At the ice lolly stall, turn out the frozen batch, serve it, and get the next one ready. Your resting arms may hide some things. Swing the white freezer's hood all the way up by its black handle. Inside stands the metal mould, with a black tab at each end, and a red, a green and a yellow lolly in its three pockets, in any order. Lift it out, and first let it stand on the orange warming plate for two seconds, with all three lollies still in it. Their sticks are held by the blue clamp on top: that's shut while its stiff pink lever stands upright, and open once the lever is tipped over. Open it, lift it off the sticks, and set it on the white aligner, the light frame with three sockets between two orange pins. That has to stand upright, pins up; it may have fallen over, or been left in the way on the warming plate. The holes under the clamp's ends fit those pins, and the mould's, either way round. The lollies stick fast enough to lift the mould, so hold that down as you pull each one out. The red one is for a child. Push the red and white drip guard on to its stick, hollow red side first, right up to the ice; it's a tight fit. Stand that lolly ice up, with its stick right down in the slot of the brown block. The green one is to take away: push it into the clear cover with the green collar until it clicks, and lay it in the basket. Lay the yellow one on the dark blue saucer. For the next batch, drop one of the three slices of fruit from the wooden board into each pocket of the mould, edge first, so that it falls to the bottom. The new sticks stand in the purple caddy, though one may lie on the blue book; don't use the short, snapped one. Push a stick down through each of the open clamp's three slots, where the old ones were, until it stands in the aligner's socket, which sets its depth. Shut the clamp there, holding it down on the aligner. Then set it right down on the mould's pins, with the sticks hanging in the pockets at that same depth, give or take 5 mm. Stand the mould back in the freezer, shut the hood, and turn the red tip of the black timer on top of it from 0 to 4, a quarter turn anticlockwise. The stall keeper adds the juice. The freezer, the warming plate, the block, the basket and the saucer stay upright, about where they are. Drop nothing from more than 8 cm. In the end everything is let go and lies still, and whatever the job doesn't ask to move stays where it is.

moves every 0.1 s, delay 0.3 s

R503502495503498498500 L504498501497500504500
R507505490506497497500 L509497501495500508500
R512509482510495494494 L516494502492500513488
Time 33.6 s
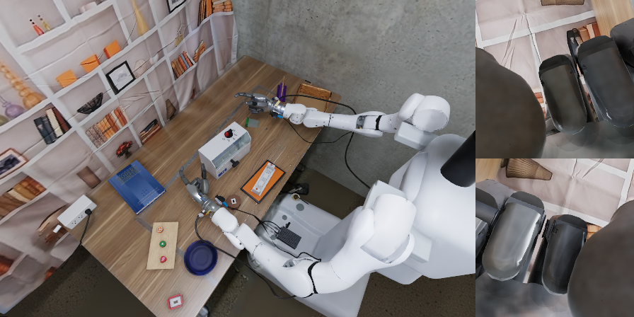C558 R506718467413486453548459422096e650705423 L456730382511482598416550519095e552705272

R515512475512493492494 L520495503490500515488
R517513472514492491494 L521493504490500516489
R518513471515492491500 L521493504489500516494
R518514471514492490495 L521495503489500516491
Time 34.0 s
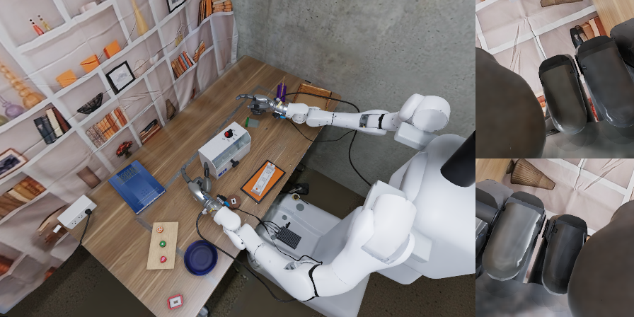C558 R510721462415499447550466421091e655703425 L460727383512495599408537513083e553705269

R518513471514492490500 L521496503489500516495
R518512470515492491500 L520499503489500516493
R518512470515491491500 L519500503489500516495
R518513470514491491494 L518501503489500516493
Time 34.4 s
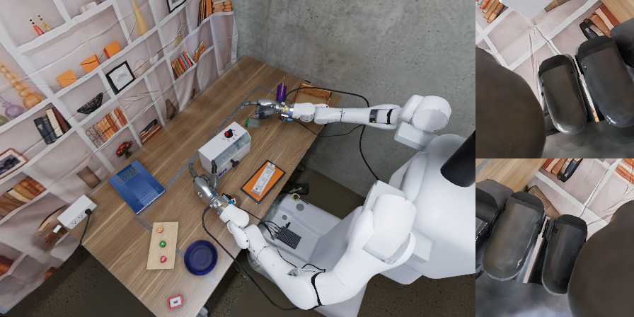C558 R517726451423522440555475420083e664697429 L467725385510513599402516508070e554703264

R517513471514492491493 L518501503489500516500
R517513470514492491494 L518501503489500516494
R518512469514492491500 L518502503490500515500
R518511470514492491500 L518502503490500515494
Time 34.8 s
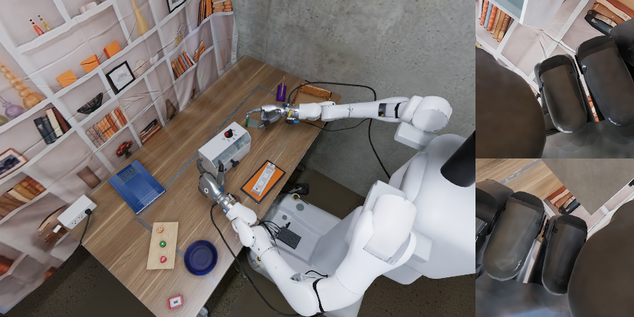C558 R523730440434544439561485423076e671691433 L474724386504530595400493506059e554701259

R518511470514491491500 L518502503489500516500
R518511470514491491493 L518501503489500516494
R518512469514491491493 L518501503489500516500
R517512468514491491494 L519501503489500516493
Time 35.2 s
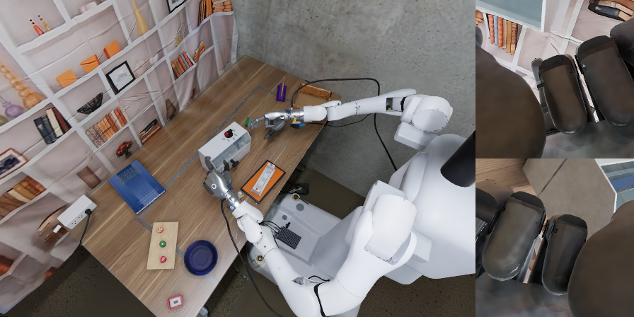C558 R530735430448564444568492427072e675684437 L480724387494544590405471508050e554700256

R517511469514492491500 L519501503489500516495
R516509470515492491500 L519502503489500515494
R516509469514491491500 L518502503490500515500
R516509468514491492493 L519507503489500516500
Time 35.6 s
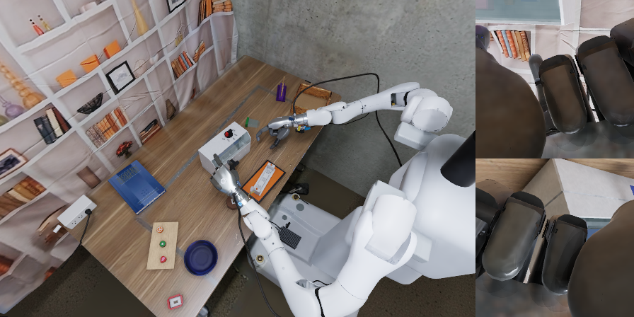C558 R537740419463581454575497434061e676680439 L486724388482555581414451514038e554698254

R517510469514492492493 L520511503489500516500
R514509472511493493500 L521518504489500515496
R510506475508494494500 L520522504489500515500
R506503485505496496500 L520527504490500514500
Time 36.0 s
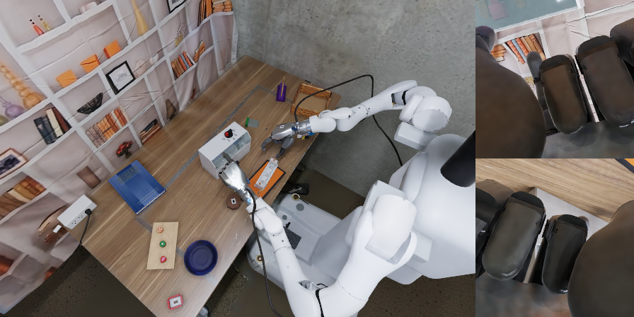C558 R544745409479593471582501443053e674680440 L493726389467561572428434522034e555698253

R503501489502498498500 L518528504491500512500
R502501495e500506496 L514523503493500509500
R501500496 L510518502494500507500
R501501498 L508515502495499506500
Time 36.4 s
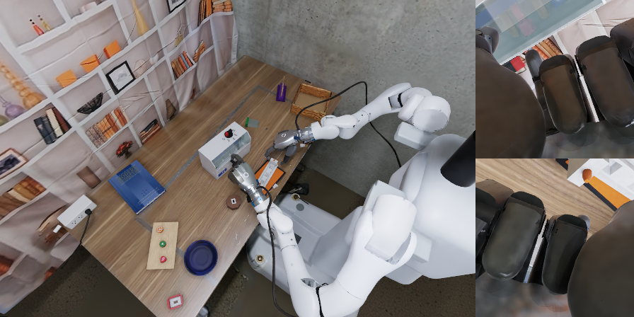C558 R547747403486596478585500448053e672682440 L500734391453562564444424532029e557701255

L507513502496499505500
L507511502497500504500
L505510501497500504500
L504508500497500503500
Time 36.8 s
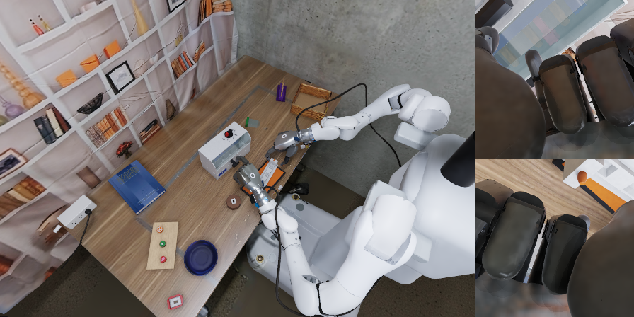C558 R547747402486597478585500448053e672683439 L503740391447561559451421537029e558703258

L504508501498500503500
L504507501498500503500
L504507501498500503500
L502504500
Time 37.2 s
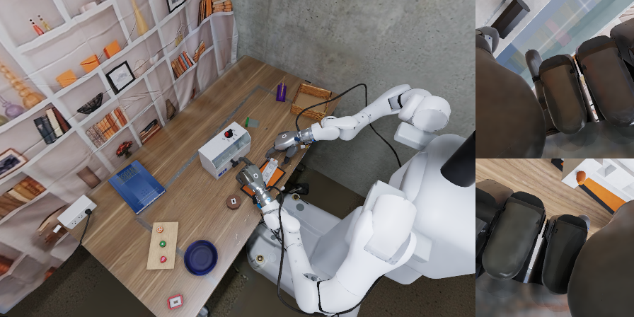C558 R547747402486596478585500448053e672683439 L505743392444560557455420540029e559704259

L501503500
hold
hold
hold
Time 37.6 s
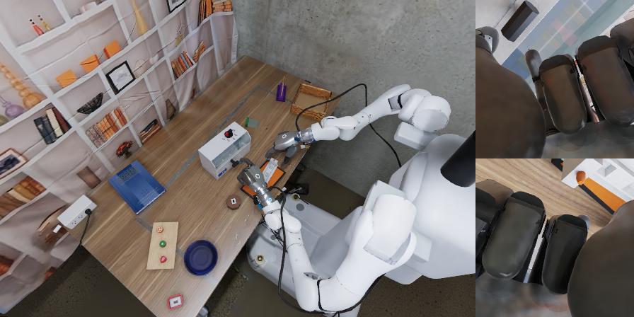C558 R547747402486596478585500448053e672683439 L506744392442560556457420541029e559705260

hold
R503503506501499500500 L492502505
R506507512 L484504510
R506512516 L481504513
R504513514 L484503513
R502510509 L488502510
R500509505 L492502507
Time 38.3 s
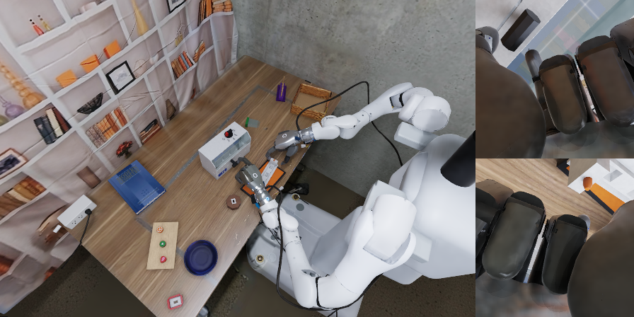C558 R548749405486597478586501449053e673681440 L502746395443560556457420542029e558705263

R498509501 L494502505
R497509500 L495502504
R496507499 L496501503
R497504501 L498501502
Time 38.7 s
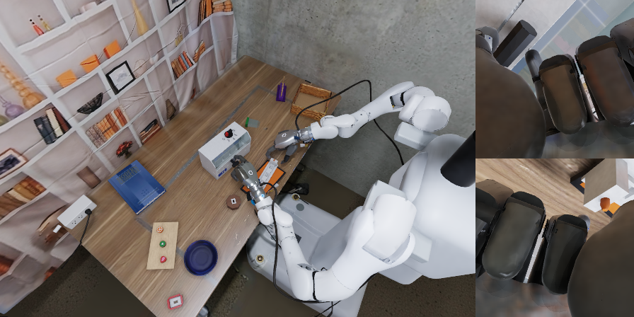C558 R549753407486597478586501449053e674681440 L498747398442559556457420541029e557706267

R497504500 L499500501500500500490
R497505500 L500500501500500500490
R497506499
R498503500
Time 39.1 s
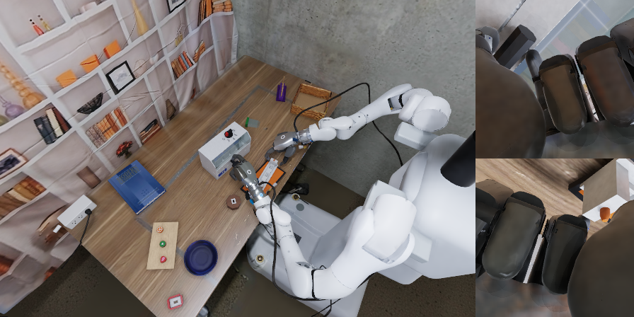C558 R548755407486597478586500449053e673683439 L497747399442559556457420541023e556706268

hold
R499499501500499500460
R499499500500499500460
R500500501500500500471e501502498
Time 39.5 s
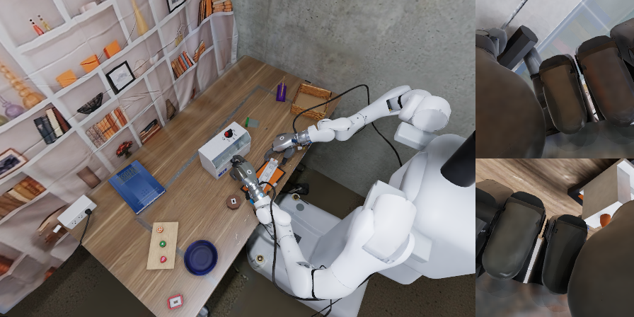C558 R547757407487597478586500449053e672684438 L497748399442559556457420541019e556706268

R500500502500500500471
R500500501500500500471
hold
hold
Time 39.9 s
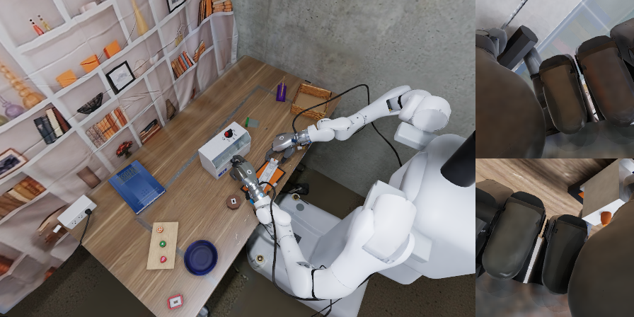C558 R547757407486597478586501449033e672684438 L497748399442559556457420541019e556706268

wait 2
R500489500 L498489502498500497500
R500478501 L496477504495500495500
R503479515498499497490 L494470506495500495500
R505486530496498494490 L492466508496500496500
R504491536498498495490 L492469507498501497500
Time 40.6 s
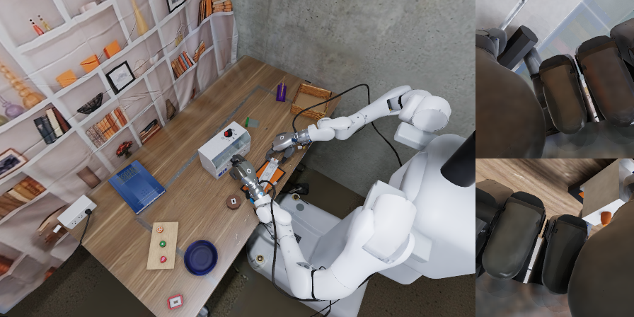C558 R547754407488597478586499449033e673682439 L497745399445565553453424545019e555705267

R502493539500498498490 L490470508498501498500
R505497538500497498490 L488473509497500497500
R505499540500498499490e505488503 L488473510498500497500
R504497541502497502490e507490500 L486473511498500498500
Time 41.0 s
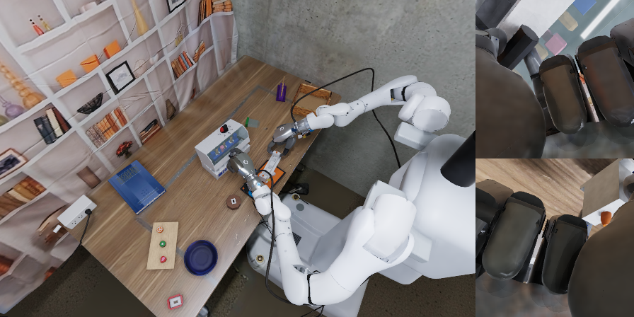C558 R550751416496596472588490453033e674674444 L495737402450571549449430550019e549701264

R506499540502497503490 L485475511497500497500
R507500538502497503490 L486476511497500497500
R507500538502497503490 L484476513497500498500
R508501539503497504490e504499498 L483478514497500497500
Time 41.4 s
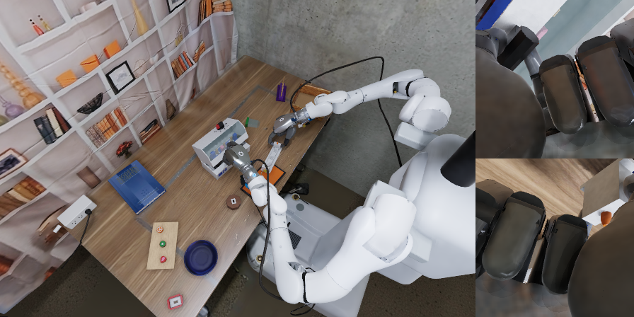C558 R552750431496596473590492458033e676668445 L491730406454577545444436553019e544698266

R508501539503497504490e504505496 L483478514497500497500
R509503537501498503490 L482481515497500497500
R511505537501497502490 L481483516497500497500
R510505536501497502490 L481484516497500497500
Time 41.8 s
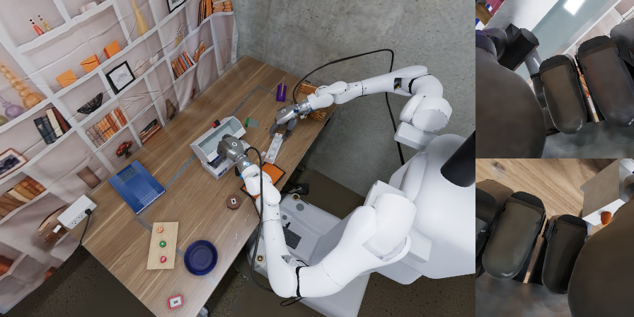C558 R555750445492597476593498463033e677666446 L486724410459582540441443557019e538695271

R509508534e492517497 L478486518496500496500
R509511530500498501490e491520496 L477488520495500495500
R506507521 L481489515497499497500
R501504513 L484491513498499498500
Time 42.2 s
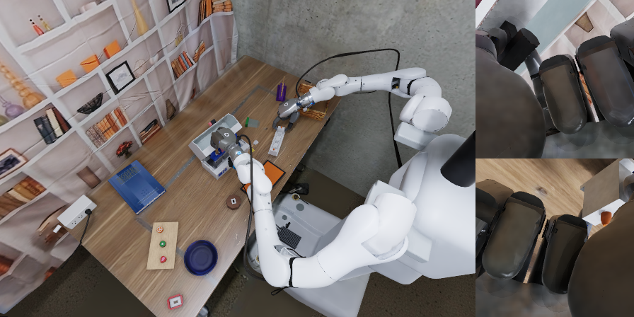C558 R560753457492597476594500467033e675669445 L480720416464587535438450560019e533692278

R497503504 L486497512497500497500
R498505500 L487498512497500498500
R498504500e499509496 L489498510498500498500
R498502501e499509496 L494499507
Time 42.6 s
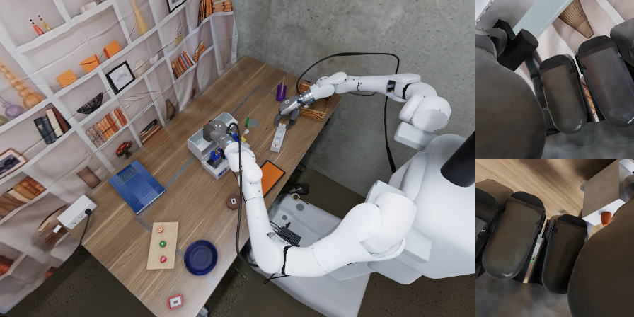C558 R562757463492597476595500468033e673674444 L473718422469590531435456562019e529689286

L495500505498500499500
L495502505498501499500
L495502506498501498500
L495502505
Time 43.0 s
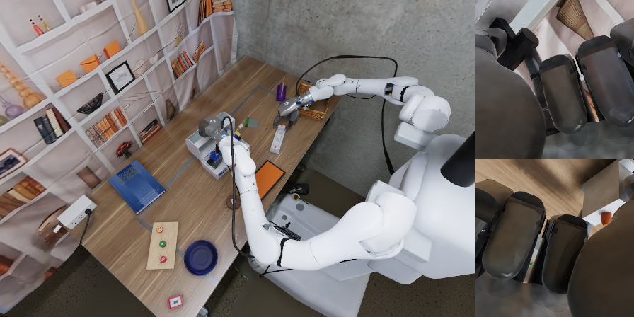C558 R562758463492597476595500468033e672676443 L469717425470591529434459563019e526687291

L495502505498500498500
L498502503
R500500500500500500523 L499501501499500500511
R500500500500500500523 L501501500500500500511
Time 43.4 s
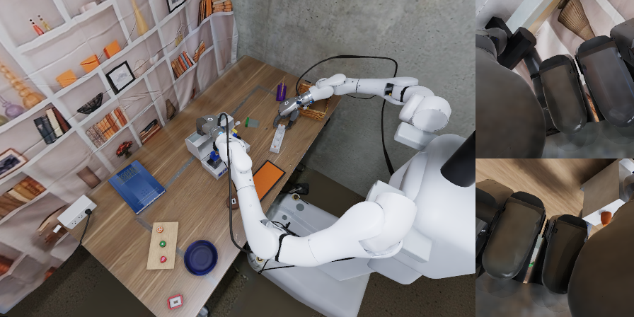C558 R562758463491597476595500468033e672676443 L467717427472592527433461564019e525686294

R500500500500500500519 L501501500500500500505
hold
L501501500
L501501500
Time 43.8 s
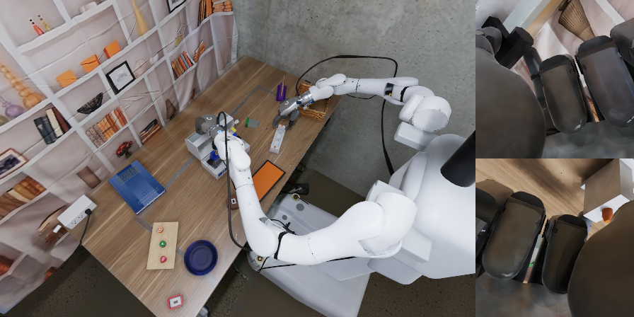C558 R561758463491597476595500468049e672676443 L467717427472592526433462564025e525685295

L501502500
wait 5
R500488500 L504490497
R500476500 L507478494
R490470496501502500500 L503473484498503498500
R481471492502504499500 L496474475496506497500
R482478488e503505496 L490478476496505499500
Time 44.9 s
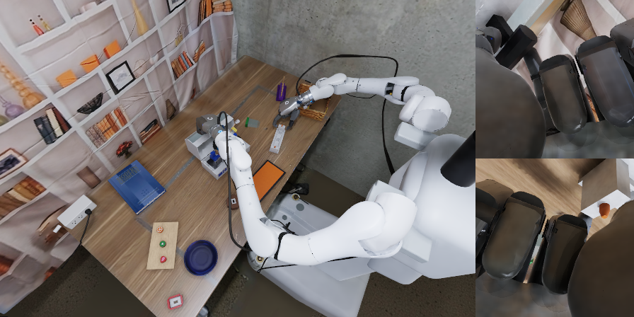C558 R561754463491596475595500468049e673675443 L470715427473593526434463565025e524684293

R478484487501503500494e498514494 L489487473499503498500
R471488486501506500494 L492498467500503494500
R467488482501506500500 L490506459500503493500
R478490487501503501500 L491503473500501497500
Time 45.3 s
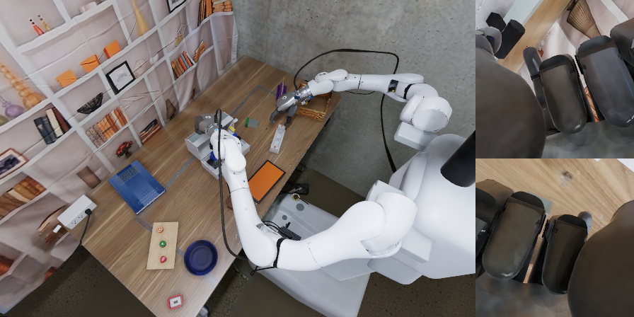C558 R554746460492597477593499462049e674674443 L470708419480595524437469571025e521680286

R477493487501503501500 L491510476500499496507
R471497487501506500500 L497517475501500493507
R464494480501507500500 L494524468501499491500
R464494480501507500493 L494531476498497491500
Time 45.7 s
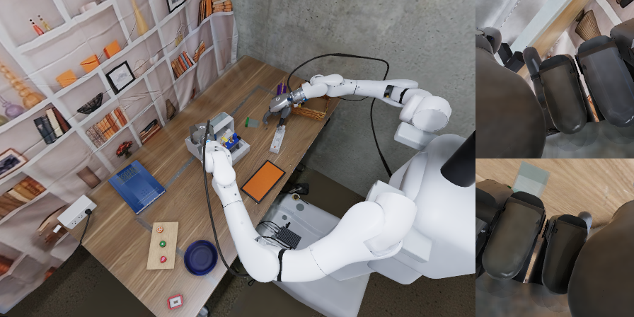C558 R545743456491597480590499455046e670680441 L468711408489596525437473573028e521678278

R463495480501507500493 L496535485495497492500
R463497480501507500500 L500537492495498492500
R477496486501503500500 L502523497497499495500
R477496486501503500500 L501521499496498496500
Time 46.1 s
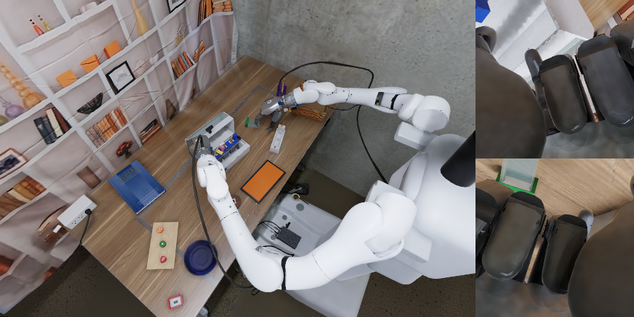C558 R532743449490598482584499446038e662687439 L466722399500597523432483572031e523679274

R471498488501506500500 L501525501495498495500
R465498480500506500500 L501532501494498494500
R479499488501504500500 L501520501497498496500
R481498491501503500500 L500509502498499498500
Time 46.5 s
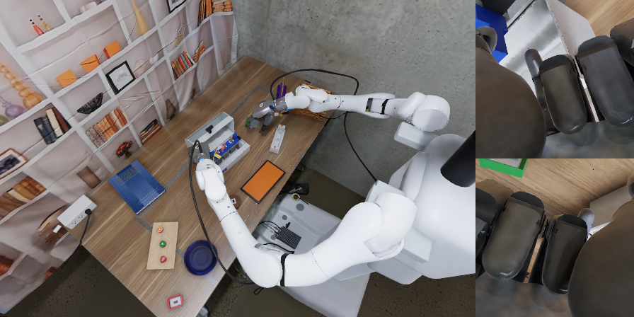C558 R521742444488598485580500440038e653693436 L467733398507598517430492571031e523681277

R481499492501504499500 L499506501
R480498489500503500500 L499506500499500499500
R484499492500503500500 L499505500
R488500495 L499503500499499499500
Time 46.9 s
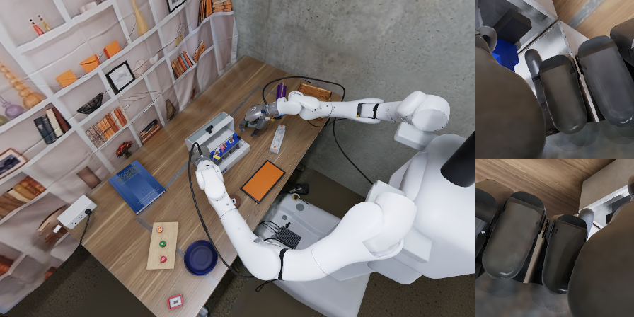C558 R512742440488598486576500435038e643696433 L468740399511598514428498570031e523682281

R489499495501502500500 L499501501
R494499498
R495499497
R494500498 L499498500
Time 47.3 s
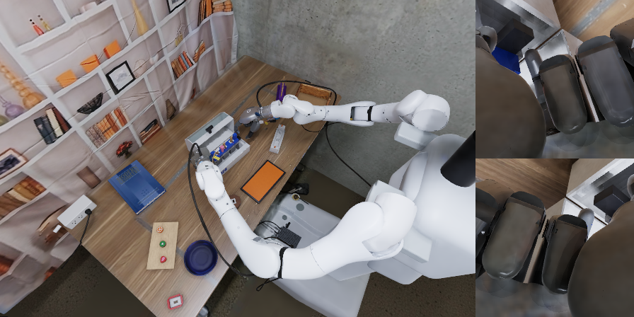C558 R507742437488598487574500432038e637698431 L468742399512598513428500569031e523682282

R492499498500501500500 L499498500
R493499498
R494499498500502500500
R497499499
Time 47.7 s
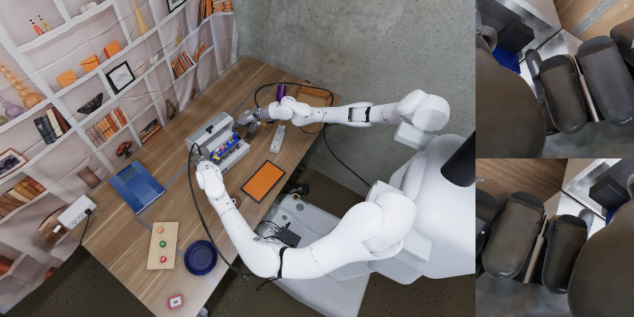C558 R505742436488598487573500432038e634698430 L468742399512598513428500569031e523682282

hold
hold
hold
hold
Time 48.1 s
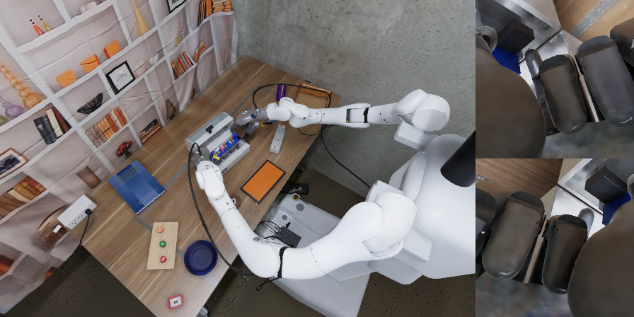C558 R504742435488598487572500431038e632698429 L468742399512598513428500569031e523682282

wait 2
R499505500 L499504501
R499509500 L498508503
R500511500 L499510503
R501509499 L501509503
R500509498 L501508502
R498509498 L501508502
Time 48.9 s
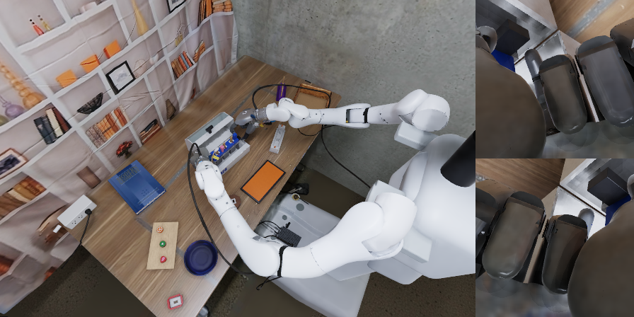C558 R503744436487598488572501430038e632699428 L467744399512598513427499569031e523682283

R498510499 L501509503
R499508500 L501508502
R500504499 L501505501
R500502499 L501503500
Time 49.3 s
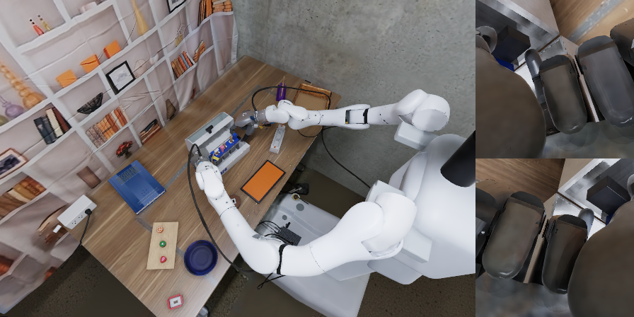C558 R502747436487598488572501430038e632699428 L467746400512598513427499569031e523683284

R500501498500500499463 L502502501500501500467
R500501498500500499463 L502502501500501500467
R499501499500500500485 L501502500500501500484
R500501499500500500485 L502502500500501500484
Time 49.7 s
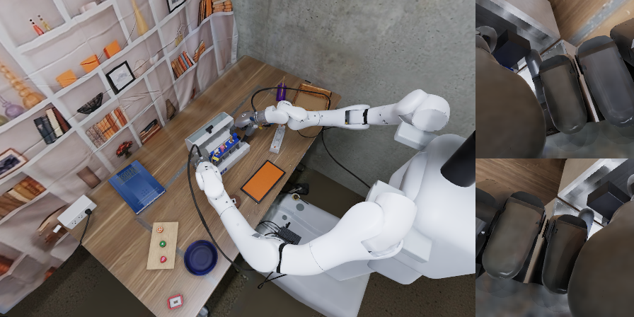C558 R502747436488599488572500430019e631699428 L467747400512598513428500569020e523683285

R500501499500500500485 L502502500499501500484
L502502500
L502502501
L502502500
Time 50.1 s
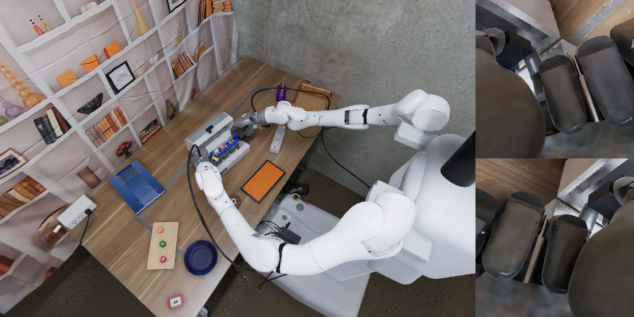C558 R502747436488599488571500430019e631699427 L467747400512598513428499569020e523683285

L502502500
L502502500
L502502500
L502502500
L502502500
L502501500
L502501500
L502501500
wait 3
R500490499 L501490500
R500479499 L501480500
R499466501 L500467502
R497457502 L498458504
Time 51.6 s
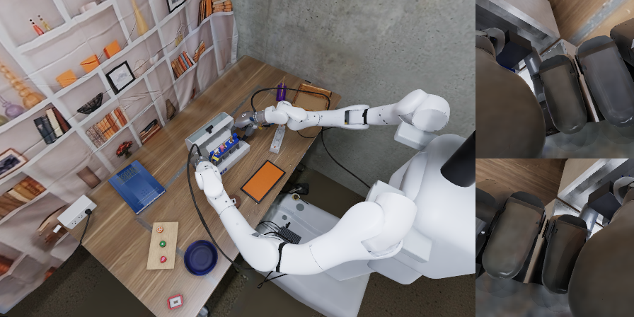C558 R503747435489599488571500430019e631699428 L467747400512599511428501570020e523682285

R504461498501498502490 L507461497503498501490
R513468492501496502490 L518468489503496501490
R512481492500497501490 L518482490502497500490
R515491490500497501490 L520492488501497500490
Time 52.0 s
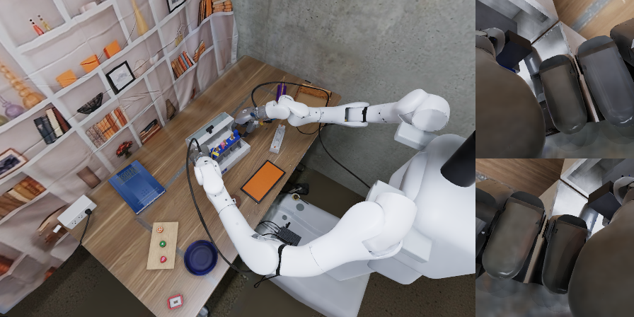C558 R504736435489599488572499430019e631697430 L469735399512599511428501569020e523681281

R520495487500496501490 L526495484501496500490
R525496484500495501490 L532497481501495500490
R516497489500496501490 L520497488501497500490
R515496489500496501490 L520497488501497500490
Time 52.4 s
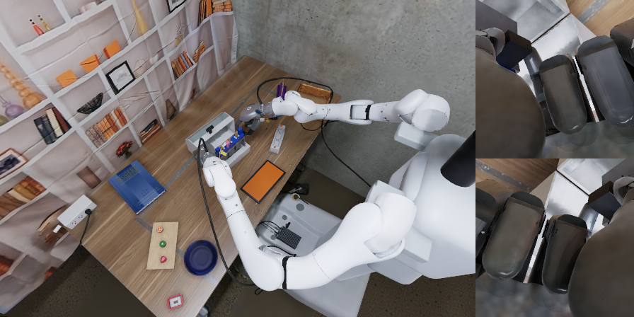C558 R511732431489599488575500434019e637696432 L477732393511599512424501565020e526682272

R519495487500496501490 L524495484502496501490
R524496483500495501490 L531496480501496500490
R515498489500496501490 L520498488
R515497490500497501490 L520497488501497501490
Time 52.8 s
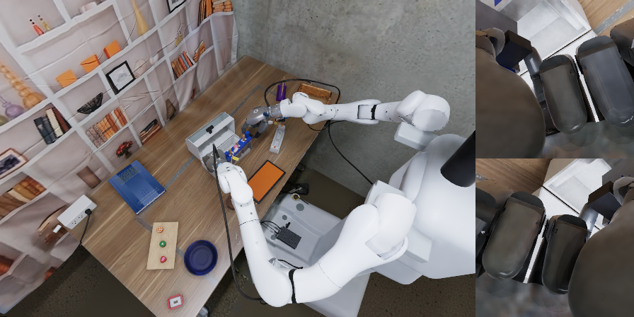C558 R518732426490599487579500438019e644697433 L487732387511599513421501561020e530683263

R519495487500496501490 L524495485502495501490
R524496483500495500490 L531497481501495500490
R515497489500497500490 L520497488
R515500489500497501490 L519500488501498501490
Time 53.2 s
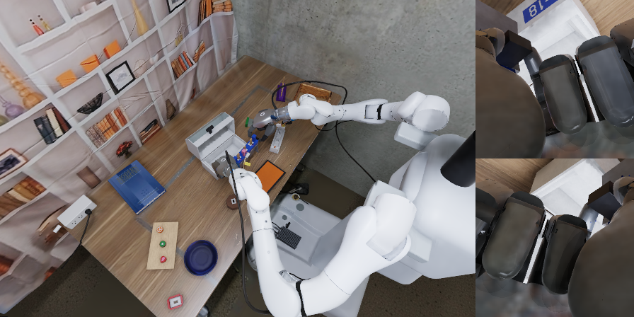C558 R526732421490599487582500442019e652696433 L497732380510599513418501557020e535683255

R520502486500496501490 L524502485501497501490
R525505484500496500490 L530505483501497500490
R524512484 L528512484
R521516485 L524516486
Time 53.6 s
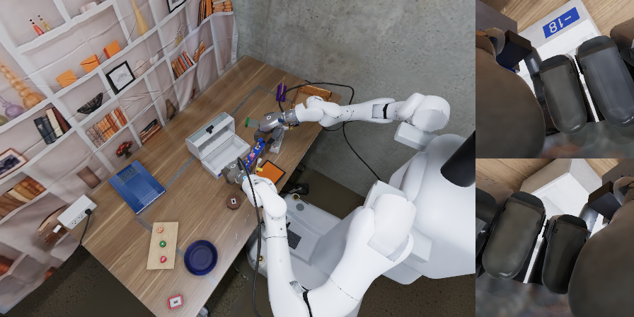C558 R533733416491599486584500446019e660695433 L506733374509599514415500553020e540682248

R520518486499499500490e521494498 L521518487500499500490
R512510492e512494501 L512510493
R508508494 L509509496
R506508495 L505508497
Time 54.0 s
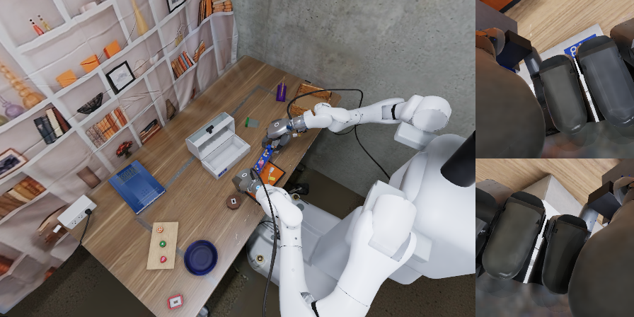C558 R542739411491599486586500448019e668694432 L515739368509599514414500551020e545681243

R507510495 L506510497
R506509495 L505509497
R504506496 L504507498
R503504497 L502504499
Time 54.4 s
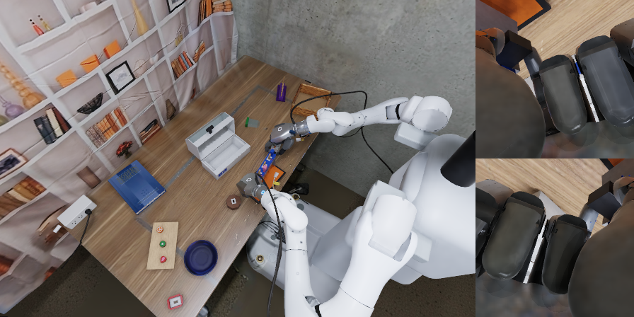C558 R545743409492599485586500448019e671693431 L518743366509599514414500551020e547681241

R501504499 L501504501
R500504499 L499505501
R499505500 L499506502
R499505500 L498505502
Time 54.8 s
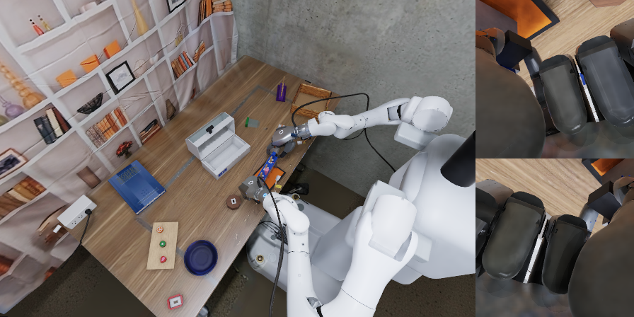C558 R546746408492599485586500448019e673693430 L520746365509599514414501551020e548682240

R500503499 L499503501
R501502498 L500502500
R501502498500499499519 L501502500500500499518
R501502498500499499519 L501502500500500499518
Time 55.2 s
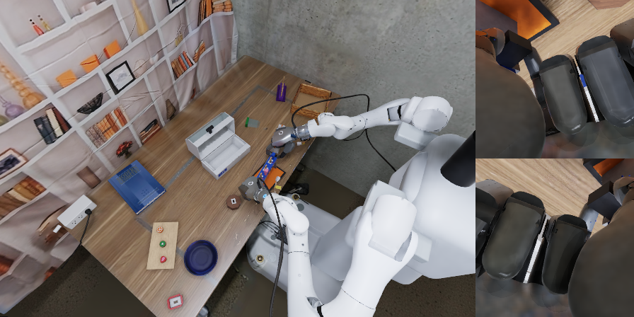C558 R546747409490599486586501448019e673693430 L519747366508599515414499551020e549682241

R501502498500499500515 L501502500500500499514
L497500499
R501500502 L496500499
R501500503 L497500499
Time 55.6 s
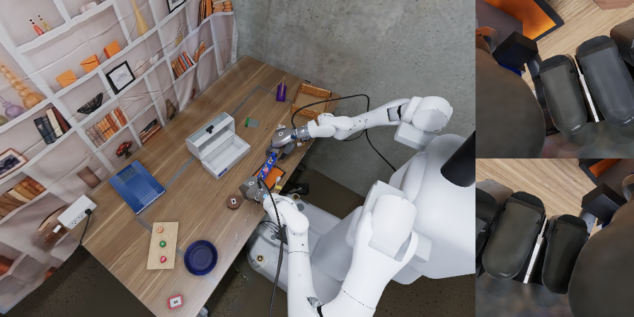C558 R546748407491599485586501450031e673693430 L520747366509599515414500552031e549683241

R501500503 L497500499
R501500503 L497500499
R501500503 L497500500
R500499503 L497500500
R500499502 L497499500
L497499499
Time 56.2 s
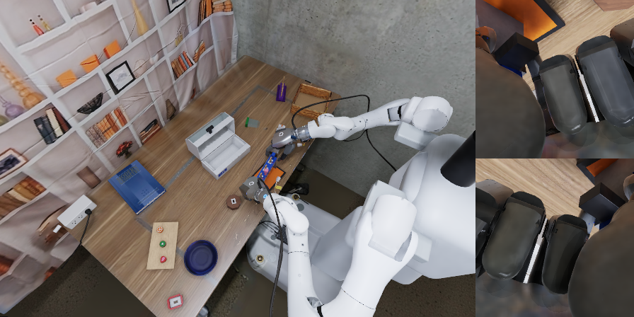C558 R546748407491598485586501450032e674693430 L520748366509598515414500552031e549683241

L497499499
L497499500
L498500500
L498499500
L498500499
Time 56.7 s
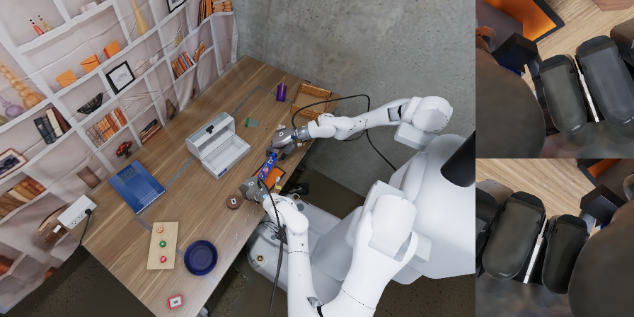C558 R546748408491599486586501449032e674692430 L520748366509598515414500551031e549681240

L498500499
L498499500
L498499500
L497499500
R503491505 L496488496
R505482510 L494476493
R505470510499501501500 L497462497505500499506
R504463507497501502500 L502455502509500497506
R497462496494500504507 L506465505511500496508
R492466488493500506507 L509479508512500495506e522503487
R492475485493501505500 L510492505510499495500e525513490
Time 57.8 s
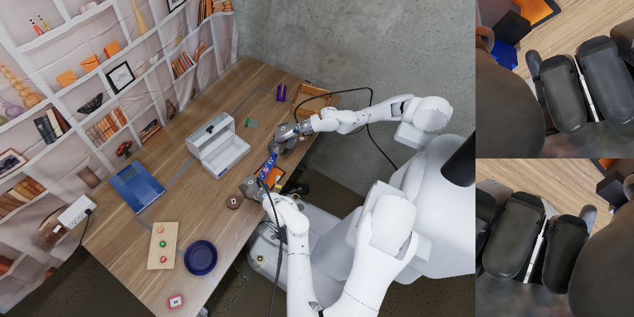C558 R548738410490598483586500449032e675689433 L521736365514597521414502551035e549677237

R492493483491501506505 L509497505511498493506
R491506482489500506500 L509500506511499493506
R494514484490500504500 L507502505510499494500
R497515491492501503500 L506502504508499495500
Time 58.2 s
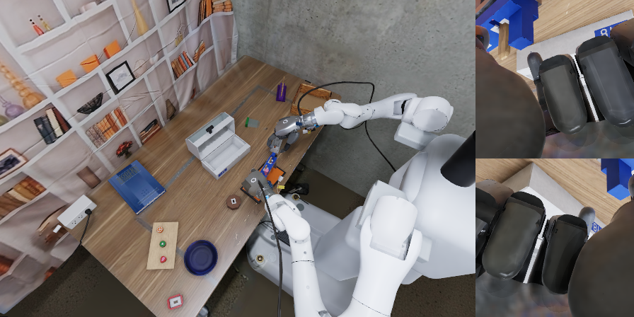C558 R544727405482595473586502448039e677689432 L526730369521591536415500552043e555676233

R498514494494500503500 L506501504507499496500
R500514497495500502500 L505501504506499496500
R500511498495500502500 L504501503505499497500
R500510498496500502500 L503501502504499497500
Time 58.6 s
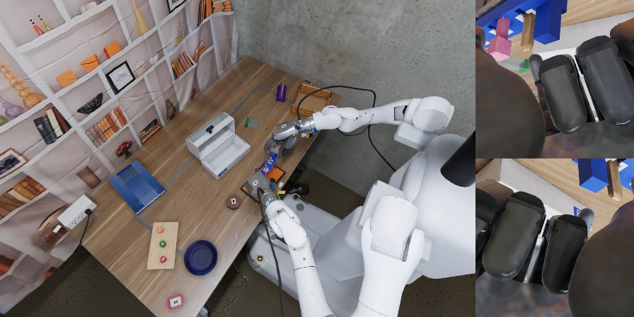C558 R542732400477590463586501449041e679692428 L530730371528584547414499552045e560679231

R500508499497500501500 L503501502503500498500
R500508498497500501500 L502502502503500498500
R499508498496500502500 L503501503504500498500
R500508498497500501500 L503501502503499498500
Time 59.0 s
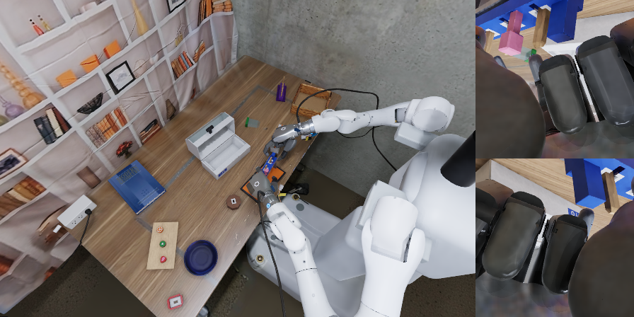C558 R542735400474587458586501449041e681693426 L532730373531580552414500551045e563681231

R500505499
hold
hold
hold
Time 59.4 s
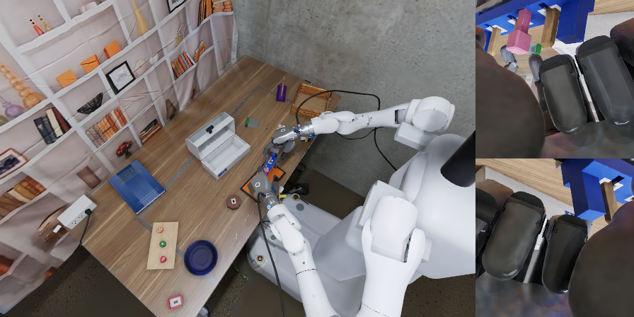C558 R542737399473585455586501449041e681694425 L533730374533577555414500551045e564682231

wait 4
R499505500 L499504503
R499509500 L500507506
R500511499 L499507506
R500508499 L500504506
R499507499 L500504505
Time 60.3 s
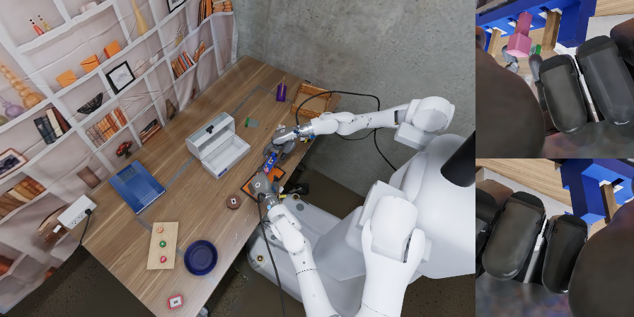C558 R541739399473585455586501449041e681694424 L533732374533577555414500551045e564683232

R499507499 L501505505
R499508498 L501506504
R500506498 L501504503
R500503499 L500501502
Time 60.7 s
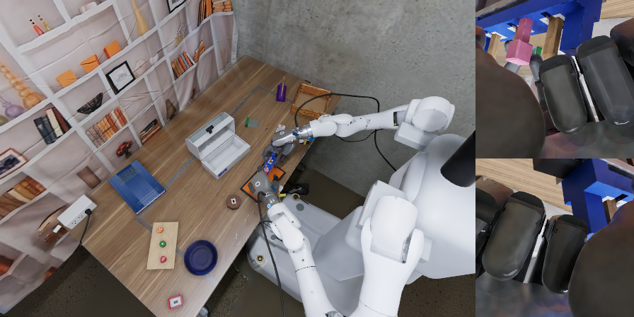C558 R541742399473585455586501449041e680695423 L534734376533577555414500551045e564685233

hold
R500500500499500500476
R500500500499500500476
R500500500500500500492
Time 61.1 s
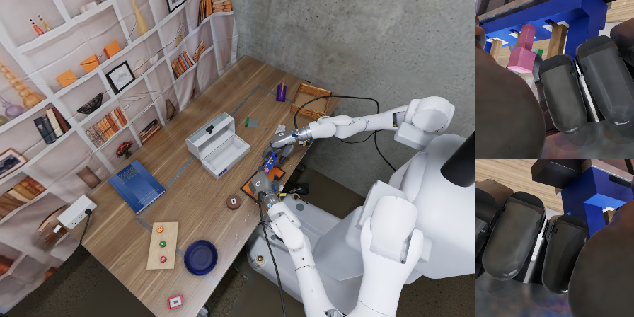C558 R541744398473585455586500449041e680695423 L534735377533577555414500551045e564686234

R500500500500500500493
R500500500500500500493
hold
hold
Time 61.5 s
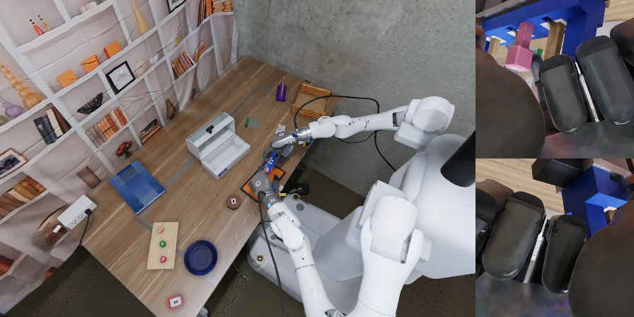C558 R541744398473585455586500449031e680695423 L534735377532577555414500551045e565686234

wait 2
R500501500 L503501498
R500502500 L507501496
L510499494
L512497493
R500502502 L514497493
R500501502 L515498494
R500501502 L511499496
R500501502 L510500496
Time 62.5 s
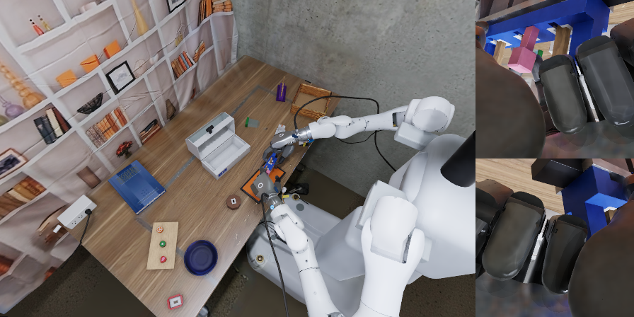C558 R541744398473585454586500450031e680696423 L537734375532577556413499550045e566684232

R500501502 L510501496
R500501502 L511502496
R500501502 L511502496
R501501502 L511503496
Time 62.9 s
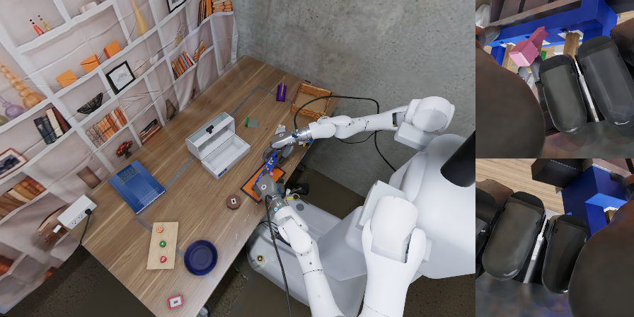C558 R541744398473585454586500450031e680696423 L540734373531577556413499550045e568683230

R501501502 L510503496
L509503498
L507502499
L505501500
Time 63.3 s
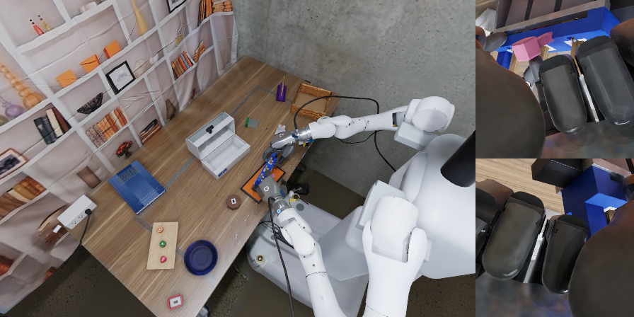C558 R541744398473585454586500450031e680696423 L542735372531577556413499550045e569682229

L505501500
L505500499
L505500499
L504500500
L504500500
L504500500
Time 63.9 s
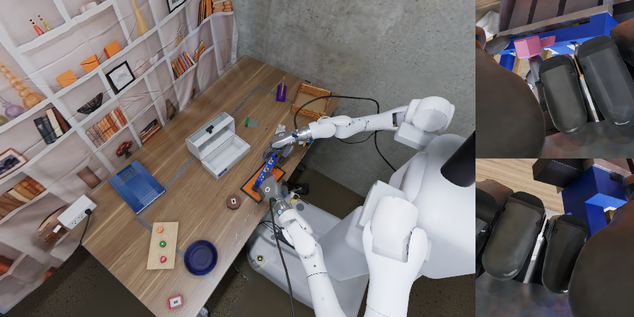C558 R541744398473585454586500449031e680696423 L543736371531577556413499550045e569681229

L503500500
L503501500
L503501500
L504500500
L504501500
L503500500
L503500500
L503501500
L503501500
L503500500
L504501500
L504501500
L503500500
L503488499
L502476499
L487477495499500502500
L473484490498500505500
L470490488497499506500
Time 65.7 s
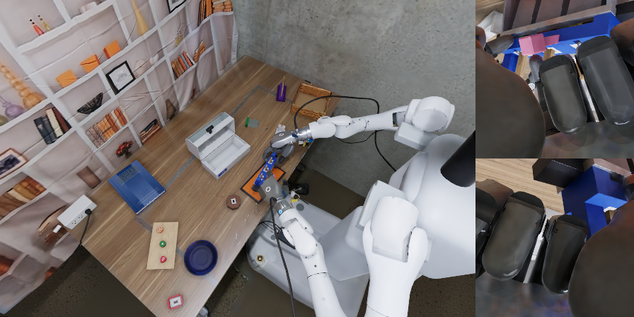C558 R541744398473585454586500449031e680695423 L543732371533577555414500550046e568680228

R500497499 L469495487497499505500
R500493499 L467499486497499505500
R500490499 L463501485497499506500
R499490498 L477500491498500504500
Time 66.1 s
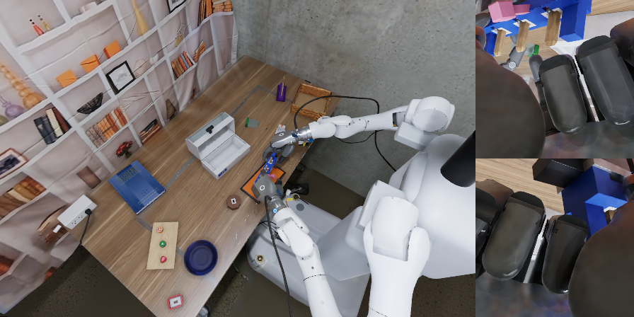C558 R541744398473585455586500449031e680695423 L533727367528580553413497550046e566675226

R498483496 L477500491498500504500
R498476495 L472500489497500504500
R497470494 L464501485496499505500
R498478494 L476499491498499504500
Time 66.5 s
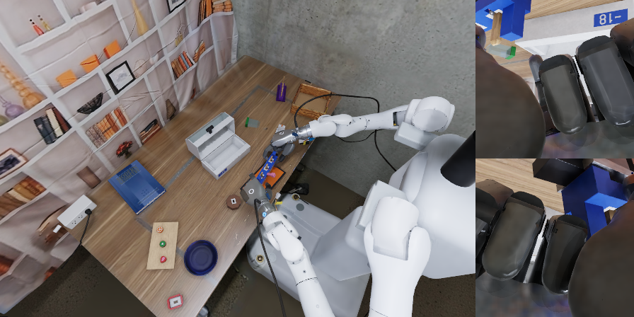C558 R542743400474586455586499448031e680695424 L522728363522583551413493549046e564672226

R498477494 L476499491498499504500
R498474495 L472500489498500505500
R497476494 L475499491498499504500
R497480495 L484498495499499503500
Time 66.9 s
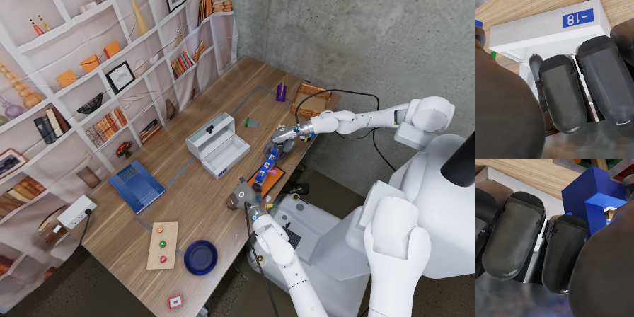C558 R542736400474586455585499448031e680694425 L512728359517586548413491548046e563670226

R498483494 L489498497
R502485506500498502490 L493499497
R505489517500497502490 L497498499e503505501
R509494530500496501490 L500498501e503505501
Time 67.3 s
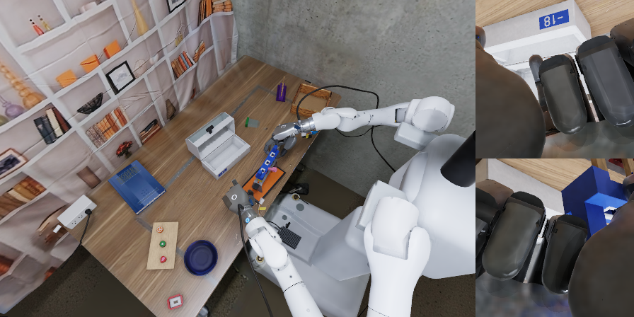C558 R541730400474586455585499448031e681692426 L504729356513587547413488547046e562670226

R510495534500496501490 L500498501
R509495534501497502490 L501499501
R509495532500497502490 L501499501
R510496532500496501490
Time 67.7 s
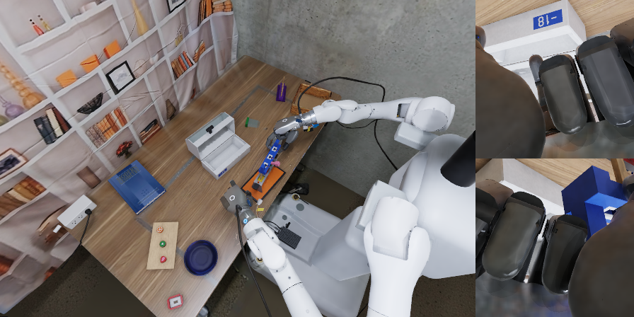C558 R545729410476585453588499452031e683688429 L503728355513588547413487547046e562671226

R510496533500496501490
R509496533500496501490
R510497532500496501490
R508497532500496501490
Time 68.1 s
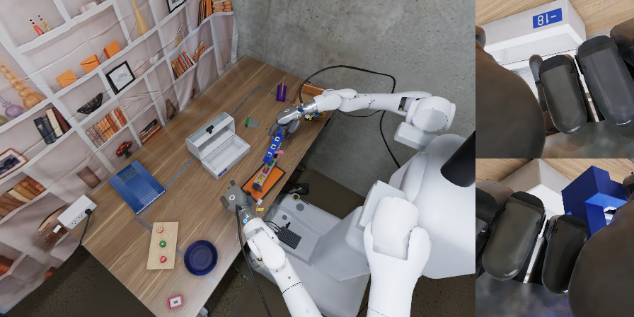C558 R549729424477585453590500456031e685683432 L503728355513588547413487547046e562671226

R508501531500496501490e492491511
R507505531500496502490e489494511
R507508528500496502490
R506513525500497501490
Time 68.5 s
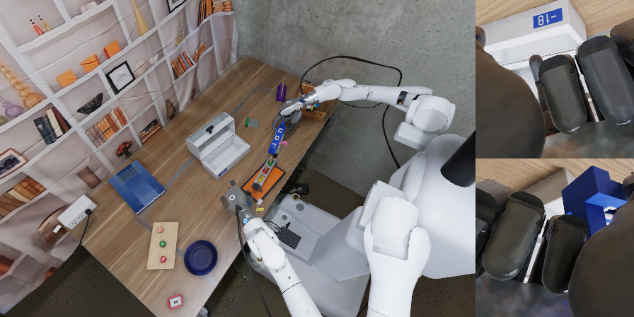C558 R554730437480585452592499460031e683680435 L503728355513588547413487547046e562671226

R505518522500497501490
R504520519499497501490
R500510509499498502490
R498507506
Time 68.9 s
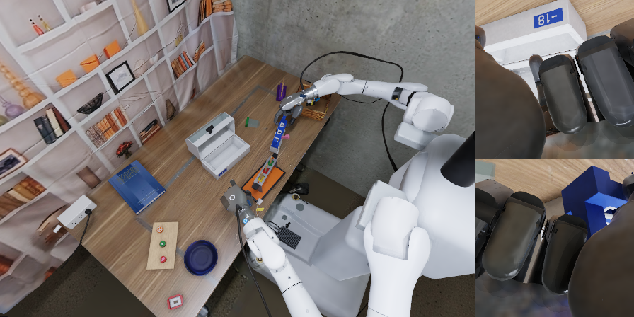C558 R558737449482586452593499464031e679680438 L503728355513587547413487547046e562671226

R498507505499498502490
R499510506
R498506504500498502490
R497503502500498502490
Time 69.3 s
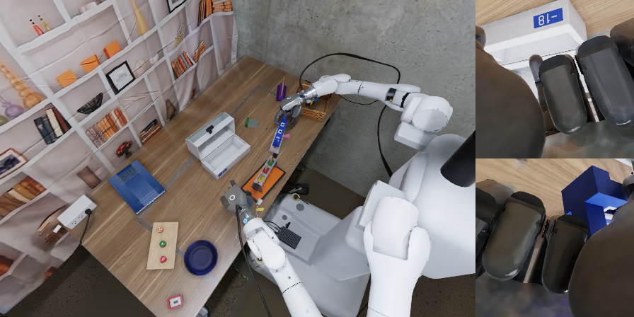C558 R560744454483585451594499465031e674682439 L503728355513587547413487547046e562671226

R496502500499498502490
R496499498499498502490
R496499498
R496499499
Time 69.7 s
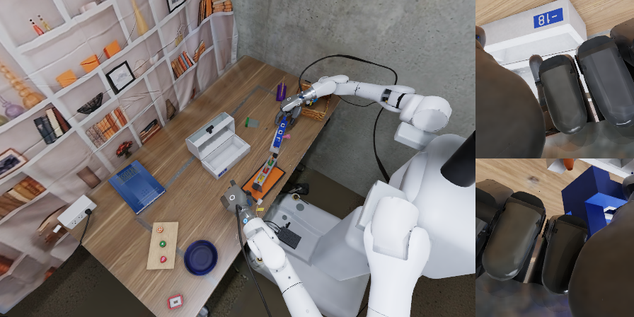C558 R561748457484585451594498466031e670684439 L503728356513587547413487547046e562671226

R497500499
R497500499
R496498498500498502490
R495496496
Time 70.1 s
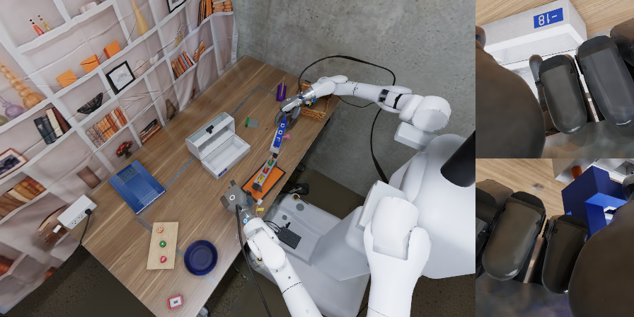C558 R561750458484585451594498466031e668685440 L503728356513587547413487547046e562671226

R495495496
R496496495
R496496495
R496496495
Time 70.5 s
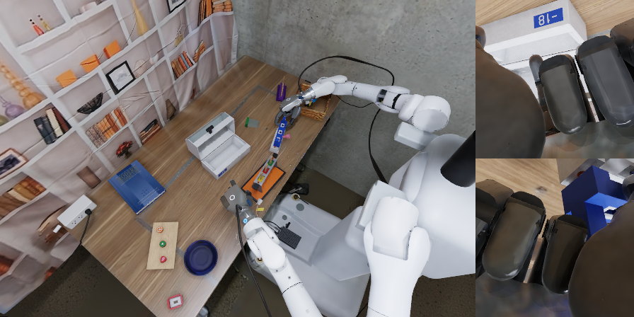C558 R561751459484586451594499467031e666685440 L503728356513587547413487547046e562671226

R496496495
R496496495
R497496496
R498496498
R498497498
R498498498
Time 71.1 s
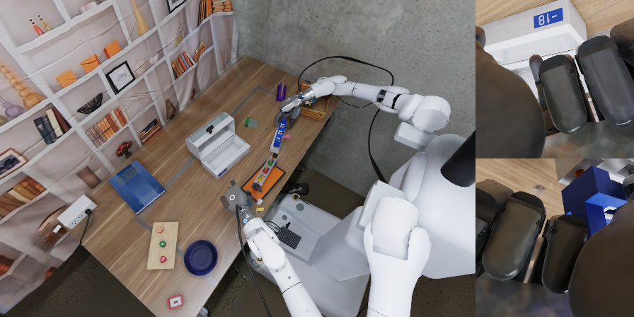C558 R561750458484585451595499468031e666685440 L503728356513587547413487547046e562671226

R499498499
R499498499
R499498499
R499498499
R499498499
R499498499
R499498499
R499498499
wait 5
R500502500499501500490
R499504501498501499490
R500504501
R500502500
R499503500
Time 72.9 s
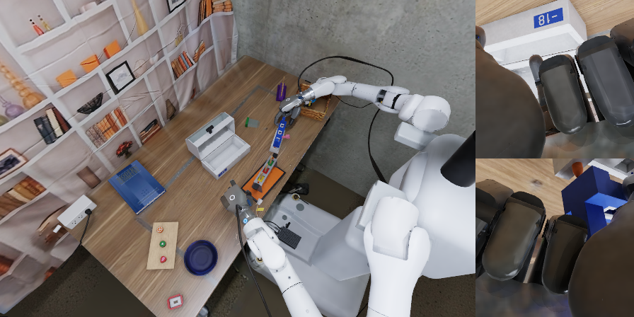C558 R560750458483585449594499467031e666685440 L503728356513587547413487547046e562671226

R500506500
R500506500
R500507500
R499507500
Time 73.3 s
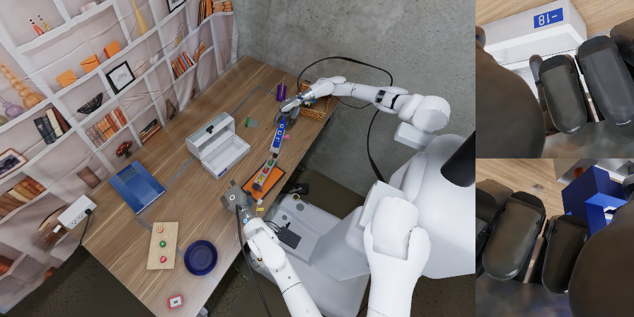C558 R560751458484584449594499467031e665686440 L503728356513587547413487547046e562671226

R500506500
R500503500
R500502500
R500502500
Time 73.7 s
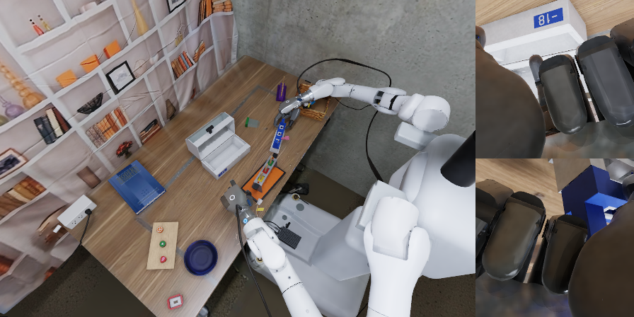C558 R560753458483584449594499467031e664687439 L503728356513587547413487547046e562671226

R500502500
R501502500
R501502500
R501502499
R501502499
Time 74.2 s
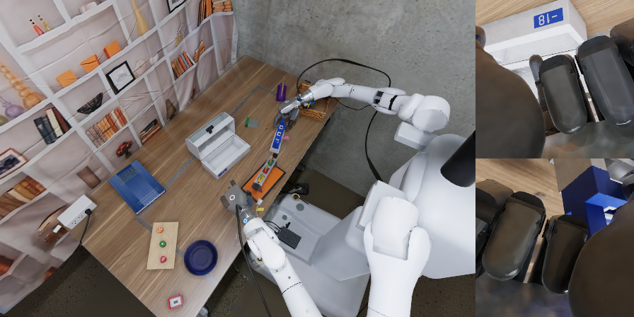C558 R560753458483584449594499467031e663687439 L503728356513587547413487547046e562671226

R501502500
R501502500
R501502499
R501502499
R501502500
R501502500500500499517
R501502499500500499517
R501502499500500499510
R501502499
R502502500
R502502500
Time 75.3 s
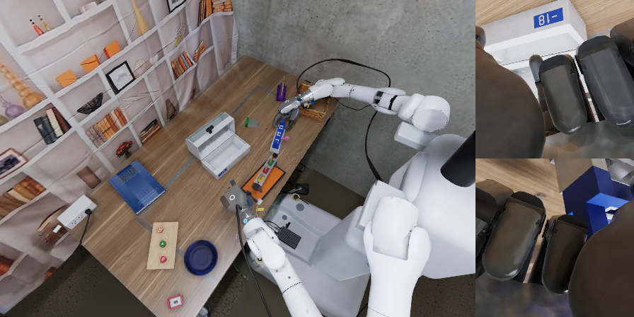C558 R560753458483584449594499467041e663687439 L503728356513587547413487547046e562671226

R502502500
R502490500 L507502505
R502478500 L513505511499500499500
R496471491500504500500 L523508518500499498488
R493472482501507500500 L527508523500499498488
R496480477500505499500 L526507520501500498495
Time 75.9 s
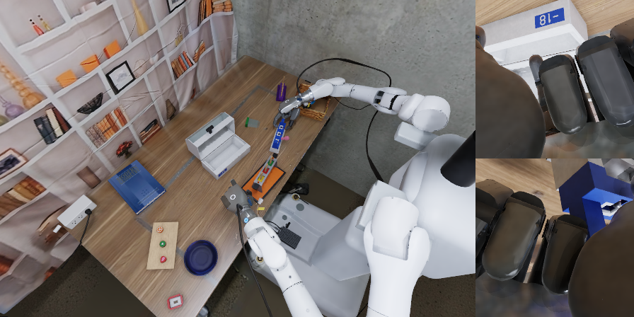C558 R560749458484584448594498467041e667685439 L505729357513588546413488547046e562672227

R495485473500507498494 L524506519501499498492
R491486471501510498494 L523507519500498497491
R490484463501510499500 L527507522501499497500
R490486463502507499496 L521505519501500498496
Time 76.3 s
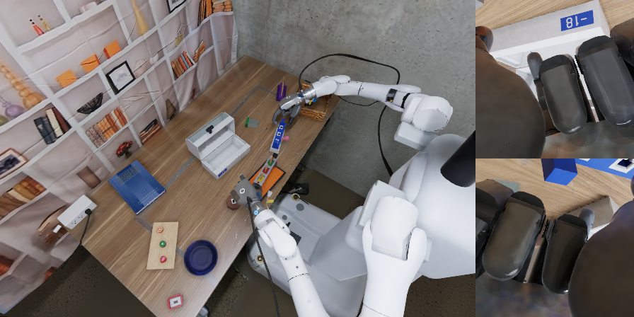C558 R556740452478585451590497456040e678681437 L514732364514587547412490545031e561676229

R490487462504504499500 L517504514
R488486463505504499500 L513503511501499499500
R493490475502502499500 L508502507
R493492473503499499495 L507502505
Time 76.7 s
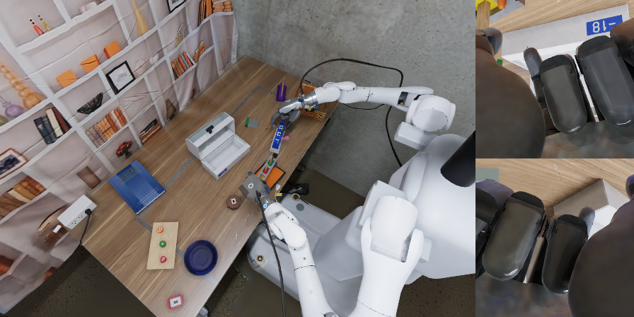C558 R552735440475587457584497446033e686680433 L522734371516587547411492545021e561682233

R491494471506499498495 L504501504
R488489461508497498500 L506502504500500499500
R492492474505497499500 L503502503
R492493474505497499495
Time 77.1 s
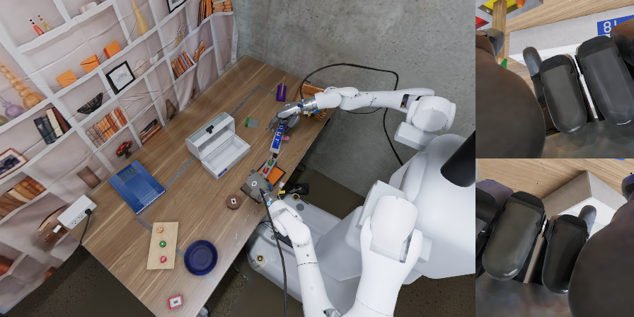C558 R548732429476590463582499443027e686681433 L525735373516586548411492544021e561685234

R491495472507497497495
R488491460508495497500
R487493460508496498500
R486496458507497499500
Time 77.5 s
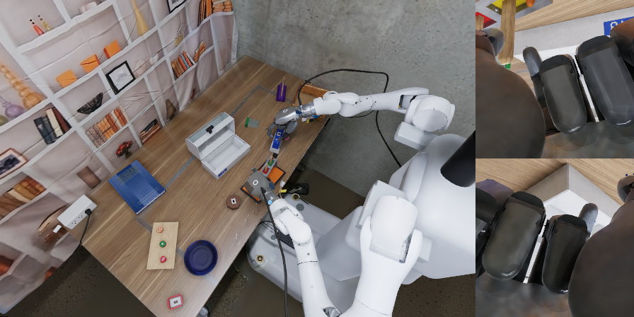C558 R545729419480594471584501446022e680683435 L526735374517586548411493544021e562686235

R487500458506498498500
R491500470502498499500
R492502475501499500500
R493506481503501499500
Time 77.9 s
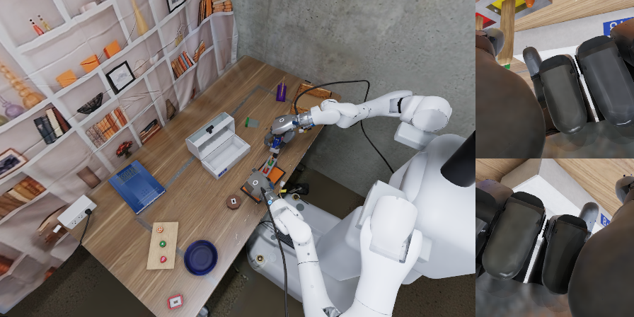C558 R540728406484597482585505448022e670689435 L526735374517586548411493544021e562686235

R494508477502500499500
R495507481501500499500
R496506486501501499500
R496504489
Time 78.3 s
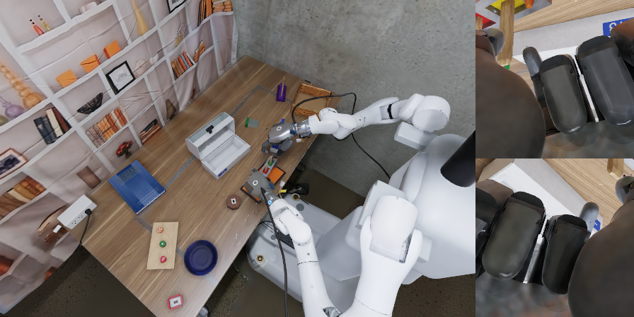C558 R537729397484598485586506449022e661696432 L526735374517586548411493544021e562686235

R498503493e492502499
R498503495501500499500e492501500
R498502495
R497503493501501500500
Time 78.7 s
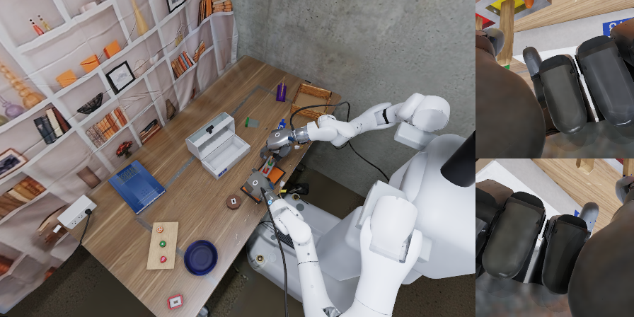C558 R536731393485598486585506448022e657699429 L526735374517586548411493544021e562686235

R497503493
R498504493501500499500
R499502497
hold
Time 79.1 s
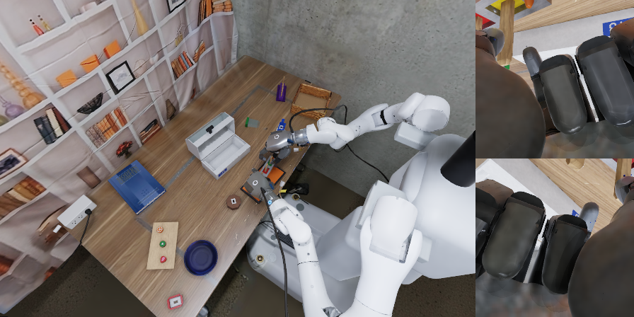C558 R535732391485598488585507447022e655700428 L526735374517586548411493544021e562686235

hold
hold
hold
R499505498 L501502504
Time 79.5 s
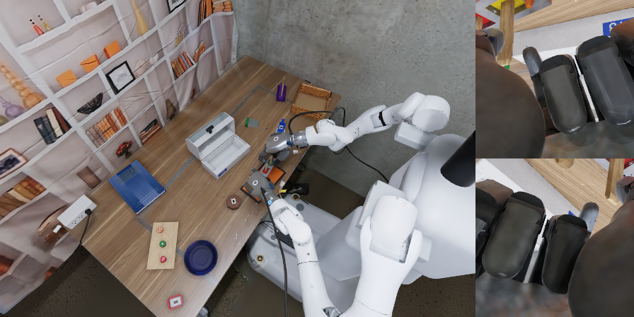C558 R535732390486598489585506448022e653701427 L526735374517586548411493544021e562687236

R499508497 L502504508500499500500
R499510496 L503504510
R499508496 L503503509
R499507496 L502503507
R499507497 L502504506
R499508496 L502504507
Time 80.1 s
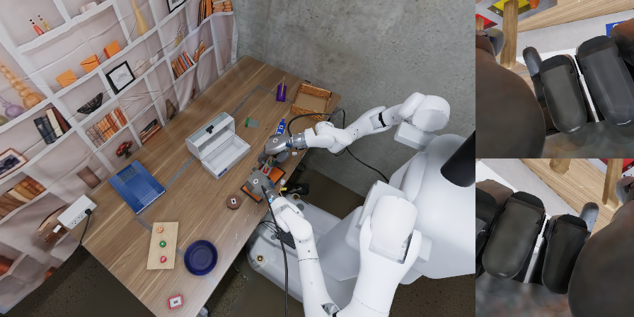C558 R534735389486598489585506447022e653702426 L526737377516586548410493543021e562689238

R499507496 L502503506
R499504497 L501501504
hold
R500500499500500500480 L500500500500500499481
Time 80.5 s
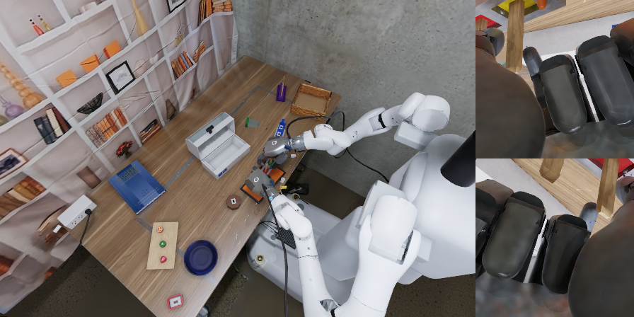C558 R533737388485598489585506447022e653703425 L527738380516586548410493543021e562691240

R500500500500500500480 L500500500500500500481
hold
hold
hold
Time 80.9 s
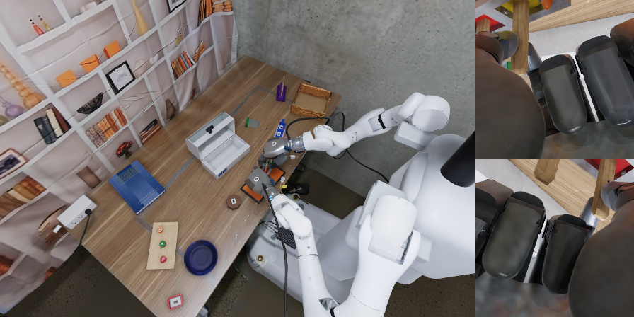C558 R533738388486598489585506447003e653703424 L527738380517586548410493543004e562692240

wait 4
R501501500
R501502500
R501502500 L500496500
R501502500 L500492500
R501502500 L500480500
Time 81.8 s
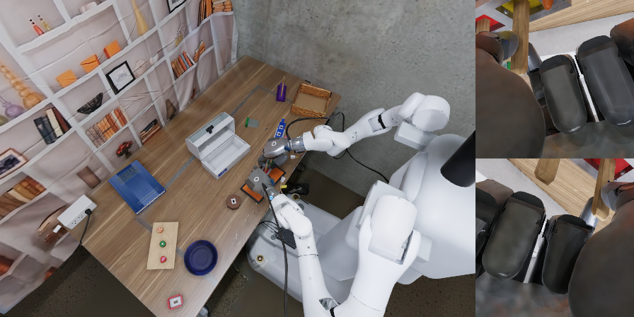C558 R533738388485598489585507447003e653703424 L527738380516586548410493543004e562692240

R501502500 L500472501
R501503502 L499470503
R501502501 L499477502
L500481501
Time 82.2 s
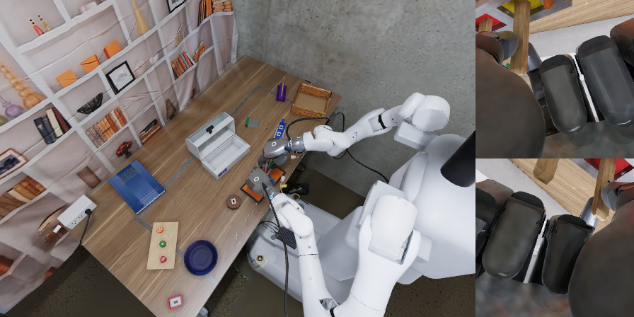C558 R533738387485598488585507448003e653703424 L527734379517587547410494543004e561691240

L501484500
L501487500
L501490500
L500492501
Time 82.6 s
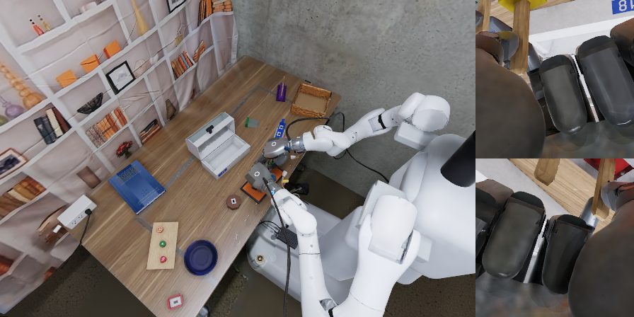C558 R533738387485598489585507448003e653703424 L527726380516586548410493543004e560690240

R501501500500500500518 L500492501
R501500500500500500518 L501491500
R501499500500500500510 L501490500
R499497500 L501493500
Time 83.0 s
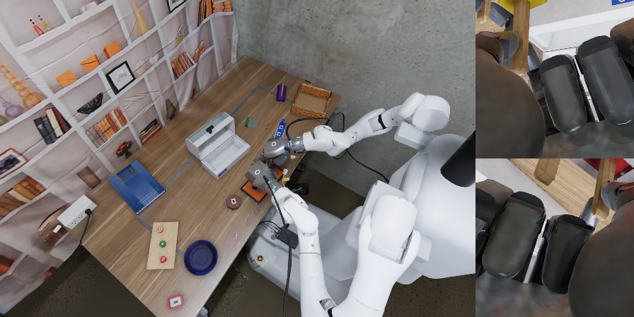C558 R533738388485598489585507448005e653703424 L527723380516586548410493543004e559690240

R499497500 L500496500
R499497499
R498497499
R498496499
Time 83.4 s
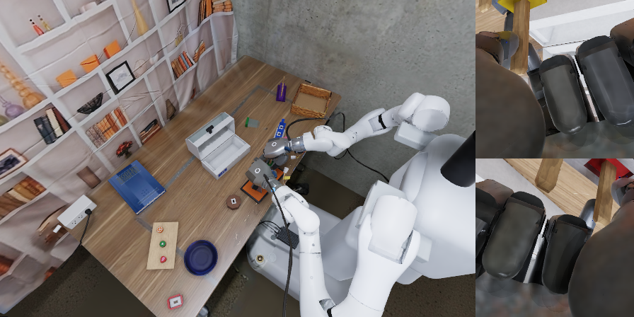C558 R533739388486598489585506447015e653703424 L527721380516586548410493543004e558689240

R498496499
R498496499
R498496499
R498496499
R499497499
R499497499
R499498500
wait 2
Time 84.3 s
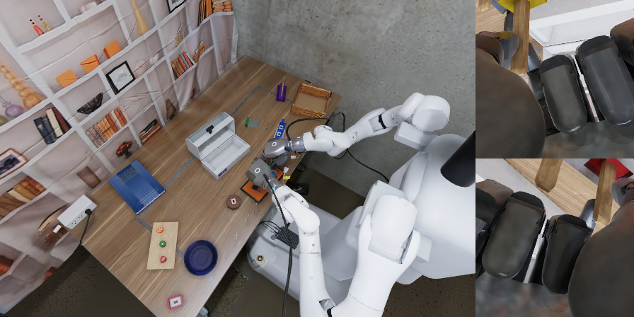C558 R533738388486598489585506447015e653703424 L527721380516586548410493543004e557689240

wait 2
L487499497497501503500
L473498494493502506500
L460496492491501509500
L458494492491501510500
L459494491491502511500
L472495494495501507500
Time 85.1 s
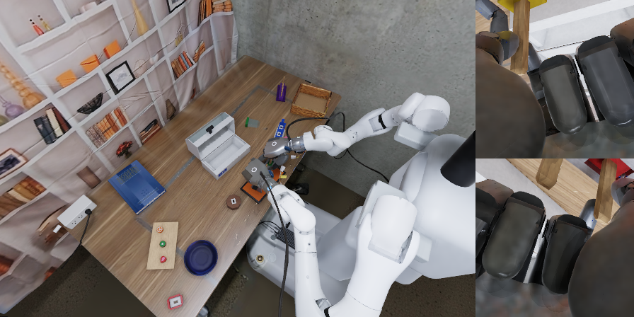C558 R533738388485598489585507447015e653703424 L520721378512591540412491546004e553686240

L473498490494501507500
L471501484491502508500
L465501481490501509500
L469502477490501509500
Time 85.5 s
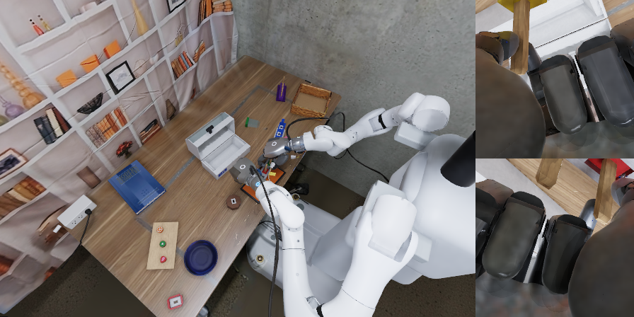C558 R533738388485598489585507447015e653703424 L509719375503595531414487550004e546679241

L474504472490502509500
L475506468489502509500e505483487
L478509466489501508500e510488487
L482510465490500507500
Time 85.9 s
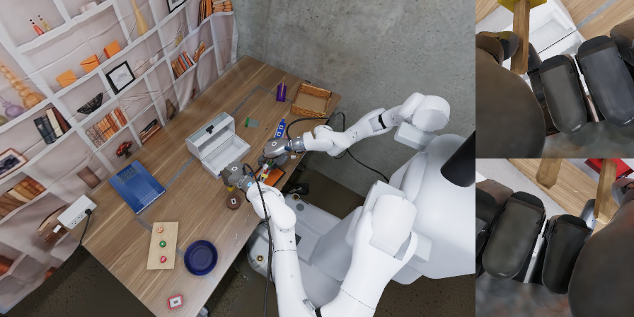C558 R533738388485598489585507447015e653703424 L497720366492598518418483555004e543672238

L484511464490501507500
L489509475493501505500e513501491
L489509474493501504500e517511492
L488510470492501505500
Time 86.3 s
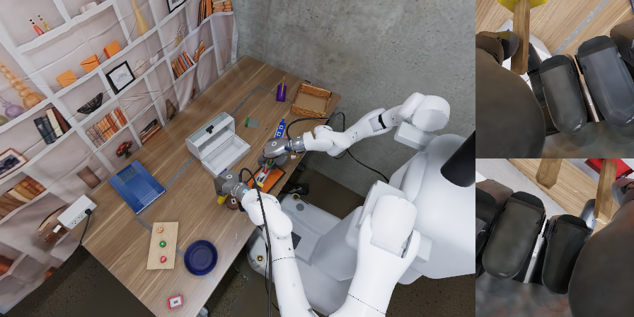C558 R533738388485598489585507447015e653703424 L490722354481598505421482559004e546666233

L482510464491500507500
L489509474493500504500e515509494
L490510474493500504500e516513495
L487511471493500505500
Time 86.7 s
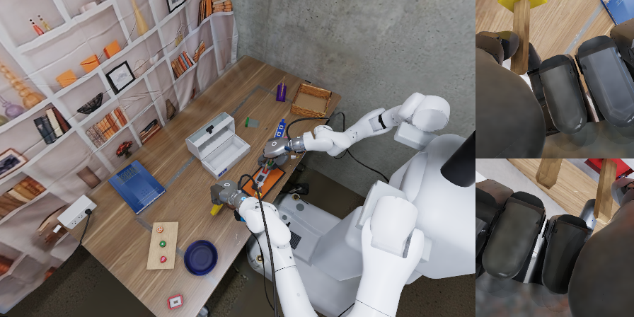C558 R533738388485598489585507447015e653703424 L485725343472596494425482563004e551666230

L485513465491500506500
L491511475493500504500
L492514476493499504500e512506496
L490518473492499506500e513508496
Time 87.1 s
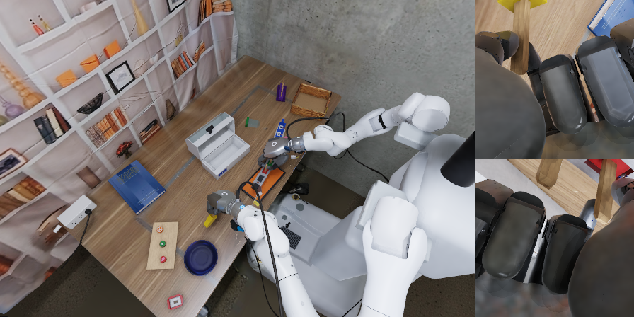C558 R533738388485598489585507447015e653703424 L480729333465592484427483566004e556667227

L490523468491498507500
L496518478494499504500
L498522479494499503500
L495525475492499506500
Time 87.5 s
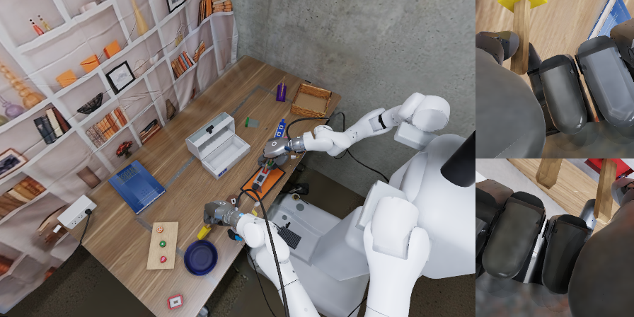C558 R533738388485598489585507447015e653703424 L476733323456586474428484568003e560668226

L496530472491498505500
L500524480494498503500e507507500
L499520484496499503500e507509500
L498519486496499503500
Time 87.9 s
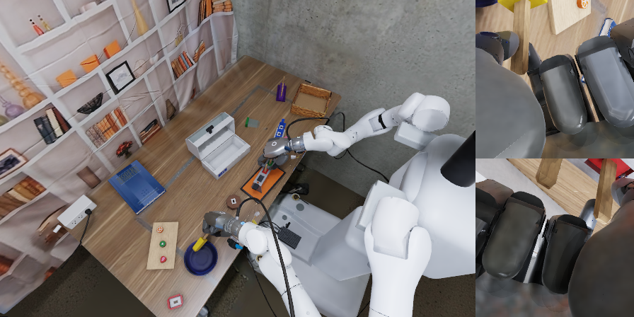C558 R533738388485598489585507447015e653703424 L473741314450579465429485568004e562668225

L498518487496498502500
L499515490497499501500
L498512492498499501500
L498510493499499502500
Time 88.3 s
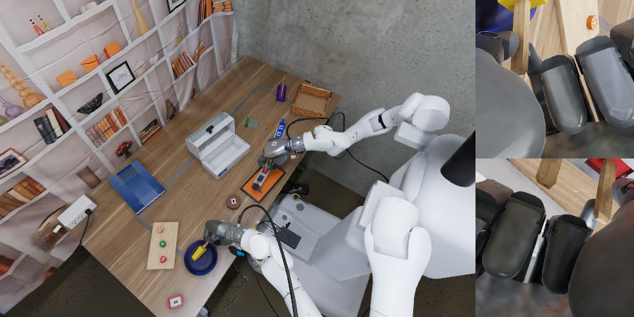C558 R533738388485598489585507447015e653703424 L473748309447575460429486569003e563670225

L500509496
L501510498
L500510499
L500509498
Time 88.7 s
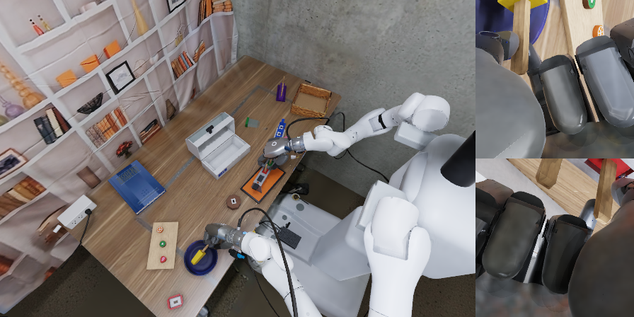C558 R533738388485598489585507447015e653703424 L472751307445573458429486569004e564672226

L500507498
L500504499
L500502499
L500501499500500500530
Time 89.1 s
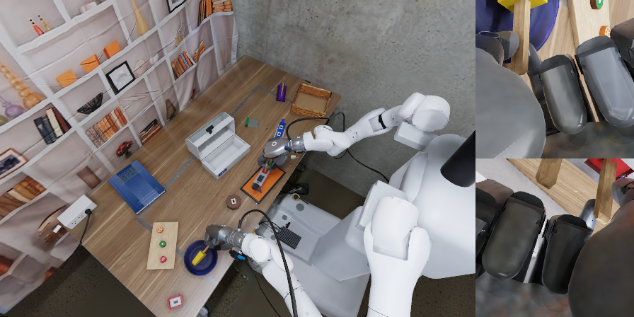C558 R533738388485598489585507447015e653703424 L472754307446573458429486569004e564673226

L500502499500500500530
L500502499500500500519
L500502498
L500502498
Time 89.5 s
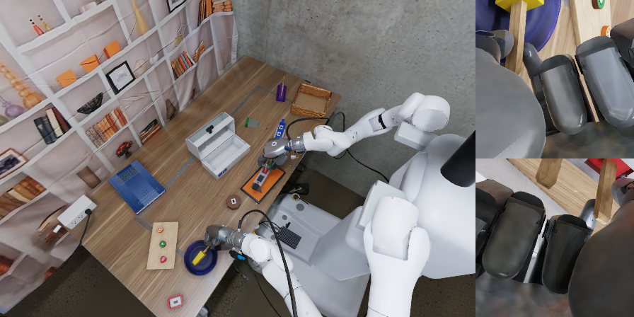C558 R533738388485598489585507447015e653703424 L472754307445573459429485569025e564673226

L500502498
L500502498
L500502498
hold
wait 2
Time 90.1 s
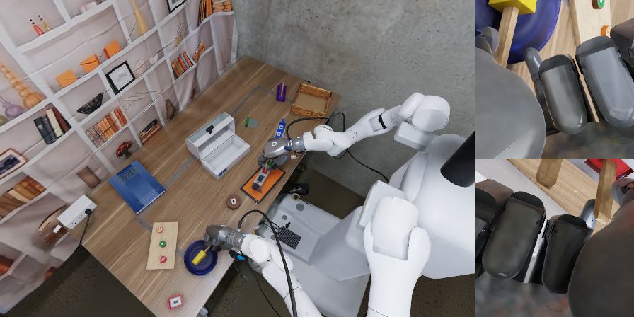C558 R533738388485598489585507447015e652704424 L472754307445573459429485569027e564673226

hold
R495493491 L501487499
R490486483 L502475499
R482491492501495499505 L508468508502502499500
R476501507502491498505 L515469516505503498500
R476503519504493499500 L516474516505503498500
R477505527504493500506 L517479519506503497500
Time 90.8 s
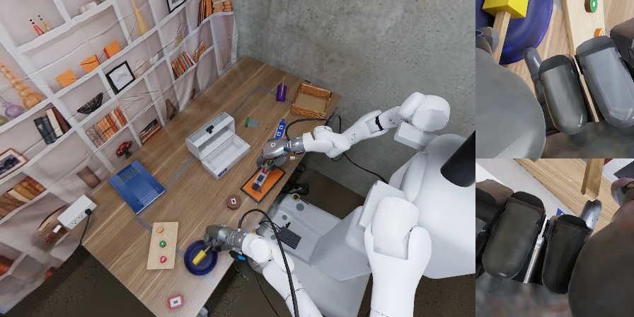C558 R530735383487598488587506450017e648704424 L473747307446574460428485568027e565670224

R480511529503492499506 L520483523507504496500
R479513537504492499500 L522482526508505496500
R485507526503495499500 L515487517506503498500
R492503529500499501509 L515489518505502498496
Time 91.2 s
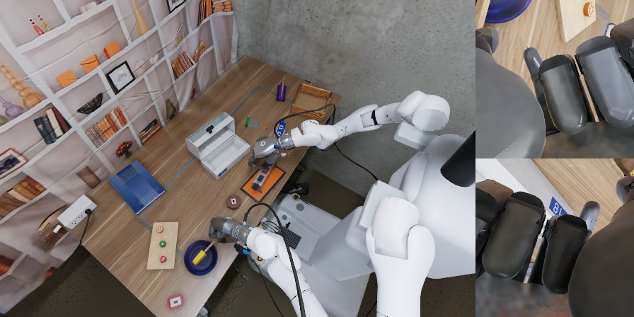C558 R521738390490599489592506462024e644700429 L480739315448580469431483570027e567667222

R496501531497499503509 L519489523506501496500
R498503542497500503505 L523486530508502496500
R499503530 L515489521506501498500
R506499524496504503507 L516492521505500497500
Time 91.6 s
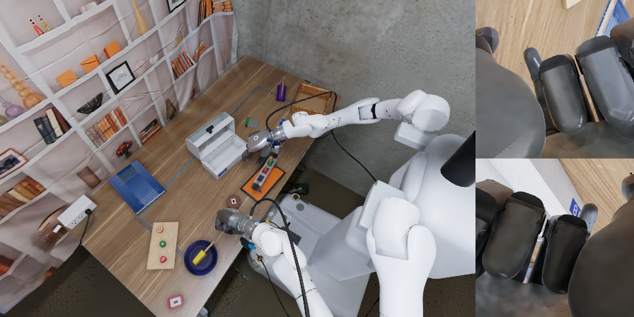C558 R517739400488599488594508468032e644695435 L487735322451584477432480571026e569668222

R512495519493505505507 L519492526505499496500
R516494525492507505500 L523489533506500496500
R511496516495505503500 L516492524505500497500e495512507
R513497513495505503507 L516493524505500497500e495515509
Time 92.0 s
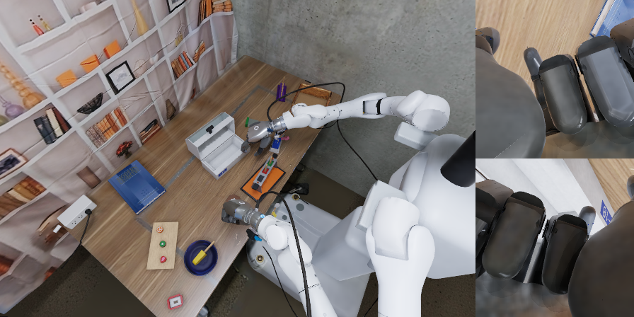C558 R518737410482597482593511464038e651691438 L494732331455588483431478569026e568670223

R517496512492506504507 L518493528505498496500
R521497517492507504500 L522490534506498495500
R515500512495505503500 L516492525505499497500
R519506500495504501500 L516492525505500497500
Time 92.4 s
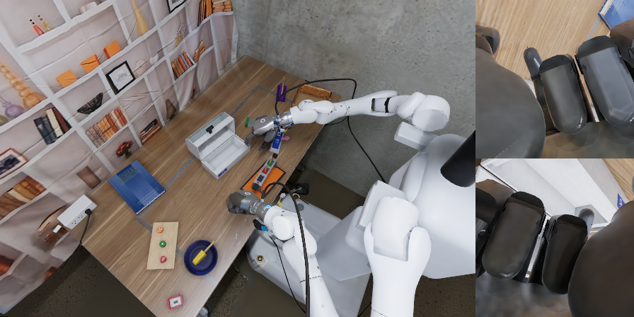C558 R523734416474593475589513456044e661689438 L501730340460591487428477566026e566675227

R526510491493504501500 L519493528505499496500
R532514489493504501500 L522490535507498496500
R524512493495503500500 L516491526505499497500
R521513489496502499500 L518492526505500496495
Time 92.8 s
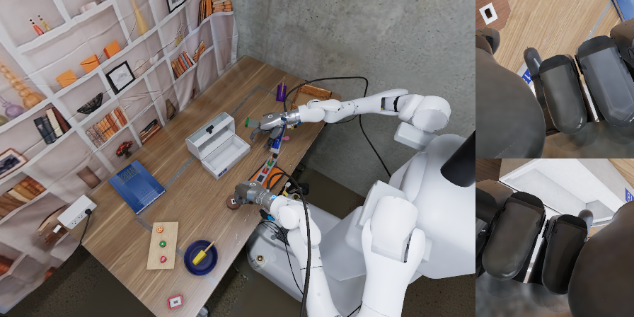C558 R529734417468589469585513449045e670686437 L507727349465593492425477563026e563683233

R522513484497501499500 L519492528506498496495
R526518479496501498500 L524491534507498495500
R519514485497501498500 L518494525505500496500
R513510491 L517496526505500495500
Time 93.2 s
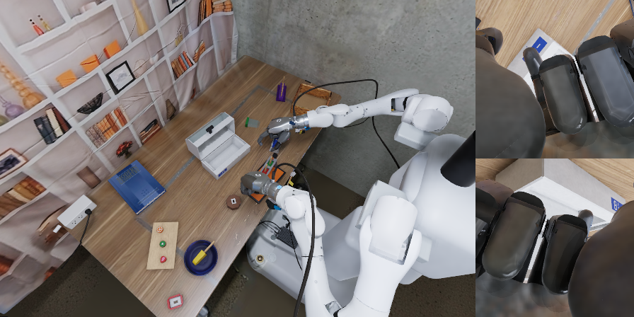C558 R538738413466587465583510446045e678684435 L513725359469595497422477559020e564693241

R509506494499501499500 L518498528505498494500
R510507493 L523500534507498493500
R507506495 L516500524505499495500
R504504498 L516505523504499494500
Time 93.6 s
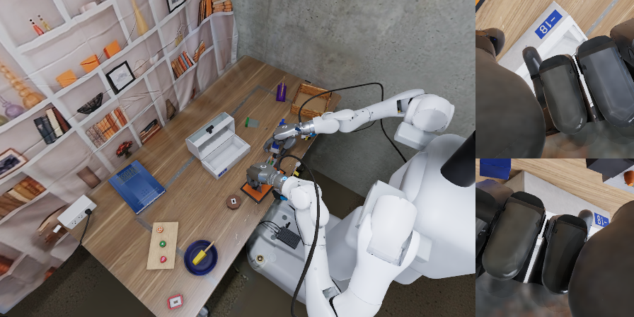C558 R543742408467587462583507445045e683684433 L520724369476597503419478555020e566702251

R502502500 L516508526505498493500
R502502500 L521512532506498491500
R501502500 L514508522504499494500
L512508519503500495500
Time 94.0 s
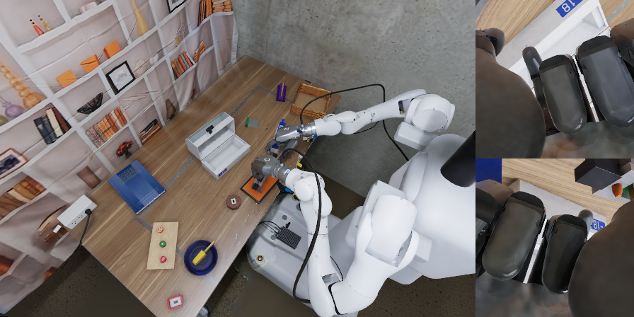C558 R545743407467586462583507444045e684683432 L527725379484598509416481552020e571708260

L511509518504499495500
L512510518504499495500e514506513
L510509514503499495500
L508508511502499496500
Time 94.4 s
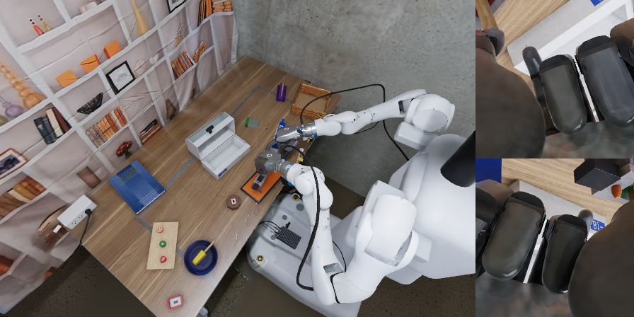C558 R545743407467586462583507444045e684683432 L532729387491599515414485549020e575712267

L507506509501500497500
L506505508501500497500
L504504507
L504503507502500498500
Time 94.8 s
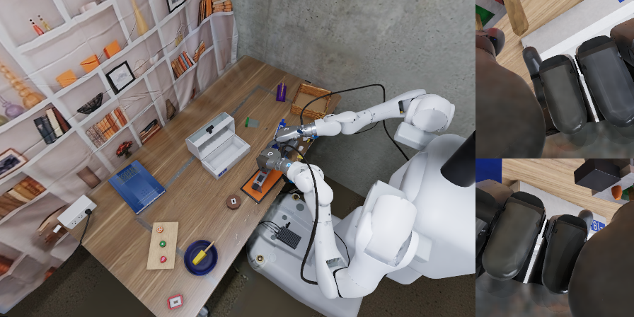C558 R545743407467587462583507444045e684683432 L535732392496598518413488548020e579713271

L504503507
L504503506501499498500
L503502504
L502500502
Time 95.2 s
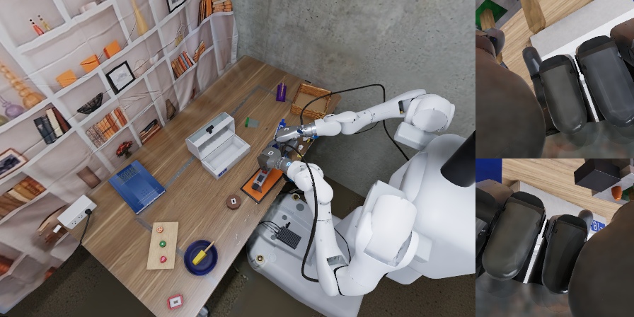C558 R545743407467587462583507444045e684683432 L536734394499598520413489547020e580714272

hold
hold
hold
R500503498 L502504504
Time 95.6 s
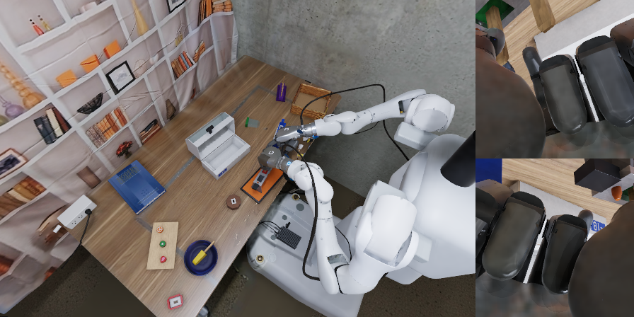C558 R545743407467587462583507444045e684684432 L537734395500598520412490547020e581714273

R499506495 L503507506500501500500
R499507495499501500500 L504508507
R498506496 L503506506500502500500
R498503498 L502503504
R498503498 L501502504
R497504499 L501503505
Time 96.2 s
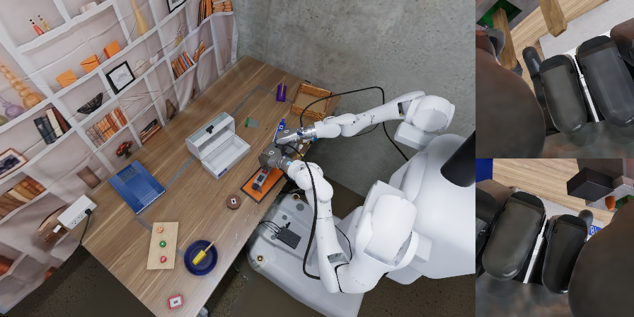C558 R545746405468587462583506444045e683685431 L538737397500598520413491548020e581714274

R497506498 L502505506
R498504498 L502504505
R498502498 L501502503
hold
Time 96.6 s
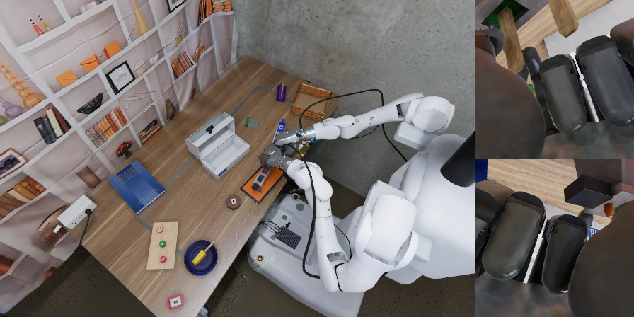C558 R544748405468587462582506444045e683687430 L539738399500598520413491548020e581714275

R499499500500500501460 L499499501501500500481
R499498500500500501460 L499499501501500500481
R500499500500500500466
R500499499500500500466
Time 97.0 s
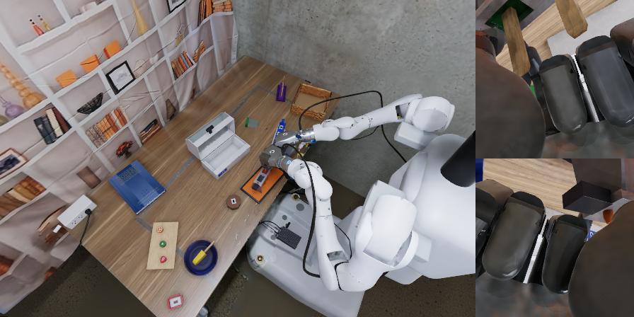C558 R544748404467587462582506444038e682687430 L540739400501598520413491549004e582714276

R499499499500500500466
hold
hold
hold
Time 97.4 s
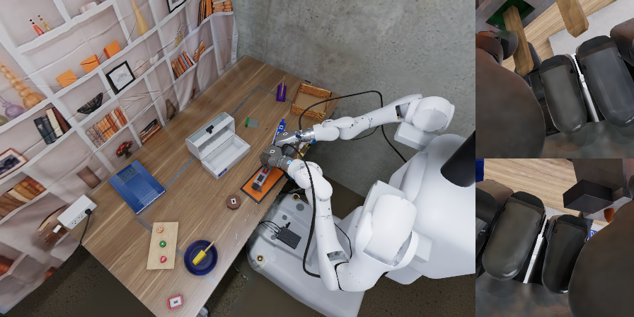C558 R544748404467587462582506443038e682688430 L540739400501598520413491549004e582714276

hold
R500500500
R500501500
L500496500
L500492500
L500480500
L499471502
R500501502 L499471503
L500478503
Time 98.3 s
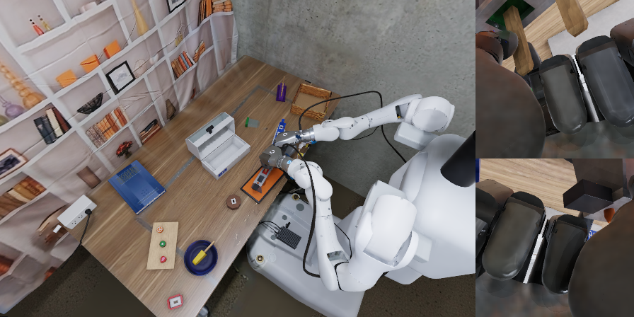C558 R544748403468586461583506444038e682688430 L540737399501598519413492548004e581714276

L501482502
L502485502
L502487502
L502489502
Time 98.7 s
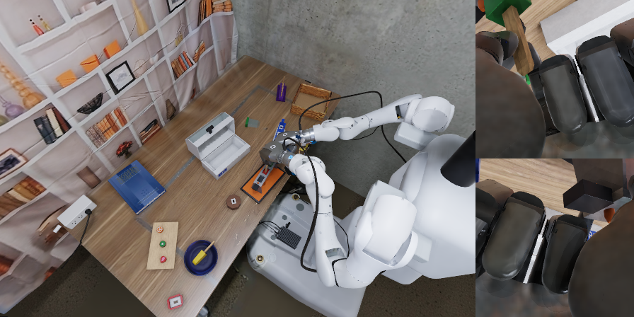C558 R544748404467586462582506444038e682688430 L539728399500598520413491548004e580715279

L502492502
R500500501500500500516 L502493501e506501506
R500499501500500500516 L502492501e508501507
R500498500500500500515 L503492501
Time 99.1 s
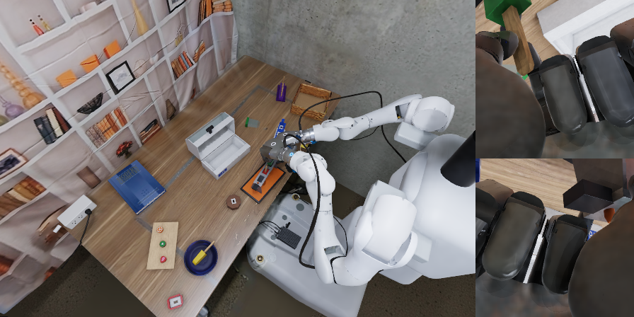C558 R544748404467586462582506444038e682688430 L539724400500598521413490548004e579715281

R500498499 L503495501
R500498498 L503497501
R500498497 L502499501
R501499497 L502499501
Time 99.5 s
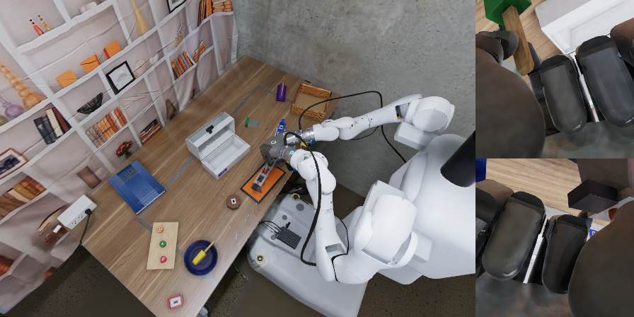C558 R544748405467587462582506443047e682688430 L539722400500598521413490548004e580715283

R501499497 L502499501
R500499497 L503499501
R500498497 L503499501
R500498497 L502500501
R500499497 L502500501
R500498497 L502500500
R500498497 L502500500
R500499497 L502500501
R500499497 L502501501
R500498497 L502501500
R502487499 L500491494
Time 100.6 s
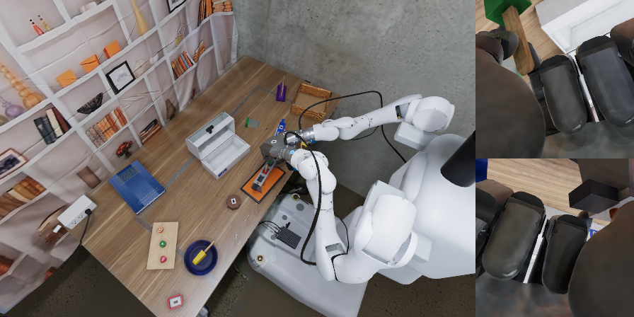C558 R544748405467587462582506443047e683687430 L539721400500598521413490548004e580715283

R504475502 L497481489
R503472508503504500500 L490475487503500496500
R501476512506509499500 L486476487506500491500
R498486511507512498500 L481483489508500488500e495499493
R495493510507514498500 L480489492509499486500e497499491
R492497513506515497500 L480494492509498485500
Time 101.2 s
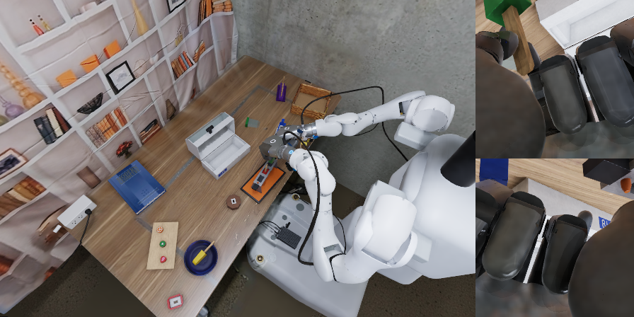C558 R545740410466589469578508438047e683686431 L537714396508597524413495549004e578715282

R489498516505515496500 L480495493509498485500
R486498522503514495500 L480497494507497485500
R485499526501514495500 L482497496505496485500
R488498522501510497500 L488497498503497489500e487498499
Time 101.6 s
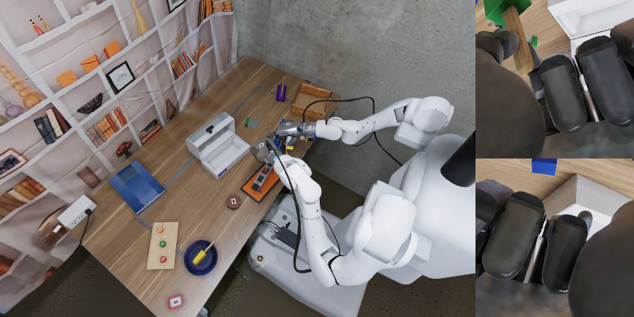C558 R543739419466593488562513422047e676693428 L532709394528589537414507550004e575714280

R488498522500509497500 L488496500503497489500e482497498
R489501527499511495500e470510497 L488496500502497488500
R487499528499510495500e471511494 L488497500502496489500
R487500529499511495500 L489495502502496489500
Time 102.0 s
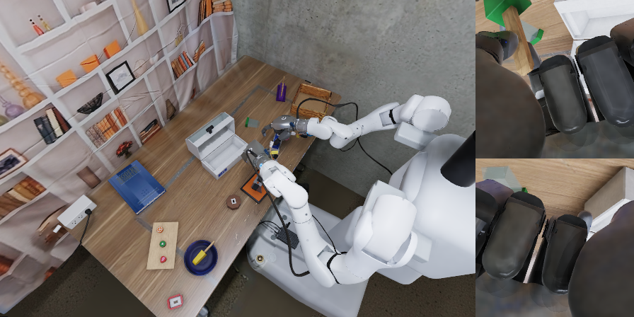C558 R539740429470595494548510413047e662699428 L527708393542579543414520547004e573714281

R487501534499513495500 L490495503502497486500e478494500
R486499528500511497500e469505495 L490494503502497488500e474493494
R485502526500511496500e467507489 L485496500501496489500
R486509528498514495500 L487495501502496486500
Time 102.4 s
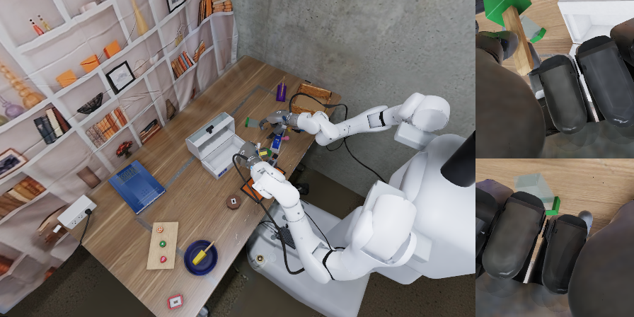C558 R535741442477597497533505406047e650702426 L524706394554569548417534545004e568713284

R489506523499511496500 L490496502502497489500e484494498
R487506522500512497500 L490494503503496489500e480492495
R484512524499515496500e458505475 L487496501501495486500
R482516527498517495500e451503467 L485497502502494483500
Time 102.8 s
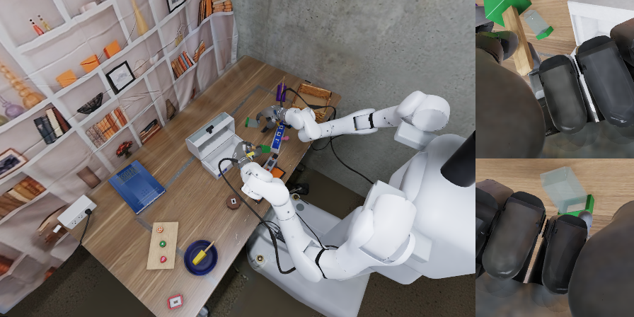C558 R531742453482598500517503401047e636703423 L519703394562557553422546542004e561711284

R484519528497519495500 L484496503504493483500
R487518528498518495500 L487500503505491484500e496498500
R486511525499515496500 L489504503504490485500e499499496
R491506516499510498500e468489478 L492507500501494491500
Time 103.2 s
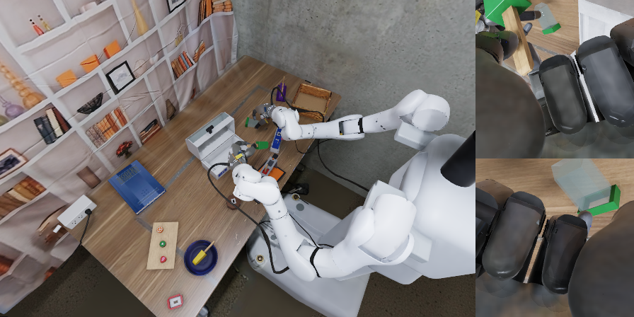C558 R525749462489599501494501400047e620702415 L513702395568542560430561537004e556709285

R495504509499506499500e479493480 L493509501502493491500
R497506506498505499500 L492511503504489489500
R500506503498503499500 L493513503504487487500
R498500502 L496512503503489488500e519506508
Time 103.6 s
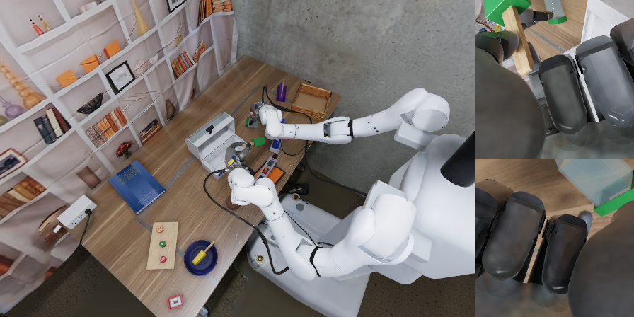C558 R520751469492600503479502402047e605698407 L509703396566528570436569533004e558710286

R498499501e497502488 L497509503503492491500e515504507
Re497502484 L497507502502494493500
R501504497 L498507502502494493500
R503504499 L497507502502494494500
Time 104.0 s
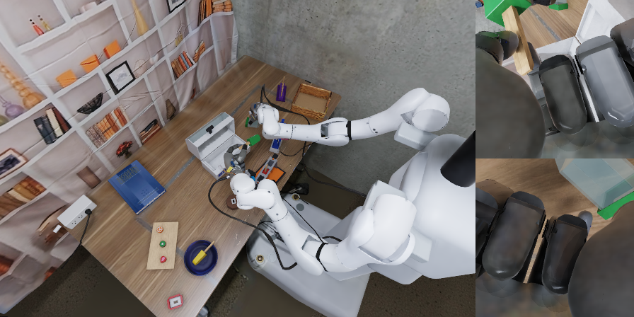C558 R520752471493600504477502403047e602697404 L506707397557516580442577526004e565712290

L499507502502495495500
Re498501489 L499506502502496495500
Re497501487 L500505502501496495500
R500503497 L500503501500498497500
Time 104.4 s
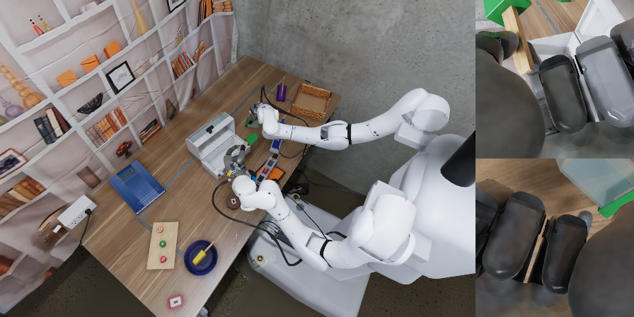C558 R520753470493600502476501403047e602697400 L504709397551510585445580524004e569713293

R502503500 L502501501e505500506
L502500501e505500505
L503500502
L502500502
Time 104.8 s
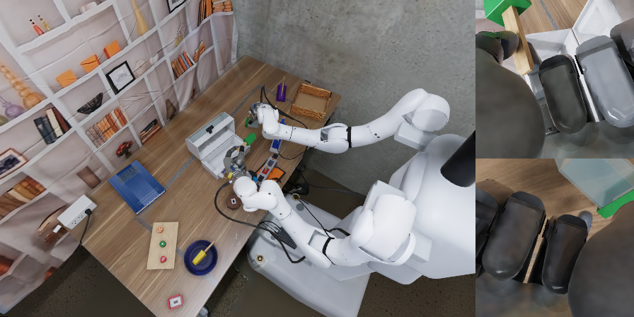C558 R520753470493600502476500403047e601697398 L503710397548508587447582522004e572714295

L502501501
L502501501
L502501501
L502500501
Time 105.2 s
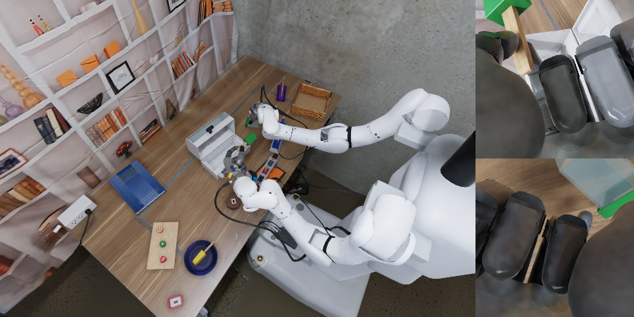C558 R520753470493600502476500403047e602698398 L503710397548507587448582522004e572714296

L502500501
L502500501
L502501501
L502501501
hold
R500506500499498499500
R501512500498495497500
R503514502499497498500
R503512504
R502510503
R501510501499499499500
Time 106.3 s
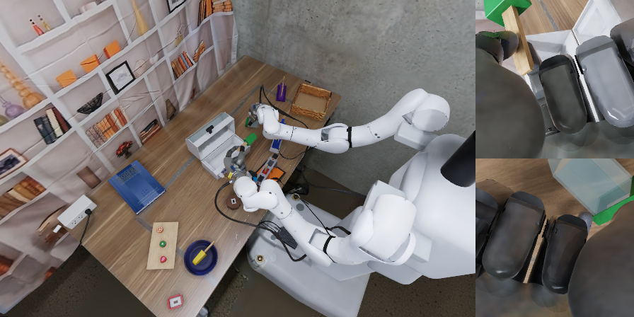C558 R520756470495600500481499402047e602698398 L504710398549507587448582522004e573714296

R501509500
R501507502
R502508502
R501508502
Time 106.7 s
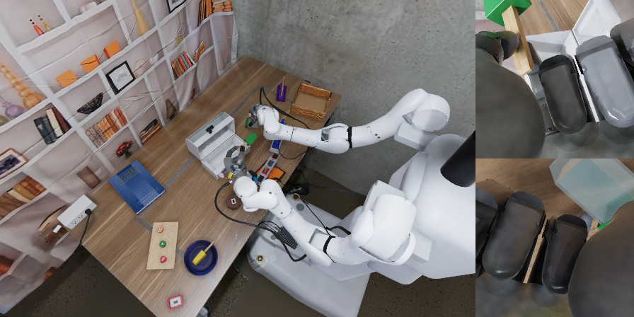C558 R520759471495600500481499402047e602698398 L504710398549507587448582522004e573714296

R500505501
R500502500
R499499500500500500478
R499499500500500500478
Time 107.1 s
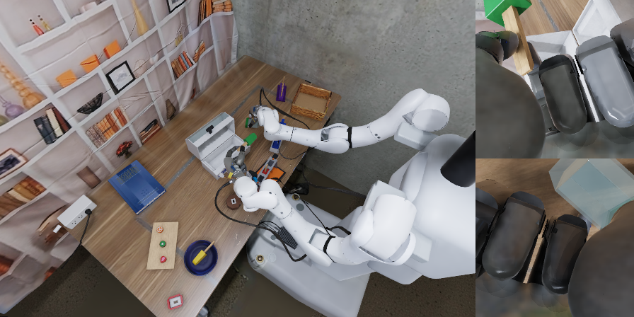C558 R521762472495600500481499402047e602698398 L504710398549507587448582522004e573714296

R499499500500500500491
R499499500500500500495
R499499500500500500495
R500499500500500500495
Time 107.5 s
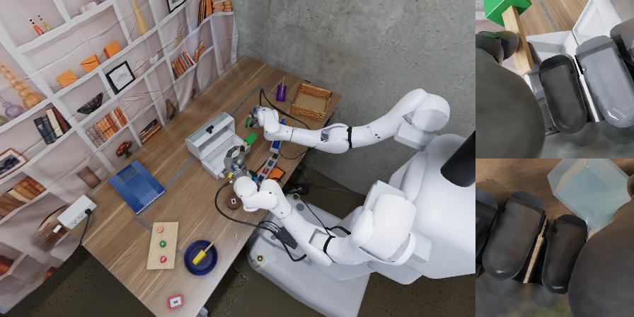C558 R521762472495600500481499402036e602698398 L504710398549507587448582522004e573714296

R500500500500500500505
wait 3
R501487497501499500500
R501475495502497501500
R501470487506491503500
R504475477509486504500
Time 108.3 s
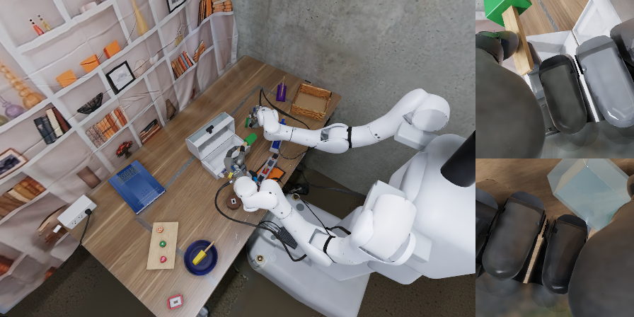C558 R521761471496600499482498402036e604700398 L504710398549507587448582522004e573714296

R506480469510484504500
R507482468509484503500e546524486
R506479470509484503500e544519489
R507479471509484504500
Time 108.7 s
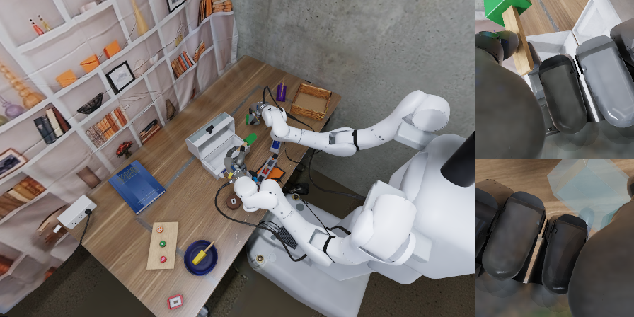C558 R521749465490599509497509400036e616706397 L504710398549507587448582522004e573714296

R507479472510484504500
R506479470510484504500
R506479469509484504500
R507478470509484504500
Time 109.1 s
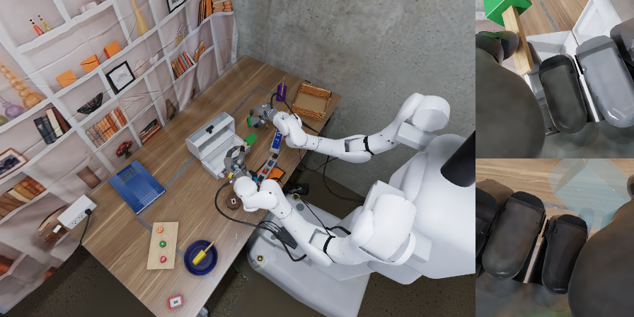C558 R523739454481596520518523404036e632713395 L504710398549507587448582522004e573714296

R507478470509484504500
R506478470509484504500
R506478471510484503500
R506478471510484503500
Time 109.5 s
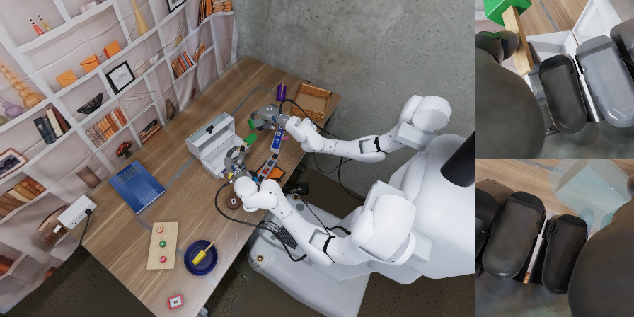C558 R525730444470592527536537415036e648714398 L504710398549507587448582522004e573714296

R506478471509484504500
R506478471509485504500
R506481476508487503500
R505485480506489502500
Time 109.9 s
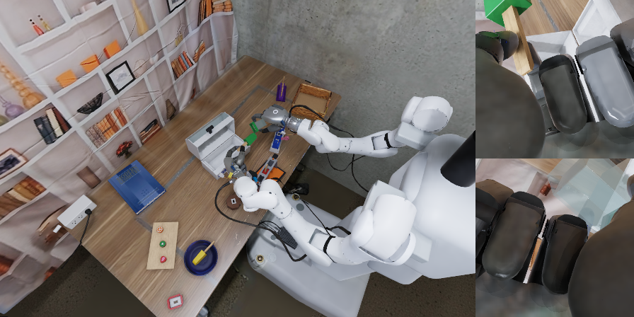C558 R526720433459585532551550431036e660712403 L504710398549507587448582522004e573714296

R504490488504493501500
R502493493503496501500
R501497496
R501500498
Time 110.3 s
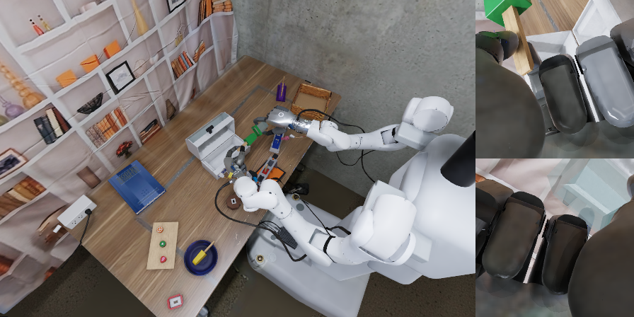C558 R528714425451581533559558444036e668709408 L504710398549507587448582522004e573714296

hold
hold
hold
hold
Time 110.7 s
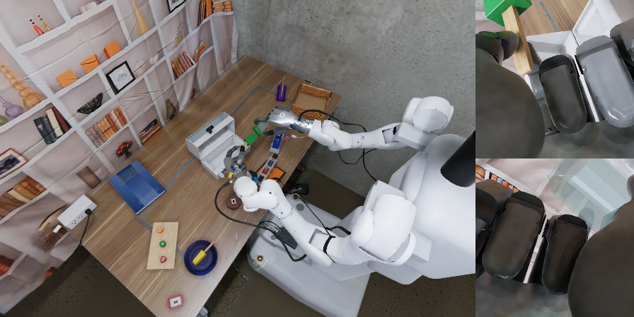C558 R528713424450580533559559445036e669709409 L504710398549507587448582522004e573714296

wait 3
R499500496500499501500
R497500493499499502500
R497501492
R497502494499500501500
R493500492
R490500489
R487498486
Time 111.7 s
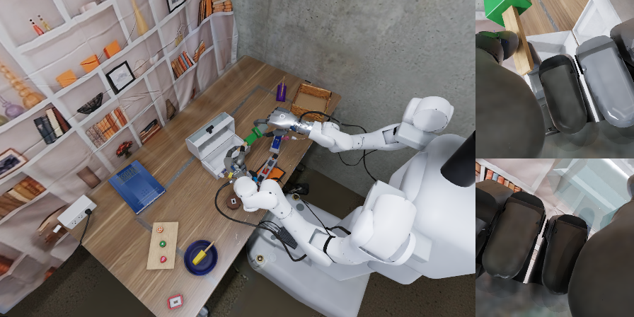C558 R527713421448579532559560446036e668709407 L504710398549507587448582522004e573714296

R487499485
R485498484
R485499484
R487498485
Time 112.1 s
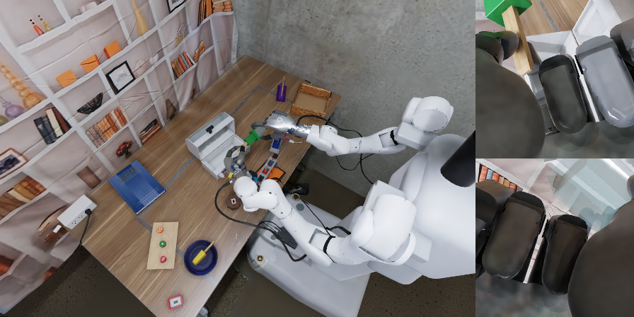C558 R523713416448579532558560446036e664712404 L504710398549507587448582522004e573714296

R492499492
R493499493
R493499493
R493498492
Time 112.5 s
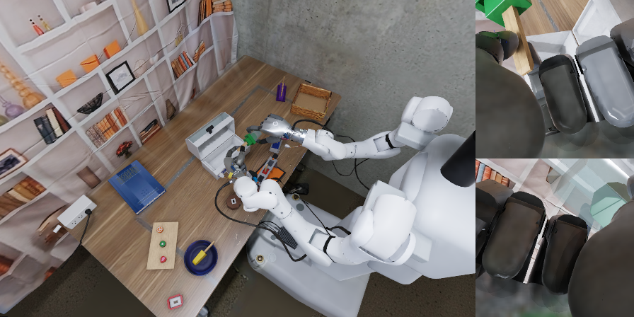C558 R518712411448579532559560445036e659713400 L504710398549507587448582522004e573714296

R494498493
R494498493
R494498493
R493498493
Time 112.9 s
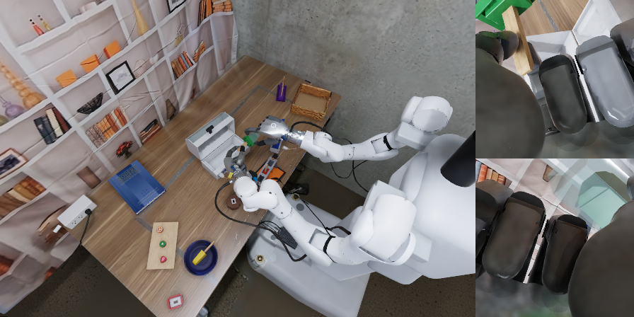C558 R516712409448580532559560445036e656714399 L504710398549507587448582522004e573714296

R495498495
R497498497
R498498498
R498498498
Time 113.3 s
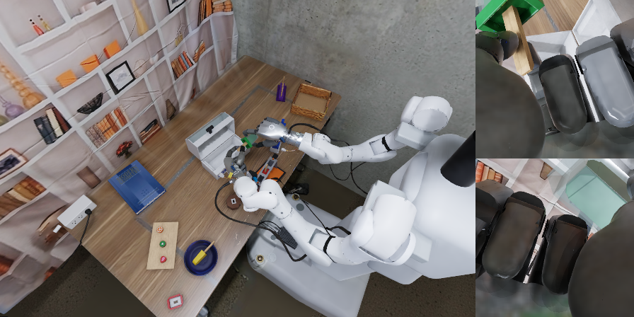C558 R515712407448580532559560445036e654715397 L504710398549507587448582522004e573714296

R498498498
R498498498
R498498498
R499498498
R499498498
R499499498
R499499498
R499499498
R499499498
R499499498
R500499498
R500499498
R500499498
R499499498 L500499501501500500522
R499499498 L500499501501500500522
R500499498 L501500500500500500513
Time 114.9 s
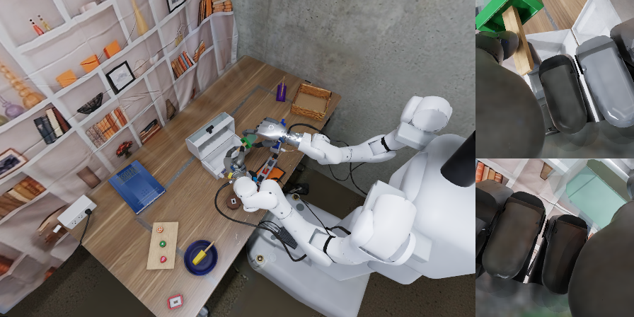C558 R514712407449580532558560445036e654715397 L503710397548507587448582522004e573714296

R501500503 L496503497
R501500504 L496502497
R501501504 L496502497
R501501505 L496502497
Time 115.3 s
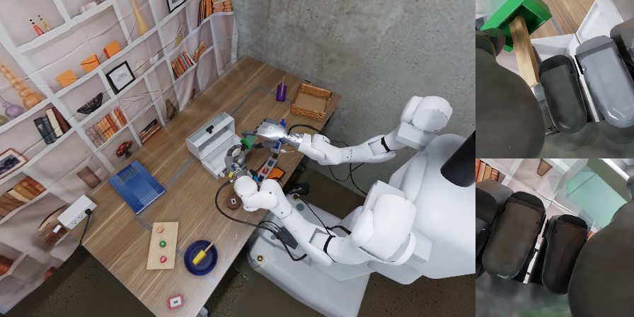C558 R514712405448579531559560446036e654715398 L505710398550506587448582524019e573714296

R508502513 L496502497
R515503521 L495502497
R522496527502503500500 L495501497
R526488527504505500500 L496501498
R524486522503505500500 L496501498
R524486520503505500500 L496501498
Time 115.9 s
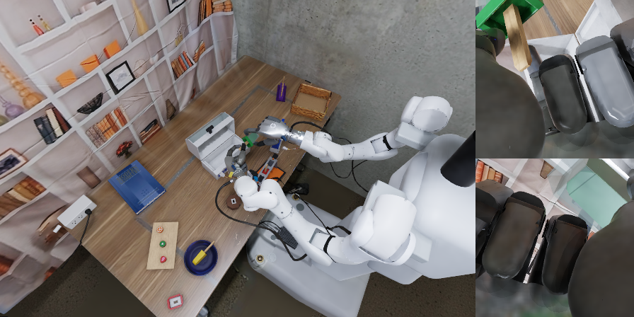C558 R518711411448579532559560446036e658714400 L505710398550506587448582524019e573714296

R525483522503506500500 L496501497e504500506
R527482524503506499500 L496501497e504500507
R527489527501505498500
R527496530500504498500
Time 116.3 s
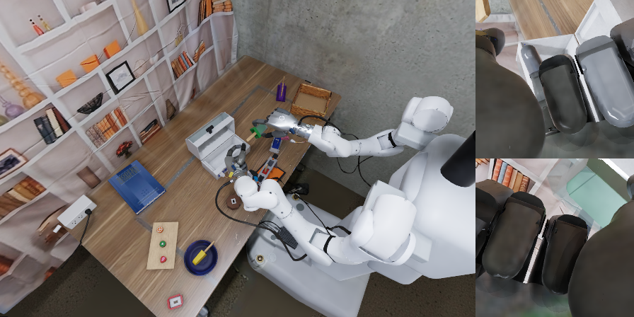C558 R527705419450577539555563445036e665711404 L504710398549508587448582522019e573714297

R527500532499504497500 L498500499
R517499522499503498500 L498500499
R516501523498502498500
R520506527497502496500
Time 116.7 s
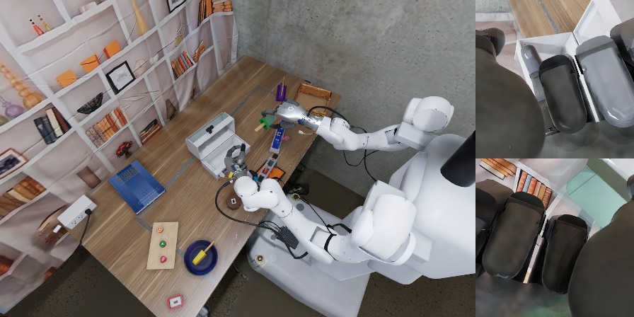C558 R537702428454579541554561442036e671708409 L504710398549507587448582523019e574714298

R524506535497503496500
R516502523498502498500
R516503524499502497500
R519506527497501496500
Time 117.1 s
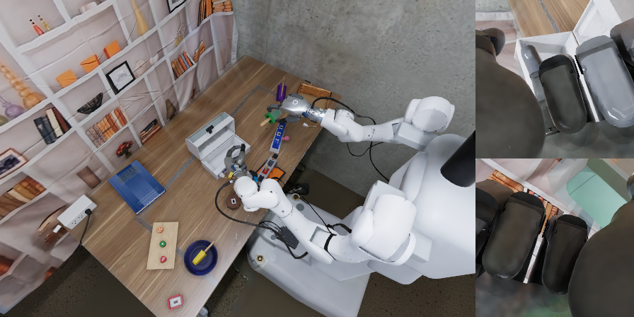C558 R543704437458583538556556439036e678702414 L504710398549507587448582523019e574714298

R524506535497502496500e525477509
R517501525499502498500e517487502
R517502525499502497500
R519506527497501496500
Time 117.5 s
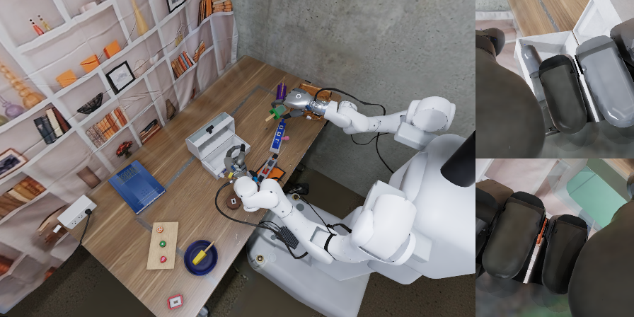C558 R550707446462586534558550436036e685695419 L504710398549507587448582523019e574714298

R524506535497502496500 Le503500505
R517503526499503497500 Le503500505
R518504526499503497500
R520506528497501496500
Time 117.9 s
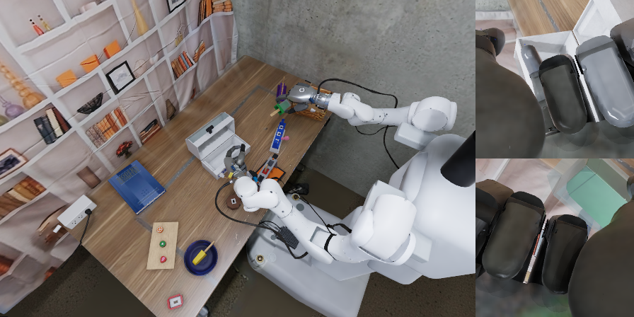C558 R556709454466589529559545433036e692690420 L504710397548508587447582522019e574714298

R525508537497502495500
R517502528499503497500
R517503526499503497500
R520507527497501496500
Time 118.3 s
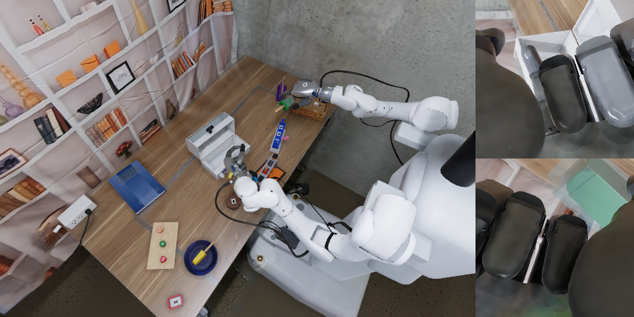C558 R563712464471592526561539431036e696686419 L504710398549507587448582522019e575714299

R526508536496502495500
R518503527498503497500
R517503526498503498500
R519507527497501497500
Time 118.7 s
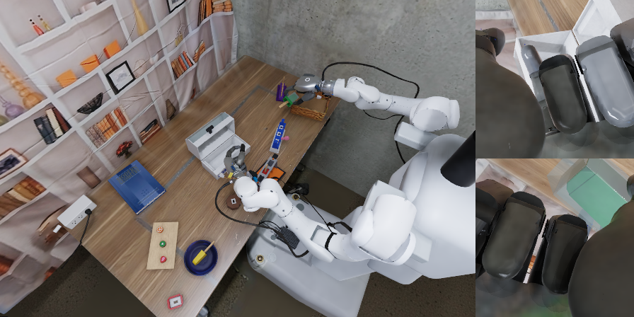C558 R569714473475594522562533428036e699683419 L504710398549507587448582522019e575714299

R525508536496503495500
R517503526498502497500
R516503524499502497500
R519505527497501496500
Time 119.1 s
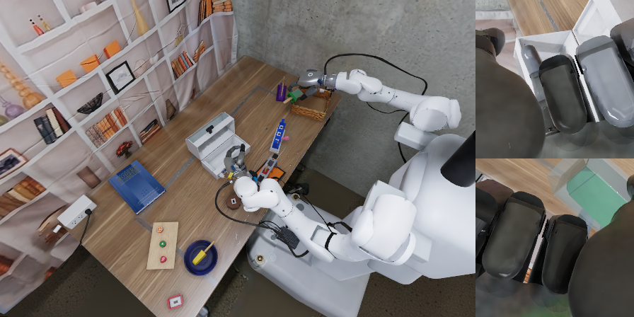C558 R576717482479596518561527426036e700681420 L504710398549507587448582522019e575714299

R525507535496502495500
R517502526498502497500
R516504524498502497500
R519509525497501496500
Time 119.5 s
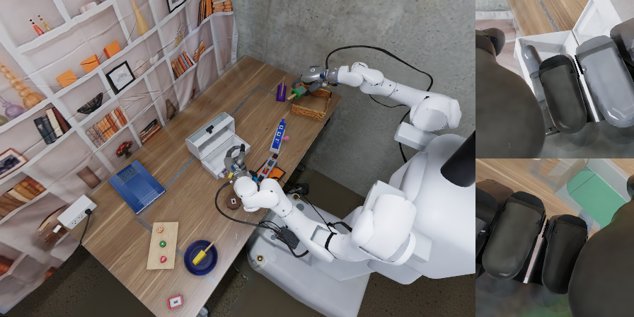C558 R582719491484598513562520424036e700679422 L504710398549507587448582522019e575714299

R526511533496503496500
R517505522498502497500
R516511516498502497500
R518519513497501497500
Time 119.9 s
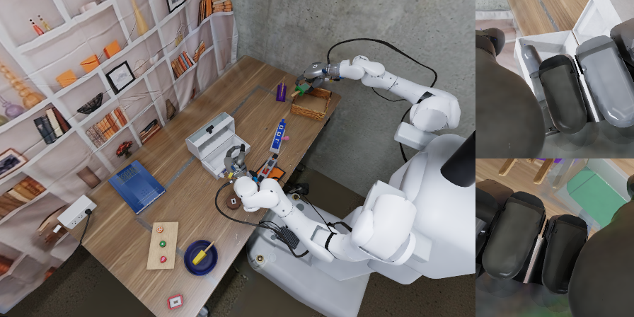C558 R589723500488599509562514423036e699676424 L504710398549507587448582522019e575714299

R525526516496503496500
R523530509497502496500
R520532503498502496500
R520535498497502496500
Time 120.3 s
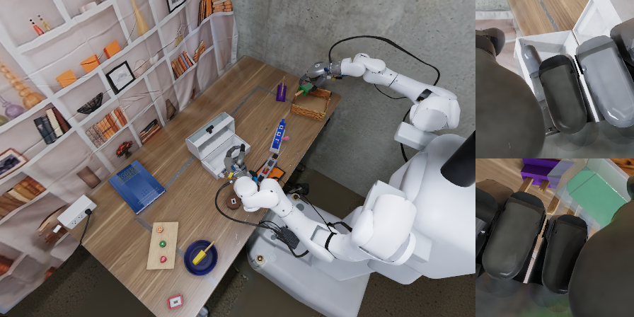C558 R596729505492600505561509421036e699676425 L504710398549507587448582522019e575714299

R514523499498501497500
R513523498498501497500
R513525498499502498500
R516529497498502497500
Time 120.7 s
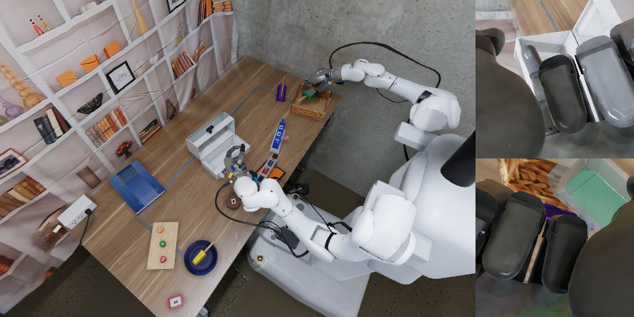C558 R602741505497600502560504420036e699677424 L504710398549507587448582522019e575714299

R514523497498501497500
R509518500
R506516501
R505515501
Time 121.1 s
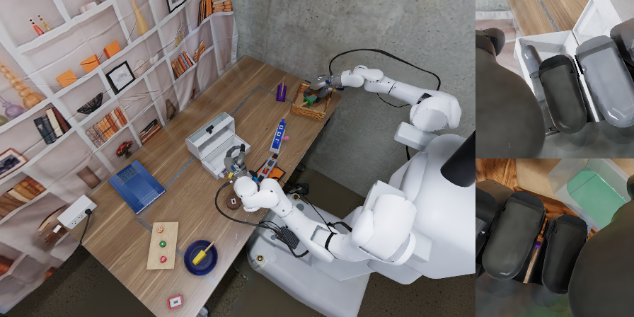C558 R606750503499600500559501419036e700678423 L504710398549507587448582522019e575714299

R503511501
R503509502
R503505502
R503505502
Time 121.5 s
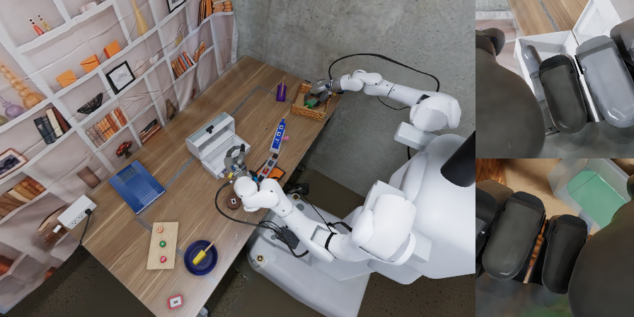C558 R607756503500600500559500419036e699679423 L504710398549507587448582522019e575714299

R502505502
R502507502
R502507502
R502504502
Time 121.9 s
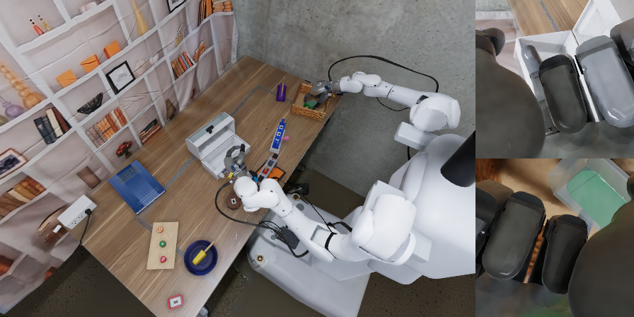C558 R608758503500600500559500419036e699679423 L504710398549507587448582523019e575714299

R502501502
R501500503500501500516
R501500503500501500516
R502500502500501500508
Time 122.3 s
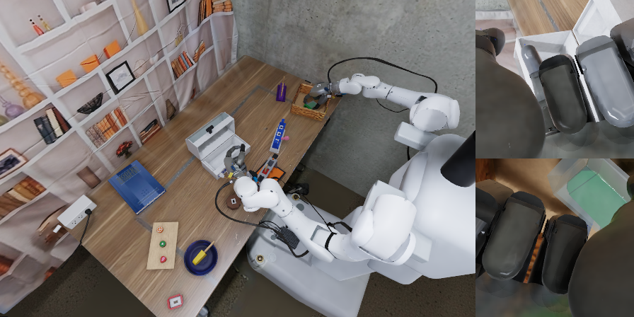C558 R608760503500600500559500419036e698680423 L504710398549507587448582522019e575714299

R502500501
R502500501
R502500501
R502500501
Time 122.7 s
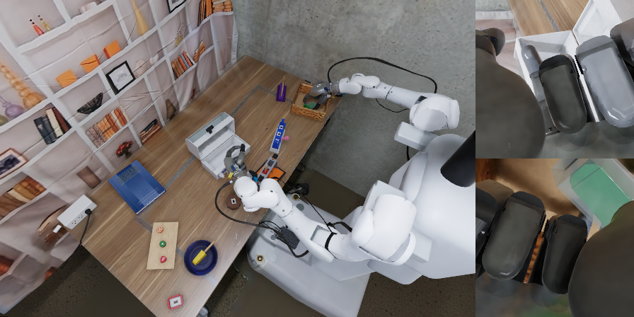C558 R608760503500600500559500419045e698680423 L504710398549507587448582523019e575714299

R502500501
hold
hold
hold
hold
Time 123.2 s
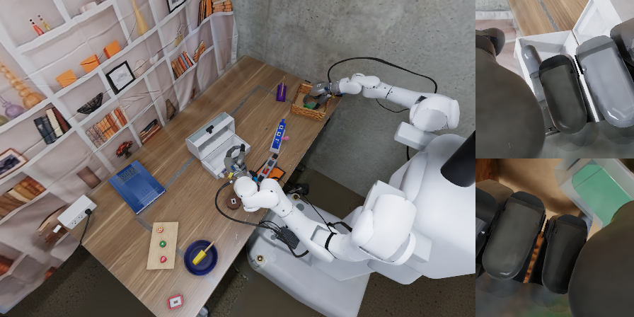C558 R608759503500600500558500419045e699680423 L504710398549507587448582523019e575714299

hold
R502488501 L498504501498502504500
R504475503 L496507502496504507500
R497467496500499501500 L495511502495506510507
R490468486499498501500 L494512502494507512507
R488473482499498502500 L495512502494506510500
R487478480499498502495 L496510501494505509505
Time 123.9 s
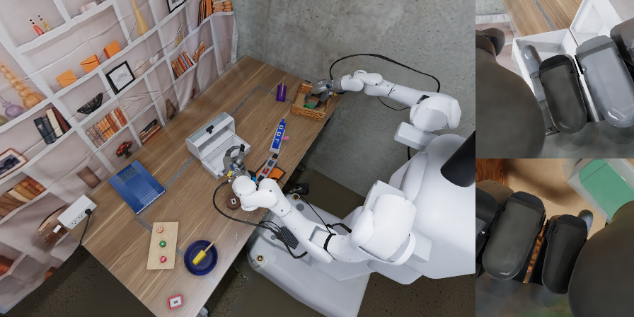C558 R609752503500600499558499419045e700678422 L503712398552514584442578523022e572713298

R485480476498498503495 L498510501494505510505
R481480473498497503500 L498510500494505510500
R488486482 L499507500496504506500
R487486481499498502500 L500507499496504507500e492499487
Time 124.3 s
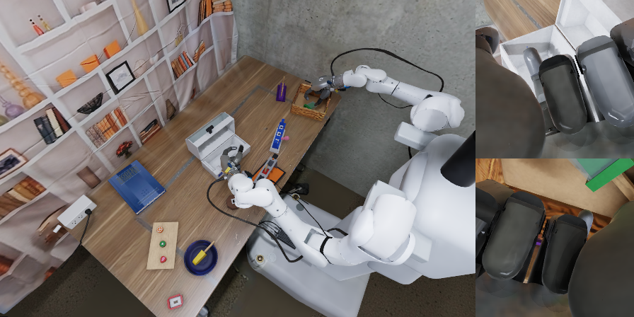C558 R603743495497600497560499420043e702677420 L501716399555528578433571522029e568713294

R485485477498498502500 L502508498496505509500e492499485
R481482472498497503500 L503510497495506510500
R487487481499498502500 L503508497496504507500
R487490480499498502494 L504508497496503507507
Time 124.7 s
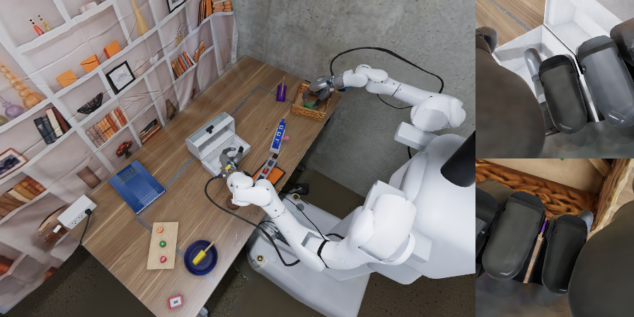C558 R598737486495600494562499422043e704678418 L501718399556538573427565522029e566712291

R484490475498498503494 L506508496495504508507
R479489468497497504500 L508509495494506510500
R486493478498497502500 L506506496496504507500
R485495478499497502500 L506507496496504507500
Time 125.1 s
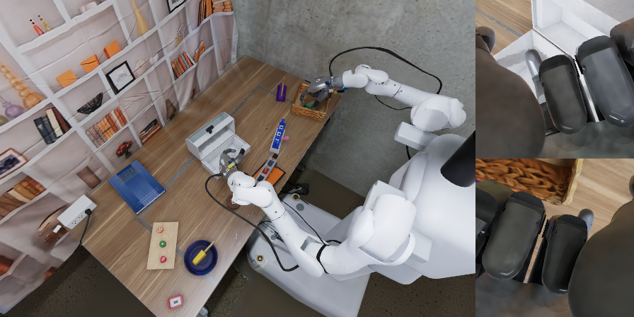C558 R592732478492599492564499424036e704679417 L502721398556548568422558523035e564712287

R482496474498497503500 L506508496495505509500
R477497466497496504500 L508509495495506510500
R484498478498498503500 L506506496497504506500
R484498478498497503494 L506507496496504506506
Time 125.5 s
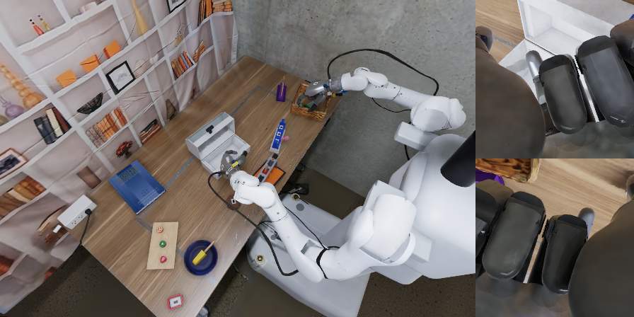C558 R586730468489599489567499426036e704680416 L504724396554558561417550525035e563712283

R482499474498497504494 L506508496495505509506
R478499467497496504500 L508508495495506510500
R485500477498498502500e497501502 L507506496496504506500
R484499478498498503500 L506507496496504507500
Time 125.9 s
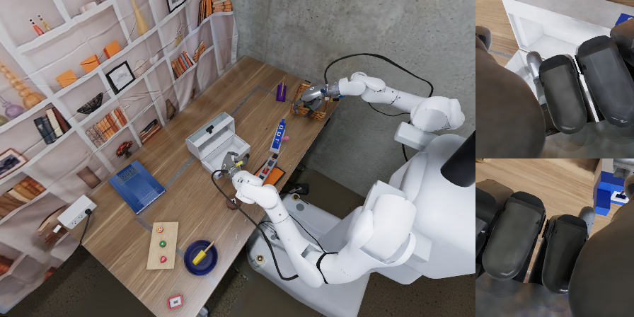C558 R580730458485598485570500428030e703682415 L506726395551567554414543528039e563711280

R481499473498497504500 L507507496495505509500
R478500465497495504500 L509509495495506510500
R485499477498497502500 L507506497497504506500
R485499478498497502493 L507507496496504506506
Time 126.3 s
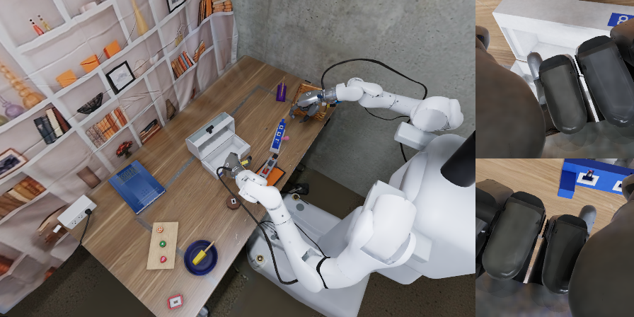C558 R573730448482596481572500430030e701684415 L507728393546575547411535531040e562710276

R481499474498497503493 L508508495495505509506
R477499466498496504500 L511509494495506510500
R484499476499497503500 L509507496496504506500
R485499476498497503500 L510507494496504506500
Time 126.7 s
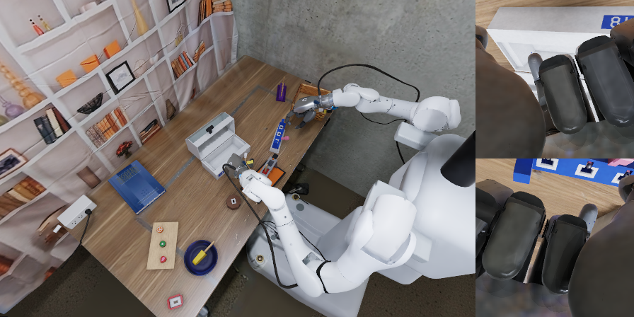C558 R567730438479595477574500433022e699686416 L509731391540582540410527534044e561709273

R482500474498497503500 L513508492496505508500
R478500467497496504500 L516510491495506510500
R484499477498497503500 L513508493496505506500e498495487
R484500477498498503500 L515507492496505506500e498494486
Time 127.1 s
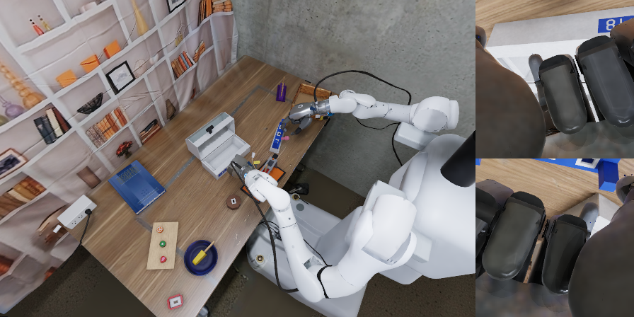C558 R560730428476594474577501436022e696689416 L512733389533588534410519538045e561708268

R481501474498498503500 L516508489495505509500
R478502465497496504500 L522511488495506509500
R484500476498497503500 L518509492497505505500
R485502477498498502500 L517508491496504505500
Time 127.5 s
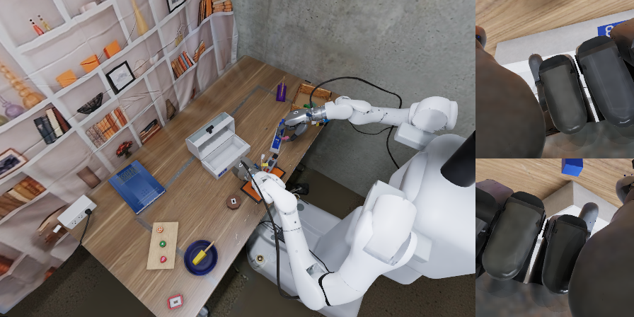C558 R554731419474592470579502438022e692692416 L517736386524593526410511543045e561707263

R481503474498498503500 L517508488496504508500
R478504466497496504500 L524510487495506508500
R485503477498498502500 L519509491496505505500
R487503481499498502500 L513506495498503502500
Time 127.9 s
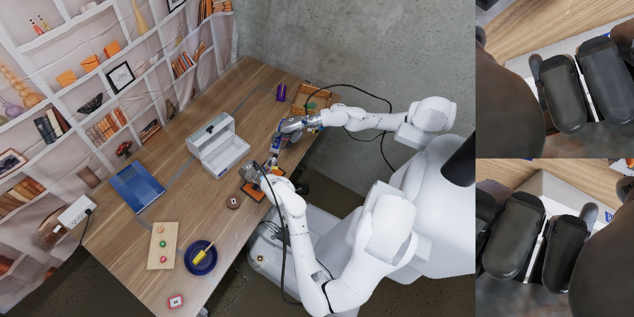C558 R547732408471590467581504441022e687697415 L522738382515597521412504547045e563705258

R487503482 L507503496499502502500
R488503480499498502500 L506503496
R489502484 L506502497499501502500
R491502488499499501500 L505502498
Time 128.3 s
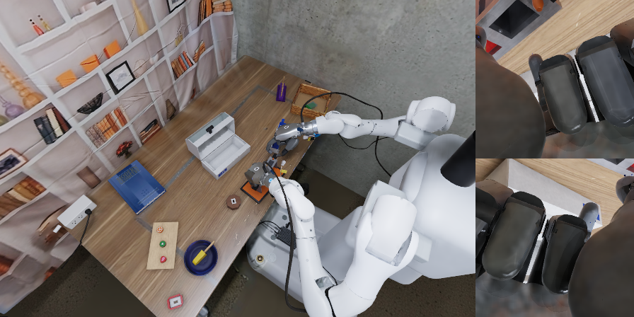C558 R542733400470588464582505443022e682701414 L527741379511598516414501551045e565704255

R492502490 L506501499499501501500
R495502494499499501500e496500503 L504501498
R496501495e497500504 L503501499
R496501496
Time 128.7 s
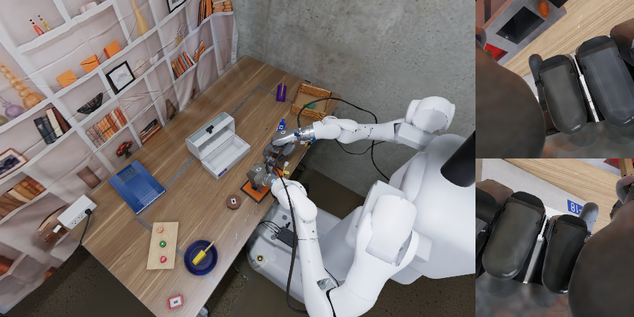C558 R538734395469587463583505444022e679703412 L528742379509598515415500552045e565703254

R495501494
R495501494500499501500
R496502494
R497501497
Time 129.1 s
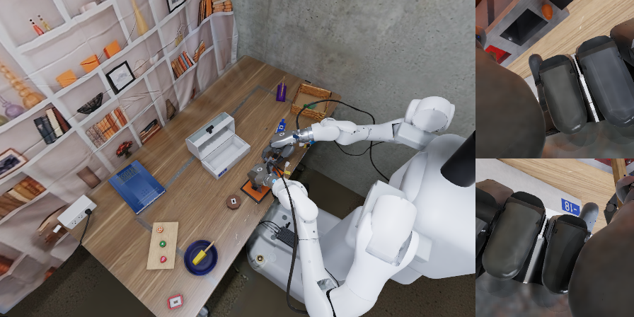C558 R537734392468587462583506444022e678704412 L529742378509598515415500552045e565703254

R498500499
hold
hold
hold
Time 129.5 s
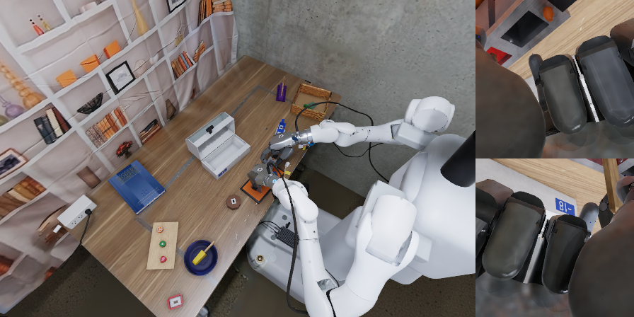C558 R536735391468587461583506445022e677704412 L529742378509599515415500552045e565703253

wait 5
R498503496 L499504501
R496505493499501500500 L498508502
R496506492 L498511502500501500500
R497505494 L499509503
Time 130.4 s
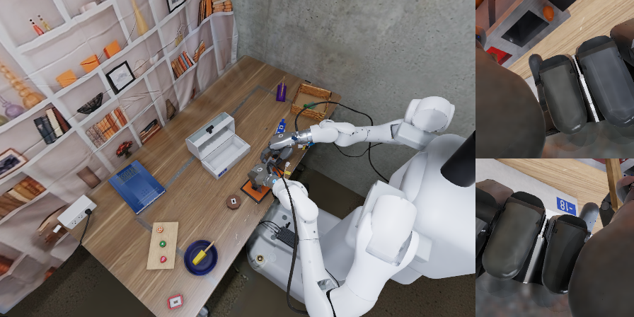C558 R536735391468587462583506445022e676705412 L529742379509598515415499552045e565703253

R496504496 L499508502
R496504496 L499508502
R495504495 L499508503
R496504496 L499506503
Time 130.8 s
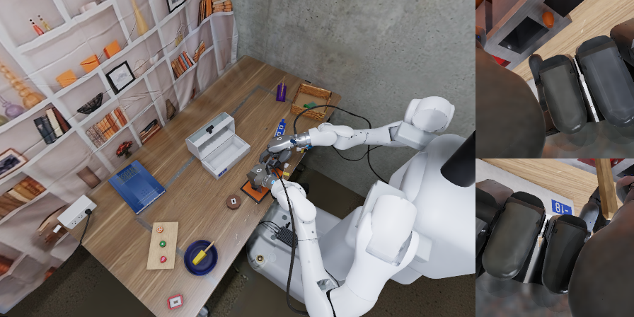C558 R534737388468586461583506444022e675706410 L528745379508599515415499553045e565703254

R498502498 L500503502
hold
R500500500500501500479 L500501501500501499460
R500500500500501500479 L500501501500501499460
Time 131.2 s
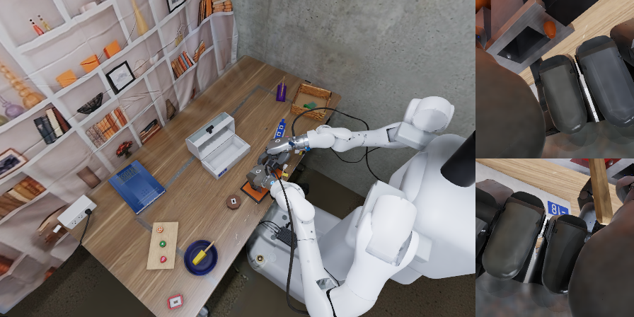C558 R533738387468586461583506445022e674707409 L528747380509599515415499553045e566704254

L498500500500500500467
L499500500500500500467
L499500500500500500467
hold
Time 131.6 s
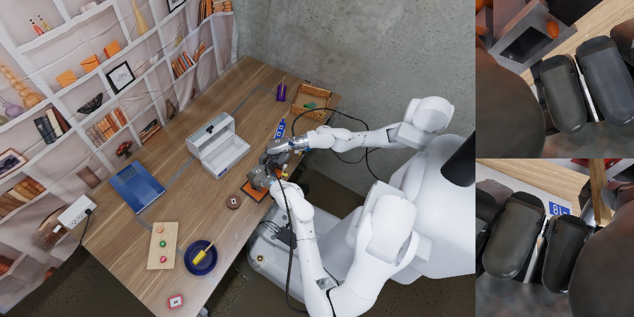C558 R533738387468586461583506444003e673707409 L528748380510598515416500554038e565704254

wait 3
L499501500
L499502500
R500496500 L500502500
R500492500 L500502499
R500480500 L500502499
R499472499 L499502499
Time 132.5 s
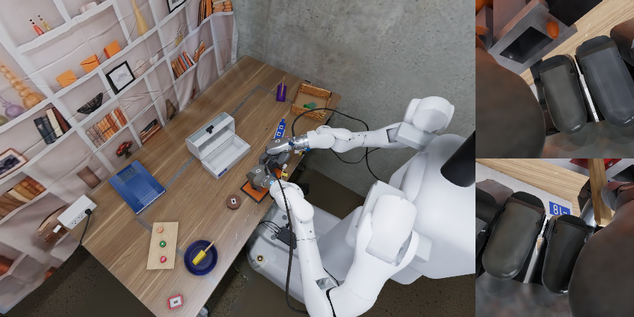C558 R533738387468586461582505443003e673707409 L528748380509598515416500554038e565704254

R498474499 L498502499
R499480500 L499502499
R499482500 L499502499
R498483500 L500502498
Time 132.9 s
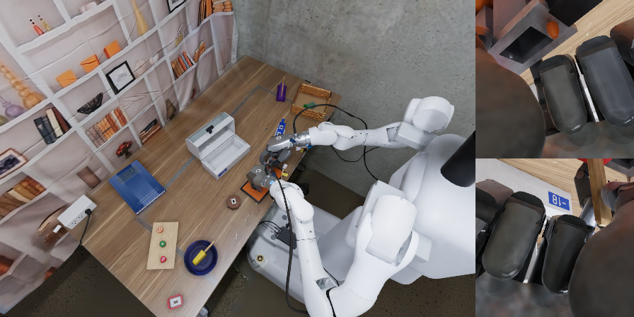C558 R533731387468586461582505444003e672707410 L528748380509598515416500554038e565704254

R498486501 L500502498
R499489501
R499492501
R499493501 L500501499499499500517
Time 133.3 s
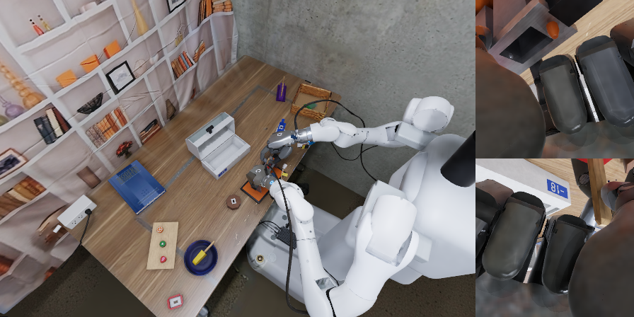C558 R533725387468586461582505444003e671707411 L528748380509598515416500554038e565704254

R499492502 L500500499499500500517
R499491501 L500499500500500500515
R499493501
R499496502
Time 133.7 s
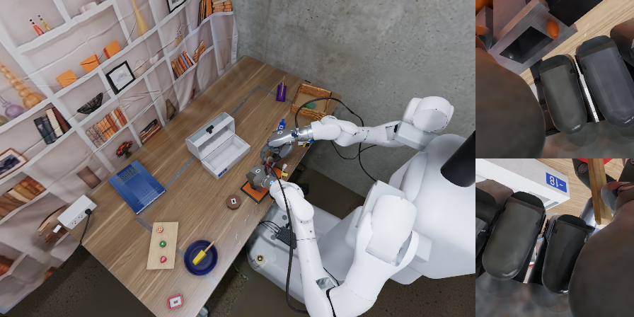C558 R533723387468586461583505444003e670707411 L528748380509598515415500553045e565704254

R499499501
hold
hold
hold
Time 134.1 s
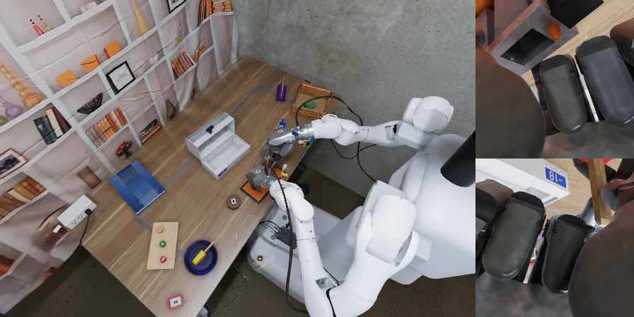C558 R533721387468586461583506444003e668707412 L528748380509598515415500553047e565704254

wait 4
R502488503 L499488498
R504476506 L498477496
R498470512495499498500 L493467496505499501500
R492475517490498494500 L489463497510497502500
R491483518494500496500 L492478496507497502500
R487490520493500496500 L493484496509497502500
R486497516487498491500 L490482497514496502500
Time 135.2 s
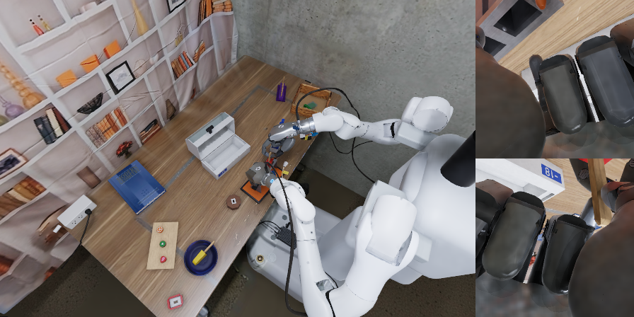C558 R533713389474585453584495446003e664707415 L526736379508597522415495552047e565702251

R481497524485499490500 L487479495516495503500
R479494526485499490500 L488481494516495503500
R481495525485498490500e467484526 L488481495516495503500
R480495525485498490500e469479529 L487481495517495502500
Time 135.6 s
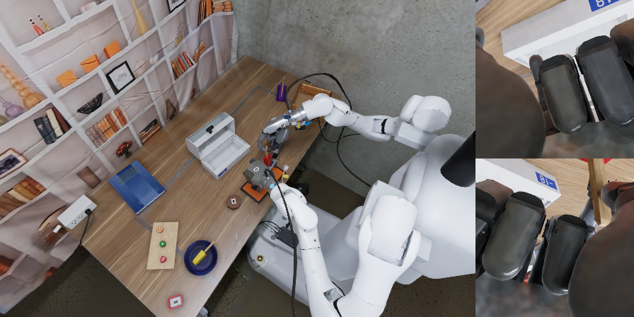C558 R529712395485578439584478450003e652705420 L521727379502592540413482546047e570699245

R481497526485499489500 L487482495517495502500
R481498523485499489500 L486482494516495502500
R481496520484499489500e470476522 L487482495516495502500
R481495519484500489500e472472524 L486482496517495503500
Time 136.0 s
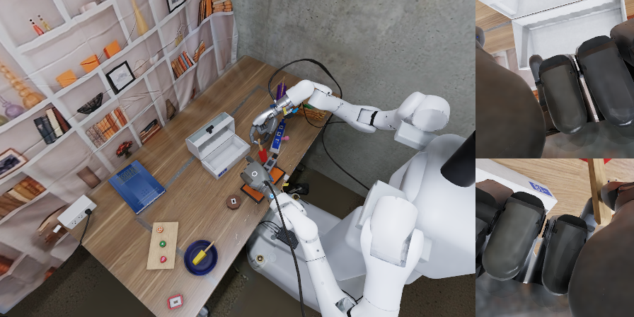C558 R522711403498563423580454461003e639700428 L517716379495578562412467534047e579698241

R481495520486503488500 L486482497517495503496
R482494515486504488500 L486482497517495502500
R482491508485505488500 L488484498514495501500
R482489507486507488500e479477512 L489488499511496501500
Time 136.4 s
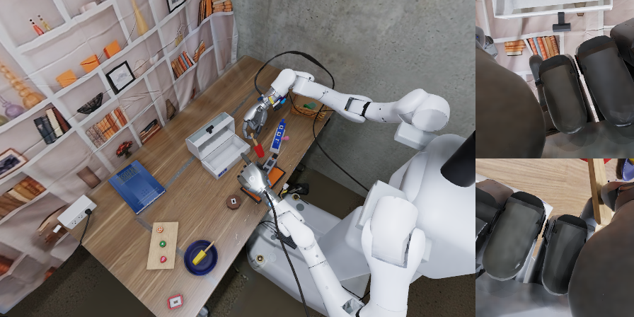C558 R515709410507544410571435473003e628692435 L511707377487560579412456519047e585699241

R482488506486508488500e483475513 L494492500508498501500
R483491508488508488500 L496496501505499500500
R483492507488508488500 L499500501
R483490504486508488500
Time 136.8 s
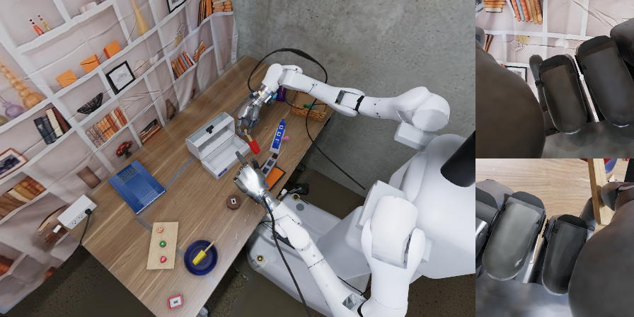C558 R509705411504522403557419484003e618685437 L507701376481546587413452506046e587701244

R483488505486508488500e481477505
R484489505486508488500e482474506
R487494505488509490500
R489498501487511491500
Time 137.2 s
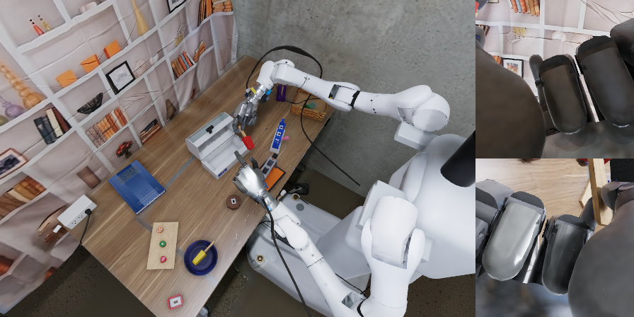C558 R502702412496502400541409496003e610678438 L507700377481544588412452505046e588702245

R496503490486513496500
R502508485486515500500
R510513480487515503500e536554475
R512513481489513504500e536549472
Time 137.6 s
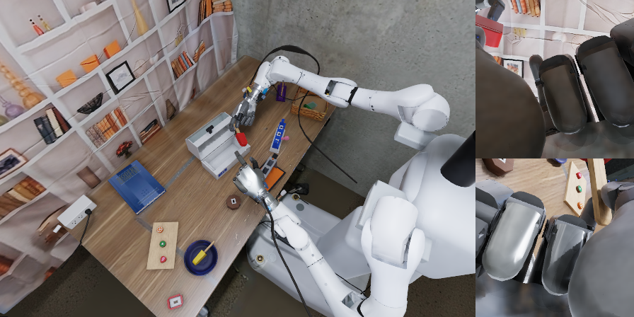C558 R497700413480487403530405507003e609679436 L507701377481544588412452505046e588702245

R512512487493510503500
R509509489494508502500
R507506491494507502500
R506506492495507502500
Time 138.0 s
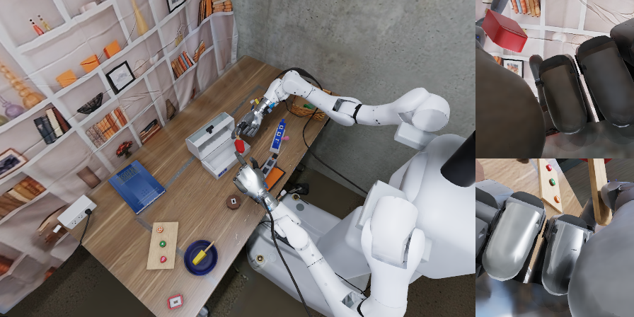C558 R500705405464473411536408514003e619695427 L507701377481544588412452505046e588702245

R505506494496506502500
R505505494497504502500e517510492
R504503496498503501500e515506498
R504506496498504500500
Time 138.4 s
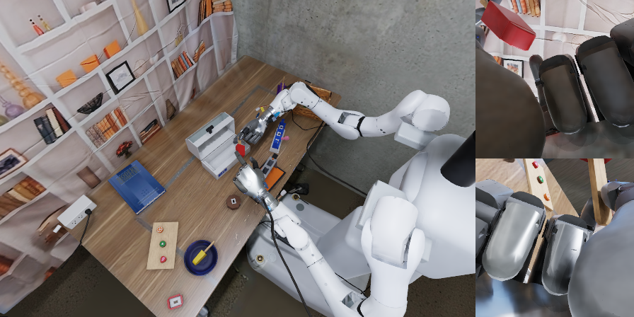C558 R502707402457467416539410516003e625703418 L507701377481544588412452505046e588702245

R504505495497504501500
R503503495498503501500
R502502499e508502501
Re506499505
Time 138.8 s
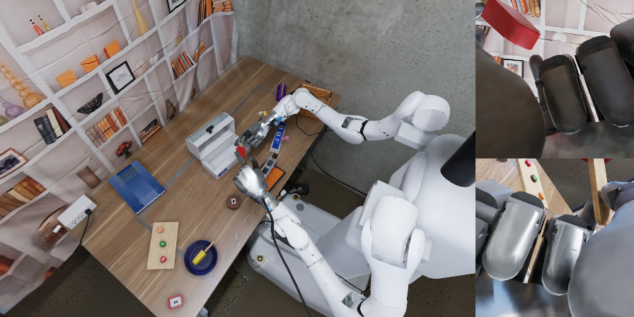C558 R503708400454463419542411517003e629706415 L507701377481544588412452505046e588702245

R501502501
hold
hold
hold
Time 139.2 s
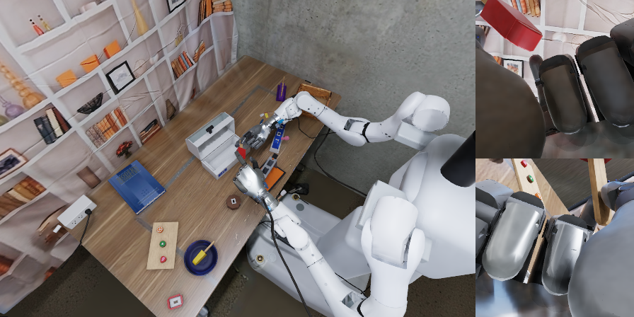C558 R503708399453463420542411517003e631707414 L507701377481544588412452505046e588702245

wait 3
L497502503500501501500
L494503506
L493504506499501502500
L496503505
L497504504
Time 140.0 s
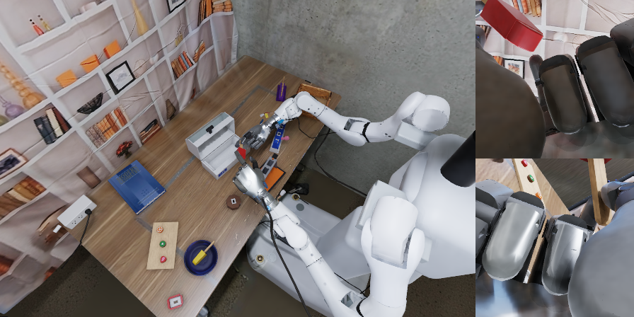C558 R503708399453463420542411517003e631707414 L506702378482544588412452506046e587703245

L497504505
L497505505
L498503504
L499501502
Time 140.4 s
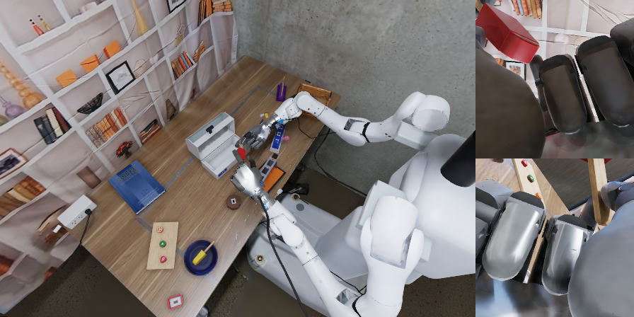C558 R503708399453463420542411517003e631707414 L504703380482544588413451507046e584704247

hold
L500500500500500500460
L500500500500500500460
L500500500500500500476
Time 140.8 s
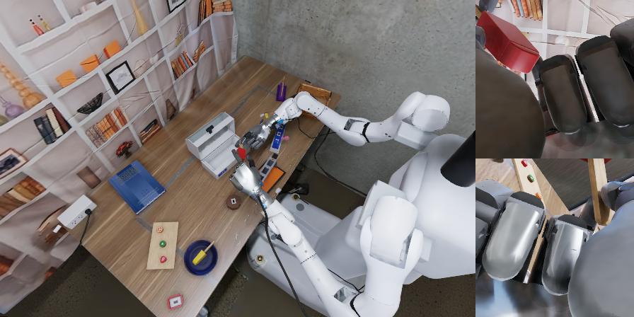C558 R503708399453463420542411517003e631707414 L504704381482544588413451507046e584704248

L500500500500500500476
L500500500500500500476
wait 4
R500500500500500500524
R500500500500500500524
R500500500500500500515
hold
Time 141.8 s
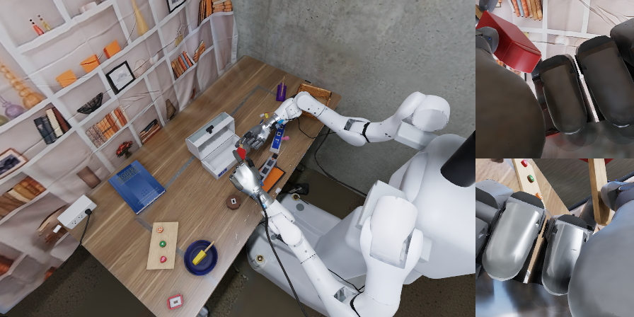C558 R503708399453463420542411517008e631707414 L504704381482544588413451507028e584704248

hold
hold
hold
R494499511 L500497488
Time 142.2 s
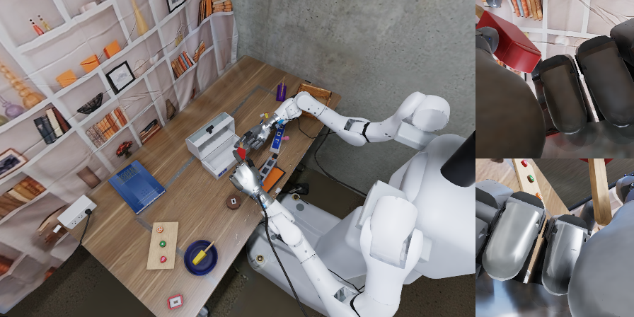C558 R503708399453463420542411517022e631706415 L504704381482544588413451507028e584703247

R488498523 L500495475
R494499529504498501500 L493498466496498499490
R504500526508496502500 L487504464492496498490
R509504524509496502500 L485505465491495497490
R513505519510495502500e513482530 L484506465491495497490
R518506516511494502500e516482529 L483506466490495497490
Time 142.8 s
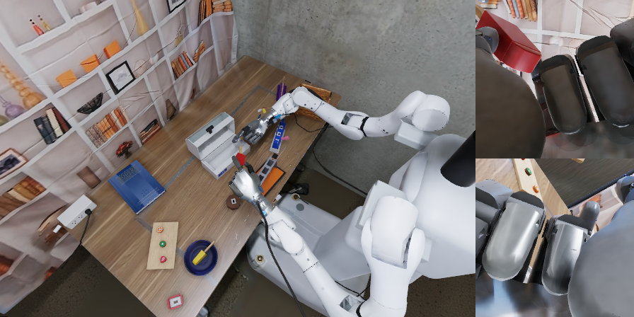C558 R502709409455466417543411514022e630702422 L502704370481548585412453507028e586699241

R521507515512493501500 L482507465490494497490
R513505508508496501500 L488503477494496498490
R512503509508496502500 L489504477494496498490
R517504510509494502500 L486506473491496497490
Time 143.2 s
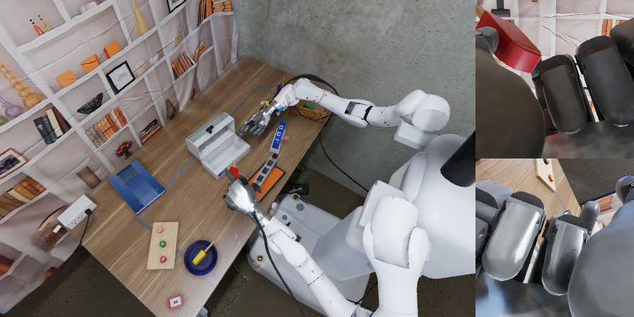C558 R509711417463477410545411504022e635696432 L495707357478560577409459506028e589693234

R521507516511494502500 L482507467490495497490
R513503510507496501500 L488502478494496499490
R512503509508496501500 L488503477494496498490
R516503511510494502500 L486505473492496497490e497487489
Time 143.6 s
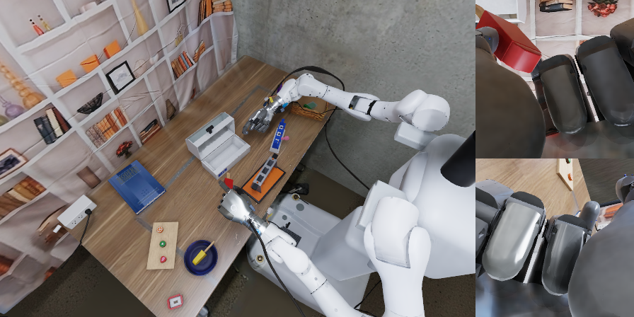C558 R515713422469487406547412496022e639692437 L490710347477569569407464506028e590689231

R519505516512494503500 L481506466490495497490e496485488
R512503510507496502500 L488503478493497498490
R511503509507496501500 L488502478493496498490
R513505511509495501500 L486504474492496497490
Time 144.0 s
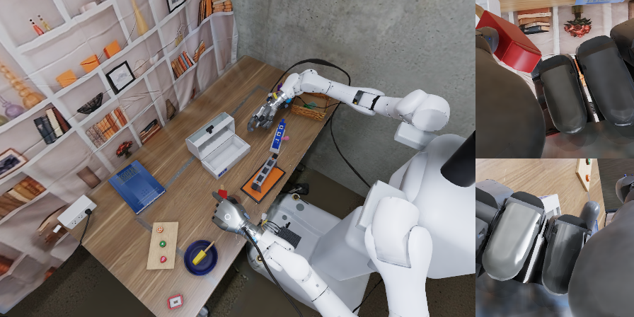C558 R522715427476499403550414488022e643688441 L485713337477577560405469504028e590685228

R515505517511494502500 L482505468491495497490
R509502510507496502500 L487503478494496499490
R508503511507497501500 L487504477493496498490
R510504514510495502500 L486507473491496497490
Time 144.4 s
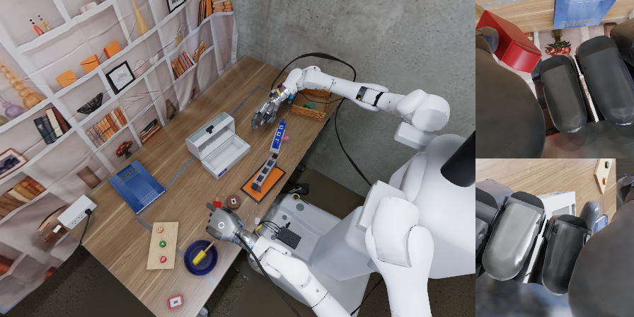C558 R527717431482511402553417481022e646685444 L480715327478583551404473502028e589682225

R511504518511494502500 L481506466490495497490
R506502512507496501500 L487503477494496498490
R506503511507496501500 L486503477494496498490
R509504513509495502500 L485506473491496497490
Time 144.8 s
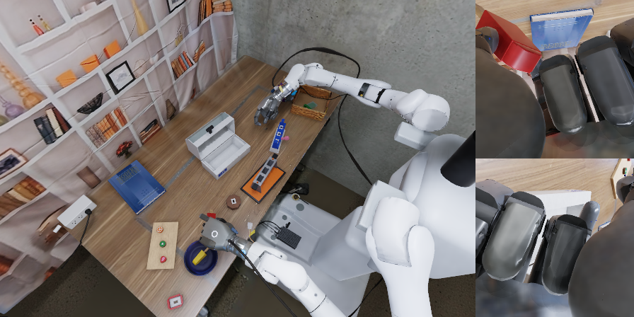C558 R531718437488522403556421475022e647682446 L475718317479589540403478499028e587679223

R510504518511494502500 L481506466490495497490
R507502512507496501500e503488507 L487502478494496499490
R506502511507496502500e504488507 L486503478493496498490
R509505514510495502500 L485507473491496497490
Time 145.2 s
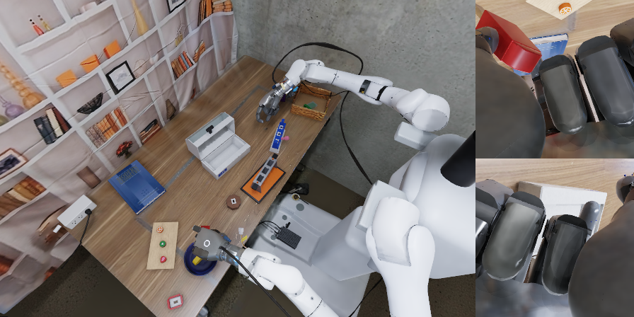C558 R534720442494534406560426469022e648679448 L469721307481594529402482496028e584676222

R510506518512495502500 L480506467490495497490
R506503512507497501500 L486502478494496498490
R507502511507496501500 L486502478494496498490
R509504514509494502500 L484504473492496497490
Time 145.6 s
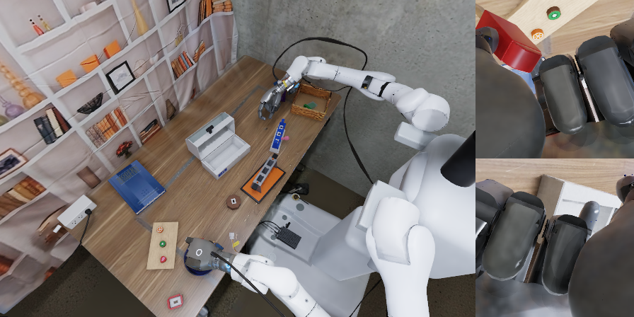C558 R537722448498546411564432464022e649675449 L464724297484597518401485492028e580673221

R510504518511494502500 L480505467490495497490
R506502512507497501500e504489505 L486502479493496499490
R507502511507497501496e504489505 L486502479493496499490
R509504514510495502500 L484505474492496497490
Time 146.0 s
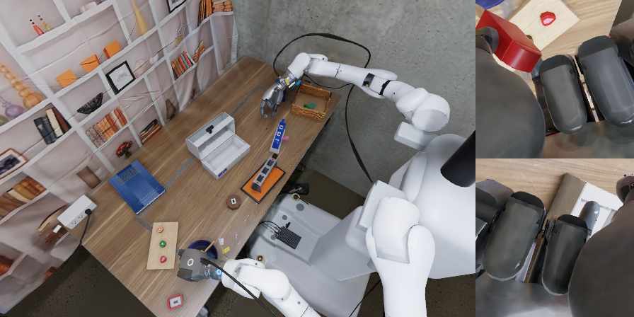C558 R540723453503556417568438461022e650673451 L459727287488599507401489488028e575670221

R510505516511494502500 L481507468490495496490
R506503512507496501500 L487503479494497498490
R506503512507496501500 L487503480494497498490
R509503514509495502500 L485506474492496497490
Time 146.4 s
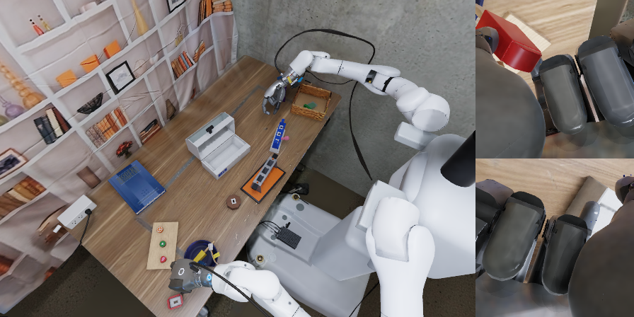C558 R544725458507566425572445458020e652670452 L454729277492600495402492483028e569667221

R511504518511495502500 L481506468490495497490
R507503512507497502500 L487503479493496498490
R509505515509495502500 L487504479493496498490
R514507522514492503500 L484506474492496497490
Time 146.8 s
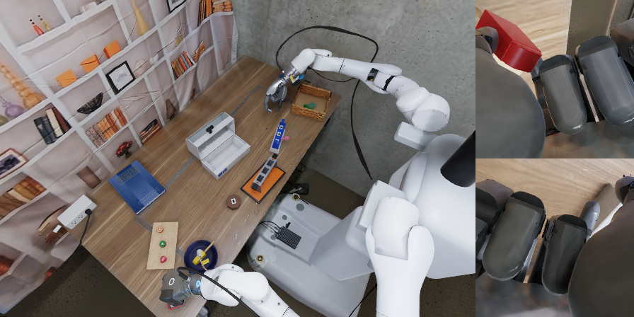C558 R547726464509575434576452456020e653668452 L448732267497599485402494479028e563664223

R510504517510495502500 L488504480494497498490e489501506
R510504516510495502500 L492501490496498499490e494505505
R513508521515493503500 L494502494498499499490
R517509527517492503500 L496501495
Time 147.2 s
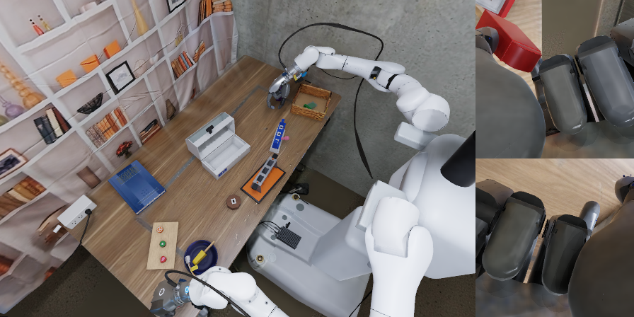C558 R551728470511584446581461456020e656666453 L444733258501597475403494474028e558661224

R518509526517491502500 L497499498
R515508528517491503500
R515508531517491503500 Le501508501
R513509533516492503500 Le502509502
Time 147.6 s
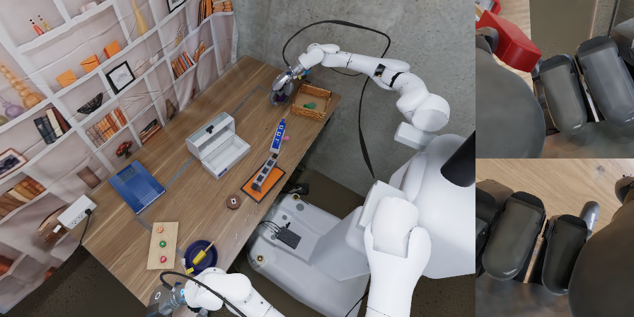C558 R556731480513594468587474459020e659663453 L442734256502597474404495473028e557663226

R511508534515492503500
R507505522509495502500
R504504523509495502500e497506499
R504506530513493503500e495507499
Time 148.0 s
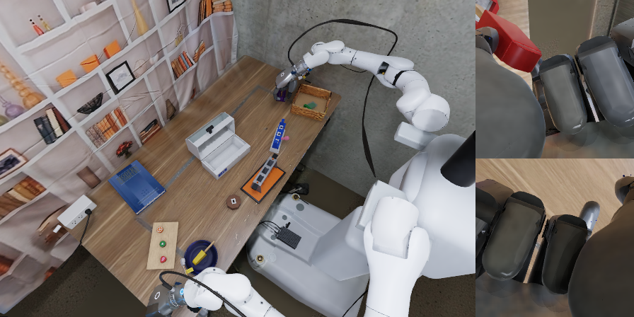C558 R562735493511599493593488466020e660662453 L442734256502596474404495474028e557664226

R503505524510496503500
R504504524510496503500 Le502507501
R504506525511494503500 Le502508501
R506506525510495502500
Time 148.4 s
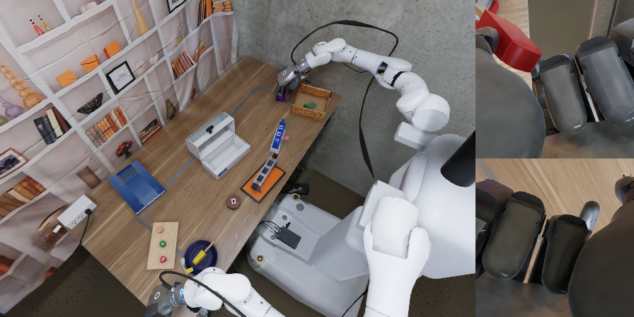C558 R564737503508599509596495471020e659663453 L442734256502596474404495474028e557665226

R503503520508496502500
R501503516507496501500
R501503513505497501500
R500502510504498501500
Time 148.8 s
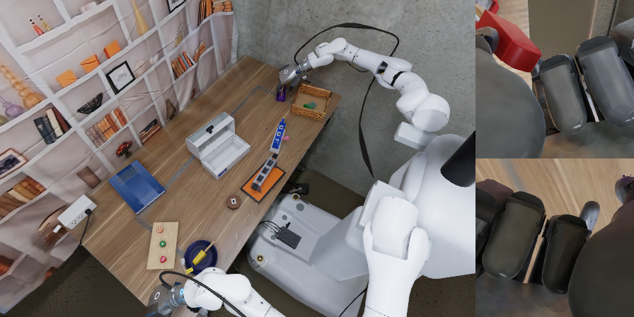C558 R566739513503597523598502478020e659663453 L442734256502596474404495474028e558666226

R500502508503498501500
R500501507503498501500e498506499
R500500505e498506498
R498500504502499501500
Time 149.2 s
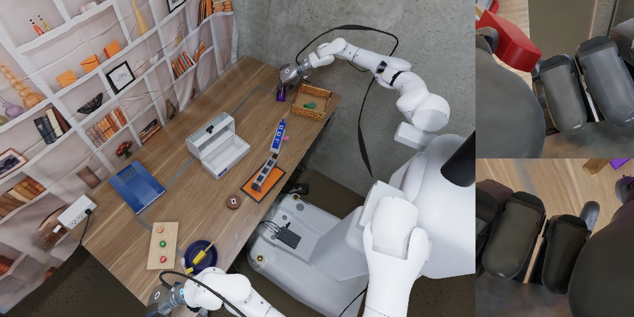C558 R567740517501595530598504482020e658663453 L442734256502596474404495474028e558666226

R500501506503499501500 Le502506501
R500502506503499501500 Le502506501
R500502503
hold
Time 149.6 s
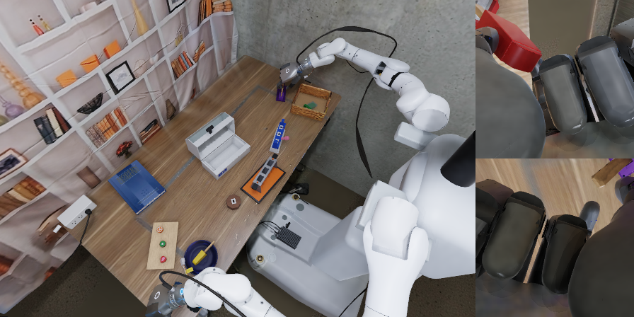C558 R567740520500594533599506484020e657664453 L442734256502596473404495474028e558667226

hold
hold
R501507505500499500500 L501502502498500500490
R501514509500498501500 L501505505497500499490
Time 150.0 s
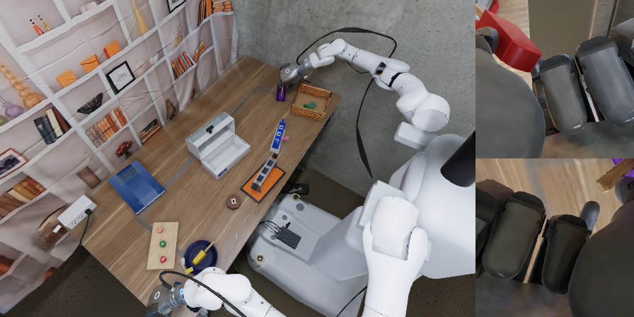C558 R567740520500594535599506485020e657664453 L442734256502596474404495474028e558668227

R500510506 L501504505
R498508501 L499504502
R496509499 L499506499
R497510498 L499505499
R498505498 L499506498
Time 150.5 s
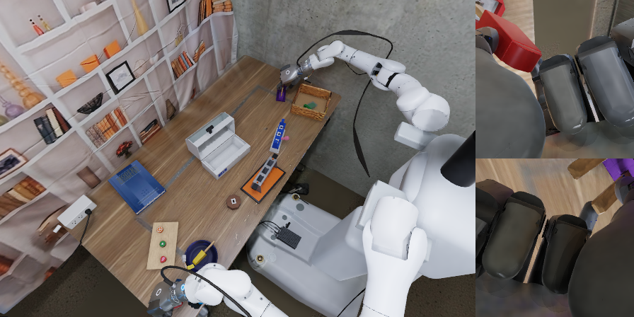C558 R567744523498594535599507487020e654665453 L443736258503596472404495474028e557668227

L498506498
L499505498e501507502
R498499499500499500481 L500505498e501508502
R498500499500499500481 L501508499
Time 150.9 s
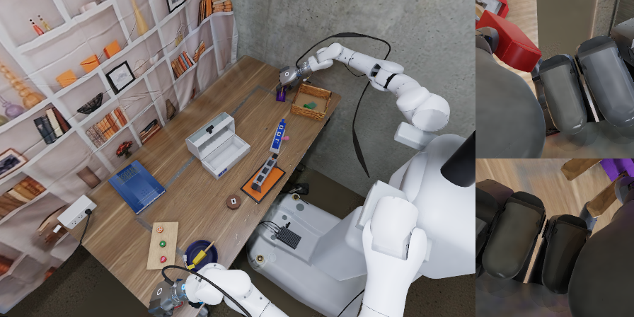C558 R567747523499594535599507487020e653666453 L442738258503596471403495474028e556669228

R499500500 L500506499
L499506499
L500507498
L501507498
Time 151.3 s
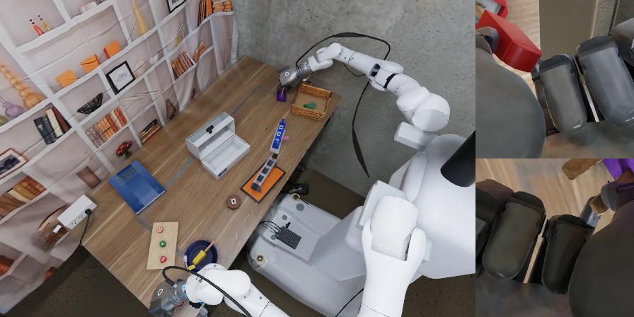C558 R567747523498594535599507487003e653666453 L442740258503596471404495474028e557670228

L502506497
L503506497
L503506497
L503506497
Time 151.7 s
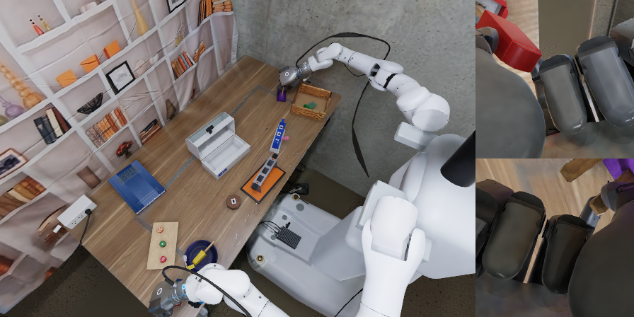C558 R567747523498594535599507487003e653666453 L441740259501596471404494474028e557671229

L503506497
L503506497
L503506497
L503506497
L503506497
L504506497
L504506497
L503506497
L503506497
R500492500 L504493499
R500484500 L505480500499500499490
R499482501 L508474513498505499490
R500487501 L509474524496509499490
R500490501 L512478529496510499490
R501494501 L507486518497506500490
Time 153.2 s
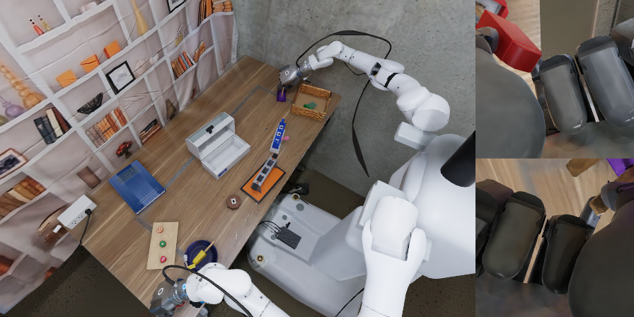C558 R567743522498594534599506487003e653665453 L444736260503595470403496476028e557669228

R502495501 L508487519497507499490
R501493501 L512486524496509498490e499498500
R501492501 L513482531496511499490e497499501
R501494501 L507487522499507500490
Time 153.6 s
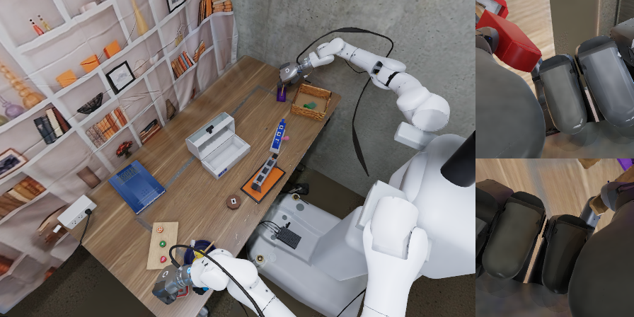C558 R566741522498594535599507488003e654664454 L448730269502594466401497487028e556666227

R497493496 L508488521498507499490
R494492489500502500500 L511486525497509499490
R492491485 L513482533497512499490
R497496490 L509487521498507500490
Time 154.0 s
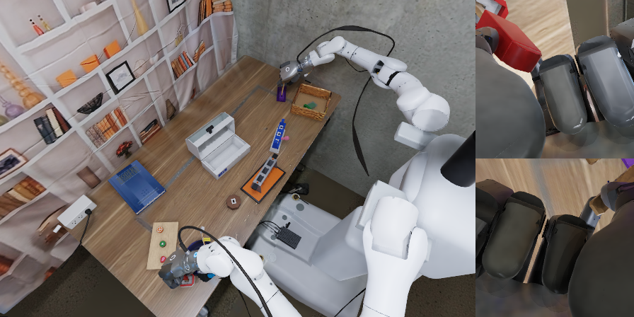C558 R566738522498594534599507487003e655663454 L453726278500592461400500498028e555665227

R496496485501501499500 L510490521499507500490e498503502
R493493477501503500500 L513490526499509500490e499505502
R490492468e521509491 L516488533499512500490
R496498478e512511493 L510491521499508500490
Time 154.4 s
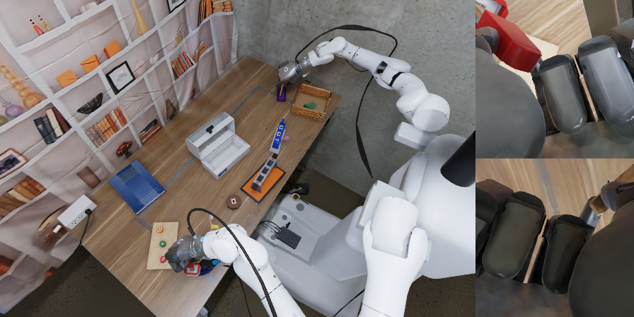C558 R563735517499594535599507484003e660664452 L458721288496591459401501511028e553663227

R496497477500502501500 L512493521500508500490
R495495473500504501500 L515493526501510500490
R494496464500502501500 L519492532502512500490
R498500476 L512494520501507501490e501506501
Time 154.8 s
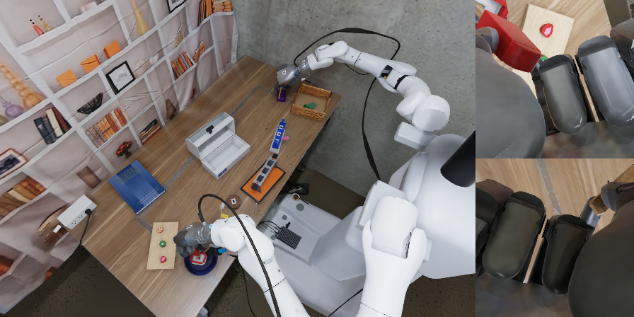C558 R559732507499594535598508482003e666665450 L463718298492591458403502523028e553663228

R499500476500501500500e510514491 L512494520501507501490e502507501
R498498473501503500500e511519488 L517496527502510500490
R493495464500503502500 L521495532503512500490
R496497477 L513496520502508501490
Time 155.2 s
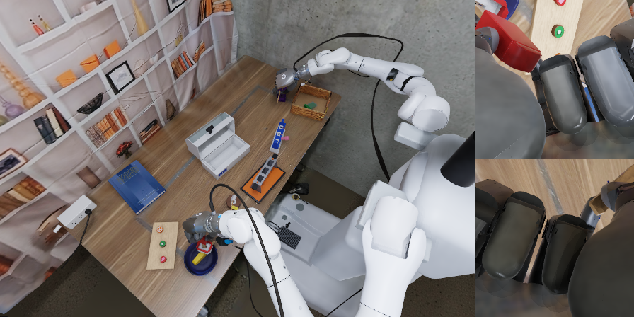C558 R558731497499593535597509479003e672667447 L469716307486591461406501535028e553664228

R497498476500501500500 L513496520502508501490
R497498472500503500500 L516496526502510501490
R495497463500502501500e508516489 L521495532502512500490
R498499474e505513491 L514497521501508500490e497507504
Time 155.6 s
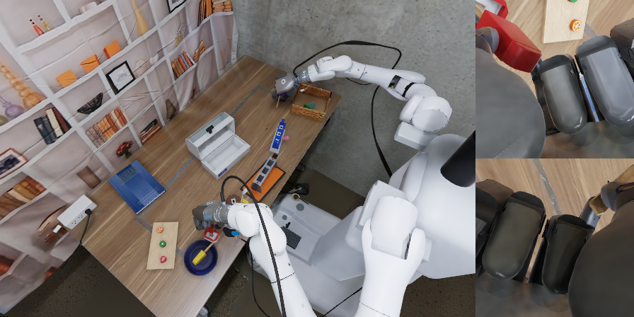C558 R556730487500593536596510475003e675672444 L476714317481592466412499548028e553665229

R499500475499501501500 L513496520501508501490e498510505
R501500473500503500500 L516495527503510500490
R501501464 L520494533503512500490
R501501474 L512496520501508501490
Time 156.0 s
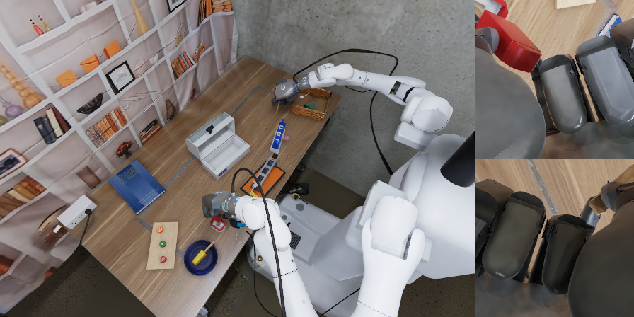C558 R554729476499593536595511472003e677676441 L482713326476593470419498559028e551665230

R505504478499501498500 L513496520501508501490e495507506
R509507477499502497500 L517496526502510501490e493509508
R510509470499500497500 L520494533503512500490
R507507479 L513495522502508500490
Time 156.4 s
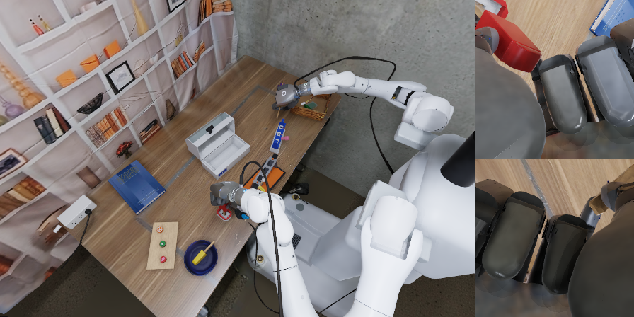C558 R555729466501593535595510470003e679679438 L489712336472593476428496569028e549666231

R505505487 L512496520501508501490e492507508
R504503492500501499500 L517496526502510501490e491510511
R505504491 L521495533503512500490
R504503493 L513496522502508500490
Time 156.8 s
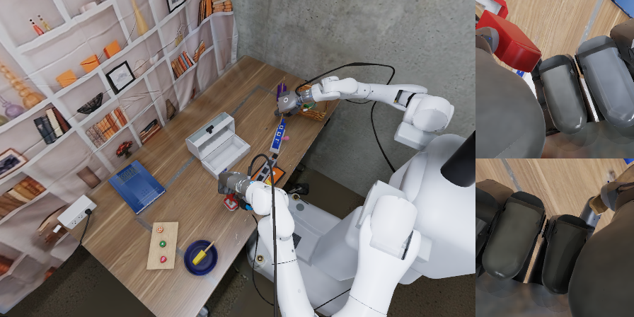C558 R557731458503594535595508470003e680681436 L495710346469594482437494578028e546667234

R503502496 L514499520501507500490e491509512
L519501524501509500490e490514515
L525501531501512500490
L515500521501508500490
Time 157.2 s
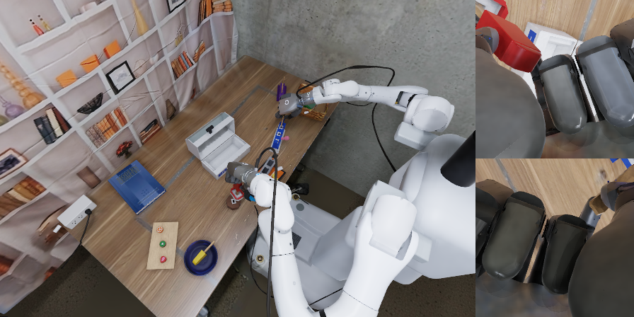C558 R558732456504594534595507470003e681681436 L502710355468594488447492585028e542670238

L516502520501507499490
L520505523500509499490
L526508527500511499490
L516505518500507499490
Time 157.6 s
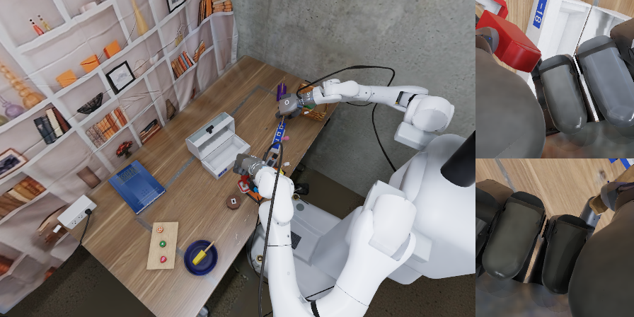C558 R558732456504594534595507469003e681681436 L510710364467594493458492590028e538674244

L517506517500506498490
L519508521500508498490
L525510525500510498490
L517507517500506499490
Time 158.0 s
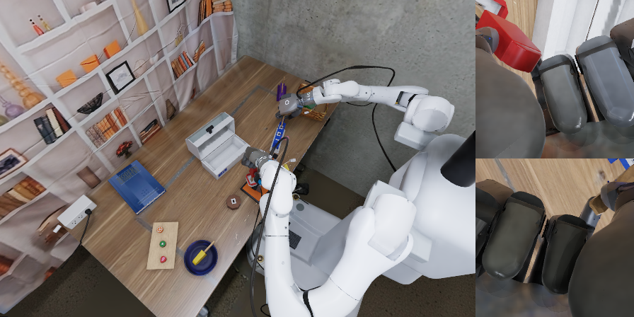C558 R559732456504594534595507469003e681681436 L517713372468595497469493595028e535678251

L515506515499505499490
L513506514499505499490
L514506515500506499490
L511505512500505499490
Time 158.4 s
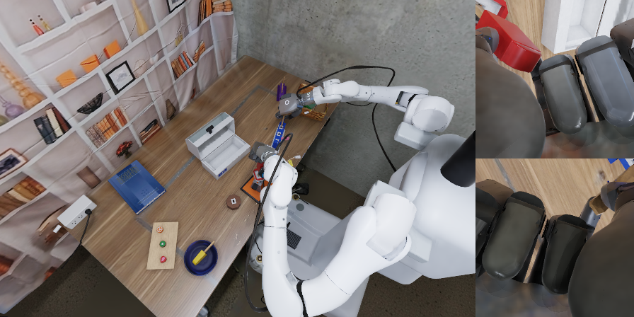C558 R559732456504594534595507469003e681681436 L525716380469595499479494598028e533682258

L509504509500503499490
L506503507500502499490
L504502505
L503502504500502499490
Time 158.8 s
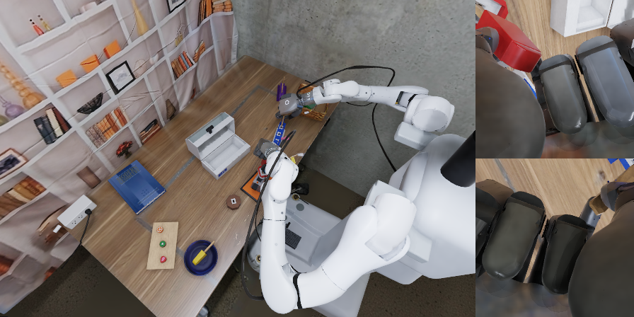C558 R559732456504594534595507469003e681681436 L530718384470595501485494599028e532685262

L504502505
L505503505500502499490
L505503506
L502502504
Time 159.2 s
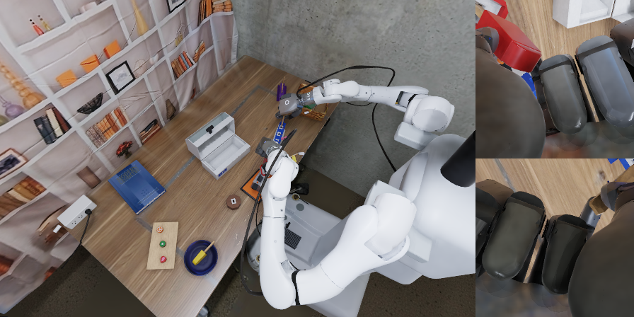C558 R559732456504594534595507469003e681681436 L532719386470596502488494599028e532686265

L501501502
hold
hold
hold
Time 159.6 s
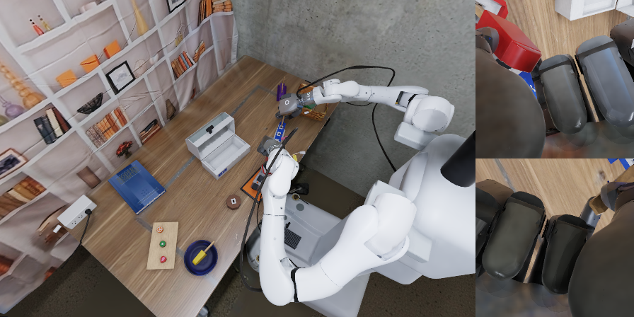C558 R559732456504594534595507469003e681681436 L534719388471596503490494599028e532687266

R500502501500501500500 L498504499501500499490
R501504502501502500500 L497507498503499499490
R500504500 L497513497
R500502498 L499516497
R500503498 L501517498
R499505499 L501519498
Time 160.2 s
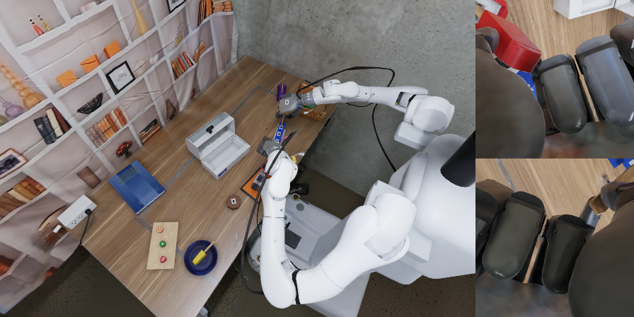C558 R559733457505593536594507468003e681681435 L533722388471596505489491599028e533687264

R499508499 L501520497
R500509499 L502518497
R500506500 L502513497
R500503500 L502511498
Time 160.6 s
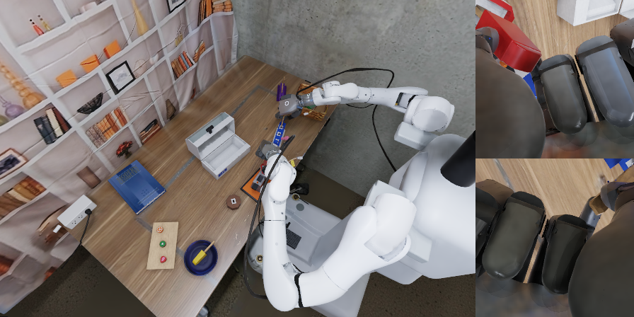C558 R559734456505593536594507468003e681682435 L533727388471596506489491599028e535688262

L501511498
L501511498
L502508498
L501508498
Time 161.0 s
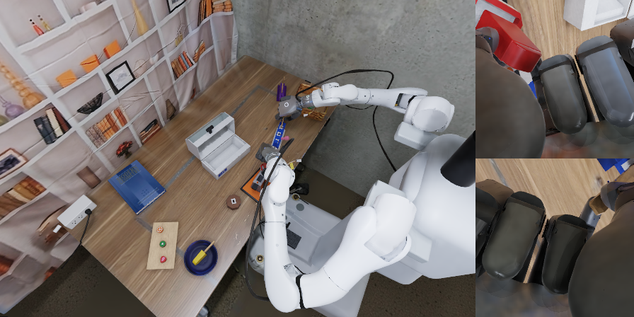C558 R559736456505593536594507468003e681682435 L533731388471596505488491599028e536689262

L501509499
L501510498
L502507498
L502504499
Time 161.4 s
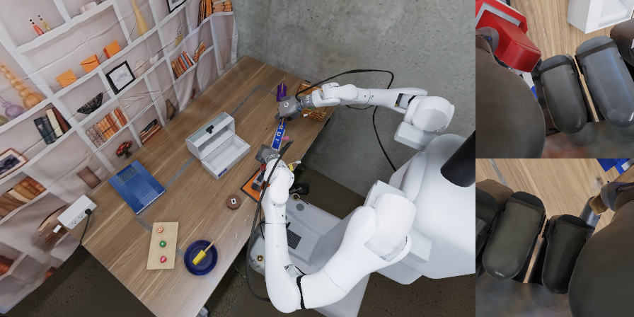C558 R559736456505593535594507468003e681682435 L532733388471596505488491599028e537690261

L502503499
L502503499
L502503499
L502503499
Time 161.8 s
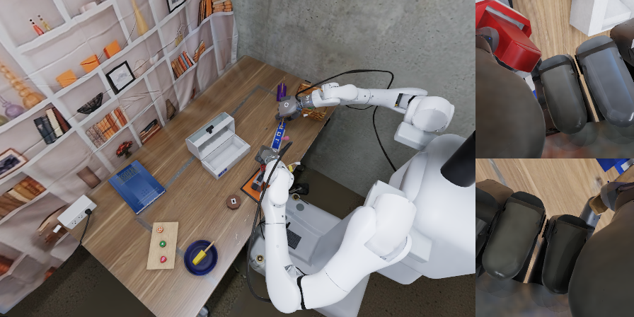C558 R559736456505593535594507468003e681683434 L533734388471596506489491599028e537690261

L501503498
L501503498
L501503498
L501503498
L501503498
L501502498
L501502498
R500508500 L501504498
R500516500 L501505498
R502514499 L501505498
R502513499 L501505498
R501513500 L501505498
R502514500 L501505498
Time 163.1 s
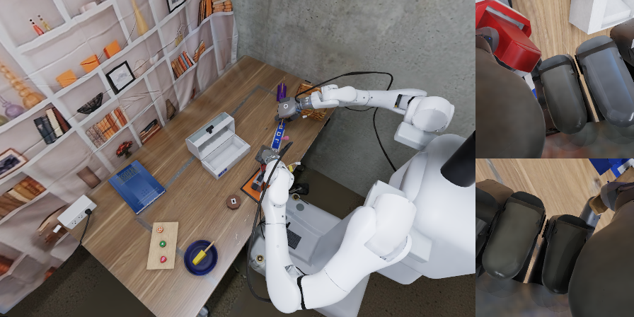C558 R558739456505593535594507468003e681684434 L533734388471596506489490599028e537690261

R501511500 L500505497
R501509500 L500505497
R501509499 L501505498
R501508500 L501505497
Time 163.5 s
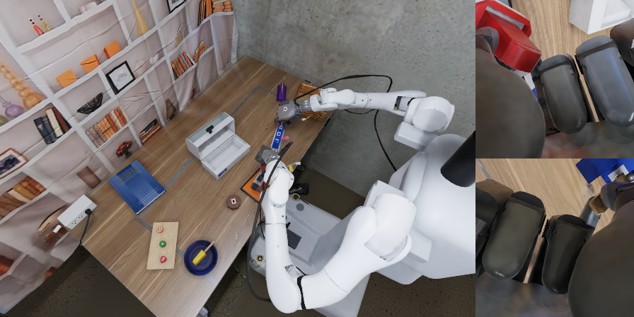C558 R558744456505593535594507468003e681685433 L533734388471596506489490599028e537690261

R501508500 L501505497
R501506500 L501505498
R501503500 L501505497
L500505497
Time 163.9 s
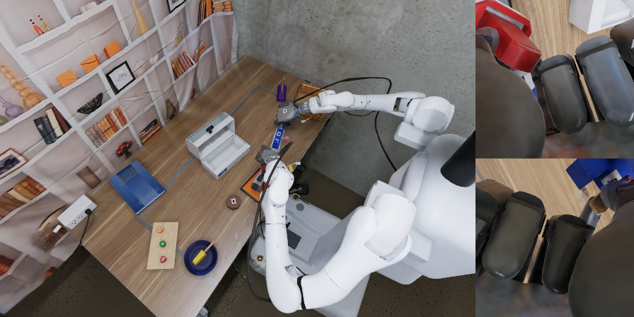C558 R558747456505593535594507468003e681686432 L533734388471596506489490599028e537690261

L501505497
L501505497
L501505497
L501505497
L501505497
L501505497
L501505497
L501505497
L501505497
L501505497
L501505497
R500500500500500500518 L501505497
R500500500500500500518 L501505497
R500500500500500500511 L501505497
L501505497
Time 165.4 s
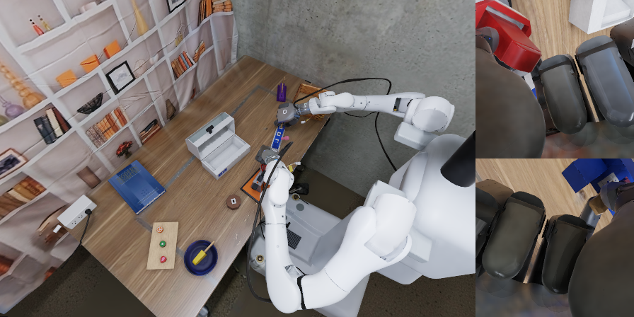C558 R559747456505593535594507468005e681686432 L533734388471596506489490599028e537690261

L501505497
L501505497
L501505497
R499489496 L501492497
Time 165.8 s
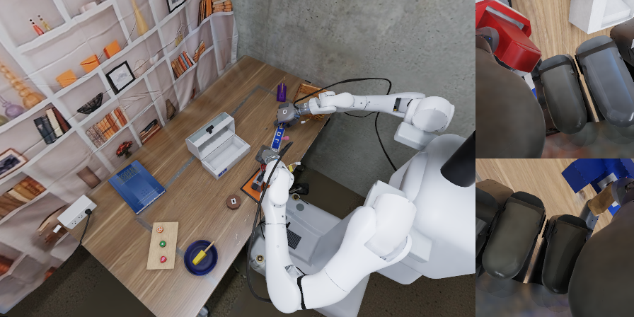C558 R559747456505593535594507468016e681685432 L533734388471596506489490599028e537690261

R499477492 L501480497
R499469506 L498463499
R501468525500498501500 L494450503
R503476538501498500500 L484458495502499502490
R504485542501498500500 L474471487502497502490
R505491540501498500500 L469480480501496502490
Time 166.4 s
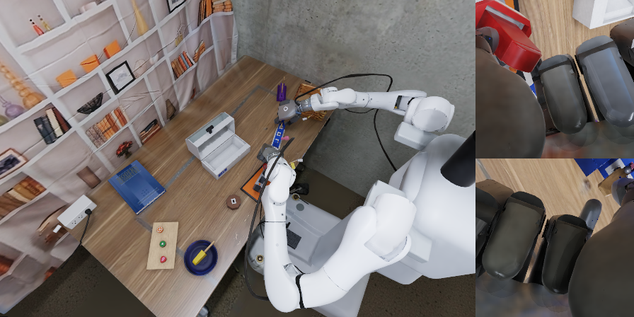C558 R559738458505594534595506469016e681682434 L535725386474596503489494599028e535687261

R503493528 L480487487501497502490
R503495527500499500500 L479491486501497502490
R503496530500497500500 L477492481501497501490
R505495541501498500500 L468492476500495501490
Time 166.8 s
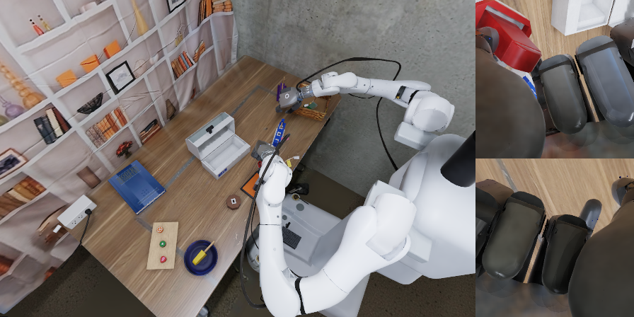C558 R561734472504593535595507471016e681676439 L526717381472596503485492599028e533681257

R502495527 L477495484499496501490
R502497526500499500500 L478498484500497501490
R502499529499497500500 L476499480501497501490
R505498540500497500500e485498508 L468501474500495501490
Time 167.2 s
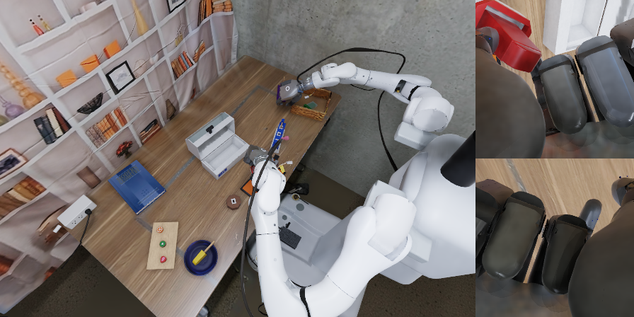C558 R563733484503593535596507474016e679672442 L518716374472596502481492598028e534675250

R503497527e489504504 L479500483499496501490
R501498526 L481506485499497501490e508502493
R501499530500497501500 L479511483500497500490e511507493
R504499540 L474515480501496500490
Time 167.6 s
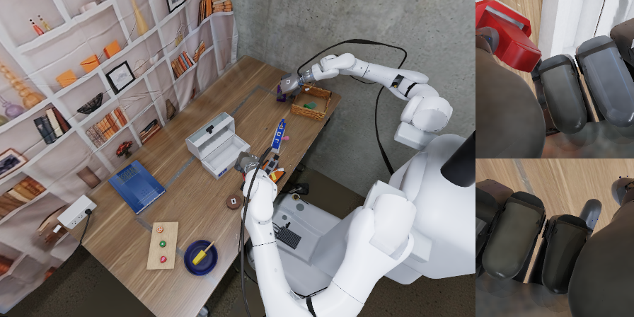C558 R564734495502594535597506478016e675670445 L509716366472596501477492597028e536671244

R502498526500499500500 L483509487501497500490
R501500525500499500500 L487513489
R502504530500497500500 L486518489500498501490e509511498
R504505538500498500500 L483523486500497501490e510513498
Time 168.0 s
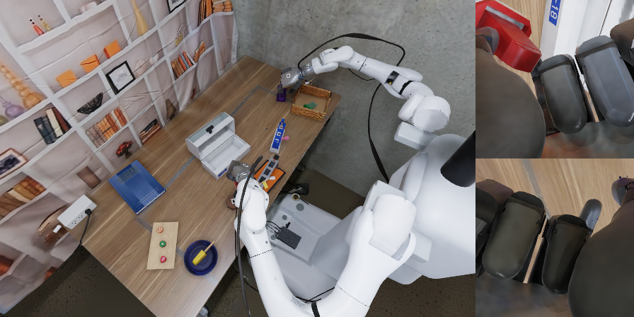C558 R566734506501594535598506480016e669669447 L502722360472596500474492596028e540672241

R500500524 L491513493
R498501519 L494507496
R498505519499498501500 L494503499
R501507520 L494502498
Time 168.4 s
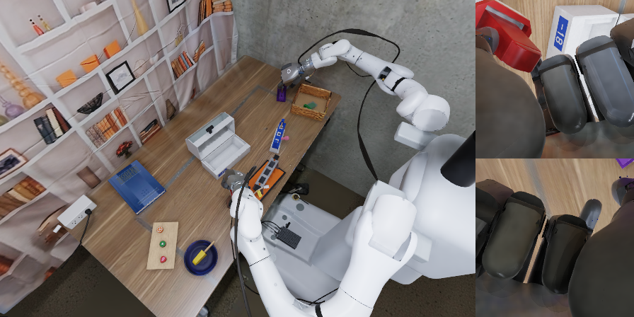C558 R568736518501594535598506483016e661668451 L498730356472596499472492596028e542674240

R499502517 L496501499500499500490
R498501514500499500500 L497501499
R499502510 L497501500
R498500508 L497499501
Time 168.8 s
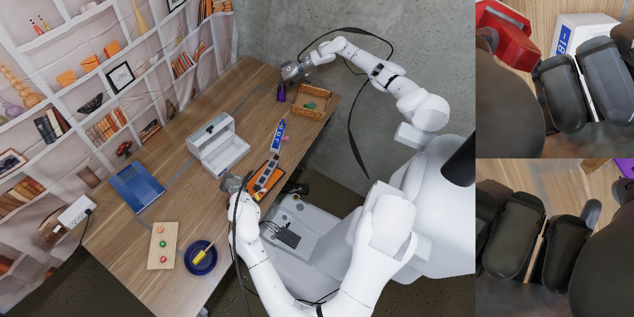C558 R568739525500594535599506485016e653666453 L496732355472596499472492596028e543675240

R498500507 L498498501
R498501506 L498497501
R499501506 L498497501
R499501506 L498497502
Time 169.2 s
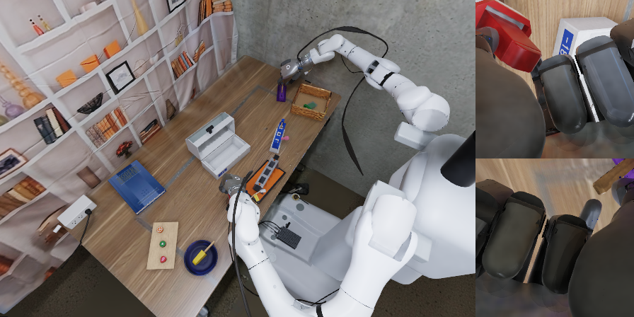C558 R569740528500594535599505486016e647664454 L496733354472596499471493595028e543675240

R499500504 L498496502
R498499501 L498497501
R498499499 L498497501
R498499499 L499497501
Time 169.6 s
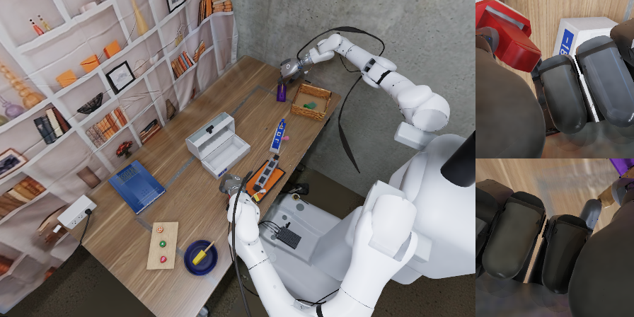C558 R569741531500594535599505486016e644663455 L496733354472596499471493595028e543675240

R498499499 L498497501
R498499499 L498497501
R498499499 L498497501
R498499499 L498497501
R498499499 L499497501
R498499499 L499497501
L498497501
L498497501
L499497501
R500504499499496501500 L498498502501501500490
R501508498499493502500 L498498503501502500490
R503511499499496501500 L497498503501503501490
R502511501 L498498503
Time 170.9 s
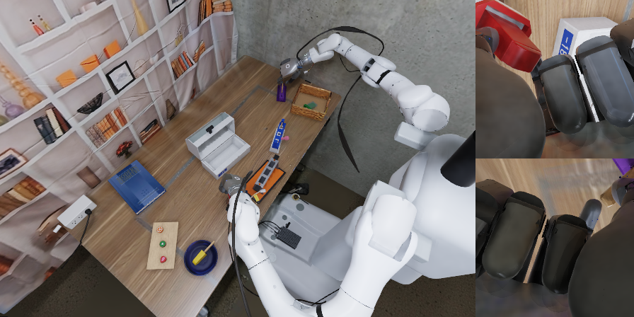C558 R568742530498594534599507489016e642662455 L496733355472596499472492596028e543675240

R501511501 L498498502500502500490
R501508501 L498498501
R501504501 L497497502
R501501502 L498497501
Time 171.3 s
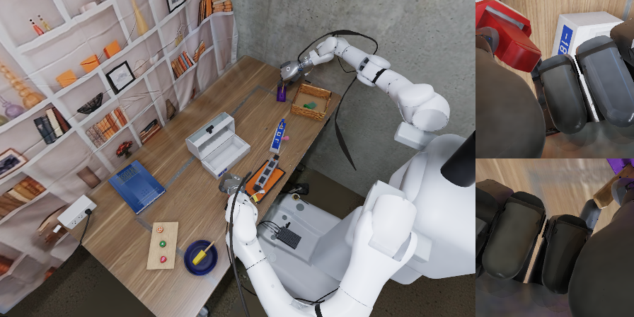C558 R568746529495594533599508492016e637661455 L496733355472596501475492596028e542675241

R500500501501500500483 L499500501
R500500501501500500483 L499503501
Re498498500 L499506501
R502500502e496497501 L500506501
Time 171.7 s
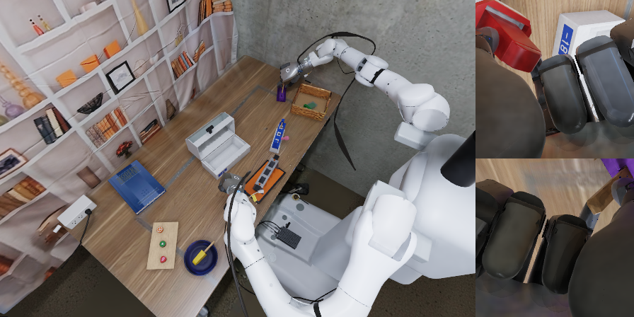C558 R568747529495594533599508492003e636661455 L495733355472596501475492597028e541675242

R503500501e496497500 L500503501
R502499501
R502499501e495497500
R502500502e494497500
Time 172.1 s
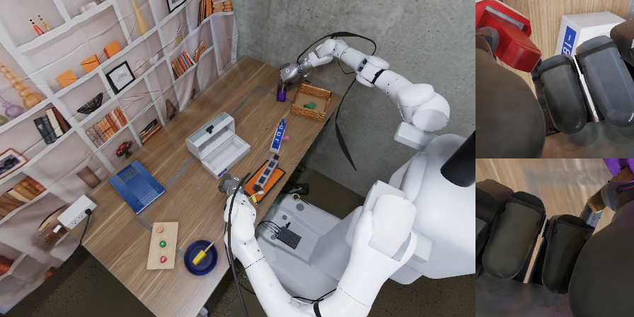C558 R568747529495594534599508493003e636662455 L495735355472596501476492597028e542676242

R502500502e494497500
R502500501
R502500501
R502500501e495497500
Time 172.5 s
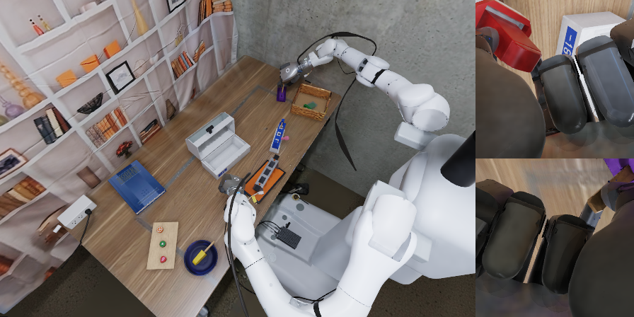C558 R568747530495594534599508493003e637662455 L495735356472596501476492597028e542676242

R502500501e495497500
R502500501e495497500
R502500501e495497500
R502500501e495497501
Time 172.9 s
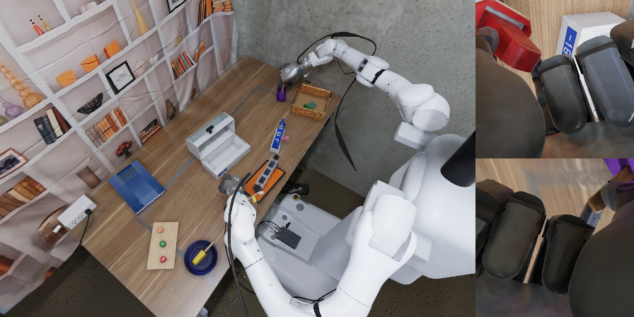C558 R568747529495594534599508493003e637662455 L495735356472596501476492597028e542676242

R502500501e495497501
R502500501e494497500
R502500501e494497500
Re494497500
Re493497500
Re493497500
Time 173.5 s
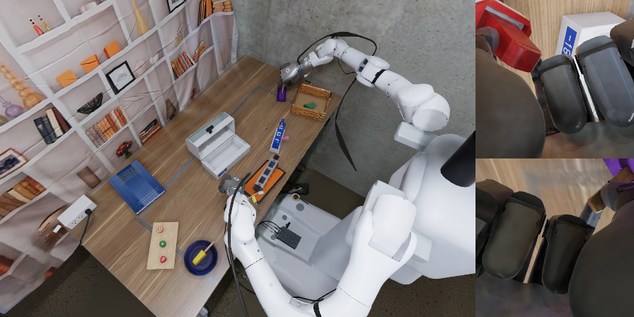C558 R568747530495594534599508492003e637662455 L495735356472596501475492597028e542676242

Re493497500
Re493496500
R500493500e499496501 L500503500
R501485501e504494502 L500506500
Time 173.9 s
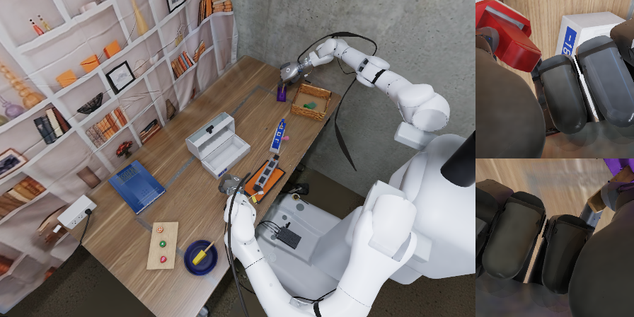C558 R568747530495594534599508492003e637662455 L495735356472596501475492597028e542676242

R500482501e505494502 L501508499
R500486501e503495502 L501509499
R500488500e501495502 L501509500
R501489501 L502509500
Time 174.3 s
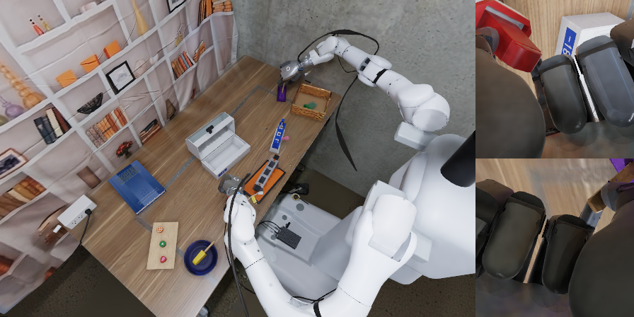C558 R568742530495594534599508492003e639661455 L495736356471596501475492597028e542676242

R496489490e518505498 L502505500
R491489479500502499500 L501502500
R488490469500502500500 L501502500
R488493466500502500500 L502502500
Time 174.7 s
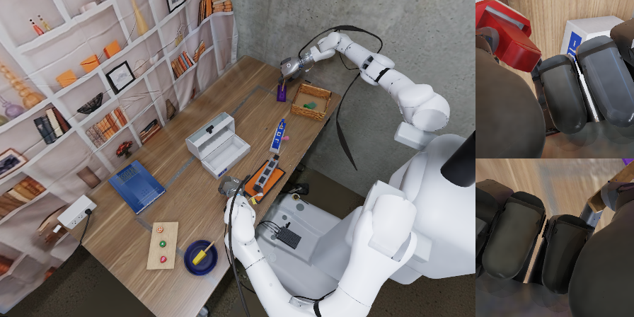C558 R567738529496594534599508491003e644662455 L495739356471596501475492597028e542677242

R489494466 L502502499
R494497479 L502502499
R496498478501501499500 L502501500
R496497473501504499500 L502501500
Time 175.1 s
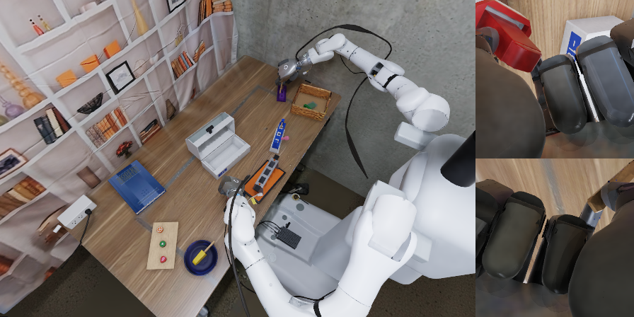C558 R561734516497594533599508488003e655667452 L495739356471596501475491597028e542677242

R491496462500502500500 L502501500
R497500476e515501495 L502502499
R498500477500501499500e515500495 L502502499
R498500472501503499500 L502501500
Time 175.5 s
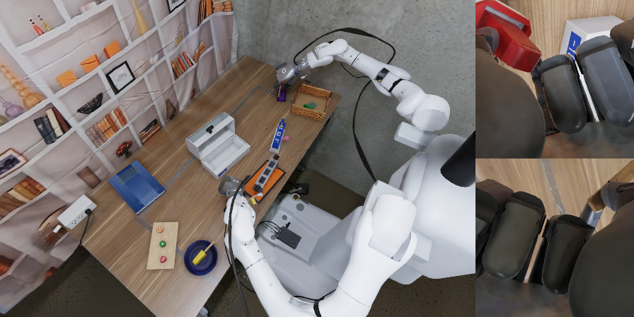C558 R558732505498594534599507485003e662671449 L495739356471596501475491597028e542677242

R494500461500502500500 L502501500
R498502474 L502501500
R497501476500502500500 L501501499
R496500471500503499500 L501501499
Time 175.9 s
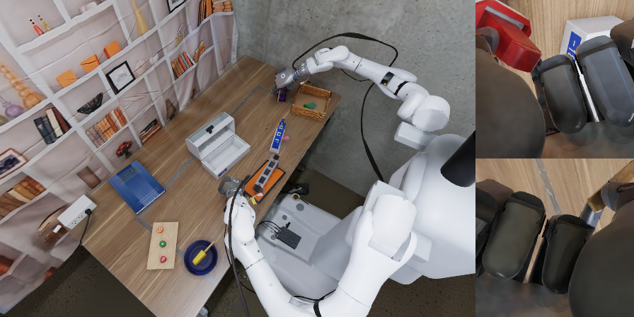C558 R557731495500594534598507482003e668672447 L495739356471596501475491597028e542677242

R494500459500502500500 L501501500
R496500474 L501501500
R498501474500501500500 L502502499
R498500471500503500500 L502502499
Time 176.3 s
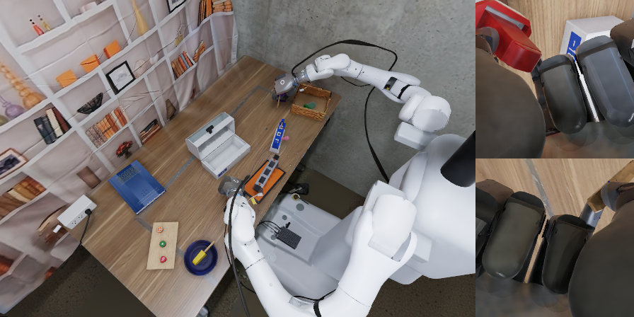C558 R555731484501594535597506478003e672675444 L495739356472596501475491597028e542677242

R496500460500502500500 L502501500
R498501474 L501501499
R499501474500501500500 L501501499
R500502470 L501501500
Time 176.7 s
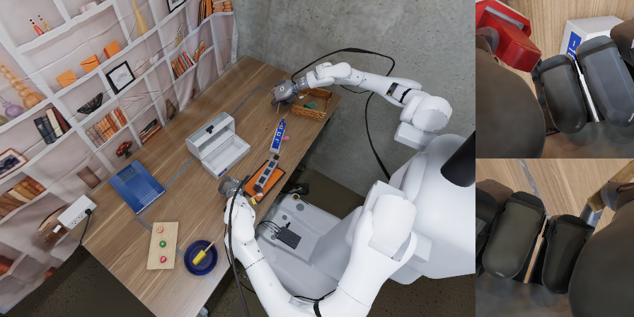C558 R554731472503594535597506475003e674679441 L495739356471596501475491597028e542677242

R499503460499501500500 L501501499
R500503474 L502501499
R501503477499501500500 L501501500
R502502479 L501501499
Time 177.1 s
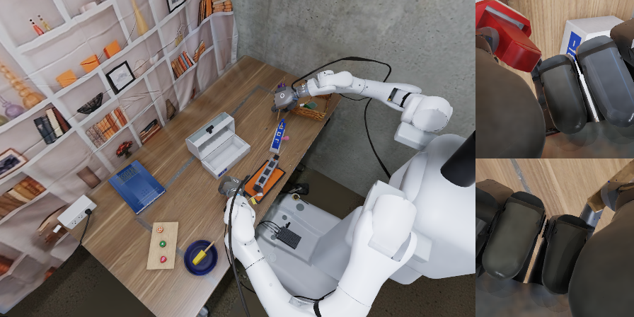C558 R554731461504594535596506473003e675682438 L495739356471596501475491597028e542677242

R501503476500501500500 L502501499
R501503481 L501501499
R501502484 L501501499
R501502487 L501501499
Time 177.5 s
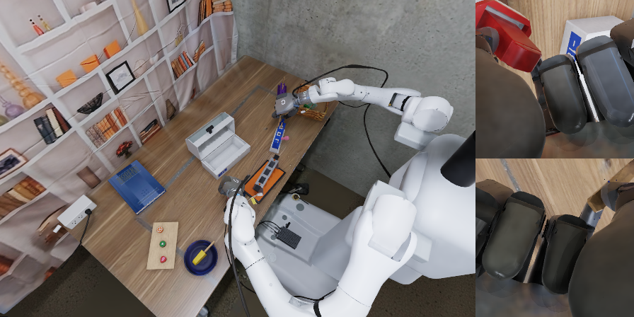C558 R554731453504594535596506471003e676685435 L495739356472596501475491596028e542677242

R501501493 L501501499
R501502494500501500500 L501501499
R501501494
R500502490
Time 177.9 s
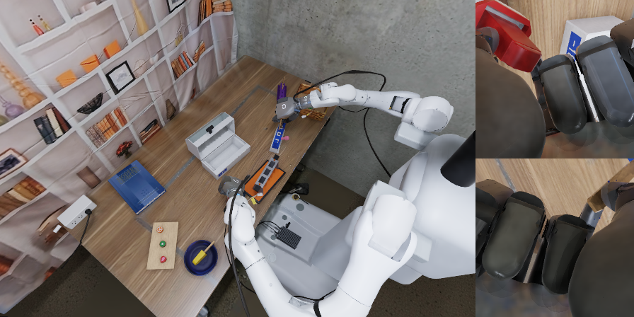C558 R554732448504594535596506471003e676687434 L495739356472596501475491596028e542677242

R500502491
R501502492
R501501496
R500501498
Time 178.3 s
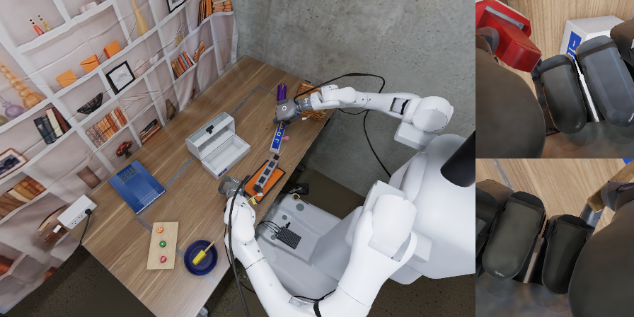C558 R555732446505594535595506470003e676688433 L495739356472596501475491597028e542677242

hold
hold
hold
hold
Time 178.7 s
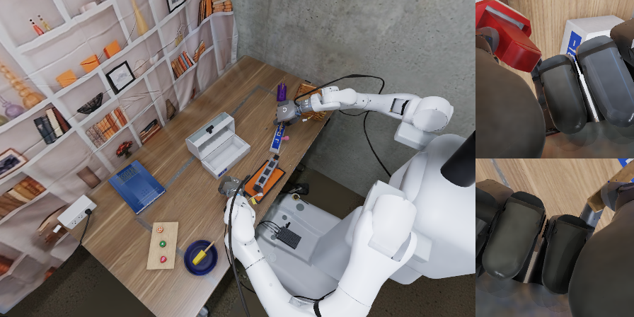C558 R555732445505594535595506470003e676688433 L495739356472596501475491597028e542677242

L501501500500500500520
L501501500500500500520
L500501500500500500517
L498499501
L497497502
L497497502
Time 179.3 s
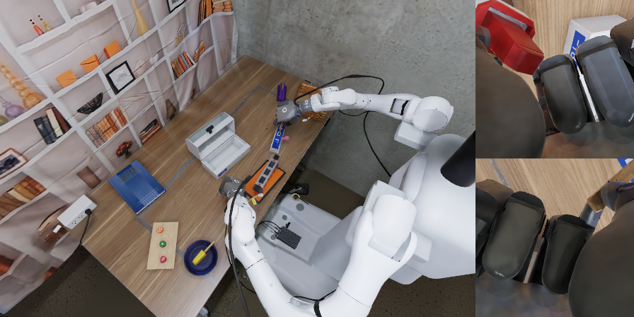C558 R555732445505594535595506470003e676689433 L496740355472596501476492597041e543677242

L497497502
R500500500500502501500 L507488503
R500501499500503501500 L516479505
R500502497499503501500 L502470502501497501500
R500503496499503501500 L484467497500494501500
R500503498 L476470495500493501500
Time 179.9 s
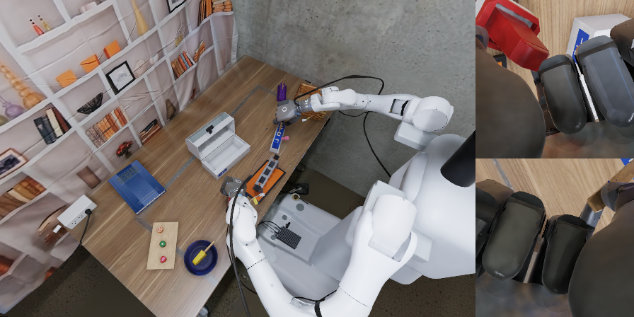C558 R555732445504594535594508468003e676689432 L500737356473596500476493597041e543676241

R500502497 L471474495501493501500
R501501498 L466477493500491500500
L461477491500490500500
L471481495501493501500e495502506
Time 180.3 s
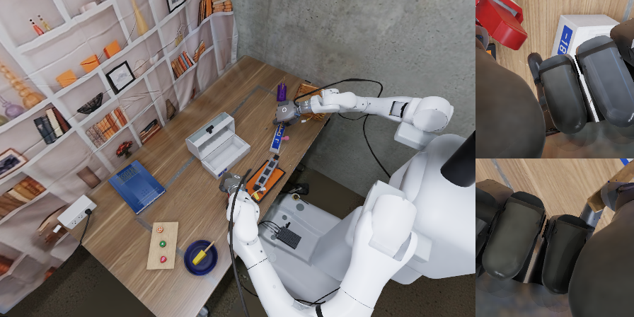C558 R554733445505594534593508465003e676691431 L495728354475597498469494595041e542673240

R500502500 L470488492501492500495e497505506
R500504500 L467491491502490498495
R500505499 L460491488502488498500
R501505499 L471492492502492499500
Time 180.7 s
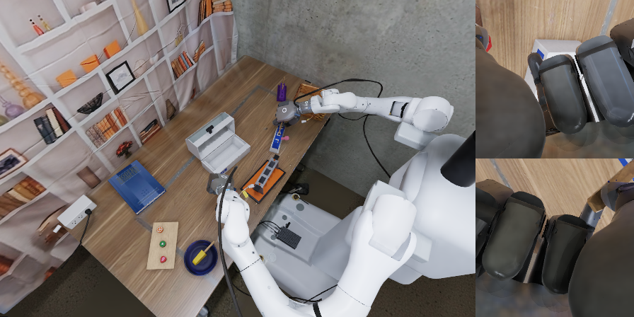C558 R554733444505594534593508465003e676691431 L484723350477597494458496591041e539672241

R501505500 L473499491502492498500
R500506500 L470505489503490497500
R501507500 L465507486503487497500
R501505499 L475504491503491498500
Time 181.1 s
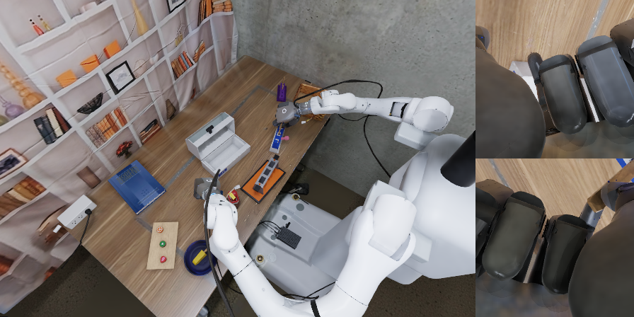C558 R554734444504594534593508465003e676691430 L472722345481598493448496585040e538672243

R501503500 L476505491503491498500
L471508488503489497500
L466510485503487496500
L475505491503492497500
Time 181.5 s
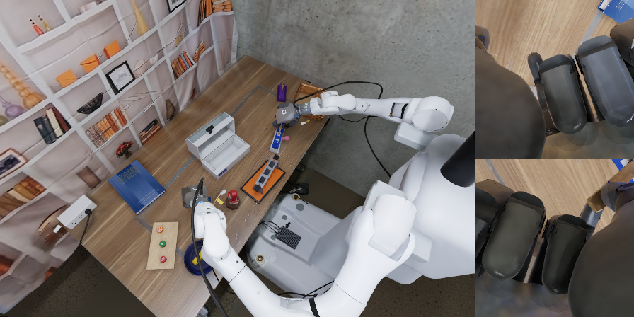C558 R554735444504594534593508465003e677691430 L462726340486599494437496577040e538674244

L475506492503492498495
L471508490504489497495
L466512486504487496500
L477506492503491498500
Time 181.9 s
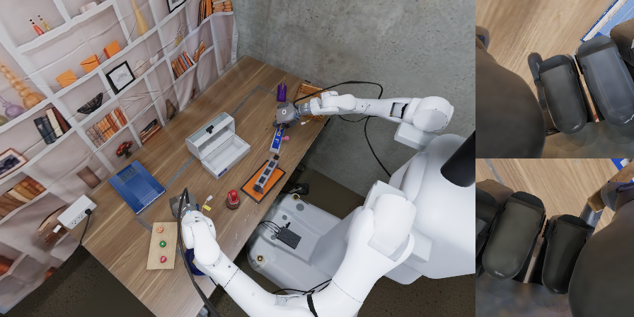C558 R554736444505594534593508465003e677691430 L452730335492600496427497568036e537676247

L476507494503491498500
L472512493505489498500
L467516490505487497500
L469518492506487497500
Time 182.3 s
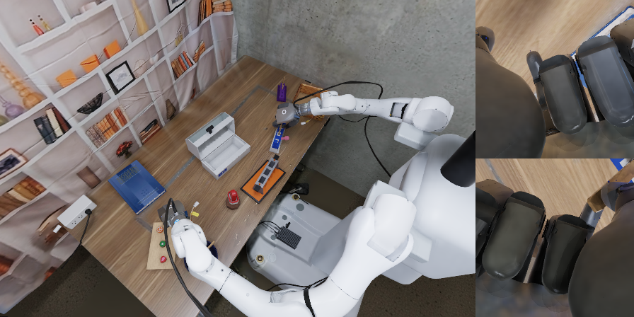C558 R555736444505594534593508465003e677691430 L443735330497600499418499558034e535678250

L468518494507487497500
L470519495506487498500
L474516497505489498500
L479512499505491498500
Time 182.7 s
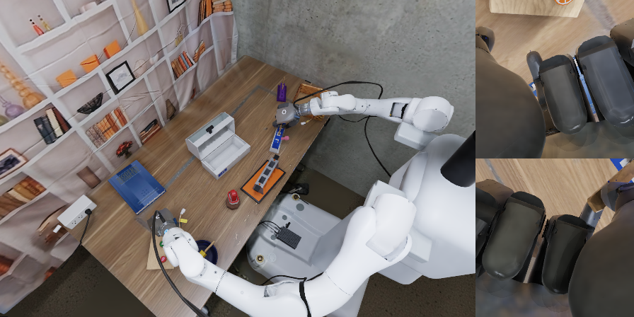C558 R555736444505594534593508465003e677691430 L432744326502600506410499543034e533680256

L482509499504492499500
L484506500503494500500
L487505501503495500500
L489503501502496500500
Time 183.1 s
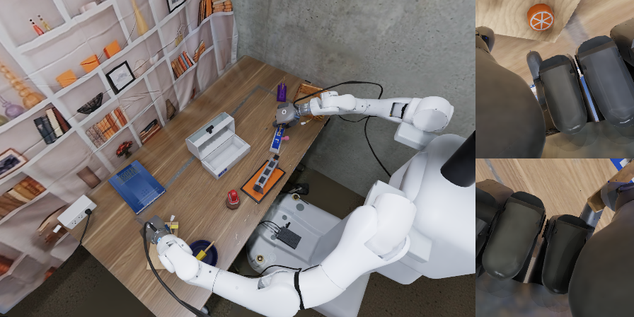C558 R555736444505594534593508465003e677691430 L424750324504599512405500531034e530682262

L493500501
L493500501501498500500
L491500501502497500500
L491502501502497500500
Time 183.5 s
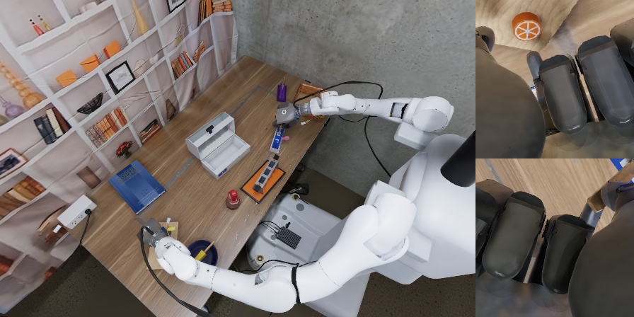C558 R555736444505594534593508465003e677691430 L421753324504599514404500527034e529683265

L491501501502497500500
L493500501
L495498502
L497497503
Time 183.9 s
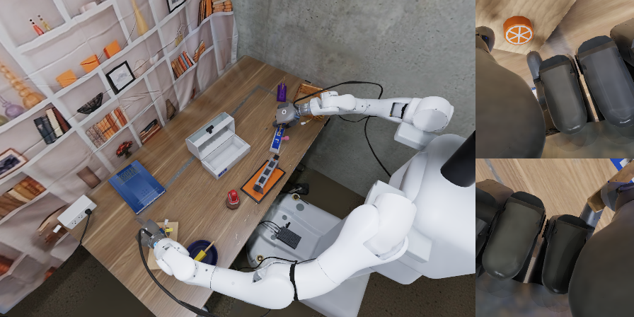C558 R555736444505594534593508465003e677691430 L419755323504599516403500523034e528682267

L497497503
L497497502
L497496502
L498496502
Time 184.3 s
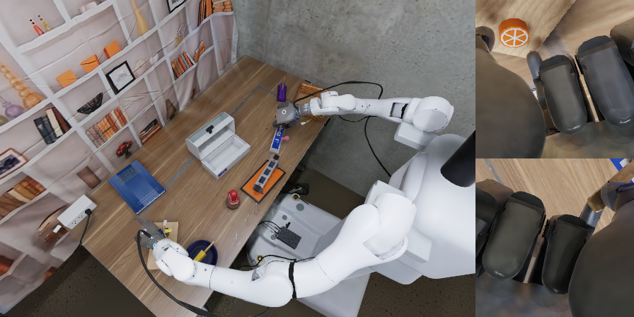C558 R555736444505594534593508465003e677691430 L418755323504599517403501522034e527682268

L497496502
L497497502
L497497501
L497496501
L496496501
L496496501
L497496501
L497496502
L497496502
L496496501
L496497501
R500508500 L494501504
R500516500 L492506508
R501520499 L494506508
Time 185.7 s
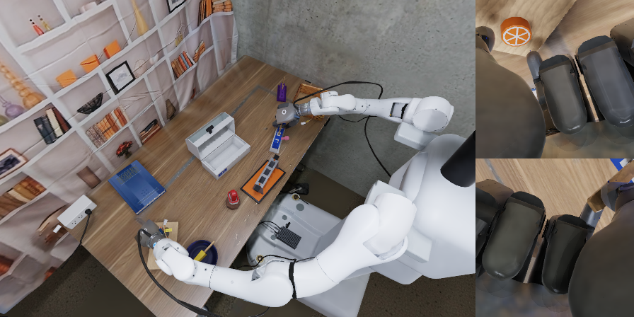C558 R555736444505594534593508465003e677691430 L418755323504599517403501523034e527682269

R501518499 L496504505
R501514499 L496502502
R501512500 L497502501
R500508500 L497500502
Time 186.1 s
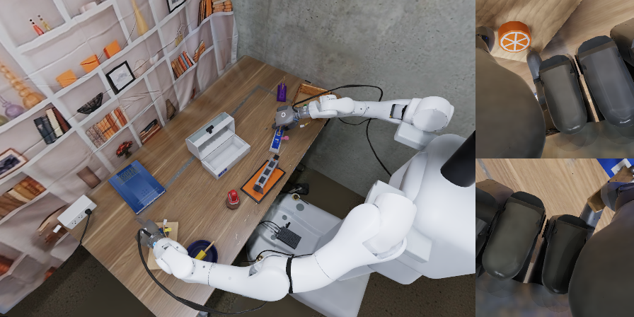C558 R554742444504594534593508466003e677692428 L417758324504598517403500522034e525682272

R500507500 L497498502
R500506500 L497498502
R500507500 L498498502
R501505500 L498498502e502502499
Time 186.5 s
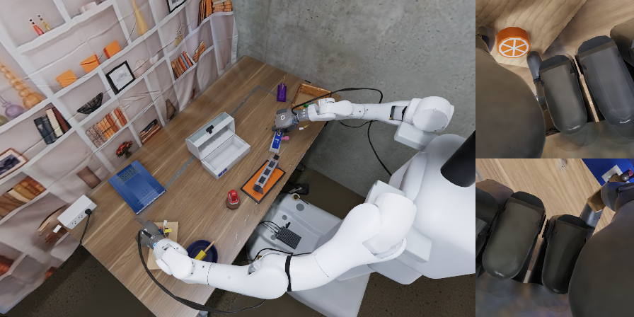C558 R554745444504594534594508465003e677693427 L417759324504598517403500522034e525681273

R501503500 L498499502500499501487
L498501502500499501487
L498500502500499501488
L498500501500499500493
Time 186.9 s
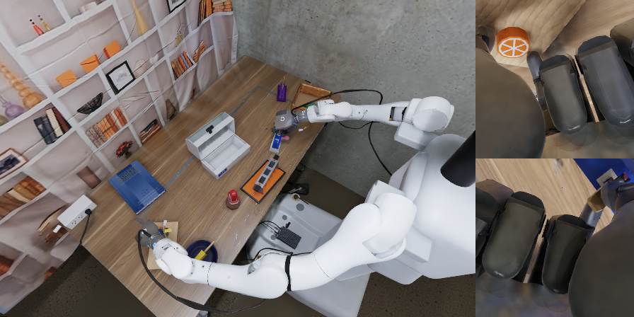C558 R554747444504594534594508465003e678694427 L417759324504599517403500522025e525681273

L498500501500500500493
L498499501500500500493
L498499501
hold
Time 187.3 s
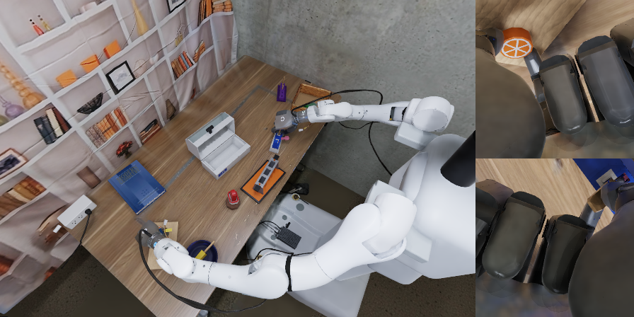C558 R554747444504594534593508465003e678694427 L416759325503598517402500522022e525682273

hold
hold
hold
hold
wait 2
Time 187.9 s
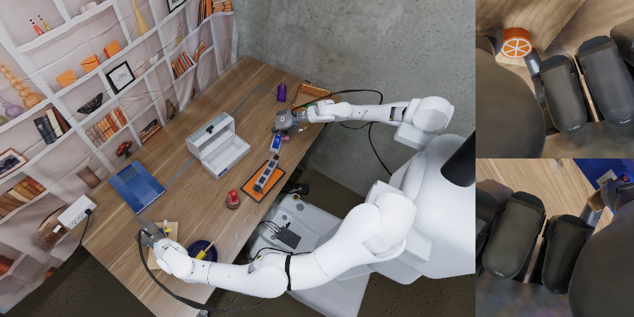C558 R555747444505594534593508465003e678694427 L416759325503598517402500522022e525681273

hold
R500500500500500501518
R500500500500500501518
R500500500500500500511
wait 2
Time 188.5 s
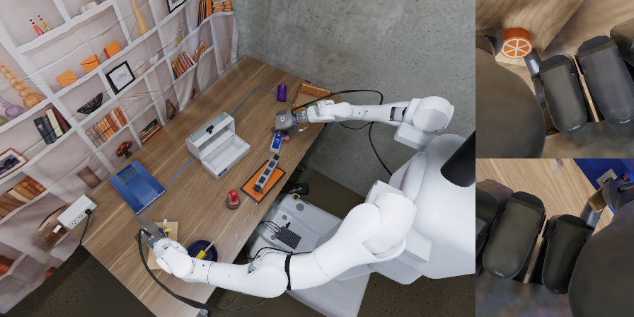C558 R555747444504594534593509465014e678694427 L416759325503599517402500522022e525681273

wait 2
R499488496 L502487502500501501490
R499476491 L505474505500502503490
R498472503 L509467511499506507490
R500475519502499501500 L514469515497509509490
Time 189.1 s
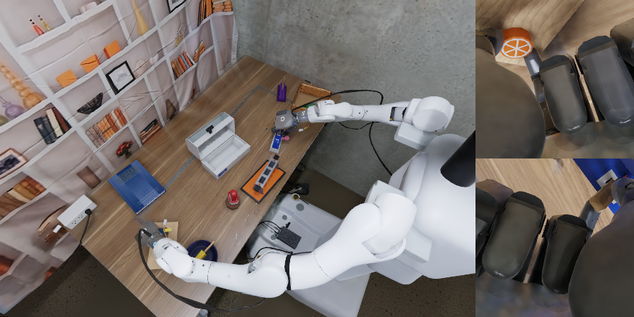C558 R555747444505594534593507465016e678693427 L417759325504599516403500522022e526682271

R503479528 L517474517497509509490
R504485532502499500500 L517475516497509508490
R505489536 L517476515497509508490
R507492541502500499500 L516474516498509509490
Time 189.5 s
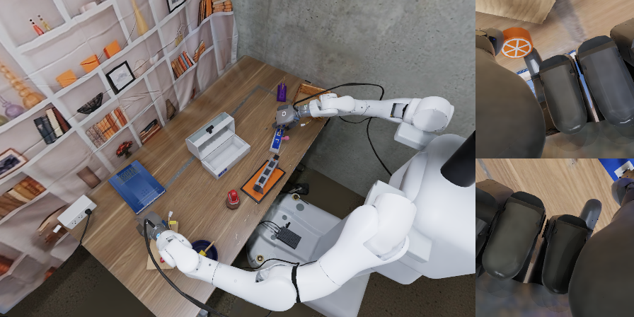C558 R555738448504594535594508466016e678690430 L421747331495599514406491532022e531684264

R505495527 L510482510499506506490
R504496527502500499500 L511484510498506506490
R504496530502499500500 L515481513497507508490
R506495540503499499500 L519477518497509509490
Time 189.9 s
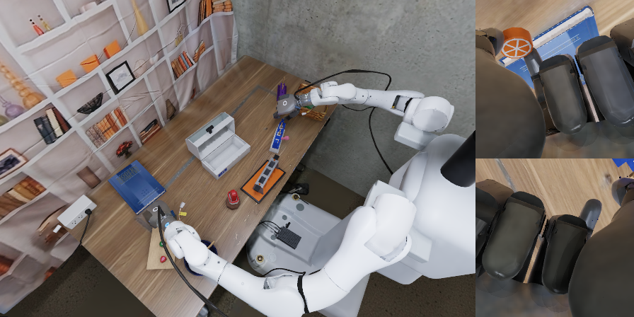C558 R557734461505593537594508467016e679684434 L427739337487598512411483542022e534684258

R504496527 L513485511499506506490
R504497527 L515488510498506505490
R504498531501499500500 L521489512497507507490
R507498540502500499500 L526486517497509509490
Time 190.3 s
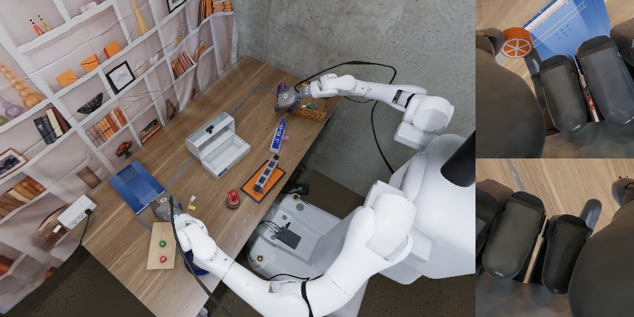C558 R559734472506592539595507469016e679680437 L433732342478597510417476551022e537684254

R504497527 L518491511498506506490e504494489
R503497526502499500500 L521495510498506505490e505494489
R503498531 L527497512496508507504
R507500539502499499500 L535498517496510508500
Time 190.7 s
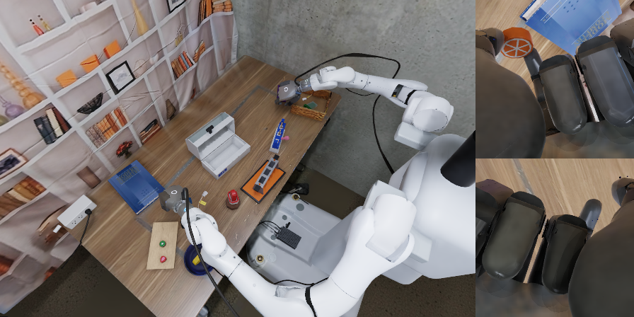C558 R561733484506591540595507469016e678677440 L440728347471595509424471559022e539683250

R505499527 L523498511498506505500
R504499526502500499500 L524498510497506505500
R504500530 L528498512496507507500
R506499539502499499500 L536498517496509508500
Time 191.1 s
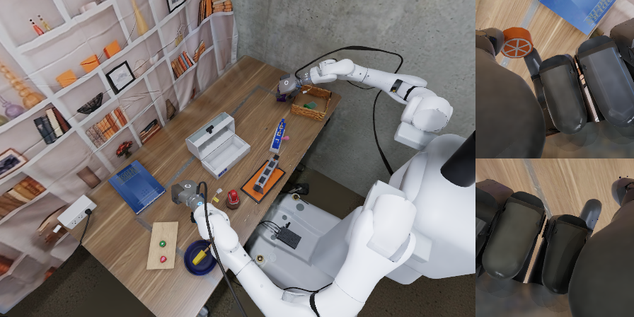C558 R563733495506590542596507472016e676673443 L450728352463593508433468567022e542682246

R504498526 L525500511498506505500
R503500526 L526500511498506505500
R503503530502499500500 L529500512496507507500
R506504539502499499500 L538500517496509507500
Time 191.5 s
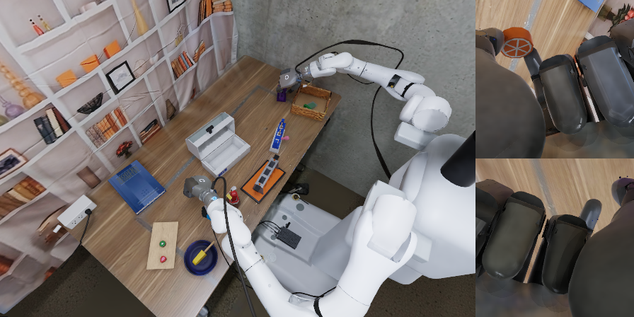C558 R565733507506589544596507473016e672671445 L460727357455589507442465574022e545682244

R503501524 L527501512498506504500
R503502525501500500500e485503504 L526502511497506505500
R502507529e481503505 L529501512496508507500
R505510535501500500500 L538501517496510507500
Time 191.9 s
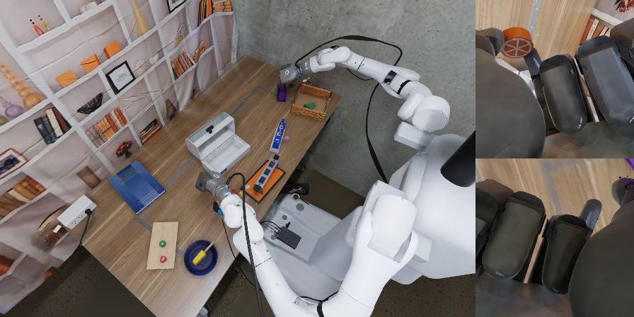C558 R567734519507588546597506474016e667670448 L471727361448585508452464580022e547681242

R502503524 L526501511498506505500
R501505522501500500500 L525502510497506505500
R501509528501499500500 L529502510496508507500
R505512532501499499500 L534503512496509507500
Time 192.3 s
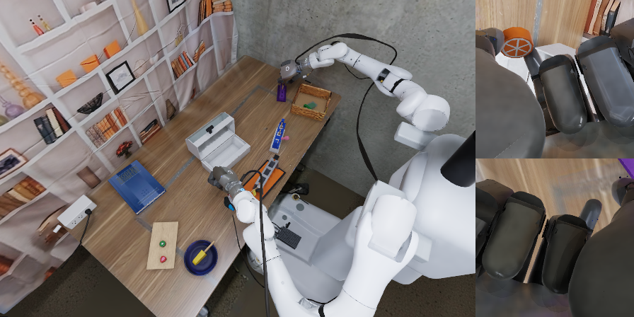C558 R569737530507587548597506475016e660670450 L480727366441580509463464586022e548681241

R502507526 L537506511494511509500
R500504520 L539507511493512511500
R499502510 L528506507495508506500
R499500503 L527508505495508506500
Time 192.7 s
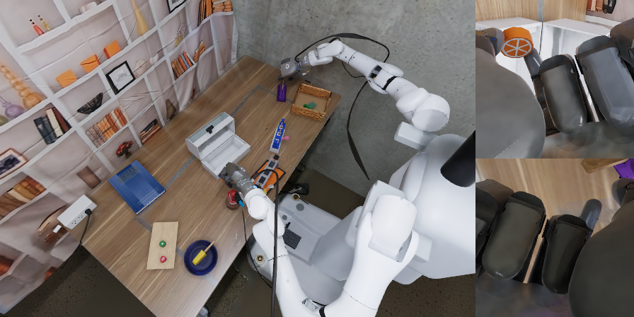C558 R571742540507586550597505477016e652668452 L490728369432573510477466591022e549682240

R498499500 L528508504493510511500
R498500499 L537511506492513512500
R498500499 L538512505492513511500
R498500499 L538511505492513511500
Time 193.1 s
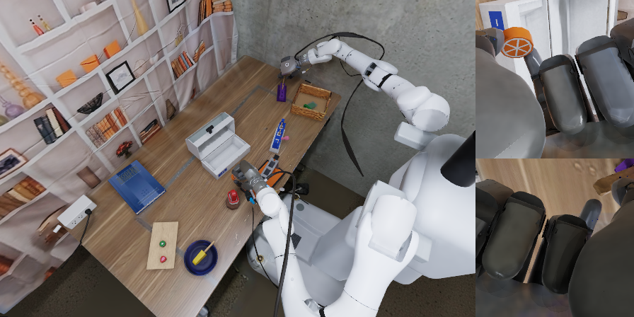C558 R571742543507586550597506477016e647666453 L500730372424563513493471596021e549681240

R498500499 L537510506492513511500
L524506504495508506500
R499500498 L521505503496507505500
L520504504496507508500
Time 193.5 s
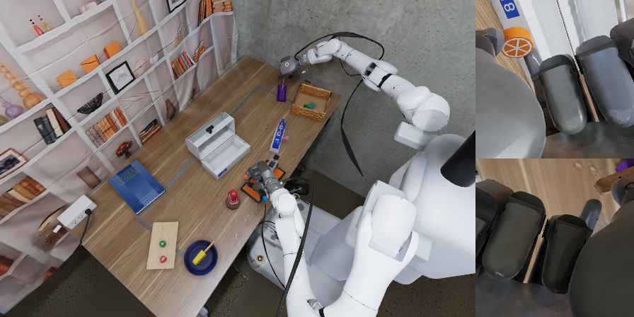C558 R571742543507586550597506477016e647666454 L514734374417551521514483598021e549682240

L523507504495508507500
L516504503497505503500
L512502503498504503500
L512501503498504504500
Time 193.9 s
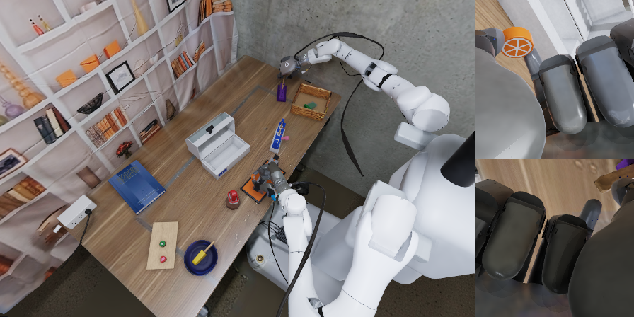C558 R570742543507587550597506477016e647666453 L521737374414544525524491597021e549683240

L513503502498504503500
L511502502498504503500
L510502502498503503500
L509501502499503502500
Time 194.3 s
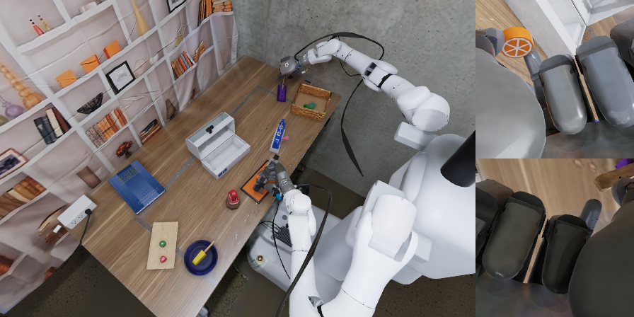C558 R570742543506587550597506477016e647666453 L525738375413541528529495596021e550684241

L509501502499503501500
L508501501499503502500
L506500501
L505500500
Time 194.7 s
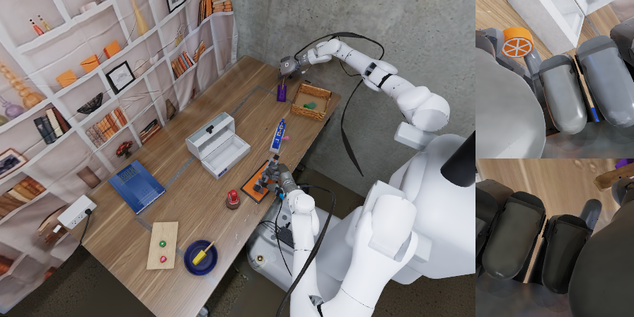C558 R570742543506587550597506477016e647666453 L527738376413538530532498595021e550685242

L503500500
hold
hold
hold
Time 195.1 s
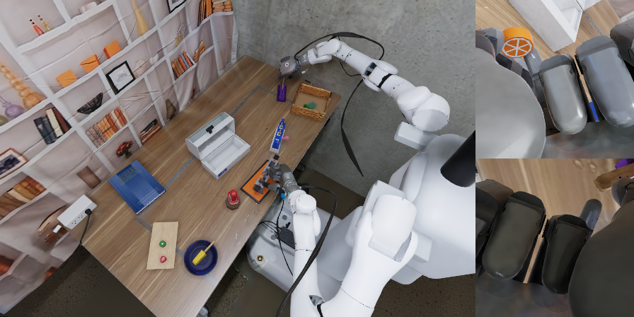C558 R570742543506587550597506477016e646666454 L528739376413537531533499594021e550685242

R500504502501498500500 L502503499
R501507504501496499500 L502505499
R501508505501497499500 L502506499
R498506504 L501506499
R499506504 L501505500
R499507504 L501505500
R499506504 L502505500
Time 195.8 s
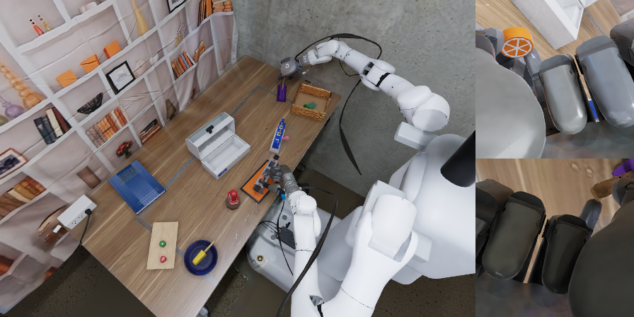C558 R571745544505586551598505481016e643665454 L529740376413537532534499594021e551685242

R498503502 L502504500
L501502500
R498499500500499500483 L500501500499500500514
R498500500500499500483 L500501500499500500511
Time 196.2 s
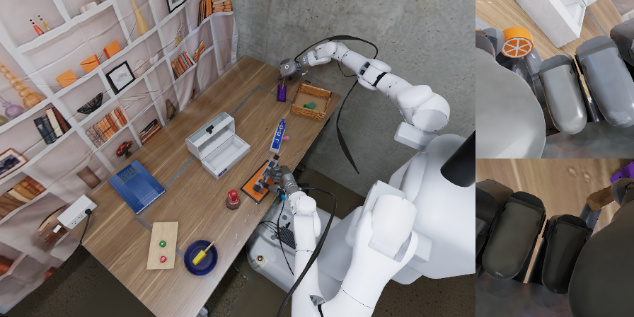C558 R571747546505586551598505481016e640665454 L529741376413537532534499594021e551686242

L500500501500500500505
hold
hold
hold
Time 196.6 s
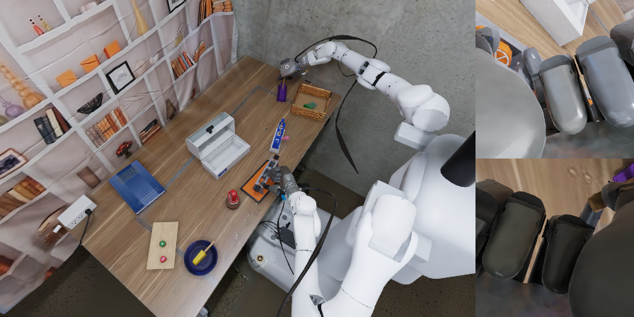C558 R571747546505586551598505482003e639664454 L529742376413537532534500594026e551686242

hold
hold
hold
hold
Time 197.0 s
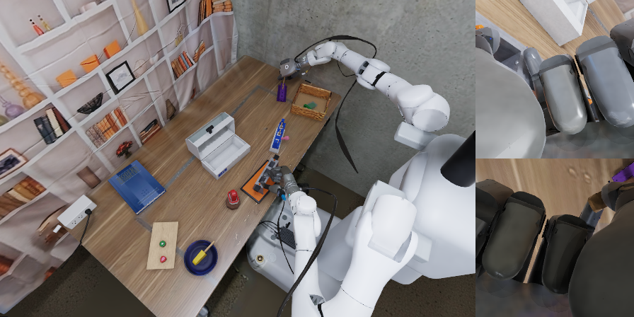C558 R571747546505586551598505482003e639664454 L529742376413537532534500594026e551686242

R500491500 L503488499
R500484500 L505475498
R500482501 L493470492502497497500
R501487501 L479473486504493494500
R501493500 L478482487503494496500
R502494500 L476489486503493496500
R503493500 L472493482504491493500
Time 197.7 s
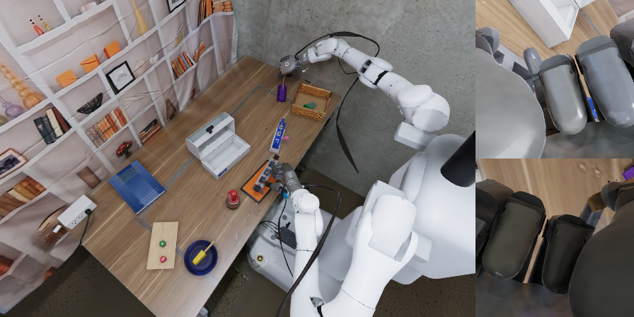C558 R570742546504586551598505482003e641663455 L528733373414542529529495595026e549681240

R503492501 L470495482504491493500
R496494493498501503500 L469496481503491493500e508486488
R489496484495502505500 L469497480504490492500e513491487
R490499483495501505500 L471496482504491493500
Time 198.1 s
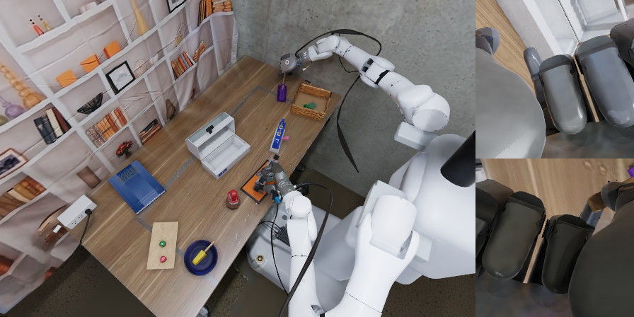C558 R570739546504586551598505482003e643663455 L518729368416549522518486597026e548672235

R489498480495502505500 L474498484503492493500
R486497474494503507500 L474498484503492493500e516507492
R482496470493502508500 L472497484504491493500e522515493
R487497469495502505500 L473498483505490492500
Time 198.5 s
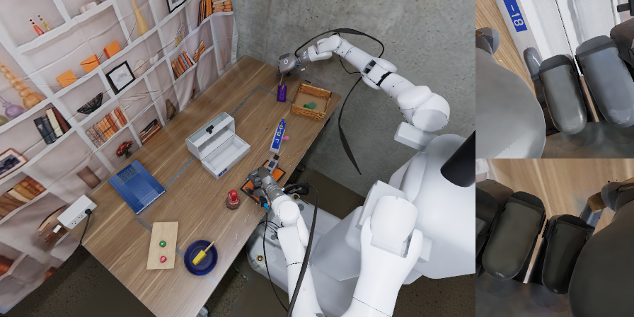C558 R565737539499589545597512479003e647666454 L508728362420558515504480598026e551669231

R488495468497502504500 L473498484505490492500
R488496465498501503500 L474499485504490492500
R492497464499502501500 L474498485504490492500e509510500
R494495463e527506491 L474498485504491493500e508510500
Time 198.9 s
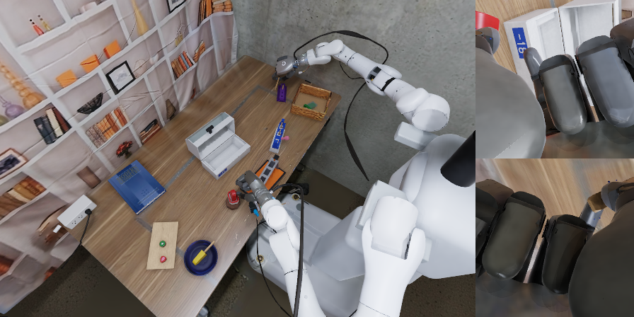C558 R557734527491592538595520474003e655671450 L498728356425566509489474596026e556671229

R494495462500502499500e525503492 L474498486505491493500
R495496463501502497500 L474498486505491492500
R494496460501501498500 L475498486505491492500
R494494461501501499500 L474497486504491493500
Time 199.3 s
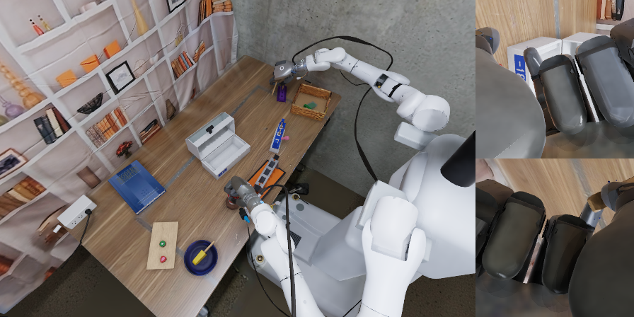C558 R553732514492592537593520470003e664676446 L489728350433574505474471592026e558674229

R494494461501502498500 L474498486504491492500
R493494460501502498500 L474498486504490492500
R491493459501501499500 L474498486505490493500
R492493460501501499500 L475497487505491493500
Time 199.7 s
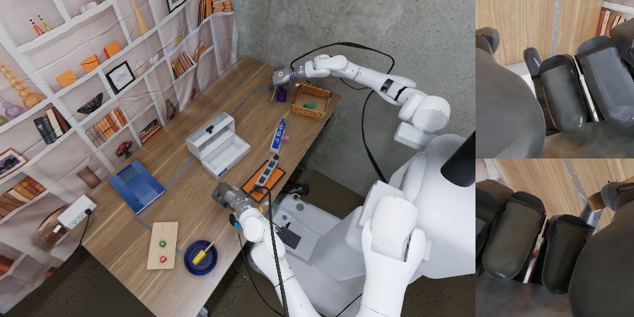C558 R551730499496592539593518467003e669678443 L480728345442582502459469586026e559675230

R493494460501501498500 L474498486505491492500
R493494461501501498500 L473497486504491492500
R495497459501501498500 L474498485504491493500
R497499459501500498500 L474497486504491493500
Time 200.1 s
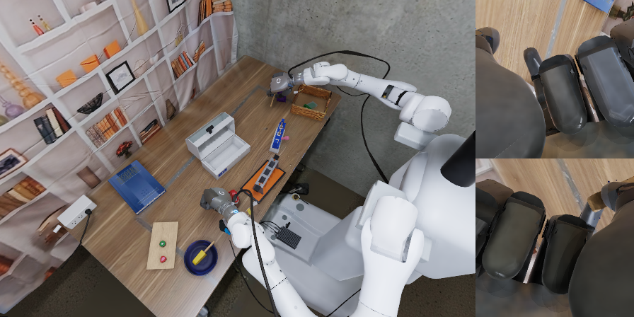C558 R548726485499591541592517464003e670682440 L471728340452588501445469577026e557677231

R497501458501499498500 L475498486505491492500
R500503459502499497500 L475498487505491492500
R502505458502498496500 L475501486504491492500
R503506458501498496500 L475501487504491492500
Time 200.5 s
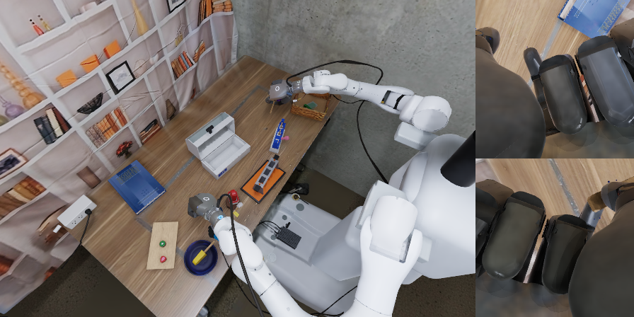C558 R546725470502590543592515463003e669686438 L461727335463593501432472568026e555678233

R504508459501498496500 L475505486504491492500
R504508460502497497500e498504497 L474509486505491492500
R505508460502497497500e498503498 L474512486505491492500
R506508463502497496500 L474516486504491492500
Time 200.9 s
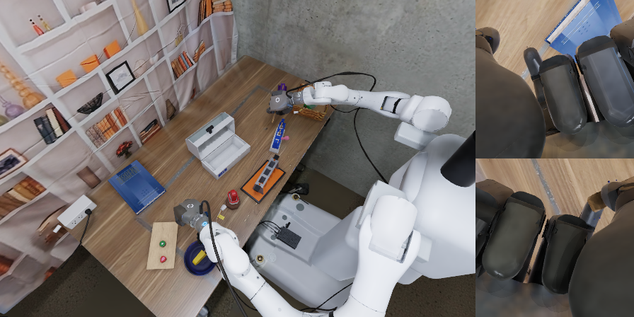C558 R548727455507589545593511465003e668690436 L452728329474596503421477556026e551679237

R505508465501497496500 L474520486504492492500
R504507466501497497500 L474522486505492492500
R503504479 L483513491503495495500
R502503487 L483513492503495495500
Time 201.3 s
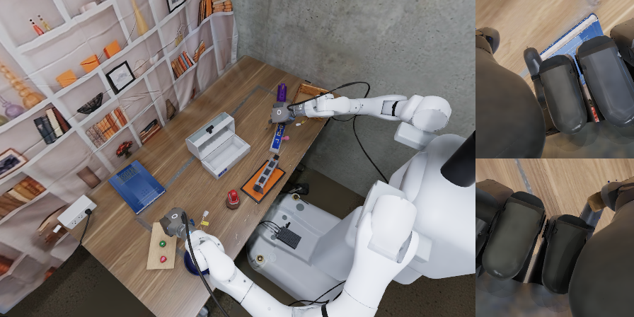C558 R550731442509587548594508468003e666692434 L442735323484599506412483545026e547681241

R502502492501500499500 L480518491504494494500
R502503489e496499502 L476524487504492493500
R501502491e497497504 L484515493503495495500
R501500497 L485511494503496496500
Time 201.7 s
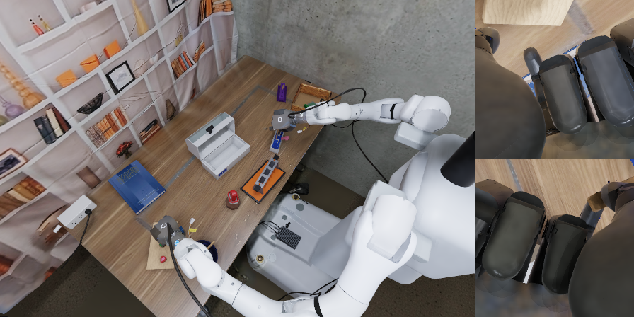C558 R550732436510586549595507469003e665694432 L434742318492599510407489536026e543682246

L485511494503496496500
R502499501 L486512493502495496500
R502499501 L489509496502496497500
L491507497502498497500
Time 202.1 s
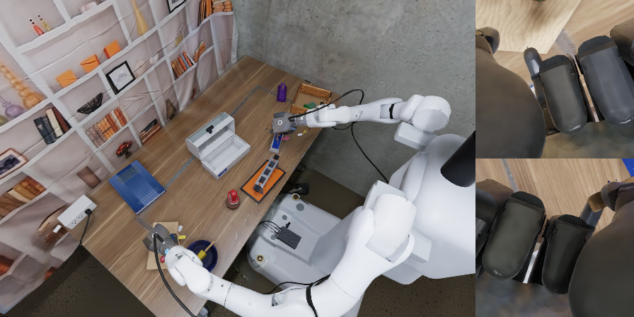C558 R550732433510587549595506470003e664694433 L427749315498599513404494529026e538683252

L493506497502498498500
Re499495506 L494502499
Re498494506 L496503499501499499500
L496504498
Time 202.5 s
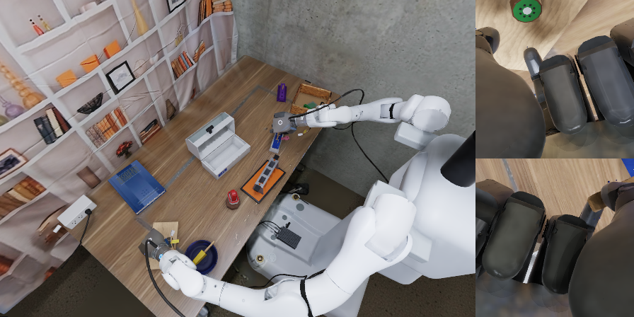C558 R551732433510587549595506470003e664694433 L424752313501599516403497525026e535683256

L495504498501499498500
L495504498501498498500
L496502500
hold
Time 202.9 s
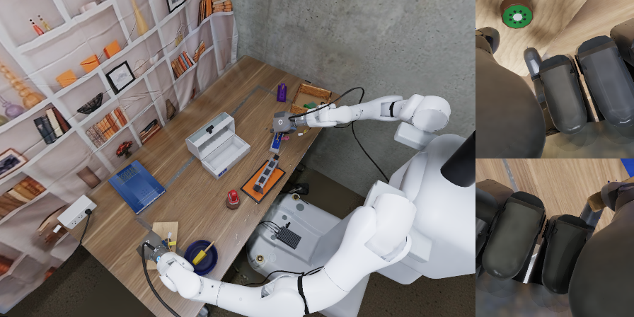C558 R551732434510586549595506469003e664692434 L422754312503599517403499523026e533683259

hold
hold
hold
R499502500500499500500 L503505497
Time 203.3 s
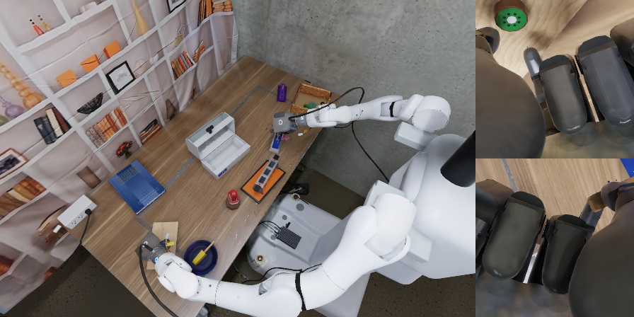C558 R551732433510586549595506470003e664692434 L421754312503598517402500522026e532683260

R499504500501499501500 L504510494
R500504501 L504510494
R502504500 L503510496
R501503501 L501509498
R501502501 L501509498
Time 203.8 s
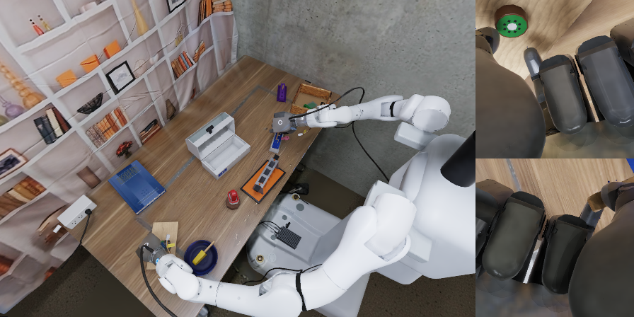C558 R550732433508586550595508471003e665692434 L422757310503598517402499522026e532683260

R501505501 L500503499
R501507501e502497502
R502510500e502497502 L500502501500501500491
R501509501 L500503501500501500491
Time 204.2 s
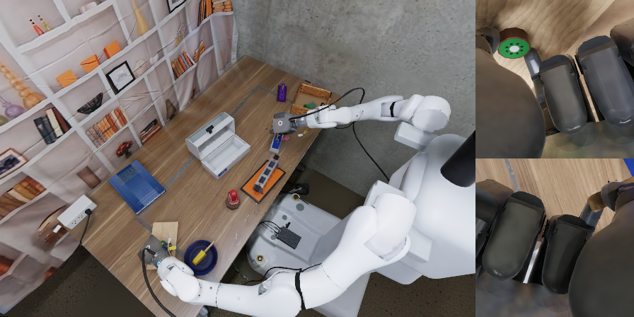C558 R550733433508586550595508471003e665692434 L422759309503598517402500522026e531683261

R500506501 L500503500500500500489
R501503501 L501502500500500500493
L502502500500500500493
L502502500500500500493
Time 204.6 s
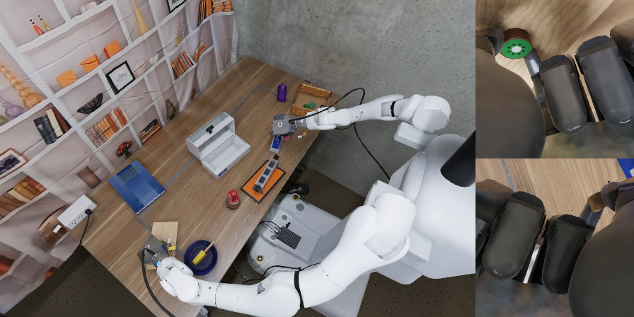C558 R550736433509586550595507471003e665692435 L422760310503598517403499522022e531683262

L501502500
L501502499
L502502499
L502502500
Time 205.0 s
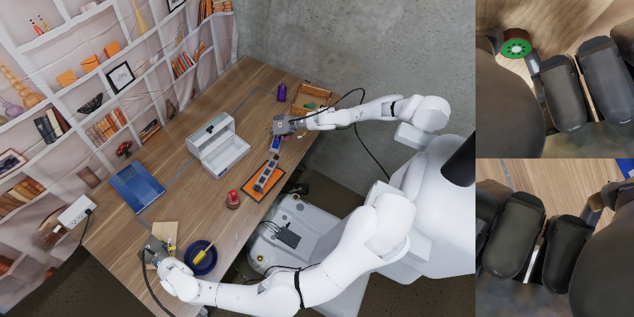C558 R550736433509586550595507471003e665692435 L422760310503598517402499522022e531683262

L502502500
L501502499499500499504
L501502499
L502502500
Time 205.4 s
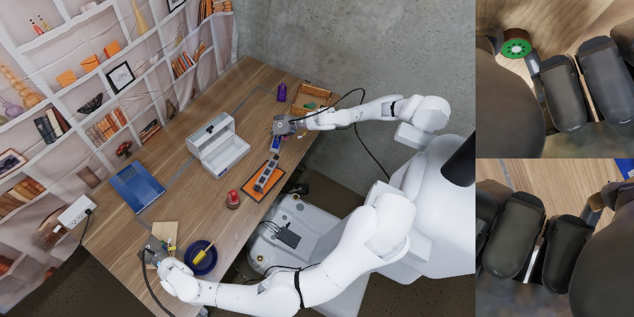C558 R551736433509586550595507471003e665692435 L422760310503598518402499522022e531683262

L502502500
L502502499
L502502499
L502502499
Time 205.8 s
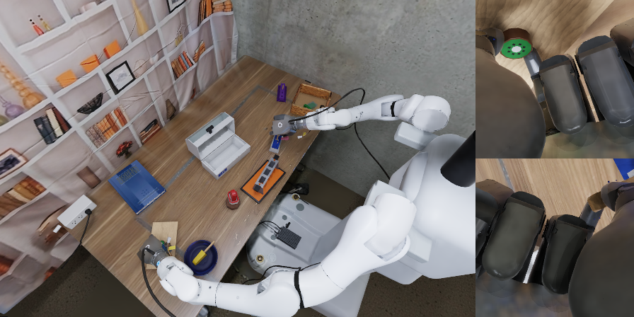C558 R551736433509586550595507471003e665692435 L422760310503599517402499522022e531683262

L501502499
L501502499
R500508500 L503489502500501501500
R500516500 L506476506499502502500
R501521499 L509469513498506505500
R501521498 L512469519497508508500
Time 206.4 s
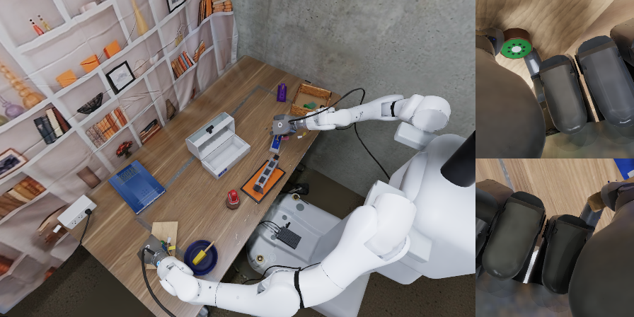C558 R550736434508586550595508471003e666692434 L423759310504599517403500523022e532683260

R501519498 L516473522497509509500
R501513497 L511484513498506506500
R501509497 L510484512497506505500
R500507498 L512479516497507507500
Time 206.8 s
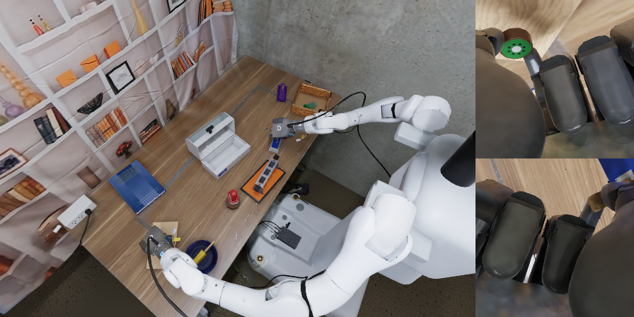C558 R550744434509586551595508471003e667693433 L427748318496599514406492532022e536683254

R500509498 L515472524497509509500
R500506498 L509483513498505506500
R500503498 L510483514498506506500
R500501498 L513480517497508508500
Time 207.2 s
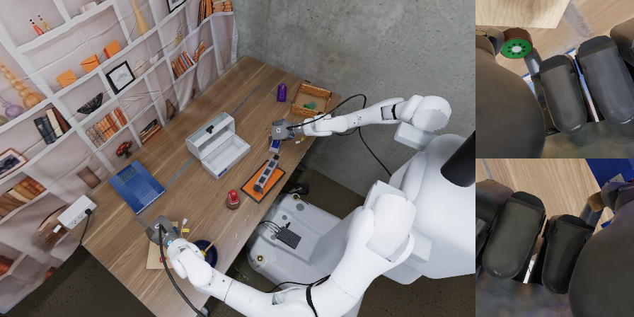C558 R550747434509586551595508470003e667694432 L432741324489599511410485541022e540683250

R500501498 L516475523497509508500
L519479522496510509500e503490488
L522481523496511511500e504489487
L519488518496509508500
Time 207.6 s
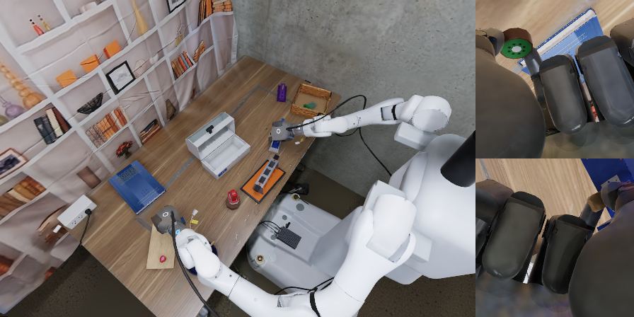C558 R551747434509586550595507470003e667694431 L437734331481598509416479550022e541682246

L523495517496510508500
L526495519495512511500
L521497515497508507500
L521498514497508507500
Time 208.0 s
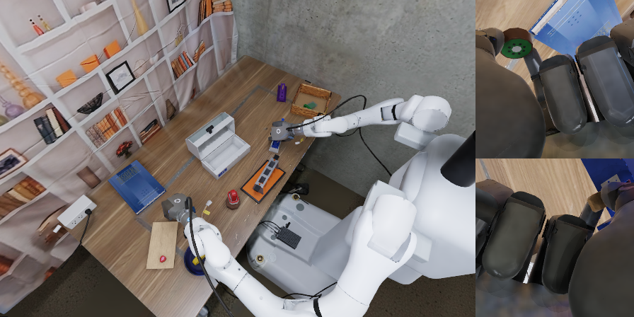C558 R551747434509586550595508470003e667694431 L444729339469595506427472562021e543679243

L524497517496511511500
L521498514497509507500
L522500514497509507500
L526500517496511510500
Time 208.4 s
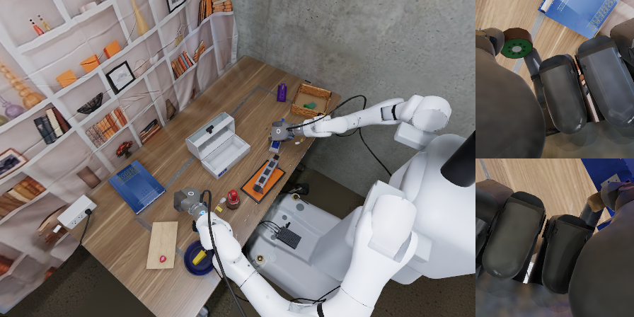C558 R550747434509586550595508470003e667694431 L454728345458590506440467573021e545678240

L523501515497508506500
L523501514497509507500
L525499517496511511500
L522500514497509506500
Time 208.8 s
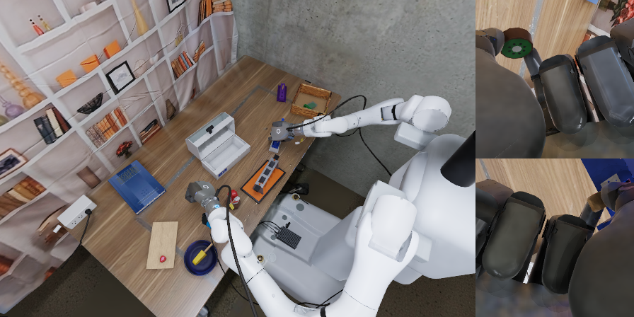C558 R550747434509586550595508470003e667694431 L462728351450586508453465581021e547677239

L524502515497509506500
L526499518496511510500
L523500515497509507500
L523501514497509507500
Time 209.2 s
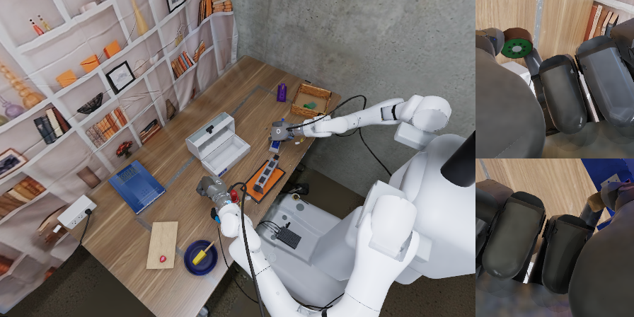C558 R550747434509586550595508470003e667694431 L469728356440580510467464588021e547676238

L526499518496511510500
L523500515497509506500
L523499515497509507500
L525498518496511511500e499504503
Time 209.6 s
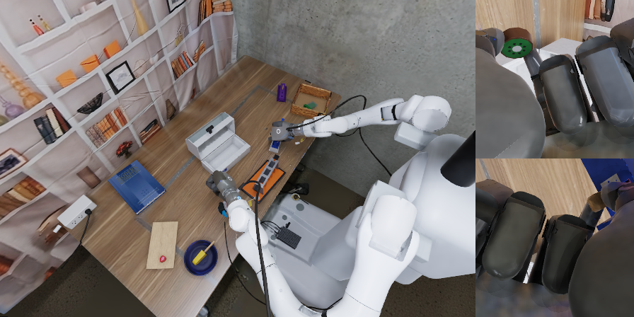C558 R550747434509586550595508470003e667694431 L479728362432572515485466593021e547676237

L523499516498509506500e501506503
L524500515498509506500
L526499517496511510500
L526501515497509506500
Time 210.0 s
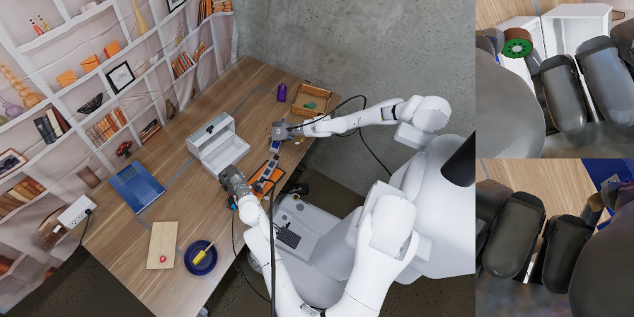C558 R550747434509586550595508470003e667694431 L488728367428566520499470595021e546676238

L526503513497508506500
L529504514496510509500
L532505514497510507500
L532505513498509506500
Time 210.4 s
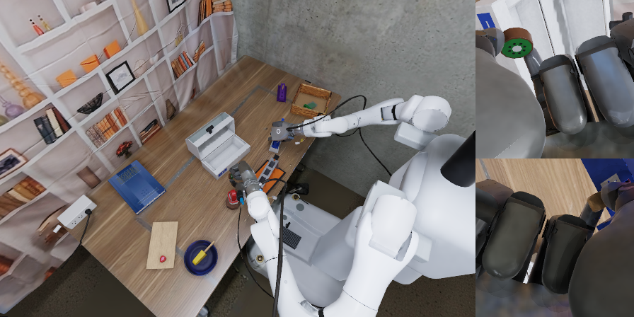C558 R550747434509586550595508471003e667694431 L495729372423558526514475596021e546678239

L534507513497509507500
L538509513497509507500
L538509513497509507500
L538510513497510507500
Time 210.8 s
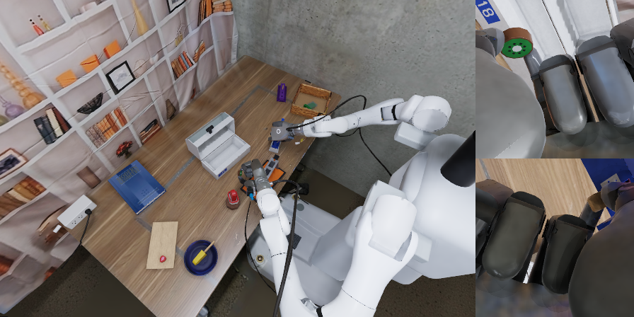C558 R550747434509586550595508471003e667694431 L507731377420551533528483594021e546680241

L537509513497509506500
L526505509498506503500
L522503508499505503500
L518503507498505505500
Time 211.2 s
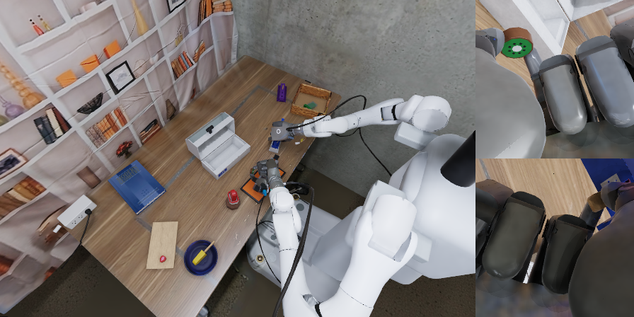C558 R550747434509586550595508471003e667694431 L521735381420544541541491591021e547683243

L521505507498505503500
L517503506499504503500
L514502505499503502500
L512502504499503501500
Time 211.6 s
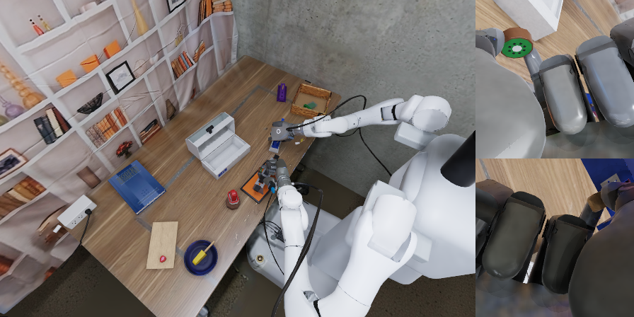C558 R550747434509586550595508471003e667694431 L528737384420541545547496588021e548686245

L507500503
Re499497504 L506500503500502502500
Re499496504 L508501503
L510501503500502501500
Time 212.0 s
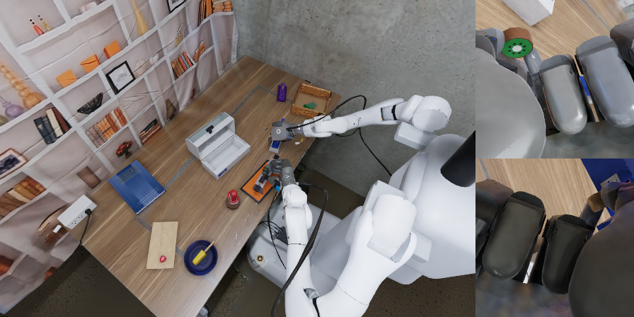C558 R550747434509586550595508471003e667694432 L532738385421539547550498587021e548688246

L509501503499503501500
L505500502
L502498502
L501498501
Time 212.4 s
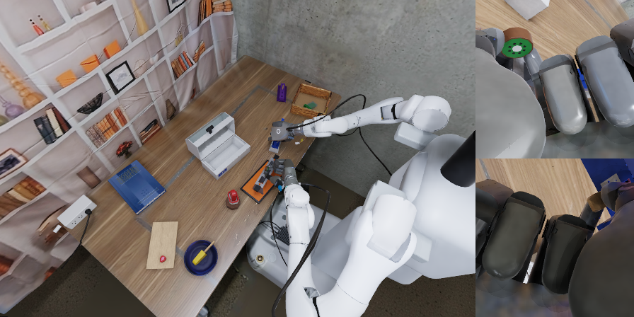C558 R550747434509586550595508470003e667694432 L535739386421538548552500585021e548689247

L501499501
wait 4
R500500500500500500518
R500500500500500500518
R500500500500500500511
R498497503
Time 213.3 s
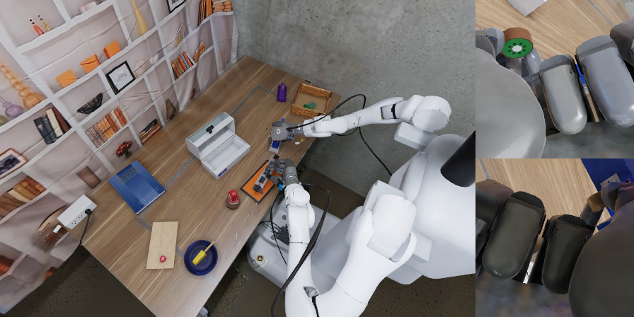C558 R550747434509586550595508470005e667694432 L535739386421538549553500585021e548689247

R498497503
R499497502
R499497502
R498497502 L500503500
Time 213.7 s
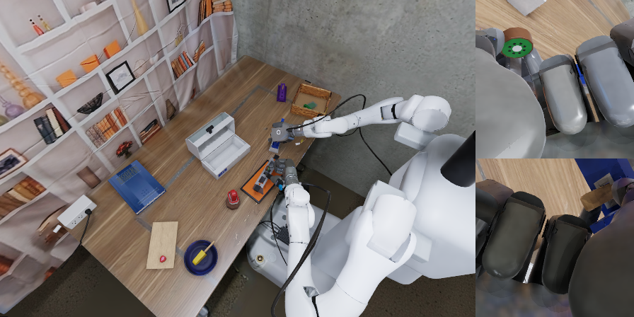C558 R551748433509586550595507471016e667694432 L535739386422538549553500585021e548689247

R498497502 L500506499
R498497502 L500507499
R498497502 L500508499
R498497502 L500508500
R499498501 L500506500
L500504499
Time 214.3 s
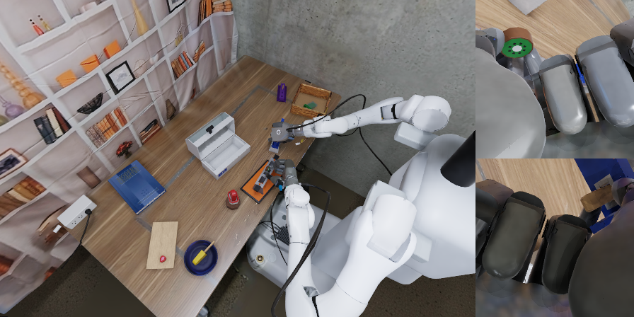C558 R551748433509586550595507471016e667694432 L535741387421537549553500585021e548689247

L499502499501499500514
L499502499500499500511
L500503499500500500505
hold
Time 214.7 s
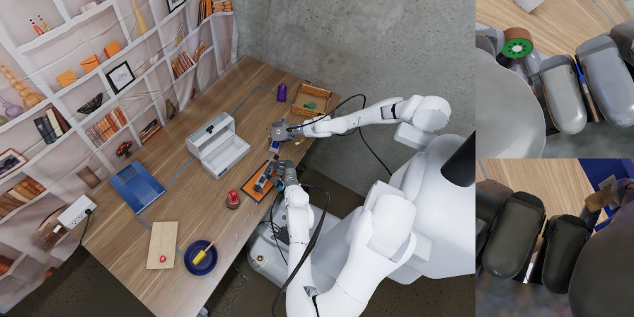C558 R551748433509586550595507471016e667694432 L535741387421537550553500585022e549690247

hold
L499502498
L499501498
L499501499
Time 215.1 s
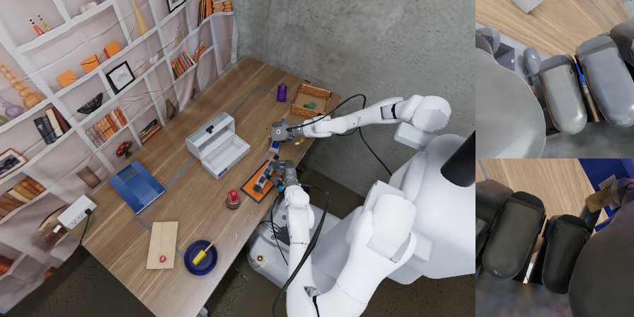C558 R551748433509586550595507471016e667694432 L535742387421537550553499585026e549690247

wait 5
R501488500 L499488499
R501475500 L499475499
R502473506495499502505 L491470490502496497500
R502476511490499504505 L484475478504492494500
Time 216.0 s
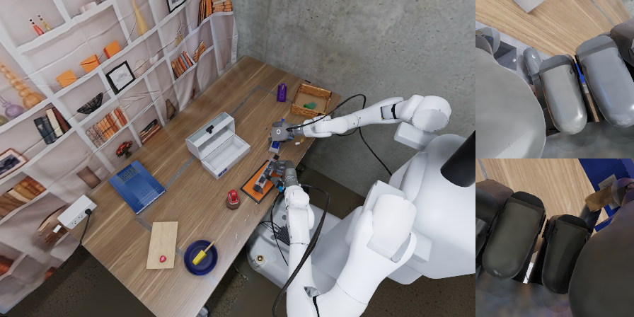C558 R551747433509586550595507470016e668692433 L536742386422538549553500585026e549688246

R504484514493501503500 L484486479502493496500
R504492514493501503506 L485495476502492495500
R505499512488500503506 L484498472504490492500
R506500516489501502500 L484501471503491493500
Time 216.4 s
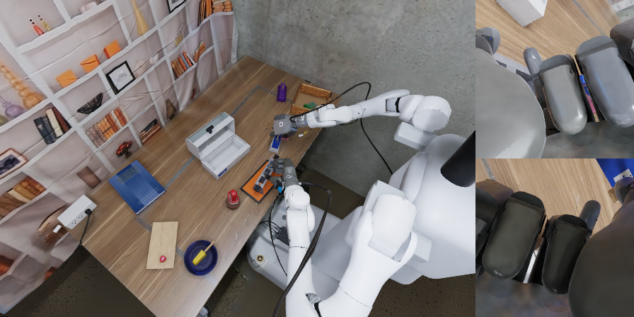C558 R552738436506591541595507470020e671685438 L532733380421542545547494588026e548682241

R505499519490501502505 L483504468502491493500
R505500516488500503505 L481503467503490491500e510470480
R506501517490501503500 L483504470502491493500e514479483
R507501517489501503505e512498494 L482503470502490492500
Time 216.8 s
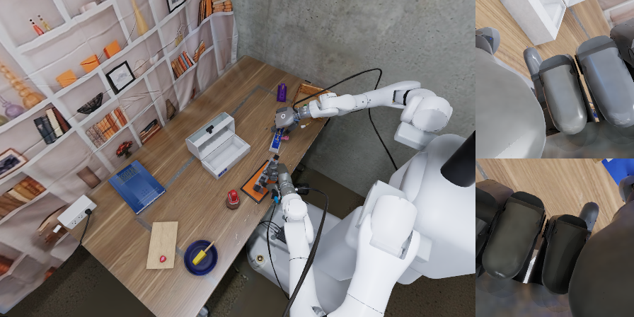C558 R553737438502597525595506470027e677677440 L526731371421549537534483593026e549671233

R507502514486500503500e510505492 L480502469503489490500
R505501515489502502500 L482502475502491493500e526501485
R504500517489502502500 L481503476502491492500e536516485
R504500514485500504500 L476500474505488489500
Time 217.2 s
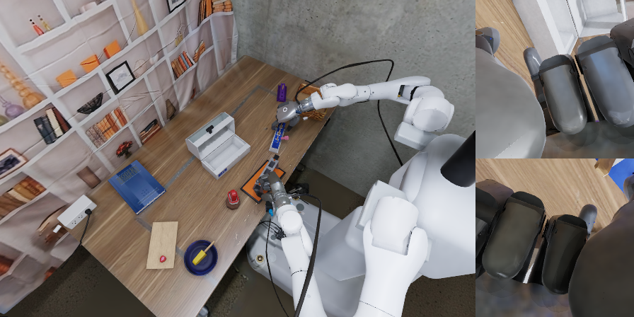C558 R555738443497600507595505470032e681673440 L518731360423557529517475595026e555663227

R504501515489501503500 L476497480504490493500
R505503516489501503507e498508497 L476500479503490493500
R505503512485500504507e494510498 L474500478504488490500e517507496
R503503515489502503500 L477500481503490493500e513506497
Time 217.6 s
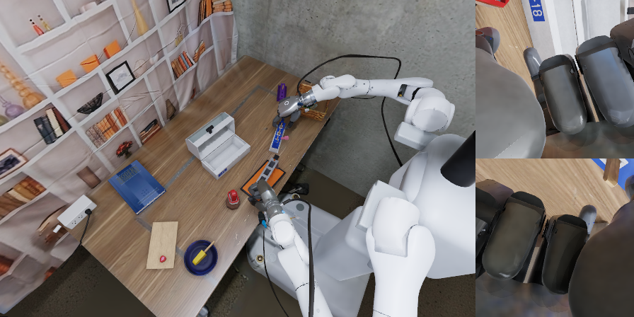C558 R557738448493599491595504468033e682674439 L511732351427565522502470595026e564665223

R502506516489501503500 L477499482503491493500
R503510513485500504500 L474499479504489490500
R504511515489501502500 L476499482503491494500
R503513514489501502500 L476498482503491494500
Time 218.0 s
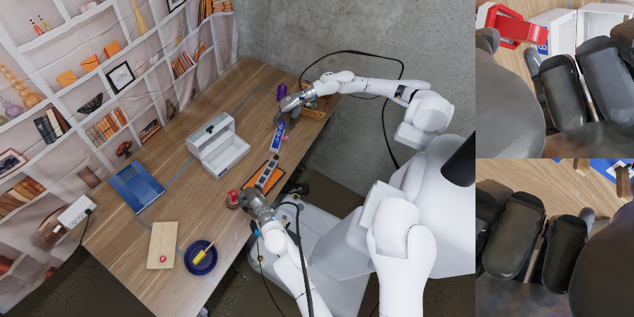C558 R558738451488596473595503469039e680677439 L503733344434573516486466593026e569666221

R502516513486500504500 L475499479504489490500
R502517514490501502500 L476498482503490493500
R501511510494501501500 L475498481503490494500
R499504506495500502500 L474499479504489491500
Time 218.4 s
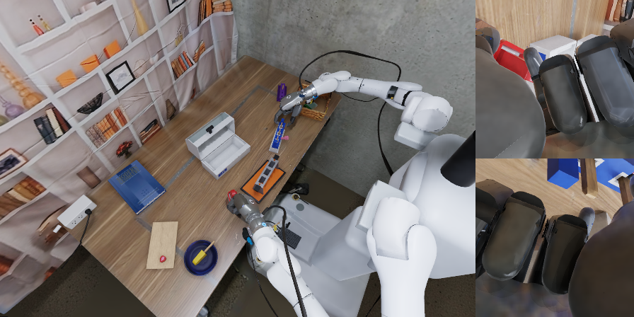C558 R560744456484589456595501468039e674681440 L494733336442581511468465588026e570667221

R500504505496500501500 L476498481503491493500
R499502503 L475497482503491493500
R498499501 L473499479504489491500
L476498482503491494500
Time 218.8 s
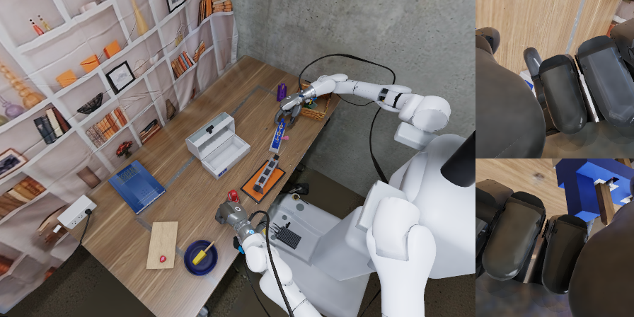C558 R561748459483585450595500468039e667684440 L485733329450586508453465581026e571668221

L476498482503491493500
L474499479504489490500
L475498481502490494500
L475499483502491494500
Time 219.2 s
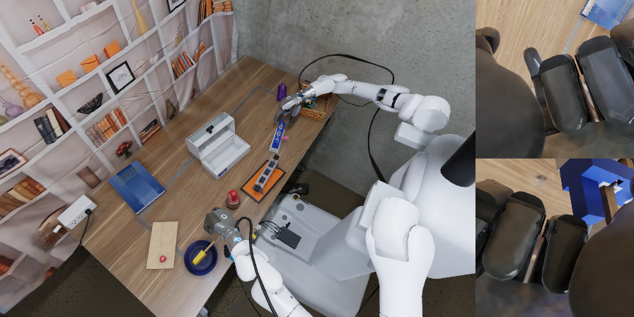C558 R561748459483585450595500468039e666684440 L478733323461592507439468572026e569669222

L473502482504490491500
L474502482503491493500
L474506485503492494500
L472511486503492492500
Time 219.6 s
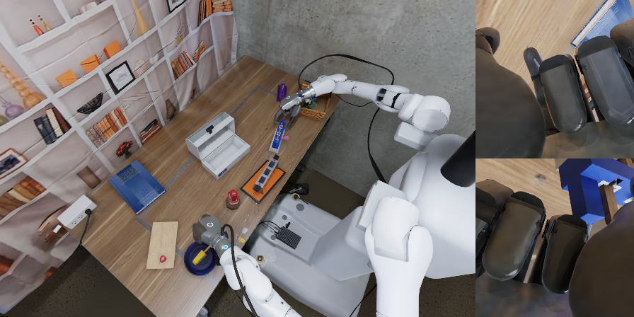C558 R560748459483585450595500468039e666684440 L467733315471596507425473561026e566669223

L469513483502491492500
L468514485502491493500e480505513
L468516487503492493500e479507515
L468517487503492493500
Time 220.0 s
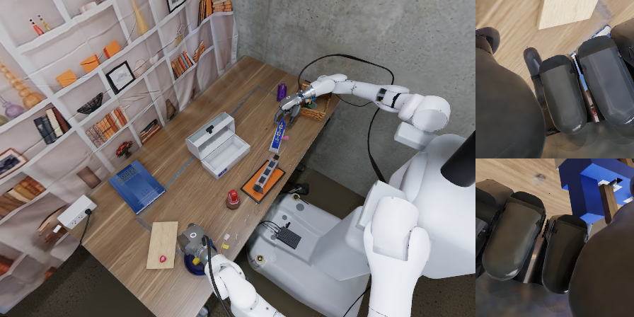C558 R560748459483585450595500468039e666684440 L457737309481598508416479550026e560670226

L477510491502495495500
L477510492502495495500
L473514491502493494500
L469517487502492494500
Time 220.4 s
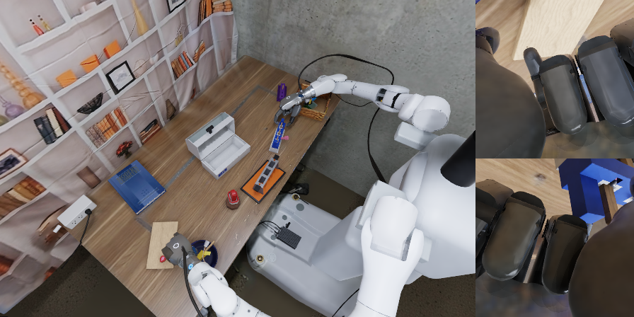C558 R560748459483585450595500468039e666684440 L446743304489599511410486540026e552672232

L477510493502495496500
L480508495502495496500
L482508496502495496500
L482509495502496496500
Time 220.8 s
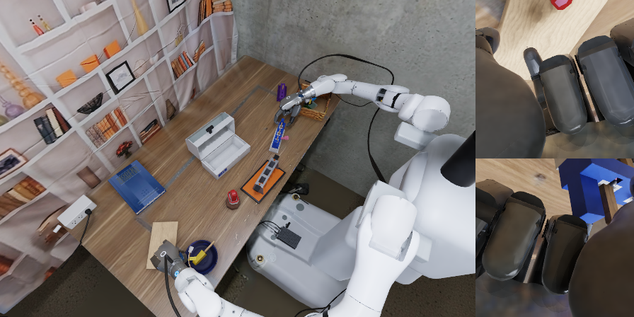C558 R560748459483585450595500468039e666684440 L436749299496599512406492532026e545674238

L485507497502497497500
L487505497501497498500
L491504498501498498500
L494503499
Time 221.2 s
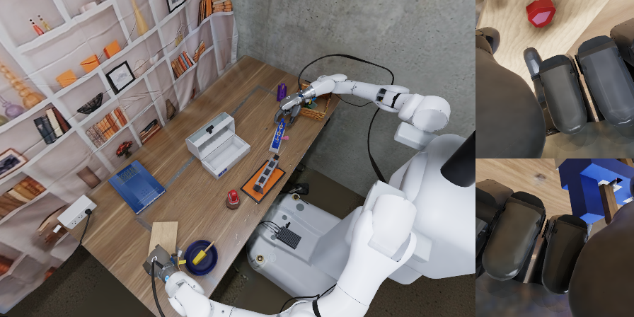C558 R560748459483585450595500468039e666684440 L430752297500599515404496527026e540677244

L494503499501498499500
L494503499501498498500
L494505499
L493504499500498499500
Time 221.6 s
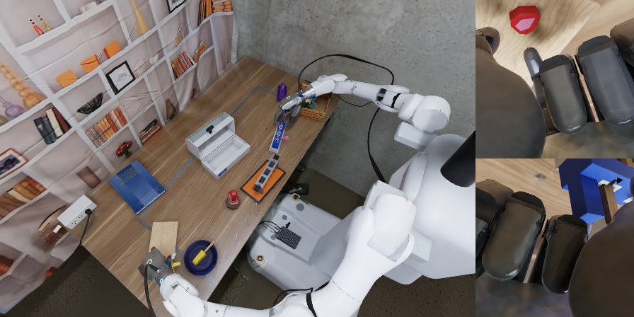C558 R560748459483585450595500468039e666684440 L427753296501599516403497524026e537677248

L496502500
hold
hold
hold
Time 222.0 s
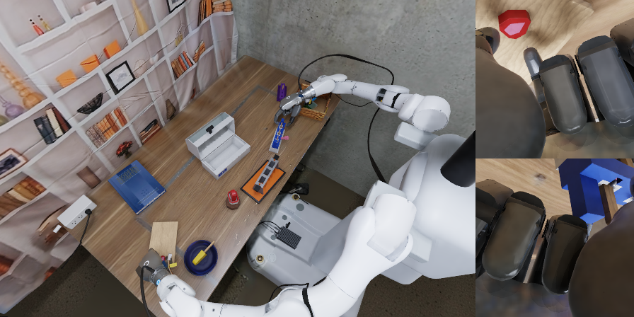C558 R560748459483585450595500468039e666684440 L425754295503599517402499522026e535678250

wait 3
L500505500
L499509500500501499500
L500509501
L498503502
L498503501
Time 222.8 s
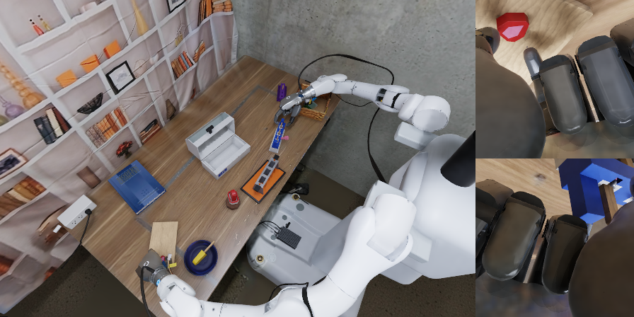C558 R560748459483585450595500468039e666684440 L425757295504599516402500522026e534678251

L499506499
L500507498
L500504499
hold
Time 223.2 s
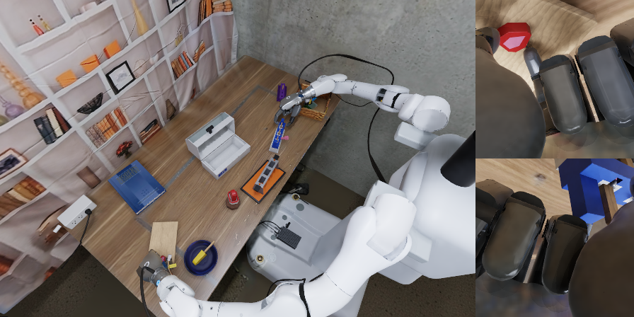C558 R560748459483585450595500468039e666684440 L425759295504599516403500522026e533678254

hold
L500502500500500500492
L500504500500500500492
L501504500500500500488
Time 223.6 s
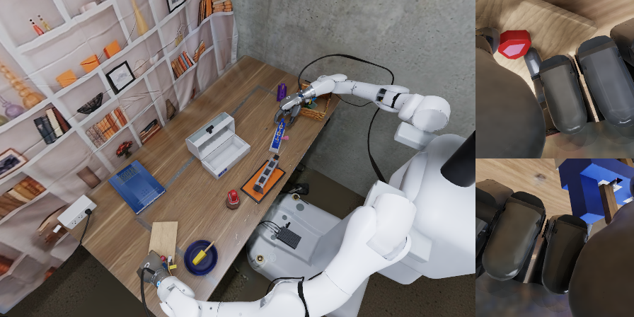C558 R560748459483585450595500468039e666684440 L425759295504599517402500522026e532678255

L501502500500500500493
L502502500500500499495
L502502499500500499495
L502502499500500500495
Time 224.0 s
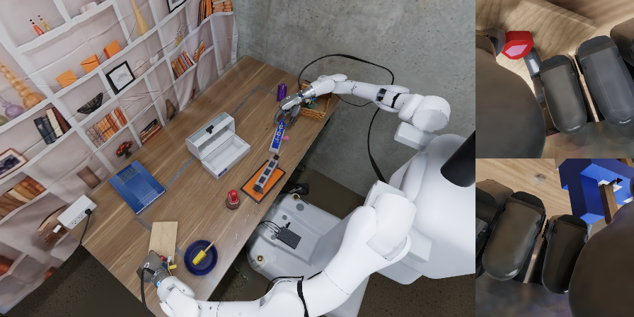C558 R560748459483585450595500468039e666684440 L424760295503598517402499522020e532679255

L502502500500500500505
L502503499
L502502499
L502502499
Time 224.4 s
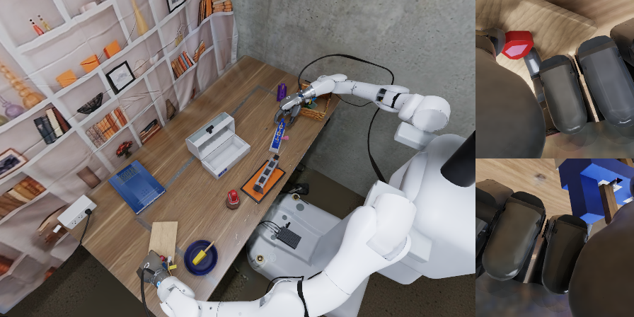C558 R560748459483585450595500468039e666684440 L424760295503598518402499522020e532679255

L502502499
L502502499
L502502499
L501502499
L501502499
L501502500
L501502500
L501502500
L501502500
L503489503499502501500
L505476507499503502500
L512465521498507507500
L516459533497511512500
L524461541497515513500
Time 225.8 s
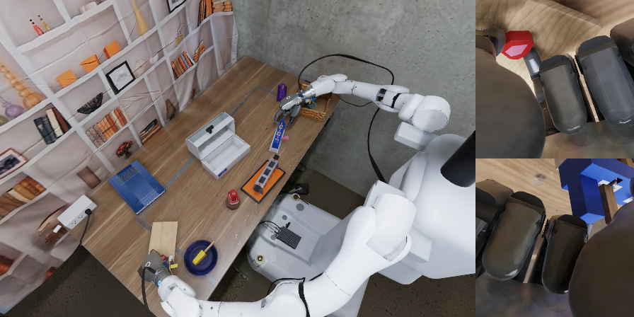C558 R560748459483585450595500468039e666684440 L427757297504599516403500524020e535678251

L524463540497515512500
L523463539497514513500
L523461541497514513500
L523469536497513512500
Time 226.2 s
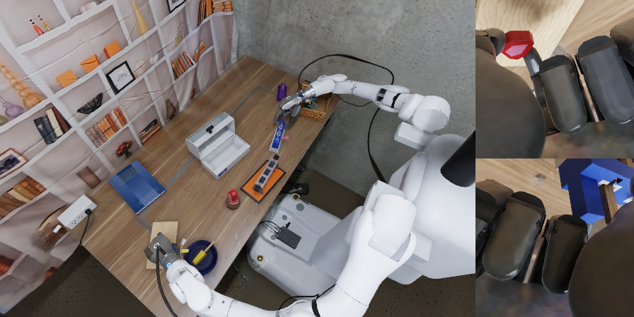C558 R560748459483585450595500468039e666684440 L434743311491599512410487540020e541675242

L520475532498512511500
L516481525498510509500
L518484525498510509500
L521486526498511511500e508506497
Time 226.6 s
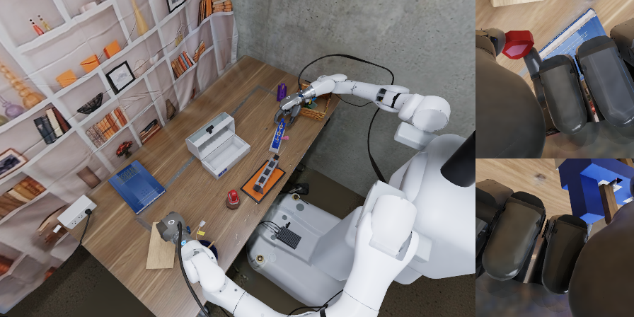C558 R560748459483585450595500468039e666684440 L443733324477597510421475557020e545671237

L518490521499509508500e508509498
L521492522500510508500
L523493524498512511500
L520495520499509508500
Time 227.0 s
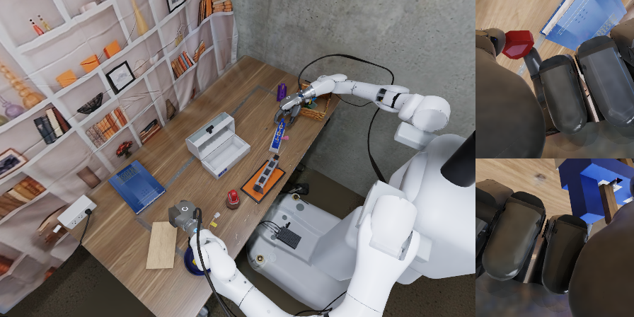C558 R560748459483585450595500468039e666684440 L451730333467594510433469568020e547671235

L520496519499509507500
L523496522498511510500
L520496519499509508500e504505500
L521497520499509507500e504506501
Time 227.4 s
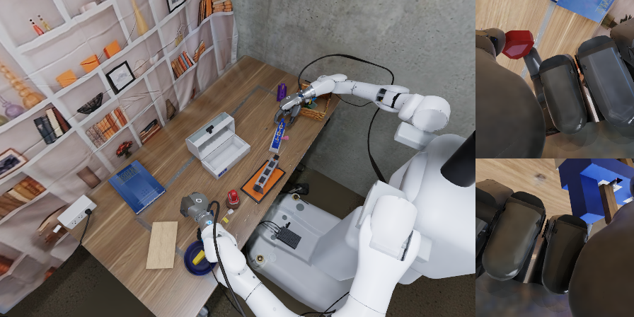C558 R560748459483585450595500468039e666684440 L458729340457589512447464577020e549673234

L524496524498512509500
L520495521499510507500
L520496520499509508500
L523495523498511511500
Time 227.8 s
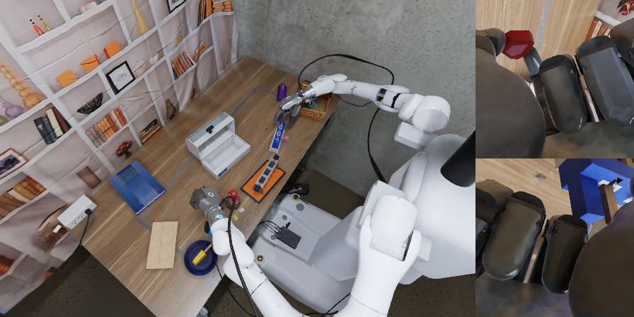C558 R560748459483585450595500468039e666684440 L467729347448584516463461585020e550674234

L522496520499510507500
L522497520498510507500
L522495523497512510500e498506504
L521494521499510507500e500507504
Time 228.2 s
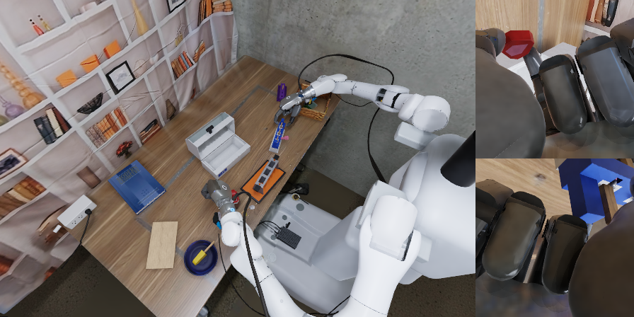C558 R560748459483585450595500468039e666684440 L476729355442578520479461590020e550674234

L521494521500509507500
L523495524498511510500
L521496520499510507500
L521495520499510508500
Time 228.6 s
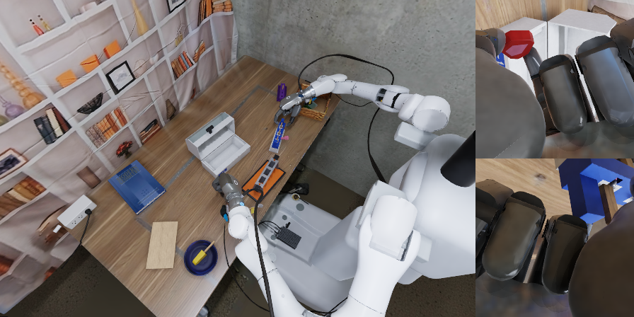C558 R560748459483585450595500468039e666684440 L483729361435572525495464593020e549675236

L523496523498512510500
L522495520499510507500
L522497519499509507500
L526498521498511509500
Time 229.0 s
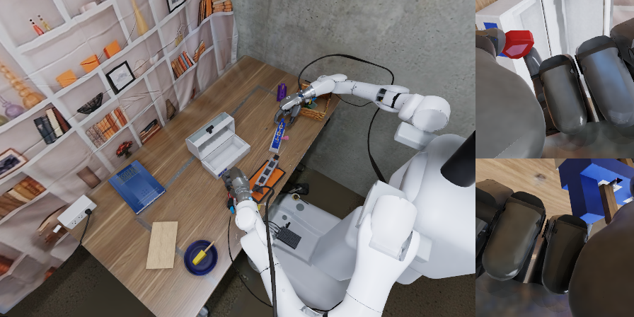C558 R560748459483585450595500468039e666684440 L492729369431564533514467594020e548676237

L525499520498510507500
L525499519499509507500
L529501520498510508500
L532503519498510507500
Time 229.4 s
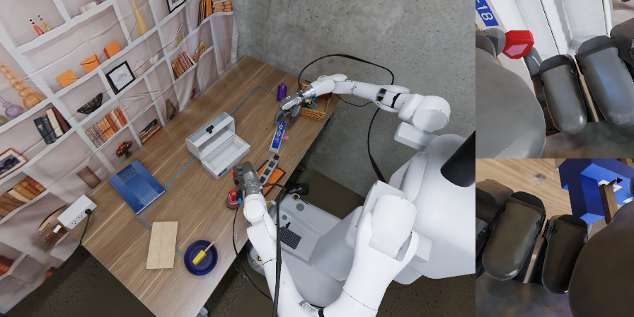C558 R560748459483585450595500468039e666684440 L501730376429558539528473592020e546678240

L531503518499510507500
L532504518499510507500
L536506518498510507500
L524502513499507504500
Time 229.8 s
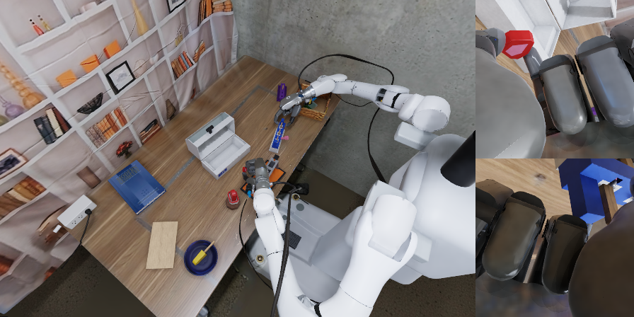C558 R560748459483585450595500468039e666684440 L511731382427551546542480588020e545681243

L524503513499507504500
L526504515498508507500
L535506517498509506500
L525502512499506504500
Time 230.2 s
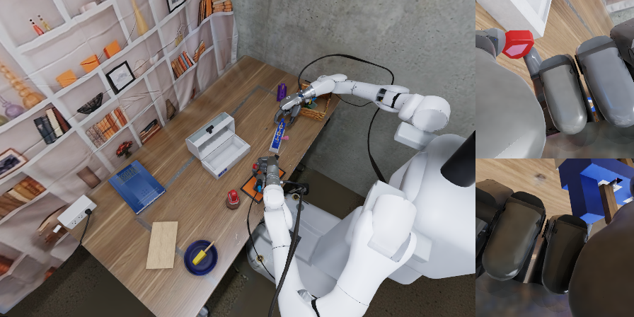C558 R560748459483585450595500468039e666684440 L521734387428546553553487584020e545685246

L520502510500506504500
L518502510499506504500
L519503510499505503500
L516501509500505503500
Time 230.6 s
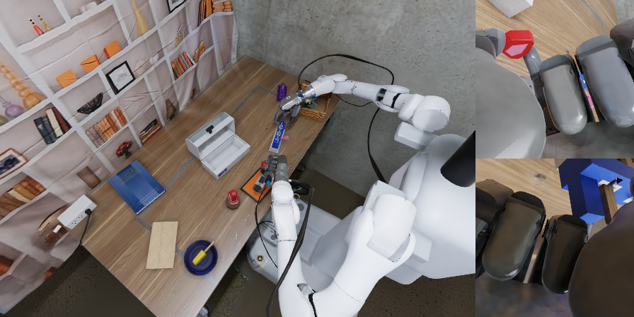C558 R560748459483585450595500468039e666684440 L531737392430541558561493579020e545689250

L513501507500504502500
L510501505499503502500
L506499504
L506498504500502501500
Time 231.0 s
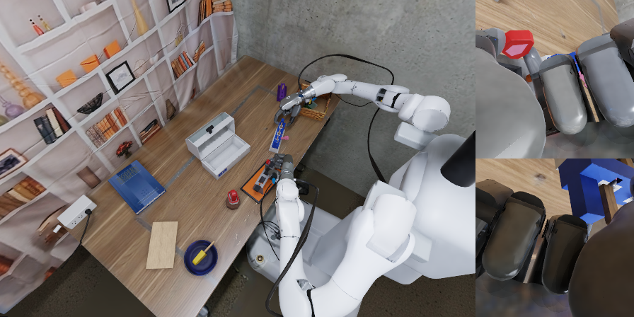C558 R560748459483585450595500468039e666684440 L537739395432539562566497575020e545691252

L506499504500502502500
L507500504500503502500
L508500504
L504499503
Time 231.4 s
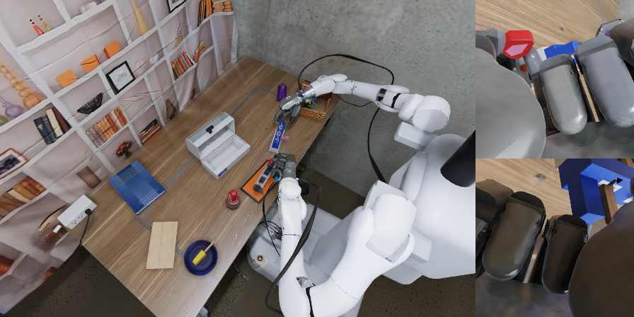C558 R560748459483585450595500468039e666684440 L540739396432538563567499574020e545692254

L501499502
L499498501
hold
hold
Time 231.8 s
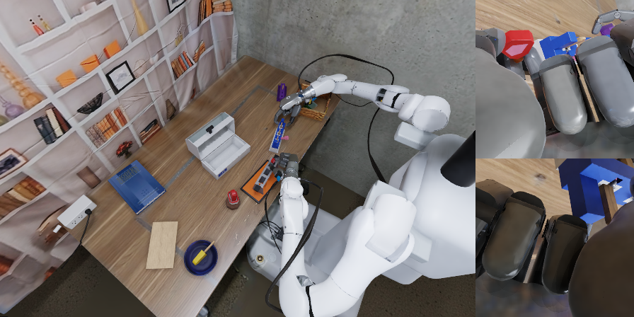C558 R560748459483585450595500468039e666684440 L542739397433537564569499572020e545693255

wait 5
L499503499
L498506499
L497508498
L499510498499501500500
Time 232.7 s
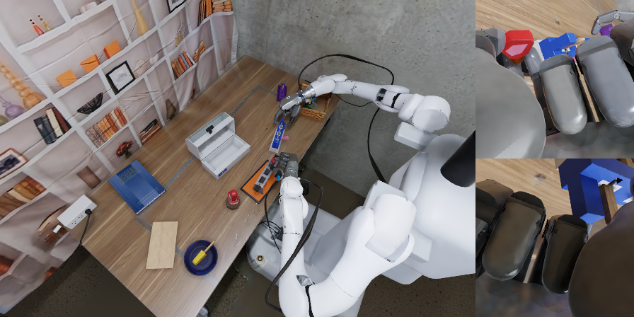C558 R560748459483585450595500468039e666684440 L542739397433537564569499572020e545693255

L500510498
L499507499
L499503499
L500501499500500500514
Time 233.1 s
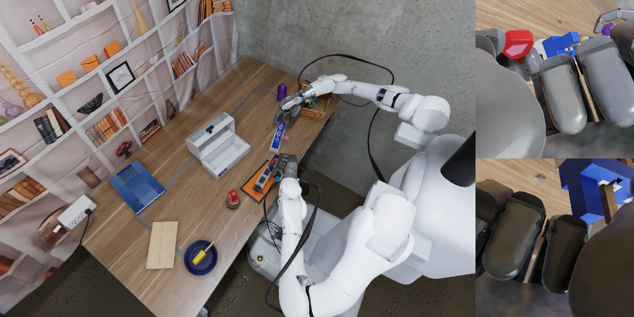C558 R560748459483585450595500468039e666684440 L541742397434537565570500572020e545693255

L500501500500500500512
L500501500500500500506
hold
hold
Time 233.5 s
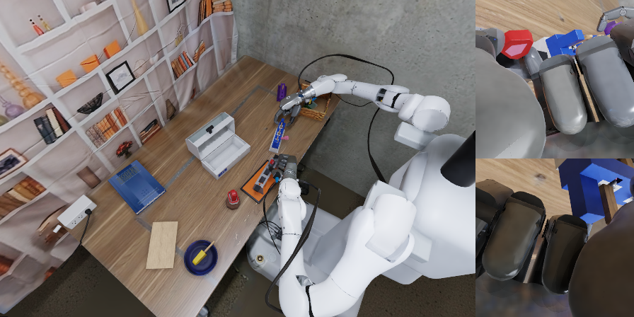C558 R560748459483585450595500468039e666684440 L541742397434537565570500572025e545693255

hold
hold
hold
hold
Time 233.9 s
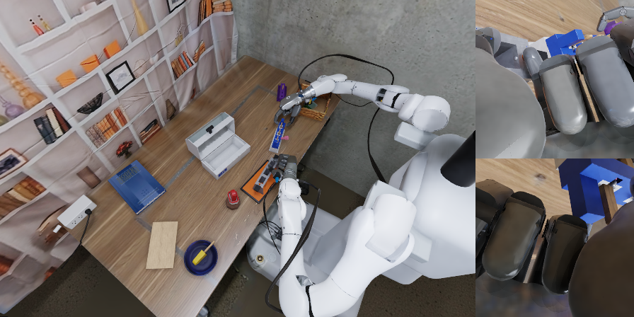C558 R560748459483585450595500468039e666684440 L541742397434537565570500572025e545693255

hold
L504491495
L509482491
L517478501501496500500
L523479513503492500500
L523485514504495498500
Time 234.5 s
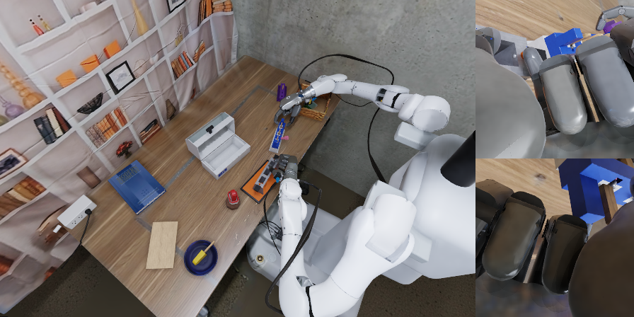C558 R560748459483585450595500468039e666684440 L543739395434538565570499572025e546693255

L525497518503496499500
L521506523502494502500
L530508527502494500500
L531511526501494501500
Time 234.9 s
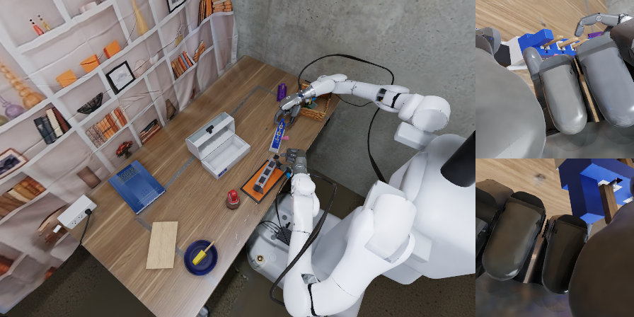C558 R560748459483585450595500468039e666684440 L548734400427534559562498578025e551699259

L531514526500495503500
L532516525500496503500e513514534
L528514527500496502496e509511536
L524513530500496501500
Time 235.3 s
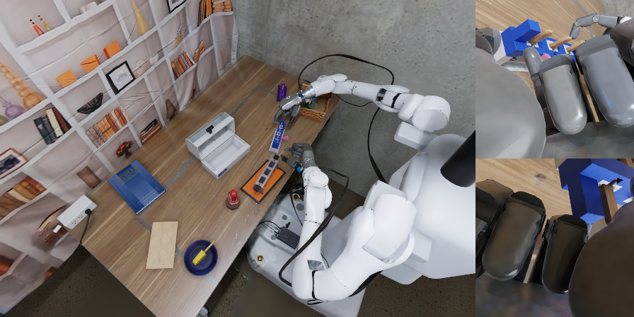C558 R560748459483585450595500468039e666684440 L558738410420530552555499584025e558708271

L521510530501496501500
L514506518e502502524
L507504516500499498500e494499521
L500501519500499497500
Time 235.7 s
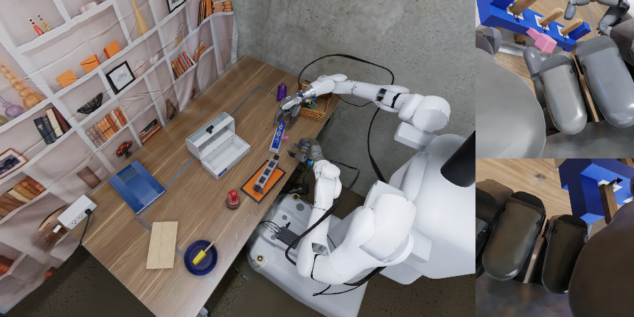C558 R560748459483585450595500468039e666684440 L566744420416528547549500587024e563712283

L498499520501498497500
L499498517501498497500
L499500513
L499499511501499498500e498498511
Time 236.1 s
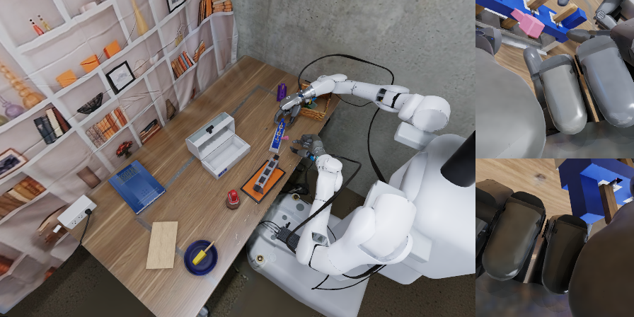C558 R560748459483585450595500468039e666684440 L569745427417531546548498588024e564712291

L498499507e496498508
L498498506500499499500
L499500507
L499500508500499498500
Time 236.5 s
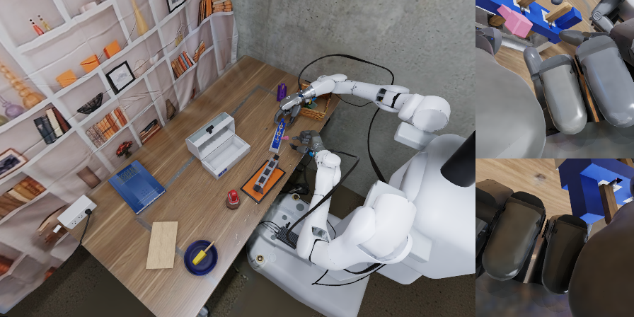C558 R560748459483585450595500468039e666684440 L568745431417533545546496589024e565712295

L497499508
L498498505
L499498503
hold
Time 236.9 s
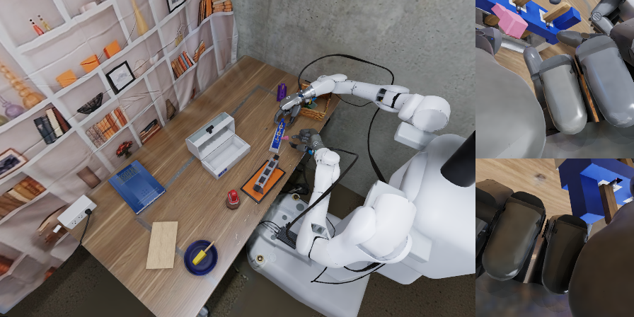C558 R560748459483585450595500468039e666684440 L569746433417534544545496589024e565712297

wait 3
R500505500 L495501503
R500509500501501500500 L491503505
R499510499 L490504505
R500508499 L492503504
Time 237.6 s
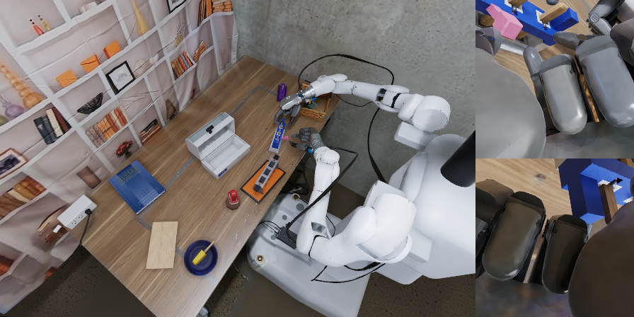C558 R560748459483585450595500468039e666685440 L568746434417535544545495589024e565712299

R500506499 L494503503
R500507500 L495504503
R499506499 L495505503
R499506499 L495505503
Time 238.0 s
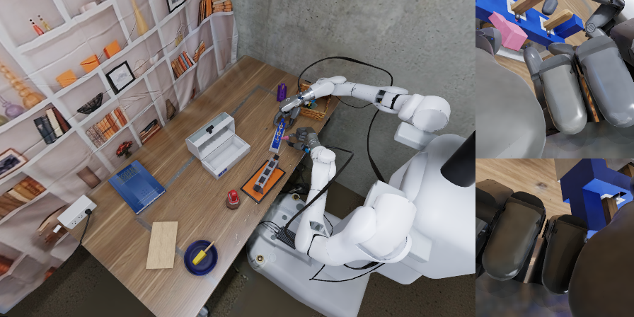C558 R560751459482585450594500467039e665686440 L565747436417535544545496589024e564711299

R499503499 L496502502
L498500501
R500500500500500500479 L499499500500500499478
R500500500500500500479 L500500500500500499478
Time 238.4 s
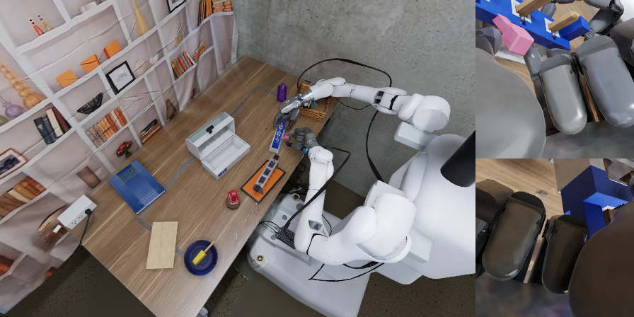C558 R560753458482585450594500467039e664687439 L564749437417535544545496589024e564711300

R500500500500500500492 L498500500500500500490
R500500500500500500492 L498500499500500501490
R500500500500500500492 L498500499500500501490
hold
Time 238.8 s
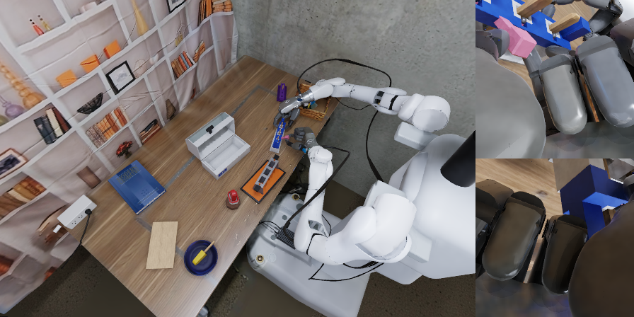C558 R560753458482585450594500467031e664687439 L564749437418536544546495589014e563711300

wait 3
R501502500 L498499500499500497490
R501503500 L498499500498499494490
R500503500 L497497501497499490490
R501502500 L496496501496500487490
R501502500 L495496501495500486490
R501502500 L495496501495499487490
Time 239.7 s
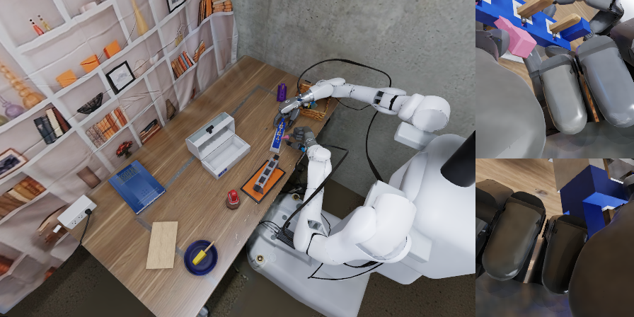C558 R560753458482585450594501467031e664687439 L564748437420542543545494589014e563711301

R501502500 L495495501495499487490
R501502500 L495496501495500487490
R501502500 L494496502495500487490
L494496502495499486490
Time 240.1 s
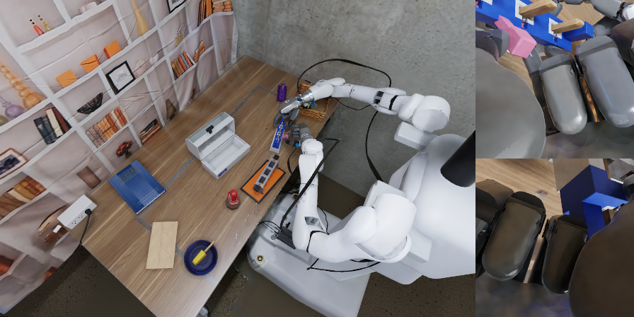C558 R560753458482585450594501467031e664687439 L563747437430560540544491590014e562710304

L494496502495499486490
L494497502496499487490e492493513
L494497502496499487490e490492513
L494497502495500487490
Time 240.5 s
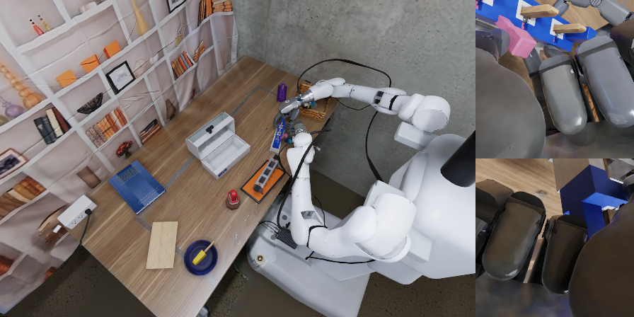C558 R560753458482585450594501467031e664687439 L561746438443575535542490590014e561708309

L493497502495500486490
L493497502495500486490
L493498502495499487490
L494498502495499487490
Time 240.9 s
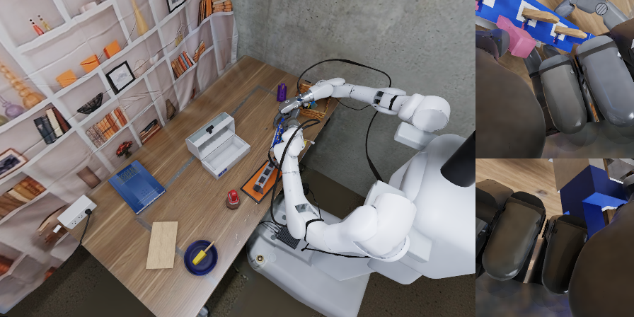C558 R560753458482585450594501467031e664687439 L560745438459586530540488591014e558705315

L494498502495500486490e479483512
L493498502495500486490e475481511
L493499502496500489490
L494499502496500491490
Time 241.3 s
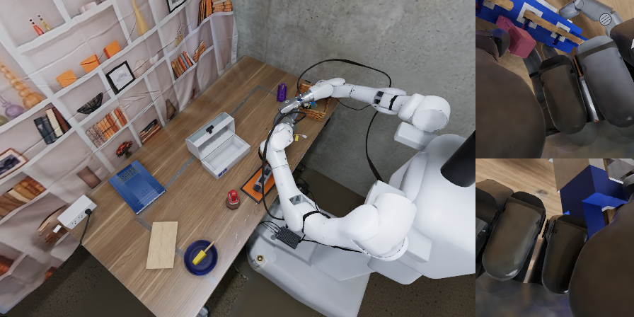C558 R560753458482585450594501467031e664687439 L558744439476594524537486592014e554700321

L496499502497500493490
L496499501498500495490e487489503
L498500501e490493499
L497500500
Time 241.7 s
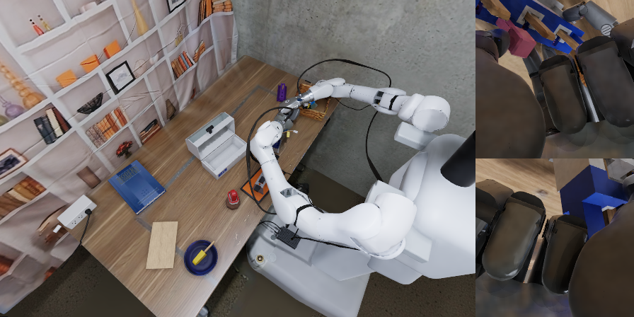C558 R560753458482585450594501467031e664687439 L557743439490598519536486592014e547695324

L498500501
hold
hold
hold
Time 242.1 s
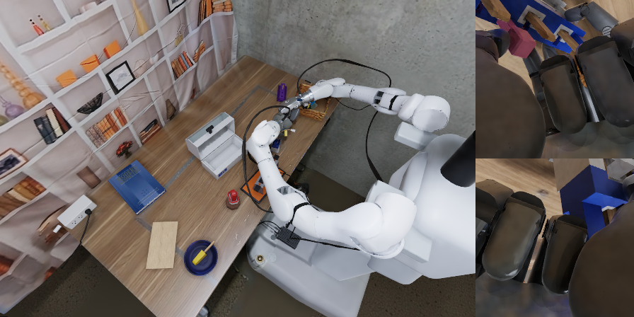C558 R560753458482585450594501467031e664687439 L557743439492598518535486592014e545693325

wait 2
L499499500500499500514
L499499500500499500513
L499500500500500500510
hold
L503500499
L504500499
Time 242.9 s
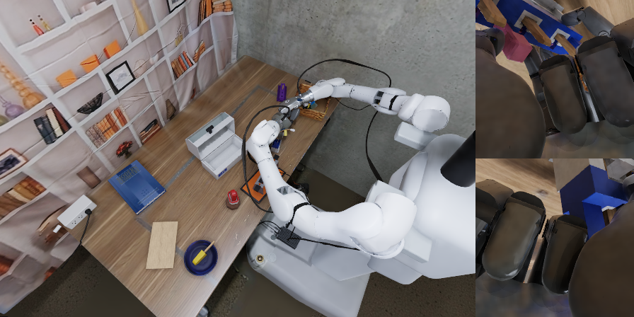C558 R560753458482585450594501467031e664687439 L555743440491598518534486593020e545692325

L504501498
L505489497
L506477494
L497475485502498499500
R499501502 L489480476503495498500e494513470
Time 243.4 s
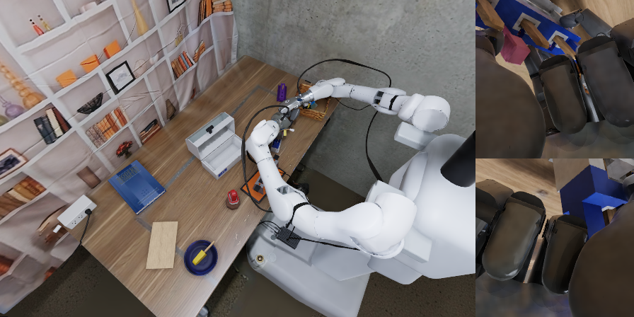C558 R560753458482585450595501467031e664687439 L555743439491598517534487593020e545693324

R499500502 L487491473501494498500e491512467
R499496503 L483498471500494499500
R499493503 L485499469501494498500
R499489502 L481499467501493498500
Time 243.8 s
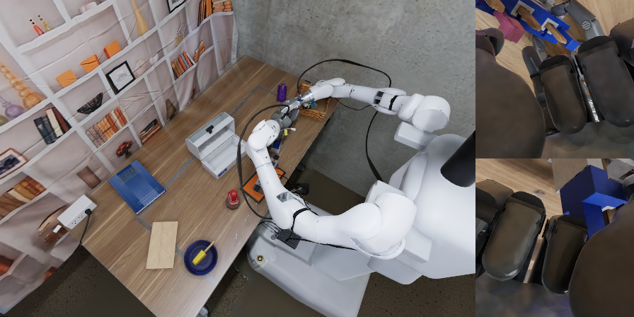C558 R560753458482585450595501468031e664687439 L551734432492598519529484595021e544696317

R498490501 L489500479501496499500e497506473
R496481500 L489499479501496498500e496504472
R494471499 L487499473501495498500
R493463498500500503490 L481500467501493498500
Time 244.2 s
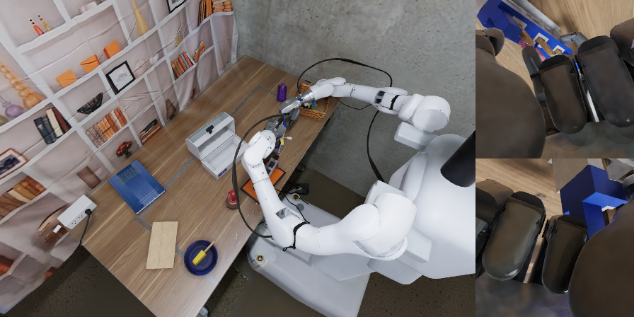C558 R561753458484585450594499467031e666686439 L545733421492598519521483596021e543700304

R493472498500500504490 L489501479501495499500
R491472490500501503490 L489500479501495499500
R489467481500502503490 L487497474501494498500
R487459474500501504490 L480498467501493498500e502501464
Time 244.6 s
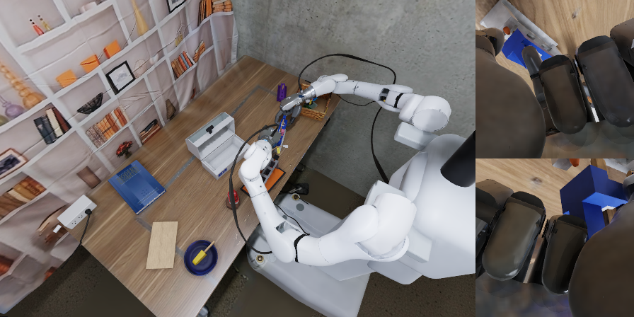C558 R561746457484586451594498467031e671683440 L539733412493598520513481597021e543702294

R491471482499501503490 L488500478501496498500e501499475
R491476480499501503490 L488501478501496499500
R488475474500503503490 L487498475501494498500
R486468466500502504490 L482498468501493498500
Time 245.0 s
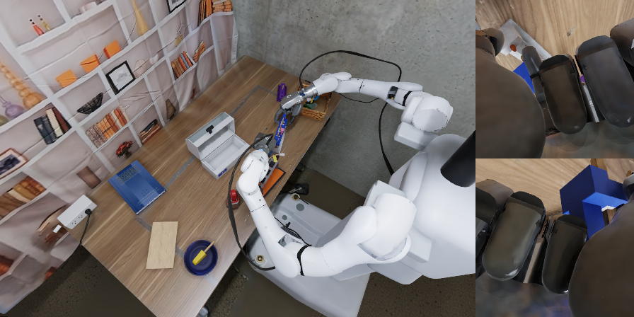C558 R559737450483585451593498464031e678679439 L533732402493598521506479598021e544702284

R490475475500501503490 L488499478501495498500
R489482475500501503490 L488500478501495498500
R487485469499503503490 L487498474502495498500
R485483460499503503490 L482498468501493498500
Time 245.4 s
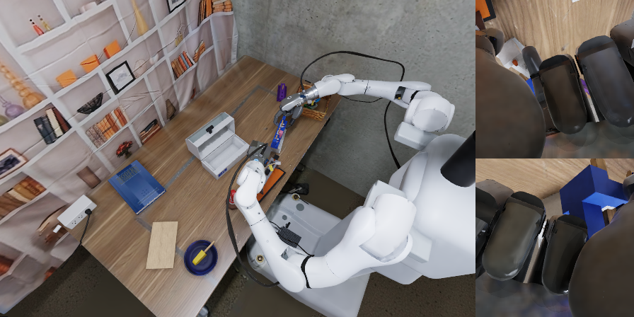C558 R556731441481586452592498461031e683677437 L526731393494597522497478597021e546702274

R489485471499502503490 L489499478500495499500
R488487472499502503490 L489500478501495499500
R486490469500503503490 L487498474502495498500
R485490458499503503490 L482499468501493497500e508492473
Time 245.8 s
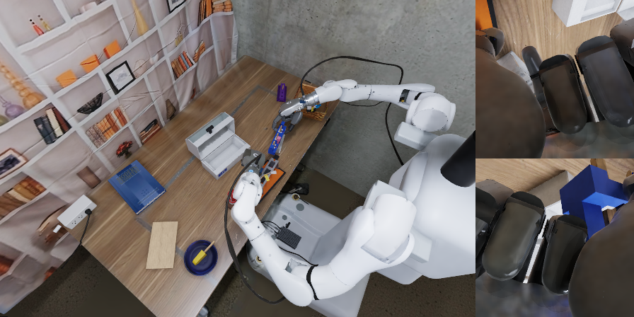C558 R553729430479586453590498457031e686678434 L520730384494597523489476597021e549701266

R490491468499501503490 L488500478500496498500
R490493470499501503490 L488501477500496499500
R487496468499503503490 L487498474501494498500
R485495458498503503490 L482499467501493498500
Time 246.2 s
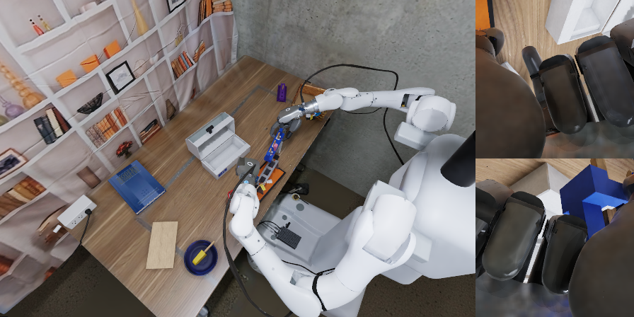C558 R549729419477586454588499453031e687681432 L514729374494597524482475595021e551699258

R488492469499501503490 L489499478501495498500
R489496473499500503490e491509499 L491500481501496498500
R488500475500502503490 L492500483501497498500
R489501472 L491500482500497499500
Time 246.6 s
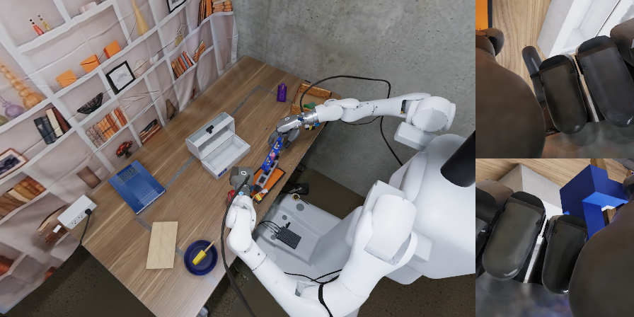C558 R546731408475586455586499449031e685686429 L508728365494596526474474593021e554697253

R490498475498500502490 L494500486500497499500
R492500487 L497500490
R494502494 L499500493
R495503499 L499500494501499499500
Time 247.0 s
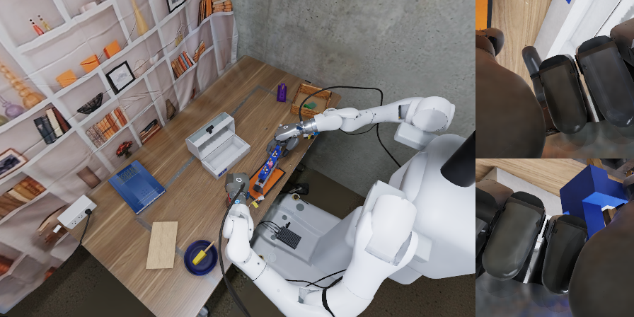C558 R544735400474586456585499447031e683689428 L505728359494596526469473591021e555696250

R495501499 L500500495
R495499499 L501501496
R495498499 L502501498
R494498500 L502501499
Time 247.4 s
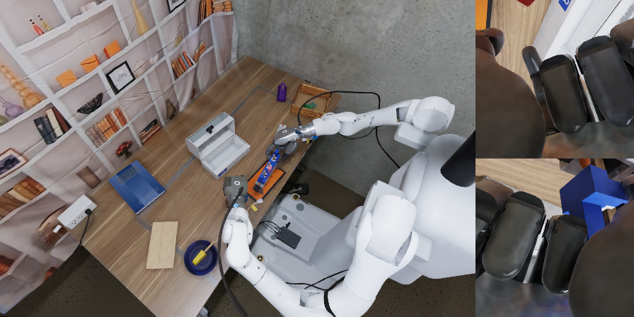C558 R544739398474586456585498447031e682691427 L503727357494596526468473591021e556696248

R494499500 L502500500
R495498500 L502500500
R496497500 L503500500
R497496500 L503501500
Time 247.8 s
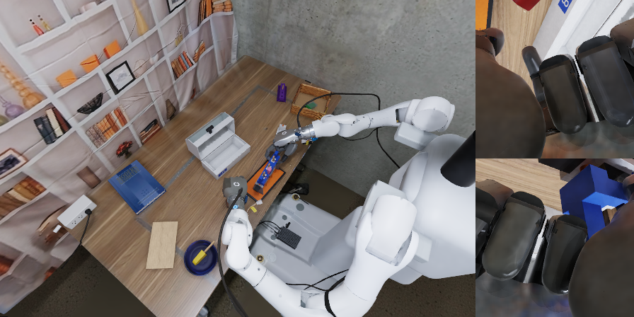C558 R543741398473586456585499447031e682692426 L503728356495596527468473591021e557696248

R497496501 L503500500
R497495501 L502500500
R497495501 L502500500
R497495501 L503500500
R497495500 L503500500
R497496500 L503500500
R497496501 L503500500
R497496501 L502500500
R497496500 L502500500
R497496500 L503500500
R497496501 L503500500
R497496499500502501490 L503500500
R498496497 L503500500
R498496495500502501490 L502500500
R498496495499502501490 L502500501
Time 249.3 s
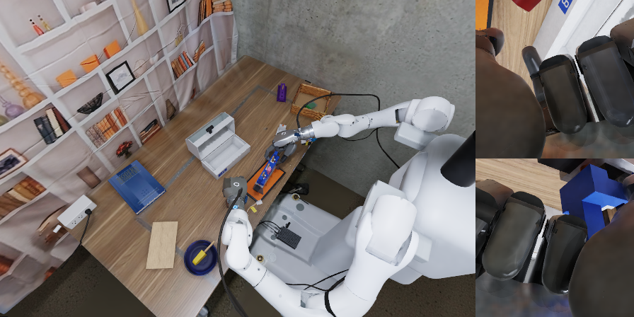C558 R543741398473586456585500447031e682692426 L503728356495596527467473591021e557696248

R498496496
R498495497
R497497498
R497499498
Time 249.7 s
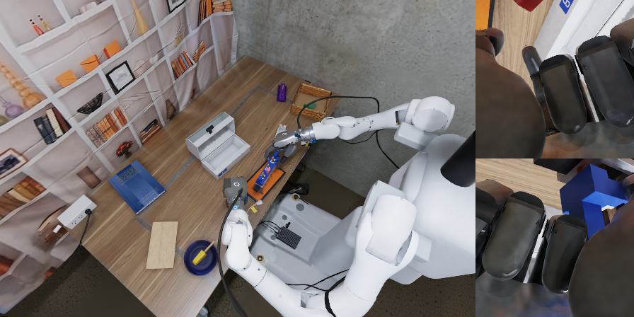C558 R543742397472586456583499444031e682693424 L503728356495596527468473591021e557696248

R497499499
R497500499
R496501499
R497501499
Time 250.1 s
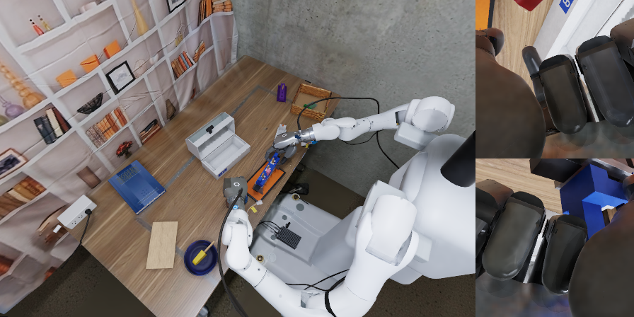C558 R543743397472586456583499444031e682694424 L503728356495596527468473591021e557696248

R498500499
hold
hold
hold
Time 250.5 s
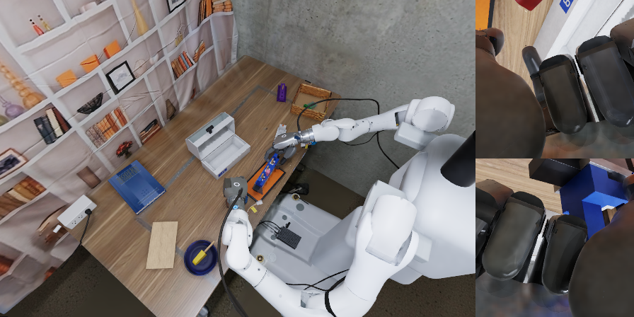C558 R543743397471585457583500445031e682694424 L503728356495596527468473591021e557696248

hold
R499499500500500500517
R499499500500500500517
R500499500500500500509
R498496500
R498496500
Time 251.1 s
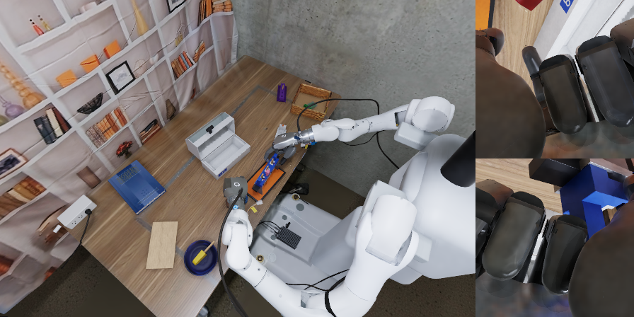C558 R543744396472585456583499445040e682694424 L503728356495596527468473591021e557696248

R498496500
R498496501
R498485501 L504502501499496499500
R498474500 L507505502498493497500
R500463499503500501500 L514510504498489495500
R503459499506500499500 L517513505497485493500
R504467506511500497496 L522515506497484492506
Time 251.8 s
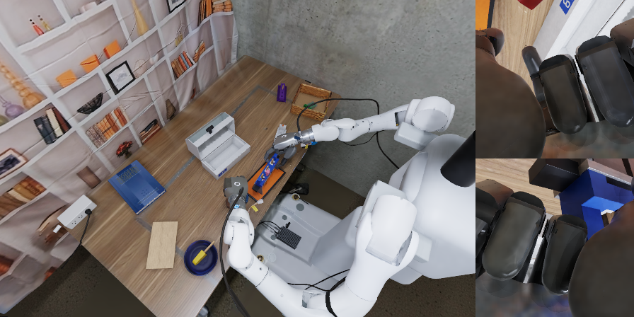C558 R543741396472585456583498444041e681693425 L505729357495597525463475590021e561697248

R503476514515500497500 L522515506497483492506
R505491518516499496495 L524515507497483492505
R506500518516499495500 L525514508498484492500
R506510512511499495500 L522511508498487493500
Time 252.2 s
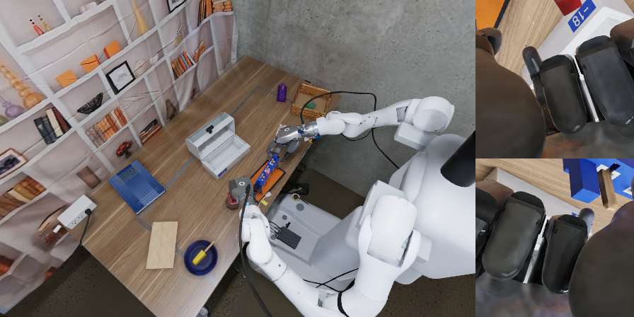C558 R546732400477592469582501443040e679691429 L510734359499598520442483580025e573702249

R504513503505498496500 L517509506499490494500
R504515501502498496500 L512506505499492496500
R503511503502499497500 L510506503499494496500
R502508503 L508504503500495497500
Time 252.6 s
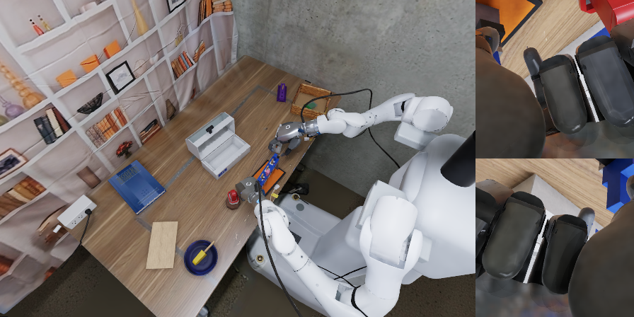C558 R548735405485597483583503445036e676689433 L517739361504598517426491567027e586707252

R500503502 L504503501500497499500
R500502501501499499500 L505503501499497498505
R501503500 L505504501499495498505
R500503501502499500500 L506504503499494497500
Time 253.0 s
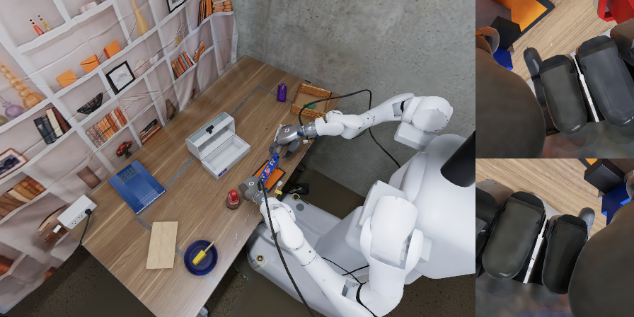C558 R550740406488598484583501445036e676689433 L520740362506598516422495562027e591708255

R499503501 L508505503499495497500
L506504502499496498500
R499498500 L506504501500497498500
R498496500 L503502501
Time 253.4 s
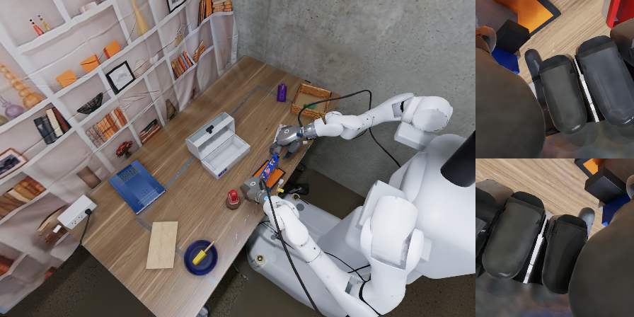C558 R550742406490598485584501446036e676689433 L522742363508599515418498557031e595709257

R498496500
R498496500
R498496500
R498496500
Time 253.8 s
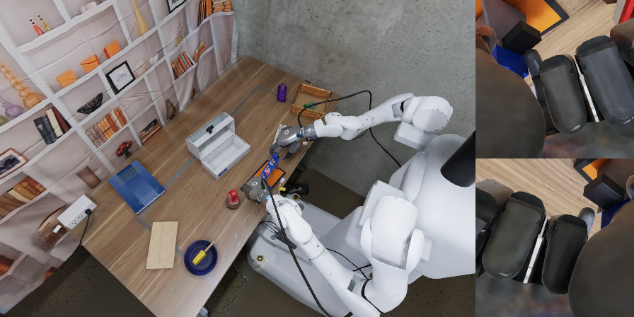C558 R551743406490598485584500446036e676689433 L523743364509598515416500555031e597709258

R499497500
R499498500
hold
hold
hold
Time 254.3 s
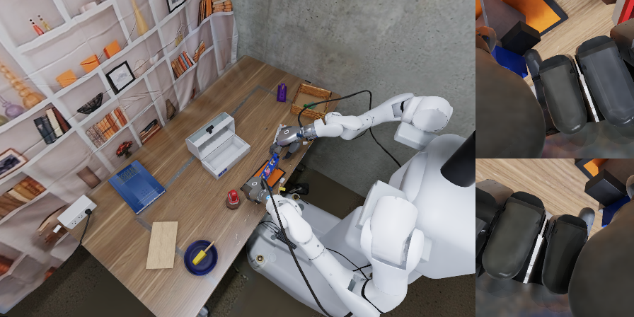C558 R550742406489598486584501446036e676689433 L523743363509598515416500554031e597709258

R498504500500500499500 L498504502
R497507500 L496506503
R497509499 L495507504
R498507499 L495505503
R497506500 L497508502
R496506501 L499509502
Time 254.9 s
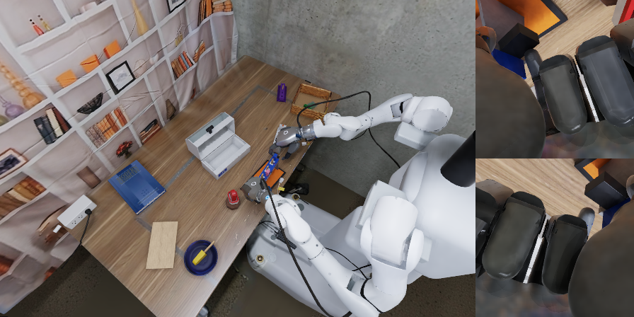C558 R550744406490599486584501446036e675690432 L522744364509598516416499554031e596709259

R496507501 L500509503
R497506500 L500506502
R499503500 L500502501
hold
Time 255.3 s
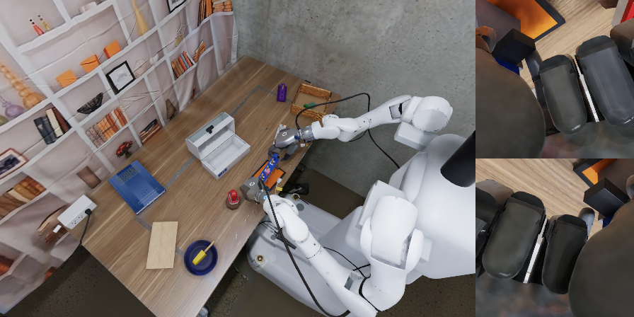C558 R549747406490599486584501446036e674691432 L521747365509598515416500554031e595710259

R499500500500500500466 L500500501499500500467
R499500500500500500466 L500500501499500500467
R500500500500500500485 L500500501500500500484
R500500499499500500484 L500500500500500500484
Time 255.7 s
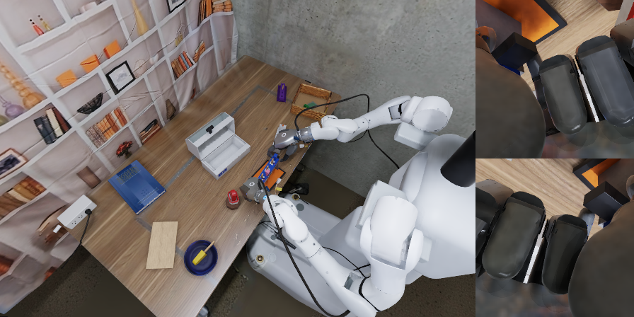C558 R548747406490599486584501446019e674691431 L521747365509598515416500554020e595710260

R500500499499500500484 L500500500500500500484
hold
hold
hold
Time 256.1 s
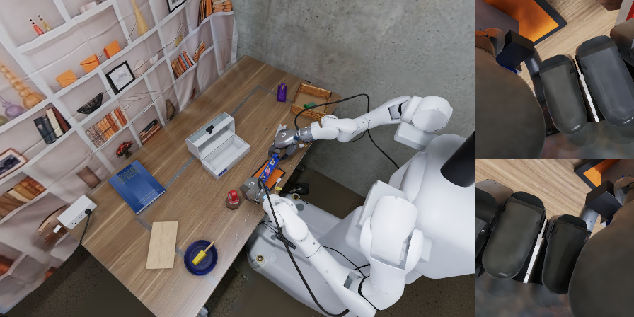C558 R548747406490598486584501446019e674691431 L521747365509598515416500554020e595710260

hold
R497489501 L496489502
R493477504 L493477505
R486463508 L486463510
R481455511 L481456513
R475465515501502502490 L473465517502502502490
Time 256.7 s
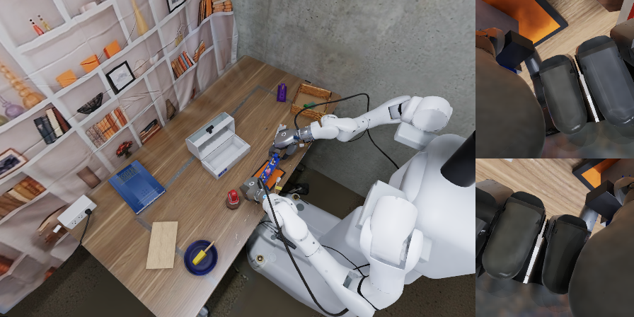C558 R548745406492598484584498446019e672691432 L521745366511599513416502554020e592711262

R471476517501503502490 L467476521502503502490
R473485516501503501490 L468485520501503502490
R473490516501503501490 L468490521501503502490e457496513
R472495517500503501490 L466494521500504501490e456494511
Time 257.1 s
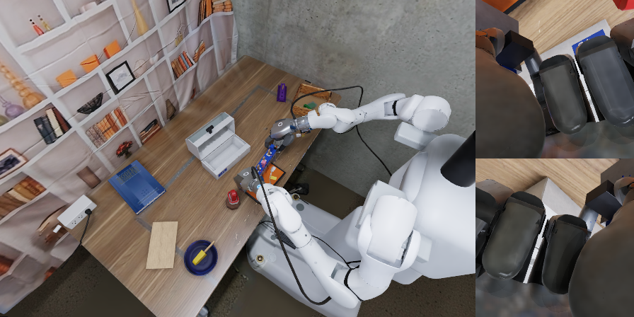C558 R540733411491598485583499444019e665691435 L512733371511598514417501556020e581712268

R471498517500504501490 L465497522500504501490
R481497511 L477496514
R481497511501502500490 L478496514500502501490
R477498514500503500490 L473498518500503501490
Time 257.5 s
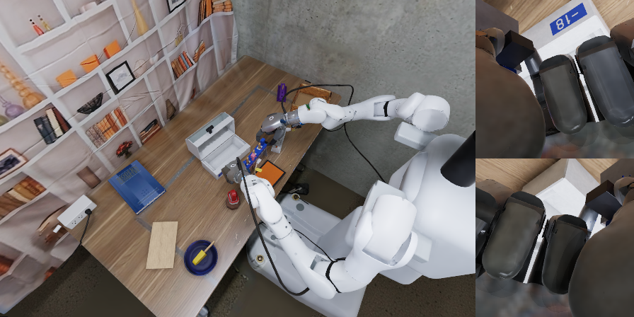C558 R530732418490598486580500440019e656693435 L500732379511598514420501559020e567711274

R471497517500503501490 L466496522501504501490
R482496511 L478496515e474490508
R482497511501502501490 L478496514500502501490e474488508
R477498513500503500490 L473498517500503501490
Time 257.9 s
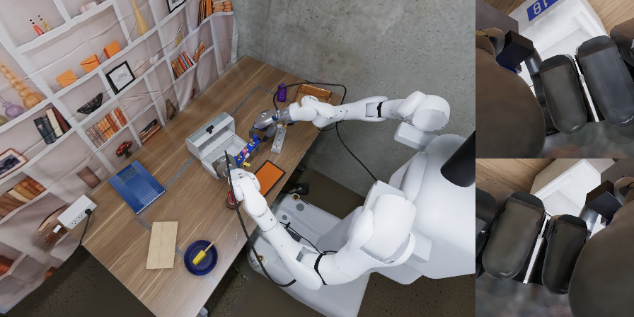C558 R522732423489598486578500437019e648695435 L491732385511598513422501562020e557709280

R471497516500504500490 L466497521500504501490
R481496511 L477495514
R483496510 L480495513
R482498510501502500490 L479497514500502500490
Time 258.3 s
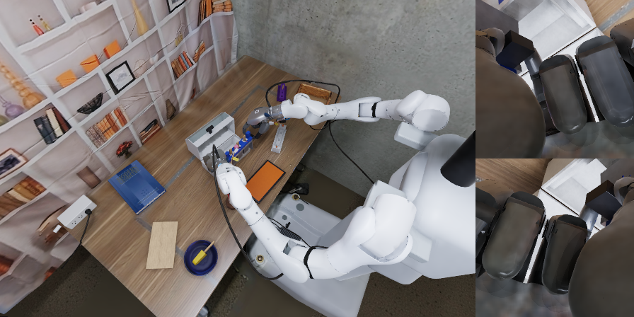C558 R514732428489598486575499434019e641695435 L482732391512598513424500565020e547704285

R481497511 L478497514
R484496509501502501490 L481496512501502501490
R487497507 L485497510
R490498505 L488497507
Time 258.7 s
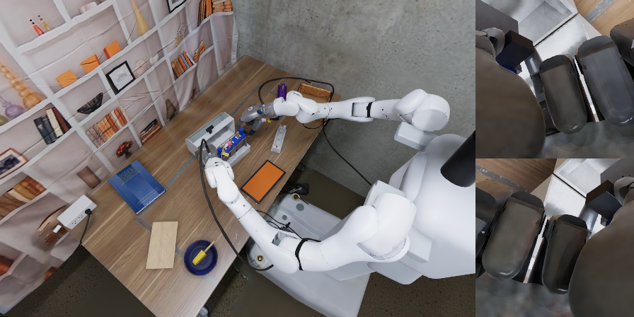C558 R508732432489599487574499432019e635694434 L475732396512598512426501567020e540700290

R492499504 L491499506500501500490
R494501503500501501490 L493501505
R495503502 L493503503
R495504502 L494504503
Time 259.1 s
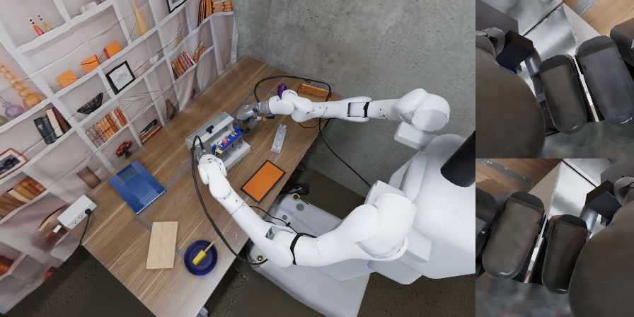C558 R505732434488599488573500431019e632694434 L470732399512598512427500569020e536697294

R495504502 L494504503
R496503501 L495502503
R497500500 L496500502
R498498500 L497498501
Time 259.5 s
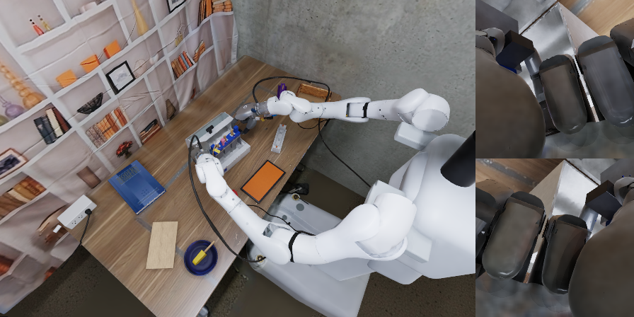C558 R503734435488598487572500431019e631694433 L469734400512598512428500569020e535695295

R498498499 L498498500
R498497499 L498498500
R498497499 L498498500
R498497499 L498498500
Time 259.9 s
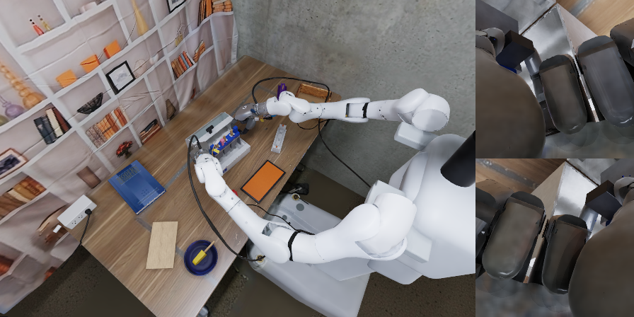C558 R502734436488598488572500431019e630695433 L468734401512598512428500569020e534695296

R498497499 L498498500
R498497499 L498498500
R498498499 L498498500
R499499499
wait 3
R499507499501501501490 L498507500501502501490
R498515498501502502490 L496515501501502503490
R500523497 L499522499
R502525498 L503523499
R503520498 L503519499
R502515499 L503515499
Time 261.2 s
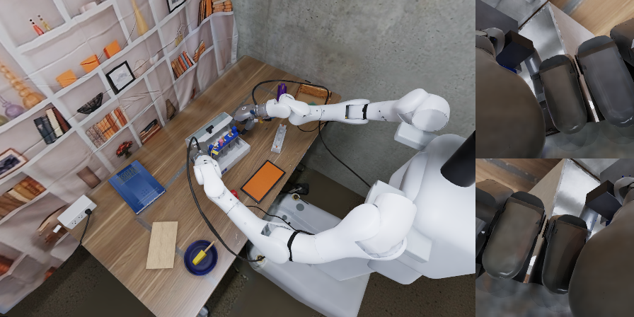C558 R501737436484598490571504430019e631696431 L466737401509599514428497570020e534695295

R502513499 L503512500
R502512499 L503512500
R502511499 L503510500
R502510499 L502510499
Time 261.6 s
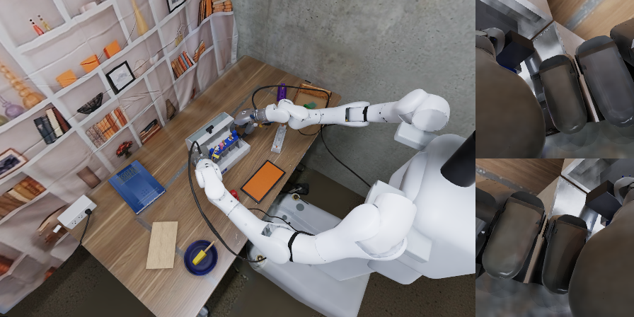C558 R501743435485598489571503430019e631697430 L466743401509599514428497570020e535695295

R502510500 L502510500
R502511500 L503510500
R501508500 L502507499
R501505500 L502504500
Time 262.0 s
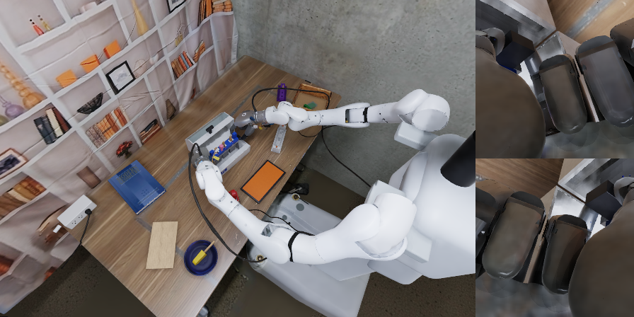C558 R501746435485598489571503430019e631698429 L466746401509599514428497570020e535696295

R502503500 L502503500
R502502500500500499518 L502502501500501499518
R502502501500500499518 L502502501500501499518
R502502501500500500515 L502502500500501500514
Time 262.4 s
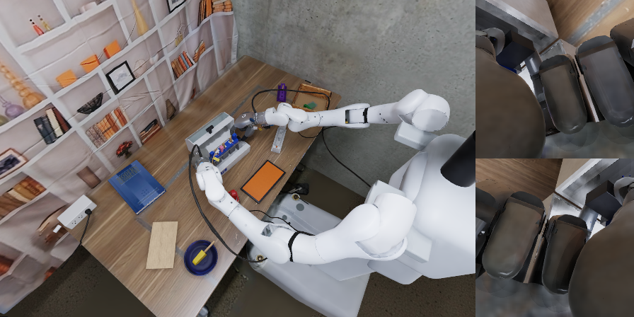C558 R501747435485598489571503430019e631698429 L466747401510599513428498570020e535695295

R501502502 L504503500
R502502502 L504503500
R503503502 L504503500
R502503502 L504503499
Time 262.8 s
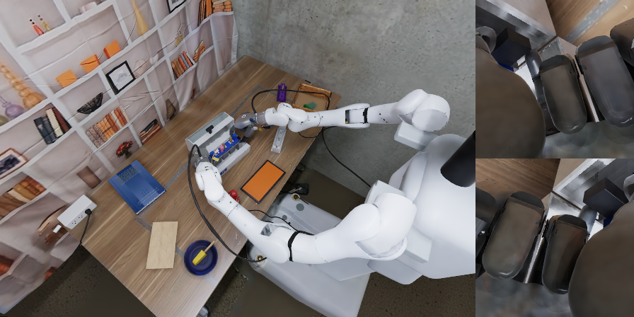C558 R501747434485598489572503430031e632698429 L466747401510599514429497570031e534695296

R502503503 L504503499
R502503503 L504504499
R502503503 L504504499
R502503503 L504504499
R502503503 L503504499
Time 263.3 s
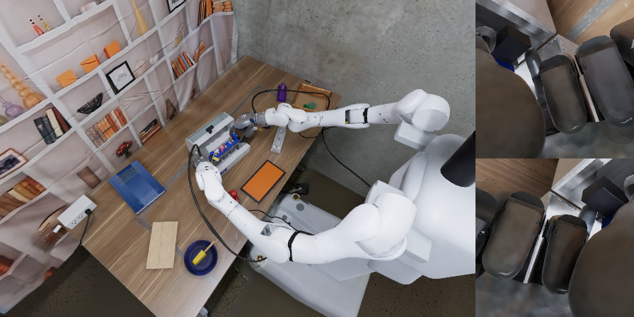C558 R501747434485598489572503430032e632699428 L466747401510599514429497570031e534695296

R502502502 L503504499
R502502502 L504504499
R501501501 L504504499
L503504499
L503504499
R501501502 L503504499
R501501502 L504504499
L504504499
L503503499
L503503499
L503503499
L502502500
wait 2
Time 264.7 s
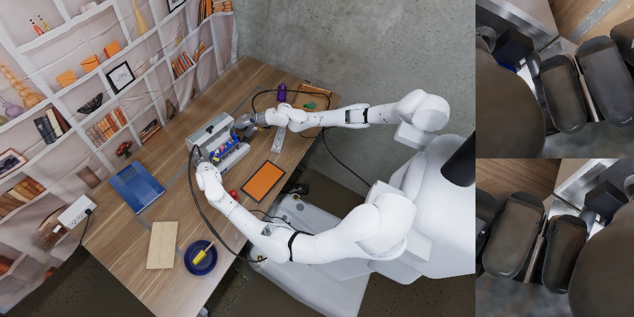C558 R502748435485598489571503430032e632699429 L467747401510599514429497570031e535695295

hold
R502488501 L499488498
R504477502 L497476497
R513468508501499502500 L500459498502500505500
R522465514502499503500 L505450499503499510500
R530475517501499503500 L512454503504500512500
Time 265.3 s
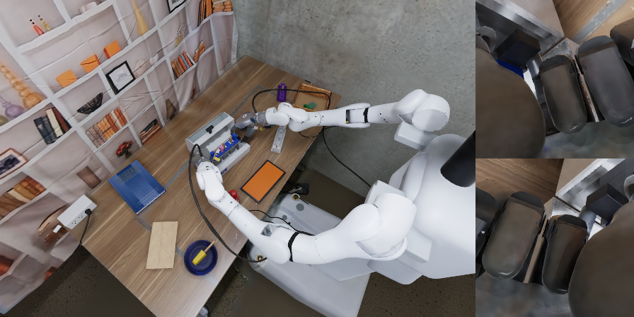C558 R503745435486598488571501430032e634698430 L468745400511599512430499571031e535696294

R531484513501498503500 L515463504504501512500
R532490514501497503500 L516467505504501511500
R520494508 L510479503503500507500
R521493510501499502500 L505482511503500505496
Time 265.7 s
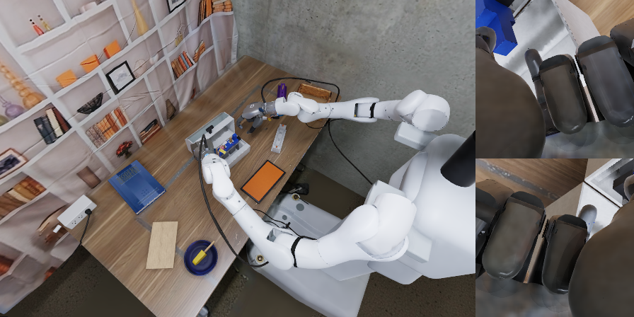C558 R513735442482598490572506431032e644694435 L471727402496598517431485571031e538698291

R526490510501498503500 L502479520504499506500
R532490515501498503500 L506473528505500507500
R521493509 L506481521504501505500e497498506
R515495507501499501500 L501490520503500504500e497498507
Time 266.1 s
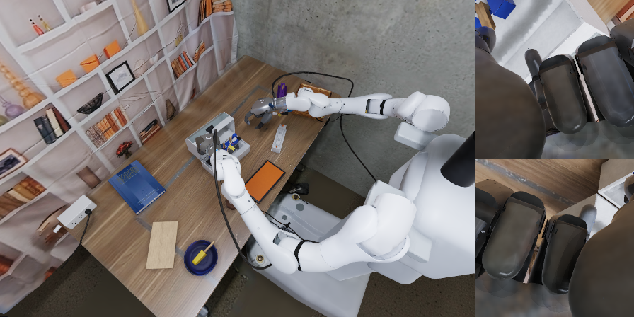C558 R523732446479597490574509433032e656691437 L473719405486597520433476570030e541700290

R512495504 L496496520502498504500
R513496506501499502500 L498497521502498503500
R511496504 L500498519502499503500
R510498503 L499498515502499502500
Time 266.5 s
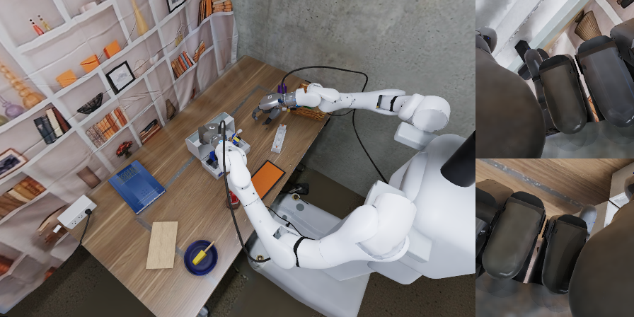C558 R530730450478597491575511434032e666687439 L473714413479595524434468568030e540700293

R507497502 L499499512502499501500
R503498500 L499498508
R502498500 L499500506501500501500
R503498500 L498500507501499502500
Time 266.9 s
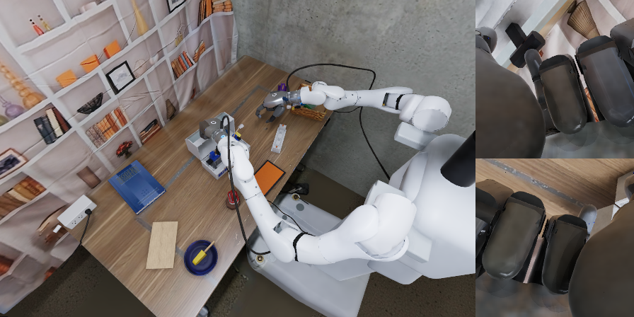C558 R534729452476597491575512435032e670685439 L473713419475593526434464566030e541700297

R504497501501499501500 L497501508
R504497500 L499501509501499501500
R504499500 L498500507
R502499499 L500500504
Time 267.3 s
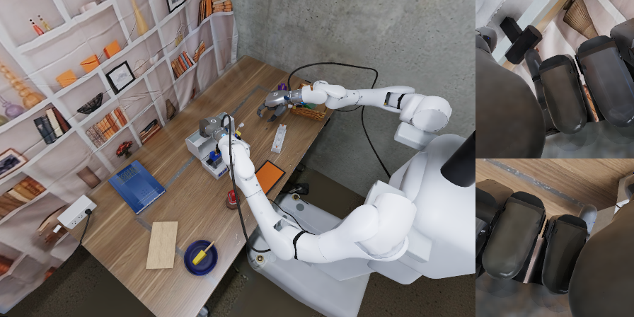C558 R535728452476597492575513435032e672683439 L473714422473593526435462566030e541700299

L499499502
R500499498 L499499501
R500499498
hold
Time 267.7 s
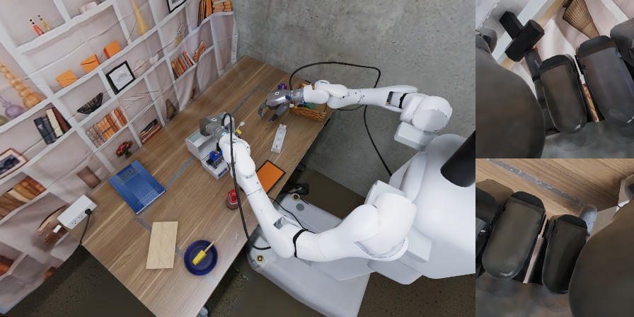C558 R536728453475597492575514435032e673683439 L472714423473592527435462565030e541700300

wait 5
L496502503
L494504506
L494505507
L496504506
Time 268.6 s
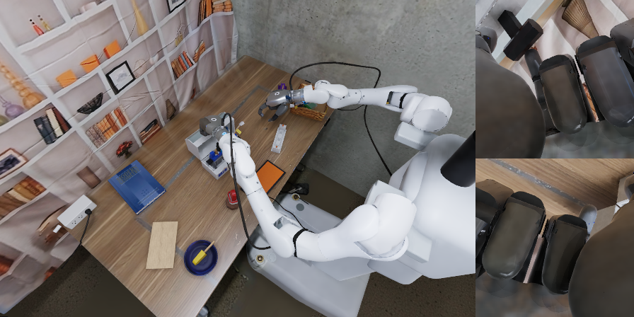C558 R536728452475597492575514435032e673683439 L472714424472592527434461565030e541700300

L496504504
L496505504
L497506504
L498505503
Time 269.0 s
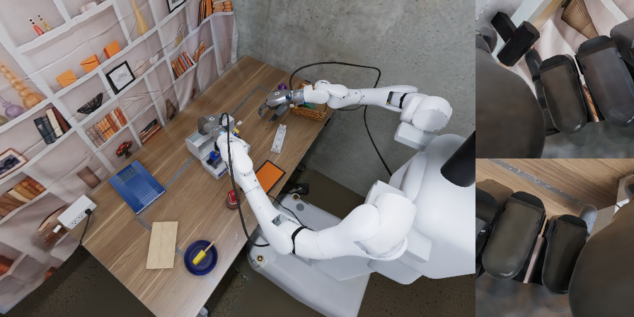C558 R536728452475597492575514435032e673683439 L470716426472592527434461565030e540699302

L499502502500500500487
L499500501501500500487
hold
hold
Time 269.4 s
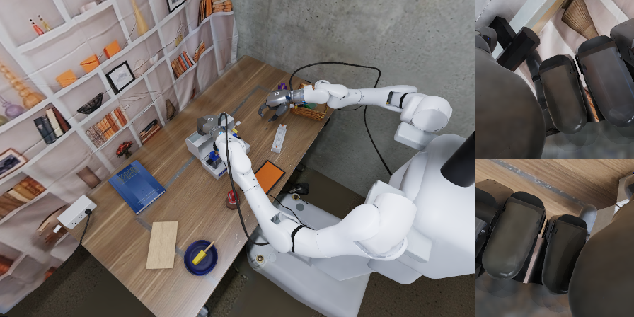C558 R536728452475597492575514435032e673683439 L468718427472592527434461565021e540698303

hold
hold
hold
hold
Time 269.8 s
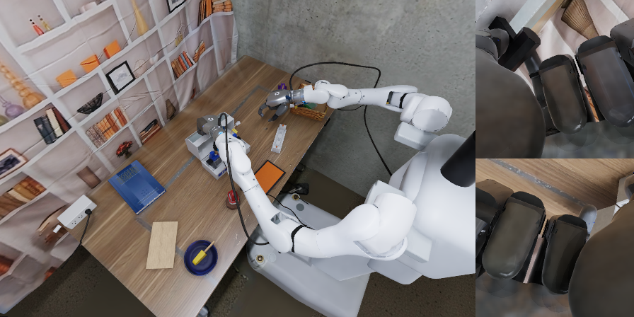C558 R536728452475597492575514435032e673683439 L469718427473592528434461565015e541699302

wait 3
L508499492502500503500
L516498484504500505500
L522502479504500505500
L522503478505500505500
L522506478505500505500
L523509478505500505500
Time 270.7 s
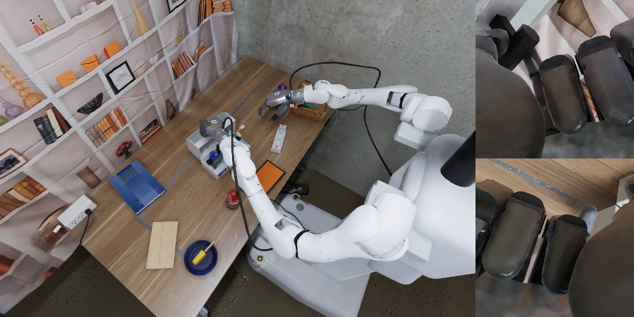C558 R536728452475597492575514435032e673683439 L473717423468589532437454562015e545703296

L522512478505500505500
L522517478504500505500
L522522478504500505500
L521524479503500504500
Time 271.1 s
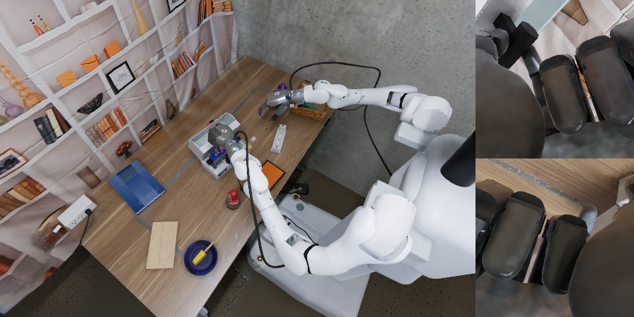C558 R536728452475597492575514435032e673683439 L481717415460583540441444558015e554708285

L520528480503500504500
L519529481503500504500
L518533482503500504500
L517535483503500504500
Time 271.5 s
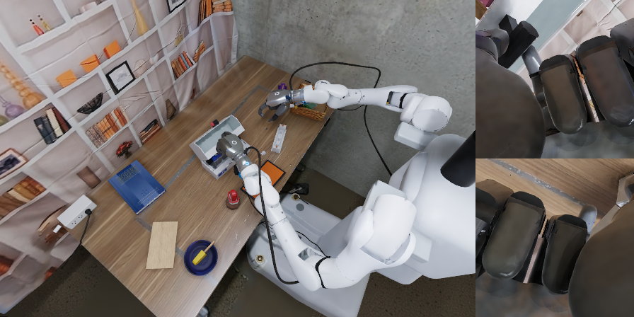C558 R536728452475597492575514435032e673683439 L488722408453575546446434553015e564711276

L515538485503500503500
L513540487502500502500
L509533491
L507533493498499500500
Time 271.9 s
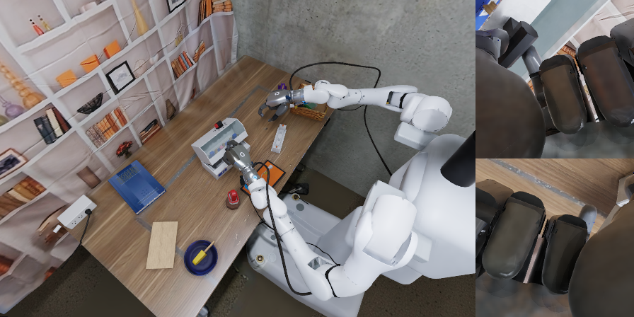C558 R536728452475597492575514435032e673683439 L493729403447566553453425546015e571712270

L506529494500499501500
L506527495500500501500e502501501
L505524496500500500500e500500501
L503516498
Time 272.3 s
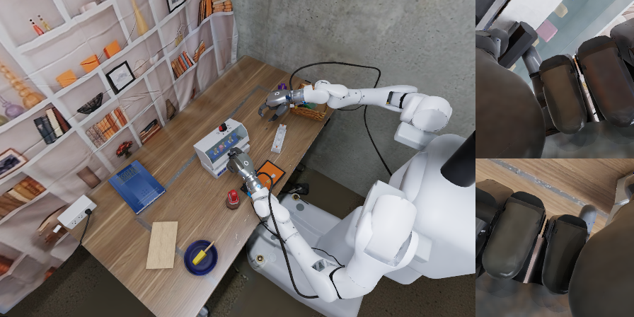C558 R536728452475597492575514435032e673683439 L495737401445562555455422543015e574712270

L502511499500500501500
L501507499
L501509500500500501500
L501509500501500501500
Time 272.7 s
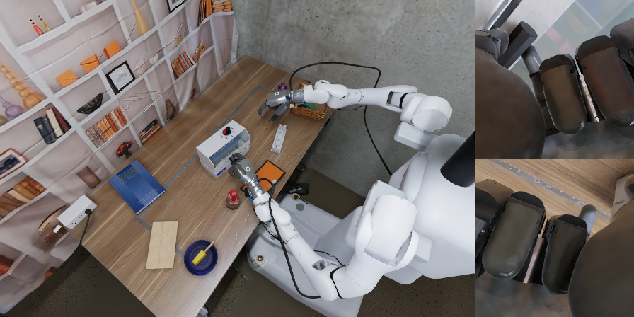C558 R536728452475597492575514435032e673683439 L497744399444562556456421543015e575713270

L501508500
L501507500500500501500
L501503501500500501513
L501502501500500500513
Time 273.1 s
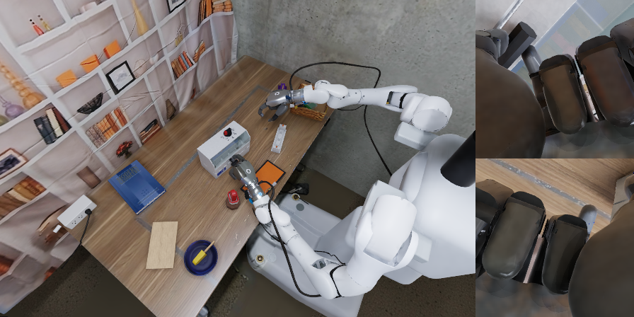C558 R536728452475597492575514435032e673683439 L497747399443560556457420542015e575713272

L501501501500500500507
hold
hold
L501502501
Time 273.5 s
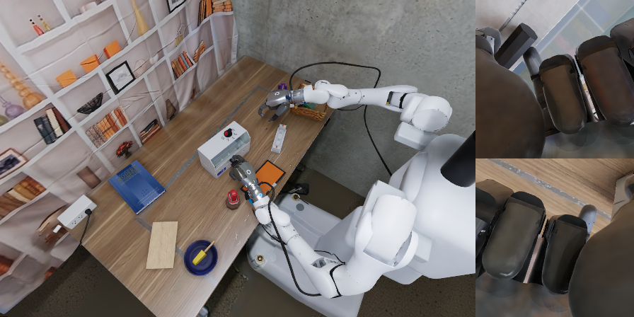C558 R536728452475597492575514435032e673683439 L497747399443559557458420541025e575713272

L501502501
hold
hold
hold
hold
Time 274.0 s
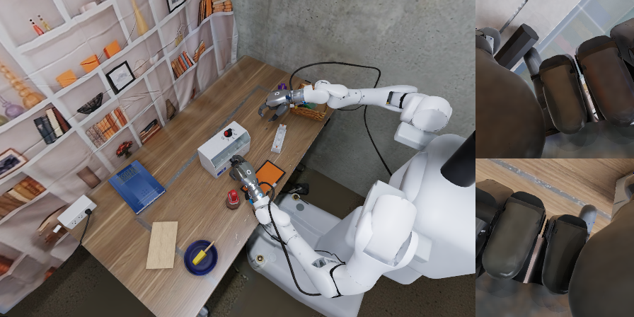C558 R536728452475597492575514435032e670683439 L497748399443559557458420542025e576713271

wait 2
R490493494500501497500 L507492493
R479486487500502493500 L514485486
R468477481501501493496 L509481480499500497500
R464475480503500494500 L499482478497499493500
R464477480503500494500 L494479477497498493500
R475485486502500496500 L496483485499499496500
R474489487504499495500 L492487486498499494500
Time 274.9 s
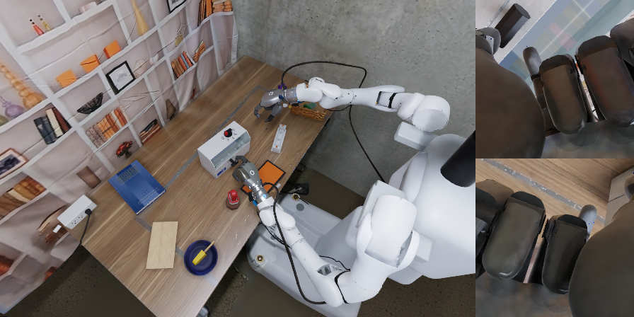C558 R528723447487599494574506433031e658685442 L500742393446564555453423543025e578711265

R470493486506499493500 L486486483497499490500
R463490481507497493500 L481478480497499490500
R474492488505498496500 L486483486497499495500
R474495489506499496496e462483501 L489486488498499496500
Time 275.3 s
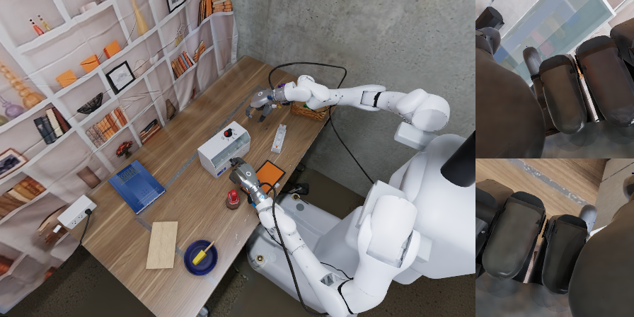C558 R518719441496600499575503434031e640685443 L497737387453571552443430544025e577708258

R471498487508500494500e454480498 L491489489498499493500
R464495482509498494500 L487486486497499493500
R475495488506498496500 L490488491498500496500
R480500491506501497500 L493491494
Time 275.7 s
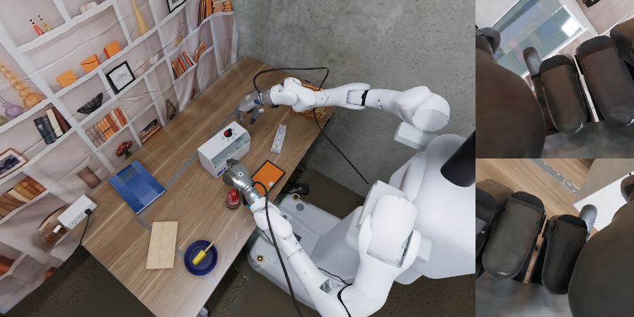C558 R507717436503600508576503435026e623682441 L492732382460578548435438545025e574706253

R480503492507504498500e469486490 L497495497500500499500
R479504487506502499500e470484489 L498496497
R483501492506502499500 L498496498499500499500
R486500495505502499500 L498497498
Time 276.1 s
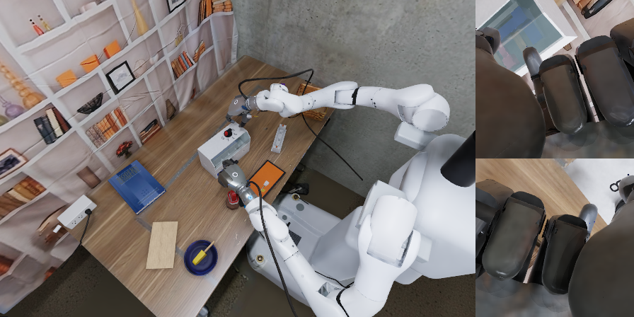C558 R498717431508598516575505435026e609677438 L489729379463580547433442546025e572704252

R489501495503502499500 L499497498
R494501498 L499497499
R495500498502501500500e491487500 L500498500
R494500498e489484500
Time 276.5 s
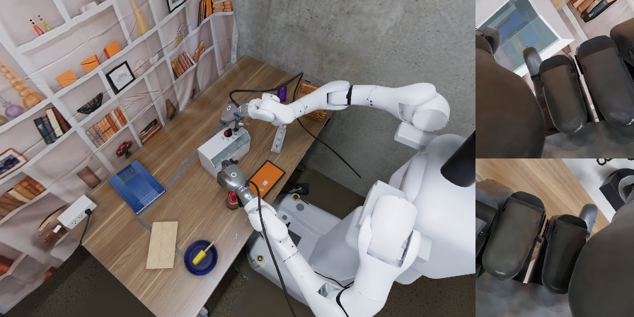C558 R492718428510597522574508433026e600673434 L488728379464581546432443546025e572704251

R491499497504501500500
R491499497503502500500
R493501496502501500500
R497500500e494492499
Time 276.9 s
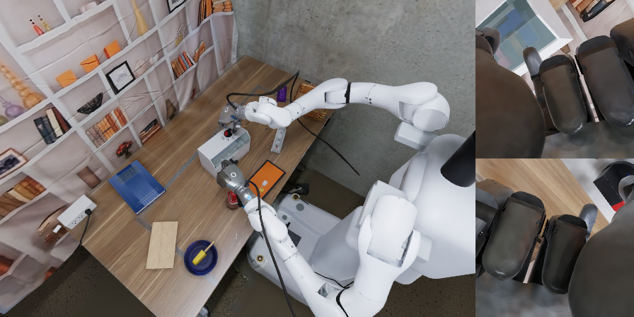C558 R490719427510597524573509432026e597670433 L488728378464581546432443546025e572704251

Re496492501
R498497501
R498497501
hold
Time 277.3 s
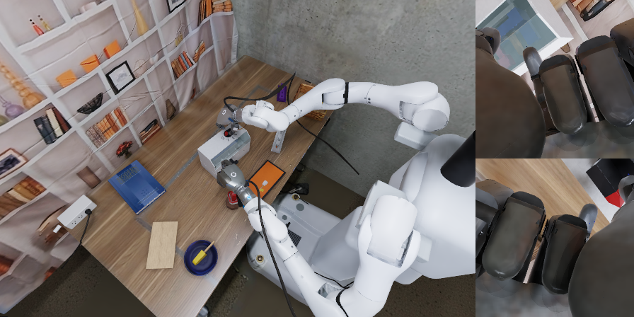C558 R489720426511596525572509432026e594668431 L488728379464581546432443546025e572704251

hold
R500503500
R501507500
R502509500
R503509500e499494502
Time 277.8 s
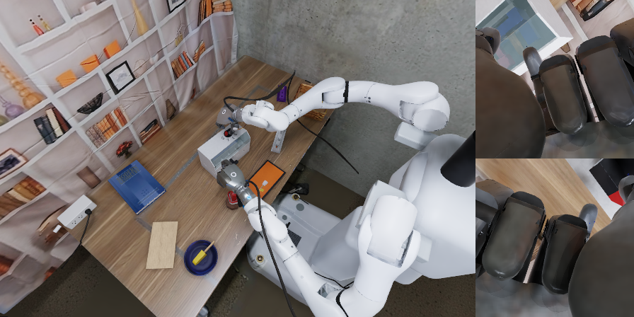C558 R489719426510596525572510432026e594668431 L488728379464581546432443546025e572704251

R502508502e498491503
R501505504
R500505503
R501505502
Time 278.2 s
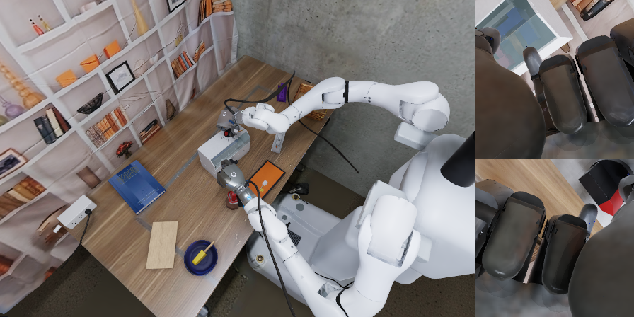C558 R490723426511596525572509431026e594668431 L488728379464581546432443546025e572704251

R501503501
R501502501e498495501
R500501501501501500476e498494501
R500499502501500500476
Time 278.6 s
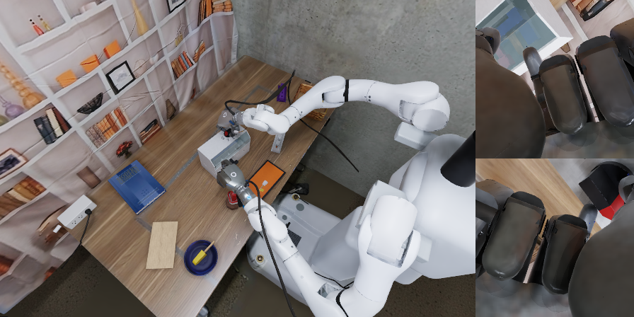C558 R489724427510596525572510432026e594667432 L488728379464581546432443546025e572704251

R500499500500500500494
R499498500500500500494
R499498500500500500494
R499498500
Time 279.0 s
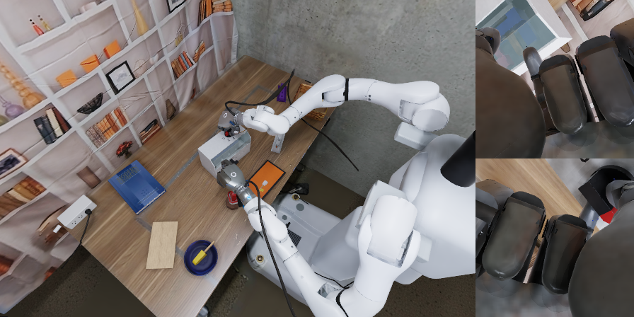C558 R490725427511596526572510431009e594666432 L488728379464581546432443546025e572704251

R499498500
R499498500
R499498500
R499498500
R499498500
R499498500
R499498500
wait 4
R499499500500497501494
R499499500500494501494
R499499499500488501494
R500499499500484501494
R500499499500482501494e522494522
R500499499500481501494e522493521
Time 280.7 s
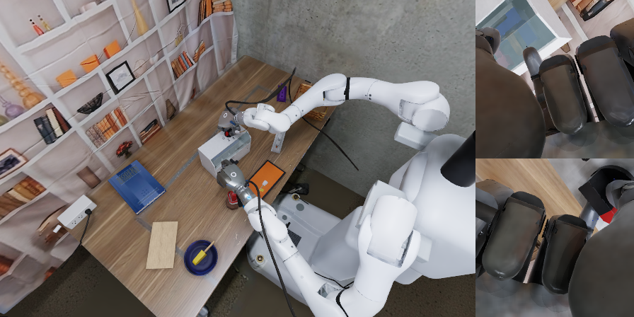C558 R490725427509596526578509438009e598665436 L488728379464581546432443546025e572704251

R500499500501481501494
R500499499500481501494
R500499499500481500494
R500499500500481500494
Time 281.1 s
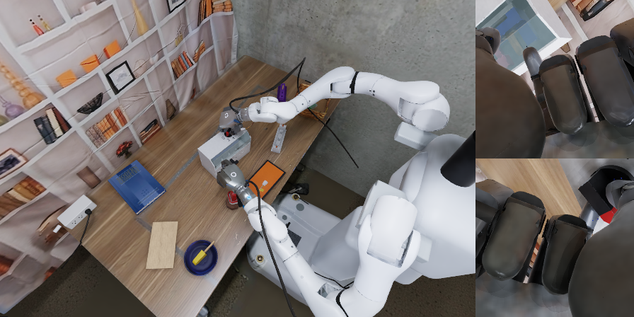C558 R490725427502596528591510460009e606663443 L488728379464581546432443546025e572704251

R500499500500481501494
R500499500500481501494
R500499500500481500494
R500499500499481500494
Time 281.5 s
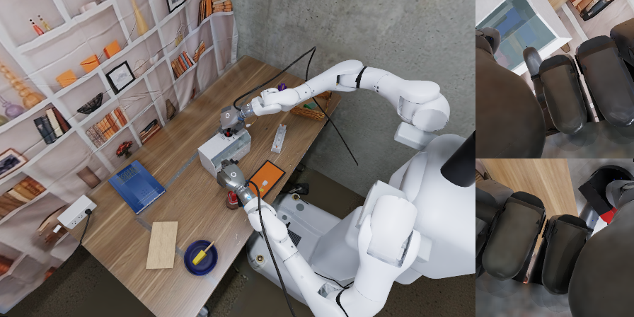C558 R490725427494596528599510486009e612660449 L488728379464581546432443546025e572704251

R500499500499481500494
R500499500499482500494
R499499500499482500494
R499499501500481500494
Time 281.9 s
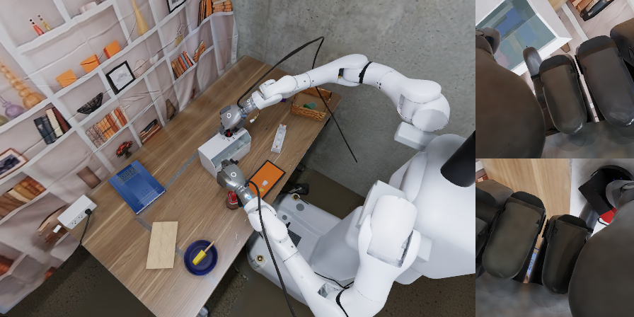C558 R490725427487596525599510514009e614656451 L488728379464581546432443546025e572704251

R499499501500481500494
R499499501499482500494
R499499500499482500494
R499499501499483500494
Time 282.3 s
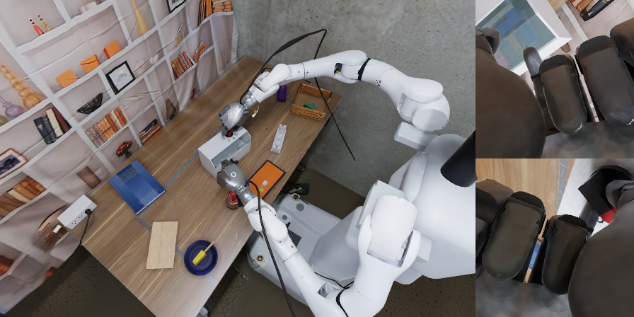C558 R491725427481596521591510540009e608651449 L488728379464581546432443546025e572704251

R499499501499483500494
R499499500499484500494
R499499500499489500494
R499499501499494500494
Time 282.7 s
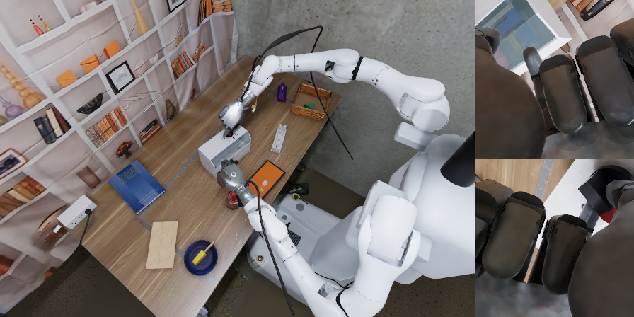C558 R491725427476596515577510563009e598647442 L488728379464581546432443546025e572704251

R499499500499496500494
R499499500499496500494
hold
Re498500498
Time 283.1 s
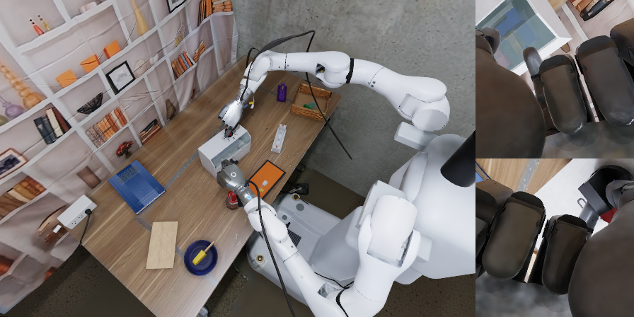C558 R491725427474596511569510572009e588644433 L488728379464581546432443546025e572704251

R499499500499501500518e503500504
R499499499499501500518e503500504
R499499499499501501512e504499505
R502503500e504500506
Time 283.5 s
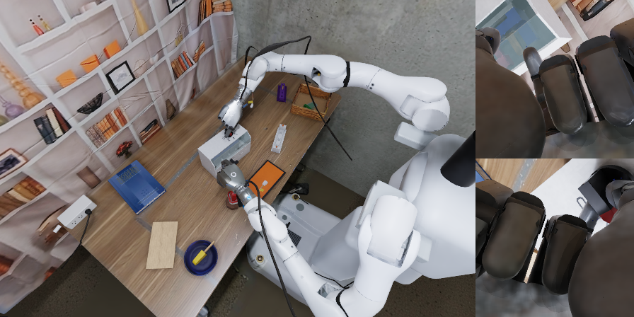C558 R491725427475596511567509574010e584644429 L488728379464581546432443546025e572704251

R504505501
R504505500
R503505499
R503505500e498503497
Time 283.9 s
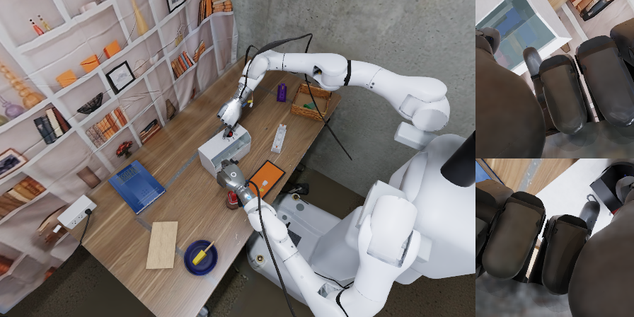C558 R489723427473596511567511573021e585643430 L488728379464581546432443546025e572704251

R503505501
R503505501
R503504501e498503496
R503504501e498503496
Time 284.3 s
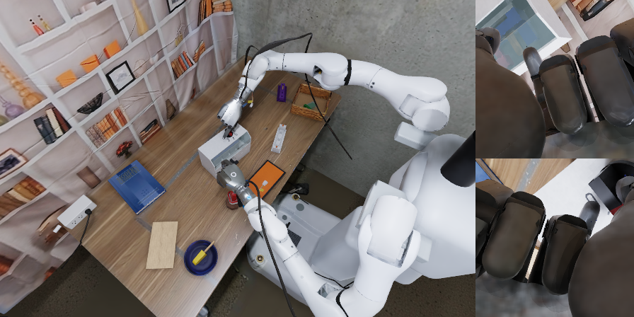C558 R490723427473596510567511573021e585643430 L488728379464581546432443546025e572704251

R503504501e498503496
R503505501e498503496
R503505501e498504496
R503505501
R502505499
R504506500e498504496
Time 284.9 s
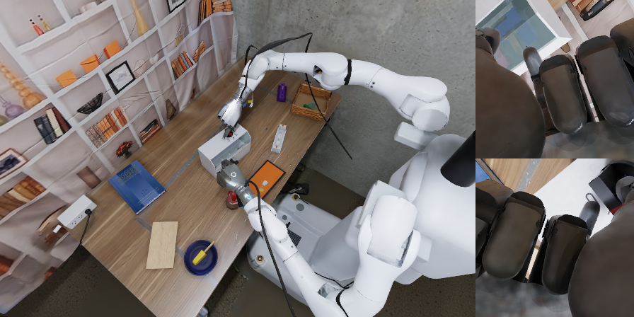C558 R490723427473596511567511573021e586643430 L488728379464581546432443546025e572704251

R504507500
R504506500e498504496
R504506500
R504506500
R504506499e498504496
R504507500e498504496
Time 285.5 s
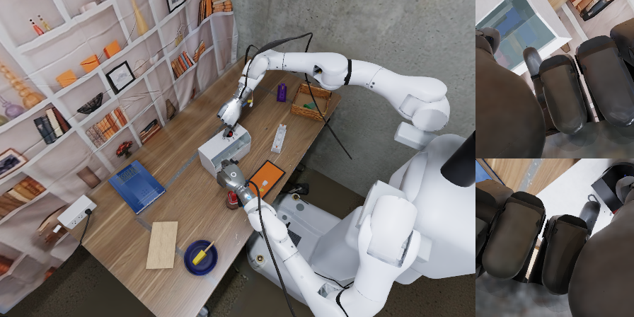C558 R489723427473596511567511573021e586643430 L488728379464581546432443546025e572704251

R504506500e498504496
R504506501
R503506500e498503496
R504507500e498504496
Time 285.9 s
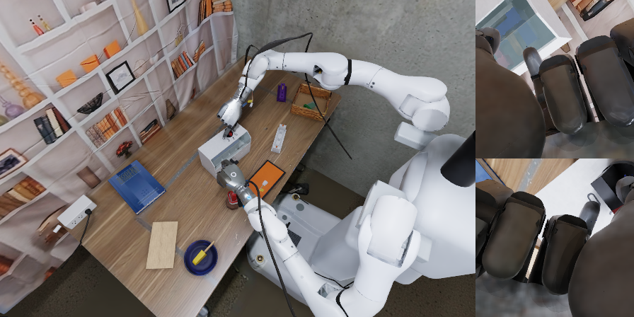C558 R489723427473596511567511573021e586643430 L488728379464581546432443546025e572704251

R503506500
R502504500e498503496
R503505501
R503505500
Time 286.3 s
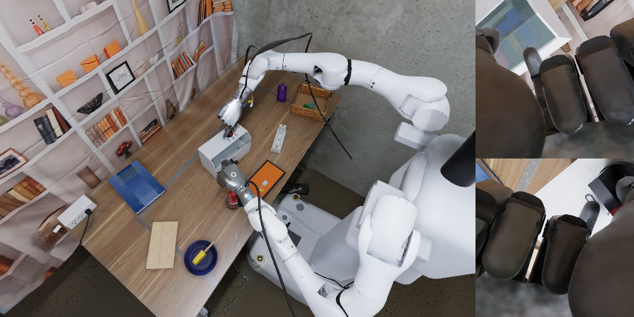C558 R489723427473596510567511573021e585643430 L488728379464581546432443546026e572704251

R504506499
R504506499
R504506499e498503497
R503506500e497504496
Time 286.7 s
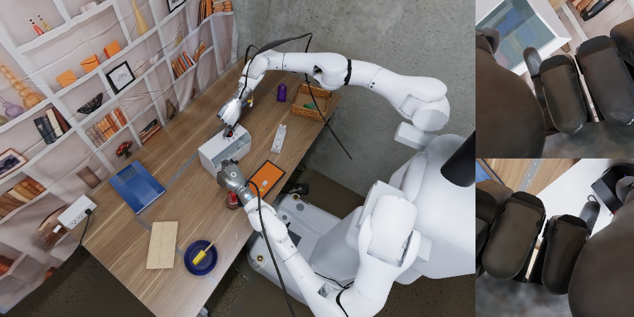C558 R489723427473596511567511573021e585643430 L488728379464581546432443546026e572704251

R504506501e497504495
R503505500
R503506499e498504496
R504506500e497504496
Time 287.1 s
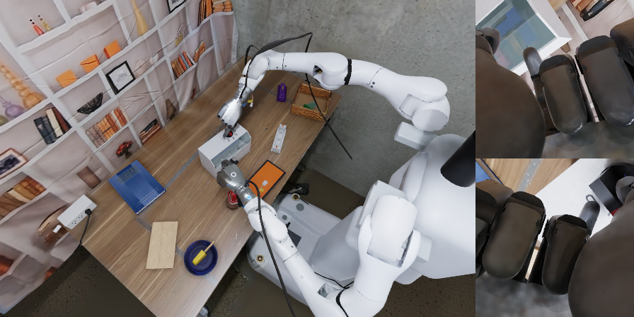C558 R489723427473596511567511573021e586643430 L488728379464581546432443546026e572704251

R504506500
R504506500e498504497
R503506501
R503505499
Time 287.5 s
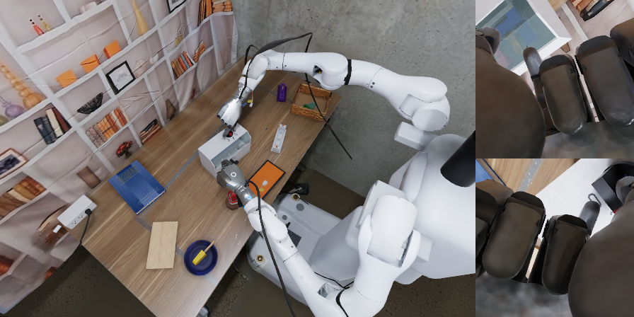C558 R489723427473596510567511573021e585643430 L488728379464581546432443546026e572704251

R504506498
R504506499
R504506500e498504496
R504506500e498504496
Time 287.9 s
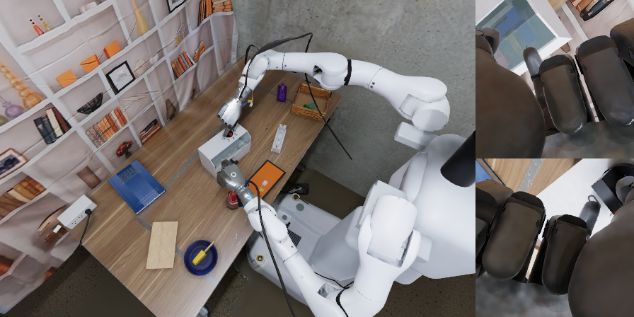C558 R489723427473596511567511573021e586643431 L488728379464581546432443546026e572704251

R504506500e498504496
R505494499e505496507 L501496498500500499508
R507482499e510489515 L502493496500500499508
R518477499498502499517 L502490495500500500515
R529480497496504500517 L503490494500500501512
R525492497497503499509 L502493496500500501506
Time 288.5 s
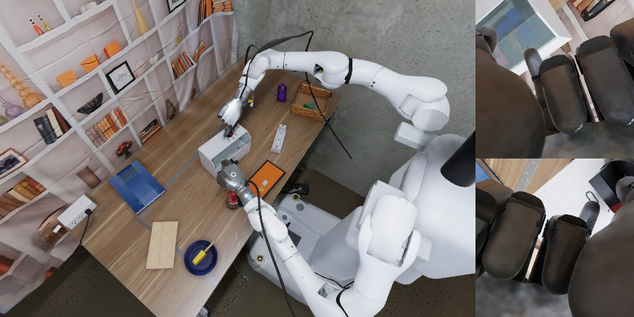C558 R490720427474596511568510573021e590642435 L489726378464581546432444546032e572704250

R526501493496503499523 L503489493500500500522
R533505492495505499522 L505483490500500499522
R530508499496504499511 L503485492500500500511
R526509496496503499522 L503489494500500501519
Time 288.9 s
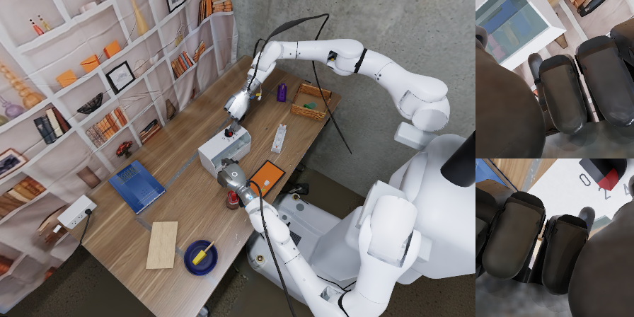C558 R498712426474596508572514569048e604640447 L490723376464581546432444546053e573702248

R524506494496504499522 L503491494500500500518
R526507498497504499512 L503490494500500500509
R521507496497502499500 L502492495
R517507496497502499510 L502495497500500500505
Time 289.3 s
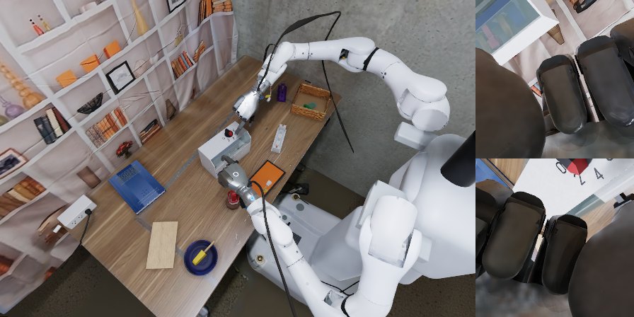C558 R508713427474596506576516563078e616642454 L491717373464581547432443546079e574701246

R515507497498502499510 L501497498500500500505
R514507498498502498505 L501498499
R511506497 L501498499
R510506499498502499505 L501498498500500500505
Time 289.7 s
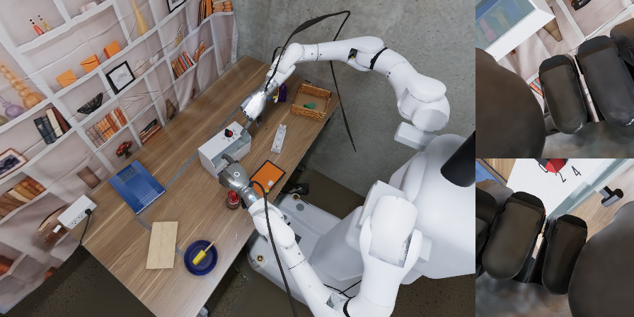C558 R514714426474596505578518560088e625643457 L492715372464581546432443546084e574700244

R511506499498502499505 L501497497500500500505
R510507499 L501497498
R506506498 L501497498500500500506
R504506498 L501496498500500500506
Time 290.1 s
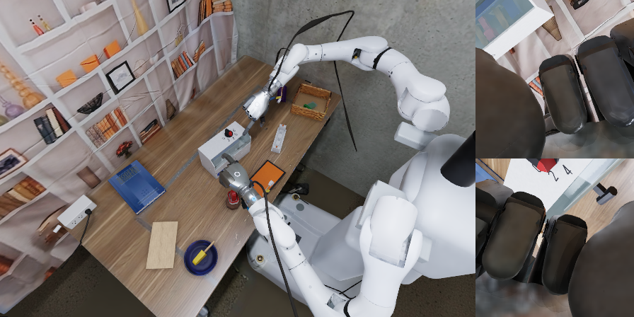C558 R517714426474597504579519558092e628643458 L492714371464581547432443546088e574699244

R504506498 L501498498
R504506499
R504506499
R504506499
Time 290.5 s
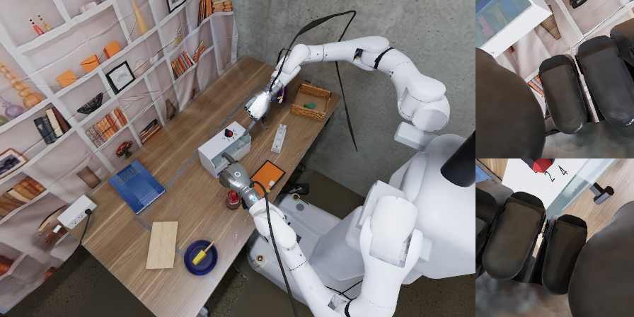C558 R518714426474597504579519558092e629643458 L492713371464581547432443546092e575699243

R504506499
R504506499
R504506499
R503505500
R502503500
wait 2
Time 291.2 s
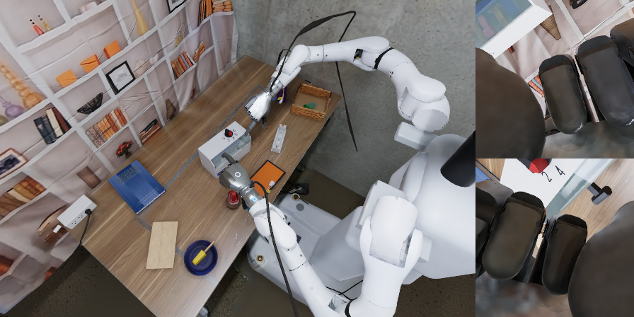C558 R518715425475597503580519558092e630644458 L492713371464581546432443546092e575699243

hold
hold
hold
hold
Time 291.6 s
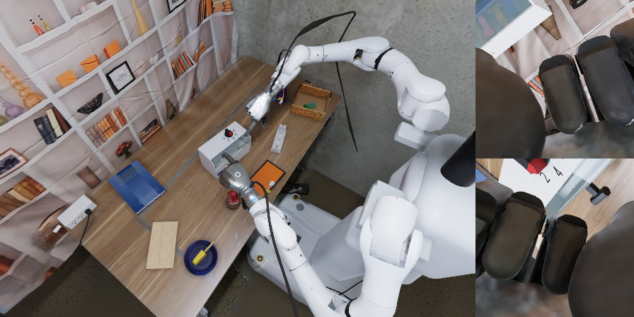C558 R518715425475597503580519558092e630644458 L492713371464581546432443546092e575699243

hold
hold
hold
hold
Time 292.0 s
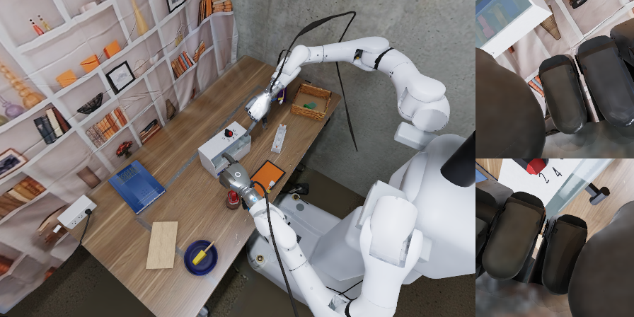C558 R519715425475597503580519558092e630644458 L492713371464581546432443546092e575699243

hold
hold
hold
hold
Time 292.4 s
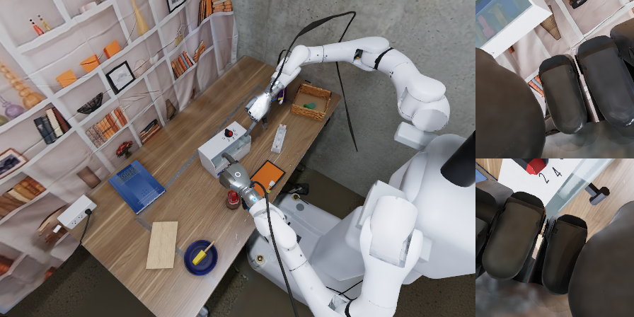C558 R519715425475597503580519558092e630644458 L492713371464581546432443546092e575699243

done
